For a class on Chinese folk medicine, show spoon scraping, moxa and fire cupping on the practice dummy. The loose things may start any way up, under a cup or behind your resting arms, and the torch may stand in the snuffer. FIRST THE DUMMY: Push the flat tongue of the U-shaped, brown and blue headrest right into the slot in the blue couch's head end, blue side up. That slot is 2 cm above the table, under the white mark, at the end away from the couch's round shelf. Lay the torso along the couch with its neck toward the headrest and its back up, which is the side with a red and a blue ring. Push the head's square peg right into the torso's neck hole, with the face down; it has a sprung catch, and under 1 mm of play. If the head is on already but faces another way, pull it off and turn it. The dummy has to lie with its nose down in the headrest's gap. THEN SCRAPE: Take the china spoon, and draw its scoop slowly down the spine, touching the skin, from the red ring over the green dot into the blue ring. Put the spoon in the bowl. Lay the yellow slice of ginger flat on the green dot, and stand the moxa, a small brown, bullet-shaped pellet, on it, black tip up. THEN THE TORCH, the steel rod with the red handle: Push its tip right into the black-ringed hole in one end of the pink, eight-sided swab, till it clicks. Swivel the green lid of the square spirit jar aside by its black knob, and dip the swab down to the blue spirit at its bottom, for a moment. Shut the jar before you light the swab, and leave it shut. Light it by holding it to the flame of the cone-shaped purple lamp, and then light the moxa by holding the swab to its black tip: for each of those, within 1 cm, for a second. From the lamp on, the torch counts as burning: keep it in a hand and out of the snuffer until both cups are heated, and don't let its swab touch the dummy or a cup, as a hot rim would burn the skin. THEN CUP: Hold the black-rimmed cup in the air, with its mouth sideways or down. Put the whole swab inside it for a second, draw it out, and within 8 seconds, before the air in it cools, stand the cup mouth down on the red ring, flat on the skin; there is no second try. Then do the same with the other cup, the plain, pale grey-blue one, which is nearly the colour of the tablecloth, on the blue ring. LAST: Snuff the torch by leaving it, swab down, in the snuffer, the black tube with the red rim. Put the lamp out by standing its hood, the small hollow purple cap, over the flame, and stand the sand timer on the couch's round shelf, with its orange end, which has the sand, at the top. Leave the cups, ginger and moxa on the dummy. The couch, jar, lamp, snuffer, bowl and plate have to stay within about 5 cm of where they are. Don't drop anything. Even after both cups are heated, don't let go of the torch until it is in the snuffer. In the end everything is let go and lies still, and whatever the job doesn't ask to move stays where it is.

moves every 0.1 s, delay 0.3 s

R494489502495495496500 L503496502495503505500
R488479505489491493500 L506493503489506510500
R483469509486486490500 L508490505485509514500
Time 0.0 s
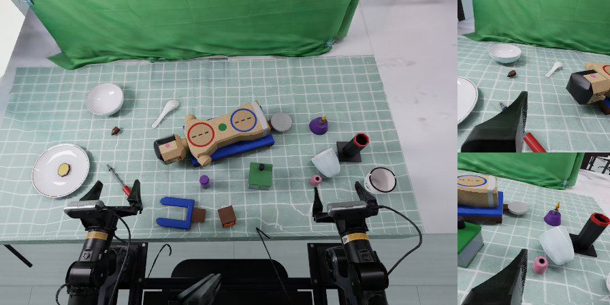C569 R566683296497538592598485509099 L425678300504526596599488500099

R480466513486484489500 L509489507484511516500
R478469517487483490500 L510491509484513516500
R478472520487482490500 L510493510484513515500
R476475523487481491500 L510494512484514515500
R474476525488480492500 L509495513485515514500
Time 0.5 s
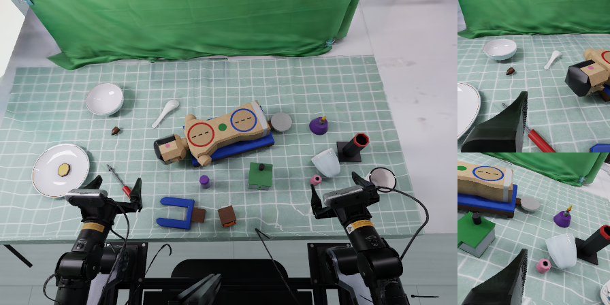C569 R561674299489553584594478526099 L427675302507542591600502491099

R472480527489479493500 L510496515485517513500
R472482529489479493500 L512496516485517511500
R470486531490478493500 L514498517485518509500
R468489531491478494500 L513499517485517509500
R477493521494485497500 L510501511490512507500
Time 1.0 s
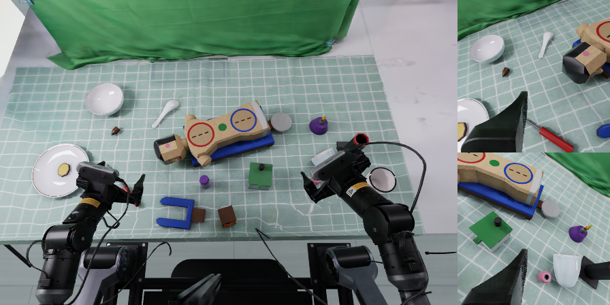C569 R551665308476569568580474554099 L430673307512562577593520470099

R476496521494484498500 L510502512490512506500
R473498524493482497500 L510504514489514506500
R477496520495485498500 L508503512491512505500
R475501521495484498500 L510504512491514505500
R472502523495482499500 L511506514489515505500
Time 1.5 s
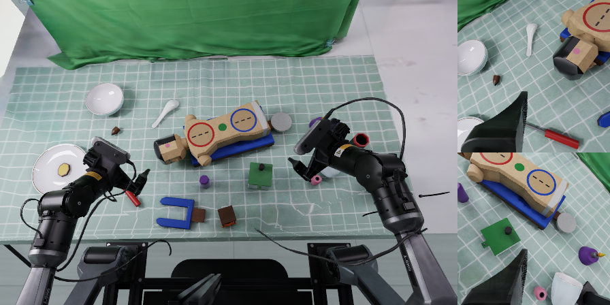C569 R541663319466579551562478575099 L434673313517576563583523449099

R476501519496484499500 L511505512491512503500
R474504519496483500500 L512507513490514503500
R471506521496482500500 L513509514489515503500
R474506518496484500500 L511506512491513502500
R472509518496483501500 L512509512491514502500
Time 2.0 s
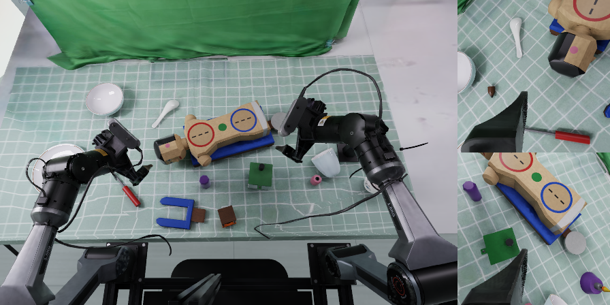C569 R532665328459584537544483588099 L436676319520585548570522432099

R470511519496481502500 L513511513490516502500
R474509516497484502500 L512510511491514501500
R472513515497483502500 L513512511491515501500
R470515515497481503500 L514514512490516500500
R473513512497483503500 L513512510491514500500
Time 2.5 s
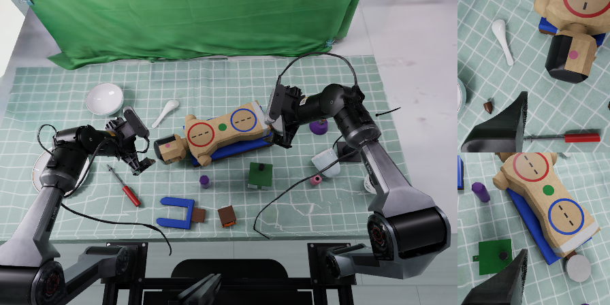C569 R522670337452585521523489597099 L439680324523591533554516418099

R472516510497483503500 L512514510491515499500
R473516510497484504500 L512514509491515499500
R474516509498484504500 L512515508490514499500
R482510505498489503500 L510510504493510499500
R484508502499490503500 L508505500496505498500
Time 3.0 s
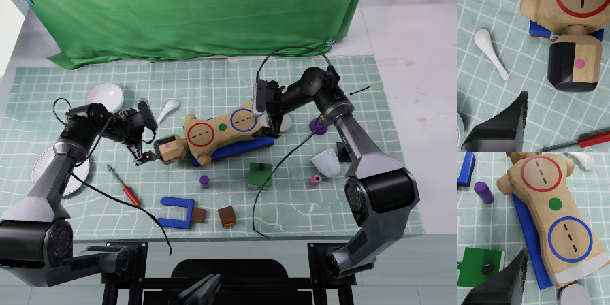C569 R513677343447584507502493600099 L442685330526595519537508408099

R485507502499491503500 L507501498498503498500
R485507502499491503500 L506500498498501498500
R487506501499492503500 L506500498
R489504500499493503500 L506500498
R490503500500494503500 L505500498
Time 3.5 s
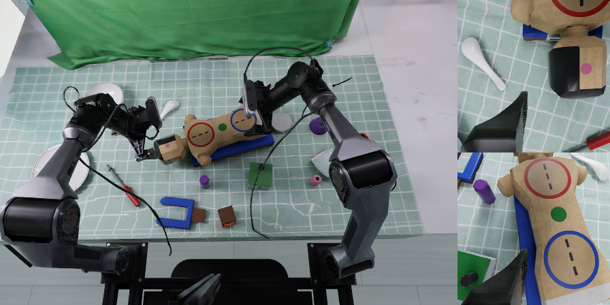C569 R507683346444583497489495599099 L444688332527596511528503404099

R490503500500494503500 L503500499
R490502500500494502500
R490502500499494502500
R492500499499496502500
R494498498499497502500
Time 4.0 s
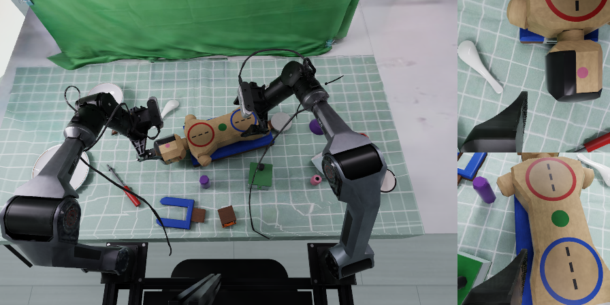C569 R504687347442581493482496598099 L445688331529595509527501404099

R496497497
R496496497
R496496497
R496496497
R497497498
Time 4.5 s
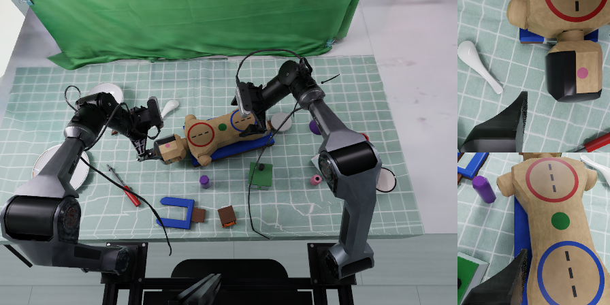C569 R503688348442581491479496598099 L445688331529595509527501404099

R498498499
hold
hold
hold
hold
R494509498499499500500
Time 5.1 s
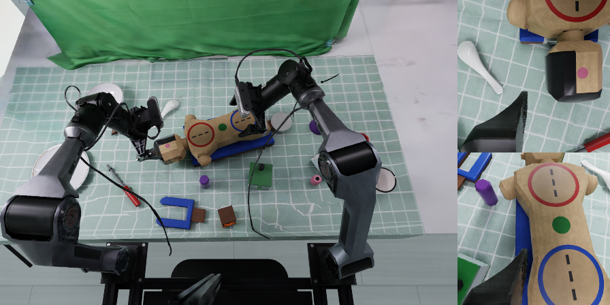C569 R502687347441580490478496597099 L445688331529595509527501404099

R487517497
R483522496498498499500
R483523496
R489518498
R491515500499500500500
R492514500
R493514499
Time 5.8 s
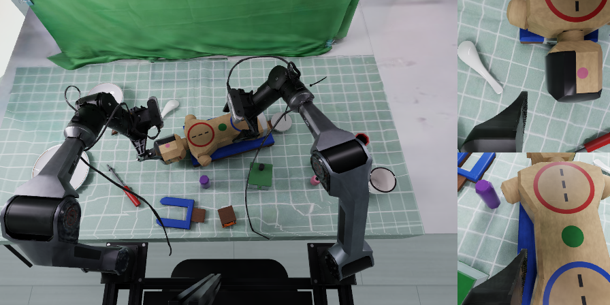C569 R496693345442580485474499597099 L445688331529595509527501404099

R493511500500500500500
R494510500
R495510500
R496509501500501499500
R496508500
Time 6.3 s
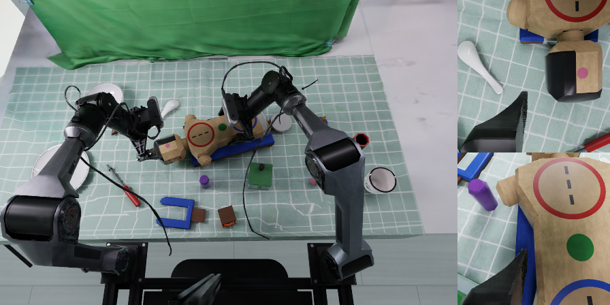C569 R493698344442580483473500596099 L445688331529595509527501404099

R496508500499500499500
R497506501
R499504502
R500502502
R501500502
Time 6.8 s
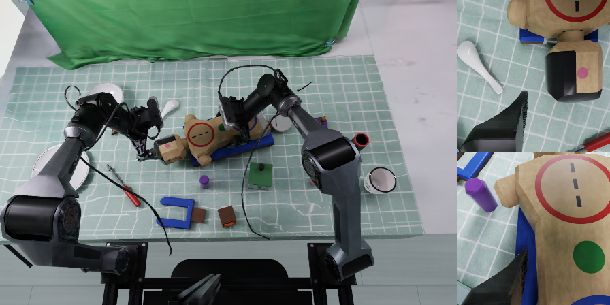C569 R491701343443580482472501596099 L445688331529595509527501404099

R501500502
R501500502
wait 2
R501501502501501500460
R501501501501501500460
R501501500500501500460
R501501500500501500460
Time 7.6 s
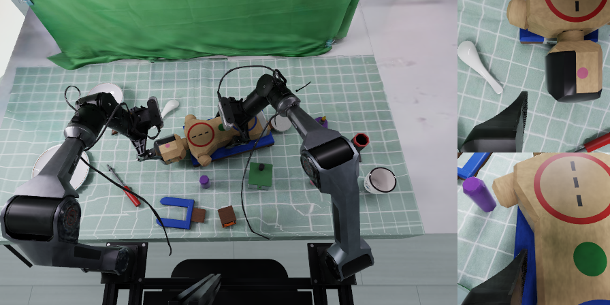C569 R491701343443580482472501596092 L445688331529595509527501404099

R501501499500500500460
R500501499500500500460
hold
hold
hold
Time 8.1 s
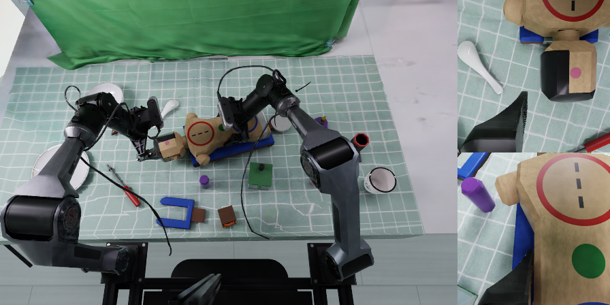C569 R491701343443580482472501596084 L445688331529595509527501404099

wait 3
L502504497500498500500
L504508494500496499500
L506516496500496499500
L506519499501497499500
L506517502
L505516502
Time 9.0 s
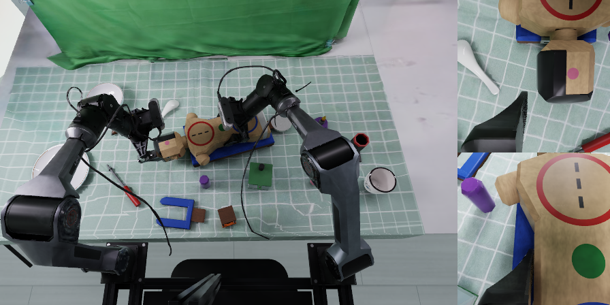C569 R491701343443580483472501596084 L446690330529595507528499404099

L504515501
L503514500
L503513500
L502510500
L502510500
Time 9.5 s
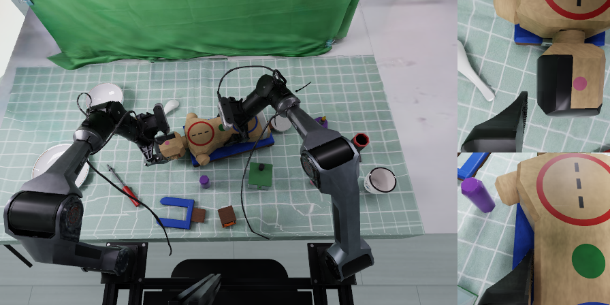C569 R491701343443580483472501596084 L448695330529595509530500405099

L502510500
L502510499
L501508499
L501505499
L500504499
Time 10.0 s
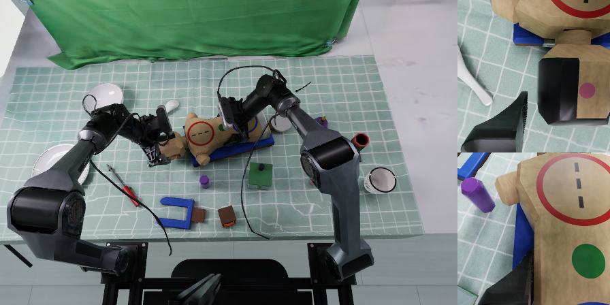C569 R491701343443580483472501596084 L449699331530595509530500405099

L500504499
L500504499
L500503499
hold
hold
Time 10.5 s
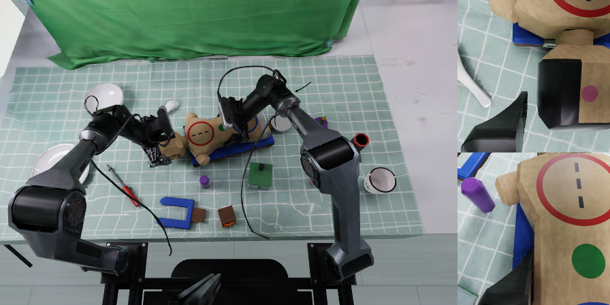C569 R491701343443580483472501596084 L449699331530595509530500405099

L500500500500500500460
L500500500500500500460
L500500500500500500460
L500500499499500500460
L500500499499500500460
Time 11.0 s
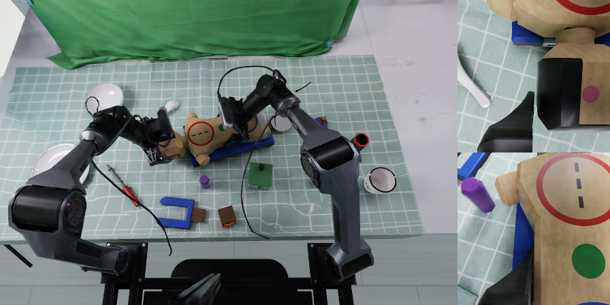C569 R491701343443580483472501596084 L449700330529595510531500405081

L500500500500500500460
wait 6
L498499499499501502490
L495498499499501504490
L493497500499502505490
L491496500499502506490
L488497499499502505490
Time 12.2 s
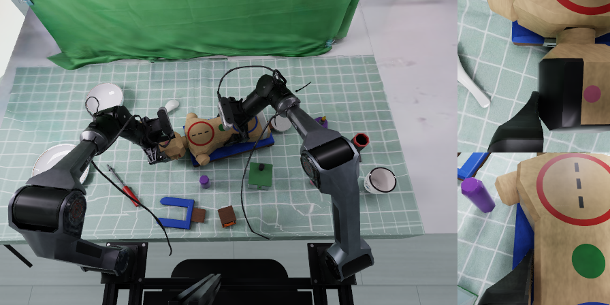C569 R491701343443580483472501596084 L449700331529595510530500405076

L486498498500502504490
L483499496500502503490
L480499495500501503490
L478499494500501503490
R503500501 L476499494
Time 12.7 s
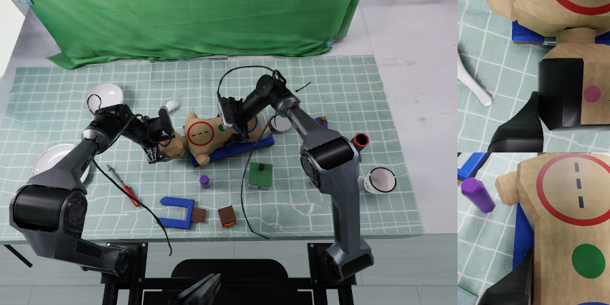C569 R490701343442580483472501596084 L449700331527596509529501404076

R505500502 L475499494
R506500503 L475499494
R505500502 L478498495
R504500502 L482498495
L485497496
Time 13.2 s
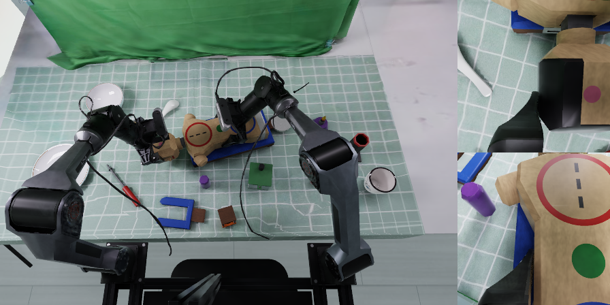C569 R489701343442580482472501596084 L444700329526596508528500404076

L488495496
L488494496
L488495496
L492495497
L494495498
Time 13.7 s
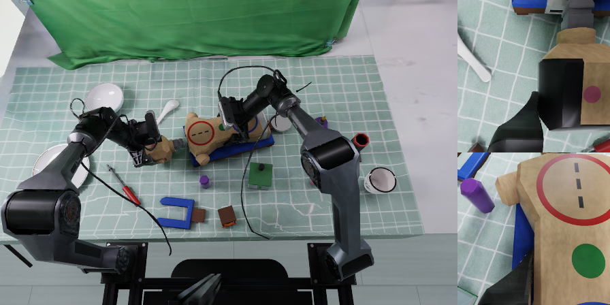C569 R491701344442580483473501596084 L438701328525597507528500404076

L496494499
L496494499
L496494499
L496494499
L497495499
L498497500
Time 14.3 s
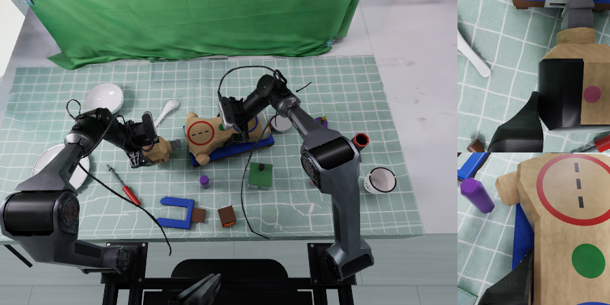C569 R491701344442580483473501596084 L437701327525597507528500404076

hold
hold
hold
hold
L494492502502493504490
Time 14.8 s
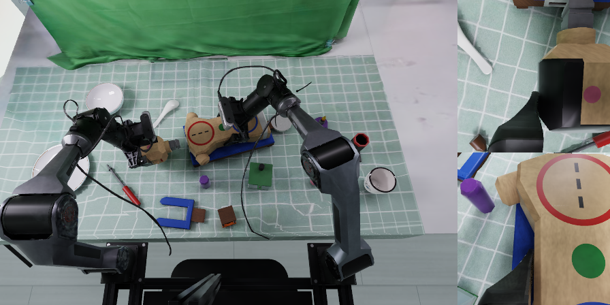C569 R491701344442580483473501596084 L436700327524597508528501404076

L487484504504487509490
L482480505506481512490
L481479507507479512490
L482481509508478511490
L483483510509478511490
L484485512510478511490
L485487514510478511490
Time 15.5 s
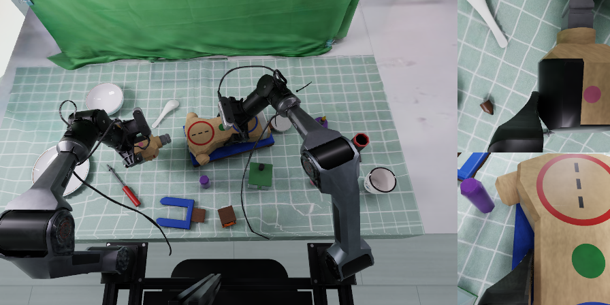C569 R491701344442580483473501596084 L429694327509598515544510411076

L486492514510478510490
L486494515510478510490
L487498516511478510490
L488502516511479511490
L489508516511480512490
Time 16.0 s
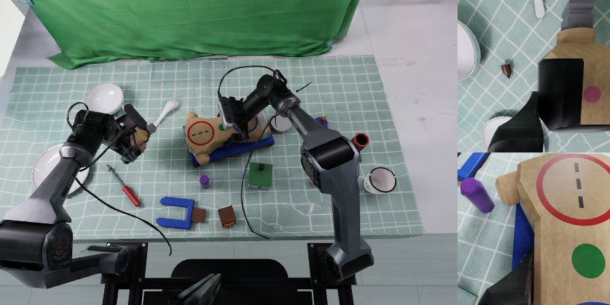C569 R491701344442580483473501596084 L422690330486596523566526429076

L489515515510480512490
L490518514512482512490
L492520514514483513490
L494520512516487512490
L495519511517489512490
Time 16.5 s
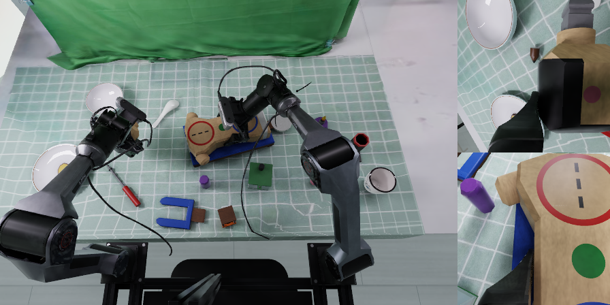C569 R491701344442580483473501596084 L416690335465589528576545453076

L497520509515493509490
L500521508512496506490
L502517505507499503490
L503516504504500501490
L503515502
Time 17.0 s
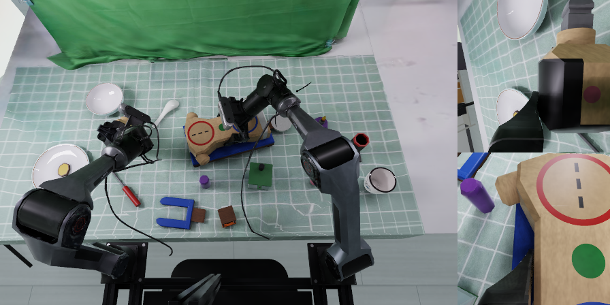C569 R491701344442580483473501596084 L412697339443574536573566480076

L503516502
L504515501
L504515501
L504513501
L503513501
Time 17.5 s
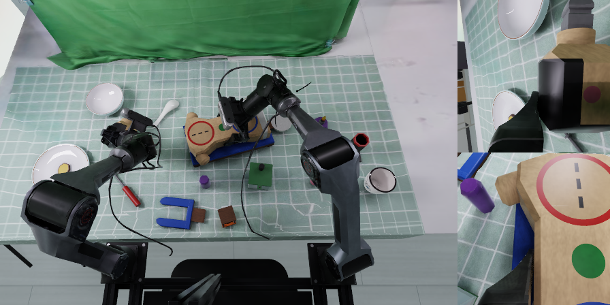C569 R491701344442580483473501596084 L411702340441571539572568485076

L503512500
L503510500
L503508500
L503507500
L503506500
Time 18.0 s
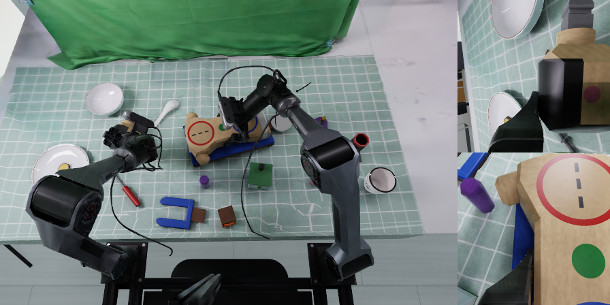C569 R491701344442580483473501596084 L411705340441571539572568485076

L503505500
L502503500
L501502500
hold
hold
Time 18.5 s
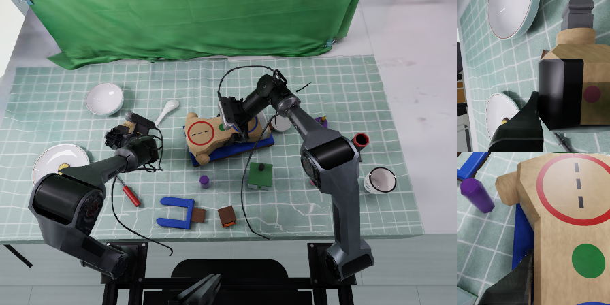C569 R491701344442580483473501596084 L412706340441571539571568484076

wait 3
L500501499500500500515
L500501499500500500515
L500501499500500500513
hold
L499498500
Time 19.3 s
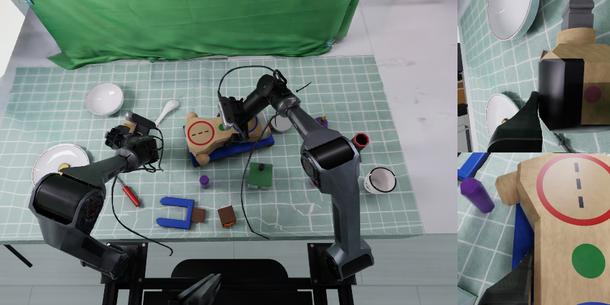C569 R491701344442580483473501596084 L412707340441571540571568484083

L499498501
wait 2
L503495498
L506491495
L509486493
L510483490
L514481487498500499500
L517480484497501498500
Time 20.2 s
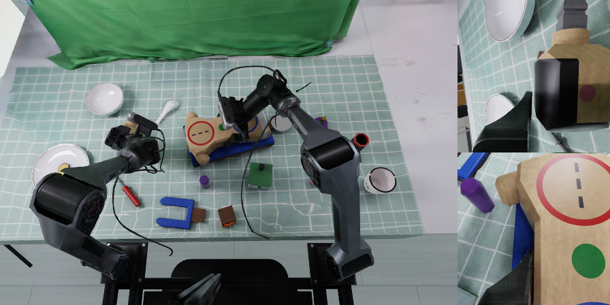C569 R491701344442580483473501596084 L414706339442570540571568483090

L522484480494507495509
L525488477492511492509
L527493473489515491505
L527497470487517490500
L527499469487519490500
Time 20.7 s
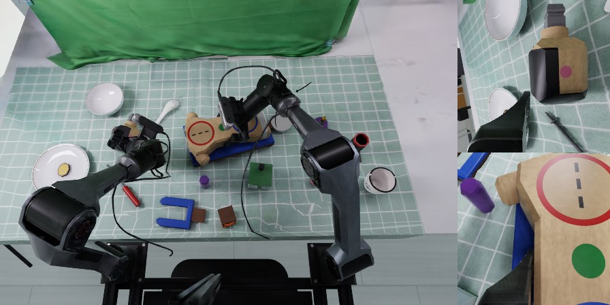C569 R491701344442580483473501596084 L421700334445573540571566476096

L527500469487520490500
L527501469488520490500
L526501469488521490500
L525502469488521490500
L526502469489522490500
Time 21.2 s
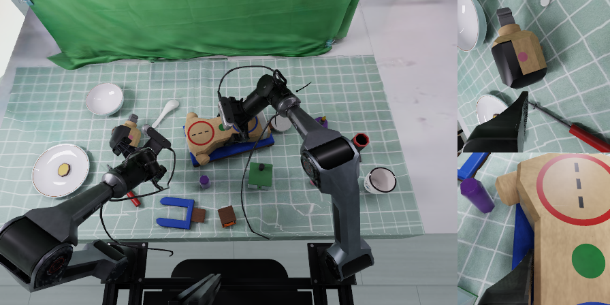C569 R491701344442580483473501596084 L430699321463585537568552449098

L526503470489522491500
L526504471490522491500
L525504472490522491500
L525504472491522491500
L526505473491523491500
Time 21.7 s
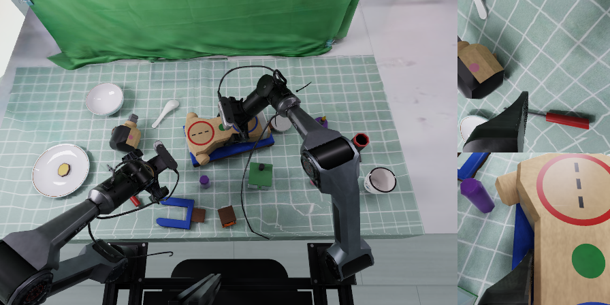C569 R491701344442580483473501596084 L439700308482594530554534423098

L526505473491523491500
L526505474491523491500
L526505475492523491500
L519503483495515493500
L518503485496514494500
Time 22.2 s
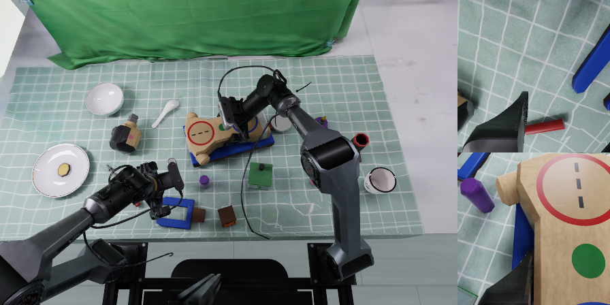C569 R491701344442580483473501596084 L448702296499598518529517406098

L517503487496512494500
L517504486496513494500
L513503490496509495500
L511503491497508496500
L510504492497507497500
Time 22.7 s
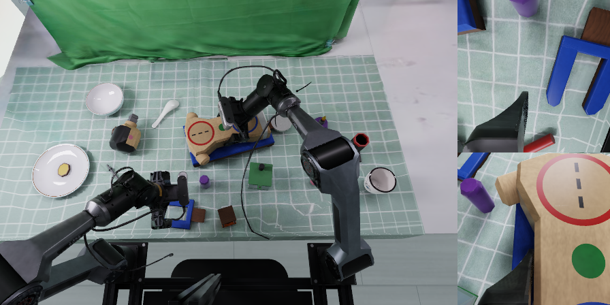C569 R491701344442580483473501596084 L455704289509599509508508401098

L510504492497507497500
L510504492497507497500
L510503492497506497500
L510504492497506497500
L509503494497505497500
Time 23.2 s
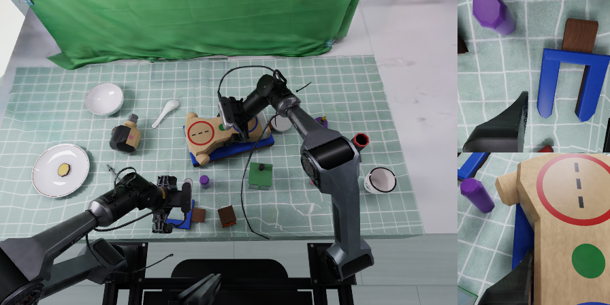C569 R491701344442580483473501596084 L457705285512599504497504400098

L507502496498503497500
L506501498499501498500
L505501499
L504501499
L504501500
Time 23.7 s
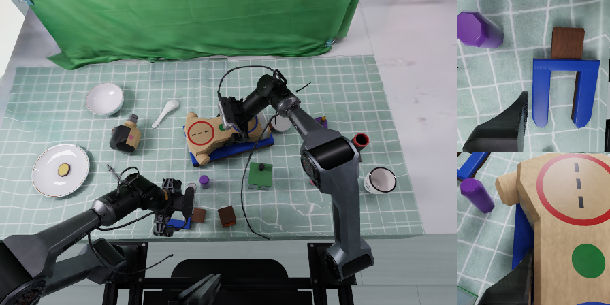C569 R491701344442580483473501596084 L460706283515599500489502401098

L503501500
L503501499
L502500499
hold
hold
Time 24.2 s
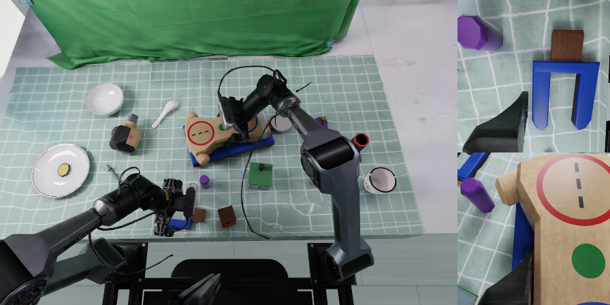C569 R491701344442580483473501596084 L460706283515599500489502401098

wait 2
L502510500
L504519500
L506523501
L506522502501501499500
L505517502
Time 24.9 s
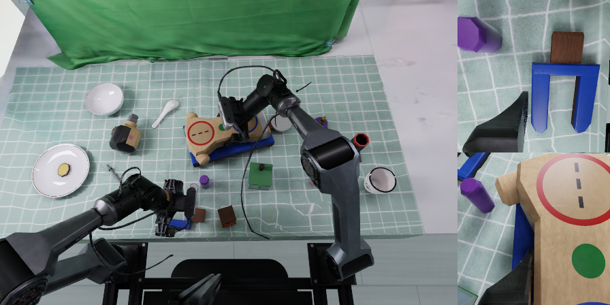C569 R491701344442580483473501596084 L461707282516599499489501401098

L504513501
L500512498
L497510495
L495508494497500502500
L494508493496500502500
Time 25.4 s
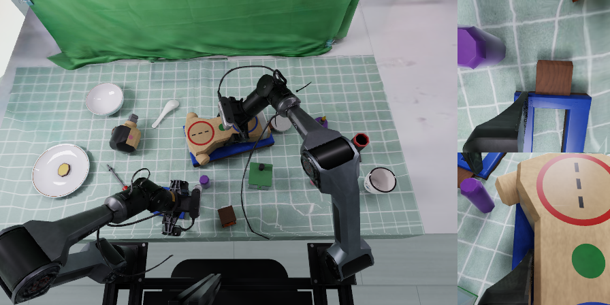C569 R491701344442580483473501596084 L464713284519598503489505401098

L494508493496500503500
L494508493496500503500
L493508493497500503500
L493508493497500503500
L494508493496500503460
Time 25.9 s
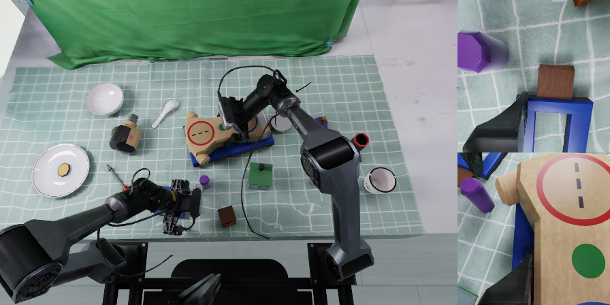C569 R491701344442580483473501596084 L465713285521598504489506401098

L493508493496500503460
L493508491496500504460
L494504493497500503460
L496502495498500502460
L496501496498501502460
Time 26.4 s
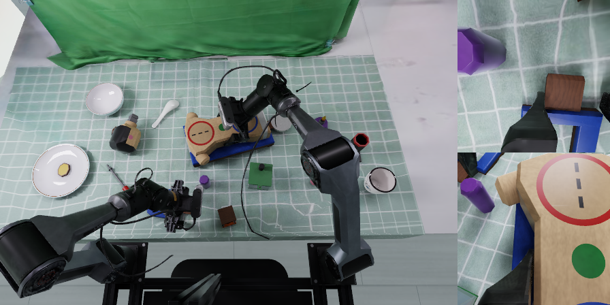C569 R491701344442580483473501596084 L465715284519598502489504401058

L496501496498501501460
L496501497498501501460
L496501497
L497501496
L498484496
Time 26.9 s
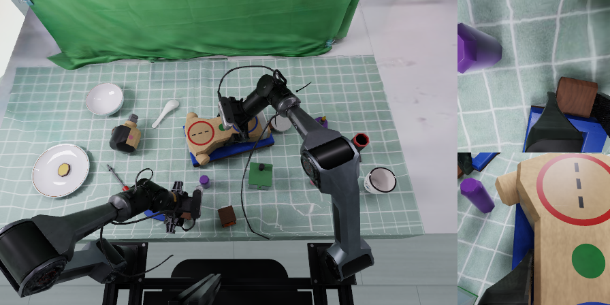C569 R491701344442580483473501596084 L464716284519598502489504401043

L499467496
L502449494497497498490
L509436499499496494490
L508431497500493491490
L505430495499492491490
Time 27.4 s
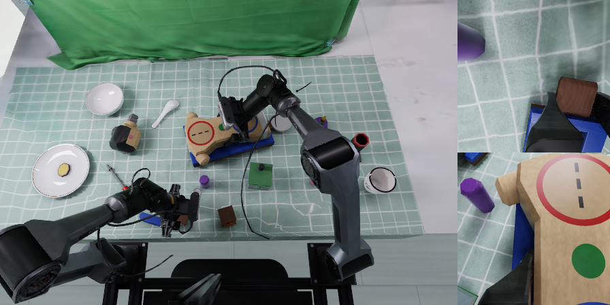C569 R491701344442580483473501596084 L462711279515599494488496401043

L505436505503488489490
L506441515508485488490
L503454529511481490490
L499463537512478492490
L490480541509478499490
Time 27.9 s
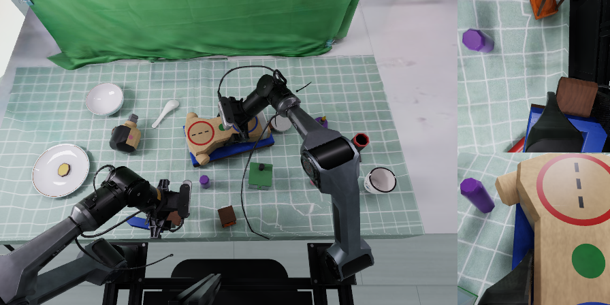C569 R491701344442580483473501596084 L461688276520597491497492400043

L483492543507479504490
L487495534505486503490
L485504531502489505490
L484511531499491507490
L484513530498492507490
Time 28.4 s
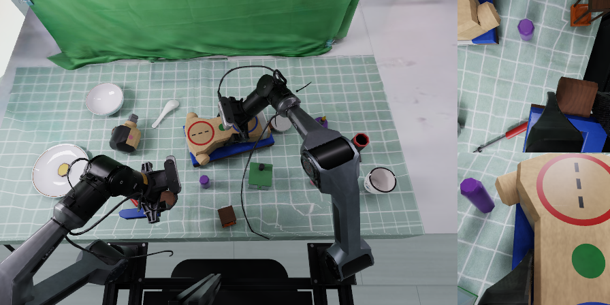C569 R491701344442580483473501596084 L457681288522598504525498403043

L485517531497495506490
L486519533497497505490
L488519533498499504490
L493519540503501501490
L498520547507502498490
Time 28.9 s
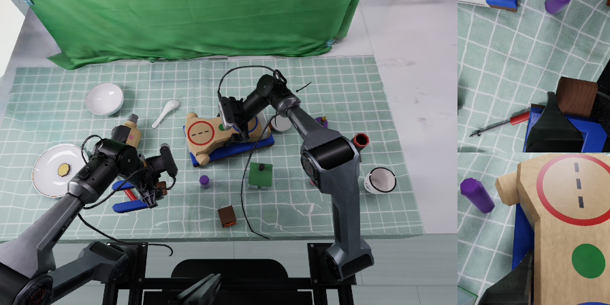C569 R491701344442580483473501596084 L449689295510599494537491407043

L500521552510503497490
L503520554512503495490
L504519555513504494490
L506517554514504494490
L506510545513503495490
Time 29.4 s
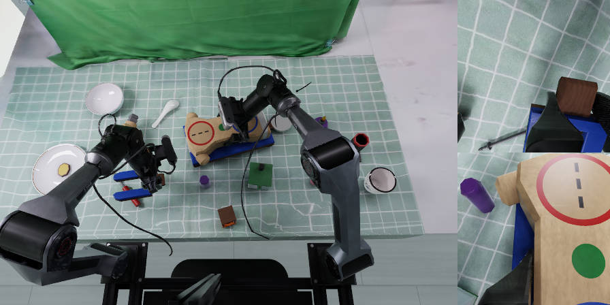C569 R491701344442580483473501596084 L445701305506599488536486408043

L506507541513503495490
L505504538512502495490
L505504537512502496490
L505502535511502496490
L505500533511501497490
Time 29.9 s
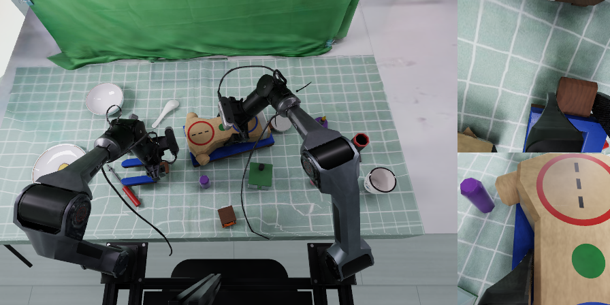C569 R491701344442580483473501596084 L445709317510599493531490405043

L504498530511501497490
L504497528511501497490
L503497528510501497490
L504497528510500497490
L504497528510500497490
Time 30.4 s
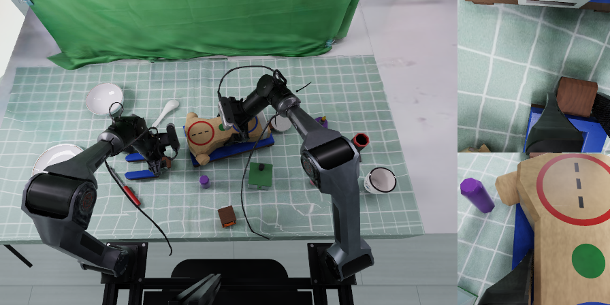C569 R491701344442580483473501596084 L446713322512599496528492404043

L504495526510500498490
L503494523509500498490
L502494521509500498490
L502494521509500498490
L503494521509499499490
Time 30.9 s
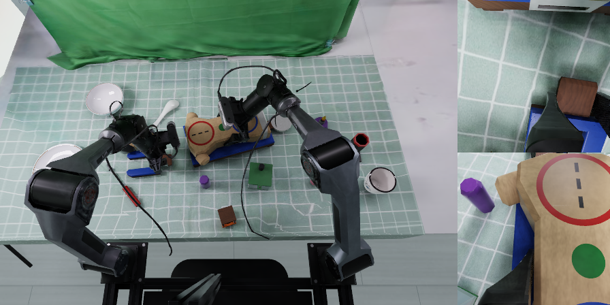C569 R491701344442580483473501596084 L446715325514599498527494404043

L503494520509499499490
L502494517507499499490
L501494511505500499490
L501496506
L501498502
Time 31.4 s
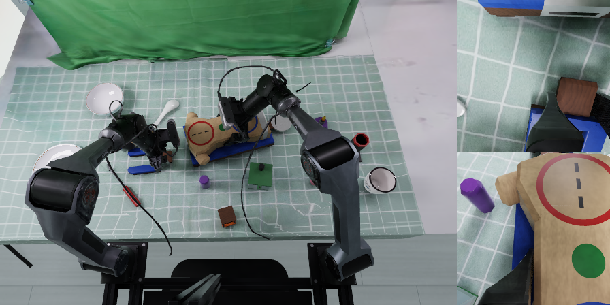C569 R491701344442580483473501596084 L446714328515599502527498404043

L500498501
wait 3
L506499501501497500490
L511500503501494501490
L510500503501494501490
L511500503502494501490
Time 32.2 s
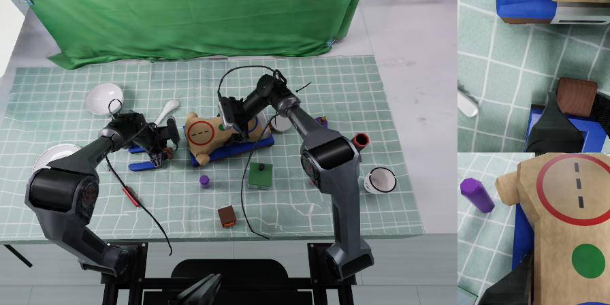C569 R491701344442580483473501596084 L446714331516599505527501404043

L509501502502495502490
L509502502502495502490
L507502501501496502490
L506504501500497502490
L505506501500497502490
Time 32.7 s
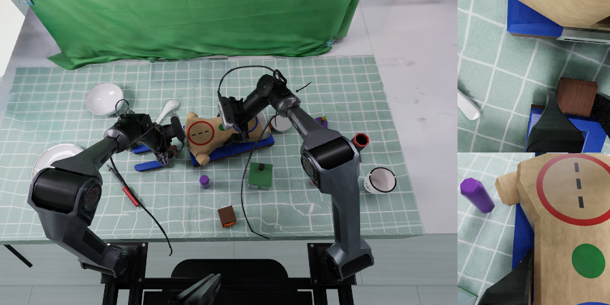C569 R491701344442580483473501596084 L451713332515598509535503406042

L505509501500497502490
L503509500
L502507499
L500506498
L500505497
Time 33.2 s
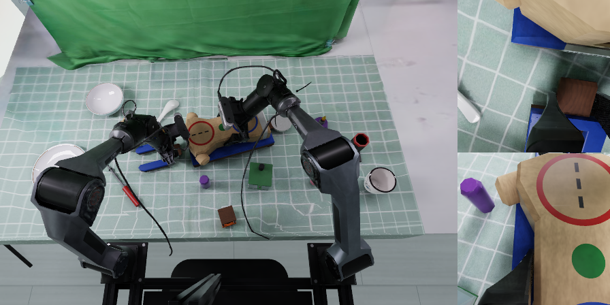C569 R491701344442580483473501596084 L453714334513598512540505408042

L500505497
L500505497
L500505498
L499503498
L499502498
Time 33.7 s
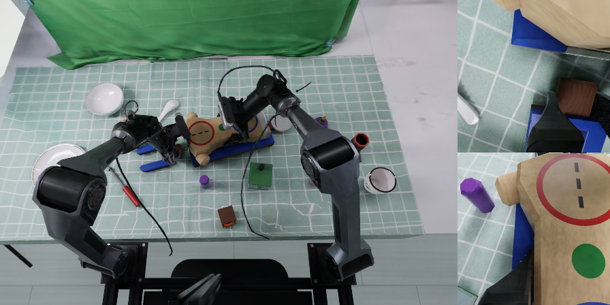C569 R491701344442580483473501596084 L453714334513598512540506409042

hold
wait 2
L500501499500500500526
L500501499500500500526
L500501499500500500522
hold
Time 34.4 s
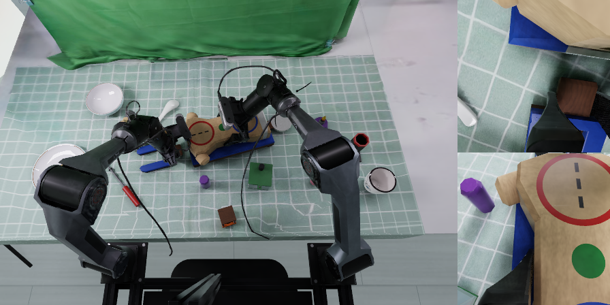C569 R491701344442580483473501596084 L453715333512599511540505408044

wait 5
L499494499
L498489498
L498483497
L497477497
L489477496499503500500
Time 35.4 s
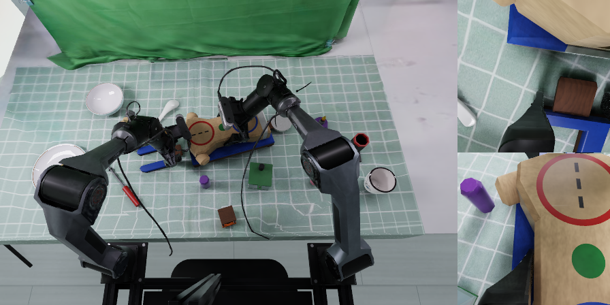C569 R491701344442580483473501596084 L453715333512599512540506408067

L482479497499505499500
L483484499499505499500
L485489500499505499532
L488491499499504498532
L489492499500504498518
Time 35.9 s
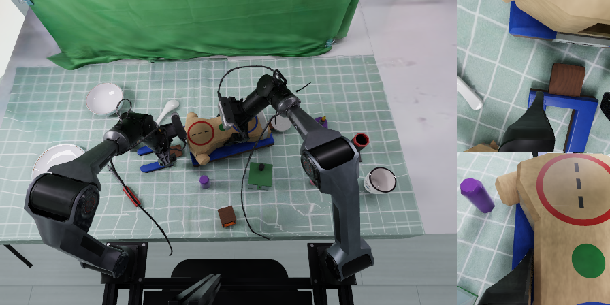C569 R491701344442580483473501596084 L450709331512599510537505407067

L490492500500504497500
L491493499499503498500
L492494498499503498500
L492494497499503498500
L492493498499503498500
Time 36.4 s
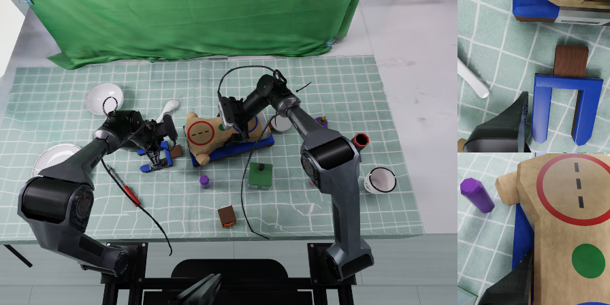C569 R491701344442580483473501596084 L444708331513599508531504405098

L495494498499502498500
L498495499
L500495500
L501495500
L501495500
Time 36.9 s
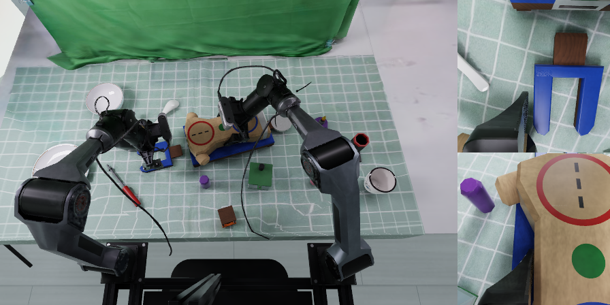C569 R491701344442580483473501596084 L441707330514599506528502404098

L501495500
L501495500
L500496501
L500498502
L500499502
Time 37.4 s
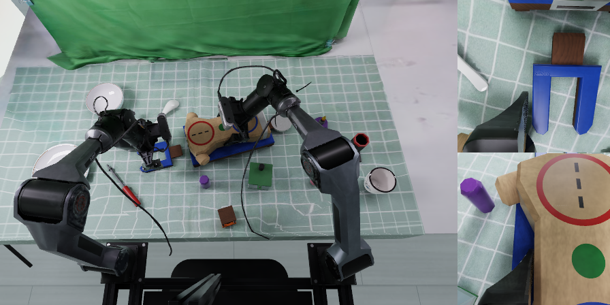C569 R491701344442580483473501596084 L441707329515599506528501404098

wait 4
L502510500
L503519501
L504525501
L503529500
L504525498
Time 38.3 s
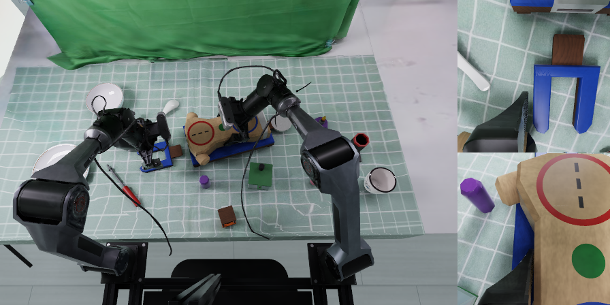C569 R491701344442580483473501596084 L441706330516599506528502404098

L504521498
L503515497
L502511497
L501508496
L501508496
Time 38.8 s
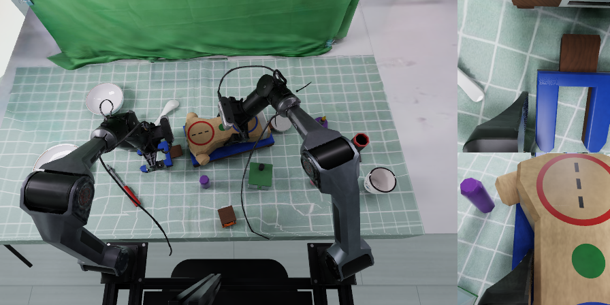C569 R491701344442580483473501596084 L442713331516598507528502404098

L501508496
L501508496
L501506497
L501503498
L500501499500500500460
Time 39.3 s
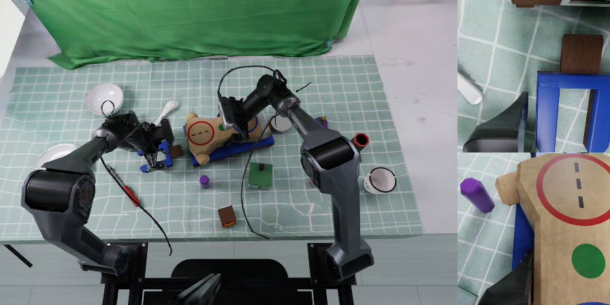C569 R491701344442580483473501596084 L442715331516599507528502404098

L500501499500500500460
L500500500500500500460
L500500500500500500460
L500500500500500500460
hold
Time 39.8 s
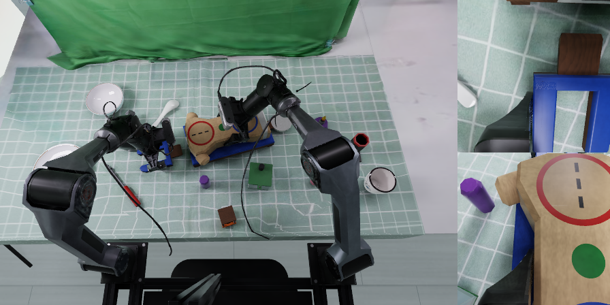C569 R491701344442580483473501596084 L443716330516599506528501404088

hold
L501488500
L501476500
L504479501
L505485503
L505494504
L505497505
L505499506
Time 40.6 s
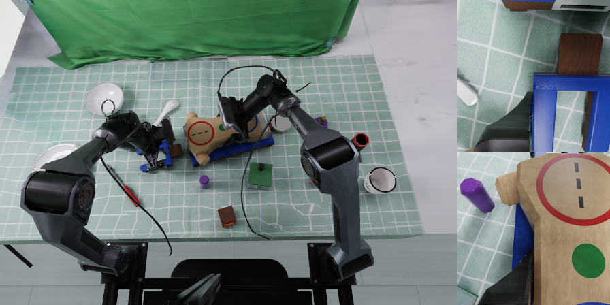C569 R491701344442580483473501596084 L444713330516599505528500404088

L505500506
L503499506
L501497506
L499496506
L499496506
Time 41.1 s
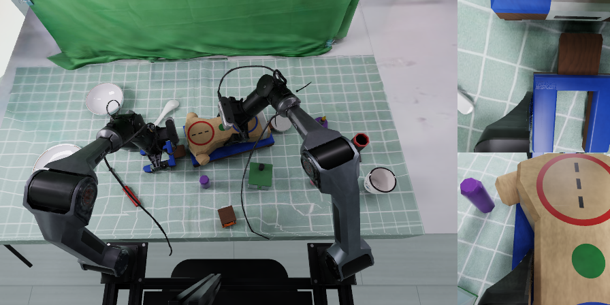C569 R491701344442580483473501596084 L446714329516599504527499404088

L499496506
L499496506
L499496505
L499497503
L500499501
L500499501
hold
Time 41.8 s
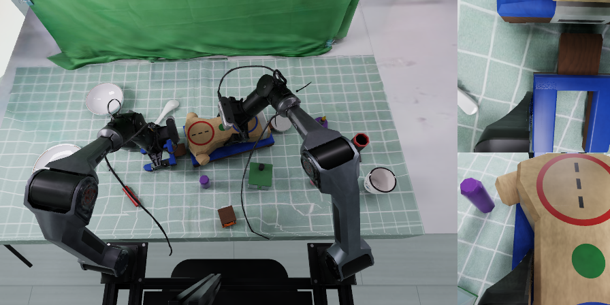C569 R491701344442580483473501596084 L446713330516599505528501404088

hold
hold
hold
L503500501
L506500502
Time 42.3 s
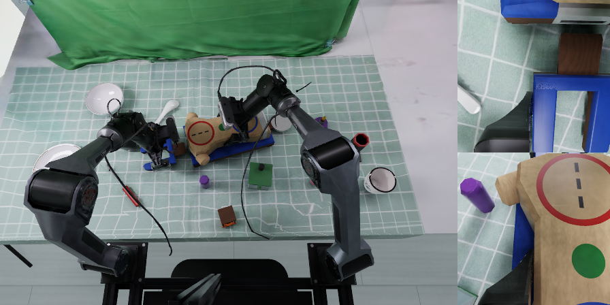C569 R491701344442580483473501596084 L446713331516599506528501404088

L506501502
L504502501
L503502501
L504501501
L504501500
L503501500
L503501500
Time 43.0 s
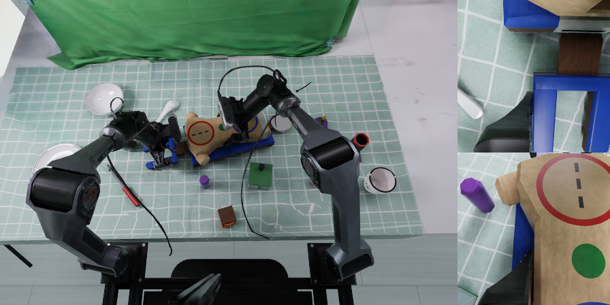C569 R491701344442580483473501596084 L448713332516599506528502404088

L503500500
L504499500
L504499500
L504499501
L504499501
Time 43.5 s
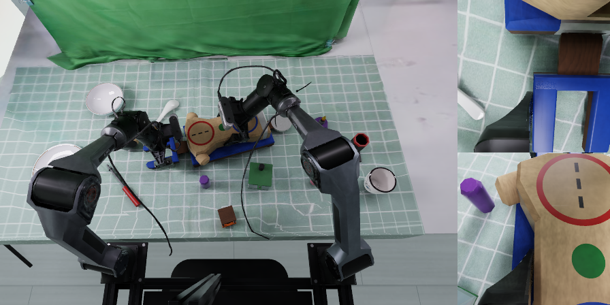C569 R491701344442580483473501596084 L448713332515599506528502404088

L505499501
L505499501
L505500501
L505501501
L505501500
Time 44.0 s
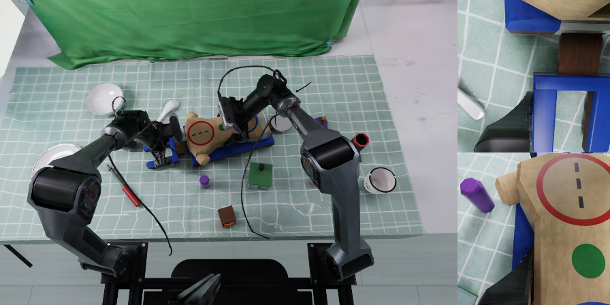C569 R491701344442580483473501596084 L448712332515599506528502404088

L505502500
L506501500
L507501501
L508501501
L509501501
L509501501
L509501501
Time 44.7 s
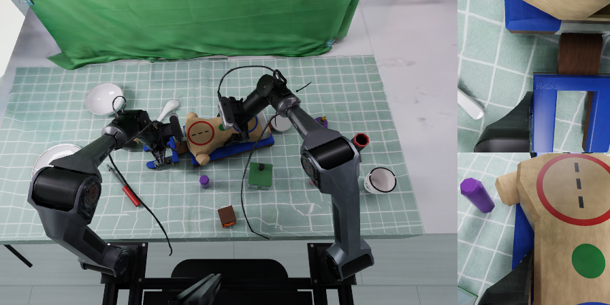C569 R491701344442580483473501596084 L448712332514599505528501404088

L509501501
L509501501
L509501501
L509501502
L509501501
L509501501
L506502500
L503503500
L500503499500501498490
L498504497
L499504497
L500503498
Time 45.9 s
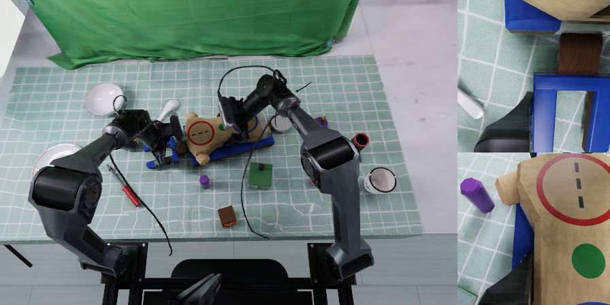C569 R491701344442580483473501596084 L448712332514599505528501404088

L501503498
L503503498
L503503498
L504502498
L504501499
L505501499
L505501499
L505500499
L505499499
L505499499
L506499499
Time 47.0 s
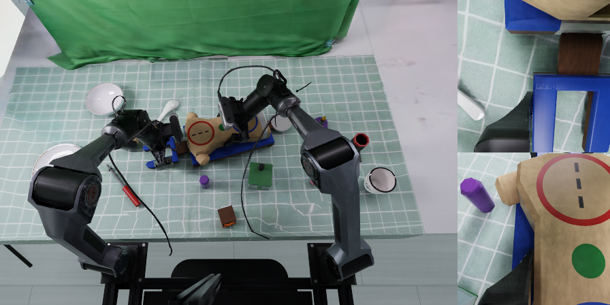C569 R491701344442580483473501596084 L448712332515599505528501404088

L506499500
L506501500
L506501500
L507502500
L507503500
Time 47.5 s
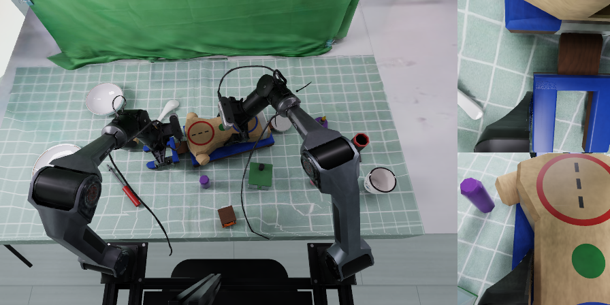C569 R491701344442580483473501596084 L448712332515599505529500404088

L507502501
L508502501
L510501501
L511501501
L511501501
L510501501
L509501501
L509501501
L509501501
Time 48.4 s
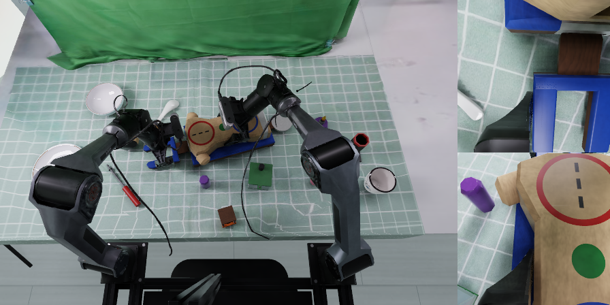C569 R491701344442580483473501596084 L449712332514599504529500404088

L509501501
L509501501
L509501501
L506502500500501499490
L503503499
L500503499499502499490
L498504498
L498504498
L500503498
L500503499
L501503499
L501502500
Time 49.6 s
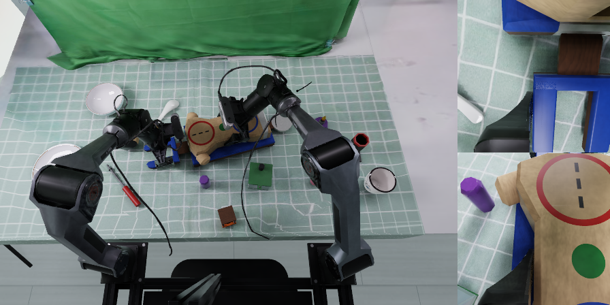C569 R491701344442580483473501596084 L449713332515599504527500404088

L502502500
L502501500
L502500499
L502499499
L502499499
hold
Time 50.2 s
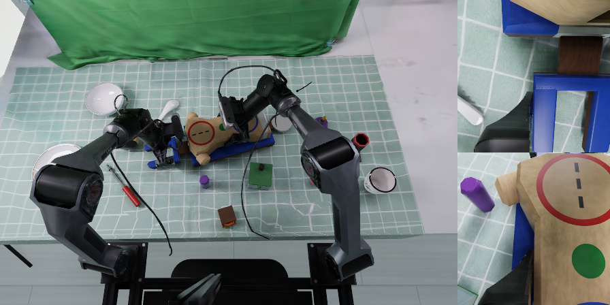C569 R491701344442580483473501596084 L449713332515599504527500404088

L500498500
L500499501
hold
L500500500
L500501500
L500502500
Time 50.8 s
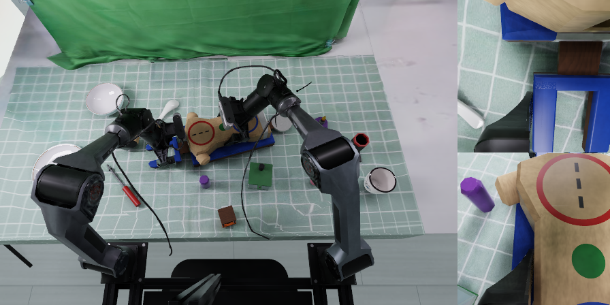C569 R491701344442580483473501596084 L451713332515599504526500403088

L500503500
L500502500
L501501500
L502501500
L503501500
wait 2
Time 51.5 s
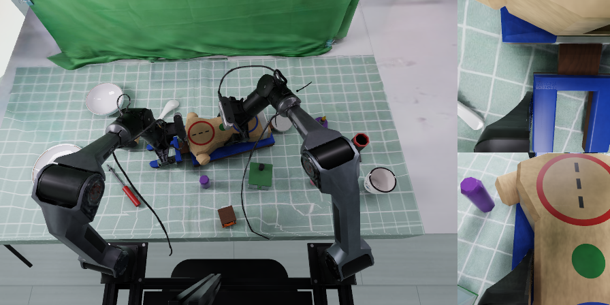C569 R491701344442580483473501596084 L451713333515599504526500403088

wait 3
L502501501
L506501502
L510500503
L511500503
L508500502
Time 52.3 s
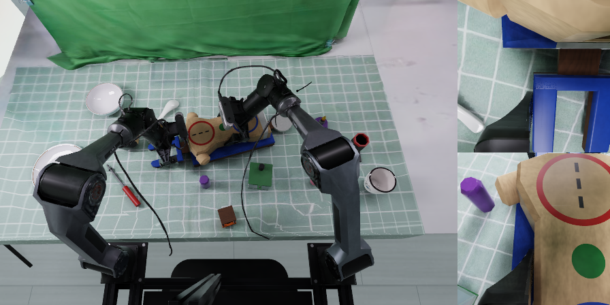C569 R491701344442580483473501596084 L452713333515599504527500404088

L510501502
L513501503
L514501503
L516500503
L518500504
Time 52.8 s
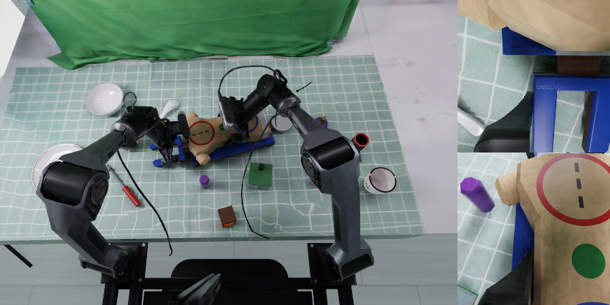C569 R491701344442580483473501596084 L454713333514599503526499404088

L519500503
L517500503501499497490
L515500502501499497490
L514500501501500497490
L514500501501500497490
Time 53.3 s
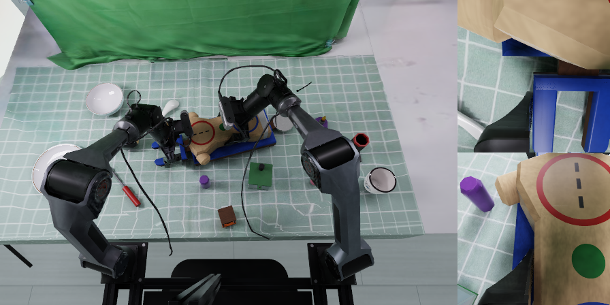C569 R491701344442580483473501596084 L455713334513599502526499404088

L514500501
L514500501
L513500501
L513500501
L511500501
L510500500
L509500500
L509500500
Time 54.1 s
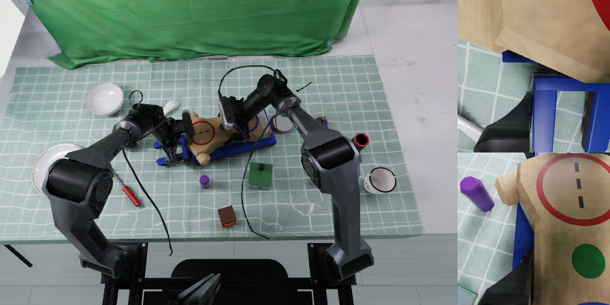C569 R491701344442580483473501596084 L456713335513599503526499404088

L508500500
L508500500
L510500501
L513500502
L515500502
L518500503
L518500502
L518500502
L514500501
L512500501
L509500500
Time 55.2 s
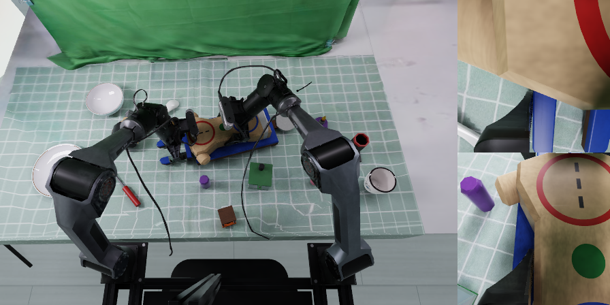C569 R491701344442580483473501596084 L459713336513599503526499404088

L509500500
L508500500
L508500500
L508500500
L508500499
L510500500
L512500501
L514500501
L516500502
L515500502
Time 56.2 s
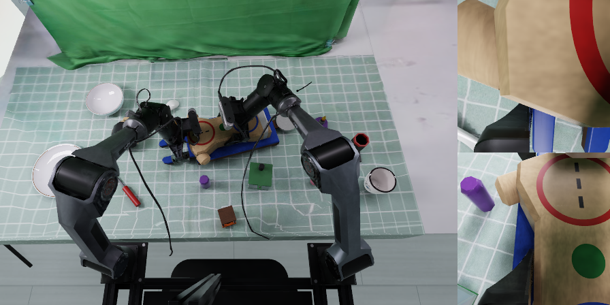C569 R491701344442580483473501596084 L461713336514599503527499404088

L513500501
L510500500
L510500500
L510500500
L509500500
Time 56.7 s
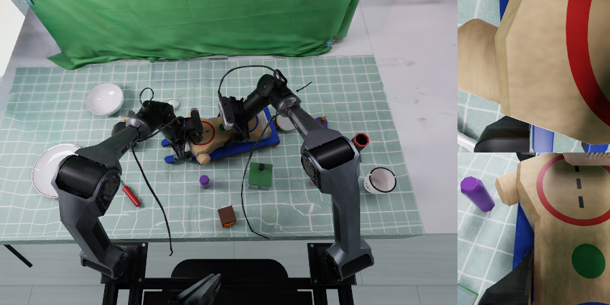C569 R491701344443580483473501596084 L462713336513599503526499403088

L509500500
L509500500
R500498500 L505501499500500499490
R500496500 L501501498500500500490
R503495501 L501501498500500500514
R506495502500501500490 L502501498500500500511
R509495503 L502501498500500500510
R512495504500502500490 L497501499
R512496504 L493496499
R514496504 L492490499
R512498504 L491484499
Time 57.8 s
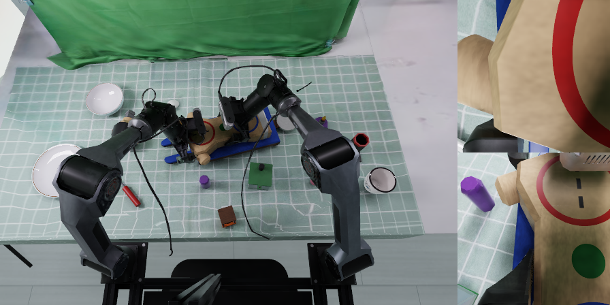C569 R491701344443580483473501596084 L465713336515599503527499404098

R511499504 L490477500
R510499504 L487470500500499500500
R509500504 L484466500499496499500
R509500504 L479463503498491495489
R509500504 L475462505496487491489
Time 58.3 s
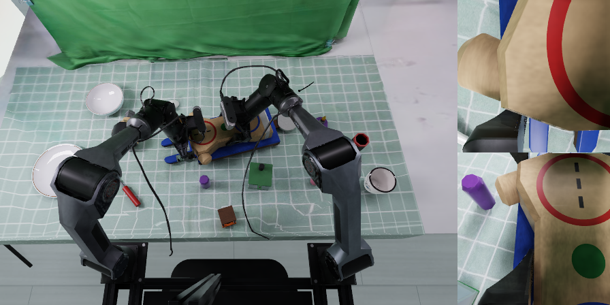C569 R492701344442580483473501596084 L465709336515599503526499403098

R509500504 L471462508496484487494
R509500504 L469463509497483486500
R508500503 L466466510498483485500
R506499502 L464469511499484485500
R504499501 L460473512501484486500
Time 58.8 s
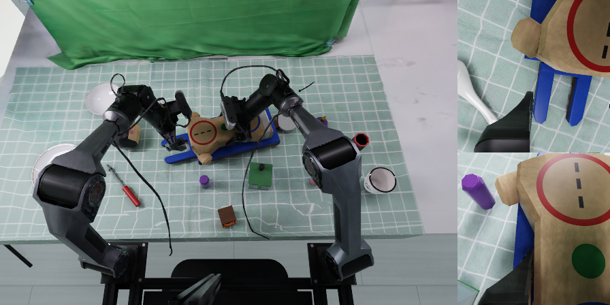C569 R493701344442580483473501596084 L459695339526596503541492409088

R502499501 L458477513502483486500
R502500500 L470484507502489491500
L469488506502489491500
L465490505501487491500
L471492502501490493500
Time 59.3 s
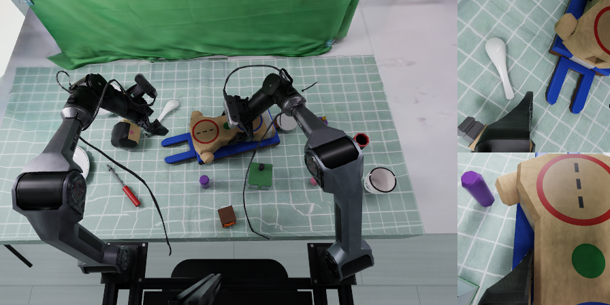C569 R494701345442580483474501597084 L445685347544589513560482422088

L467497499499488492500
L464501496498487490500
L459504494497484487500
L457507493497483486500
L461512490496483486500
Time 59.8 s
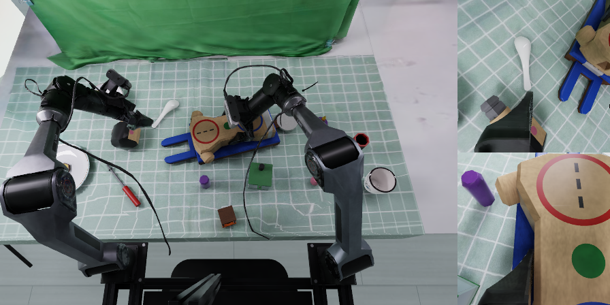C569 R494701345442580483474501597084 L434682351551583524570476433088

L465515488495483485500
L468517486494483485500
L470518485494483485500
L473519483494483485500
L477519483494484486500
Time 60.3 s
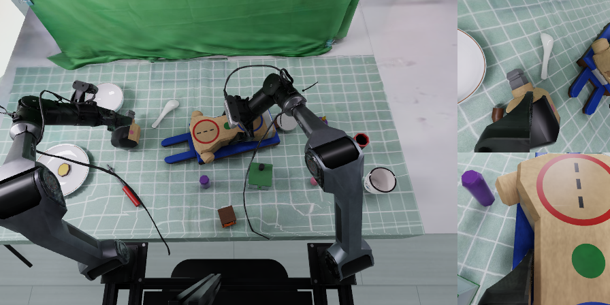C569 R495701345442580483474501597084 L418684350558573536579460454088

L485514486496489490500
L488513487496491491500
L489512487496491491500
L490512486496491491500
L492510487497493493500
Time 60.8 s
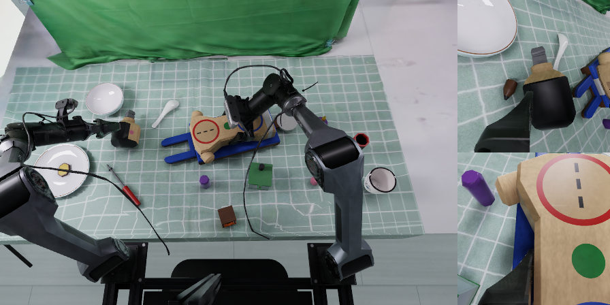C569 R495701345442580483474501597084 L408690347561565545578443476088

L494508488497494494500
L496508489497495494500
L496508488497495493500
L496509488497494493500
L496508488497494493500
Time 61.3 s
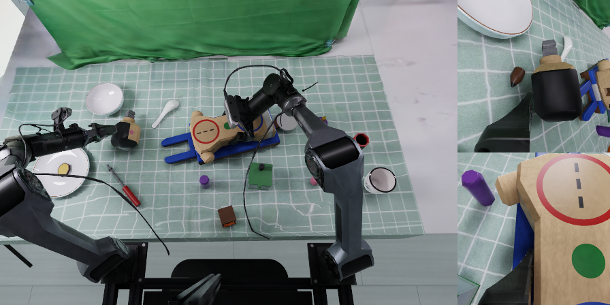C569 R495701345442580483474501597084 L406693344562561549575435486088

L497507489498496495500
L498505491499498497500
L499503492
L499502493
L499502493
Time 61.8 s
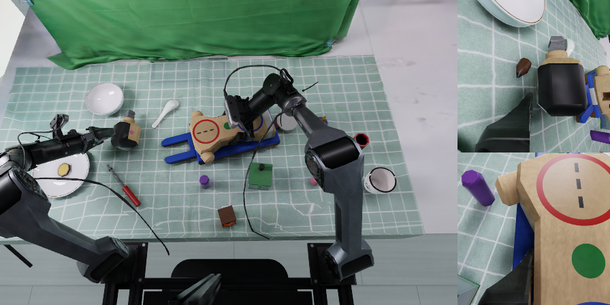C569 R495701345442580483474501597084 L404696342562558553570429495088

L500502493
L501502494
L501501496
L501500497
L501499498
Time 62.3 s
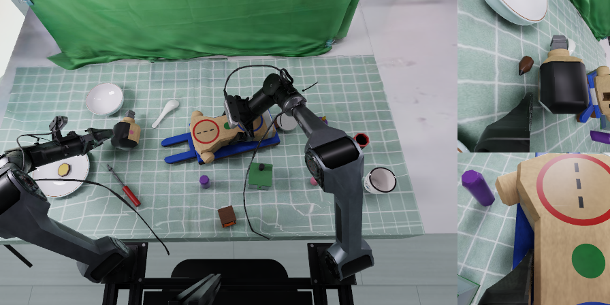C569 R495701345442580483474501597084 L403696341562557553570429495088

L502500498
hold
hold
hold
hold
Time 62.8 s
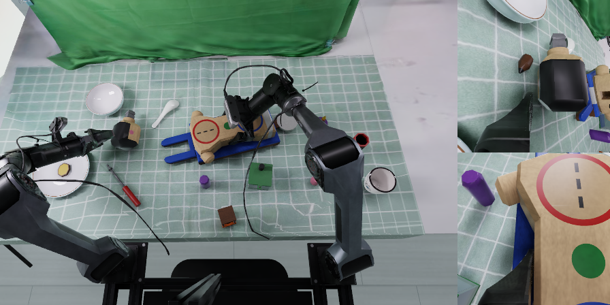C569 R495701345442580483474501597084 L404696341563557553569428495088

hold
L504503500499500500500
L508506500
L512510505
L514513511
L513513515
L510511515
L508509513
L506508511
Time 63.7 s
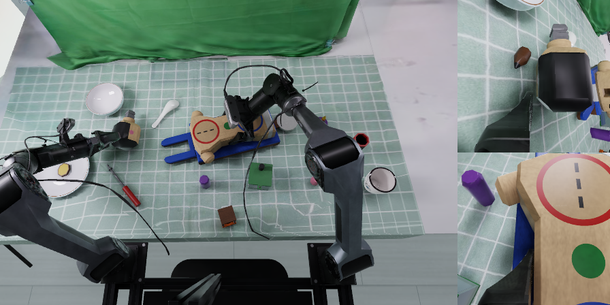C569 R495701345442580483474501597084 L408699341564557551569428495088

L505507510
L503506508
L503505508
L504506508
L504506508
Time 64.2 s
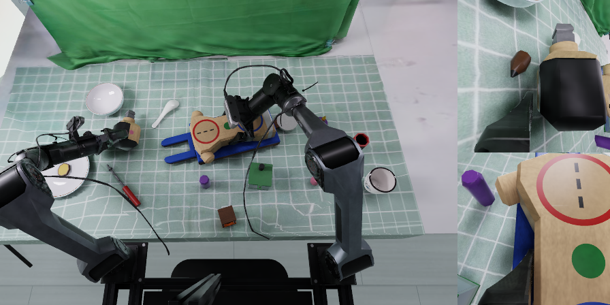C569 R495701345442580483474501597084 L412703344564557551569428495088

L502504507
L500503505
L499501504
L499501504
L499501504
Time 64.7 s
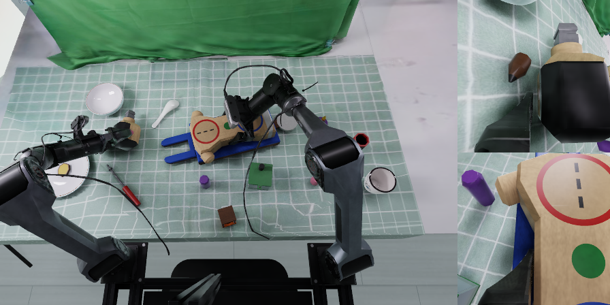C569 R495701345442580483474501597084 L413704346564557551569428495088

L499501504
L499501503
L499501502
L500501501500499499460
L500500501500499499460
L500500500500500500460
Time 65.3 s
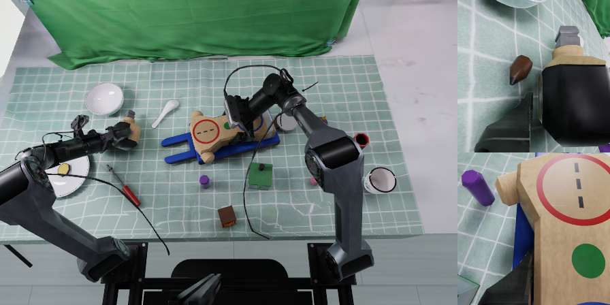C569 R495701345442580484474501597084 L413704346563558552570428496088

L499500500500500500460
L499500500500500500460
L499500500500500500460
hold
hold
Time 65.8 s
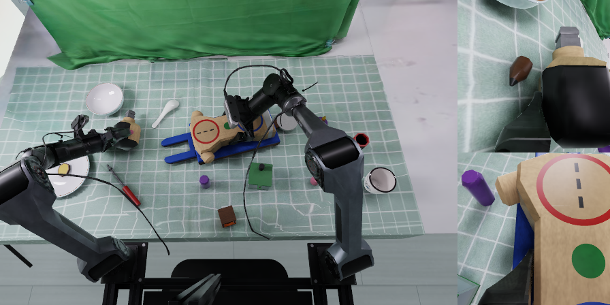C569 R495701345442580484474501597084 L413704347563557553569428496070

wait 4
L501486500
L502472500500501501490
L507467501503505504490
L511466504506509507490
L520472504510515509490
L524478503511517510490
L527481500512519511490
L527482499512520512490
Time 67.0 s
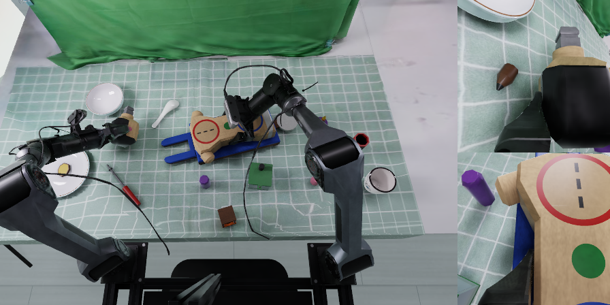C569 R495701345442580484474501597084 L414698347562560551572431493070

L526483496513521512490
L526483494513521512490
L525484491513521511490
L525485490512521510490
L525487487512521510490
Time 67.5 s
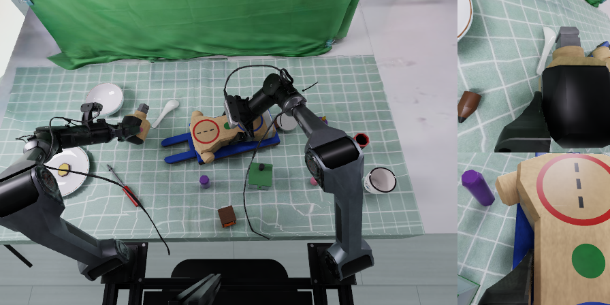C569 R495701345442580484474501597084 L425694347565563543576445466070

L524488486511521510490
L523490484511522510490
L523493481510522510490
L521496481510522511490
L520499480509521511490
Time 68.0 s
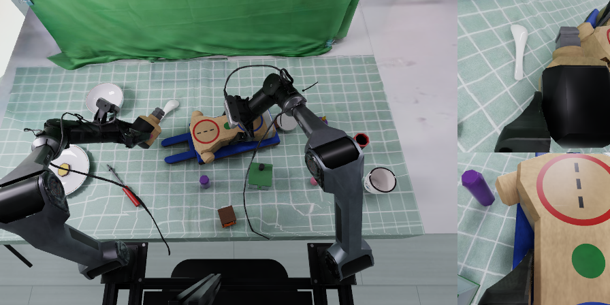C569 R495701345442580484474501597084 L433692343566567535571460442070

L517502482509520511490
L514504485509519511490
L509502490507513508490
L507502493507512508490
L507502495507511508490
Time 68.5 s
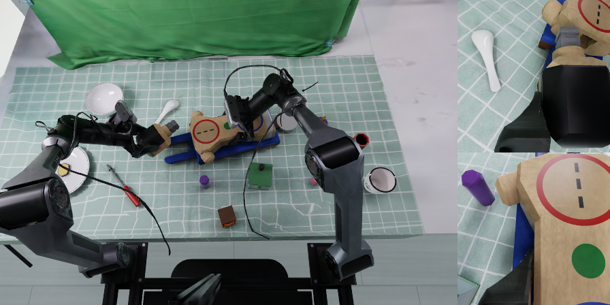C569 R495701345442580484474501597084 L442693335564573522553479418070

L507503495507512508490
L505501496505508506490
L504501497505508506490
L504502498506508506490
L505502499507510507490
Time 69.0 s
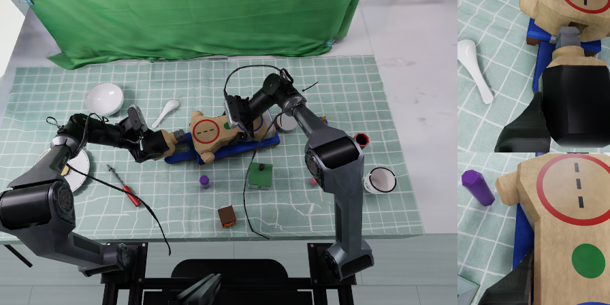C569 R495701345442580484474501597084 L445696332560578517539490409070

L505502499506509506490
L503500499504506504490
L502498499503503502490
L501497500
L501497500
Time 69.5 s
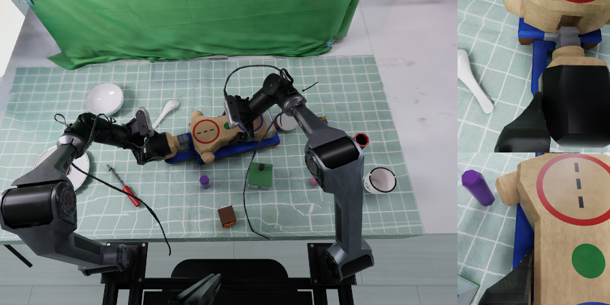C569 R495701345442580484474501597084 L446699332555582516529498404070

L501497499
L501497499
L501497499
L501497500
L500498500
hold
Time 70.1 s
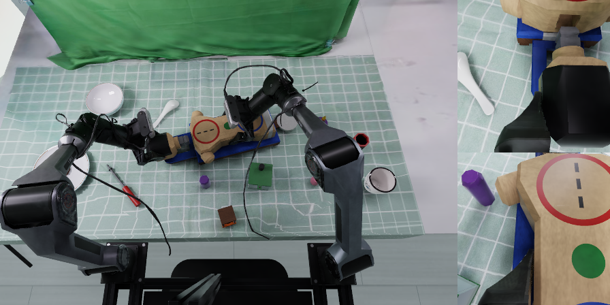C569 R495701345442580484474501597084 L446699331555582516528500404070

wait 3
L503500501498501500490
L505500502497502500490
L506500502497502500490
L504500502
L503501501
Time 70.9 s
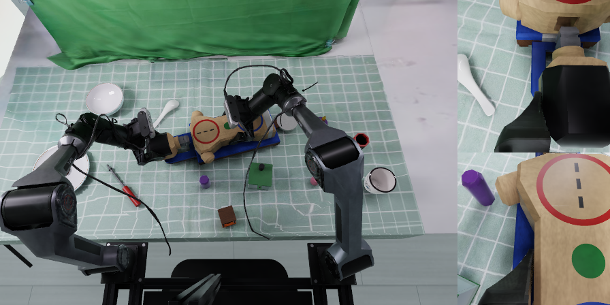C569 R495701345442580484474501597084 L447698331554582516527501404070

L503501501
L505501502
L506501502
L506500502
L505500502
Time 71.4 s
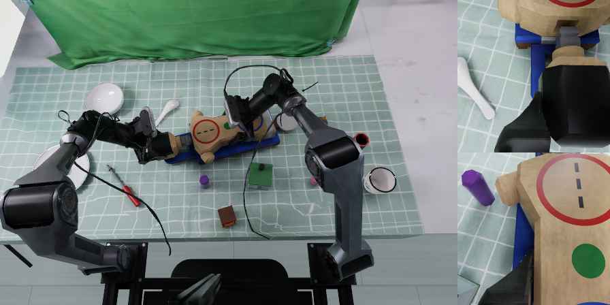C569 R495701345442580484474501597084 L448698332554583515525500403070

L505500502
L505501503
L505501503
L507501504
L509500504
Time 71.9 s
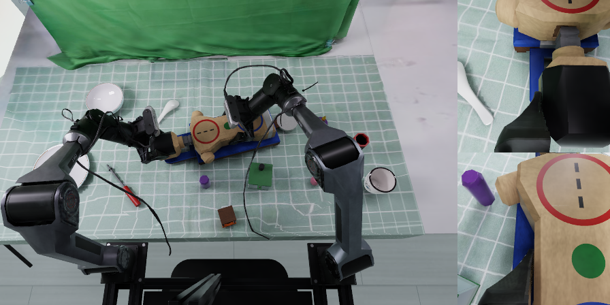C569 R495701345442580484474501597084 L449698332554583513525499403070

L509500503
L509500503
L511500503
L510500503
L510500503
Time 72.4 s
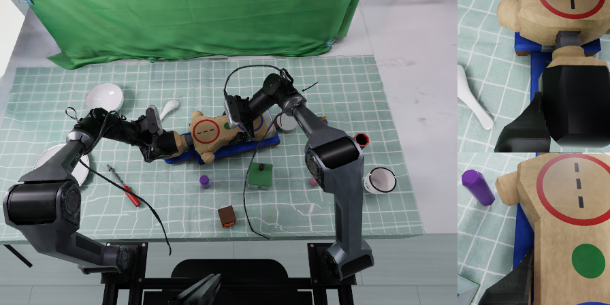C569 R495701345442580483474501597084 L452698333554583514525499403070

L510500503
L509501503
L510500503
L512500503
L512500503
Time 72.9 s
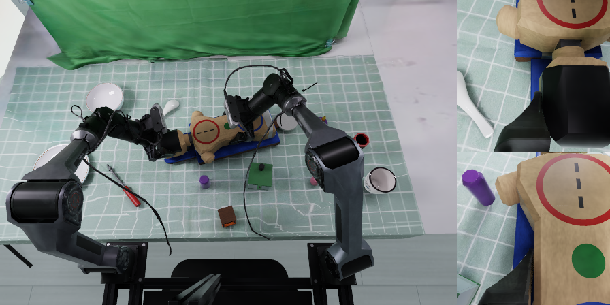C569 R495701345442580483474501597084 L454698334554583513525499403070

L513500504
L514500504
L512500503
L511500503
L513500504
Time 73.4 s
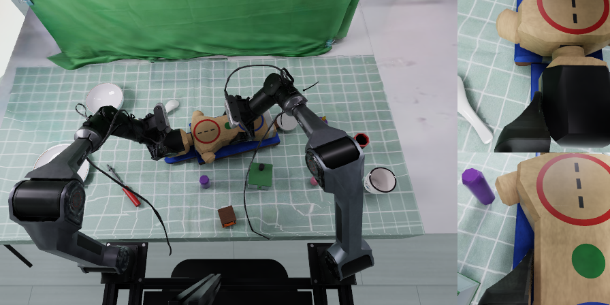C569 R495701345442580484474501597084 L457698334554583513526499403070

R498500500 L514500504
R497500499 L512500503
R496499498 L511500502
R496500498 L511500501
R496500498 L510500501
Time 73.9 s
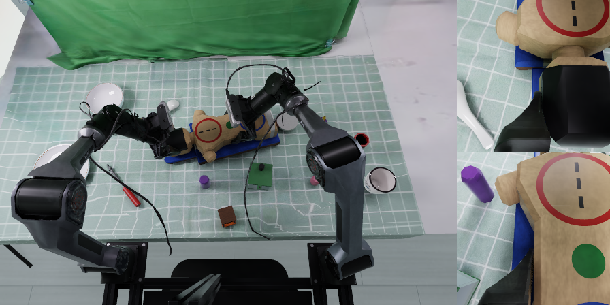C569 R496701345442580484475501597084 L458698335553584514525499403070

R496500498 L510500501
R496499498 L511500501
R497500498 L511500501
R497500498 L510500501
R496500498 L507500501
R497500498 L504500501500500499490
R497499498 L502500500
R497500498 L502500500
R497500498 L503500500
R497500499 L503500501
R497500498 L503500500
R497499498 L503500500
R497500499 L503500500
R497500499 L503500500
R497500499 L502500500
R497499499 L502500500
R497499499 L502500500
R497500499 L502500500
R497500499
R497500499
R497500499
R497500499500500500515 L502500500500500500526
R497499499500500500515 L502500500500500501526
R497499498500500500513 L501500500500500500522
R503499501 L496501501
R507500505 L494502502
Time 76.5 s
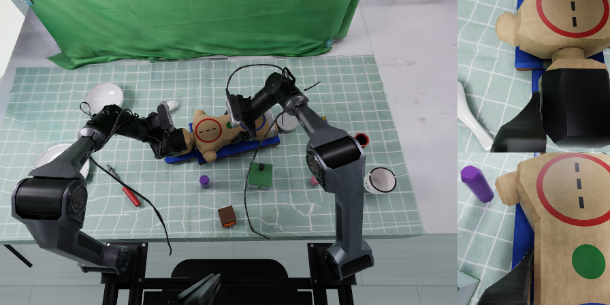C569 R495701345442580484474501597091 L459698335554583513525499403083

R507500505 L495502501
R506499504 L495501501
R504500502 L496501501
L497501501
R503495500 L495496500
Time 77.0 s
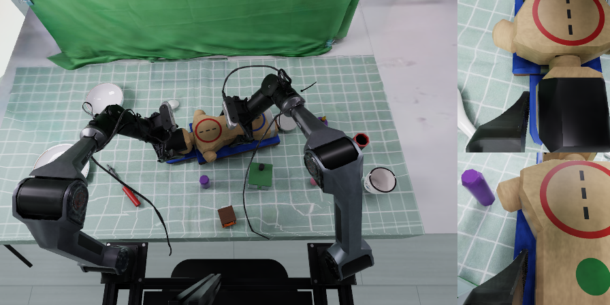C569 R494701345443580484474500596097 L460698335555583513525499403095

R506491501 L493491499
R510486501 L490485498
R513481502 L490480497
R512479503 L489475496
R510480503502500500500 L488473495
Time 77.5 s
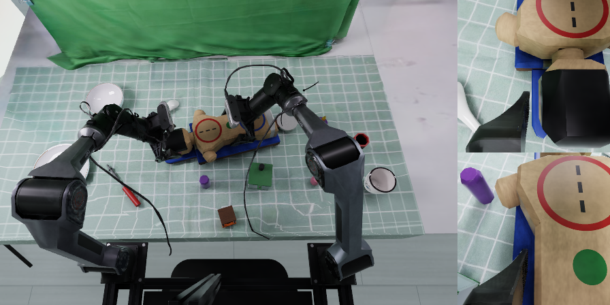C569 R496701345442580484475501597097 L458698335553584513525499403095

R509482502 L488478495500498502500
R508483501502500500500 L489483496501496504500
R508484498502501499500 L490488498502495505500
R509484495502501498500 L490489499502495505500
R509485491501502497500 L488491501503493506460
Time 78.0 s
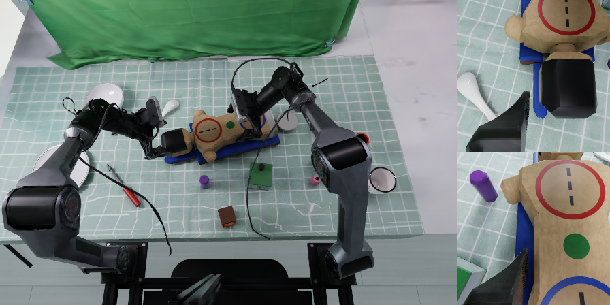C569 R500696346442580485476501597097 L453690335552584514527500404095

R510488489500502496500 L487493503504491507460
R513486486500503495500 L486494504505490508471
R515483484500504494500 L486496503504490508491
R520479478500506492500 L484497504505490508500
R524477473500507491500 L483497505505489508500
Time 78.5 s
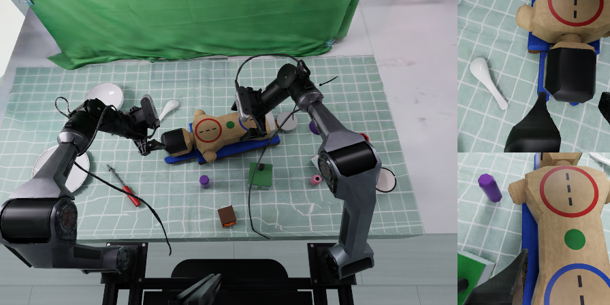C569 R503690345444582488479500598097 L448688335543588520534505406058

R526477470500508490500 L482496507506488508500
R519484478500506493500 L488497505505491506500
R520487476501506493500 L487496506506491506500
R522488472501507492500 L485496507506490506500
R526485468501508490500 L481495509507488506500
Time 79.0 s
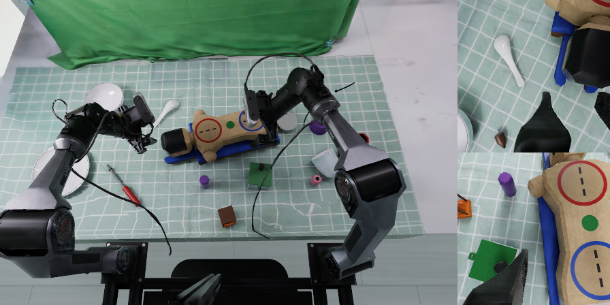C569 R511681336452588493488501599097 L440687338529590531547515413053

R519488478501506493500 L486495507506491505500
R520490477502507493500 L485495509507491505500
R523492473502508493500 L483494511508490505500
R527491468502509491500 L480493513509489505500
R520493477502507493500 L485494510508491504500
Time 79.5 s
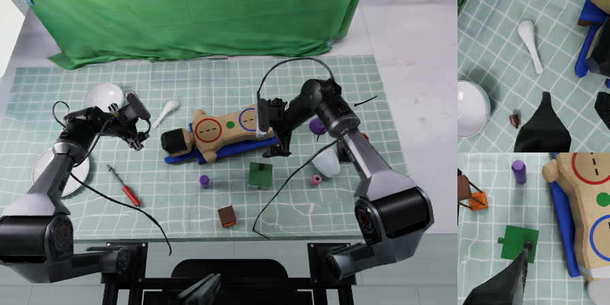C569 R520676326461592498498501600097 L433687342517590540556525421053

R521495476503507493500 L484493511509491504500
R524497472503508493500 L482493514510490504500
R529497467503510492500 L478491517511489504500
R521497477503507494500 L484492513509492503500
R522500478504508494500 L483493514509492503500
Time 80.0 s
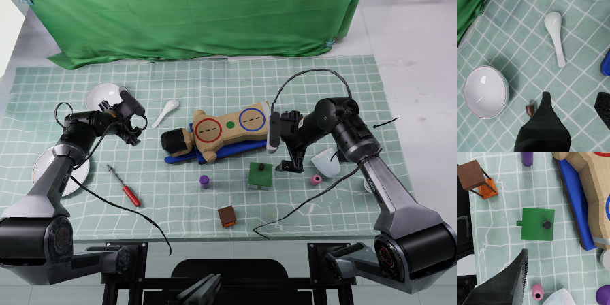C569 R529673317469595503508499600097 L427686346506587549563534430053

R525502475504509493500 L482495517510492503500
R530503470505510492500 L479495521512490503500
R522501479505508494500 L484497516509493502500
R523504479505508494500 L486499518510494500500
R525506477506509494500 L486500522512494499500
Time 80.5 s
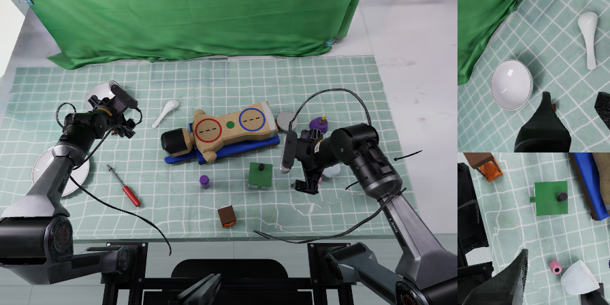C569 R540672304480597511522493597097 L419683354494579561569547445053

R530508473507511494500 L485500527514493499500
R523506481506508495500 L489499520511495499500
R513503492504505497500 L494504525512498495500
R505501499502502498500 L498509532515500491500
L500509526512501492500
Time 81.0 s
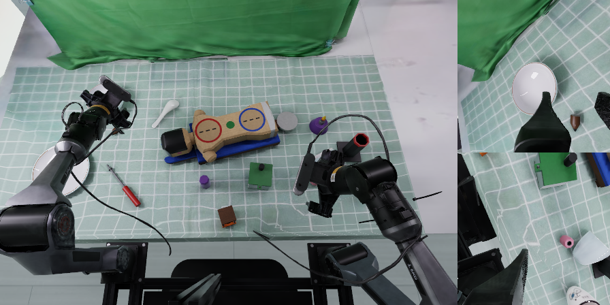C569 R551674293490598520534485593097 L412682363487569571573556460053

L508513522510503489500
L510509513506503490500
L518516515506507486500
L515513510504506489500
L522518507502508485500
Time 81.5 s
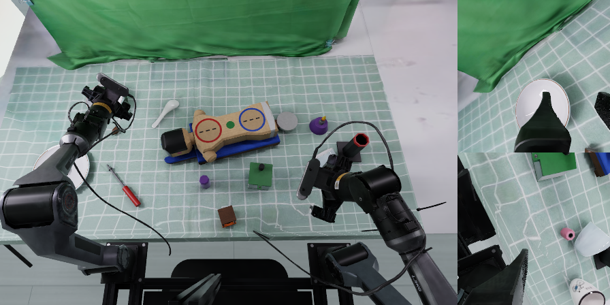C569 R553674292492597521537483591097 L411686373492559580578554468053

L529521505500510483500
L524517502500508486500
L529518498498509485500
L532518496497510482500
L526514495497507485500
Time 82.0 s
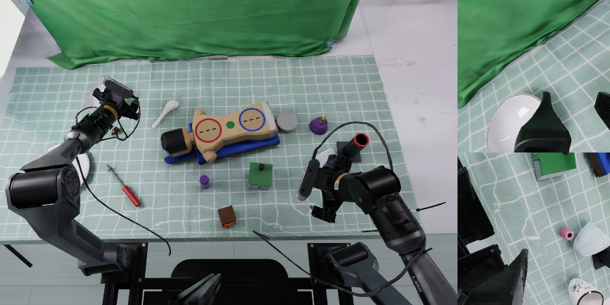C569 R553674292493597522536482591097 L418693377510556582583541462053

L528513492496508486500
L527511491496507487500
L529511490495508486500
L521508491496506490500
L518506491496505492500
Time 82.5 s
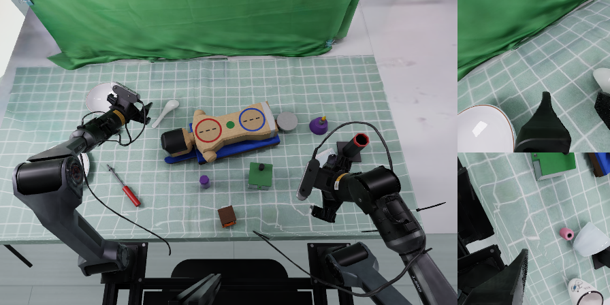C569 R553674292493597522536482591097 L428700376528556578584524452053

L517504491497504493500
L517505491497504492500
L517505491497505493500
L516504492497505494500
L515503492497504495500
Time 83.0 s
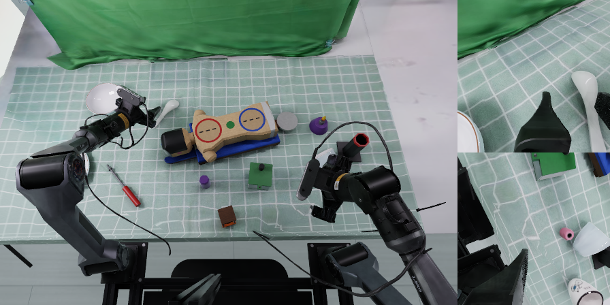C569 R553674292493597522536482591097 L435702373539555574584512446053

L515503492497504495500
L515502493497504494500
L513502493498503495500
L510501495499502497500
L508501496
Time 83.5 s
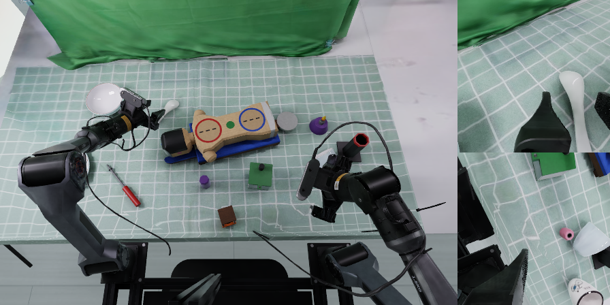C569 R553674292493597522536482591097 L438704371546555570582505443053

L507500496
L506500497
L505500497
L505499498
L504499498
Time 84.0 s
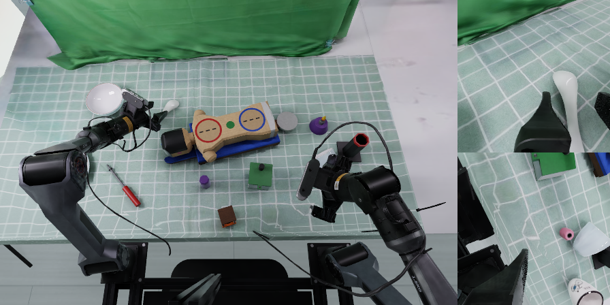C569 R553674292493597522536482591097 L440704370548555569581503441053

L503499499
hold
hold
hold
hold
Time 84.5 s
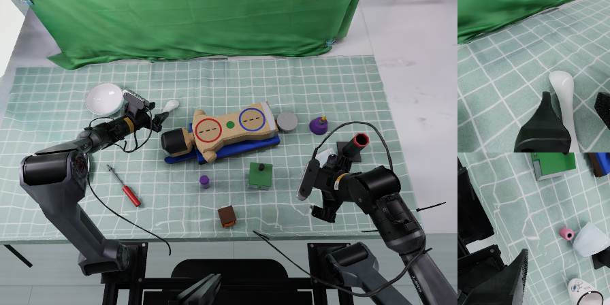C569 R553674292493597522536482591097 L441704369549555568581501441053

L506506508
L511511514
L510510514
L509509516
L506508517
L506508517500500501500
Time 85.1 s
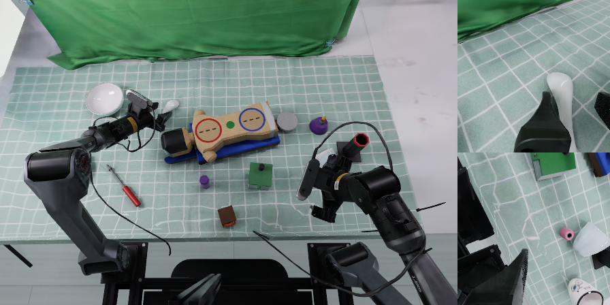C569 R553674292493597522536482591097 L444707371550554568580500440053

L505508515
L503507512
L503506510
L502505510
L500503509
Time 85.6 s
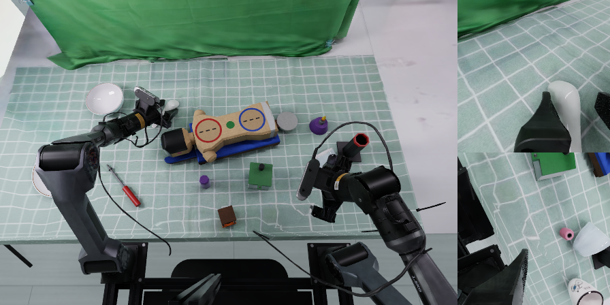C569 R553674292493597522536482591097 L448710376551554567580500440053

L500503509
L501504510
L501503509
L499502507
L497501506
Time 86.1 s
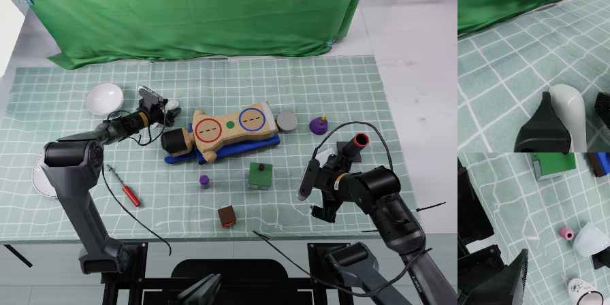C569 R553674292493597522536482591097 L450712378551554567579500439053

L497500505
L497500505
L497500505
L497500504
L498500502
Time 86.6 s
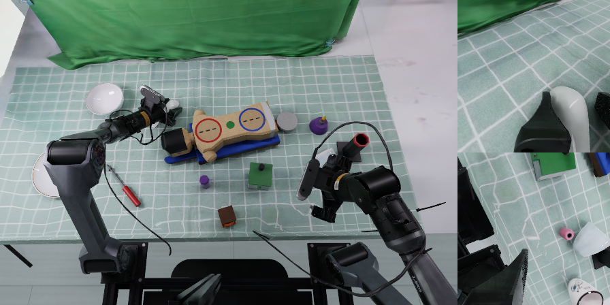C569 R553674292493597522536482591097 L451713379551554567579500439053

hold
L499500500500499500460
L500500500500499500460
L500500500500500500461
L501500499500501500464
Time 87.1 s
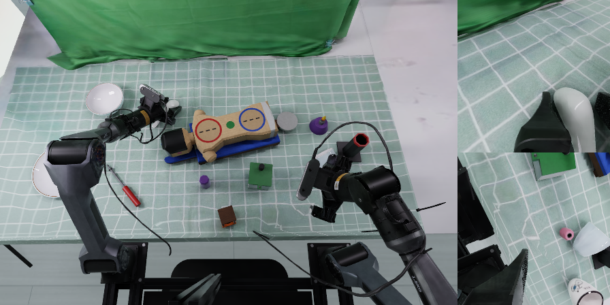C569 R553674292493597522536482591097 L450713380550555567580501440046

L501500499500501500464
L501500499500501500464
hold
hold
hold
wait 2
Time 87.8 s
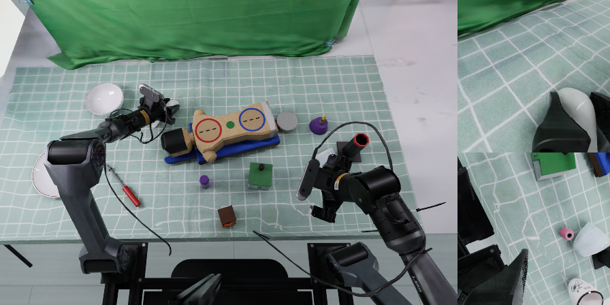C569 R553674292493597522536482591097 L450713380549555568581501441037

hold
L501484500501499500490
L501467500501498501490
L507452502502493503490
L512444503503488505490
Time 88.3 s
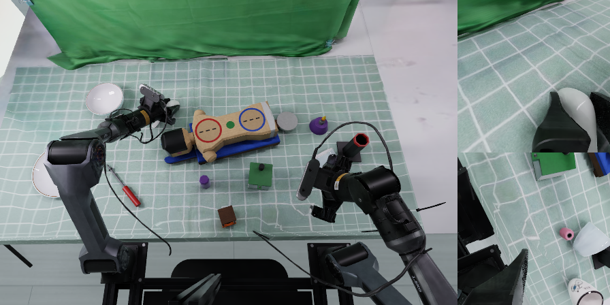C569 R553674292493597522536482591097 L450713380550555567580500440037

L521443497502482506490
L525444489501479505490
L525456479498480503490
L522468472495483502490
L520477469493486502490
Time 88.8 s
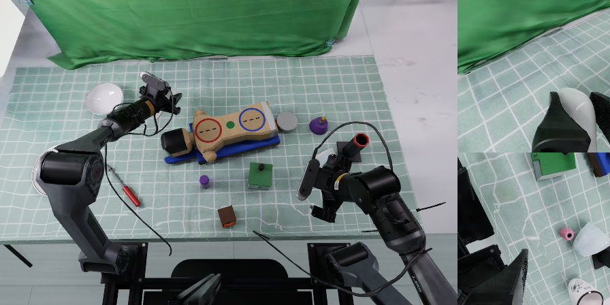C569 R553674292493597522536482591097 L454697381541555573585507448037

L519486465490488501490
L518491462489490501490
L519494460489492501490
L511496470492494500490
L510500469491496500490
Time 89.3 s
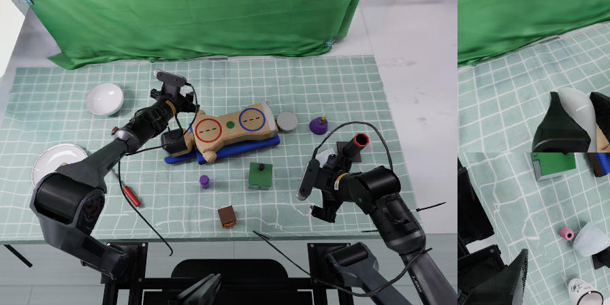C569 R553674292493597522536482591097 L466682370521561576594508467037

L511503465488496500490
L512506460486496501490
L510505467489497501490
L507503471491498501490
L505502475492499501490
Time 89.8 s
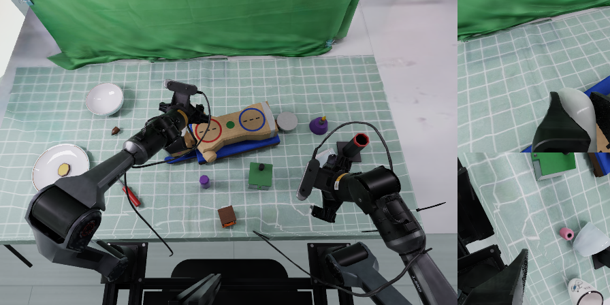C569 R553674292493597522536482591097 L473682358516571568596505473037

L505502476492499501490
L504503478493499501490
L503501481494500500490
L502500484495500500490
L502500486496500500490
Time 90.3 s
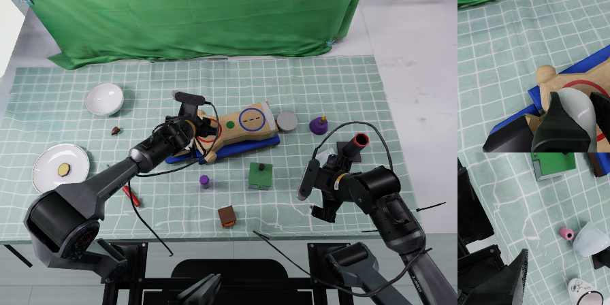C569 R553674292493597522536482591097 L477685347513579560597503474037

L501501486496500501490
L501500487496500501490
L501500487496500501490
L501500489497500500490
L500498492
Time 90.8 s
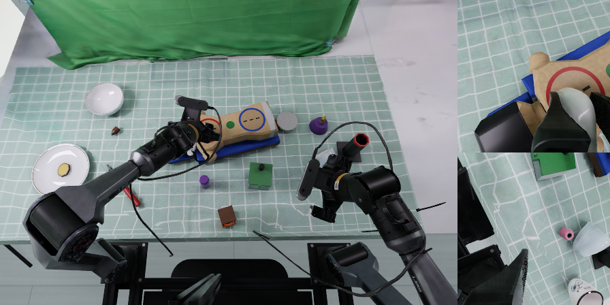C569 R553674292493597522536482591097 L478686343513582555597502474037

L499497495
L499498495
L499498495
L498498495
L499499496
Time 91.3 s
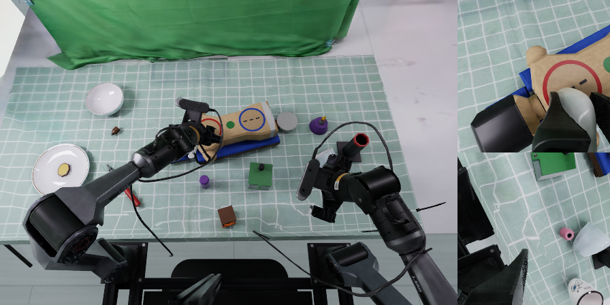C569 R553674292493597522536482591097 L479686341513584553597502475037

L499500497
L499501498
hold
hold
hold
hold
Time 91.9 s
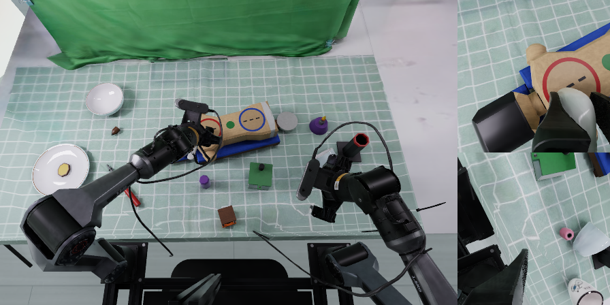C569 R553674292493597522536482591097 L478686340513584553597502474037

L501502501
L502505501
L502507501
L503509501
L504509503
L505510504
L504509504
L503507503
L502505503
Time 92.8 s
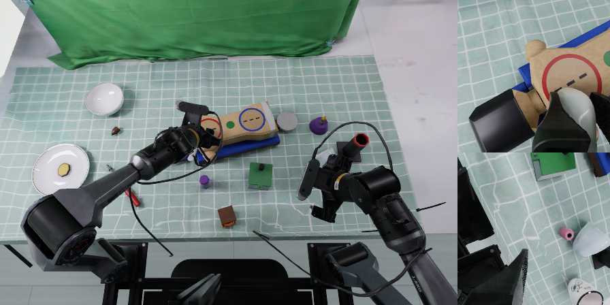C569 R553674292493597522536482591097 L478687339513584552597501475037

L502504503
L502504503
L502504503
L502503502
L501503501
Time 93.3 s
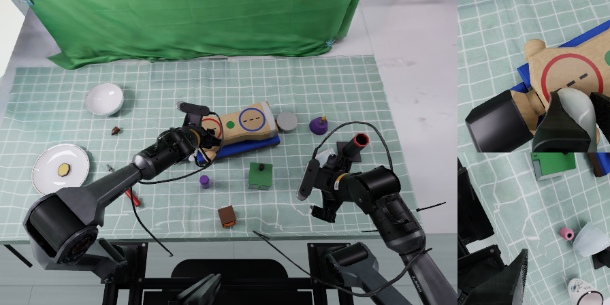C569 R553674292493597522536482591097 L479688339513584552597501475037

L500503500
L500502500
L500502500
L499502500
hold
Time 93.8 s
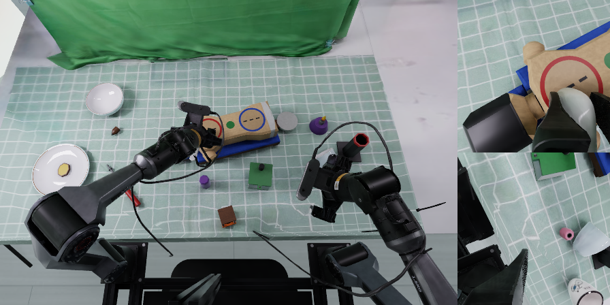C569 R553674292493597522536482591097 L479689340513584553597501474037

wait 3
L503502500
L506502501
L508502501
L510501501
L510501500
L509501500
L509501499
L509501499
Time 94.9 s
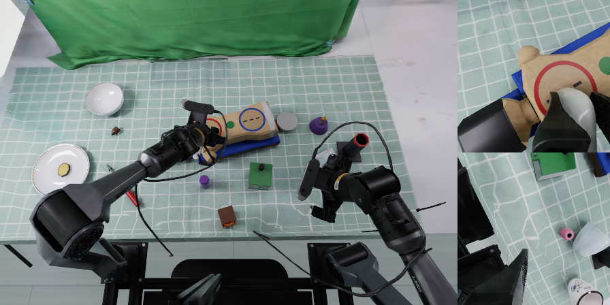C569 R553674292493597522536482591097 L482689342514583554597501474037

L509501499
L509501499
L509501500
L509501500
L509501500
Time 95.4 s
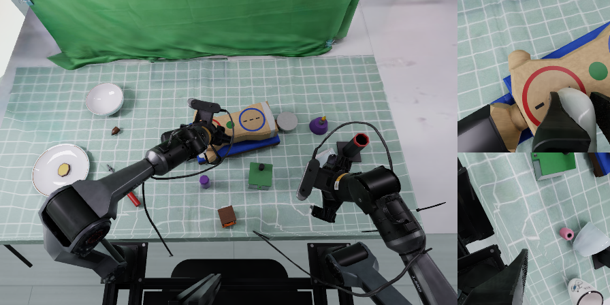C569 R553674292493597522536482591097 L486689342514583554597501474037

L508501500
L509501500
L509501500
L509501500
L509501500
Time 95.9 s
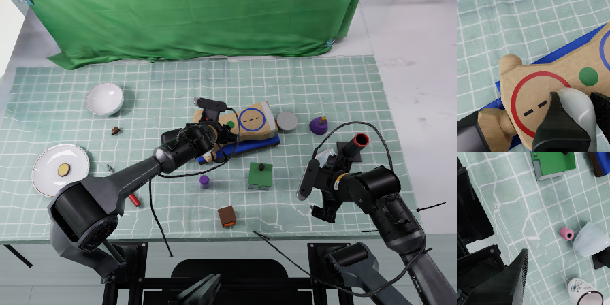C569 R553674292493597522536482591097 L490689343514583554597501474037

L509501500
L509501499
L509501499
L509501499
L509501500
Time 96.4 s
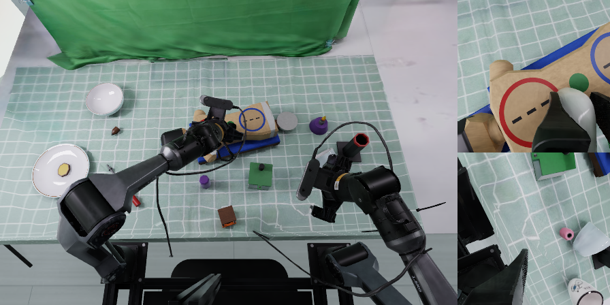C569 R553674292493597522536482591097 L494689344514583554596501474037

L509501500
L509501500
L509501500
L509501500
L509501499
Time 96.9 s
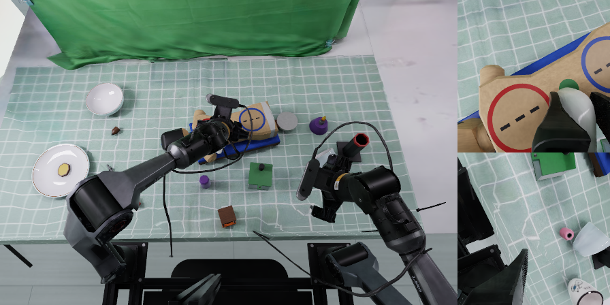C569 R553674292493597522536482591097 L498689346513583554596501474037

L509501499
L509501499
L510501499
L509501499
L509501499
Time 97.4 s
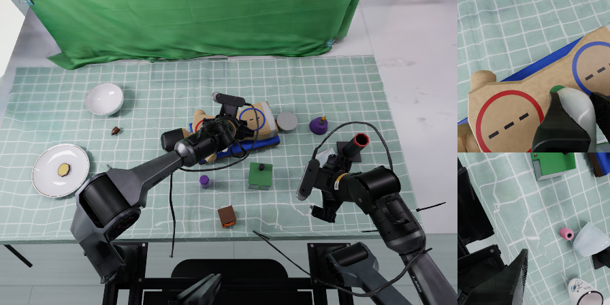C569 R553674292493597522536482591097 L501689347513583554596502474037

L509501499
L510501499
L510501499
L510500499
L510500499
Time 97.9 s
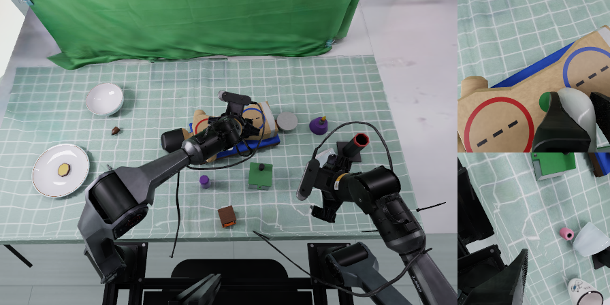C569 R553674292493597522536482591097 L505689348513583554596502473037

L510500498
L510500498
L510500498
L510500498
L510500498
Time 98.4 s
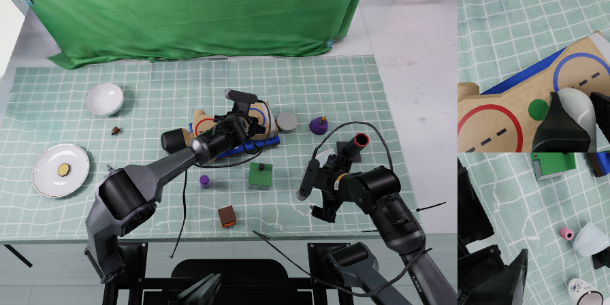C569 R553674292493597522536482591097 L509689349512583554596503474037

L510500498
L507500497
L507500497
L508500497
L507500497
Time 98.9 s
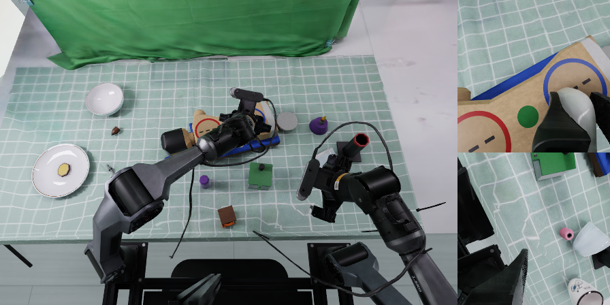C569 R553674292493597522536482591097 L512689350512583554597503474037

L508500497
L509500497
L507500496
L505500496
L503500495
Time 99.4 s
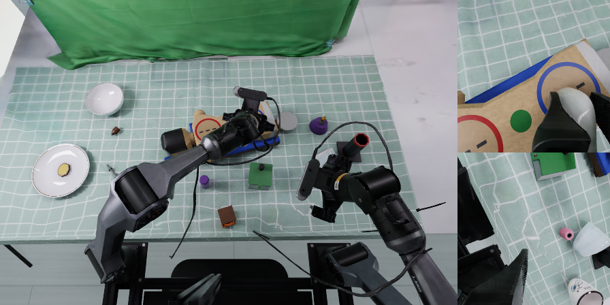C569 R553674292493597522536482591097 L514689351512583554597503475037

L502500495
L502500495
L502500495
L501500495
L501501496
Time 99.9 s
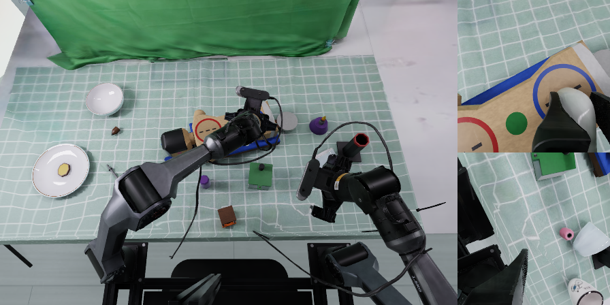C569 R553674292493597522536482591097 L516689351512583554597503475037

L500500498
L500500498
hold
hold
hold
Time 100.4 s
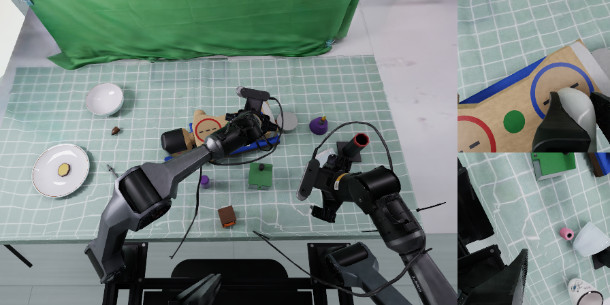C569 R553674292493597522536482591097 L516689351513583554597502474037

L495488502499501499490
L491477505498502500490
L478476513497504499490
L467475522498506498490
L465475529500507497490
L462477530502507496490
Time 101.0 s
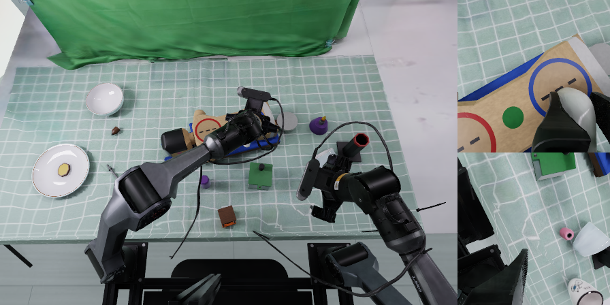C569 R553674292493597522536482591097 L516689349512586549596502472037

L462480529502507496490
L460481528502507495490
L473482522503505496490
L471483522504505496490
L467484523505504495490
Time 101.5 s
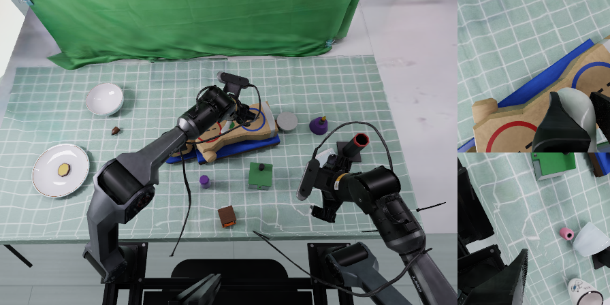C569 R553674292493597522536482591097 L502686356517590540593499463037

L461485525505506495490
L469484522506503495490
L468485522506502495490
L466486522506502495490
L460487524506503495490
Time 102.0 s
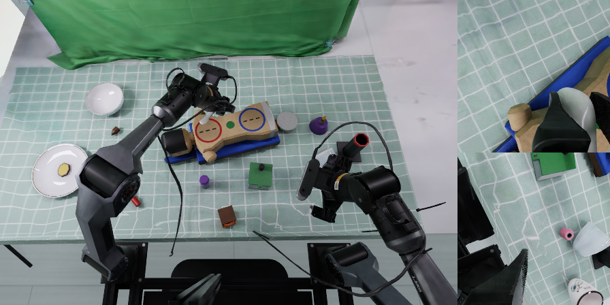C569 R553674292493597522536482591097 L489686362524590536589494456037

L467486521507502496490
L466487521507501496490
L463488521508501496490
L458489523508502496490
L466488520508500497490
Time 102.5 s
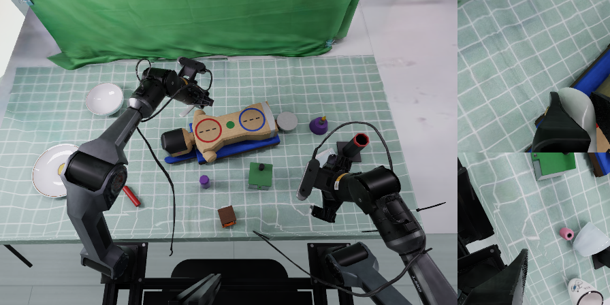C569 R553674292493597522536482591097 L477687367531589534587489452037

L465489519508499497490
L462493519508499497490
L456495520509500497490
L463493518508499498490
L462495518508498498490
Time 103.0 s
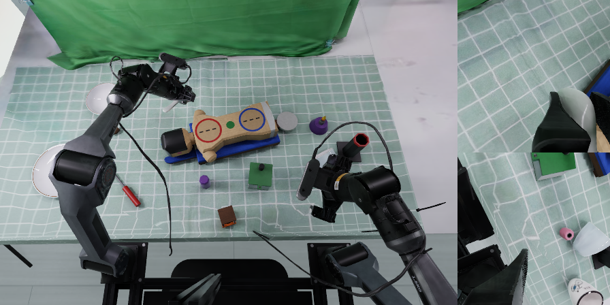C569 R553674292493597522536482591098 L466688372537586535584485449037

L459498518508497498490
L454500519509498498490
L462499516508497499490
L461499515508497499490
L458499515509496499490
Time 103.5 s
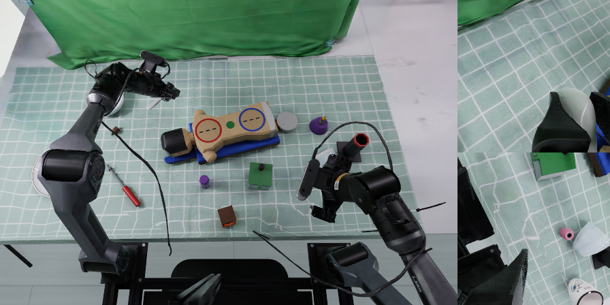C569 R553674292493597522536482591098 L453688376542582540583484446037

L453500516510496499490
L461499513508496500490
L460500512508495501490
L456500512508495501490
L451502512509495501490
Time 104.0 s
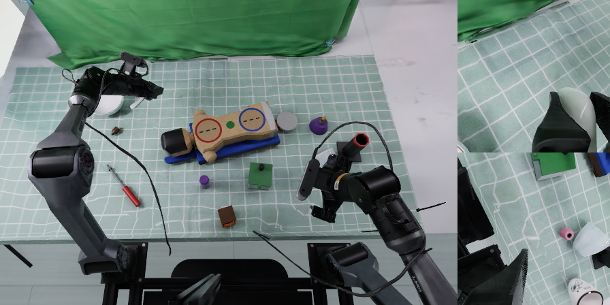C569 R553674292493597522536482591098 L439691381544576547583485447037

L459500510508495501490
L458501509508494502490
L456501508508494502490
L451503508509494503490
L460501507507494503490
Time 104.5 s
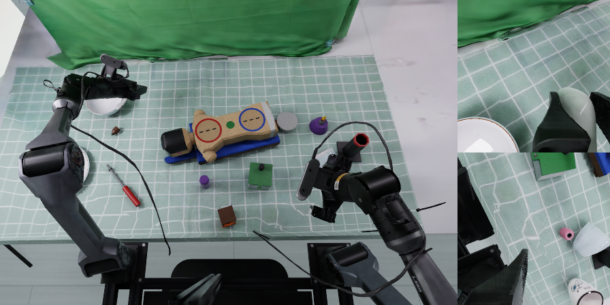C569 R553674292493597522536482591098 L426693384544572554585487449037

L458502505507493503490
L455503505507493503490
L451504504508493504490
L459502503506494504490
L466502502505494504490
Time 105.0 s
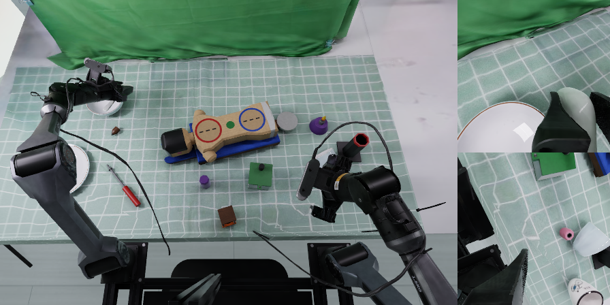C569 R553674292493597522536482591098 L413696386541567562587492452037

L471503501504495503490
L476503501503496503490
L477503500503496503490
L477502500503495503490
L477501500503496503490
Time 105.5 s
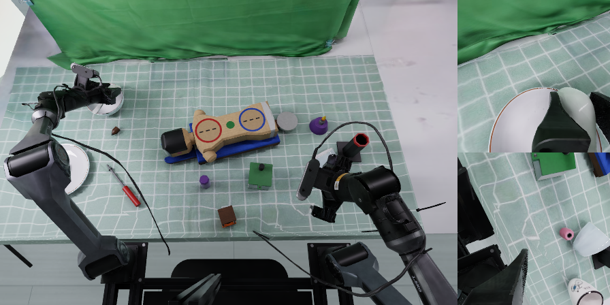C569 R553674292493597522536482591098 L402699387536564568590497456037

L481504500502496502490
L484506500502497502490
L486504500501497502490
L487503500501497502490
L487503500501497502490
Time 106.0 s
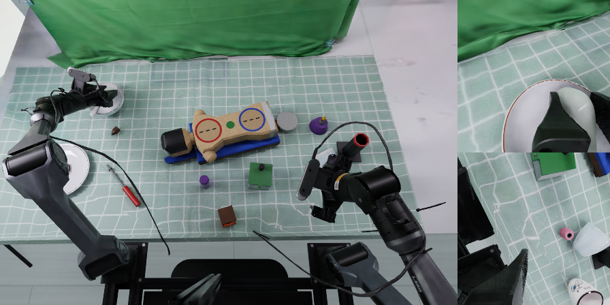C569 R553674292493597522536482591098 L398702387534563570590498457037

L487504500501497502490
L487503499501497503490
L487503499501497503490
L488506499500497502490
L488505498500497502490
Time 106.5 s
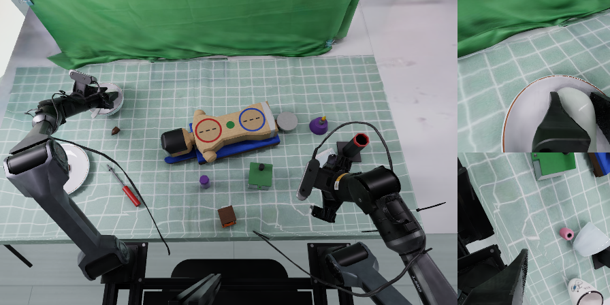C569 R553674292493597522536482591098 L397704387534562571591498458037

L488504498500497502490
L489504498499497502490
L489504498499497502490
L489504498499497502490
L489504498499498502490
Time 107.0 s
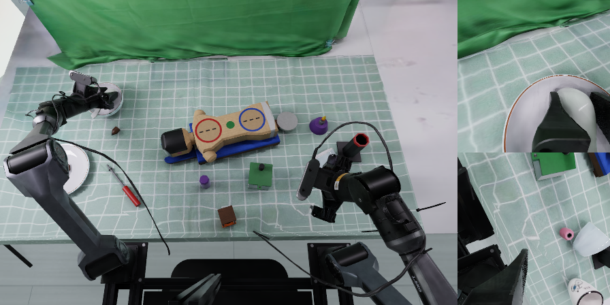C569 R553674292493597522536482591098 L397704387534561572591499458037

L490504498499498502490
L492503498
L496501498
L498500499
hold
hold
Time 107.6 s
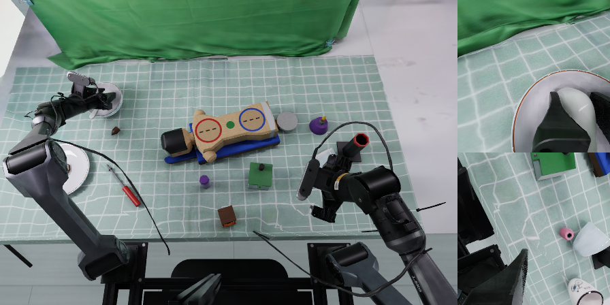C569 R553674292493597522536482591098 L395705387531562572592500460037

hold
hold
hold
L500500500495500503490
L500501500489500505490
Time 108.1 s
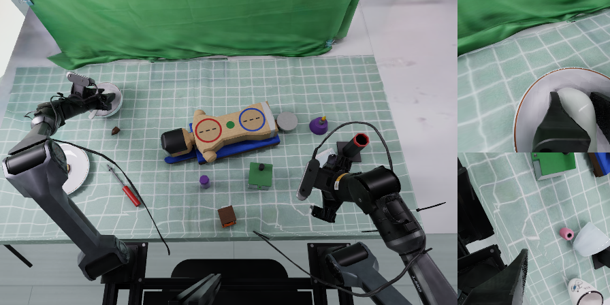C569 R553674292493597522536482591098 L394706387531562572592501460037

L500500500491499504490
L502497502495499502490
L503495504500500501526
L504493505501500500526
L503493505502500500522
L504493505
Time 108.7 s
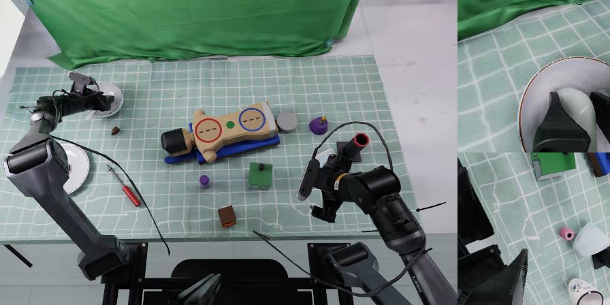C569 R553674292493597522536482591098 L392708385528571565592500460037

L503493505
L502494504
L501495503
L500496501
L500497501
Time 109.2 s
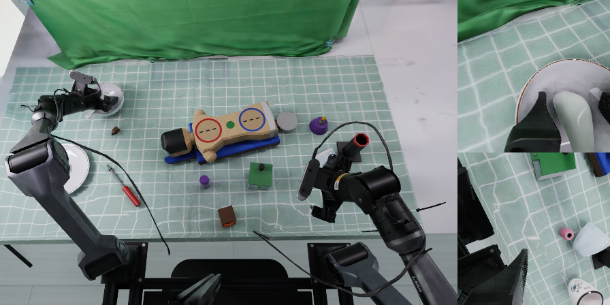C569 R553674292493597522536482591098 L393708386528571564592501460062

L499494497
L497491493
L495487488
L494486484
L492486480
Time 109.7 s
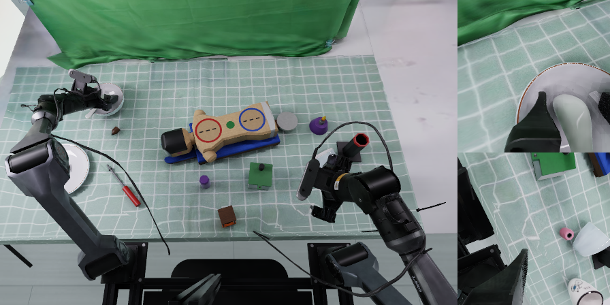C569 R553674292493597522536482591098 L393707386528570565592501460062

L492485477
L488486472497498500500
L484488468496496501500
L479494462495491502489
L476498459494488502489
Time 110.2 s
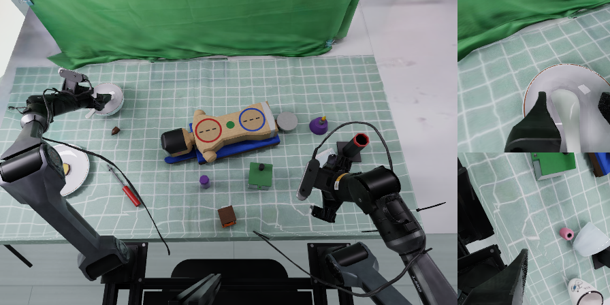C569 R553674292493597522536482591098 L391699382526569567592502462062

L477502462494488502494
L477504462494487501500
L478506459493486501500
L480507458493486500500
L481509457493486500500
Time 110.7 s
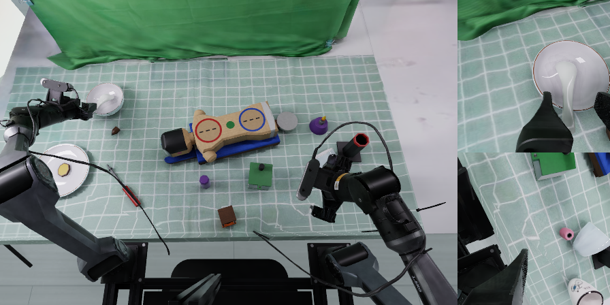C569 R553674292493597522536482591098 L383695369517573566596502473052

L482510455493486499500
L484510456493486499500
L486511455493486499500
L487512454492486499500
L488512455493487499500
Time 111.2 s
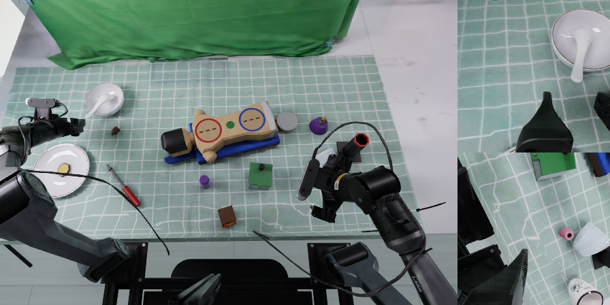C569 R553674292493597522536482591098 L375696353505578563600500492052

L489513454493486499500
L490513455493486499500
L491513458493487499500
L493510469495491499500
L495509473496492500500
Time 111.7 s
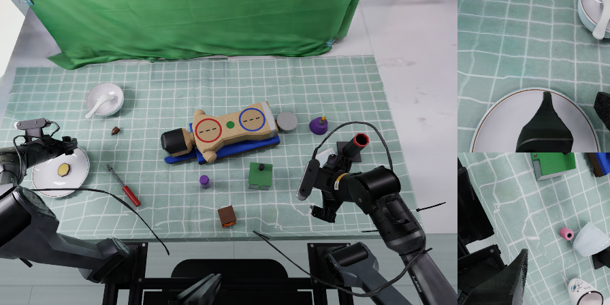C569 R553674292493597522536482591098 L370700337495582557599499512052

L496508476496493501500
L496507476496493501500
L496507478496494501500
L497507481496496501500
L497506484497496500500
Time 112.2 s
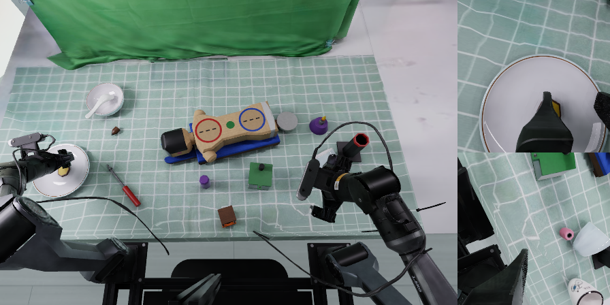C569 R553674292493597522536482591098 L368702327488585552597499524052

L498506485497497500500
L498506485497497500500
L498506485497497500500
L499506486497497500500
L500505489498498501500
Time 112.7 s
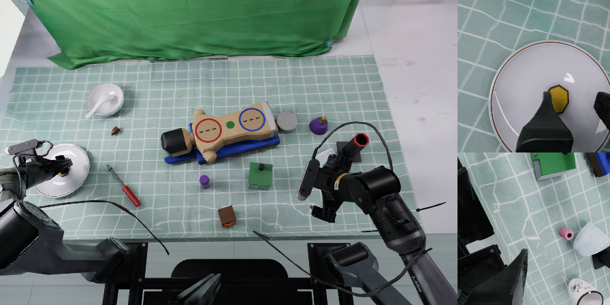C569 R553674292493597522536482591098 L366703321484586549595500530052

L501504492
L501504493
L501504494
L501504495
L500503496
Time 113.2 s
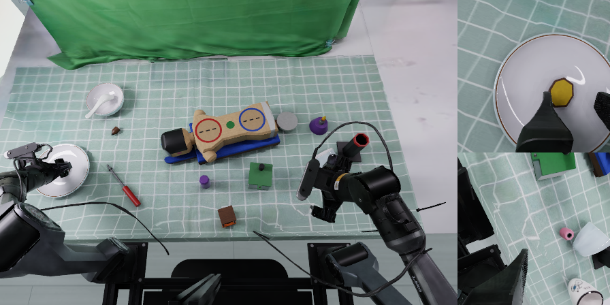C569 R553674292493597522536482591098 L365703319482586547594501533052

L500501497
L500501498
hold
hold
hold
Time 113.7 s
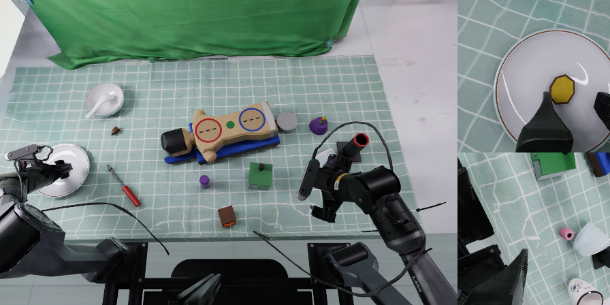C569 R553674292493597522536482591098 L365704318482587546594501534051

hold
L498504500500507500500
L497508501500515500500
L497513505500513499500
L500514510501508498500
L500512511501502497500
L499510510
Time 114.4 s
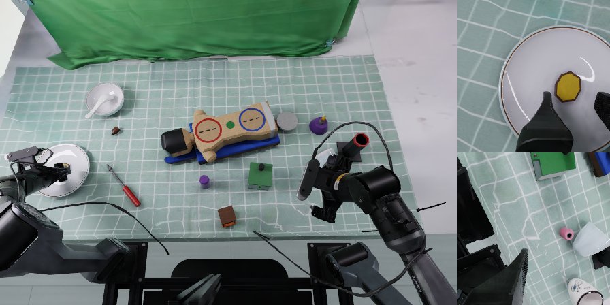C569 R553674292493597522536482591098 L364706316484587547597504526051

L499509510
L498508510
L498507510
L498506510
L498506510
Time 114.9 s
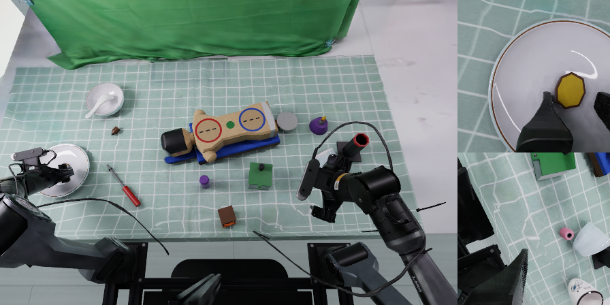C569 R553674292493597522536482591098 L365710318488587547598502522051

L498504508
L498502507
L499501506
L499501506
L499501506
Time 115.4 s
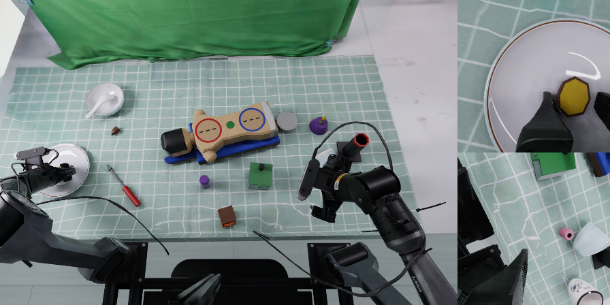C569 R553674292493597522536482591098 L364713319488587547598502521051

L499501505
L500500504
L500500503
L500500502500500500460
L500500501500500500460
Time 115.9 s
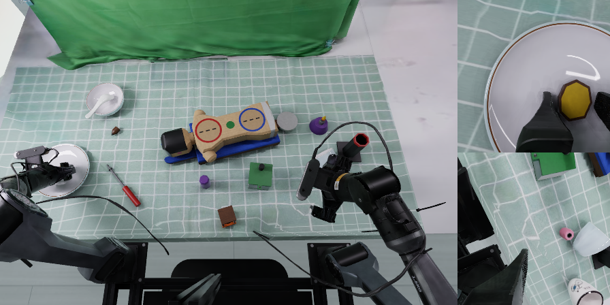C569 R553674292493597522536482591098 L364713320488587548598501522051

L500500500500500500463
L500500499500500500466
L500500499500500500466
L500500499500500500466
hold
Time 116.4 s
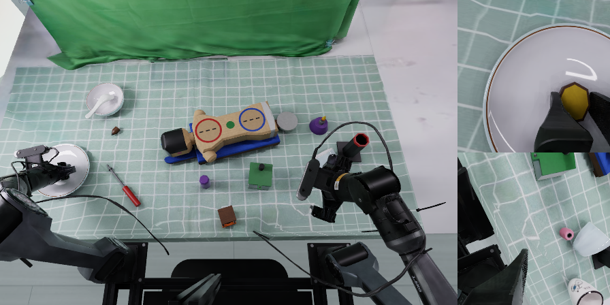C569 R553674292493597522536482591098 L364713321488587548598501521035

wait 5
L502485502
L504469504501501499490
L513461513501504498490
L526460522501507497490
L535468526500509495490
L537475524500508495490
L537479523500508495490
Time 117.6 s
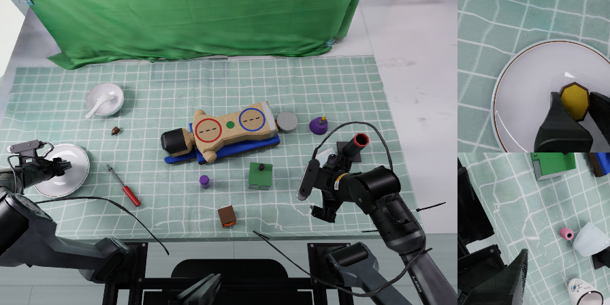C569 R553674292493597522536482591098 L365705324489587549598501520035

L525485515500505497490
L526485513499505497490
L530484514498506497490
L537481517497507496490
L527485511498505497490
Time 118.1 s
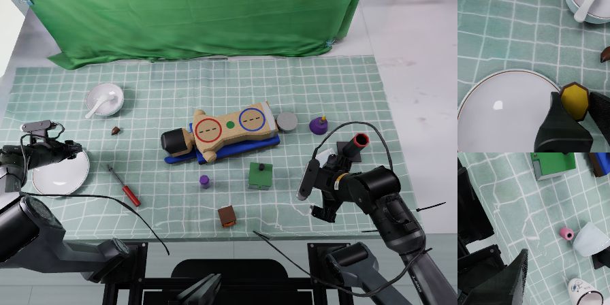C569 R553674292493597522536482591098 L379697333500587550599494510035

L528486509497505498490
L532486509497505498490
L538483511496505498490
L528487507497504499490
L529488505496503499490
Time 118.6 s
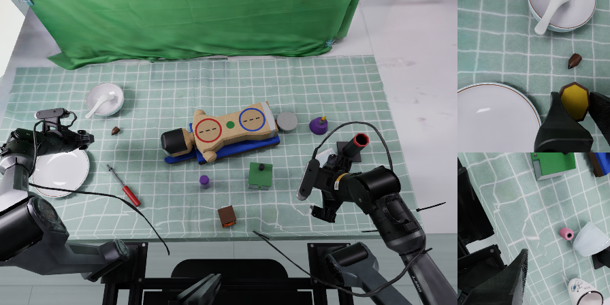C569 R553674292493597522536482591098 L391693339509588546599489503035

L532488505495503499490
L539485507495503500490
L528488504496502500490
L528490503496502501490
L531489504495501502490
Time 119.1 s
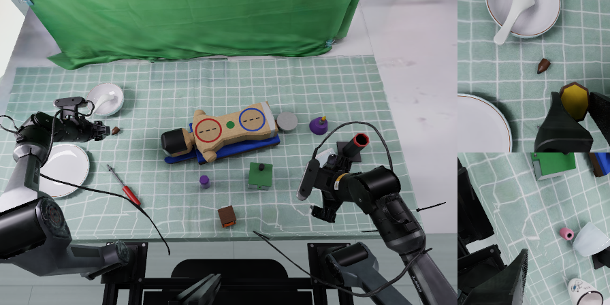C569 R553674292493597522536482591098 L405689342514591540599486498035

L539488505494501503490
L527492503496501502490
L527495502496500503490
L531497503495499504490
L539496505495499505490
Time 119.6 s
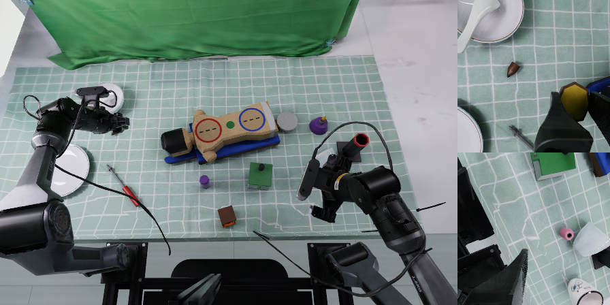C569 R553674292493597522536482591098 L419685345515593534599486496035

L526497503496499504490
L525498504497498504490
L530498505498498505490
L537498507499497507490
L540499507501497507490
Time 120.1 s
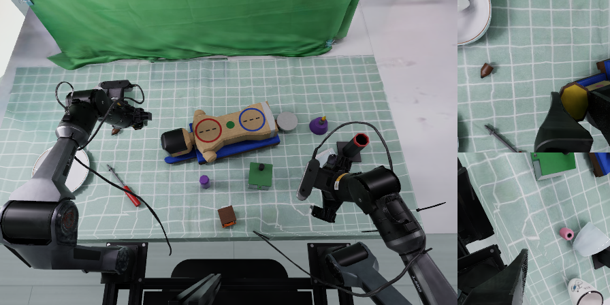C569 R553674292493597522536482591098 L433683346511595529599489496035

L540499507502497507490
L540499508503497506490
L526499506502498504490
L526499506503498504490
L530499505504499504490
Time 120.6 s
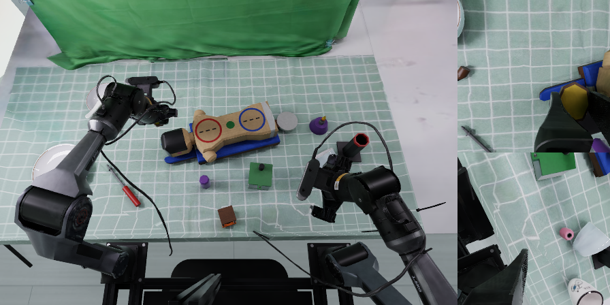C569 R553674292493597522536482591098 L449683349504596529600497498035

L537499506505498504490
L527499505504499503490
L527499504505499503490
L531499504506500502490
L538499504507499502490
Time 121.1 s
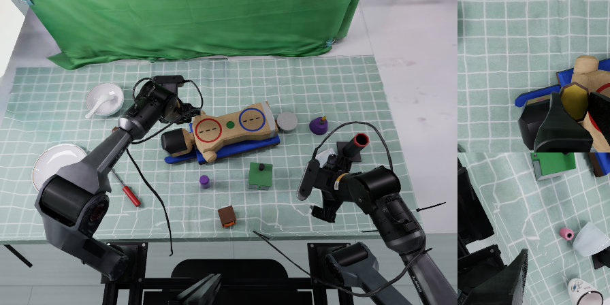C569 R553674292493597522536482591098 L463684350500595533600500498035

L528499503506500502490
L529499503506500501490
L532499502507501500490
L537498503508501500490
L530498502507501500490
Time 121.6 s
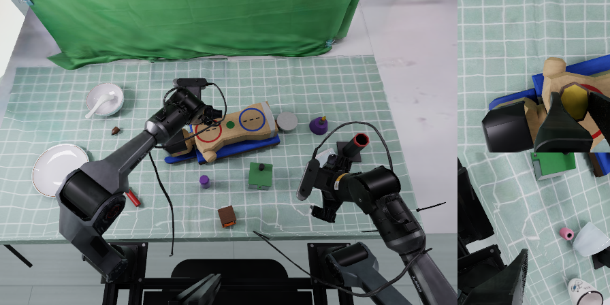C569 R553674292493597522536482591098 L476685351498593537600503498035

L526497502506501499490
L522497502506501499490
L521497502506501499490
L519497502506501499490
L516496503505501499490
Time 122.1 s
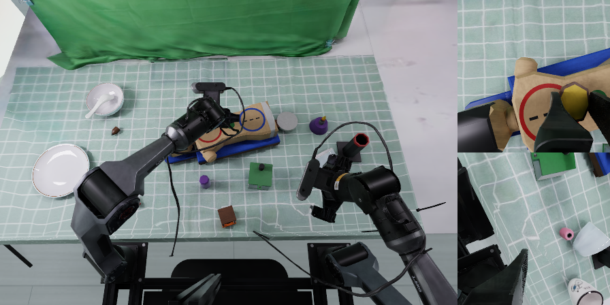C569 R553674292493597522536482591098 L488686350499591543600503497035

L514496503504501499490
L512496503504501499490
L511496503504500500490
L511496503504500500490
L511496503504501500490
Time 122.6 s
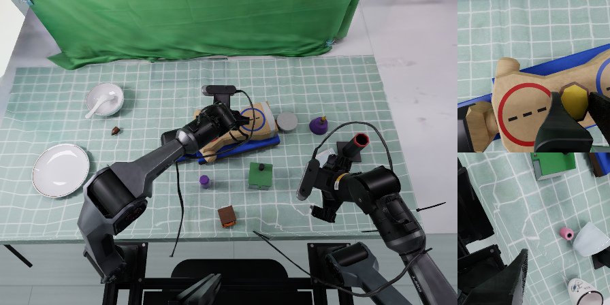C569 R553674292493597522536482591098 L494687349500589545600502496035

L506496502504500500490
L503496503503500500490
L502496503
L501496503
L501496503
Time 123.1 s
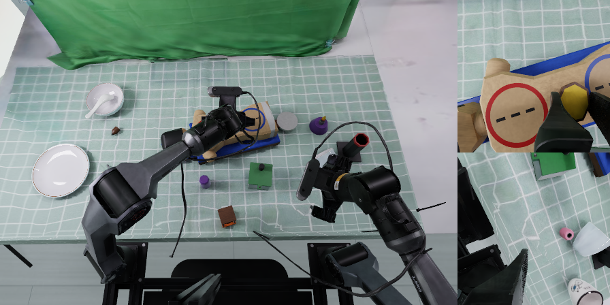C569 R553674292493597522536482591098 L498687349501588547600502495035

L501496503
L501497503
L502497502
L502498501
L501498501
hold
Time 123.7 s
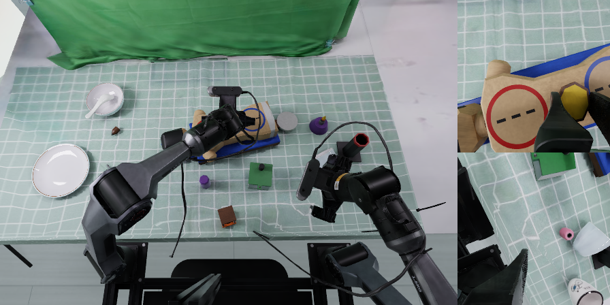C569 R553674292493597522536482591098 L498686349500587548600502495035

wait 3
L500505500
L500509500500499499490
L500511500
L498513499
L497514498
L497514498
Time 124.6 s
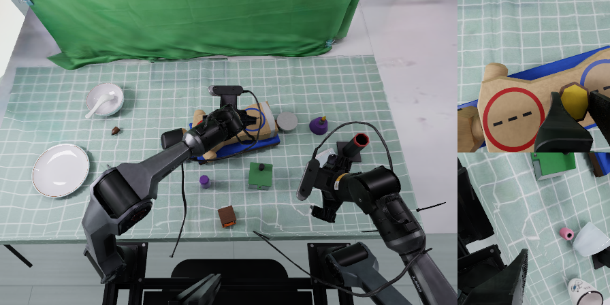C569 R553674292493597522536482591098 L499686350502587550600500495035

L497514498
L497513498
L497510498
L497508498
L497506498
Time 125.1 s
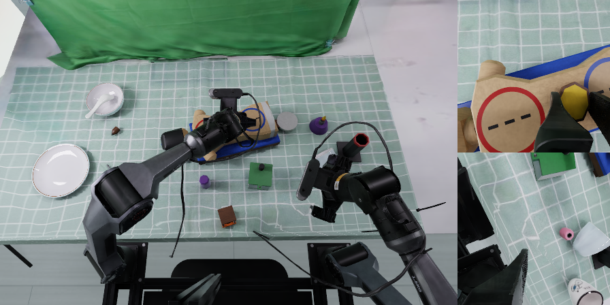C569 R553674292493597522536482591098 L499689350502586550600500496035

L497506498
L497506498
L497506498
L497505498
L498503499
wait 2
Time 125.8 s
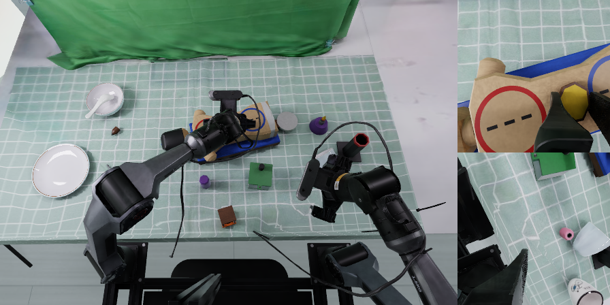C569 R553674292493597522536482591098 L499691350502587550600500496035

hold
L500500500500500500526
L500500500500500500526
L500500500500500500522
hold
hold
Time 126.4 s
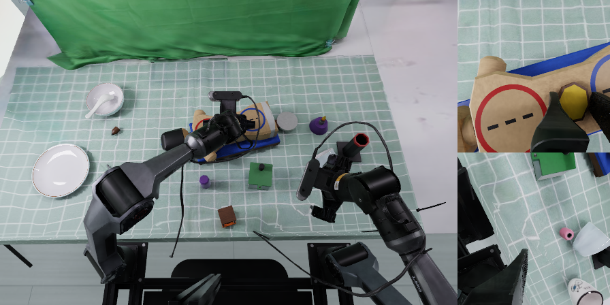C569 R553674292493597522536482591098 L498691350501587549600501496047

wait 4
L499495498
L499490495
L499485491
L499479488
L491477490498495498500
L483478494497491495500
L473481500495485492475
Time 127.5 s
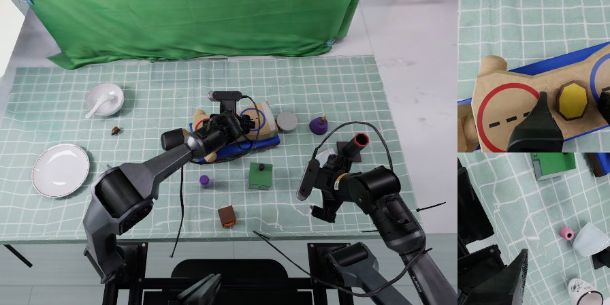C569 R553674292493597522536482591098 L498690349501587549600501496060

L466485505494480490475
L461491507493477490487
L461494505493477490500
L462495504493477490500
L462494503493477489500
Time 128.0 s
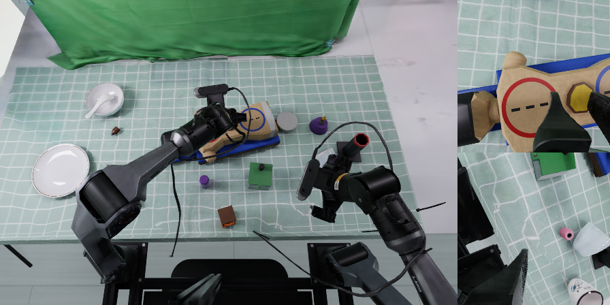C569 R553674292493597522536482591098 L490684349500589546599494512036

L463495502493477489500
L463495501493477489500
L464496500493477489500
L465497500493477489500
L465498499493477489500
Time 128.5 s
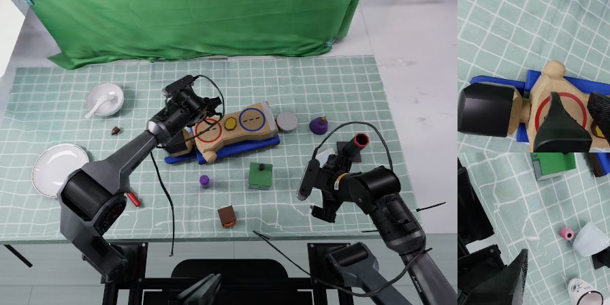C569 R553674292493597522536482591098 L475683352498592540590485540036

L466499498493478489500
L467499497494478489500
L468499497494478489500
L469500497494477488500
L470500497494477488500
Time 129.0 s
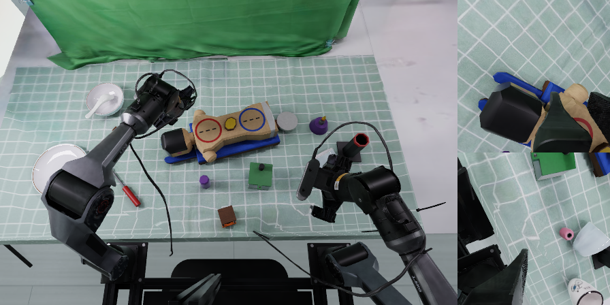C569 R553674292493597522536482591098 L458684354499595531568478570036

L470501497494477488500
L471502496495478488500
L472502496495478488500
L472503496495478488500
L473503498496477488500
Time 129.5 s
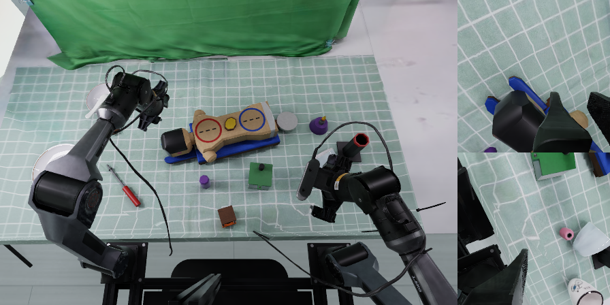C569 R553674292493597522536482591098 L444686355503597525539476589036

L474504498496477488500
L475505498497477488500
L475506499497478488500
L475507499498478488500
L475508500498477488500
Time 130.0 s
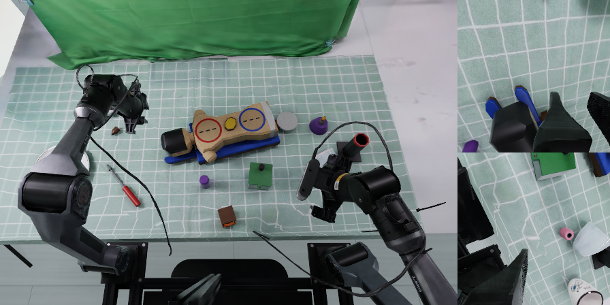C569 R553674292493597522536482591098 L432688354508597521509478597036

L475511499498477488500
L476512500498477488500
L476514499498477488500
L476515499498477488500
L475516499498477488500
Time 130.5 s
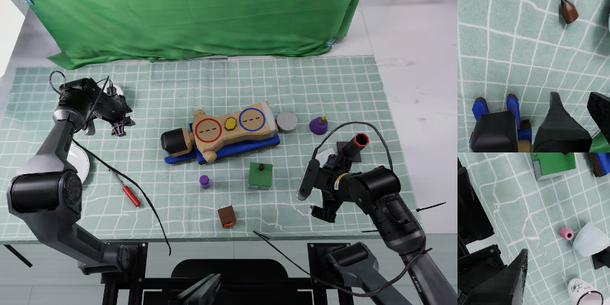C569 R553674292493597522536482591098 L419692353515596522472483594036

L475517499498476488500
L477517499498478489500
L481515498499480490500
L485513498499483492500
L492508499500489494500
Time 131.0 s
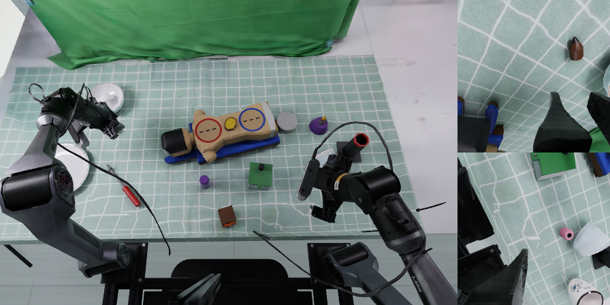C569 R553674292493597522536482591098 L407699351521595525441491580036

L494506500500491495500
L494506500500492495500
L494506499499492495500
L495506499499493496500
L496506499499493496500
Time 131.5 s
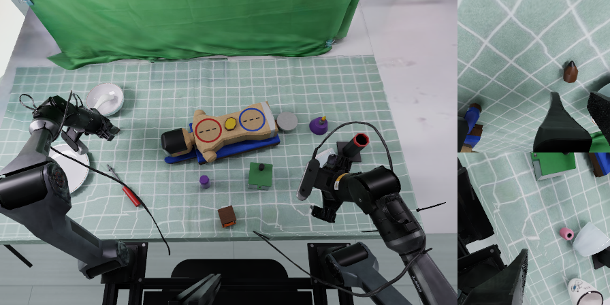C569 R553674292493597522536482591098 L401703350522593528427496568036

L495506499500493496500
L495506499500493496500
L497504499500494496500
L500502500500496497500
L502501500500498497500
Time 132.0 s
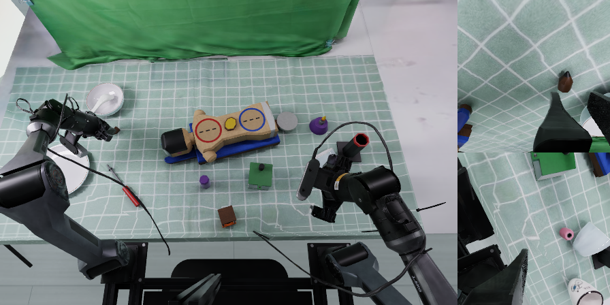C569 R553674292493597522536482591098 L398706350522593529422499562036

L502501500
L503501500
L503501500
L502500500
hold
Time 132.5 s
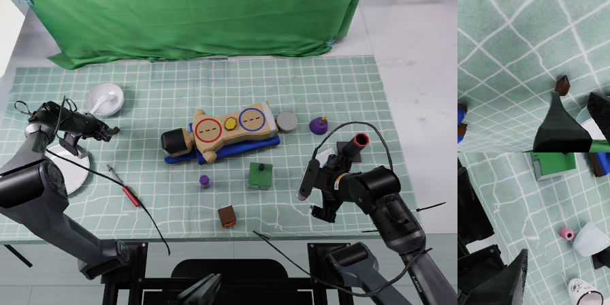C569 R553674292493597522536482591098 L397707349523593530419500559036

hold
hold
hold
L502508503
L503514505500499500500
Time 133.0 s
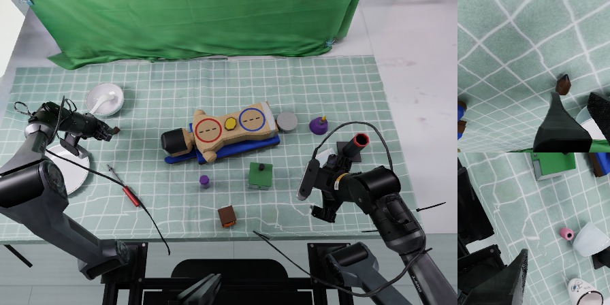C569 R553674292493597522536482591098 L397707350524592531418502558036

L504516506
L504514506
L504511506
L504509505
L504508504
L504506503
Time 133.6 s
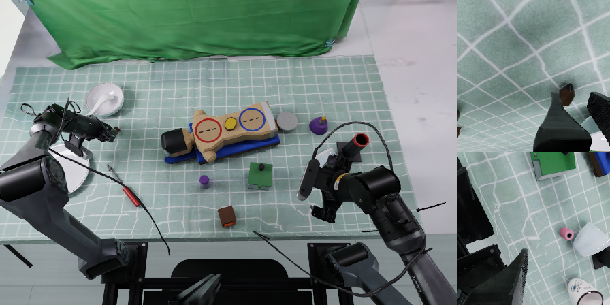C569 R553674292493597522536482591098 L398712351524592530418503556036

L504506504
L504507504
L503506504
L503503503
L502501502
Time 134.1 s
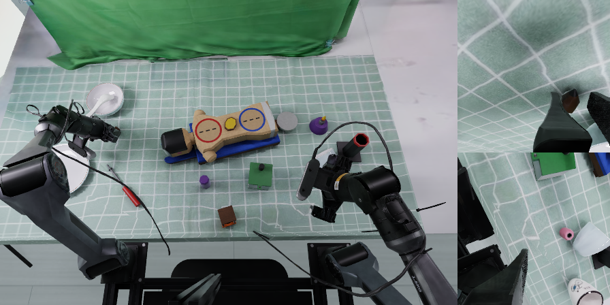C569 R553674292493597522536482591098 L399715352524592530417503556036

L502500502
L502500501
L502500501
L502500501
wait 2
L500500500500499500464
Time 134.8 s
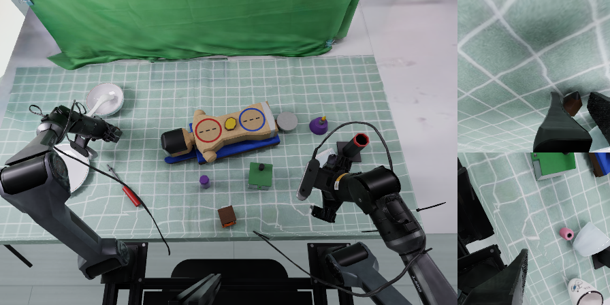C569 R553674292493597522536482591098 L399716352524592531418502557036

L500500500500499500464
L500500500500499500479
L500500500500500500482
L500500500500500500482
L500500500500500500482
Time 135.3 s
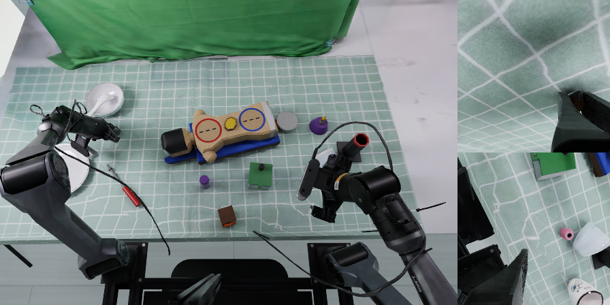C569 R553674292493597522536482591098 L399716353524592531418502557018

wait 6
L502484501501501501490
L503468501
L512459507506506502490
L519454512510510504490
L528458517514515506490
L534461519516517507490
L536462521518518508490
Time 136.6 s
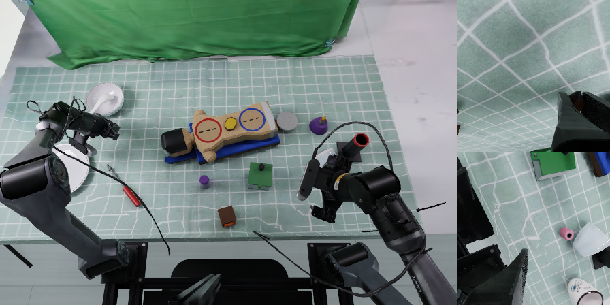C569 R553674292493597522536482591098 L401709354523592533419500558018

L536463521520518508490
L536465518520517508490
L536466516519517508490
L536466515519517509490
L536467515520517509490
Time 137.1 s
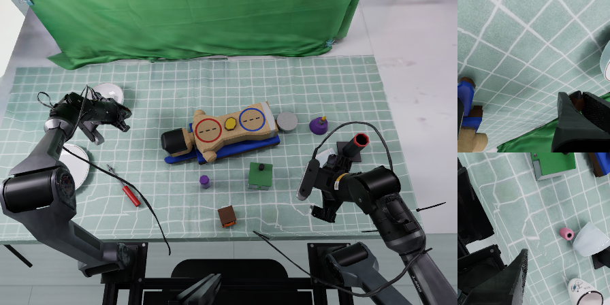C569 R553674292493597522536482591098 L416696361525586545436479574018

L536467513520516510490
L535468513520516510490
L535468512520515511490
L534469511520515511490
L533470510520514512490
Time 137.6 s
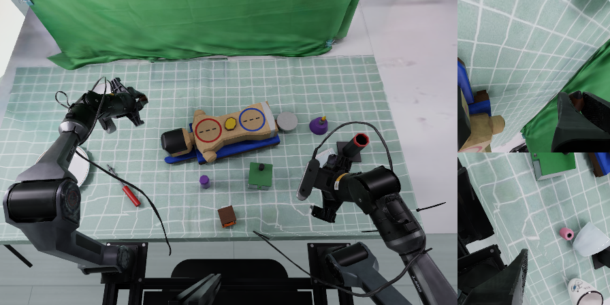C569 R553674292493597522536482591098 L431686367528576558459455579018

L533471510521514512490
L532472510521513513490
L532473510521512514490
L531475509520511515490
L530477508520510516490
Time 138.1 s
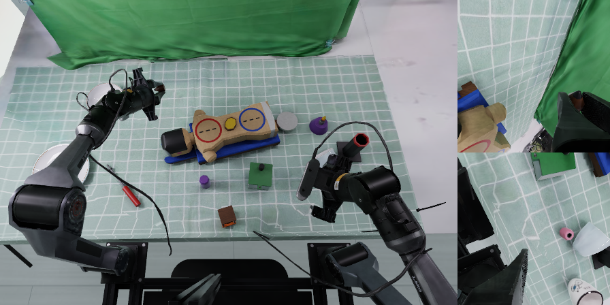C569 R553674292493597522536482591098 L447677372532565569484432571018

L529480508519510517490
L528484508519509518490
L527489507518508519490
L527492507518507520490
L526494506517507522490
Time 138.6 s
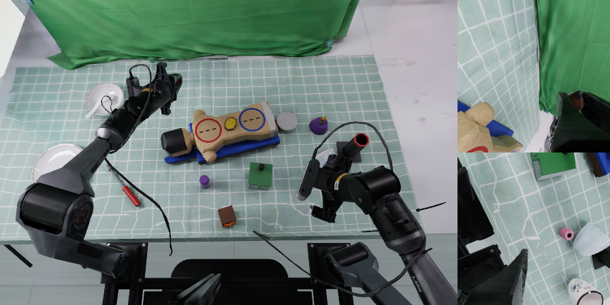C569 R553674292493597522536482591098 L460670375532553579511415552018

L525496505516506523490
L523499503514505523490
L523499501513504523490
L522499499513503523490
L522499498513503524490
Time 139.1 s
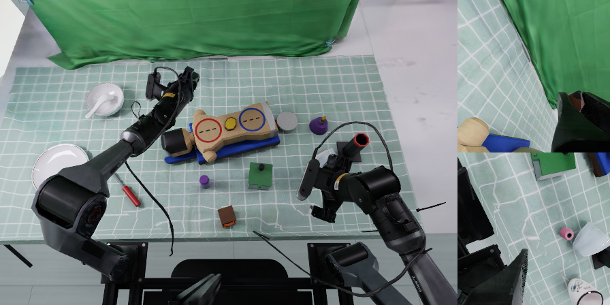C569 R553674292493597522536482591098 L472670376528545585540414532018

L521500496512502524490
L521501494511502524490
L520502491509502524490
L519502489508502524490
L518502486507502525490
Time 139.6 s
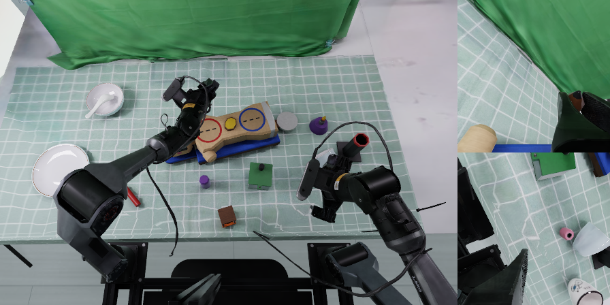C569 R553674292493597522536482591098 L482674373519540589568429517018

L518502483506502525490
L517502480505503525490
L516502477504503524490
L514502476504503523490
L512501478503502520490
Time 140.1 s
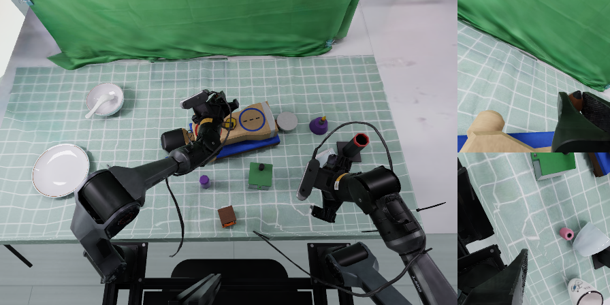C569 R553674292493597522536482591098 L490678366510539591589456509018

L509501481502501517490
L505501484501501514490
L504499487501501511490
L503498490501501509490
L503498492501501507490
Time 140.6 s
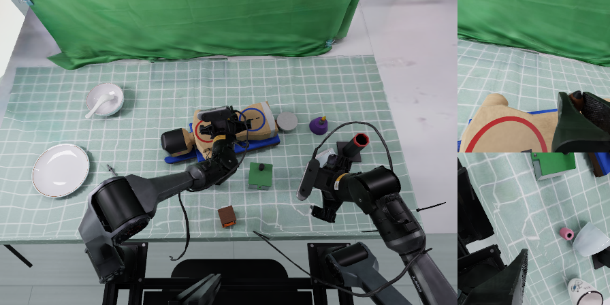C569 R553674292493597522536482591098 L496681356503539592599484504018

L502499493501501506490
L502499493501501506490
L502499493501501506490
L502499493500501505490
L501499496500500504490
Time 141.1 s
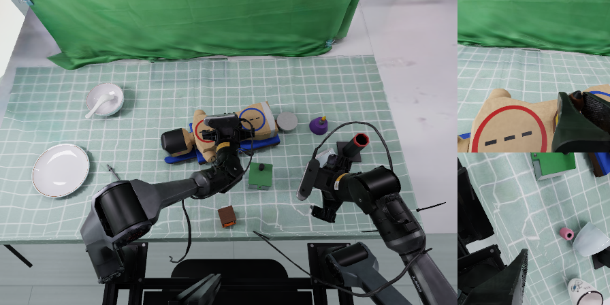C569 R553674292493597522536482591098 L498682352500539592600494502018

L501498499
L500497501
L501496502
L502495502
L502495502
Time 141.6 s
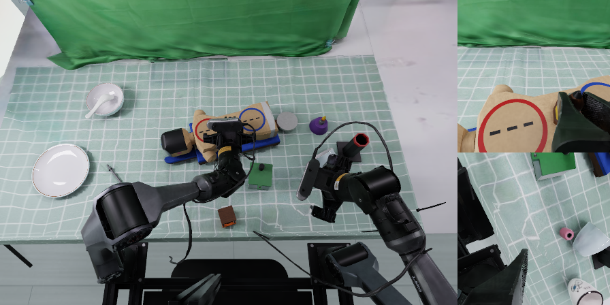C569 R553674292493597522536482591098 L498683349498540592600501501018

L502496502
L502496501
L501497501
L501498501
L501498501
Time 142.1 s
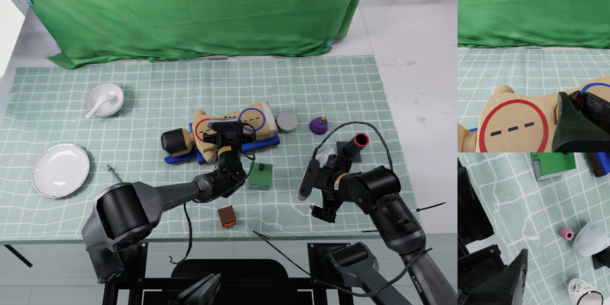C569 R553674292493597522536482591098 L498682349498540592600502502018

hold
hold
hold
hold
L500504501
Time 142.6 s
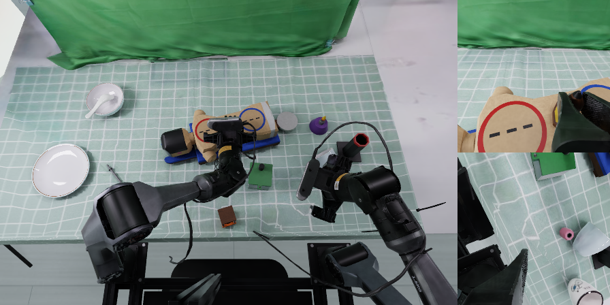C569 R553674292493597522536482591098 L498682349498539592600501502018

L500507501
L500509501
L499510501
L498511500
L498511500
L497511500
L497511500
L496509499
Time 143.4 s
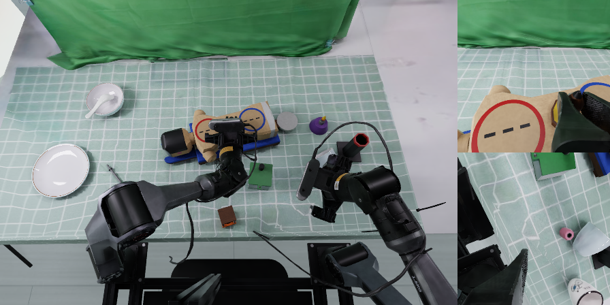C569 R553674292493597522536482591098 L499684350499538592600501501018

L496507499
L496505499
L497505500
L497505499
L497504500
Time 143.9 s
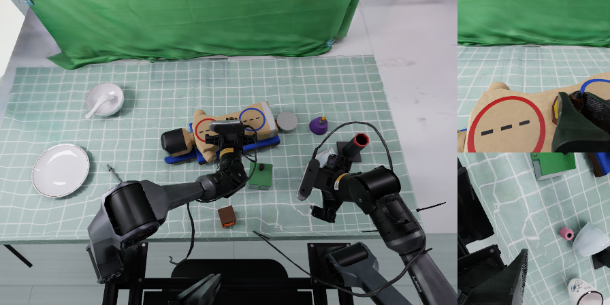C569 R553674292493597522536482591098 L499686350499539592600501501018

L497503500
L498502500
L498502500
L499502499
L499502499
L499502499
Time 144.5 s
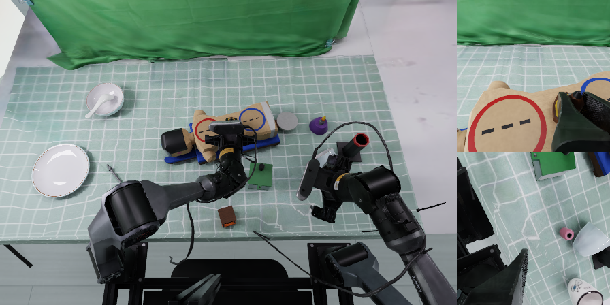C569 R553674292493597522536482591098 L499686350499539592600501501018

L499502500
L499502500
L499502499
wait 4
R510503499502506504500 L500501500500500500526
R520505499505512508500 L500501500500500500526
R527509501507517510500 L500501500500500500520
R527511505507519510500 L502497501
R528513508507520508500 L502494496
R529513511507521507500 L502492491
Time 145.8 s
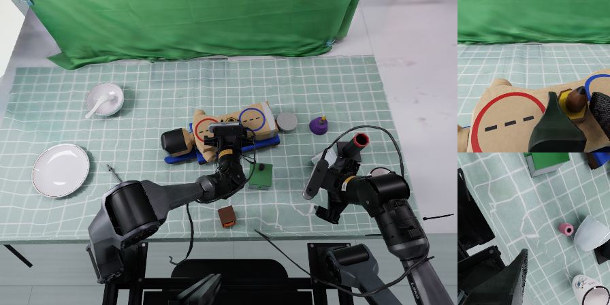C569 R557676291491596526546481587098 L498688349498539592600503501042

R532513511506521507500 L501490485
R533513512506522507500 L501486481
R535513510505522507500 L507478483503504498500
R536514509504522508500 L513472487503509497500
R537514507504522508500 L521466491504516496494
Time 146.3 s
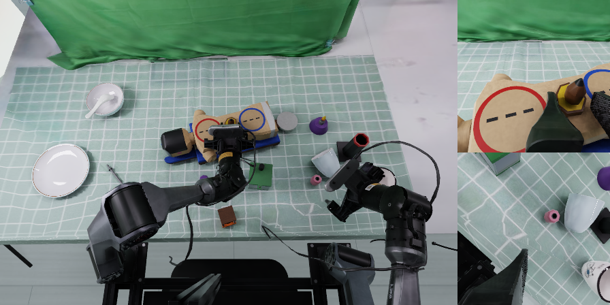C569 R570681294490592537572481567098 L498688346498540592600503501043

R537513506504521508500 L528462494504522496494
R538512504505521509500 L531461493505525497500
R538511502505522509500 L530461492505526499500
R539510500506522509500 L524463490506526501500
R539510499507521509500 L521465487506526502500
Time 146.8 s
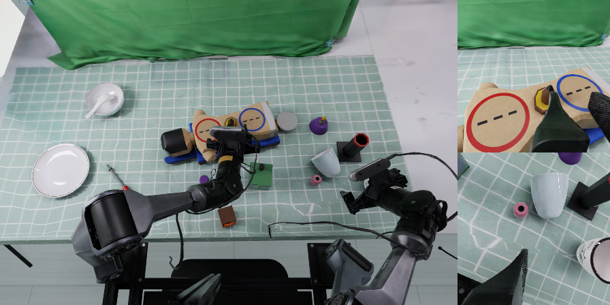C569 R584686297494589544591486540098 L505679341515538591599497485038

R540509497508521509500 L518468484507526504500
R540508496508521509500 L515470481507525506500
R527505497506514507500 L511475479507524508500
R514502499504507503500 L507478477507524509500
R506499501502502501500 L502484476507523511500
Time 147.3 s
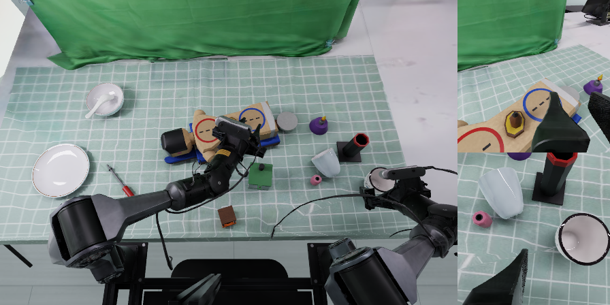C569 R600690297498585553600497509098 L514667337545534583588499453038

R503499501 L498488475507523512500
R502499501 L494493476507520513500
R502499501 L492497479507518513500
R502499501 L493497483506513510500
R501499501 L493498488505510508500
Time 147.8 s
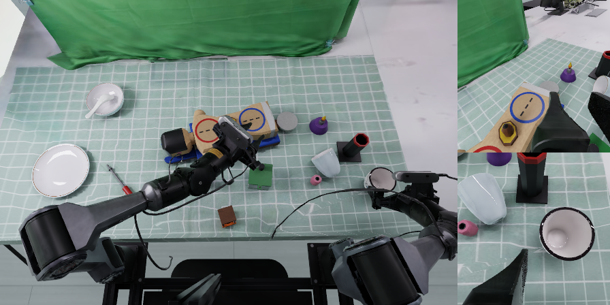C569 R605691297500583555600500500098 L516662328563536569570512430038

L493498491504508507500
L493498493503506505500
L493497493503506505500
L494497493503505504500
L494497494503505504500
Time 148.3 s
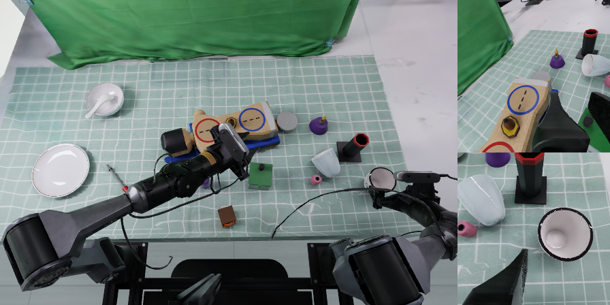C569 R606691297500583556600501499098 L513664321569544558552526419038

L495497495502504503500
L496495497502503501500
L498494499
L498493500
L499493500
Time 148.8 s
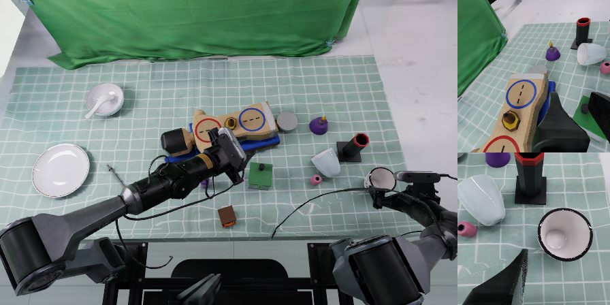C569 R606691297500583556600501499098 L511666318569548554545530416038

L499492501
L499492501
L499493501
L500495501
L500497501
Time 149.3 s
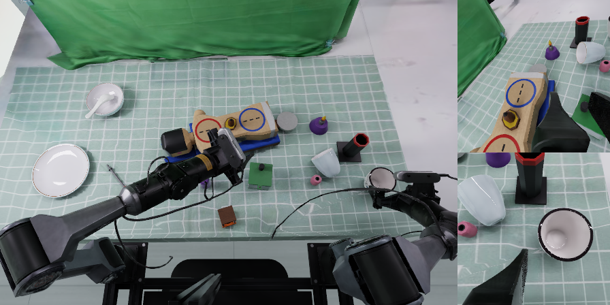C569 R606691297500583556600501499098 L511666318569548554545531416038

L500498501
hold
hold
hold
R501500500 L492505495501504506500
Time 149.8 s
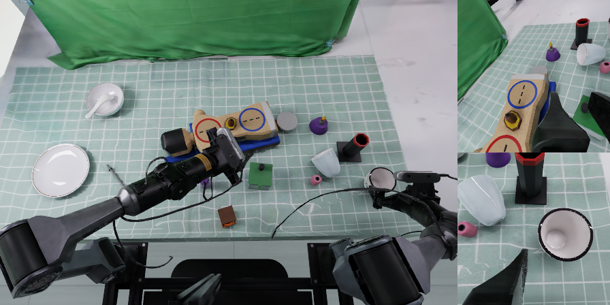C569 R606691297500583556600501499098 L511665318569547555545531416038

L483512489503509513500
L475521484504512519500
L470528482503514522500
L468532482501513522500
L466533483501512522500
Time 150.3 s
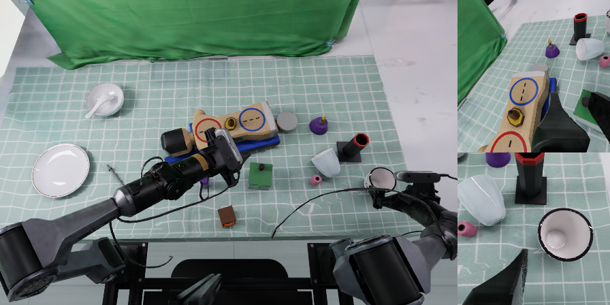C569 R606691297499583556600501500098 L508665316568551553538537415038

L476525487500508516500
L474524488501507517500
L470526489501507518500
L473523491500506515500
L470525491500506516500
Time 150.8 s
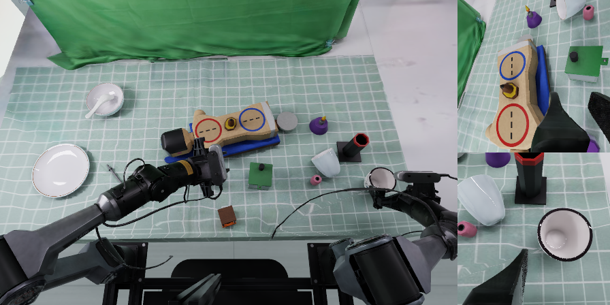C569 R606691297499583556600501500098 L496675311560566545514547413038

L467525490500507518500
L472522491500506516500
L469524491500506518500
L465525490500507519500
L469522491500506516500
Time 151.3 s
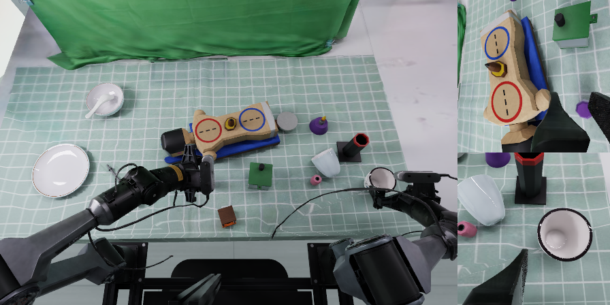C569 R606691297499583556600501500098 L484683308549577542497550413038

L466522491500506518500
L463522491500506519500
L467520492499505517500
L464521492499505518500
L461521491499506519500
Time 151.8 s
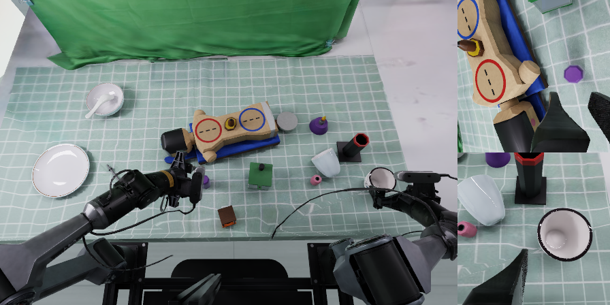C569 R606691297499583556600501499098 L472690305534585540480549415038

L466518492499506517500
L464518492499507519500
L461518492499507520500
L466515492498506517500
L463515492498507518500
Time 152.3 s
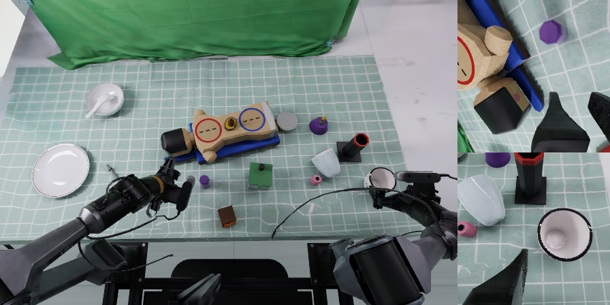C569 R606691297499583556600501499098 L458697303517590539464543417038

L460515491498508520500
L468513492498506517500
L465513491498507519500
L462512491498508520500
L468511492497506516500
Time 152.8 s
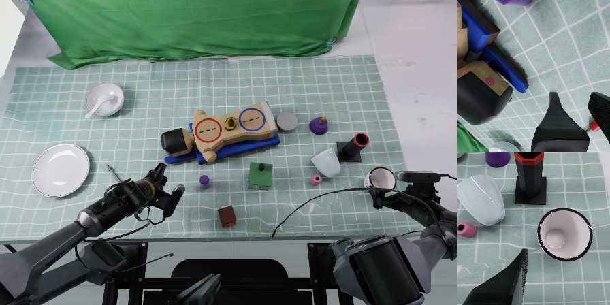C569 R606691297499583556600501499098 L446701301502592539450535420038

L469509492497507516500
L471508492497507516500
L471508492497507516500
L477507493497505513500
L480506494497505511500
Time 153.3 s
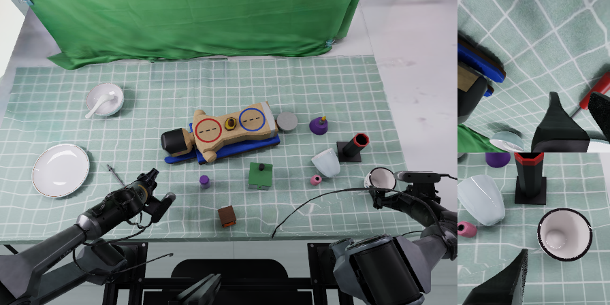C569 R606691297499583556600501499098 L433704300485591540437522426038

L482505494497505510500
L482505493496505510500
L483505493496504510500
L484505493497504509500
L484505493497504509500
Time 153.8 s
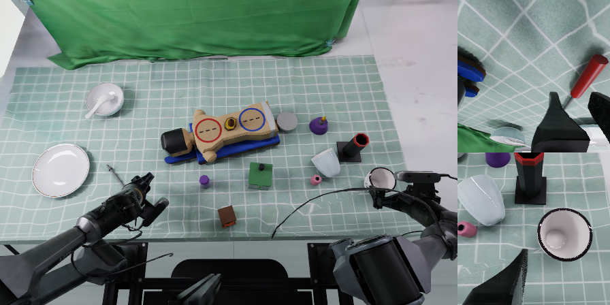C569 R606691297499583556600501499098 L426706299476588540430513430038

L485505494497504509500
L487504494497503507500
L490504494497502506500
L492504494497501505500
L493503495497501504500
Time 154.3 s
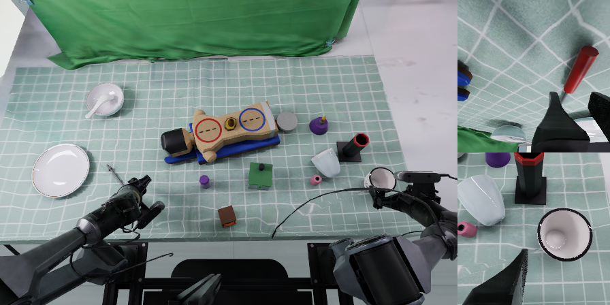C569 R606691297499583556600501499098 L422706298471587541426507433038

L493503495497501504500
L494503494497501504500
L495503495497500503500
L496502497
L498502499
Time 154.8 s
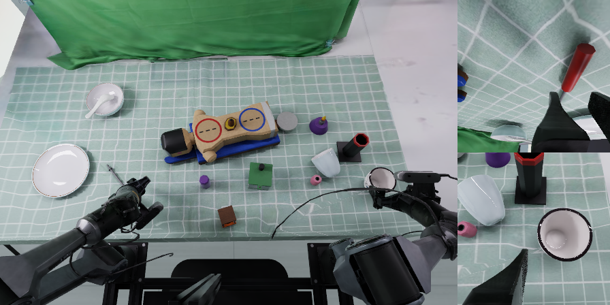C569 R606691297499583556600501499098 L421706298470586541425505434038

L500502499
hold
hold
R500509507 L496509503
R500517513 L493516507
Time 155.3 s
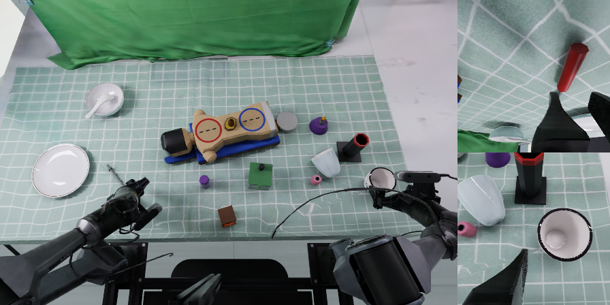C569 R606691297499583556600501499098 L420707297468586540425502434038

R501516512 L495515507
R500518510 L498513509
R499518510 L498512509
R498518509 L498511508
R499516508500501500500 L500509507
R499514506 L501507506
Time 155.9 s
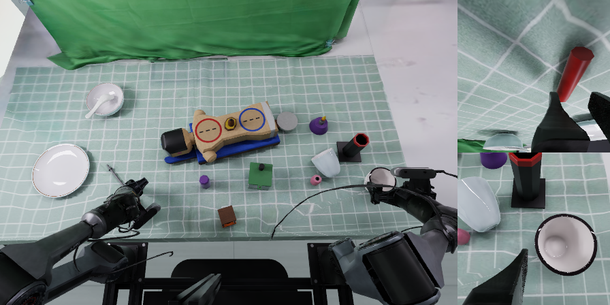C569 R607695301499582557600501499098 L417712298467586537425500434038

R498513505 L501506505
R497512504 L501505504
R497509502 L502503503
R497509502 L502502502
R497510502 L502501502
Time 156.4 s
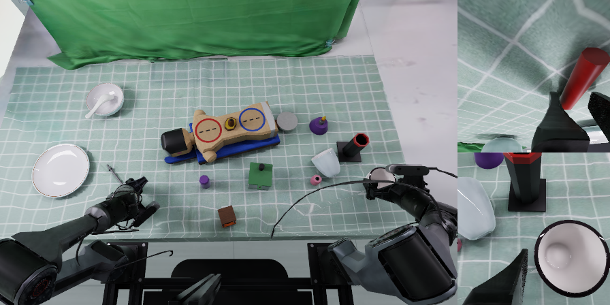C569 R607700305500582557600501499098 L415715300467586538425500434038

R497510501 L502501501
R497508500 L503501501
R497505499 L502500501
R497505498
R496505498
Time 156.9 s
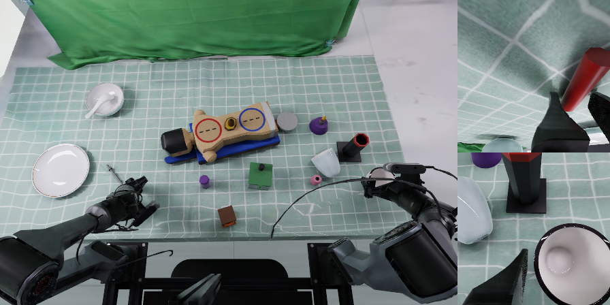C569 R607702306500582557600501498098 L415716301467586538425500434038

R496504498
R497503498
R499502499
hold
R500500500500500500460 L501500500500500500463
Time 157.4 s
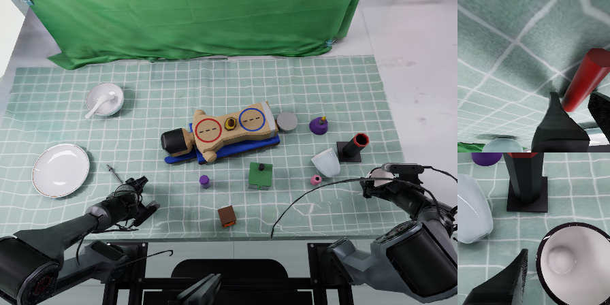C569 R606703306500582557600501499098 L416716301467586538425501434038

R499500500500500500460 L501500500500500500463
R499500500500500500460 L500500500500500500478
R500500500500500500460 L499500500500500501484
R500500500500500500460 L500500500500500501484
R500500500500500500460 L500500500500500501484
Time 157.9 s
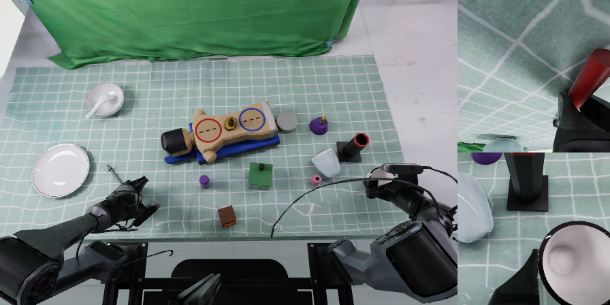C569 R606703306500582557600501498075 L416716301468587539425501434017

hold
hold
hold
hold
hold
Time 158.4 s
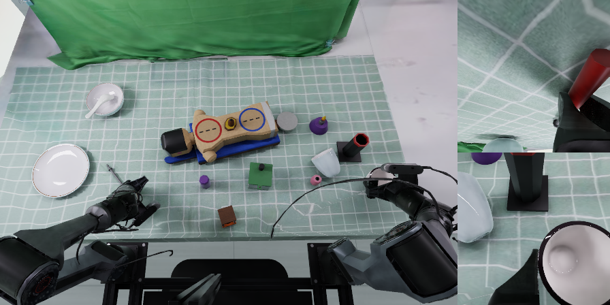C569 R606703306500582557600501498075 L416716301468586539425501434017

hold
R498487499499499499490 L500485501500499500490
R496475499 L501471501
R490473498496493496490 L511462504500496494490
R486475498495488494490 L522461505501493489490
R489483499496490495490 L520472504501494490490
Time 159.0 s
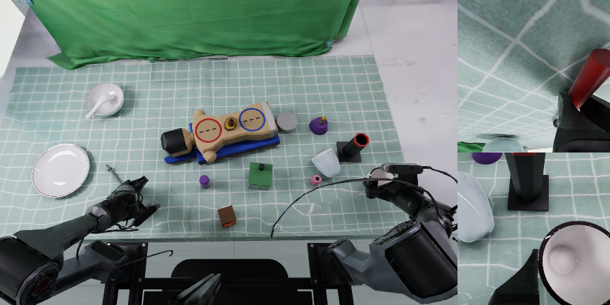C569 R606702305500583556600501499075 L415714301467586538425500434017

R489488497495489494490 L526477502500494488490
R489490496494488492490 L532477502499493486490
R490490497494489492490 L532478503500494485490
R491490496493488492490 L536478500499494484490
R492490495492488492490 L539477498497495483490
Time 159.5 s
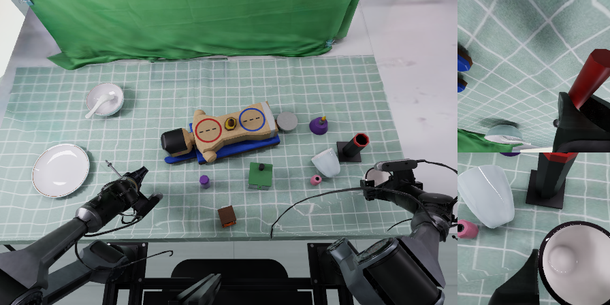C569 R600697303498587549599496512075 L422703302472589535431507428017

R494490495493489492490 L537478498497496484490
R496491493492489491490 L539478496496496483490
R497491492491489491490 L540478494496497482490
R498492493491490491490 L539479495496498483490
R501492493491491491490 L541478493495499483490
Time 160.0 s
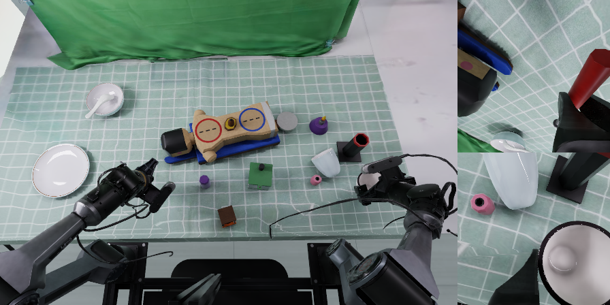C569 R595696300498592538595489531075 L436696302488595529439516422017

R503492492490492491490 L543477492494499483490
R504492493490492491490 L541478492494499484490
R506492493490493490490 L542478492493500483490
R508492493489493490490 L543478491493501483490
R509493493489494490490 L542478491493501483490
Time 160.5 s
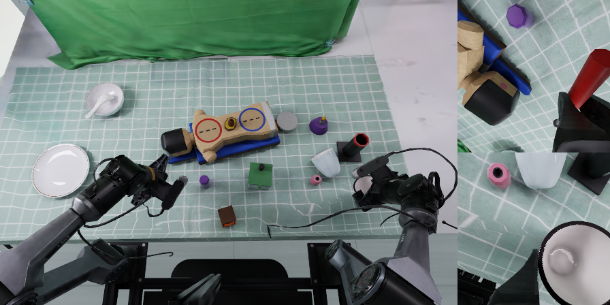C569 R592696296502597523587487547075 L452689299507597522446522419017

R511494493489495489490 L543477490493502483490
R512496494488495489490 L543476490492502483490
R513496495488496490490 L542476491493502484490
R514496496488496489490 L543475491493502483490
R514496496488496488490 L544474491492502483490
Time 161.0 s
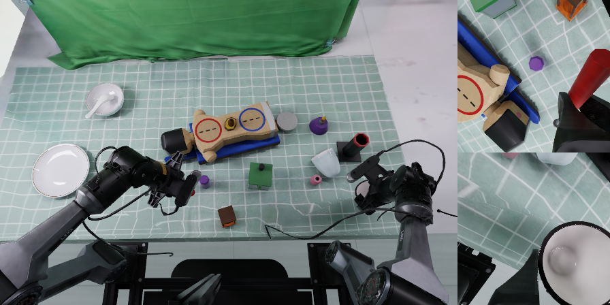C569 R594696292513599509580485558075 L467682296526596511451523416017

R514497497488496489490 L543475491492502483490
R515497499488497488490 L544475491492502483490
R515498500488496488490 L545474491492502483490
R515498500489496488490 L543474492492502484490
R515499501489496488490 L544475493491501484490
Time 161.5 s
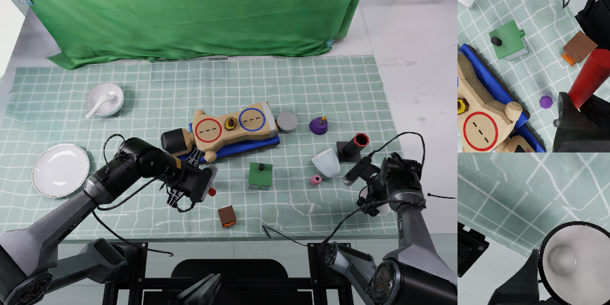C569 R598697289525596492573486567075 L483675292544590500453522414017

R514500501488496487490 L545476494491500483490
R513500502489496488490 L544477495491500484490
R513500502489496488490 L546478497491500483490
R513501503489495488490 L548479500491498483490
R512502503490495488490 L547480501491497484490
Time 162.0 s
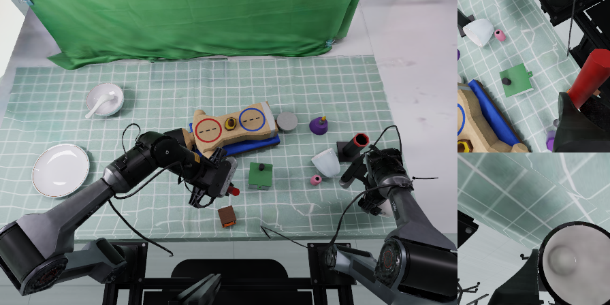C569 R601699288539589479566489574075 L500669289558580487455518412017

R511504503492496489490 L548483503491496485490
R509505502493497491490 L549486504490495485490
R508507500494497493490 L548489506490495486490
R506504499496498495490 L533488505494496489490
R505504499498499496490 L528491506496495491490
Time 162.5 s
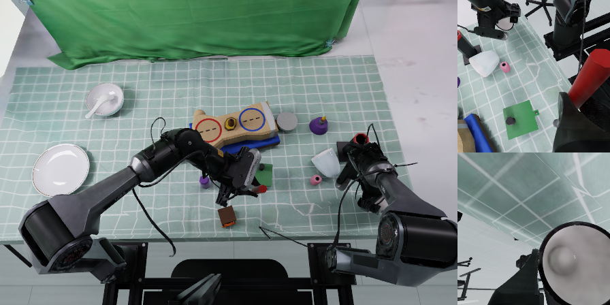C569 R605702289552580471559491580075 L517666288570567476459511409017

R504504500499500497490 L525492506496495492490
R504505500 L526493506496495492490
R504505501 L523493506497495493490
R504503501 L520492506498496494490
R504502501 L516490506498496494490
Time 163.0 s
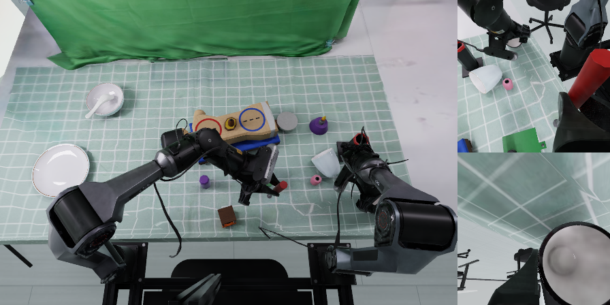C569 R605705289556577468557492582075 L529669289576559473464503407017

R504501500 L514489505498497494490
R504501500 L513489505499497494490
R504500500 L512488504500497494490
R503501500 L509487504501498495490
R503502500 L507486504501498495490
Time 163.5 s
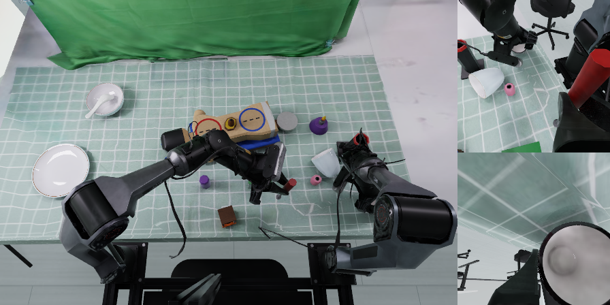C569 R605707289556577468557492581075 L535671290579555473468499405017

R504502500 L505486504501498496490
R504502500 L505486504501498496490
R504501500 L505486504501498496490
R503501500 L504486503502498496490
R503501500 L503488503501499496490
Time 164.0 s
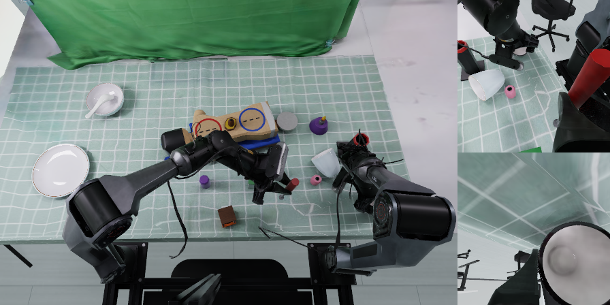C569 R605708289556577468557492581075 L536671290580554473469499405017

R503501500 L502491502501499497490
R503501500 L501492501
R502501500 L500495500
L499496500
L499498500
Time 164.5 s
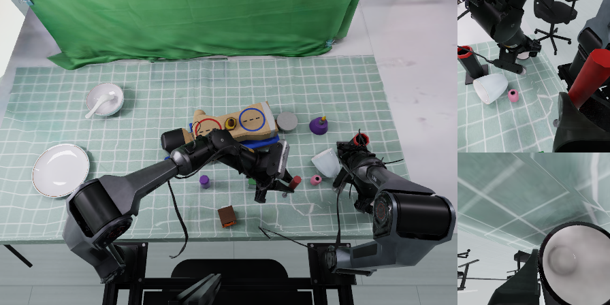C569 R606708289556576468557492582075 L538669291581552475470500405017

hold
hold
hold
R500500500500499500520
R500500500500500500520
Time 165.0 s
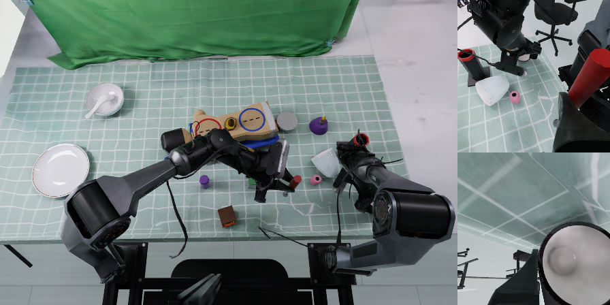C569 R606708289557576468557491582075 L538668291582552475470501405017

R500500500500500500516
R501498500
R501498500
R500498500
R500498500
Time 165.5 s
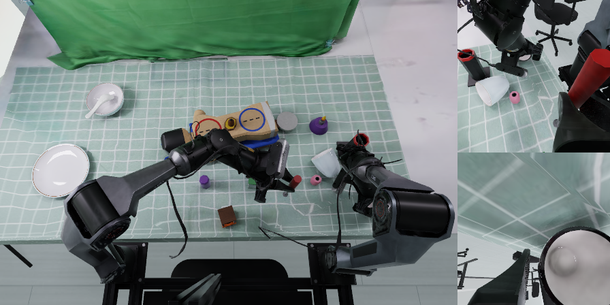C569 R606709289557576468556492582093 L538668291582552475470501405017

R501498500
R501498500
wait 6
R497495503
R493491504
R490487505
R487485506
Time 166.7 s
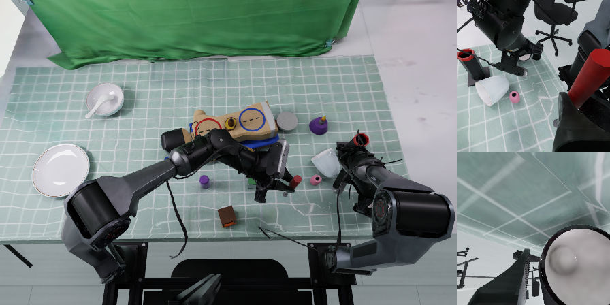C569 R606708289557575468557492582093 L538668291582552475470501405017

R484483507
R483481507
R484479502502503502500
R487477498504507503500
R490479491508511505500
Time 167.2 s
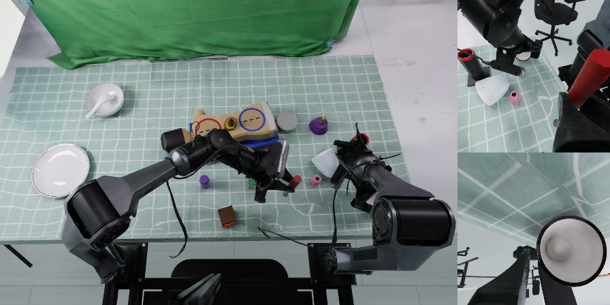C569 R603702292558575468557490582093 L538668291582552475470501405017

R492481487511514506500
R492485485513517508500
R492488484514518508500
R490492484514518509500
R489495483513519509500
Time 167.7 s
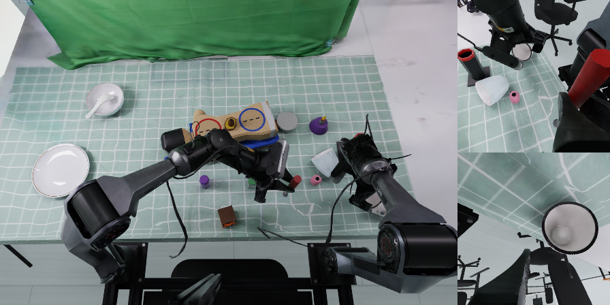C569 R598693290551580470566485573093 L538668291582552475470501405017

R487499480512520510500
R485503477510520511500
R482506477509520512500
R481509479509520512500
R480511484510520512500
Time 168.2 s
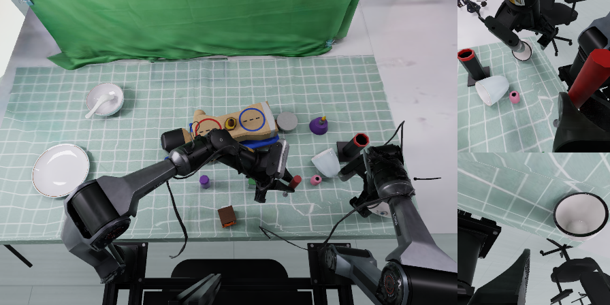C569 R595689284535591476584481551093 L538668291582552475470501405017

R480513489511520511500
R483514495512518510500 L513498507
R485513499512517509500 L526495515
R488512502511514507500 L532495519500501500490
R488511504510514506500 L535501518
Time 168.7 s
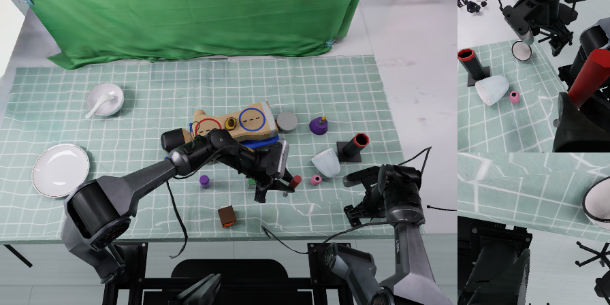C569 R587692276515597481597490524093 L538668291582551475470502405017

R489511505511515506500 L537504517
R490510505510514506500 L533506514
R491510506511514506500 L533508513
R491510507511514506500 L531509512500501502490
R492509507510513505500 L528510511
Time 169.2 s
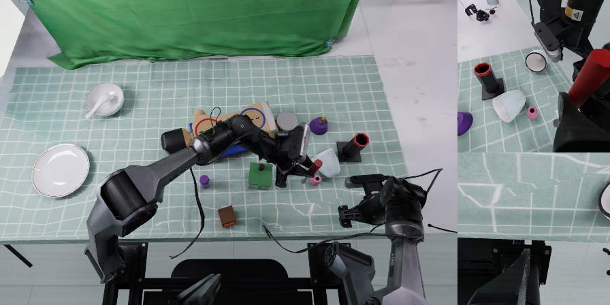C569 R583695276503600492600497503093 L551665300583550476471503404017

R493508508511514504500 L523513508
R494507509511515504500 L519513506
R495506508510514504500 L516513504
R497504507507510503500 L510510502
R498504508508511503500 L506511500
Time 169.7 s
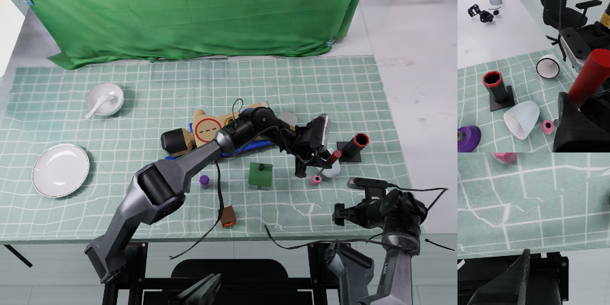C569 R579698277496600504599504485093 L563668306583550476471503404017

R498504508509513503500 L504512499
R497504509510514503500 L503512499
R498502509510514503500 L503514498
R499501510511514502500 L503514498
R499501510511515502500 L503515498
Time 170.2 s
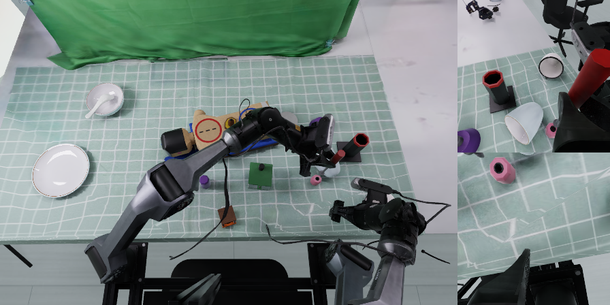C569 R578699279493599514595511471093 L565671307582551475470501405017

R500501508508511502500 L503513499
R501501506505507501500 L503510499
R502501505503504500500 L503507499
R502501504503502500500 L503506499
R501501503 L503506499
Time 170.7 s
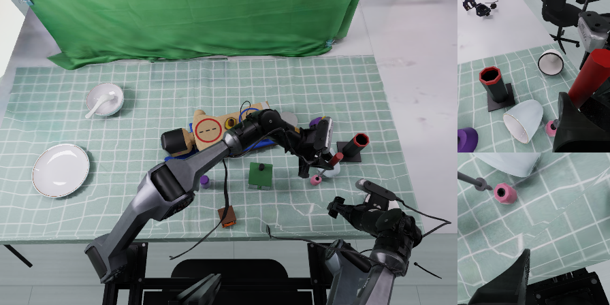C569 R577699282494596527589517458093 L565674307582552474469502405017

R501501503 L502505499
R501501503 L502504499
R501500502 L501502500
hold
hold
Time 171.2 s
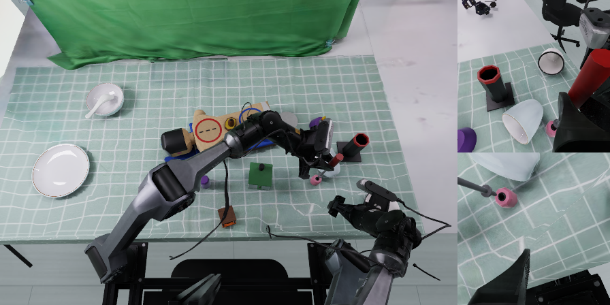C569 R577699282494596529588519456093 L566675307582552475469501405017

hold
hold
hold
hold
hold
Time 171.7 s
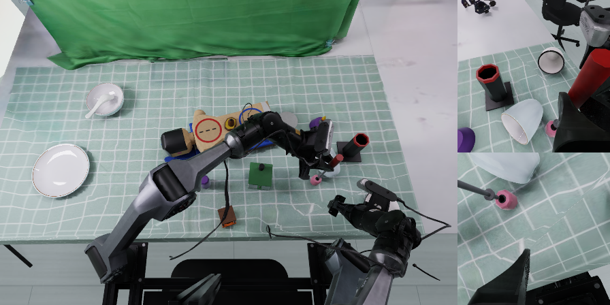C569 R577699283494595530588519456093 L566676306582552474469501405017

hold
L500501500
L501504500501500500490
L501505500
L500507500
L500509499
L500510499
L500509499
L499509499
L499510499
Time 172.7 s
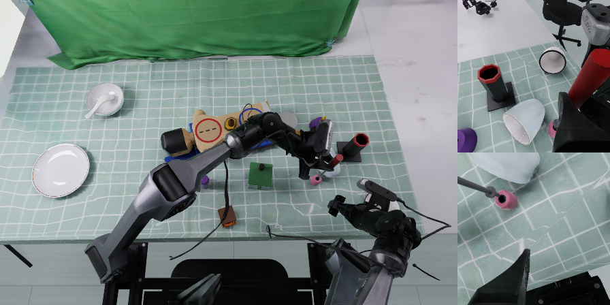C569 R577699283494595530588519456093 L566677307582552475470503405017

L499511499
L500511499
L500511499
L500512499
L500512499
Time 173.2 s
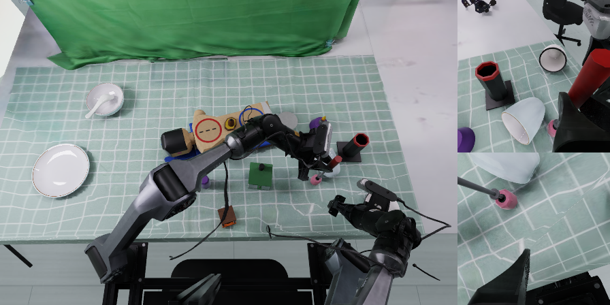C569 R577699283494595530588519456093 L566679307582552475469503405017

L499512499
L499512498499500502490
L498512498
L498514498499501503490
L497516497499501504490
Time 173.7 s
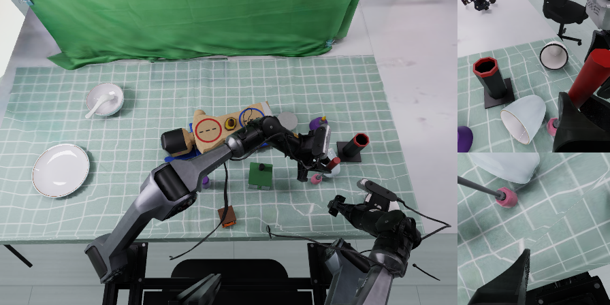C569 R577699283494595530588519456093 L566682307582551475470503405017

L497518497499501504490
L497517497499501504490
L497517497499501504490
L497517497499501504490
L497517497499501504490
L497517497499501504490
L497515497499501504490
L498511498499501503490
L498509498
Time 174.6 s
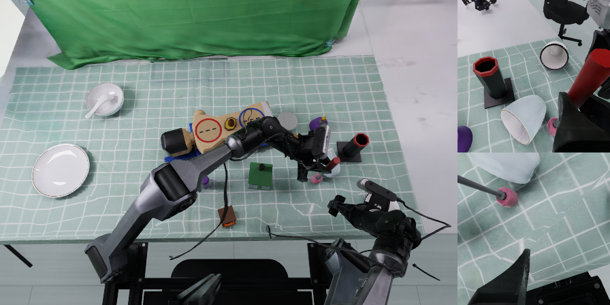C569 R577699283494595530588519456093 L566683307582551475470502405017

L498509499
L498508499
L498507499
L499502499
L499496499
L499489499
L499482499500500500490
L498474500
L499466500
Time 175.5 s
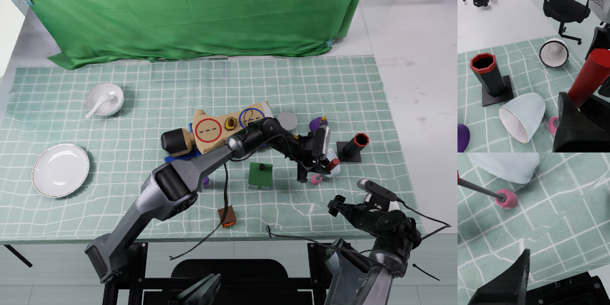C569 R577699283494595530588519456093 L566684307581553475470502405017

L489457502501500497490
L479449503501499496490
L481452504501499495490
R496492511497501504460 L475451505502499494490
R492483523495501507460 L470453504502498494490
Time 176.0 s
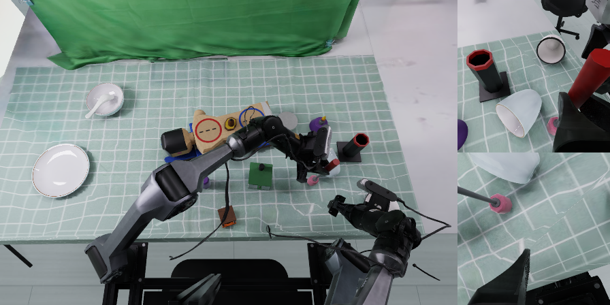C569 R577699283494595530588519456093 L564682306578557474469499405017

R489477531494501509460 L464454501502499494490
R486477534493501509475 L462452498502499494490
R482480534491501508488 L461452496501498493490
R479482533490501507500 L462454494501498493490
R476485531490502506500 L461458492501498493490
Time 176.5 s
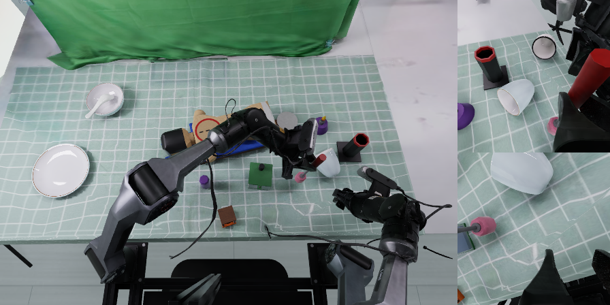C569 R574694290488596526586523455042 L553674306578558475470499405017

R473488530490502505500 L461460489501498493490
R471490528490502504500 L461462488501499493490
R468492526490501503500 L462465486501499493490
R466494524490501501500 L462468484502499493490
R465495523490501501500 L462470482502498493490
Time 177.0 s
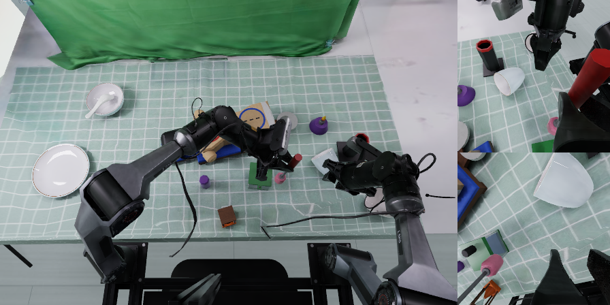C569 R565688303478597514582526450035 L536666303578558476472499404017

R463497520491502500500 L463473480502498493490
R461498517491502499500 L463475478501498493490
R461499515491501498500 L465478478501498493490
R460501512491501498500 L478478486501499493490
R459502509492501497500 L490478493502499493490
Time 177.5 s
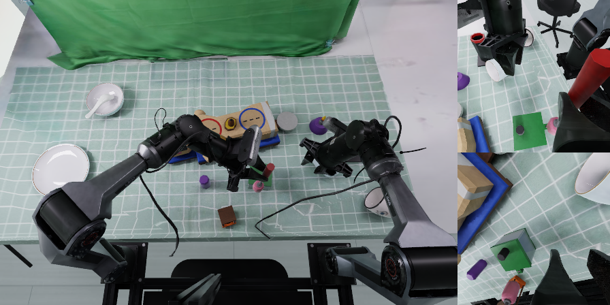C569 R550686313475597502581522445035 L520663295579557478473499404017

R461503507493501497500 L499478499502499493490
R473502505495501497500 L500479500501499494490
R478503503496501497500 L501479501501499494490
R480503501496500497500 L501479501501499494490
R481503501497500497500 L501481500501499495490
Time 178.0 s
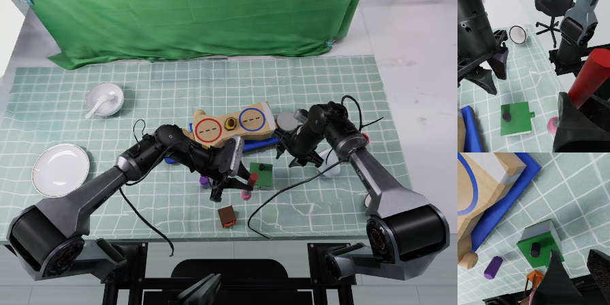C569 R533687317477597491580514442035 L512662291580556478473500404017

R483502500497500498500 L501486500502499496490
R486502500498500498500 L501492501
R489501500 L501497501
R490501500498500498500 L501499502
R490501500
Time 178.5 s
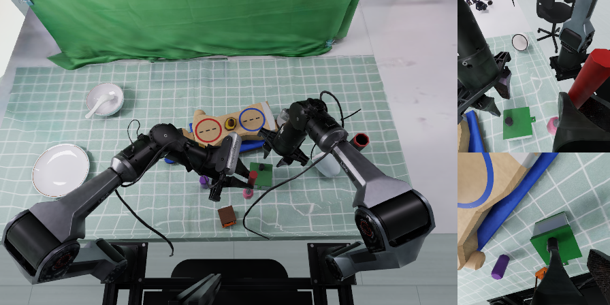C569 R526688317479597487580510441035 L512657290583552479474501403017

R490501500
R491501500499499498500
R494501501
R497501501
hold
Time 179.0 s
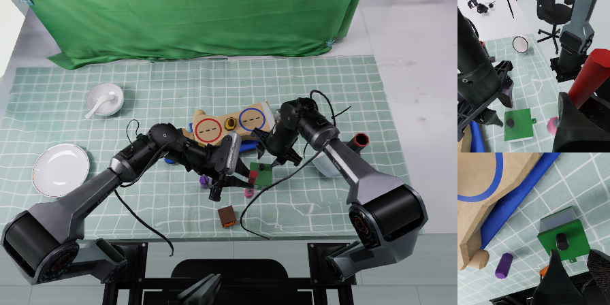C569 R522689317479597486580508440035 L512656291583552479474502403017

hold
hold
hold
hold
hold
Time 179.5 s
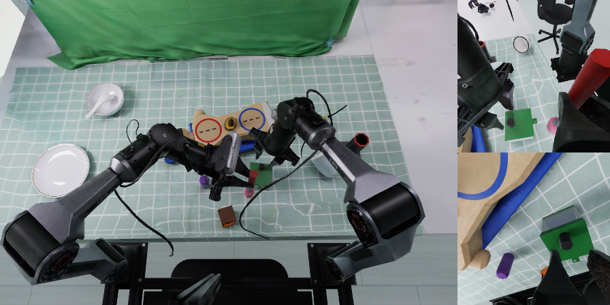C569 R521689317480597485580507441035 L512657291583552480475502403017

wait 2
R498510498498500499500
R497519495496500498500
R496525494495499498500
R496526494496499498500
R497522496497500499500
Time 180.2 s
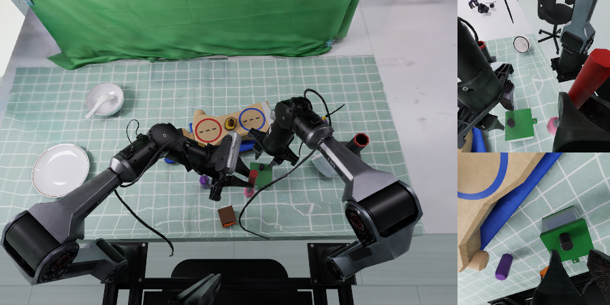C569 R521690317482597484581505441035 L512657291583552480475502403017

R497517497498500499500
R498511498
R499507498
R500504498
R500503499
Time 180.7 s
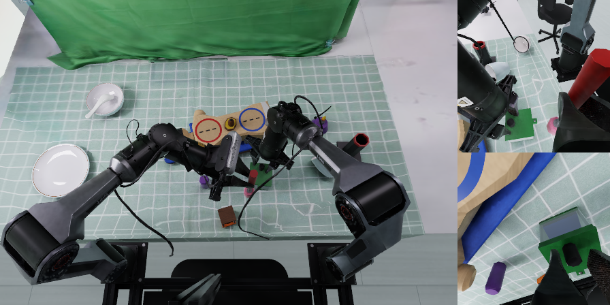C569 R519698316485596478581500442035 L512657291583552480475502403017

R500503499500500501485
R500503499500501501485
R500503499500501501492
hold
hold
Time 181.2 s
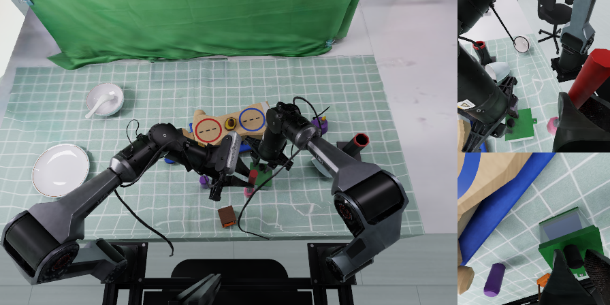C569 R519699315485596478582499442028 L512657291583552480475503403017

hold
R507499498499506501500
R514499496497513502500
R518499494497519503500
R518498494497521503500
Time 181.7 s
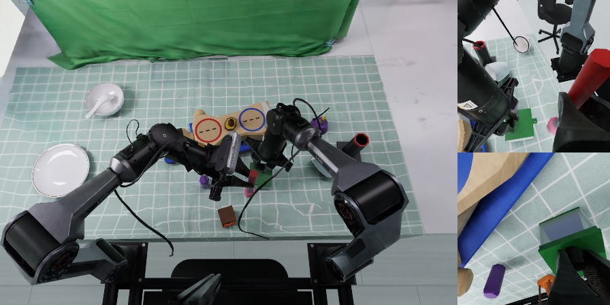C569 R519700315485596478581500441020 L512657291583552480475503403017

R516498492497522504500
R515498491497522504500
R514498489498522504500
R512498488498521504500
R510497487498521504500
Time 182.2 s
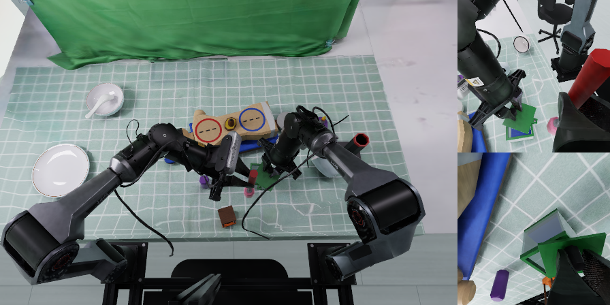C569 R526700312476595478564499423020 L512657291583552480475503403017

R509498487498522505500
R507498486499522505500
R506498485499522505500
R503498484499522505500
R502498484499522505500
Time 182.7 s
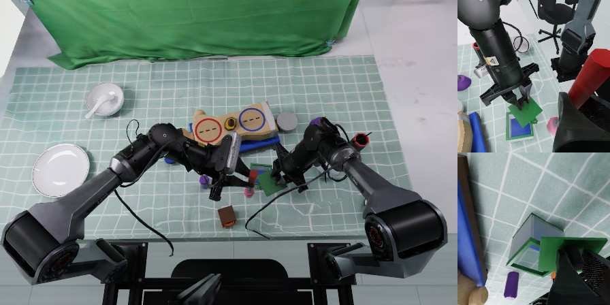C569 R531700306465592484540499408020 L512657291583552480475503403017

R499498484500522505500
R497498485500522505500
R496498486500521505500
R495499488500518505500
R494499490500515504500
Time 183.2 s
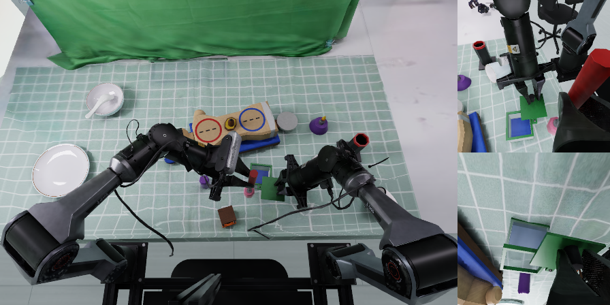C569 R532699298456590495511500401020 L512657291583552480475503403017

R495499494500509502500
R495498495500508502500
R495498495500508502500
R495499494500510503500
R494499494500510503500
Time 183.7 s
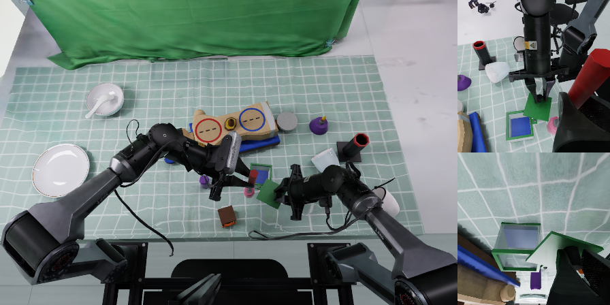C569 R531699294452588505490500401020 L512657291583552480475503403017

R495499495500508502500
R497499497500505501500
R498499499
hold
hold
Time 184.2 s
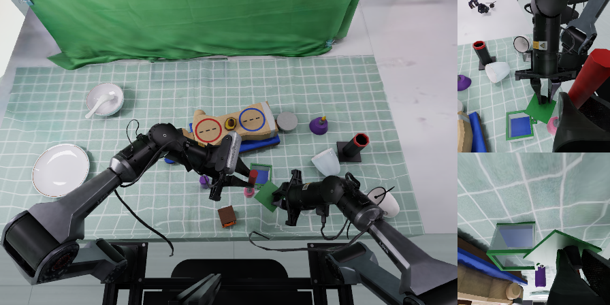C569 R529699292451587510478499402020 L512657291583552480475503403017

hold
hold
hold
hold
L507505512
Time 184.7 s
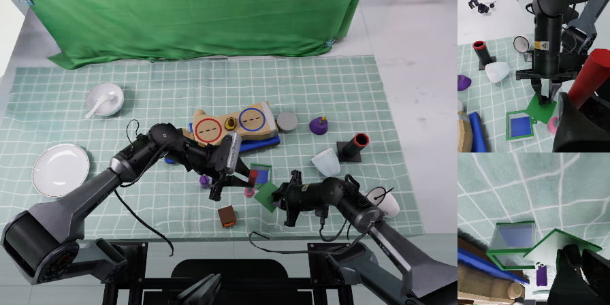C569 R529699291451586511477499403020 L512657291583552480475503403017

L515509524
L520512533
L521515535
L521516535
L520517534
L513510522
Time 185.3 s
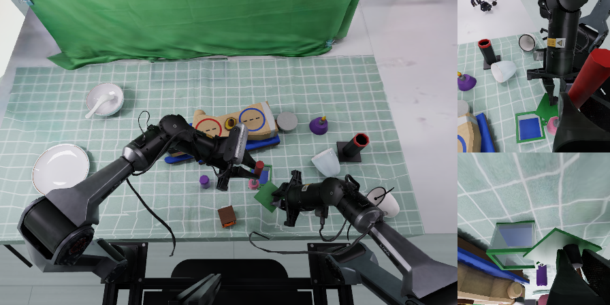C569 R528699291451586511477499403020 L517660298583553480475503403017

L506504511
L502502503
L502505500
L501509500
L501512500
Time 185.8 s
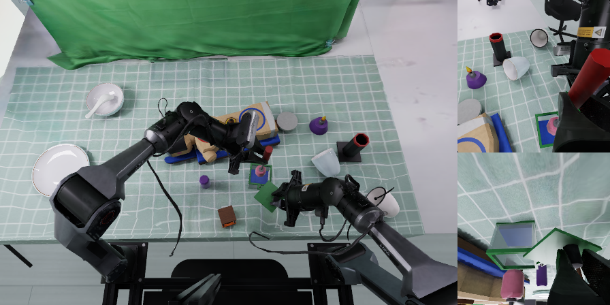C569 R528699291451586511477499403020 L522666308582553480475502403017

L500518500
L500523500
L500525500
L500523500
L500519500
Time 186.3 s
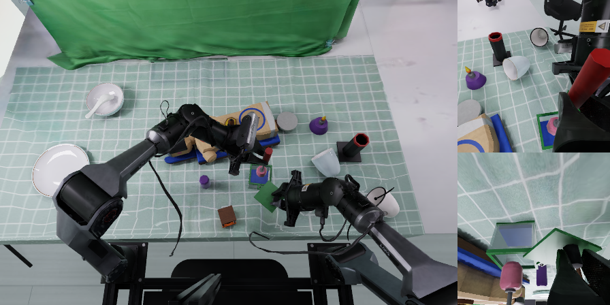C569 R528699291451586511477499403020 L523669309583552480474504403017

L500515499
L500513499
L500512499
L500509499
L500509498
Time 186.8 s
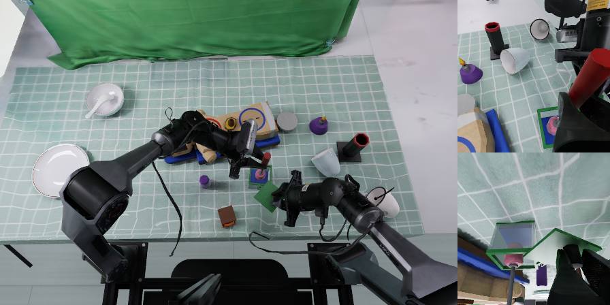C569 R528699291451586511477499403020 L523677309583552480474504403017

L500510498
L499509498
L499507498
L499505498
L499505498
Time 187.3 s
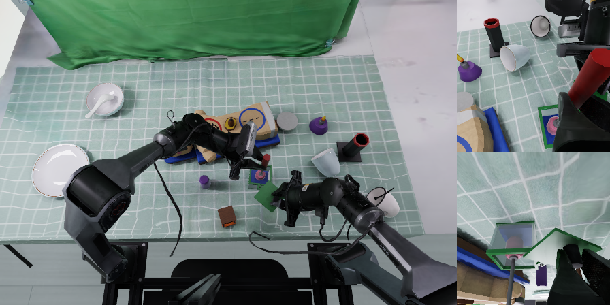C569 R528699291451586511477499403020 L523680309583552480474504403017

L499505498
L499505498
L499505498
L499504498
L499504498
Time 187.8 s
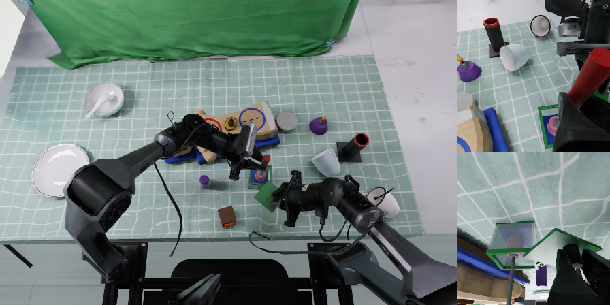C569 R528699291451586511477499403020 L523681309583552480474504403017

L499504499
L499504499
L499504498
L499503498
L499503499
L499503499
L499503499
L499502499
L499502499
L499502499
L500502499
L500502499
L500502499
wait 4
L499487499
L499473499
L499461499499501501490
L500449499
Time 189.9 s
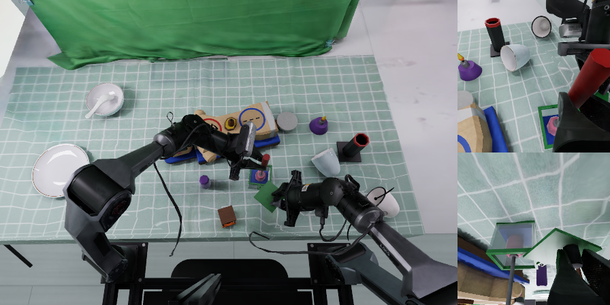C569 R528699291451586511477499403020 L523681309584551480476503403017

L503443501502500496490
L504441502503499494490
L510444511503498491490
L515447520503496489490
L519451530503495487490
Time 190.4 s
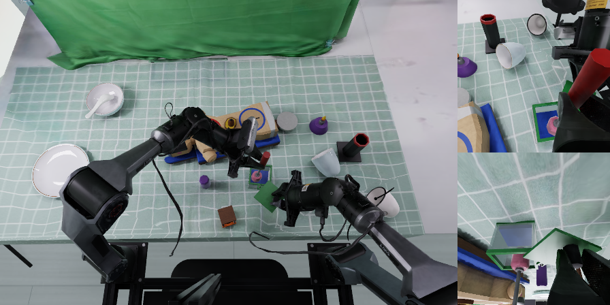C569 R528699291451586511477499403020 L521675308580556477474497403017

L521457537502493486490
L522459539501493486490
R503499504500497500500 L521460542502492485490
R505499509500493499500 L520460543503491485490
R506498512500490498500 L519460544503491484490
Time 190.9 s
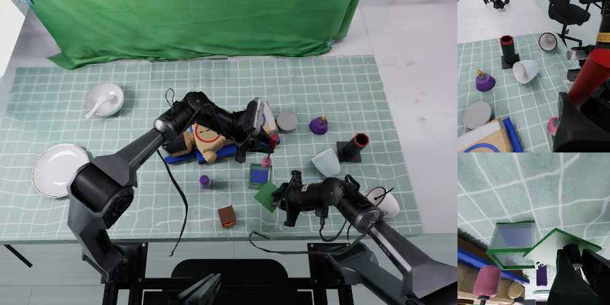C569 R528699291451586511477499403020 L527666317584550481478501403017

R505498513500488498500 L517462546503490484490
R505498513500487497500 L514463548504489484490
R505498512500486497500 L513464548504488485490
R504498512500486497500 L510465549504488485490
R503499512500486497500 L508467549504488485490
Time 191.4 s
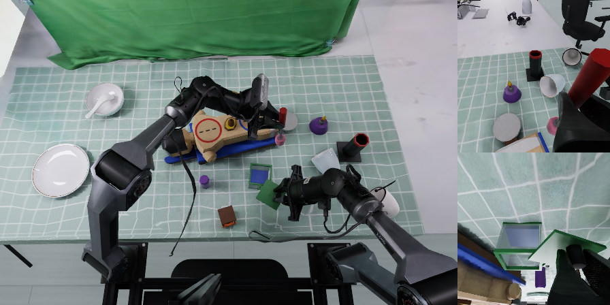C569 R530699295452587507486500401020 L534663334591540489487503401017

R503499512500486497500 L506468549504488485490
R502499512500486497500 L503470549503487485490
R502499513500486497500 L500471548502486485490
R502499513500487497500 L498471547502486485490
R501499513500487497500 L495473547502486485490
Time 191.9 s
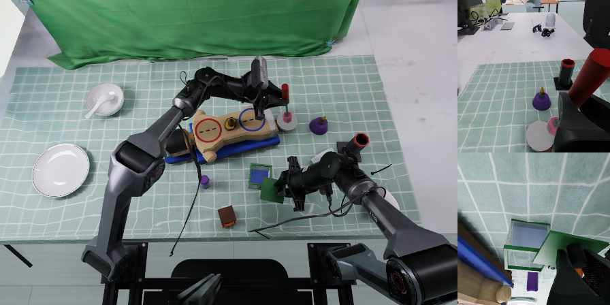C569 R531699299455589499505501400020 L538665353595530502501505400017

R500499512500486498500 L493475546502486485490
R499499512500486498500 L491476545501487485490
R497499513500484497500 L492471531502491488490
R495498515501482496500 L494465517503494490490
R493498515501480496500 L497460507504497492490
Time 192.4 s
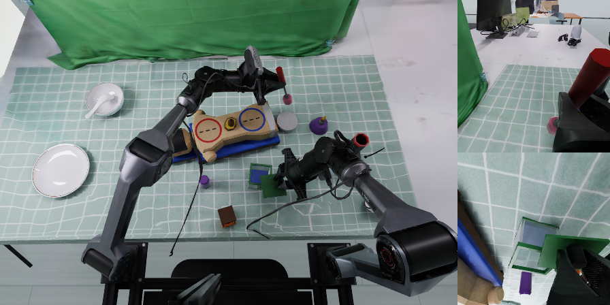C569 R532699303459591492520501402020 L538669370596522517517502401017

R492499514502479496500 L499457503505498492490
R490499513502479496500 L499458501505498493490
R489499513502479496500 L499460501504498493490
R488499512502479496500 L499464500504499494490
R487499510502479496500 L499472500504499495490
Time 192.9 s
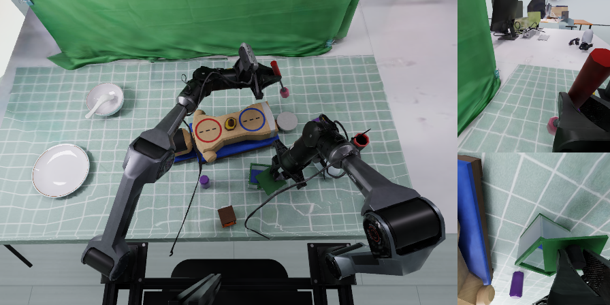C569 R529699310467593484544501410020 L536672378595518524525500403017

R487499508502481497500 L499483500502500497490
R488499506501483497500 L500494500
R490500505501486498500
R493500503500490498500 L500505500
R494499502501491499500 L500505500
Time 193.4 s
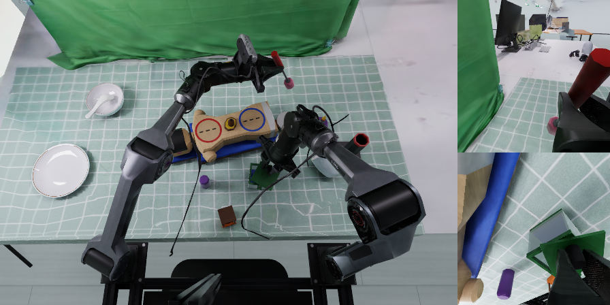C569 R524699314476595480566501425020 L536662378596510526526502403017

R493499502501491499500 L500504500
R491499503501489498500 L500504500
R491499503501489498500 L500504500
R494499502501492499500 L500504500
R497499501500495500500 L500504500
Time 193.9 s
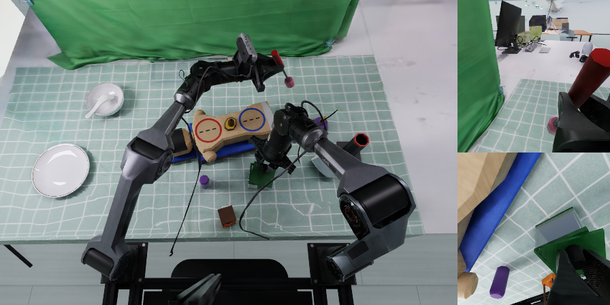C569 R521699315481596479576501435020 L536661378596510526526502403017

L500503500
R499499501 L500503500
L500503500
L500503500
L500502500
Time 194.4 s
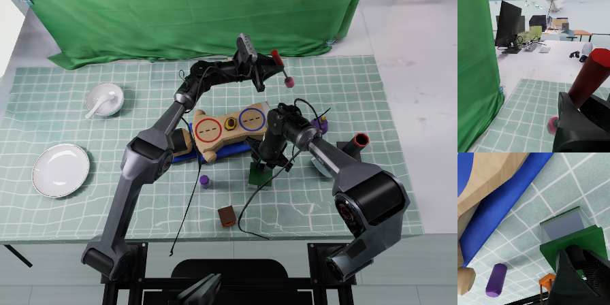C569 R519699315484596479580500440020 L536661378596510526526502403017

hold
hold
hold
hold
R501495501500500500514
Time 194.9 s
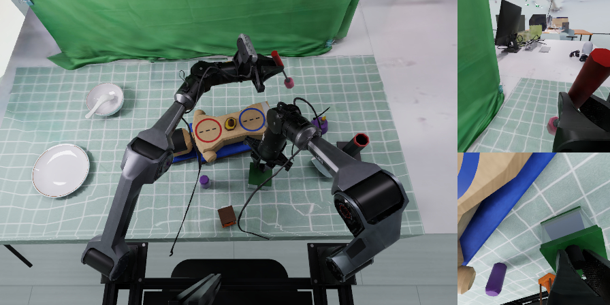C569 R519699315484596478581500441020 L536662378596510526526502403017

R502489502500501500514
R503484504501501500507
R504480504503501500500
R514474508506505502500
R524469511508508504500
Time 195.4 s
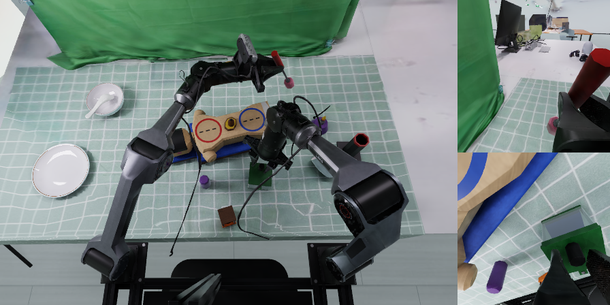C569 R519698315484596477582500442033 L536662378596510526526502403017

R522476509507508504500
R527481507506509504540 L508493491503503500490
R533484504505509504540 L517487481506506499490
R538484505506511504540 L524481474508508498490
R540484504506512504526 L528478467508509497490
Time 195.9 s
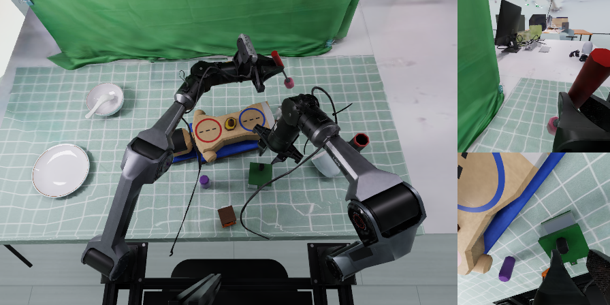C569 R524688320479597487578508438040 L536662378596511526526502403017

R541484502507513504513 L529479465508510497490
R542485501507513505500 L527480465507510497490
R542487499507514504500 L525482464505510497490
R542489497506514504500 L524488463502510498490
R542491495506514503500 L524493462500510498490
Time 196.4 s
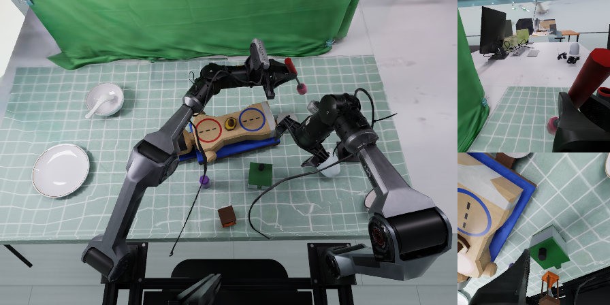C569 R540681322474597498567516428092 L545658368598508516515508401017

R528494496505510502500 L516493473500507498490
R528496494504510502500 L516501476498505499490
R532497492505512502500 L517507478497504500490
R540497490505515502500 L520512476495504500490
R541499487505516502500 L519512481497502500490
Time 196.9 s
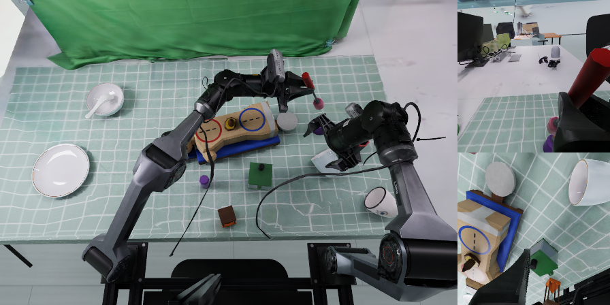C569 R556676321471595509553524419092 L554657355600507503503508400017

R541501486505516502500 L515513488498500500490
R539502485504515502500 L512514496499498501490
R538505484504516502500 L508513501499497501490
R537507482503517503500 L507511502499497500490
R534508482502516503500 L506509500
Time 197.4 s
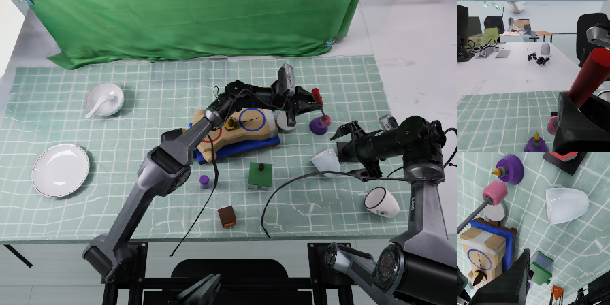C569 R572676316472594519535529411092 L560663347600509498497503400017

R533509481502516504500 L507508499500498500490
R533511479502517505500 L508509499
R527511481502515505500 L507508499500498501490
R525513480502515506500 L505506502
R526516478501516508500 L504503506
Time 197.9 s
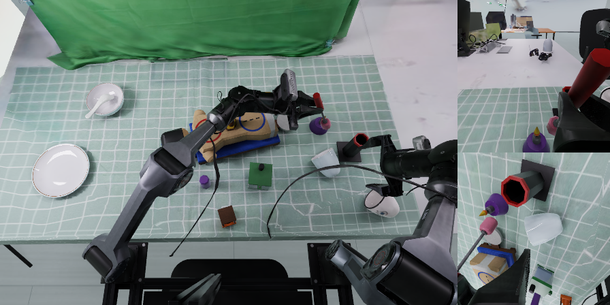C569 R586678309473593526516531406092 L562668347599510500499502400017

R521515482501514507500 L503501506
R520517480501515508500 L502501507
R521519477502517510500 L501501509
R515515483502513508500 L500499508
R514516483503513510500 L500499507
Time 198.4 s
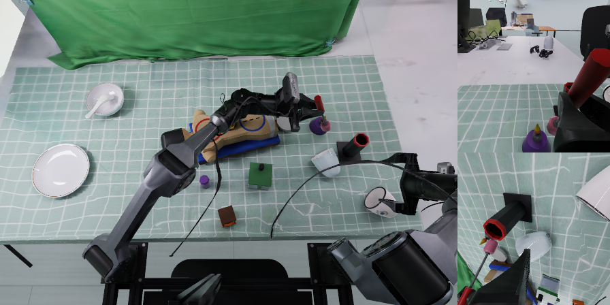C569 R599683300473590534491533406092 L563672347599512500500501400017

R514517482504515511500 L500498507
R510514485504513509500 L499497506
R508514486504512509500 L499497504
R507513487505511509500 L499496503
R507513487505511509500 L500495502
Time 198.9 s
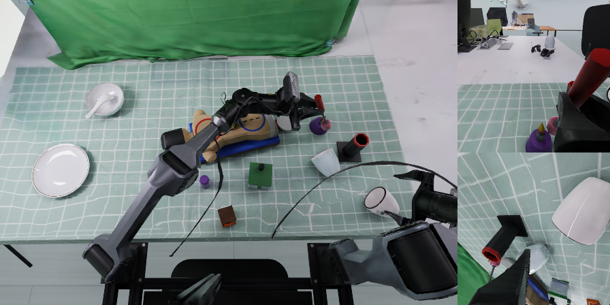C569 R607689292470586542469533411092 L564673349599512501500501400017

R503510491504509507500 L500495501
R501508493503508506500 L499495501
R501507494503507506500 L499496501
R501507494504507506500 L500496501
R500507494504507506500 L500496501
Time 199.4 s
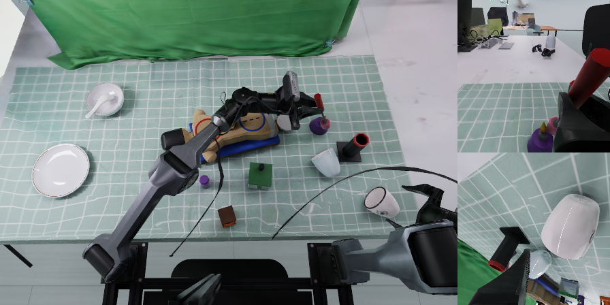C569 R611693287469581550454533418092 L564673350599512501501501400017

R499506495504506505500 L500497500
R499506495504506505500
R499505496503506505500 L500503500
R498504498502504504500 L500503500
R497502500502503503500 L500502500
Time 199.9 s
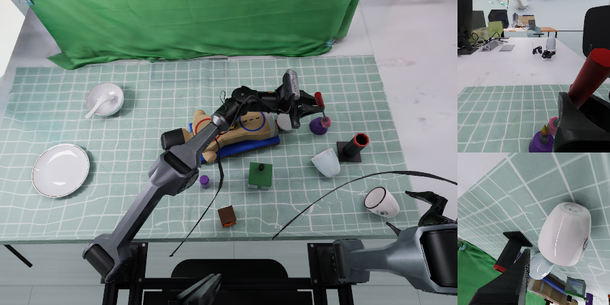C569 R613695284469577555446534423092 L564672350599511501501502400017

R496502500502502503500
R496501501501502503500
R496501501501501503500
R496501501501501502500
R496501501
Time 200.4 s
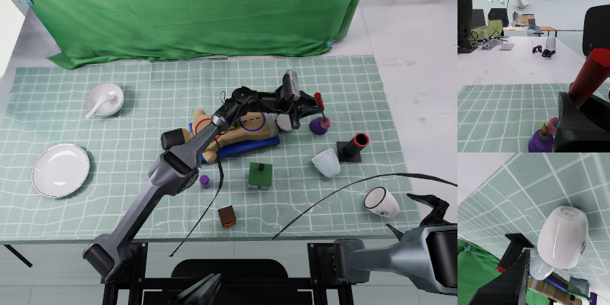C569 R614696283469576557443534425092 L564672350599512501501502400017

R498501501
R500500500
hold
hold
hold
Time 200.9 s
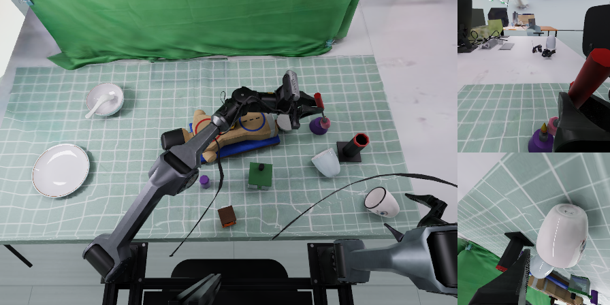C569 R613697283468575558442533426092 L564673350599512501501501400017

hold
R501502504495499503500 L497485497500499500490
R501505507490499507500 L494471494500498501490
R502505508489499507500 L493466494
R499510509493498505500 L484463498501495503490
R495515510497498503500 L476467502500492507490
R494517511499498502500 L474475504500491509490
R494518511 L468478507499490510490
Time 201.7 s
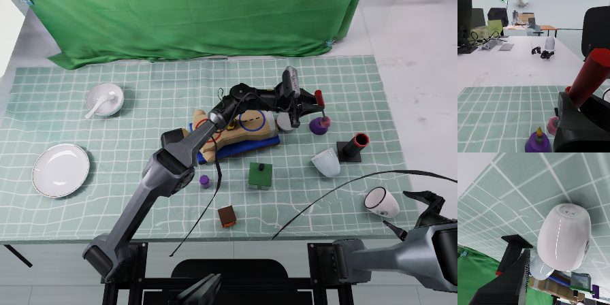C569 R612698285462576553440523423092 L562665348599513501501501400017

R493517511500498501500 L464481507498490510490
R494516510 L462483507498490510490
R495513508 L459485506498490510490
R497511507500499500500 L457487505497490510490
R497509506 L457490504497490509490
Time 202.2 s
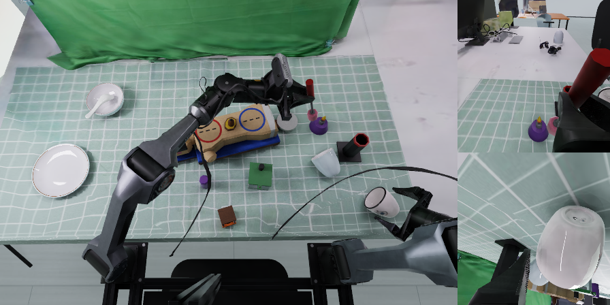C569 R609704289457575551441520422092 L550654348596524511511501401017

R498507504 L457492503497489509490
R499504502 L456494502497489509490
R501503501 L456495502497488509490
R501503501 L455496502497487508490
R501502501 L454496502498487508490
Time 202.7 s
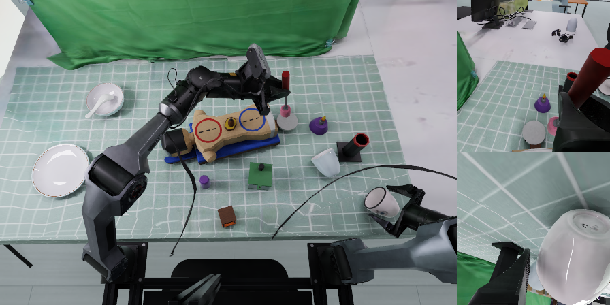C569 R607707291456574551441519422092 L533648348591537521522499403017

R501502501 L457497502499488507490
L469498503499491505490
L475498503500491504490
L477499502500491504490
L478499502501492503490
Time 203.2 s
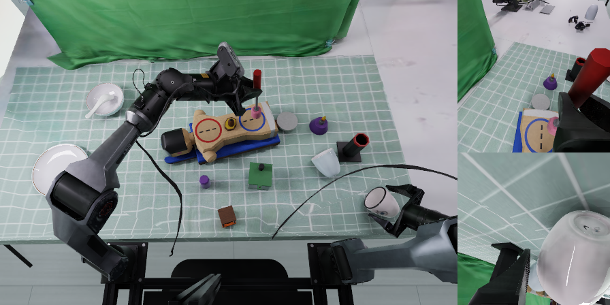C569 R608708291456574551441519421092 L516645347583547531536498407017

L481498502501493503490
L484498504501494502490
L486498504501494502490
L487499504501495502490
L488499504501495502490
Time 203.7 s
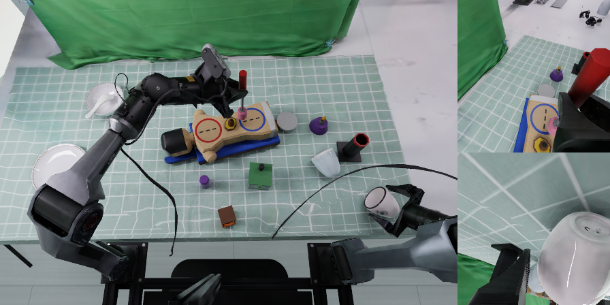C569 R608708291457575550442519421092 L508644346578550537543499410017

L489499505501495502490
L489499504501495501490
L492500505502496501490
L495500505502497501490
R500500500500500500460 L497500506502497501490
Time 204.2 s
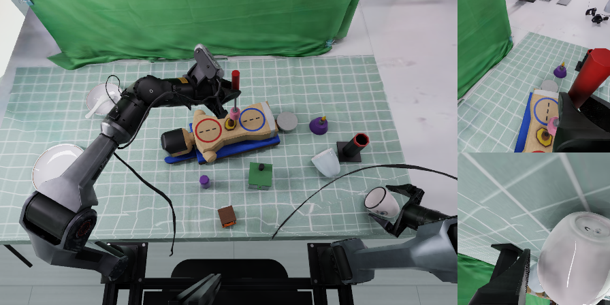C569 R608708291457575550442519421092 L503644346575552540547500412017

R500500500500500500460 L497500505
R500500500500500500460 L497500505
R500500500500500500460 L498499505
R500500500500500500460 L499499504
R500500500500500500460 L499500503
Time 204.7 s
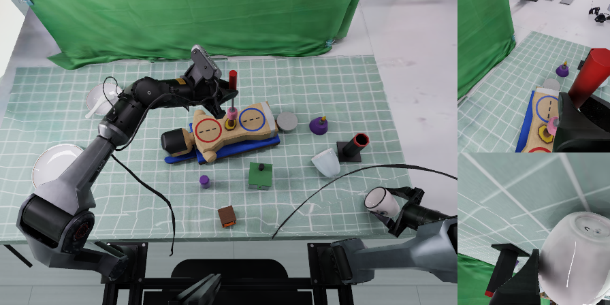C569 R608708291457575551442519421074 L502644346574552542549501413017

hold
hold
hold
hold
hold
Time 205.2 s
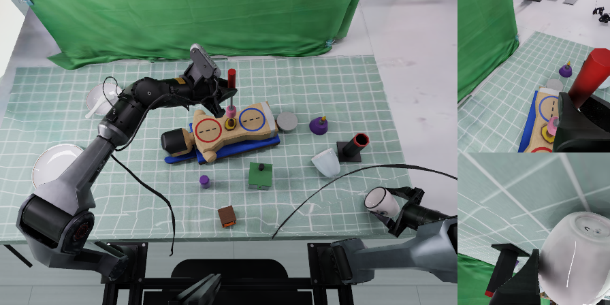C569 R608708291457575551442519421074 L501644347573552544550502414017

hold
L500504501
L500508501
L500511501
L500511500
L501510500
L501510500
L501508500
L501507500
L501506500
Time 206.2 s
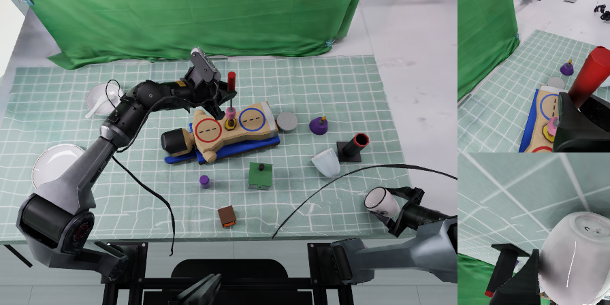C569 R608708291457575551442519421074 L501646347573552544550503414017

L501505500
L500505500
L500504500
L501504500
L501504500
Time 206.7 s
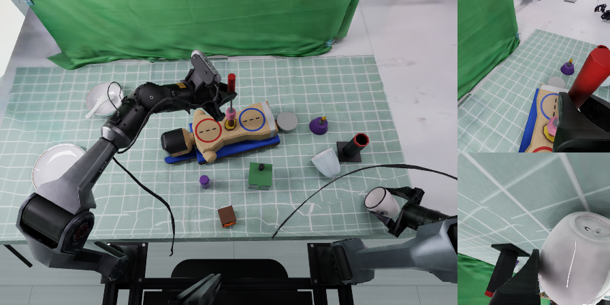C569 R608708291457575551442519421074 L501648347573552545550503414017

L501504500
L501503500
L500503500
L500503500
L500502500
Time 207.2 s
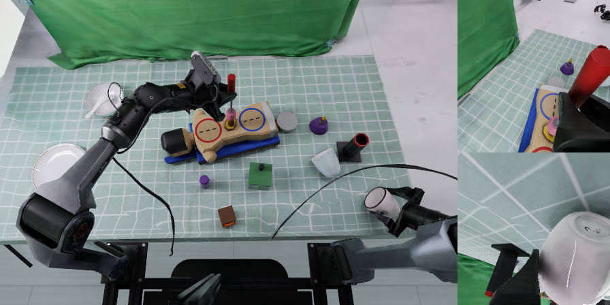C569 R608708291457575551442519421074 L501648347573551544550503414017

hold
hold
hold
hold
L500495500
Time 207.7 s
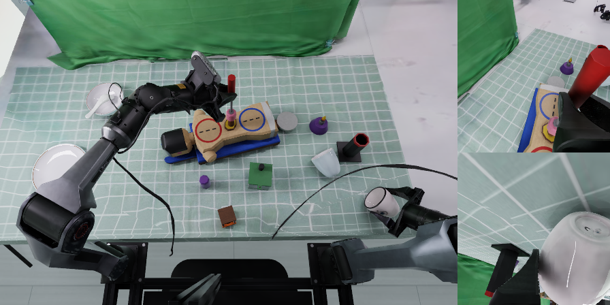C569 R608708291457575551442519421074 L501649347573552544550502414017

L500489500
L497483499498500499490
L494479496496499499490
L487488492490496497490
L481497488486493495490
L476504485482491493490
L475508483480490493490
L477510481479490492490
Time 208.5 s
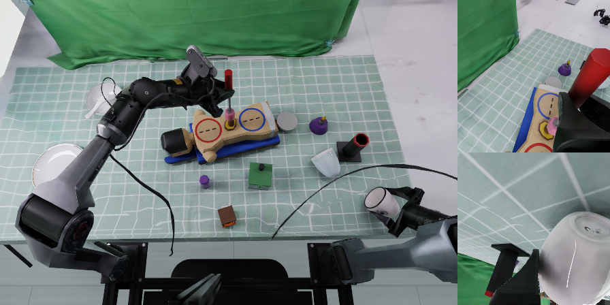C569 R608708291457575551442519421074 L499646347573553543553495416017

L478511481479490491490
L479512481479489491490
L480512481479489491490
L481512481479489491490
L482512481480489490490
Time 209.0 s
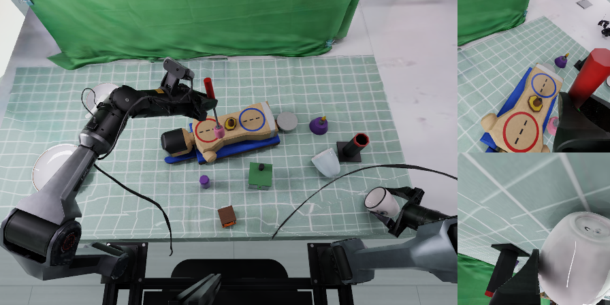C569 R608708291457575551442519421074 L488651342571558539564468430017

L483513481480489490490
L484513481480489490490
R499485501501499500490 L486513482480489491490
R498470503501498499490 L487512482481490491490
R498469503 L492507485486493493490
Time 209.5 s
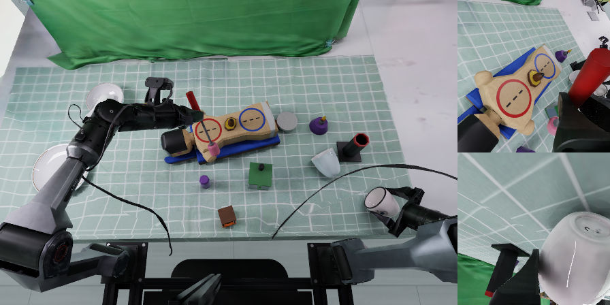C569 R608708291457575551442519421074 L479658337571560536570444456017

R493466511501494496490 L492507486487493493490
R489465517502491494490 L492508486486493493490
R489468518502490493490 L493507487487494494490
R486469520503489492490 L494508486486493493490
R482470523504488491490 L494508485486493493490
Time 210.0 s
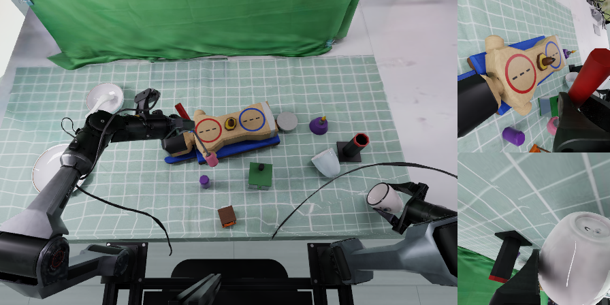C569 R606700294457575550445521419074 L473664333572561534569430480017

R482472523505488491490 L494507485487493493490
R479472524506487491490 L495508485487493493490
R477471525507486491490 L495508486486493492490
R477472523507487491490 L495507486487494493490
R475472523507487491490 L495507486486493492490
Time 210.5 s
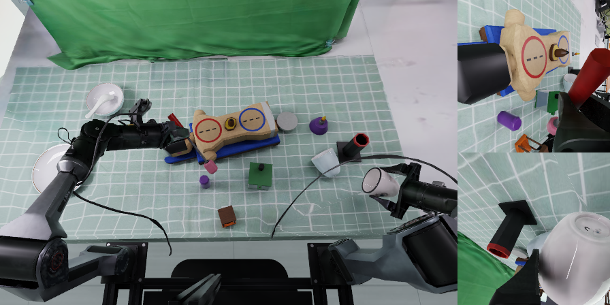C569 R599690302457578545462530412074 L469670330572562531564423503017

R473472524508487491490 L495508486486492492490
R475474522508489491490 L497507487487493493490
R474475522510489491490 L497507486487493492490
R473475523511489490490 L497507486486493492490
R476476522511489491490 L497506486487493492490
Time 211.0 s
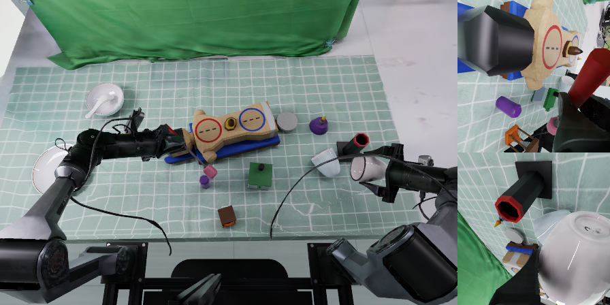C569 R589683310457580542483538409074 L466675327573561530557421523017

R474475522511489492490 L498506486487493492490
R471475523512489492490 L498507486486493492490
R472476521512490492490 L499506487487494492490
R470476521514491492490 L499505487487493492490
R468475521515491493490 L499506486487493491490
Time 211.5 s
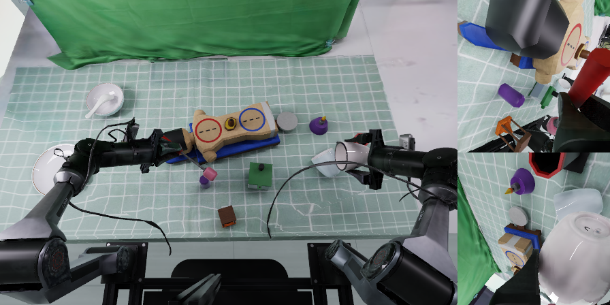C569 R575676317456580541507549413074 L463680323575560528545423546017

R468475521515491494490 L499506486487493491490
R466476520515491495490 L500506487487493491490
R465476520516491495490 L500505487487493491490
R463476520516491495490 L500506487487493491490
R462476519517492496490 L501506487487493491490
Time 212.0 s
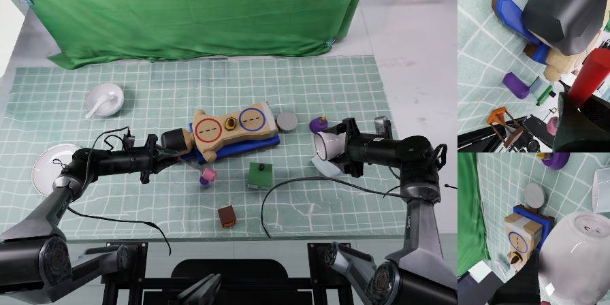C569 R560671323455578544525558423074 L460685319576558528531429563017

R461477519517492497490 L501505487487494491490
R460477518517493498490 L502505488487494490490
R472480514514495499490 L503503490489496492490
R471482513514496500490 L503504490489496492490
R467484512514496500490 L502504489489495492490
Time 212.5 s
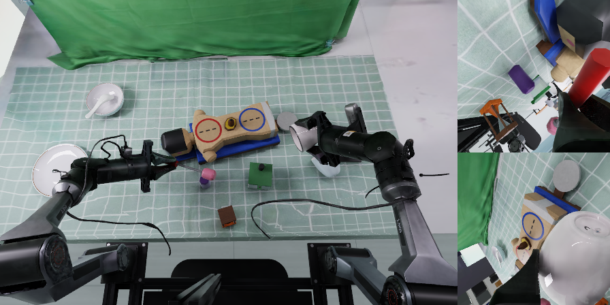C569 R545668328453574548539567437074 L459688316577557529518437575017

R460486512516495499490 L502505488487494490490
R470489510512497500490 L503503489490495492490
R471491508512498500490 L504502490490495491490
R468493506513498500490 L503502490489495491490
R461494505515497500490 L503503489488494490490
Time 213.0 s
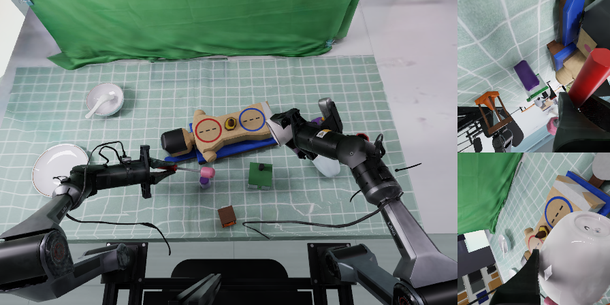C569 R528664331448566554547575454074 L457691313579554529504448585017

R471493506513498500490 L504502490490496492490
R471494504513498500490 L504502490490495491490
R468495500515498500490 L504502490489494490490
R462497497517498500490 L503502489487493489490
R474495500514499500490 L504500490491496491490
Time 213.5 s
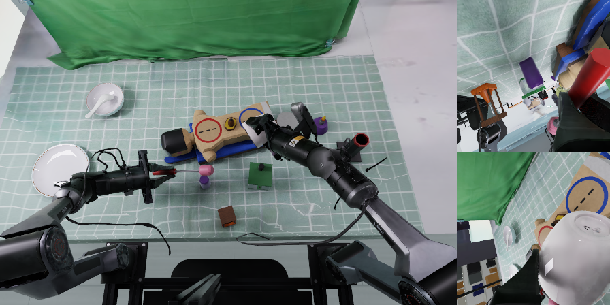C569 R513666331445559559551580467074 L457694311580552531492459591017

R475495496515500501490 L504500490490495491490
R475495493516500501490 L505500490490495490490
R474496491517500501490 L504501490489494490490
R482494495514500501490 L505499491491496491490
R486491495513500501490 L505498492492496491490
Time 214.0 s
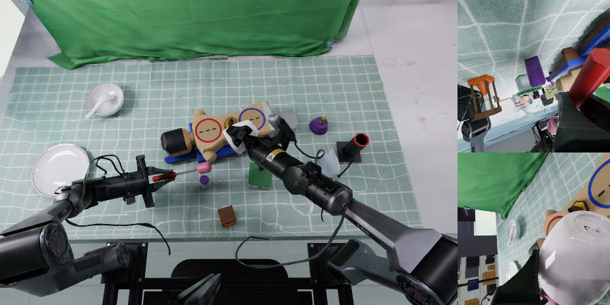C569 R501670327443551564553583482074 L456696309580550532480472594017

R489490494512500502490 L505498492493497492490
R490490494512500502490 L505498493493497492490
R492490495511500502490 L505498493494498492490
R493489497510500502490 L505497493495498493490
R494489498509500503490 L506496494495499493490
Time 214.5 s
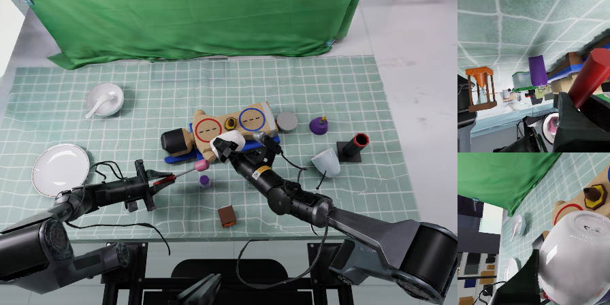C569 R493672322442543569555583495074 L456697307581548534470483594017

R494489498509500503490 L506496494496499493490
R493489497509500503490 L505496494496499493490
R493488497508500502490 L505496494496499494490
R495487500507500503490 L506496494497500495490
R498487503506500503490 L506496495498501495490
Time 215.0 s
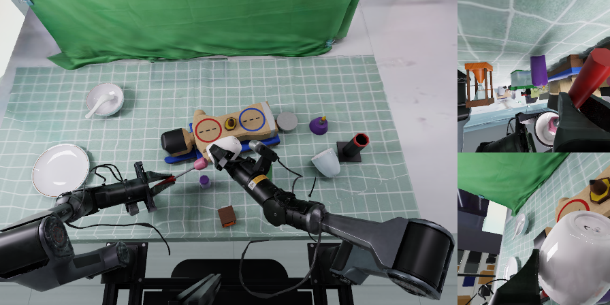C569 R491674319441538571555583502074 L456698306581547535465489593017

R500488504505501503490 L506495495499501495490
R499487504504501502490 L505495495499502496490
R499487504504501502490 L506495495499502496490
R498487504504501502490 L505496496499501496490
R498488504504500503490 L503498497
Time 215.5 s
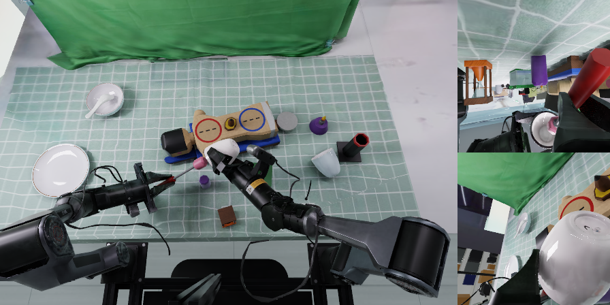C569 R490674317440536572555583505074 L456698305581546536464492593017

R498489503503500502490 L502499498
R498491502
R499494501
R500497501
hold
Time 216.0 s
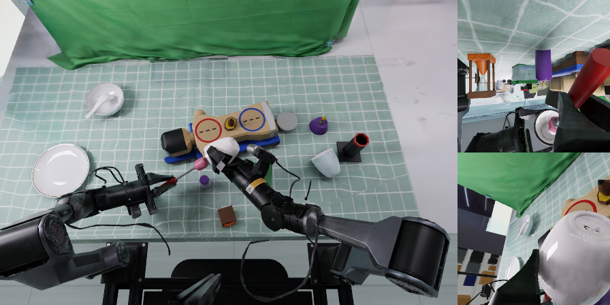C569 R489672318440533573555583507074 L457697304583543534464494593017

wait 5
L507497502
L514494504499499499490
L519490506
L519487509
L518485511
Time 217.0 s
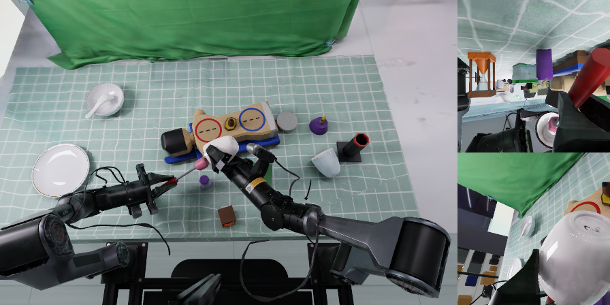C569 R489671318440532573554584507074 L459697304584543534465495593017

L518483513
L518482514
L518482514
L511486512
L505491509503498500490
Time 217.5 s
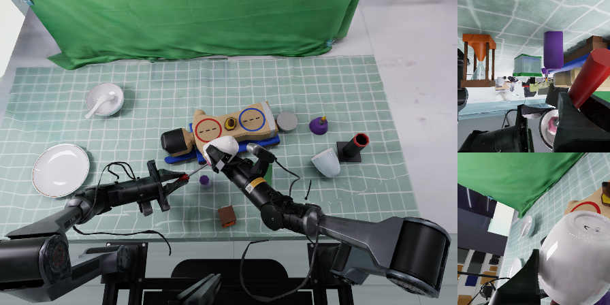C569 R489671318440532573554584507074 L467693306584543533465498593017

L501494507503499500490
L500494506503499501490
L500495505503500501490
L500495505503500501490
L500496504
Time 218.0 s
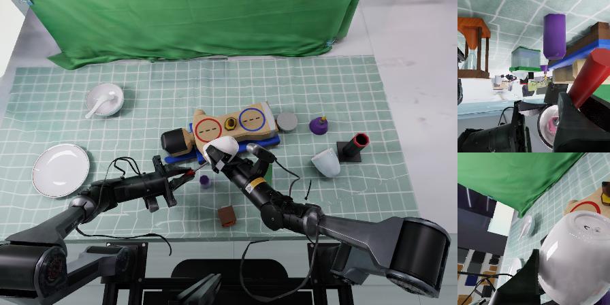C569 R489671318440532573554584507074 L471690308584543534463499593017

L500497503
L499498502
hold
hold
hold
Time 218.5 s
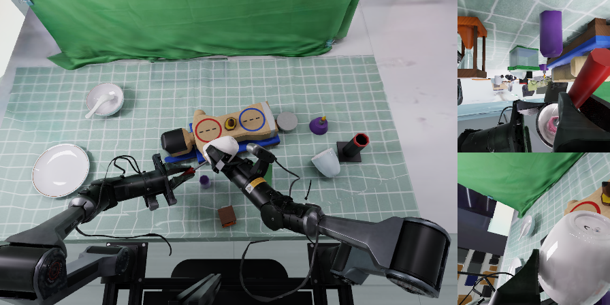C569 R489671318440532573554584507074 L471689309584543535463497593017

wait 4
L489509495
L477517491
L473522486
L473526481
L472526480498502499490
L474524480498502499490
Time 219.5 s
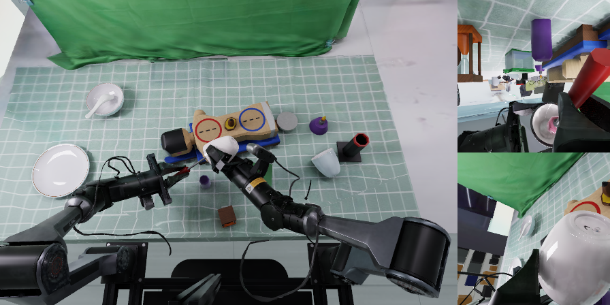C569 R489671318440532573554584507074 L466691309582543537461494592017

L486516484498502499490
L497507488498503498490
L489502495498501500490
L475500501498499502490
L467499505499498504490
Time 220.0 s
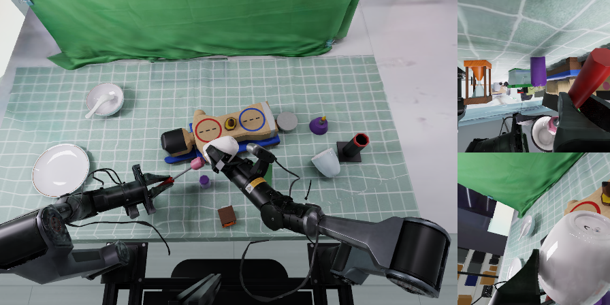C569 R489671318440532573554584507074 L454699305582544537462493592017

R498500506504501496490 L463499503498498506490
R495499512507501491490 L462499499497498507490
R494499516509501488490 L463500497496498507490
R494501519510502485490 L462500493495497508490
R495503521511502483490 L461499491495496509490
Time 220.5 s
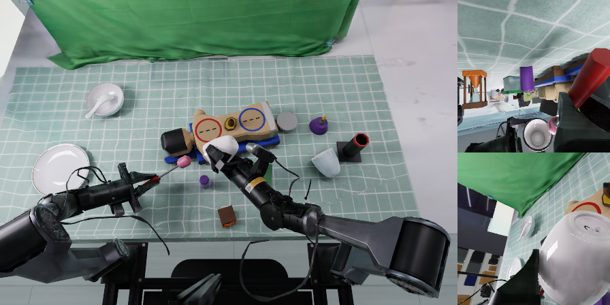C569 R489671319440532574556583509074 L442700307577550539460490591017

R497504520509502484490 L468499490495496508490
R496505522510503482490 L477490491495494509490
R495506525511503480490 L484482492496492512490
R495508527511502477490 L492484495497493508490
R496509527511502476490 L498492496497496503490
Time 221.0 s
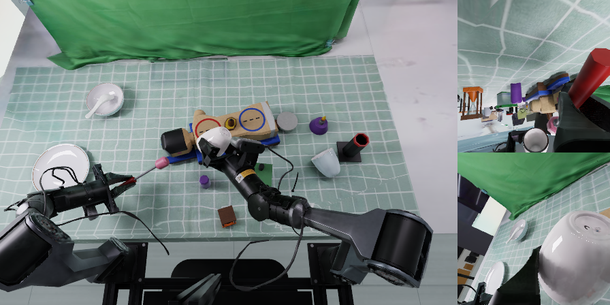C569 R485670325446533578571568519074 L425699305566563541456488589017

R496510526510502475490 L501498498
R496511525509502475490 L502500498
R497513524508501474490 L502500499
R498514524507501474490 L502500499
R499516522506500476490 L502500499
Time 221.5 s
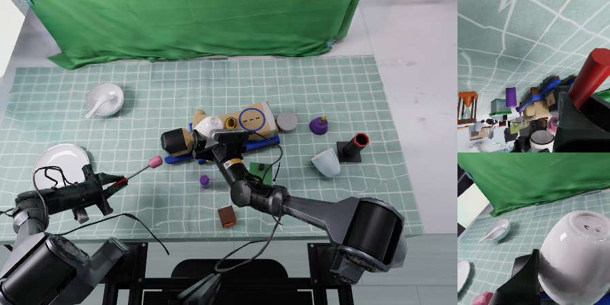C569 R481673334457536583587540528074 L421695304557570543452486587017

R499518519504500478490
R501514513503501485490
R502514509501501492490
R503514506501501496490
R503514505
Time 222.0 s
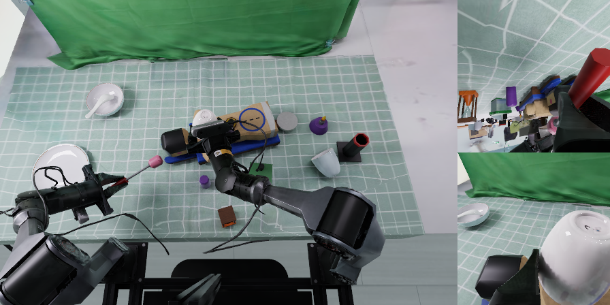C569 R478679342467541585594508532074 L421695303557570542452487587017

R502513504
R503511503501501498490
R504510503
R504509503
R504509502
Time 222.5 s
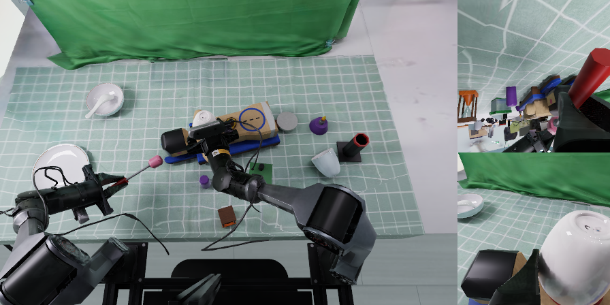C569 R478683343469542585594503533074 L422695303557570542452487587017

R504509502
R504509502
R505509502
R505509501
R505510501
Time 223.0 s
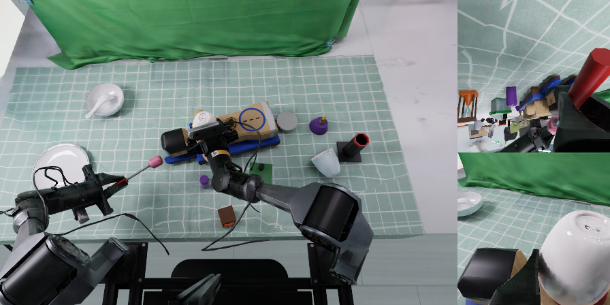C569 R478684343469542585594502533074 L422695303557570542452487587017

R505510501
R505509501
R505507501
R505507501
R505507501500502499514
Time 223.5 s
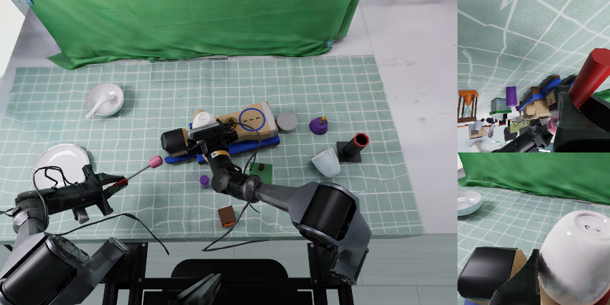C569 R478685344469542586594502533074 L422695303557570542452487587017

R505506501500501499510
R504505500499501499508
R502506500
R500504499
R500504499
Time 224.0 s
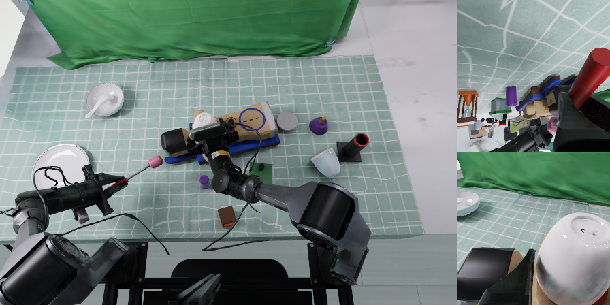C569 R478686344471541586595501532084 L422695303557570542452487587017

R500503499
R500502499
hold
hold
hold
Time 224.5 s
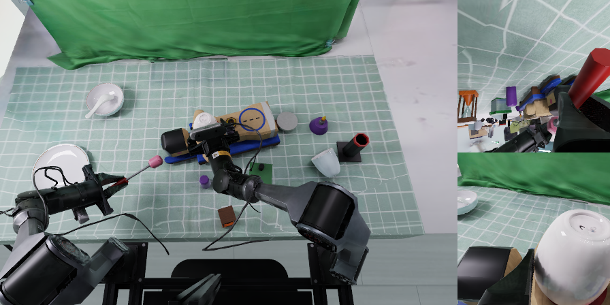C569 R479687344471541586595501531084 L422695303557570542452487587017

hold
R500497490
R502493481
R505488474
R506482472
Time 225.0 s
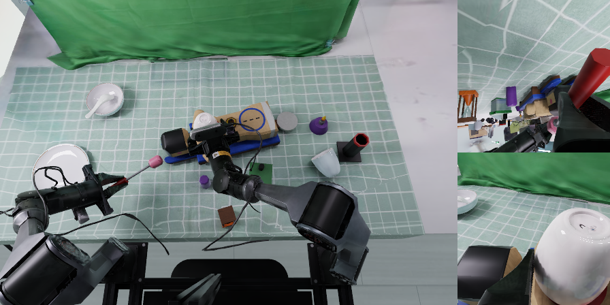C569 R479687344471542586595501531084 L422695303557570542452487587017

R508478477501501505500
R510476482500501507500
R511470493497501513500
R512466501495502519500
R513464505493502523500
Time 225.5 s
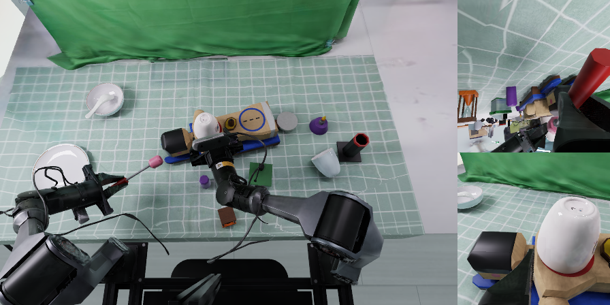C569 R482684335471544585595502532084 L422695303557570542452487587017

R516463508492502524500
R518463508492502524500
R519463507492501524500
R522464505492501524500
R524465503492502524500
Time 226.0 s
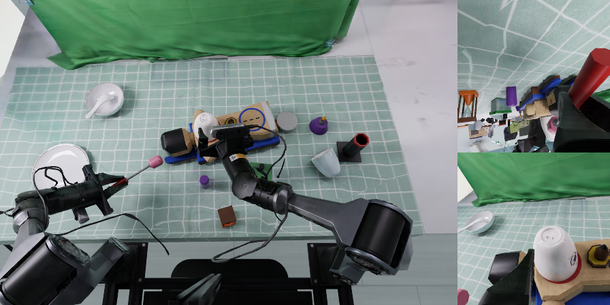C569 R487671336463542583592529527084 L422695303557570542452487587017

R528468501492502524500
R530470500491503523500
R533474498490504523500
R534477497490504522500
R536483495489506522500
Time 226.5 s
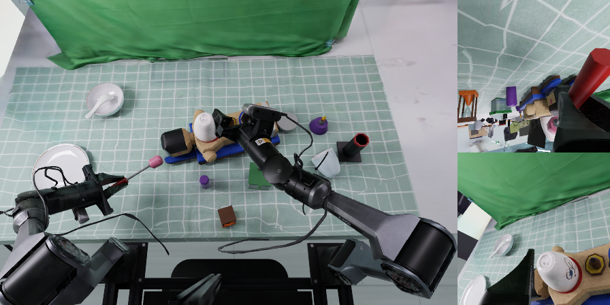C569 R498657339453538580578561516084 L422695303557570542452487587017

R537488494488507521500
R537494494487508520500
R537497493486509520500
R536503493486510518500
R535506492485511517500
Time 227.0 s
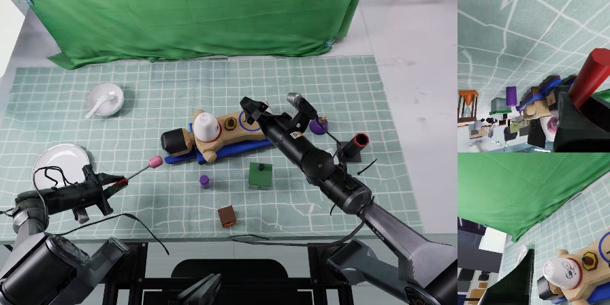C569 R512650338450536579560580501084 L422695303557570542452487587017

R534511492485511515500
R534514492485512515500
R532517493485513515500
R531518493486513515500
R530519492486513514500
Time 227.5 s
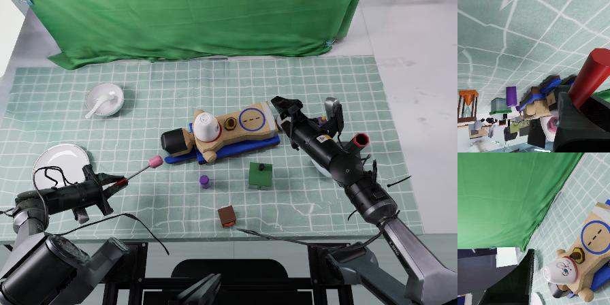C569 R530653337454541579533590473084 L422695303557570542452487587017

R529519492486514514500
R527520492486515514500
R527521492486515514500
R527522491486515513500
R526523490487515513500
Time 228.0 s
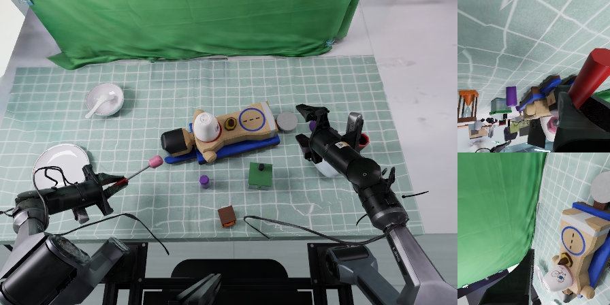C569 R543662334462549578507586449084 L422695303557570542452487587017

R524523489487515514500
R523523489487515514500
R521522489487516514500
R521523489487517514500
R520525488487517514500
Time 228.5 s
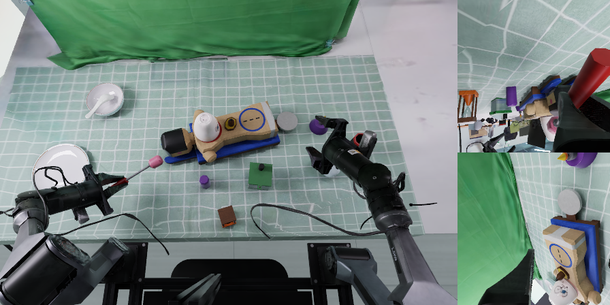C569 R554671331469558575483575436084 L422695303557570542452487587017

R520526488487517514500
R518526487487517514500
R517525487487517515500
R516525486488517515500
R515524485488517515500
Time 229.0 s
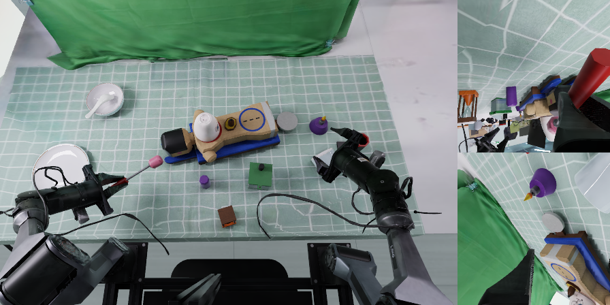C569 R565681326477566571451556433084 L422695303557570542452487587017

R509517490492512511500
R507514491493511510500
R506514491493510509500
R506514491493511510500
R503510493494508508500
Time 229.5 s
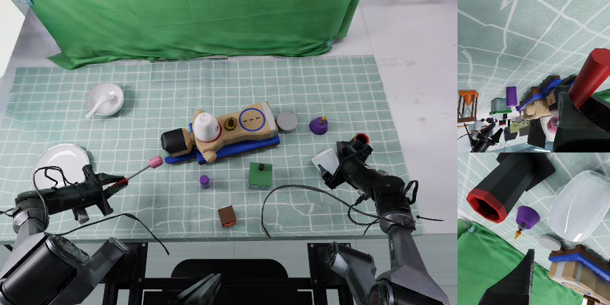C569 R571690321480572566430537439084 L422695303557570542452487587017

R502509494495507507500
R502508494496506506500
R502509493495506506500
R502509494495506506500
R502508494496506507500
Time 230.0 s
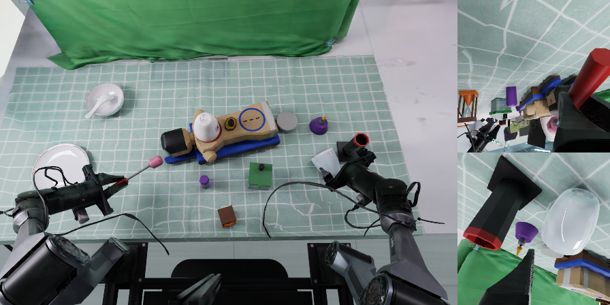C569 R574694318481575563420525446084 L422695303557570542452487587017

R502509494496506506500
R500506495497504505500
R499503497498502504500
R498502499498502503500
R498502499
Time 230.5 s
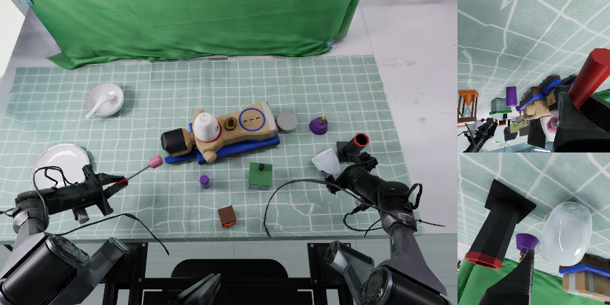C569 R576697316482577561415519451084 L422695303557570542452487587017

R498501500
hold
hold
hold
hold
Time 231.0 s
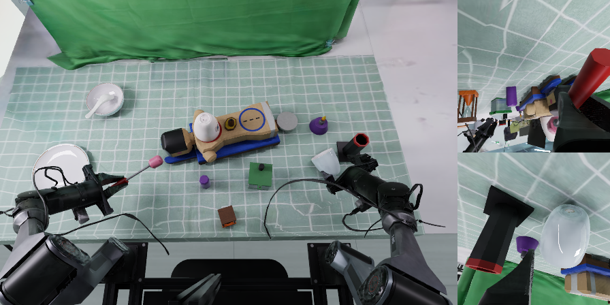C569 R576697315481577561413516453084 L422695303557570542452487587017

hold
hold
hold
hold
R498507506
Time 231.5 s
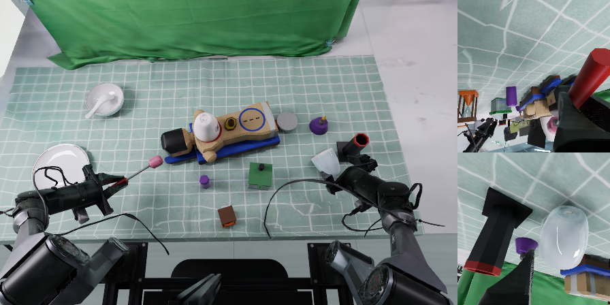C569 R576698315481578560413515453084 L422695303557570542452487587017

R496514512501499500500
R498512512
R500513511
R499513509
R499514508
R500513506
R500511504
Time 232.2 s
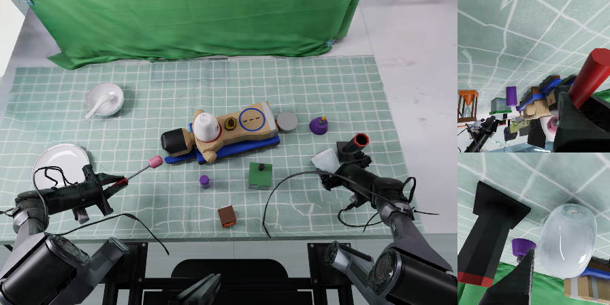C569 R574702319479577560414514451084 L422695303557570542452487587017

R500510503
R500510502
R501510502
R501510502500501500500
R501507500
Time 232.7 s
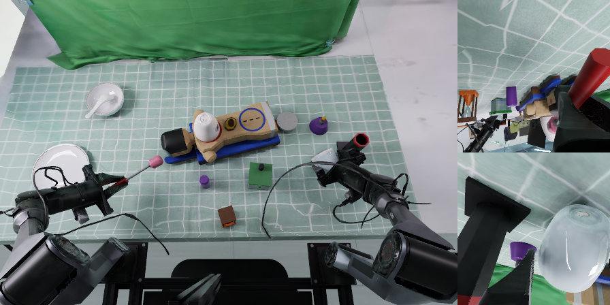C569 R572705323479577560414514452084 L422695303557570542452487587017

R501505499
R501503497
R501504496
R500503496
R500503496
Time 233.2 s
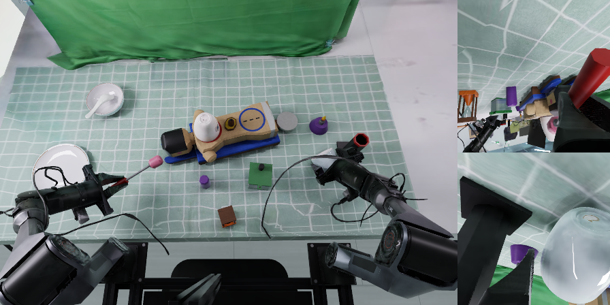C569 R572707324479576561413515452084 L422695303557570542452487587017

R501503497
R501502498
hold
R501500500500501499460
R501500500500501499460
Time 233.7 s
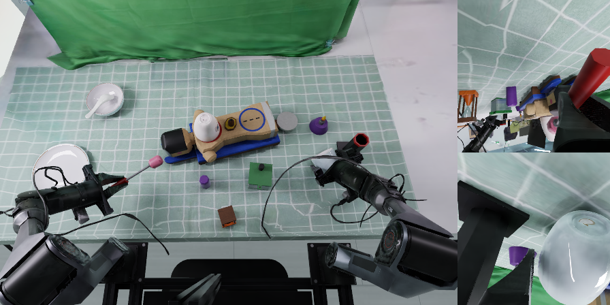C569 R572708324479577561413514452084 L422695303557570542452487587017

R501500500500500500460
R501500500500500500460
R500500500500500500460
hold
hold
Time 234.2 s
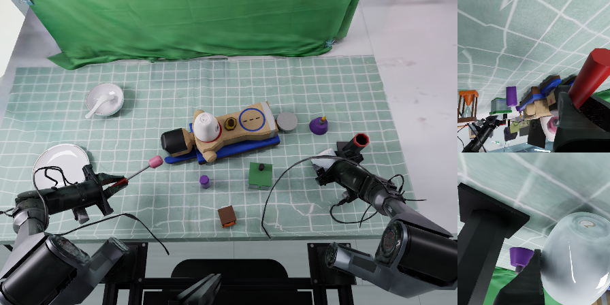C569 R572708323480577561413514453070 L422695303557570542452487587017

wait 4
R500493500 L512494508502501496490
R500485500 L524488515504501493490
R500480500 L531484520506501490490
R501475502502499498490 L535481521506500488490
R501473504503497497490 L536480520506500488490
R500473504503497497490 L535480518505500488490
R498475502504494494490 L535479516504500488490
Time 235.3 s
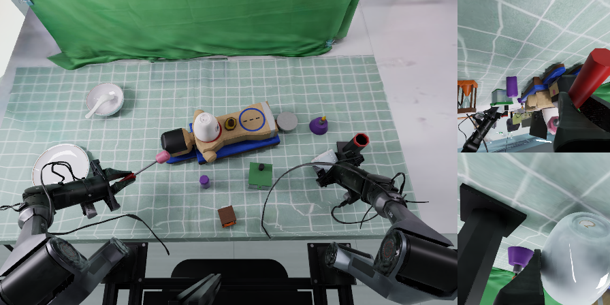C569 R572706322480578559413514452070 L429692307564564543453488588017

R498477500505492491490 L536478514503500488490
R498479499506491490490 L536478512503500488490
R498480500506490489490 L537477509502500487490
R499481501506490488490 L537476506502500486490
R499482501506490488490 L536476505501500486490
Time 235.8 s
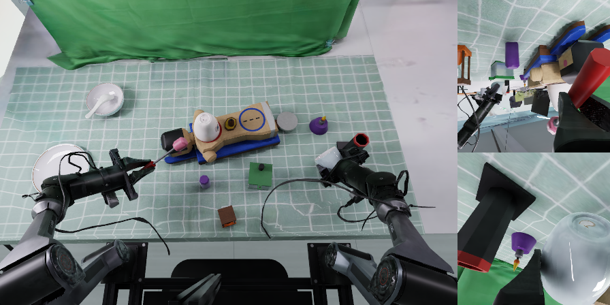C569 R572699321483578560418522447070 L445685313575550543455492589017

R500481503506490487490 L536475502500501486490
R499481505507490486490 L537474500499501485490
R500480506507491487490 L535475498498501486490
R502476510509490484490 L522482499499500490490
R502473513511488482490 L509489501500498495490
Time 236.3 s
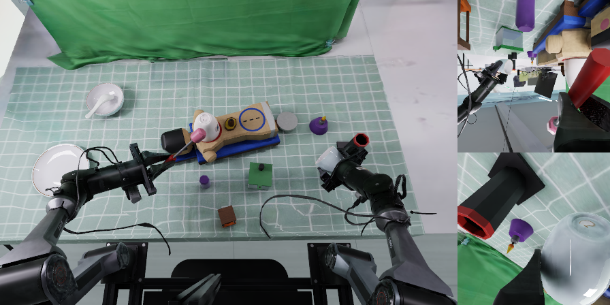C569 R571695319485578561430535437070 L459678314584537540457500590017

R500469518513487480490 L502494502
R498467521513486480490 L501495502
R495465524514486481490 L500495502
R492463526516486482490 L500495502
R487461528517486483490 L500496502
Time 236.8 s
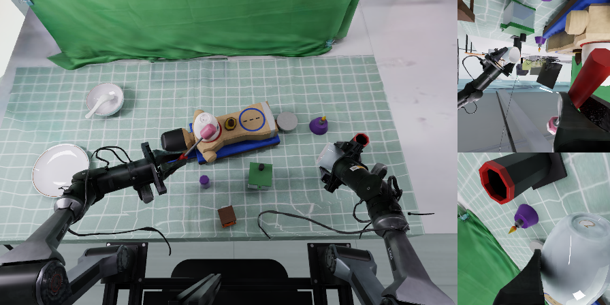C569 R570689321490576564455554429070 L468673313588528538459508591017

R484459530518485484490 L500497502
R479457531519485485490
R476457531519484486490
R482467523514489490490
R479468522514489492490
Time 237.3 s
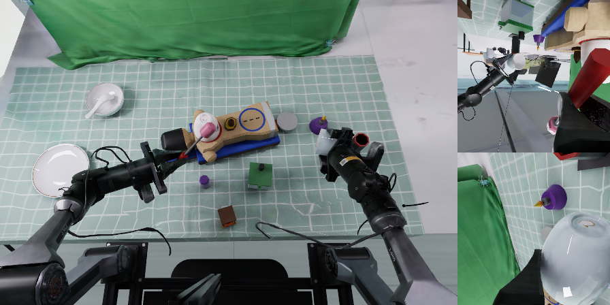C569 R564680329492567573485572432070 L468672313588527539458507590017

R474466522515488492490
R476468520514489493490
R473466519515488494490
R468465519515487494490
R470467517514488495490
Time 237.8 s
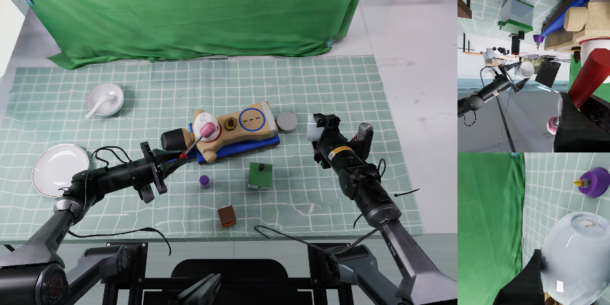C569 R555671336486558580508581443070 L468672313588527539458507590017

R467466516515488495490
R464465514515487495490
R466467512514488496490
R464466509515487496490
R460465508516486495490
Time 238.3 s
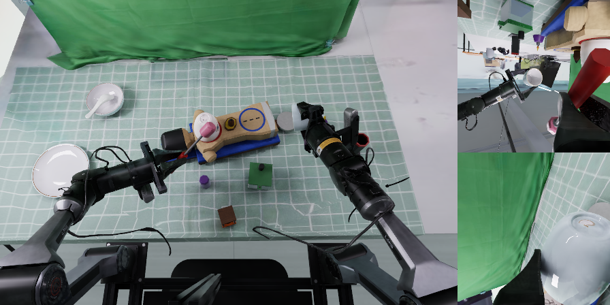C569 R546665341478550583523586454070 L468671313588527539458507590017

R464468506515487496490
R462467504516486496490
R460466502516486497490
R464468501514487497490
R463466499515486497490
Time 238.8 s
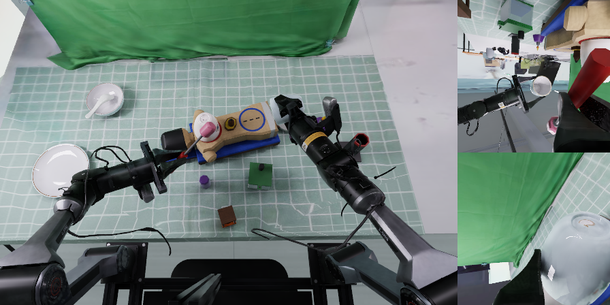C569 R530658343463541583538588473070 L468671314588527539458507590017

R461466496515485497490
R466469495514486498490
R465469492515485498490
R462468489515484497490
R468471490513486498490
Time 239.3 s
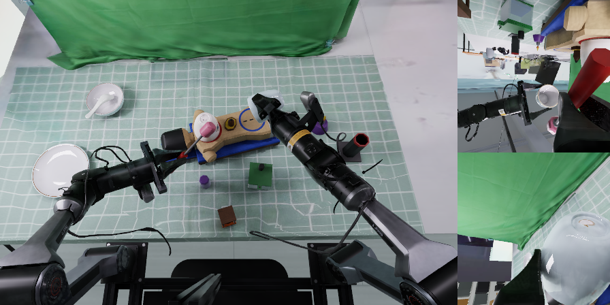C569 R516652341450534580548588493070 L468671314588527539458507590017

R471471489513487498490
R473472488513487498490
R474474487512488498490
R479476490510490499490
R483477490509491500490
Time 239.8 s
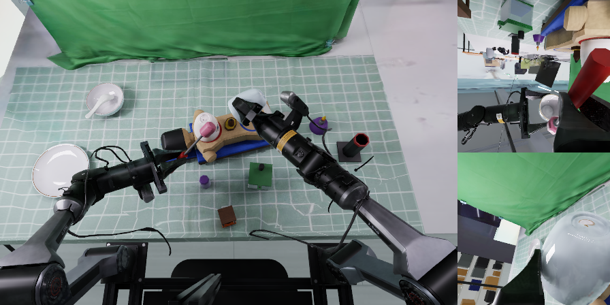C569 R505647337439528574554583513070 L468671314588527539458507590017

R485478491509492500490
R486479491509493500490
R487478492508493500490
R488478492508494500490
R488478492508494501490
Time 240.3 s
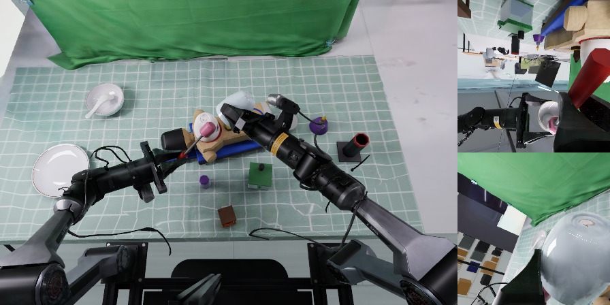C569 R498645334432526569556579526070 L468671314588527539458507590017

R488479492508494501490
R491479494507495502490
R493480496506496502490
R494481497505497503490
R495481497504497503490
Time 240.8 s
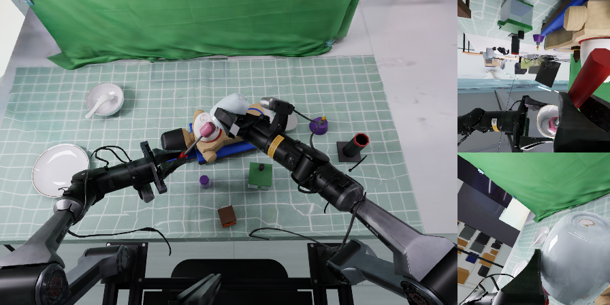C569 R495643331429525566557575533070 L468671314588527539458507590017

R495481497504498503490
R496482498504498504490
R497485498504498503490
R499490499502499502490
R500493499
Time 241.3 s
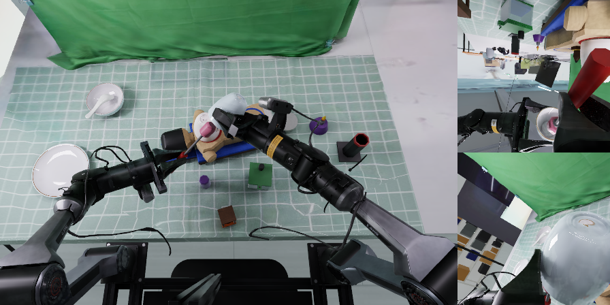C569 R494642331428524565557574536070 L468671314588527539458507590017

R501496500
hold
hold
hold
hold
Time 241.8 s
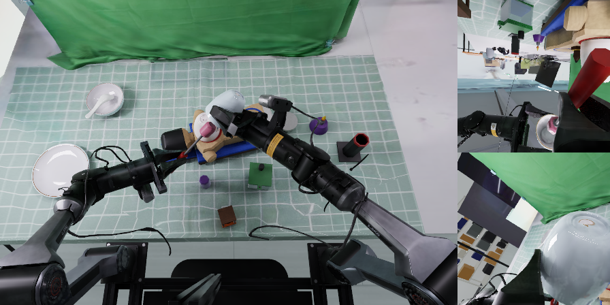C569 R493638330426520564554575539070 L468671314588527539458507590017

L505494502
L510487505
L514482508
L515481510
L515482511
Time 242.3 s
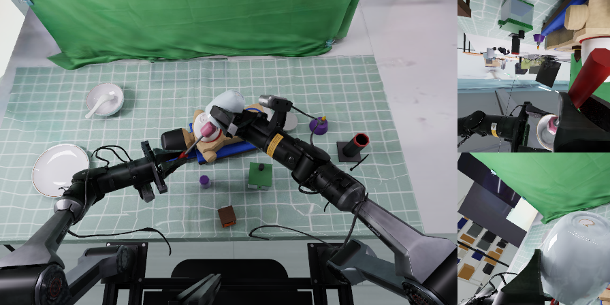C569 R493638330426520564554575539070 L469670314588527539458507591017

L515483511
L515483511
L515483510
L509489508
L504496505
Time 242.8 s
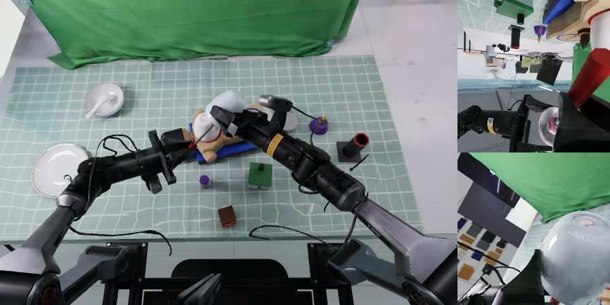C569 R493638330426520564554575539070 L475664317588527539458506591017

L500501503
L500503502
L500502502
L500502502
L500502502
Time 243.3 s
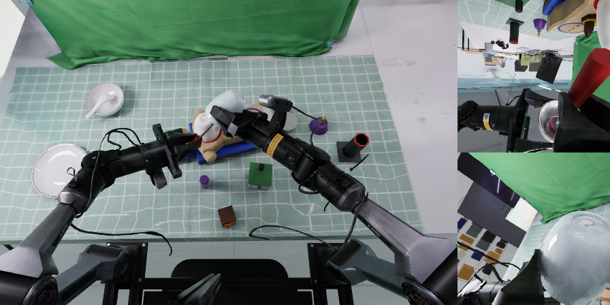C569 R493638330426520564554575539070 L479659319588526539458506590017

L500502501
L500502501
hold
hold
hold
hold
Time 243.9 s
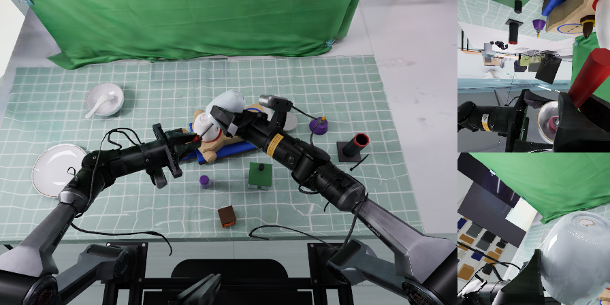C569 R493638330426520564554575539070 L479659320588527540457506590017

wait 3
L490510495
L481521489
L477526485
L476528482
L475528481
L477527480
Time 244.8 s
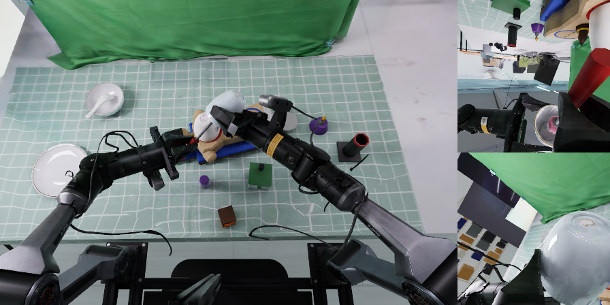C569 R493638330426520564554575539070 L475663319587528540456507590017

L487519484
L495510488500503500490
L485503493499499504490
L471501494498495507490
R507509508504502493490 L471491494498494508490
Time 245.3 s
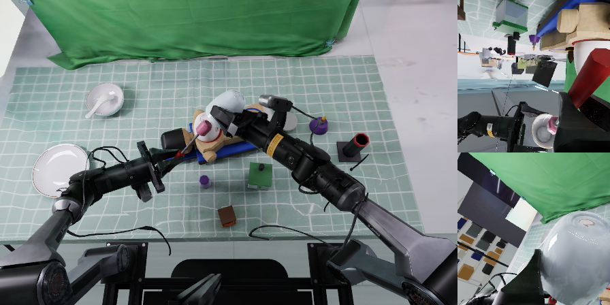C569 R493638330426520564554575539070 L466672314587527541455506589017

R513517517508503486490 L479481493498495507490
R519526524512504480490 L490483493499498504490
R521534529512504478490 L497491493
R522539529511503477490 L500498494
R522542528509502479490 L501499495
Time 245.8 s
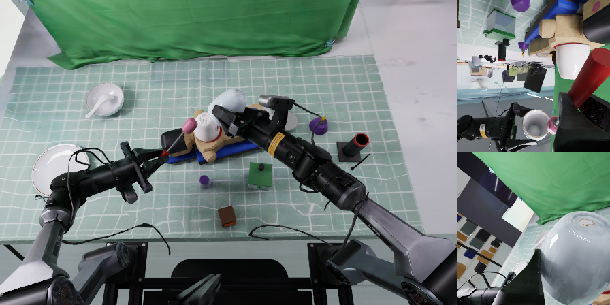C569 R495640332428522566560567543070 L457669314581535548448504585017

R516533520506500484490 L501499496
R515532519506498486490 L501499496
R516534520507497486490 L501499496
R515535518508496486490 L500499498
R515539516508496485490
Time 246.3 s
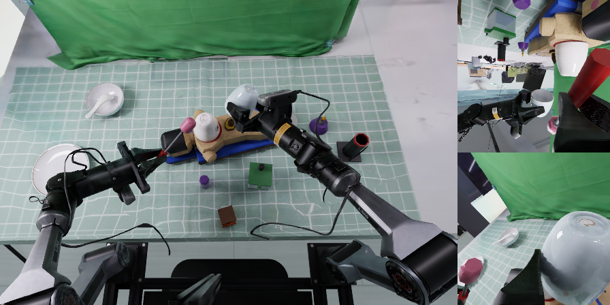C569 R504652343438530572577542548070 L456668314580536548448504585017

R515541516508496486490
R514539515507496487490
R510541510506495488490
R506539505506495490490
R504536501505496492490
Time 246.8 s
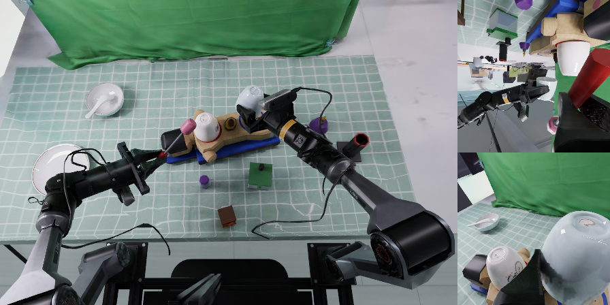C569 R510665350441534573580519556070 L456668313581536547448503586017

R503527500504498495490
R502521500502499497490
R501518501
R501514500
R501515499
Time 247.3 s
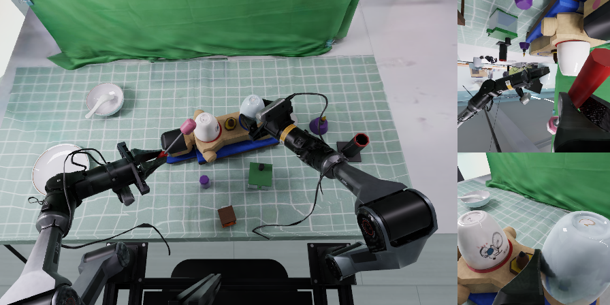C569 R512678352441537572578503562070 L456668313581536547448503586017

R502515499499500501490
R502515499
R502512498
R503510498
R503510499
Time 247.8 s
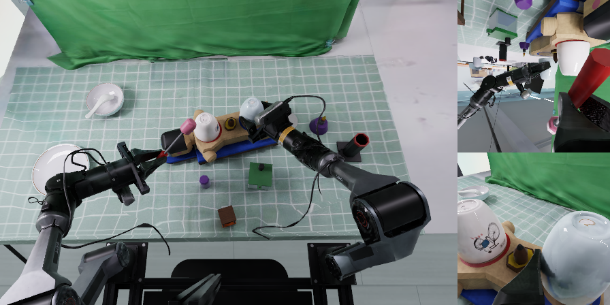C569 R512682352441537571577501563070 L456668313581536547448503586017

R503510499
R503510499
R503509499
R503509499
R503510498
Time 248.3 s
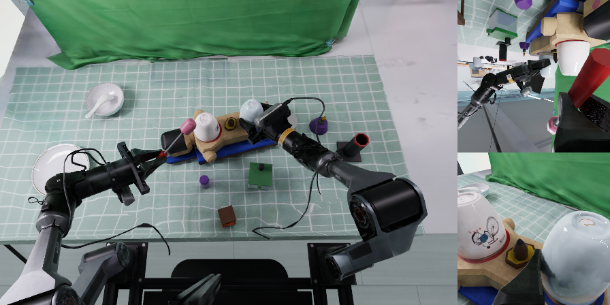C569 R512684352441537571577501564070 L456668313581536547448503586017

R503510498
R503509498
R502507499
R502506499
R502506499
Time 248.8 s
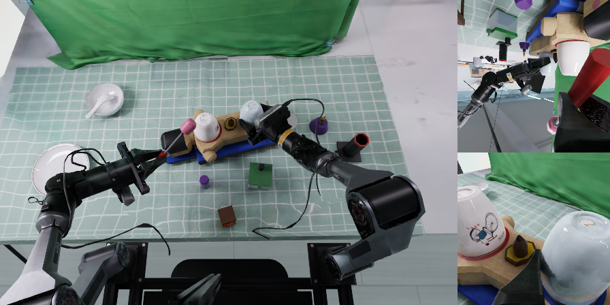C569 R512685352441537571577501564070 L456668313581536547448503586017

R502506499500501501514
R502505499500501500512
R502504499500500500510
R502506498
R501506498
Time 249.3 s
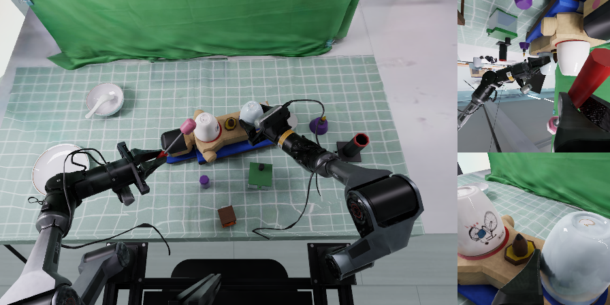C569 R512685352440536572577502563076 L456668313581536547448503586017

R500504498
R500502499
hold
hold
hold
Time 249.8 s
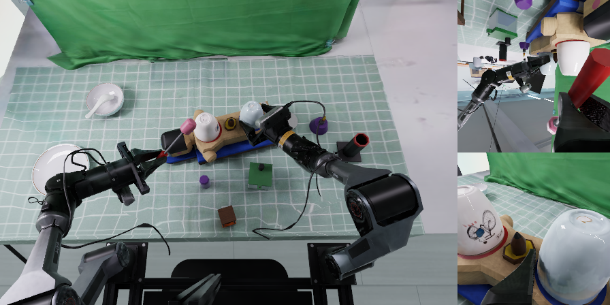C569 R512686352441536572578502563081 L456668313581536547448503586017

hold
hold
R504499496 L503500500505504504490
R507497492 L505499500511508508490
R510494487 L507499500516511512490
R511490485 L508500500518513513490
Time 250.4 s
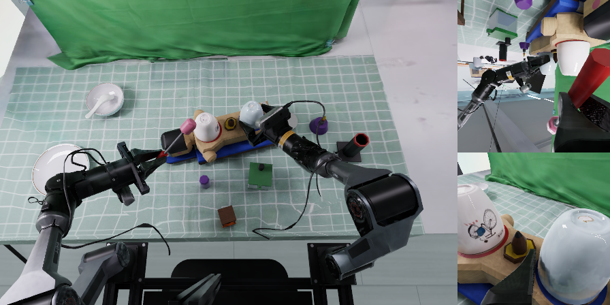C569 R512686352440536572577502563081 L456668313581536547448503586017

R513488483 L507501501518513514490
R514487481 L506501502518512514490
R513486485501501499500 L507501502518512513490
R511485490502502498500 L507501503518512513490
R511486494503503497500 L507501503519513513490
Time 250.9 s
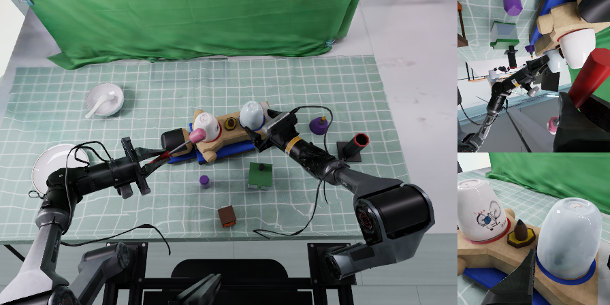C569 R517685346441538571578502563081 L459666313582538542464478591017

R512487495503503497500 L507501503519513513490
R514486498504504495460 L507501502519513512490
R516483501505506493460 L507501502519512512490
R517482502506507492470 L507501503519512512490
R518482503506507492490 L508501503519512512490
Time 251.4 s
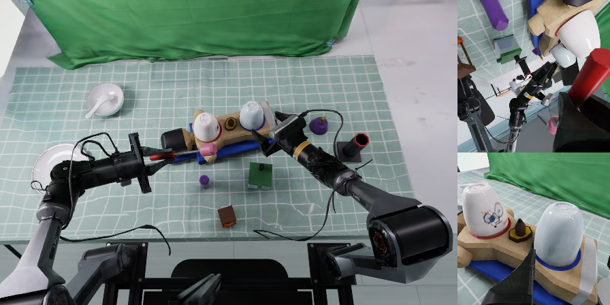C569 R522681343444538574579498561074 L462665313583541537486452586017

R523477502506509489500 L507500503519513511490
R529473501506512485500 L507500503519513511490
R523477501504510488500 L505501503514509508490
R523477498500509487500 L506501502514509508490
R524476495497508485500 L506501502516510508490
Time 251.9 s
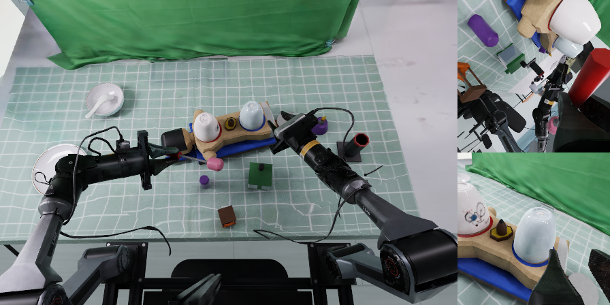C569 R528675343454538580582486555038 L465664313584544533507433574017

R517477488492503484500 L508500503519512509490
R510482485489501487500 L508500503520512510490
R501487486489497492500 L505501503514508507490
R489489483488490496500 L505501503515508507490
R478487479486485498500 L506500503516510508490
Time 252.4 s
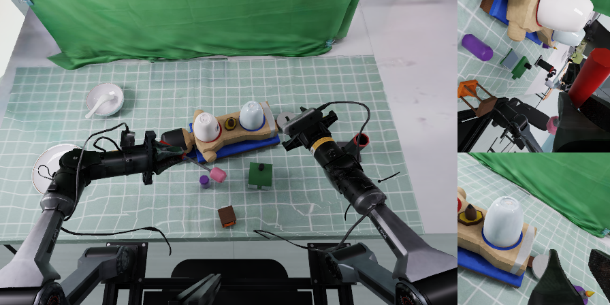C569 R540668342476550583583466544038 L469662313584546528527419553017

R472484477488482500500 L508499503518511509490
R472483479490482502500 L507499503517511508490
R475484482493484502500 L506500503515509507490
R479484485496487503500 L505501503512507505490
R483486488497489503500 L504501503510505505490
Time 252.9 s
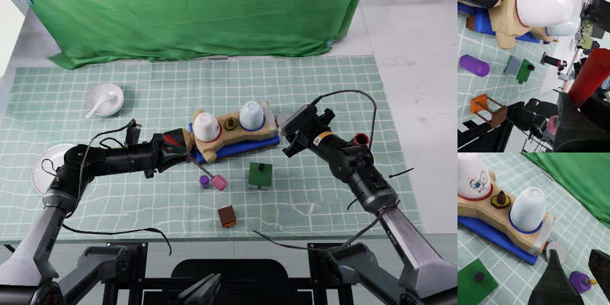C569 R535665334468566568573471563038 L472661313584548526541414530017

R485487491498491503500 L503501504508504504490
R487488493499493503500 L502501504507503503490
R489489495500494503500 L502502504506503503490
R490490495500494502500 L502502503506502503490
R490489495500494502500 L502501503506502503490
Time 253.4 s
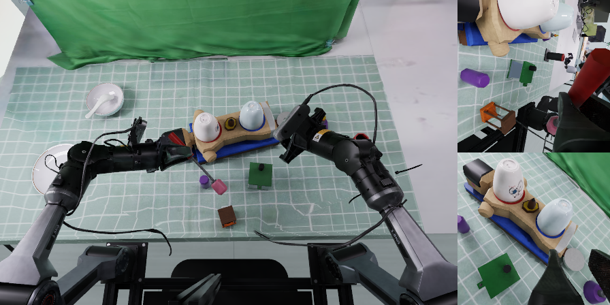C569 R528661328456570556562478575038 L474660313583549524547413514017

R490489495499494502500 L502501503506502503490
R492491497500496502500 L501501503505502502490
R494493498500497502500 L500501504503501502490
R496495500 L500501504
R496495500 L500502503
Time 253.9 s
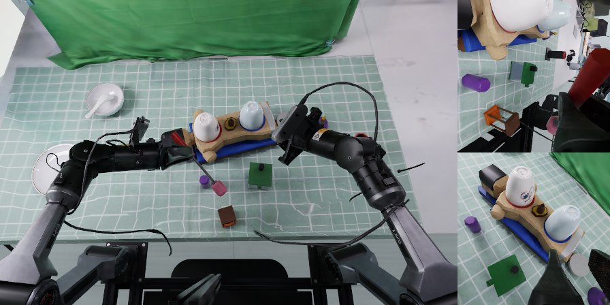C569 R526659326452570553558480579038 L475660313583550524550414508017

R496495500 L500502503
R497495500 L500502502
R497496500 L500501502
R498497500
hold
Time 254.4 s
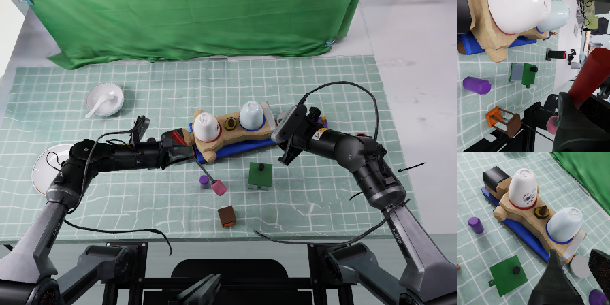C569 R525658325450570552556481580038 L475660313583550524551414506017

hold
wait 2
R489492492499493502500 L503499500507504502490
R479484484499486504500 L506498500512508504490
R480485484499486504500 L505498500511508504490
R478483481499484505500 L506497499513509504490
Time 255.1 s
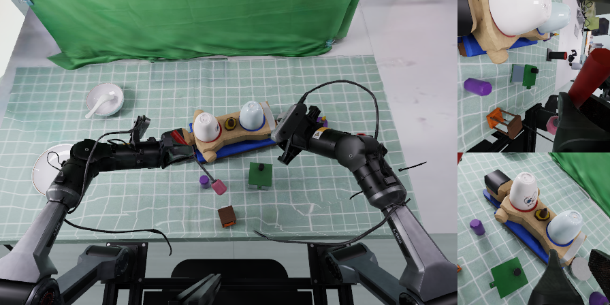C569 R524657325449569551555481581038 L475660314583551524551414504017

R476480478500482506500 L507497499514510505490
R481484482500485505500 L506498499512508504490
R481481480501484506500 L506497499513509504490
R480478477502483507500 L507497499515510504490
R485481481502486505500 L506497499512508504490
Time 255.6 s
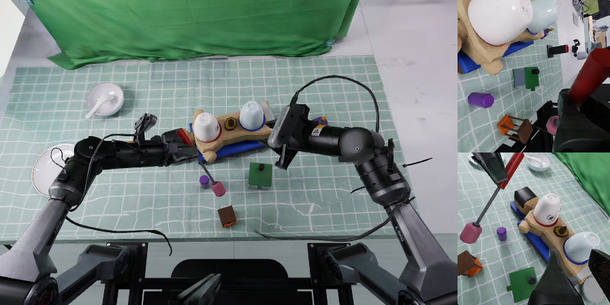C569 R516650319435565538539485591038 L478659313583552523556419483017

R485478479503485506500 L507497500513509504490
R484475476504483507500 L507497500514510504490
R487481480503486506500 L506498500512508503490
R487478478504485507500 L507497499513509504490
R487475475505484508500 L508496499515510504490
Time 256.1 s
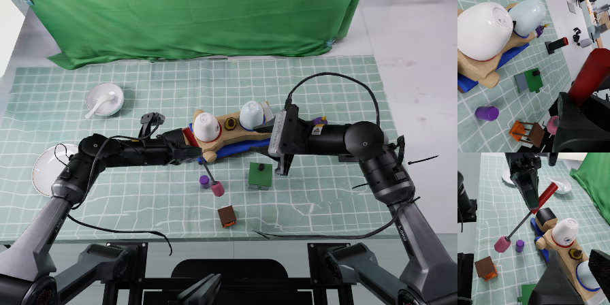C569 R509641311423558525520485597038 L481658313583552521556427461017

R490479480505487507500 L506497499512508503490
R494488487502492504500 L506497499513509504490
R498496494501497502500 L508496499515510504490
R500499498 L510495498518513505490
L511495498520513505490
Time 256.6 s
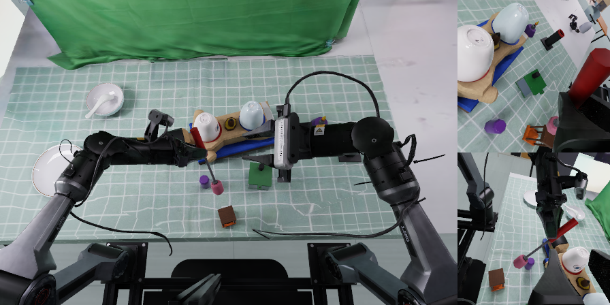C569 R504632302414549512502480598038 L484656312583553519553439441017

L511495498520513505490
L510495498520513504490
L510495498520514504490
L511495497520514504490
L511494497520514504490
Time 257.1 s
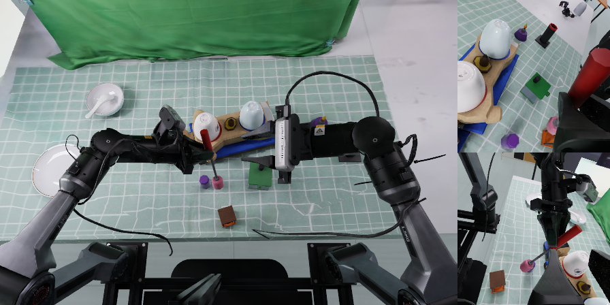C569 R504631302413548511501479598038 L489654310583553518543460419017

L511494497520513504490
L511494497520513503490
L511494497520513503490
L510494497518512503490
L509495497516511503490
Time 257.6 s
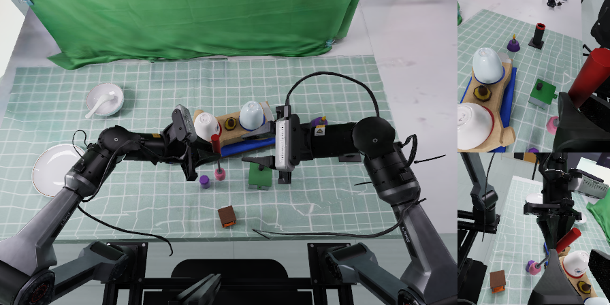C569 R504632302413548511501479598038 L493652308583553515526487404017

L508496498514509502490
L507496498513508502490
L507496498512508501490
L507496498512508501490
L505497499509506501490
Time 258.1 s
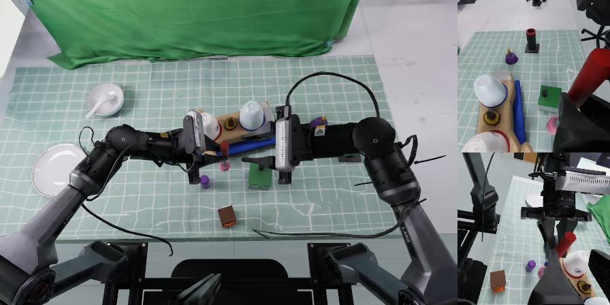C569 R504632302413548511501479598038 L497651306584553513509511401017

L503498500505503501490
hold
hold
hold
hold
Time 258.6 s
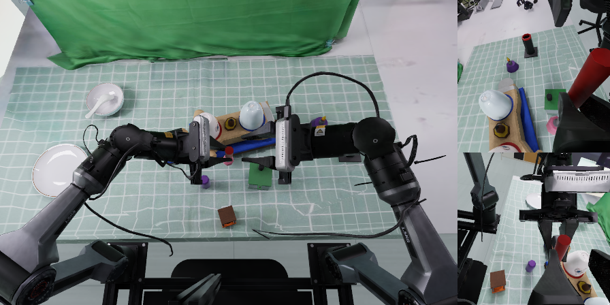C569 R504632302413548511501479598038 L500650305584553512499524403017

R495505500
R490509500500501501500
R486511502
R484509504
R485506504
R487506505
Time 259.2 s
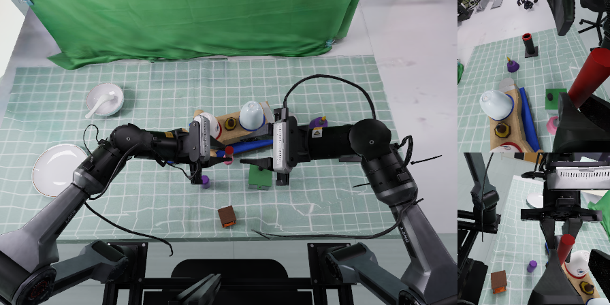C569 R503634301413548511501480598038 L500650306584553512499524403017

R488507505
R489507505
R491506504
R491506504
R491506505
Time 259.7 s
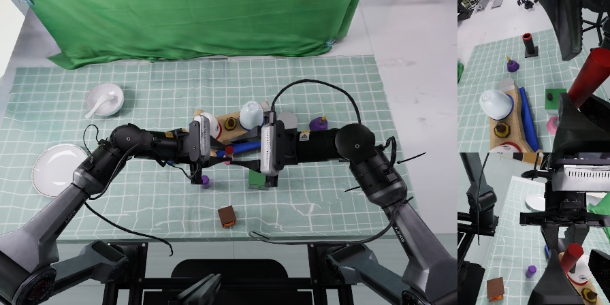C569 R498636301412547512501478598038 L500650306584553513499524403017

R493506504
R495505504
R496503503
R497503503
R497502503
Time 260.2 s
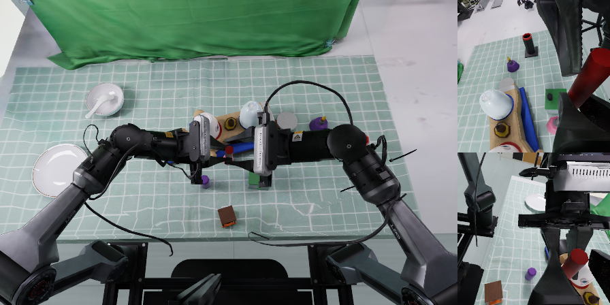C569 R495637302412547512501478598038 L500650306584553513499524403017

R497502503
R498502502
R499501502
R499500501500501500462
R499500500500500500462
R500500500500500500478
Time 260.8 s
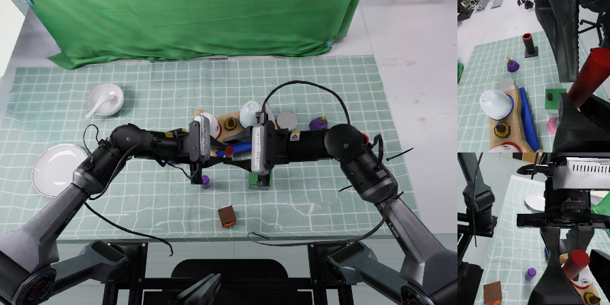C569 R495638303413547512502479598038 L500650306584553513499524403017

R500500499500500500484
R500500499500500500484
R500500499500500500484
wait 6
L500499500500500500520
L500499500500500500520
L500499500500500499516
R501499501
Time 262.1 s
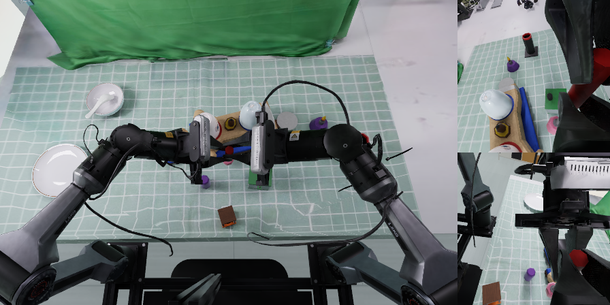C569 R495638303413547512502479598017 L500650306584553512499524403017

R501498502
R501498502
R501498501
L499502499
L499502499
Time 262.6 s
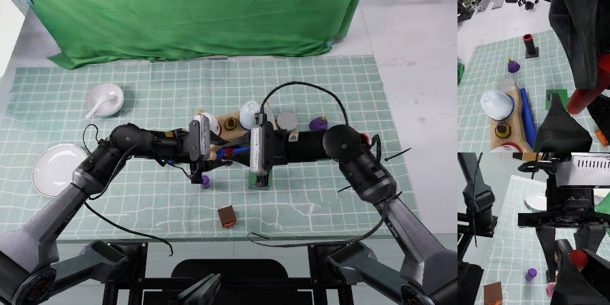C569 R494638302413547512502479598017 L500649306584553513500524403036

L495499498
L491495498
L485492497
L482490495
R513498510500505500490 L482490494
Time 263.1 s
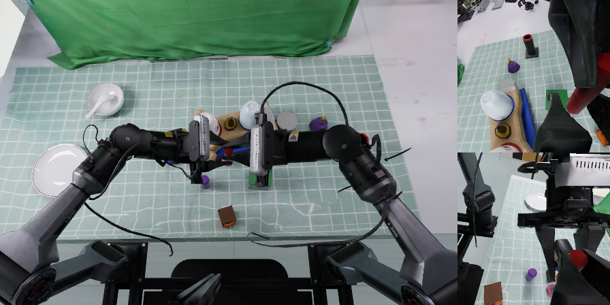C569 R494638302413547512502479598017 L499649306584552513500525403036

R525497518499510499490 L484490494
R533497523498513499490 L485491495
R536499523497514499490 L490493496
R537499523497515500490 L494495497
R534499520497514500490 L497497498
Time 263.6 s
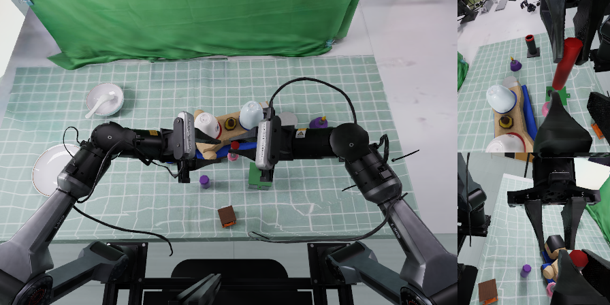C569 R499637307414547519510479597017 L493645305585551514501524403036

R534500519496514501490 L498498499
R536501520496515501490 L498498499
R532502517496514501490 L498498498
R533503516496514501490 L499498499
R535503516496515501490
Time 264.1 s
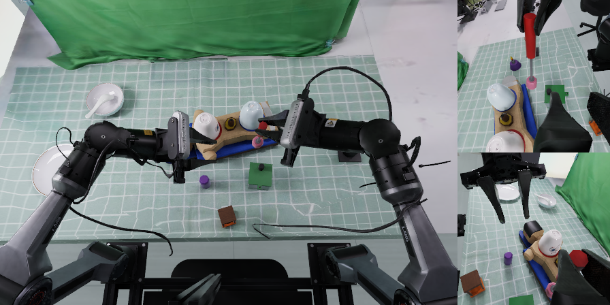C569 R514635317420548536531481593017 L491644305585551513501524403036

R531504514496514501490
R533504514496515502490
R536505515496516502490
R533504514496515502490
R535505514497516502490
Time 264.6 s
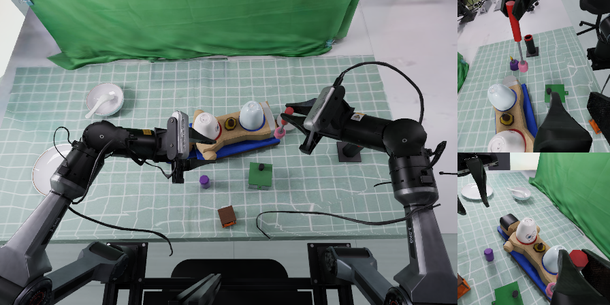C569 R527635325429548551551485585017 L491644305584552513500525403036

R538505514497517503490
R534504512498515502490
R536505511497516503490
R539505511497517503490
R536506509497515502490
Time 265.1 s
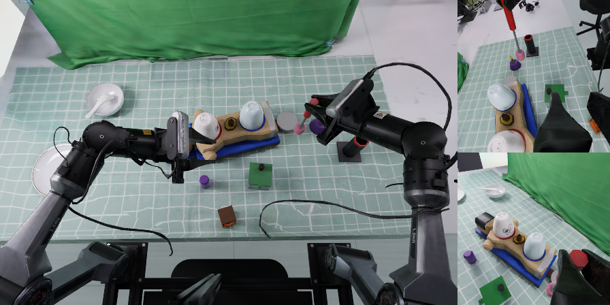C569 R542635331440548564568489572017 L491644305584552513500524403036

R538507508498516502490
R540508507497517503490
R537508506497516503490
R538508505497516503490
R541510503497517502490
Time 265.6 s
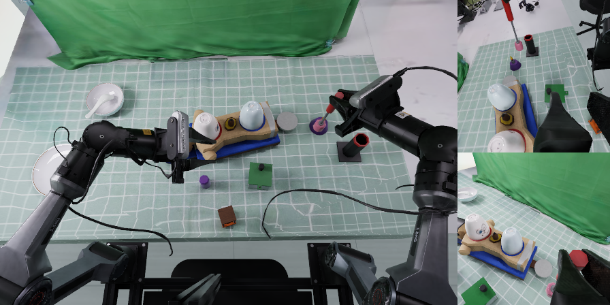C569 R556635335454548575583493556017 L491644305584552513500524403036

R538510502498515502490
R540511501497516502490
R540512499497516503490
R538512499497515503490
R526511499498510502490
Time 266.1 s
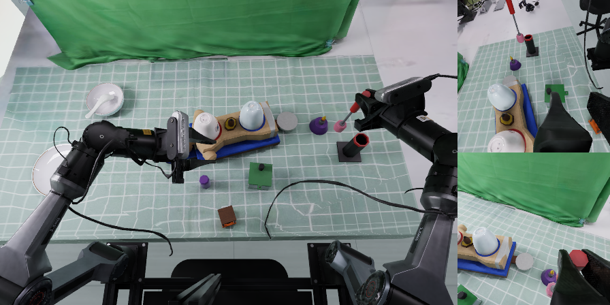C569 R572637337470549582593496536017 L491644305584552513500524403036

R522511499498509502490
R520511498497508502490
R520511498497508502490
R518511498497507502490
R516510499498506502490
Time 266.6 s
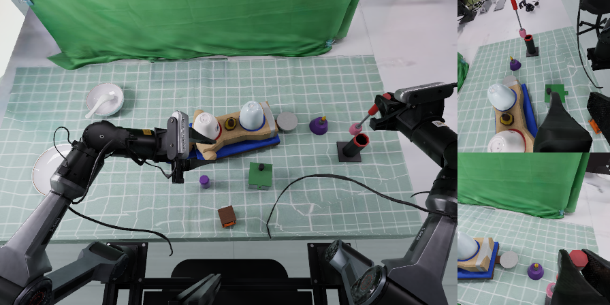C569 R583639337483549585598499521017 L491644305584552513500524403036

R514510499498505502490
R513510499498505502490
R512510500498505502490
R512510500498505502490
R510510500498504501490
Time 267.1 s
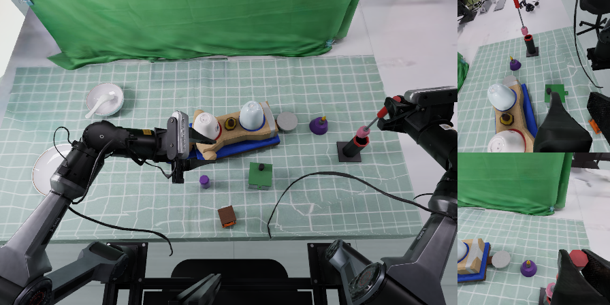C569 R589640336489550586599500513017 L491644305584552513500524403036

R508509500498503501490
R505508500
R504508500
R504508500
R504508500
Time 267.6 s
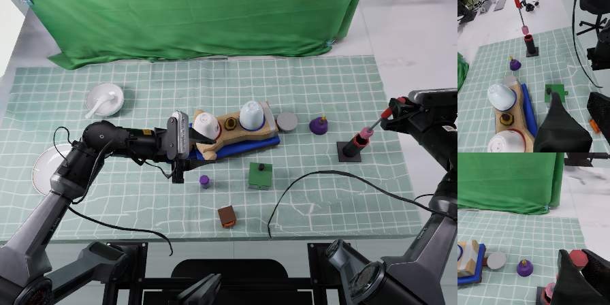C569 R592640336492550586600500509017 L491644305584552513500524403036

R503506501
R502504501
hold
hold
hold
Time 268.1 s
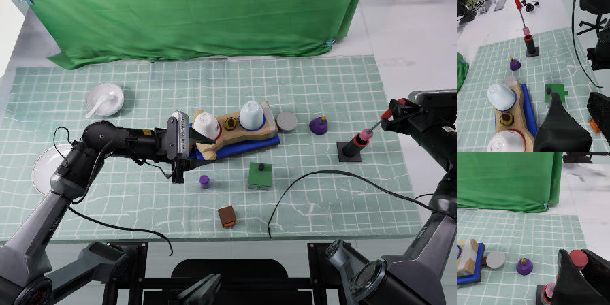C569 R593642336493551585600501508017 L491644305584552513500524403036

hold
R500503500
R501506500
R502506500
R501503500
hold
R500498501
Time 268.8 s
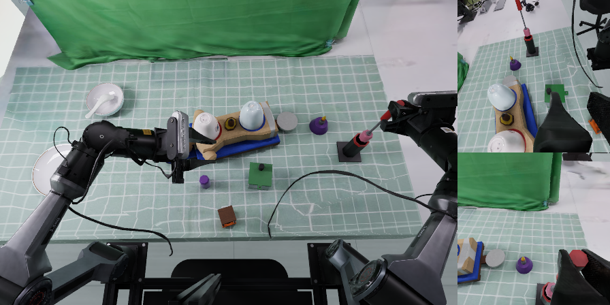C569 R593644335493552585600502507017 L491644305584552513500524403036

R500498501
R500499501
R500501501
R500504500
R500506500
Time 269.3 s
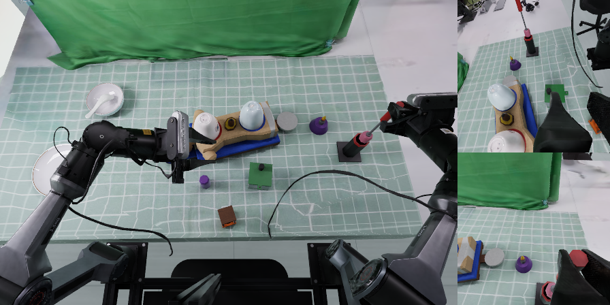C569 R593645335493552585600502507017 L491644305584552513500524403036

R500506500
R500505500
R500505500
R499505500
R499507500
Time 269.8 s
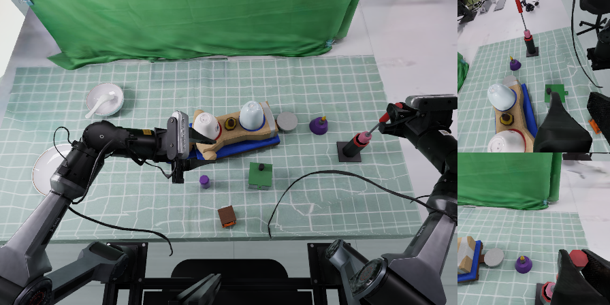C569 R593646335493552585600502507017 L491644305584552513500524403036

R500508500
R499508501
R499507501
R499508501
R499508500
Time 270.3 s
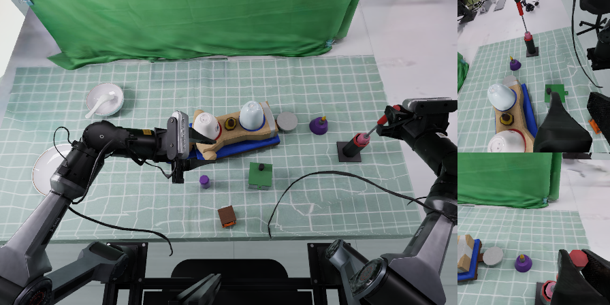C569 R593649335493552585600502507017 L491644305584552513500524403036

R498509500
R498508501
R499508501
R498508501
R498509501
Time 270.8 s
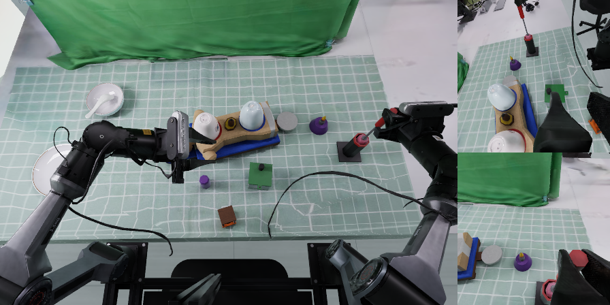C569 R593652335493552585600502507017 L491644305584552513500524403036

R498508501
R498508501
R497508501
R497509501
R497508501
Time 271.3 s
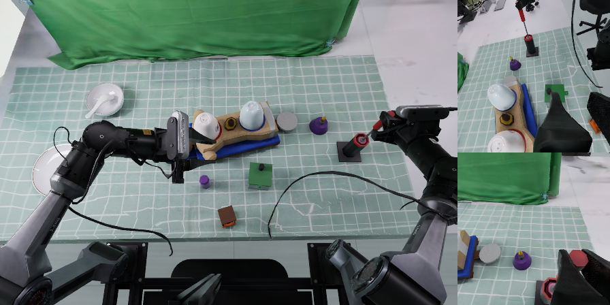C569 R594656335494552585600502506017 L491644305584552513500524403036

R498508500
R497508501
R497509501
R497508501
R497508501
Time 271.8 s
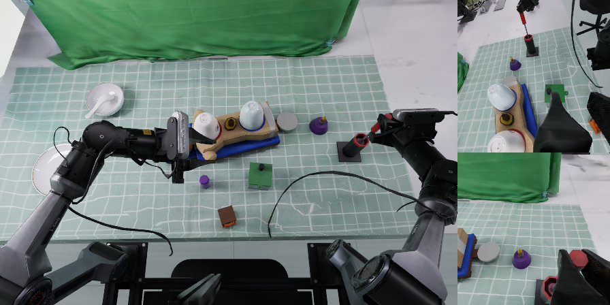C569 R594659335494551586600502506017 L491644305584552513500524403036

R497508501
R497509501
R496508501
R496508501
R496508501
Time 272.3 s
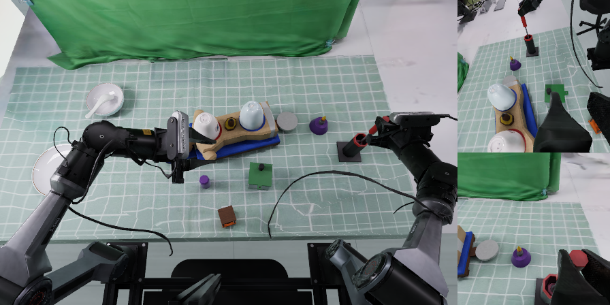C569 R594662335494551586600502506017 L491644305584552513500524403036

R496509501500498500490
R496508501
R496508501
R496508501
R497509501
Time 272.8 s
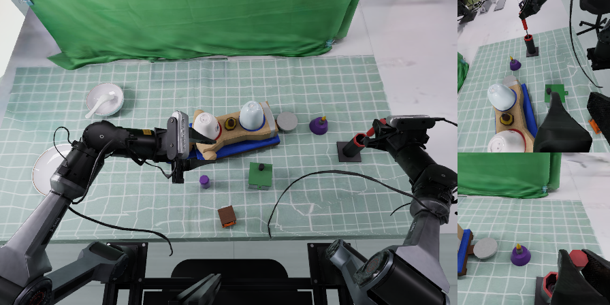C569 R594666335494551586600502506017 L491644305584552513500524403036

R497507501
R497506501
R497505501
R497504501
R497504501
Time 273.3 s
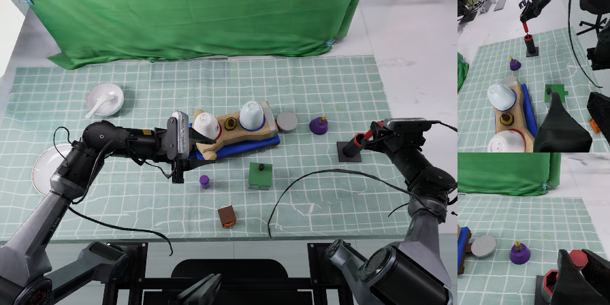C569 R594669335495551586600502505017 L491644305584552513500524403036

R496503501
R496502500
R497502500
R497502500
R496502500
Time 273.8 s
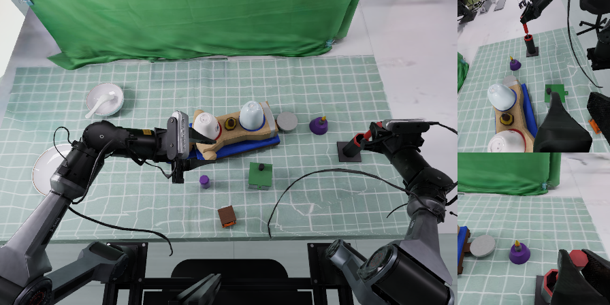C569 R594670335495551586600502505017 L491644305584552513500524403036

R496502500
R497502500
R497502500
R498502500
R498501500
R499501500
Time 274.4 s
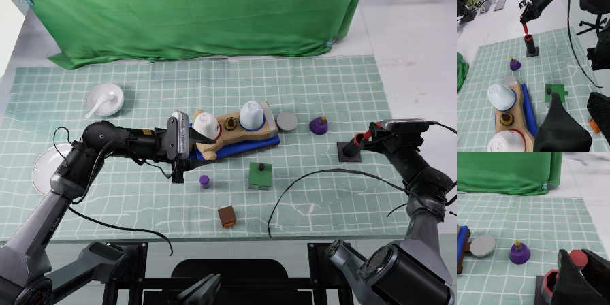C569 R594670336494551586600501506017 L491644305584552513500524403036

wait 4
R499501500500499501540 L487507505501495505500
R499501500500499501540 L474514511502490510500
R499500500500499501537 L472515511502489510500
R499497500500499500517 L468517511501487511500
R499497500 L464518512502486512500
R500497500 L469515511502487510500
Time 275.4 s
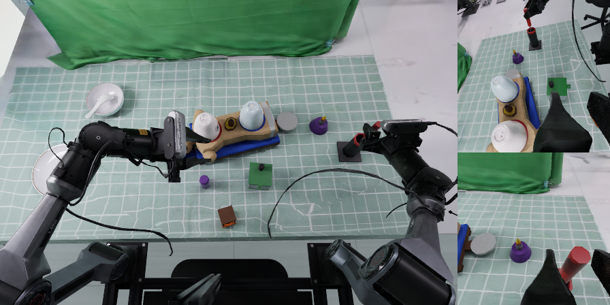C569 R594671336494552585600502506051 L487646306581557517503526403036

R501494497 L466515511502487511500
R501491493 L462516511502485511500
R502491492 L467513509502487510500
R503490489 L464513509502486510500
R503489486 L461512509503485511500
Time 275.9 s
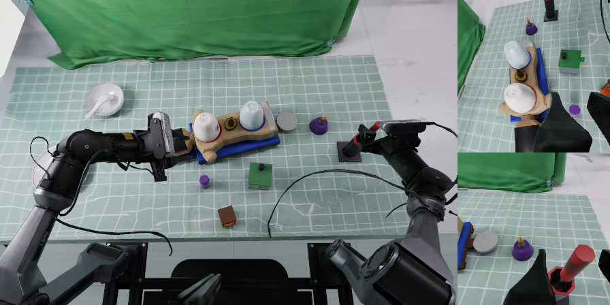C569 R593672335492553585600502508061 L476651310569566530514529405036

R503490487 L465511507503487509500
R502487486 L463510507503486510500
R502484485 L460510506503485511500
R502484487 L465508505503486509500
R502479490 L462507504504486509500
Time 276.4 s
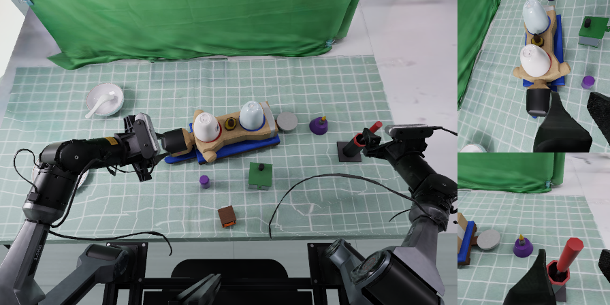C569 R593668330492552585600502508061 L460656315550574544527535410036

R501476492 L459507504504485510500
R501478494 L464505503504487509500
R491481498499498500500 L462504502504486510500
R482482502497496501500 L458504500504485510500
R482485504497496501500 L464503500504487509500
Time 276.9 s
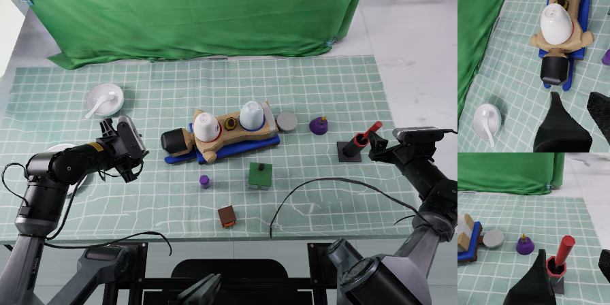C569 R593662326491552585600503509061 L445658316531578555538542418036

R474489506495493502489 L465502499504488509500
R466493508493491503489 L465501498505487509500
R461495509492490504493 L464500497505487509500
R459498508491490504500 L475500498504491506500
R459501507490491503500 L486500499502495503500
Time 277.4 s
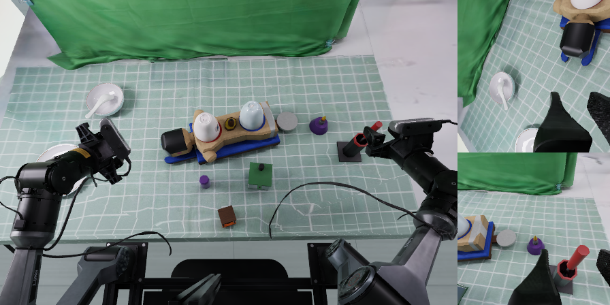C569 R586657327484556581599506516054 L430659317511578562546551427036

R460503507489491503500 L495501500
R461505505489492502500 L497501500
R461506504488492501500 L498501500
R461507503488492500500 L498501500
R461508502488492499500
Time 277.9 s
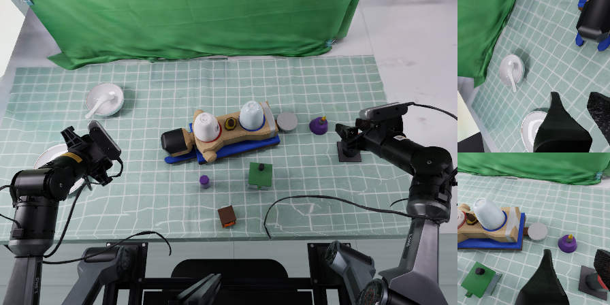C569 R567657329468566568594514530050 L423659316500577564550556433036

R461509500488493499500
R460510500488493498500
R460511499489494497500
R460512498489494496500
R461513498490494495500
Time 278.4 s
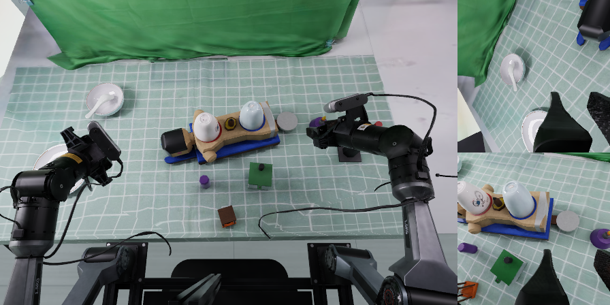C569 R549662328460577549589521540050 L422659316500576565550556434036

R474508500494497496500
R474508500495497495500
R470510499495497495500
R463513497494495494500
R473509499496497496500
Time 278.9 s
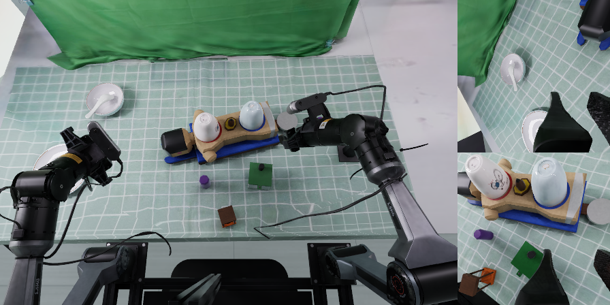C569 R534667326461586532587523545050 L422659316499576565550557434036

R473509498496498495500
R470510497497497494500
R463513495496496493500
R473509497498498495500
R473510497499498496500
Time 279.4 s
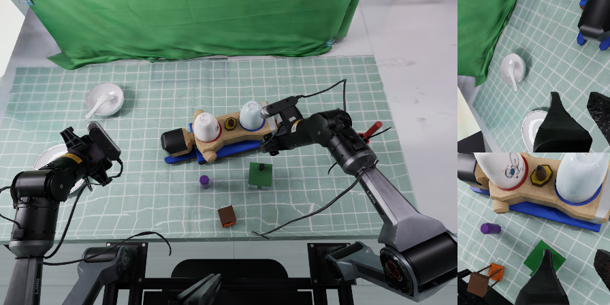C569 R522673323466591522585520548050 L422659316499576565550557434036

R470511495499498495500
R464514493499497494500
R473510496500498496500
R473510495500498496500
R470512493501497496500
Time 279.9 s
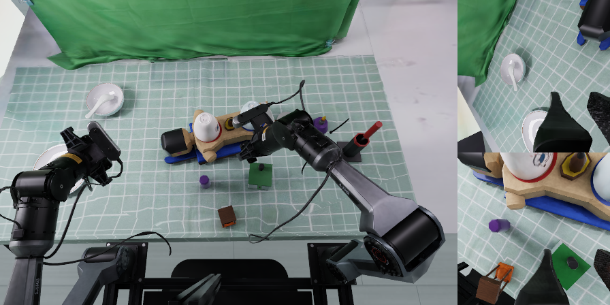C569 R511678320473595515584516552050 L422659316499576565550557434036

R464515490501497495500
R473511493501498497500
R474511493502498497500
R471512490502498497500
R467514488502497497500
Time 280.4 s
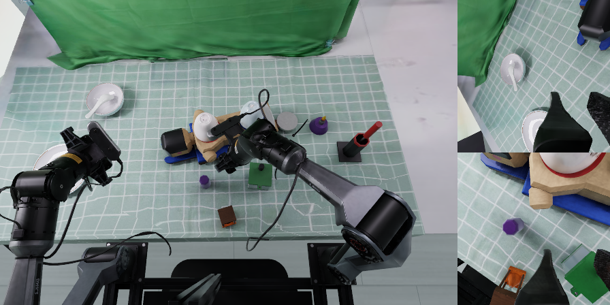C569 R497686315481598511582510556050 L422659316499576565550557434036

R473511491502498498500
R478509493502499498500
R480507494502499499500
R481506494
R484505494502498500500
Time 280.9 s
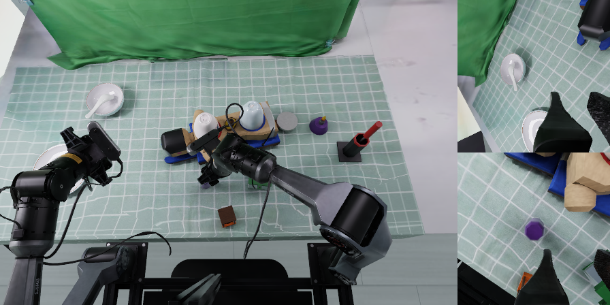C569 R488692309487599510581505559050 L422659316499576565550557434036

R486504496
R487503498503499500500
R488502499
R488501500
R489501500502499501500
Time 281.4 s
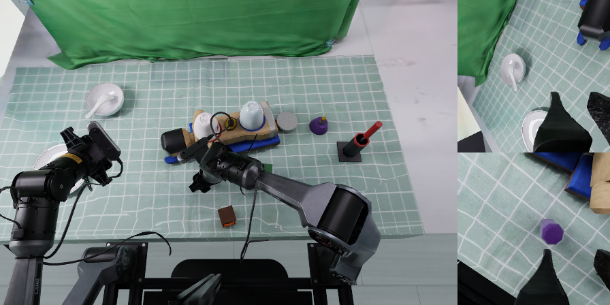C569 R483696305490599510580502560050 L422659316499576565550557434036

R489501499
R491500500
R493498501
R494497503
R494497504
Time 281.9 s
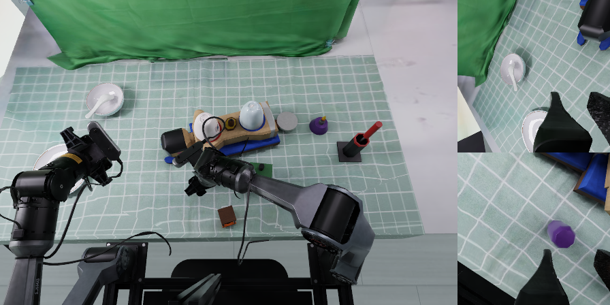C569 R480698304491599510579501561050 L422659316499576565550557434036

R495497503
R495497503
R496497503
R496498502
R497499502
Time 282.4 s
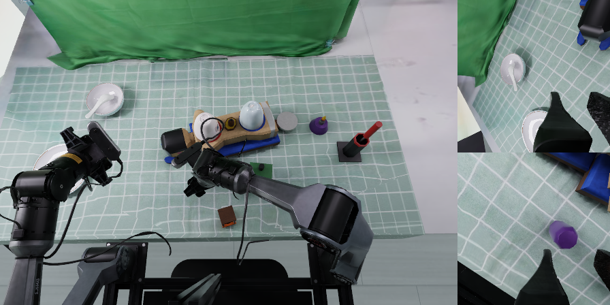C569 R479698304491599511579501561050 L422659316499576565550557434036

R498499501
hold
hold
hold
R499511501
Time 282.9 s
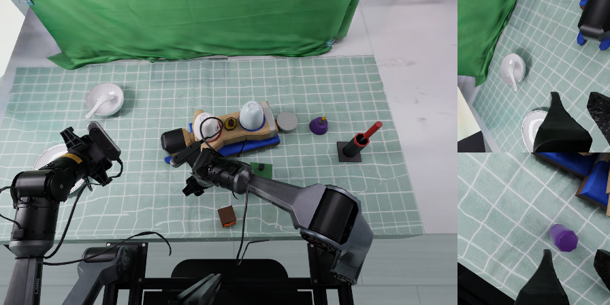C569 R478698304489599512579501561050 L422659316499576565550557434036

R498520503
R499519503
R501521502
R502519502
R502518502
R503517501
R503515501
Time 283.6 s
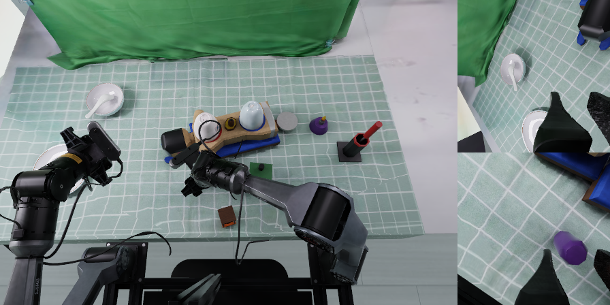C569 R476703305488598513579502562050 L422659316499576565550557434036

R504514501
R504513501
R504513501
R504513502
R505510501
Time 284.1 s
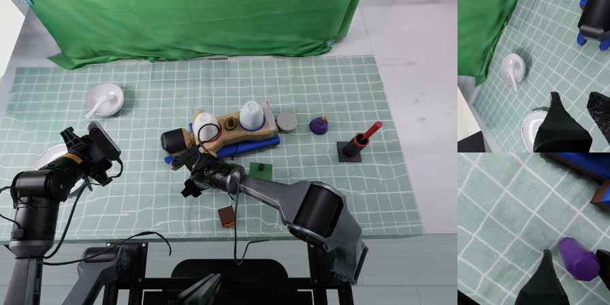C569 R475707306488598513578502562050 L422659316499576565550557434036

R506507501
R506505501
R506504501
R506504501
R506504501
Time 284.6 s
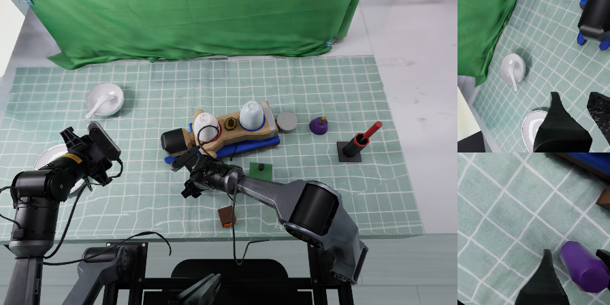C569 R475710306488598513578502562050 L422659316499576565550557434036

R505503501
R504502500
R502501500
R501501500500500500460
R500500500500500500460
R500500500500500500465
R500500500500500500470
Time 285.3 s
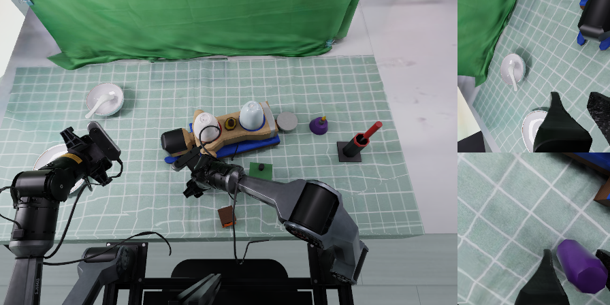C569 R476711306489599512579501562043 L422659316499576565550557434036

R500500500500500500470
R500500500500500500470
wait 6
R501485500
R502471500
R508460503500503500490
R513453507499505501490
R512460508499505502490
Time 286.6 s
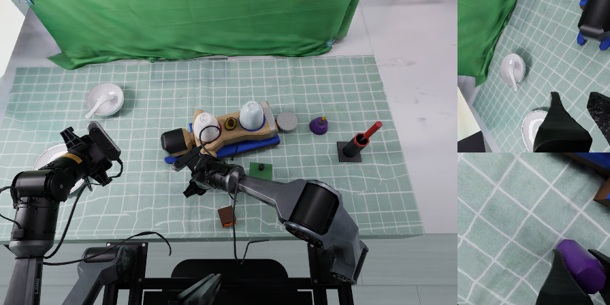C569 R476711306489599512579501562031 L422659316499576565550557434036

R517463508498505502490
R520463508498506502490
R524461509498506502490
R526460510498506502490
R527461510498505502490
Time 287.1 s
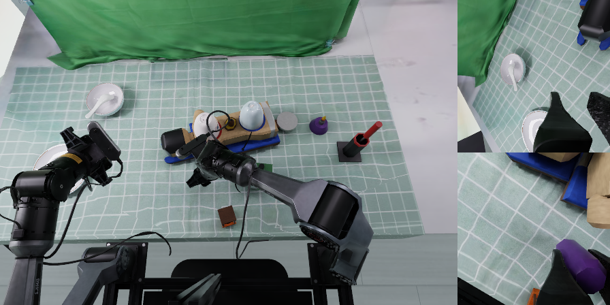C569 R482697310490599512583501556031 L422659316499576565550557434036

R528462510498505502490
R528463512499505503490
R528464514500505504490
R526466515500504504490
R525468518502503504490 L515505503497502497526
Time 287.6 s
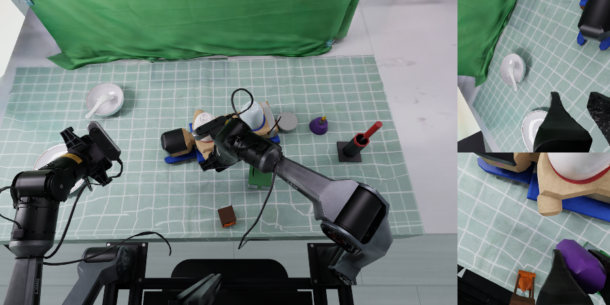C569 R493684315491599511588503548031 L422659316499576565550557434036

R524470521503502505490 L529509505494505494526
R523471523505502505490 L540513506492506492514
R515478516504501504490 L529510505493504494500
R517482516504500503490 L530509503493504495500
R520484519503500503490 L535509502492505495500
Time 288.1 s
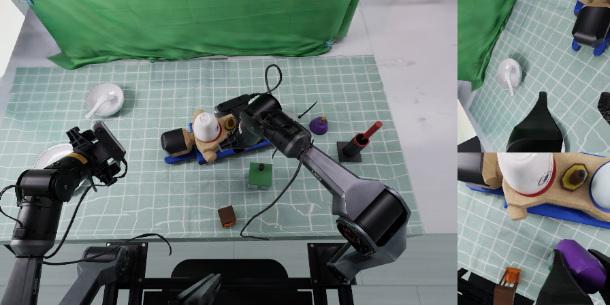C569 R504674323488598513591506542031 L426659316502576564550555433060

R526483524504501503490 L542512500490506494500
R518485518504500502490 L530510500492504496500
R520490517503500501490 L530510497491503496500
R523493518 L535511494490504497500
R529495522502500500490 L542513491489505496500
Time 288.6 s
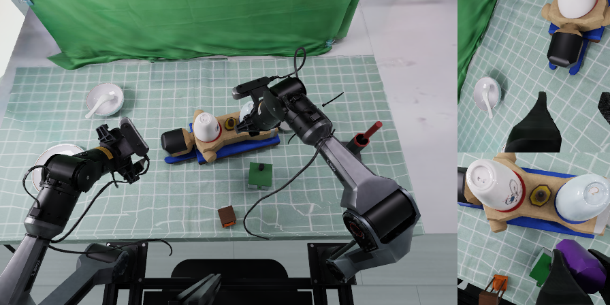C569 R514668333485597518592507538030 L442665317515583554548542423061

R520496517 L530510493492503498500
R521501515500500499490 L529510491492503499500
R524504515499500498490 L532511488491504499500
R531507518 L538514485490504499500
R522504513 L528511489492503500500
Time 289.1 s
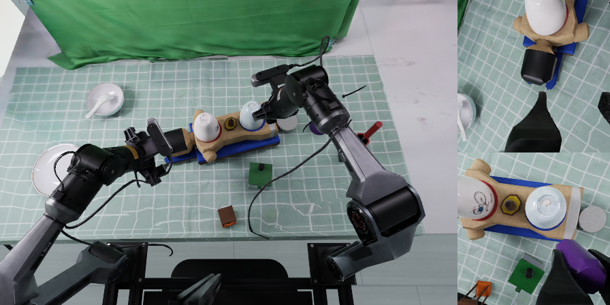C569 R524668341486597521593505537030 L454670315521587544546531417061

R522506511498499499490 L527510487492503500500
R525509511497500499490 L530511483492503501500
R531512512497500498490 L535514478491504501500
R522508508 L526511484493503502500
R522509507498500499490 L524511482493503502500
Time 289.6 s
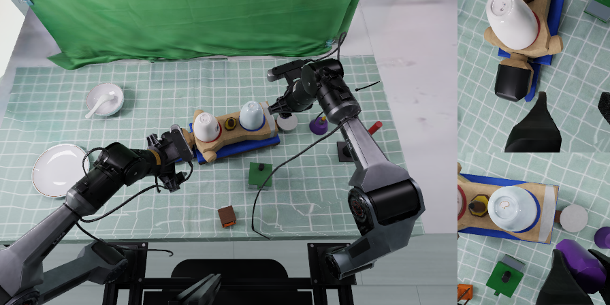C569 R536672347490598519593503535030 L467675309525591533542521412061

R525512508498500500490 L526512479493503503500
R532516510497501499490 L530514473491504503500
R523512508 L522510481494502503500
R522513508499501500490 L521511479494502504500
R524514510 L522512474494503504500
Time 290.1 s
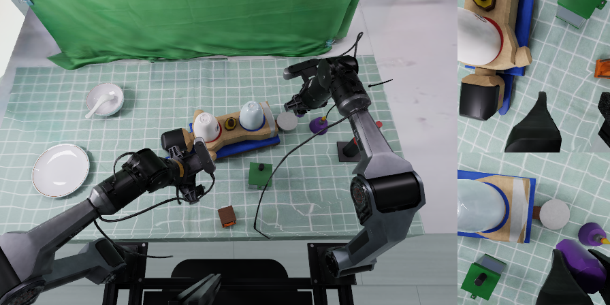C569 R548677351493599515594502533030 L479680301525594522538512408061

R528516511501501501490 L524514470493504505500
R522514509 L518511477495503504500
R518512506501501501490 L515509480496502504500
R515510505 L512508481496501504500
R514509504501501501490 L511508482497502504500
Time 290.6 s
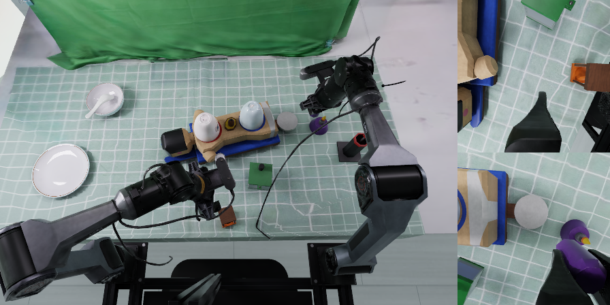C569 R560683354495599514595501530030 L488685290522597514533506406061

R512508504 L509507484497502504500
R509506503501501501490 L507506487498502503500
R506505503 L506505489498501503500
R505504503 L505504491498501502500
R505504503 L505504491498501503500
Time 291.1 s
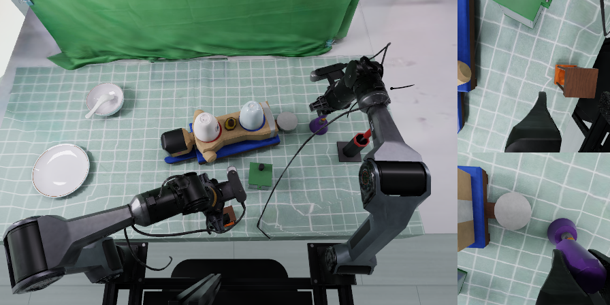C569 R567687355495599514596501528030 L492688284519598510532503405061

R505504503501500501490 L505504491499501503500
R505504502 L506504491499501503500
R502503502 L504503494
L502501497
R498500501
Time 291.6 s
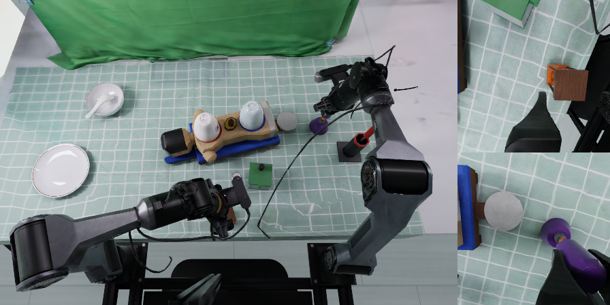C569 R571690356495599515596500527030 L494689280517598508531502405061

R497499501
R497499501
R498499501
hold
hold
hold
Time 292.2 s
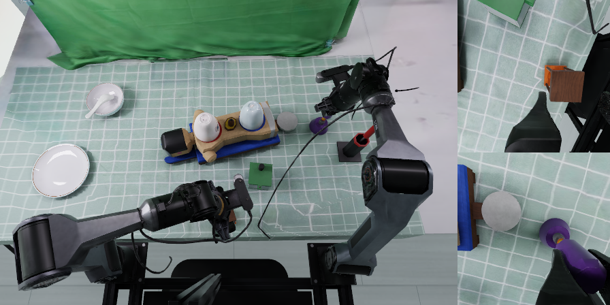C569 R572690356495599515596501527030 L495690279516598507531502405061

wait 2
R500502501
R500505501
R501507501501500500490
R501510500502500500490
R500508500
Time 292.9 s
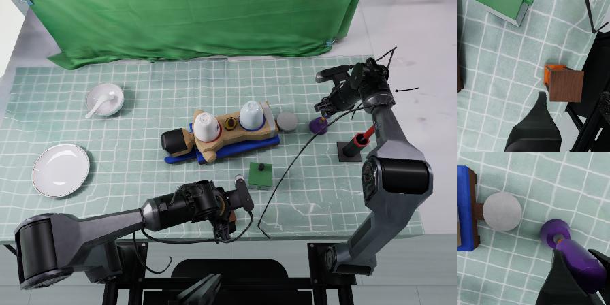C569 R571690357494599515596501527030 L495690279515599507530502405061

R500504500
R500502500
R500504499
R500507499
R500508499
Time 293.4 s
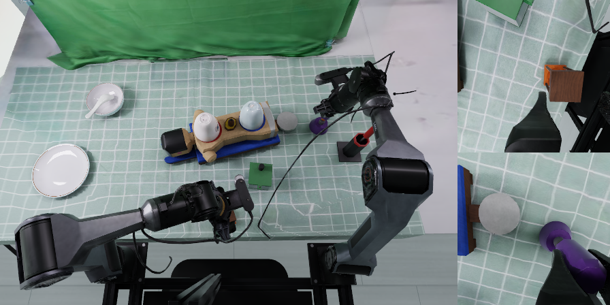C569 R572693357494598517596501527030 L495690279515599507530502405061

R500508500
R500509500
R500509499
R500508499
R500507499
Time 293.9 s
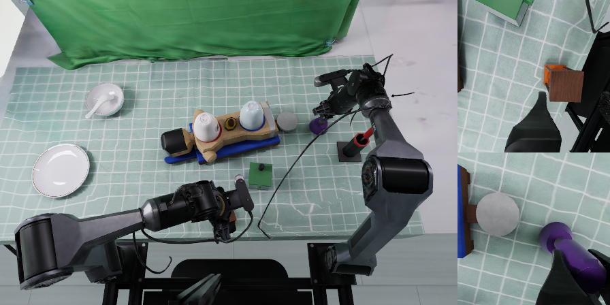C569 R572695357494598518596500528030 L495690279515599507530502405061

R500507499
R500507499
R500507499
R499507499
R499507499
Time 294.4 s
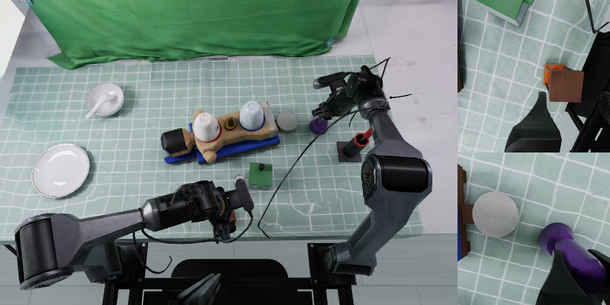C569 R572698357494598518596500528030 L495690279515599507530502405061

R499508499
R499509499
R499510499
R499510500
R500509500
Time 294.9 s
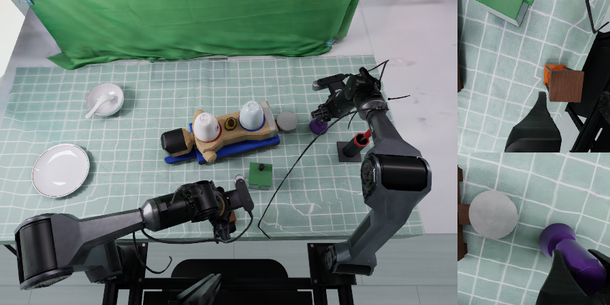C569 R572700357494598518596500527030 L495690279515599507530502405061

R500508500
R499506499
R499505499
R499504499
R499503499
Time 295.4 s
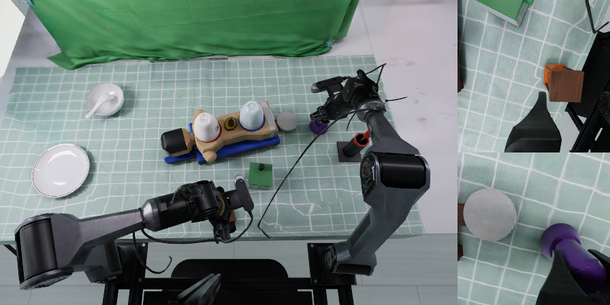C569 R572703357494598517596501527030 L495690279515599507530502405061

R499502499
R499502499
R499502499
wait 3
R499501500499500500526 L502510500
R499500500499500500526 L504519501
R499500500499500500522 L505525502
L504526502
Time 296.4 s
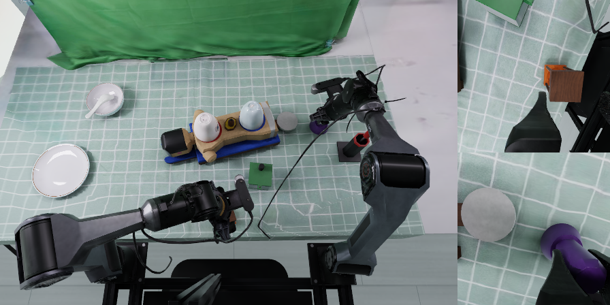C569 R572704357494598518596501527032 L495690279515599507530502405061

R500493499 L502521501
R501488497 L501517501
R501481496 L500511500
R502475497 L500507500
R502470497 L499504500
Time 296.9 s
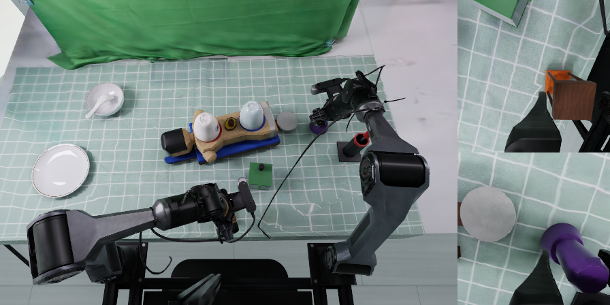C569 R572704357494598517596501527055 L497698279515599507530502405061

R503468496 L499503500
R501462500505503501500 L499503500
R499456505509505503500 L499503500
R499454509511507504500 L499503500
R496452509512508505507 L499502500
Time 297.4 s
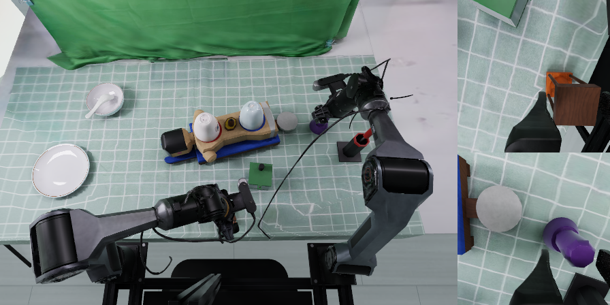C569 R571697355494599516596502528055 L497699279515599507530502405061

R494452507511508506507
R493450506512508506500
R495462504509506505500
R493462501508507506500 L499500500500500500460
R490460498508507507500 L499500500500500500460
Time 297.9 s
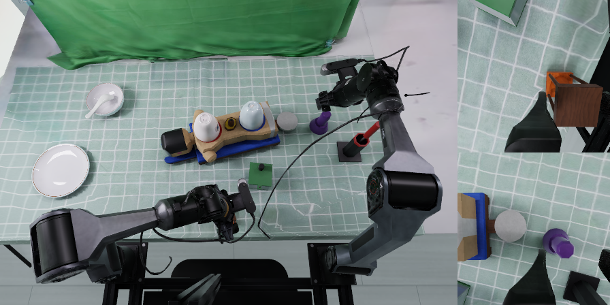C569 R570682358491595528598503522061 L497700279515599507530502405061

R489456497509508508500 L500500500500500500460
R490462498508506506500 L500500500500500500460
R490467496506505506500 L500500500500500500460
R490473494504504506500 L500500500500500500460
R490475492504504506500
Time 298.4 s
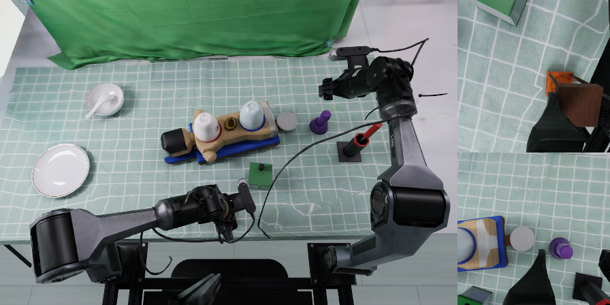C569 R567665359487590541599509512061 L497700279515599507530502405042

R490477493504503505500
R491479494503502504500
R493483495503502503500
R494484496503502503500
R494485496503502503500
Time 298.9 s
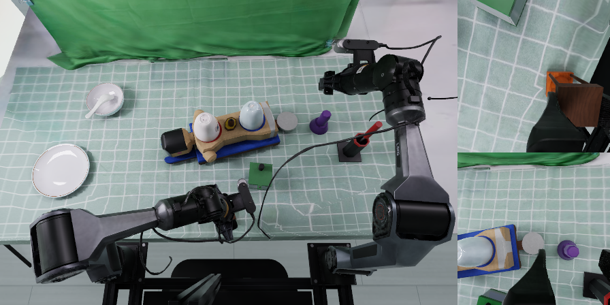C569 R563657358483587546599515507061 L497700279515599507530502405042

R494485496502502503500
R494485496502502503500
R496488497502501502500
R497490498
R498491499
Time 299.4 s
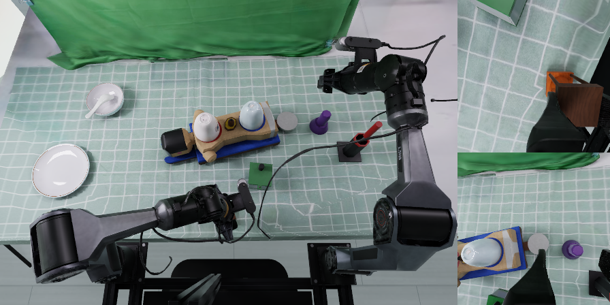C569 R562653356482586548598519504061 L497700279515599507530502405042

R498492499
R498492499
R498494499
R499496499
hold
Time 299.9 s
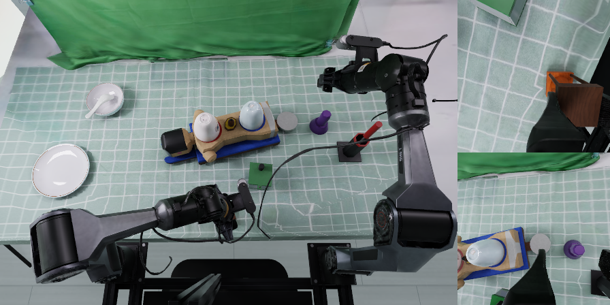C569 R561652356481585549598520504061 L497700279515599507530502405042

hold
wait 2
R488487488500504507500 L500484501
R477473475500507514500 L501469502501500499490
R470472467497509518500 L504460508504501495490
R469480465494509518500 L507457514506501490490
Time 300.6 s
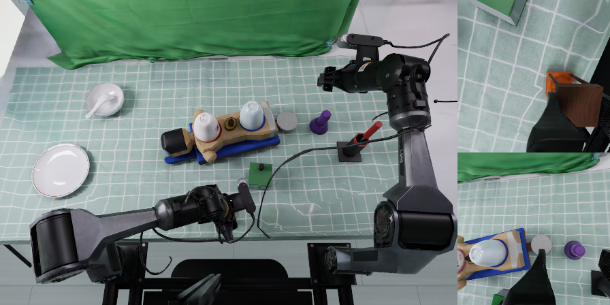C569 R560650356481585550598520503061 L497700279515599507530502405042

R476492472493507514500 L507465515507501490490
R477501472490507515500 L510467522510502487490
R475505470487508517500 L514465528513502484490
R473509468485508519500 L517463534516503480490
R473510469484509519500 L518463536518503480490
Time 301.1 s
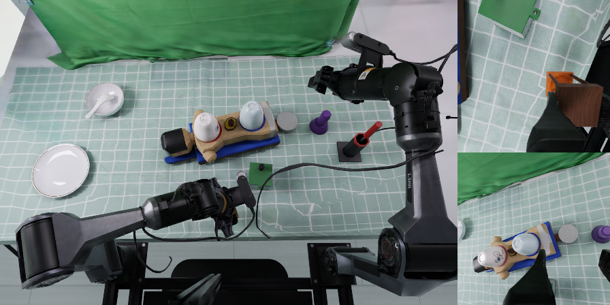C569 R550639344469580551591541491061 L498689282521597511530504405042

R474512472484509519500 L518466536519503480490
R475513475484509519500 L516469535520503481490
R477513477484509519500 L516471535520504482490
R478512479484509519500 L516472534520504482490
R479511483485510519500 L515473533521505483490
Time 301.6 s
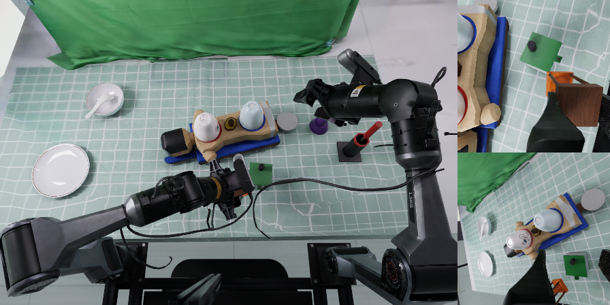C569 R539640333454579541576559471061 L504678295543585529530516406042

R480510485486510519500 L515474531522505483490
R482509490487511519500 L514475528522505483490
R483507493487512519500 L513476526522505483490
R490505497491509513500 L512478523521506484490
R495504500495505507500 L511480520521506484490
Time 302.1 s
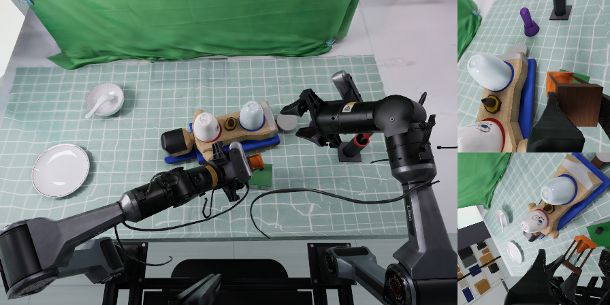C569 R531643324439573533554568449061 L510671308561565545530534411042

R499504502498502502500 L508481516521506484490
R501504502 L506480513521506484490
R501505502 L502478510520506484490
R501505502 L500476506520507484490
R501504502 L498474501521507484490
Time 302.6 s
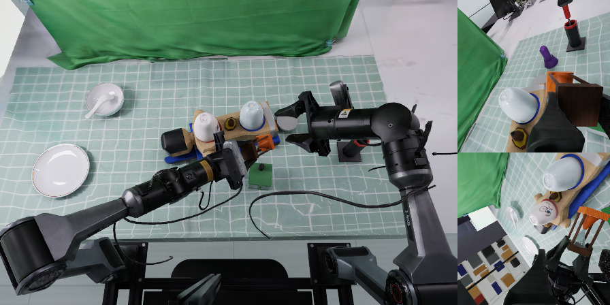C569 R527643323433567532540569440061 L514666316576537553531552420042

R501503501 L496473498519506485490
R501502501 L496477498515504488490
R500502501 L496479498511503490490
L496483497509502492490
L496485497508502493490
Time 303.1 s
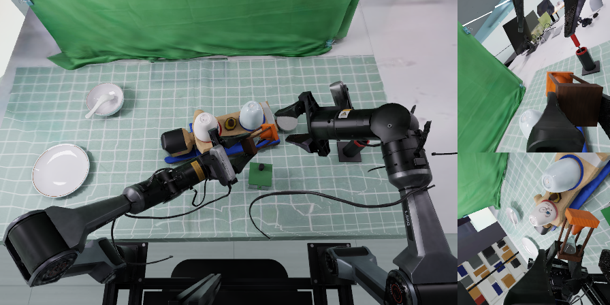C569 R527644323433567532539569439061 L513659317585508552536564431042

L496486498508502494490
L496486498508502494490
L496486498507502494490
L497488498506501495490
L498491499504500497490
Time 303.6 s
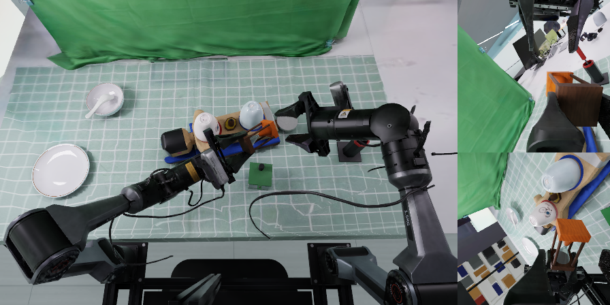C569 R527644323433567532539569439061 L511654316587495549539567437042

L499493500503500498490
L499495501
L499494501
L499494501
L500496501
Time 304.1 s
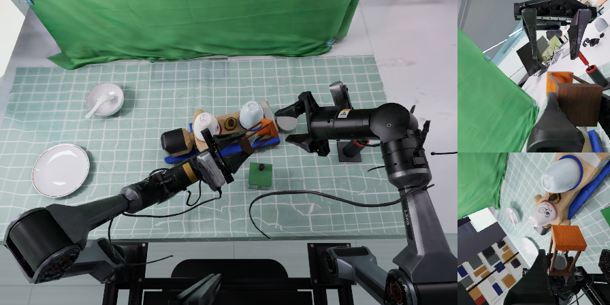C569 R527644323433567532539569439061 L510652315587490548540569440042

L500497501
L500497500
hold
hold
hold
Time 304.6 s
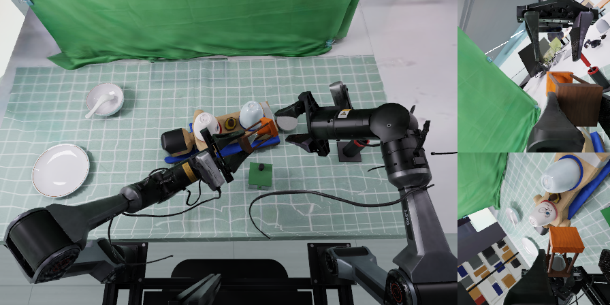C569 R527644323433567532539569439061 L510651315587489548541569440042

R493507503
R488513506
R485516507
R487515506
R489512505
R491509504
R493507504
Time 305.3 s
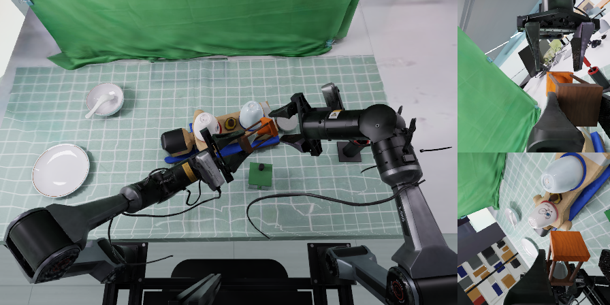C569 R524648325433567532539568439061 L510651315587489548541569440042

R494506503
R494506503
R494506502
R494507502
R496505501
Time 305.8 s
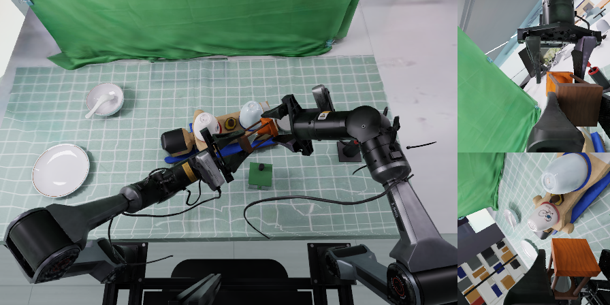C569 R520652326433567532540569439061 L510651315587488548542569440042

R498502501
hold
hold
hold
hold
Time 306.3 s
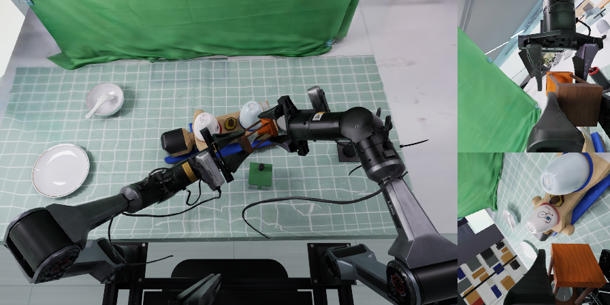C569 R519654327433567532540568439061 L510651315587488548542569441042

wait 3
R499499500500501500460
R499499500500501500460
R500499500500501500460
R501500500500500500460
R501500500501500500460
R500500500501500500460
hold
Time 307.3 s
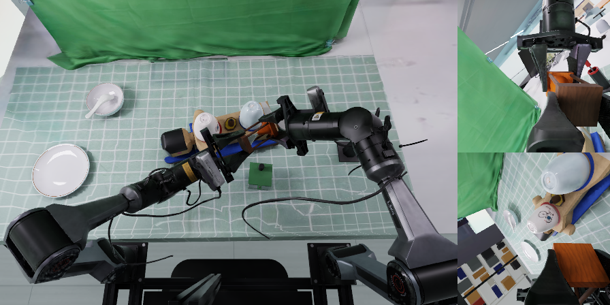C569 R519654327433567532539568438042 L510651315587489547541569440042

hold
hold
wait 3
L500500500500500500516
L500500501500500500516
L500500501500500500514
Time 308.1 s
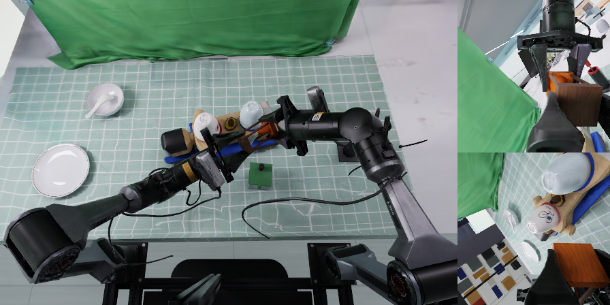C569 R519654327433567533539569439042 L510651315587489547541569441042

hold
L500502500
L500502500
L500502500
hold
L495503497
L490503495
L485504491
L482505488
R508502500506499495490 L480506492499498502500
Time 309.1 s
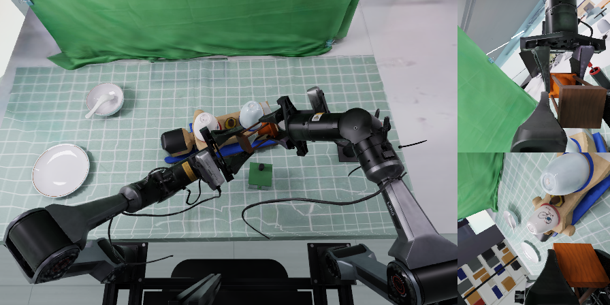C569 R519654327433567533539569438042 L510650316587488548542569441056

R516504501511498489490 L478505498500496504500
R523507505516498484490 L479503513500491508500
R527511510518499482490 L481503525500487513500
R528513515518500481490 L481503533499483516500
R529513517518501481490 L479499538499481517500
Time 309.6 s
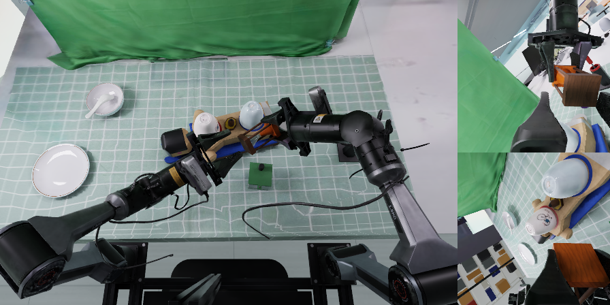C569 R520654327435568535543570443042 L503650313586488549543570443056

R530512520518501481490 L474496538498481517500
R529511522518501481490 L470495535496481517500
R529510524518501481490 L467494529493482518500
R529510525518501481490 L464494524491482518500
R528510527518501480490 L461493515488484518500
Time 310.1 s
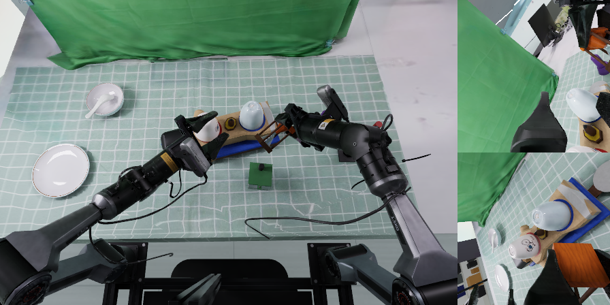C569 R531659332454572552563568462042 L494649327573505568539579452056

R528510528518500480490 L460493507487486518500
R526511529518499480490 L460493495484489517500
R524512530518499479490 L460493486482492517500
R521512529517498481490 L466494473481497515500
R518511527516497481490 L472494465481501513500
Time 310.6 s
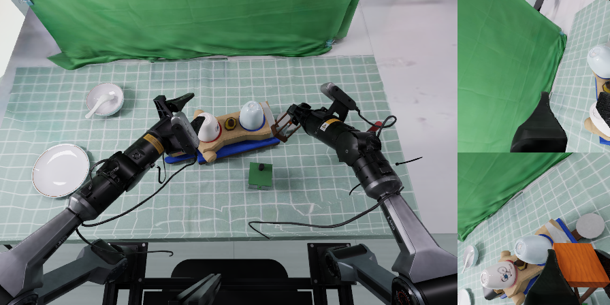C569 R541662342470567568579557478042 L479644335552529581531581451056

R513509520512498486490 L480497469485502510500
R511511521512497486490 L489500480490502506500
R510513523514496484490 L496503490494501503500
R507517524516493482490 L499503496497501501500
R504519523516491482490 L501502498
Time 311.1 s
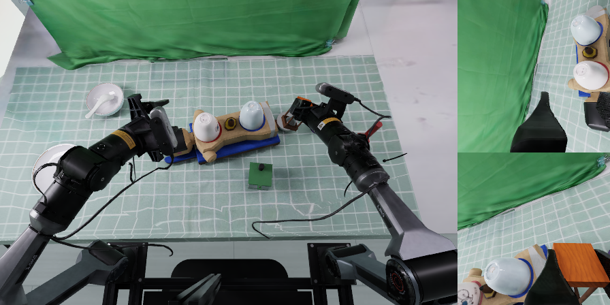C569 R547667351481557580591540492042 L466640326541553574520574436056

R498521520516489483490 L501501498
R495522516514489485490 L501501498
R495518511512491489490 L501501498
R495515507509493491490
R495512505507494494490
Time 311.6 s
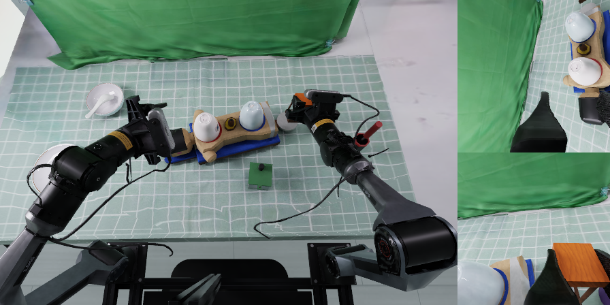C569 R547675360483546587598519509042 L465641325540556573519572434056

R496511503506495495490
R496510502505495496490
R497509501504495496490
R497509501504496497490
R497509500504496497490
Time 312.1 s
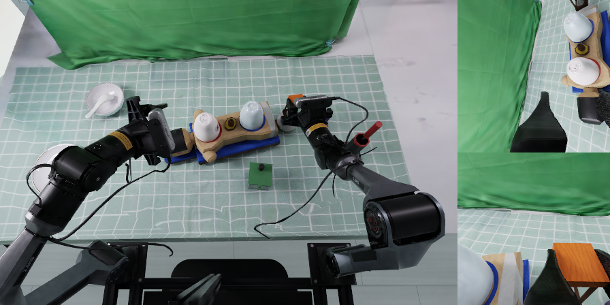C569 R545681362479539590598507520042 L465641325540556572518572433056

R498509500504496497490
R499507500503497498490
R500504500
hold
R501501499
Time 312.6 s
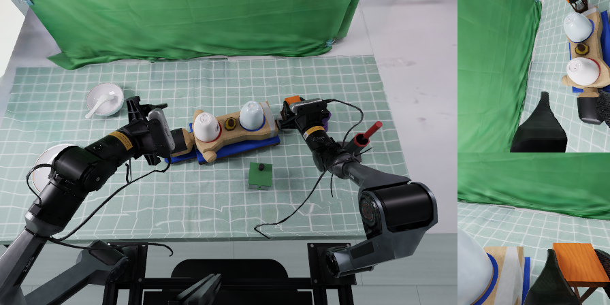C569 R543685363476536590597502525042 L465641325541556572518572433056

R501501499
R501501499
R501501499
hold
hold
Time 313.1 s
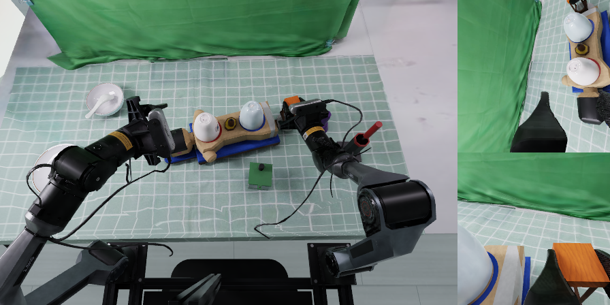C569 R543685363475535590596502526042 L465641325541556572518572433056

hold
hold
R501505500500497500490
R501510499500494500490
R500509499500494500490
R498508499499494500490
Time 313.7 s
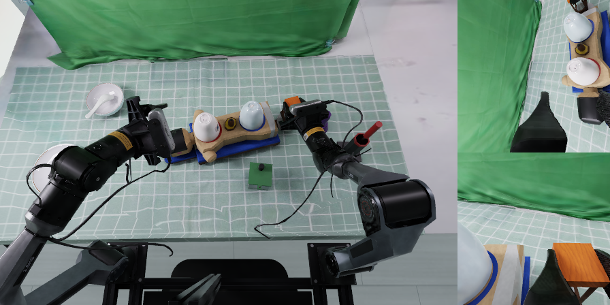C569 R543685363474535590596501527042 L465641325541556572518572433056

R498507499500494500490
R500506500500495501490
R499506500500496501490
R499506500500497501490
R499505501
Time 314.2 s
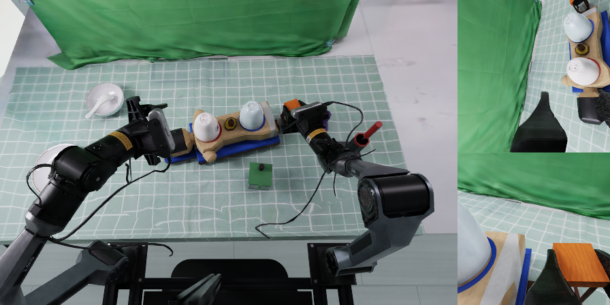C569 R544689362468536588594500535042 L465641325541556572518572433056

R500504501
R500502501
R500502500
R500502500
R501502500
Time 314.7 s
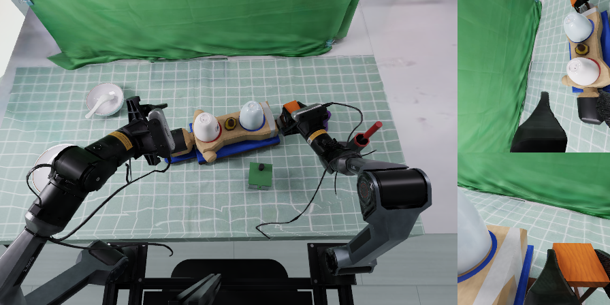C569 R543691362464535587592500538042 L465641325541556572518572433056

R501502500
R501502500
R501502500
R501502500
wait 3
R500501500499500500515
R500501500499500500515
R500501500499500500513
hold
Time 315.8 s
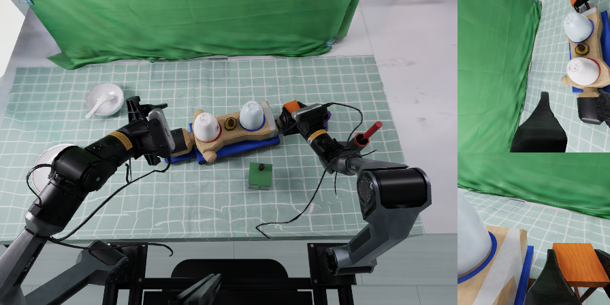C569 R543691362464534587592501538042 L465641325541556572518572433056

hold
hold
hold
hold
R502497496
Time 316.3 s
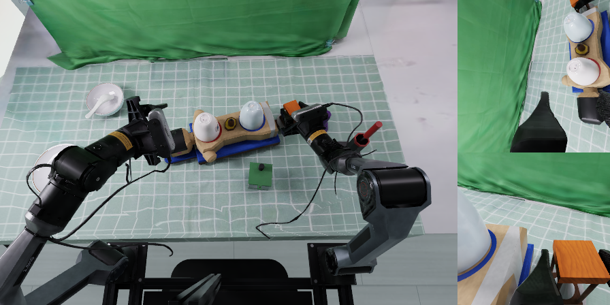C569 R543692362464535586592501538055 L465641325541556572518572433056

R504495491
R506493485
R507492480
R507488478
R507483478
R505480482
R503480486
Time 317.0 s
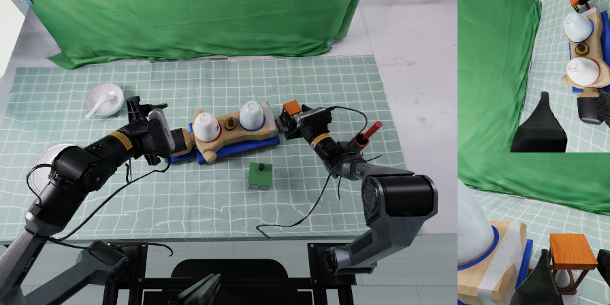C569 R545691358464536586593501538055 L465641325541556572518572433056

R501481489
R501481490
R502473487499499501500
R502464485499498501500
R505457483
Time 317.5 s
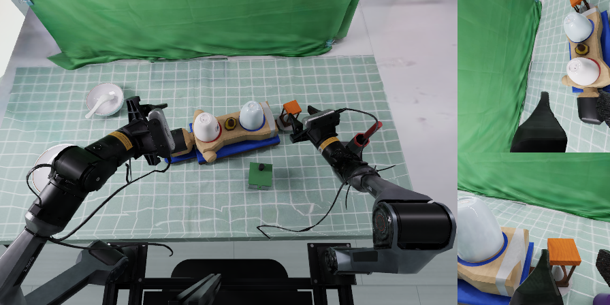C569 R547682352464535587592501538055 L465641325541556572518572433056

R509453483500501499500
R507468488
R505484494
R502495499
R502496500
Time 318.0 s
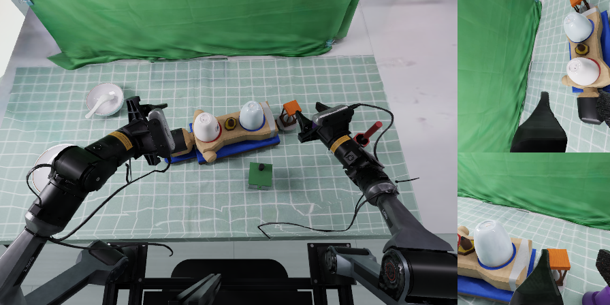C569 R549667346463535586592502539055 L465641325541556572518572433056

R501496501
R501496501
R501496501
R500497500
R500498500
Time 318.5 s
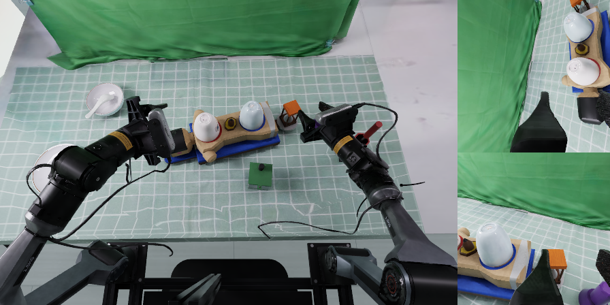C569 R550665345464536586592501539055 L465641325541556572518572433056

hold
hold
hold
hold
hold
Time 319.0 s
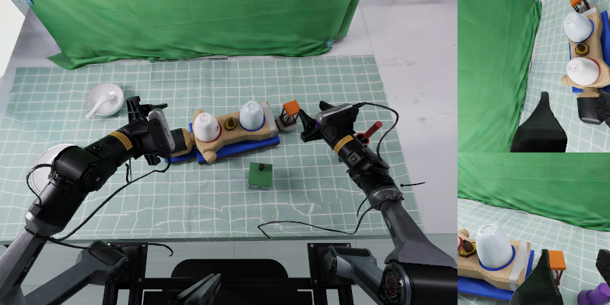C569 R550664345464535586592501538055 L465641325541556572518572433056

hold
hold
hold
hold
hold
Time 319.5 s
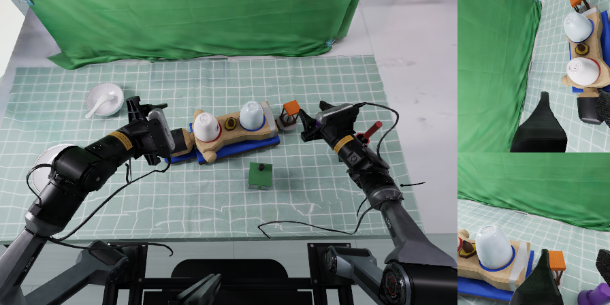C569 R550664345464535586592501538055 L465641325541556572518572433056

hold
hold
hold
hold
hold
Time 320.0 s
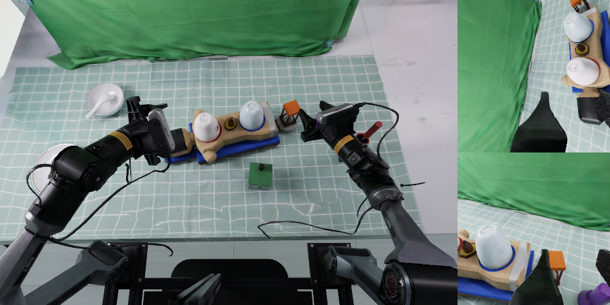C569 R550664345464535586592501538055 L465641325541556572518572433056

done
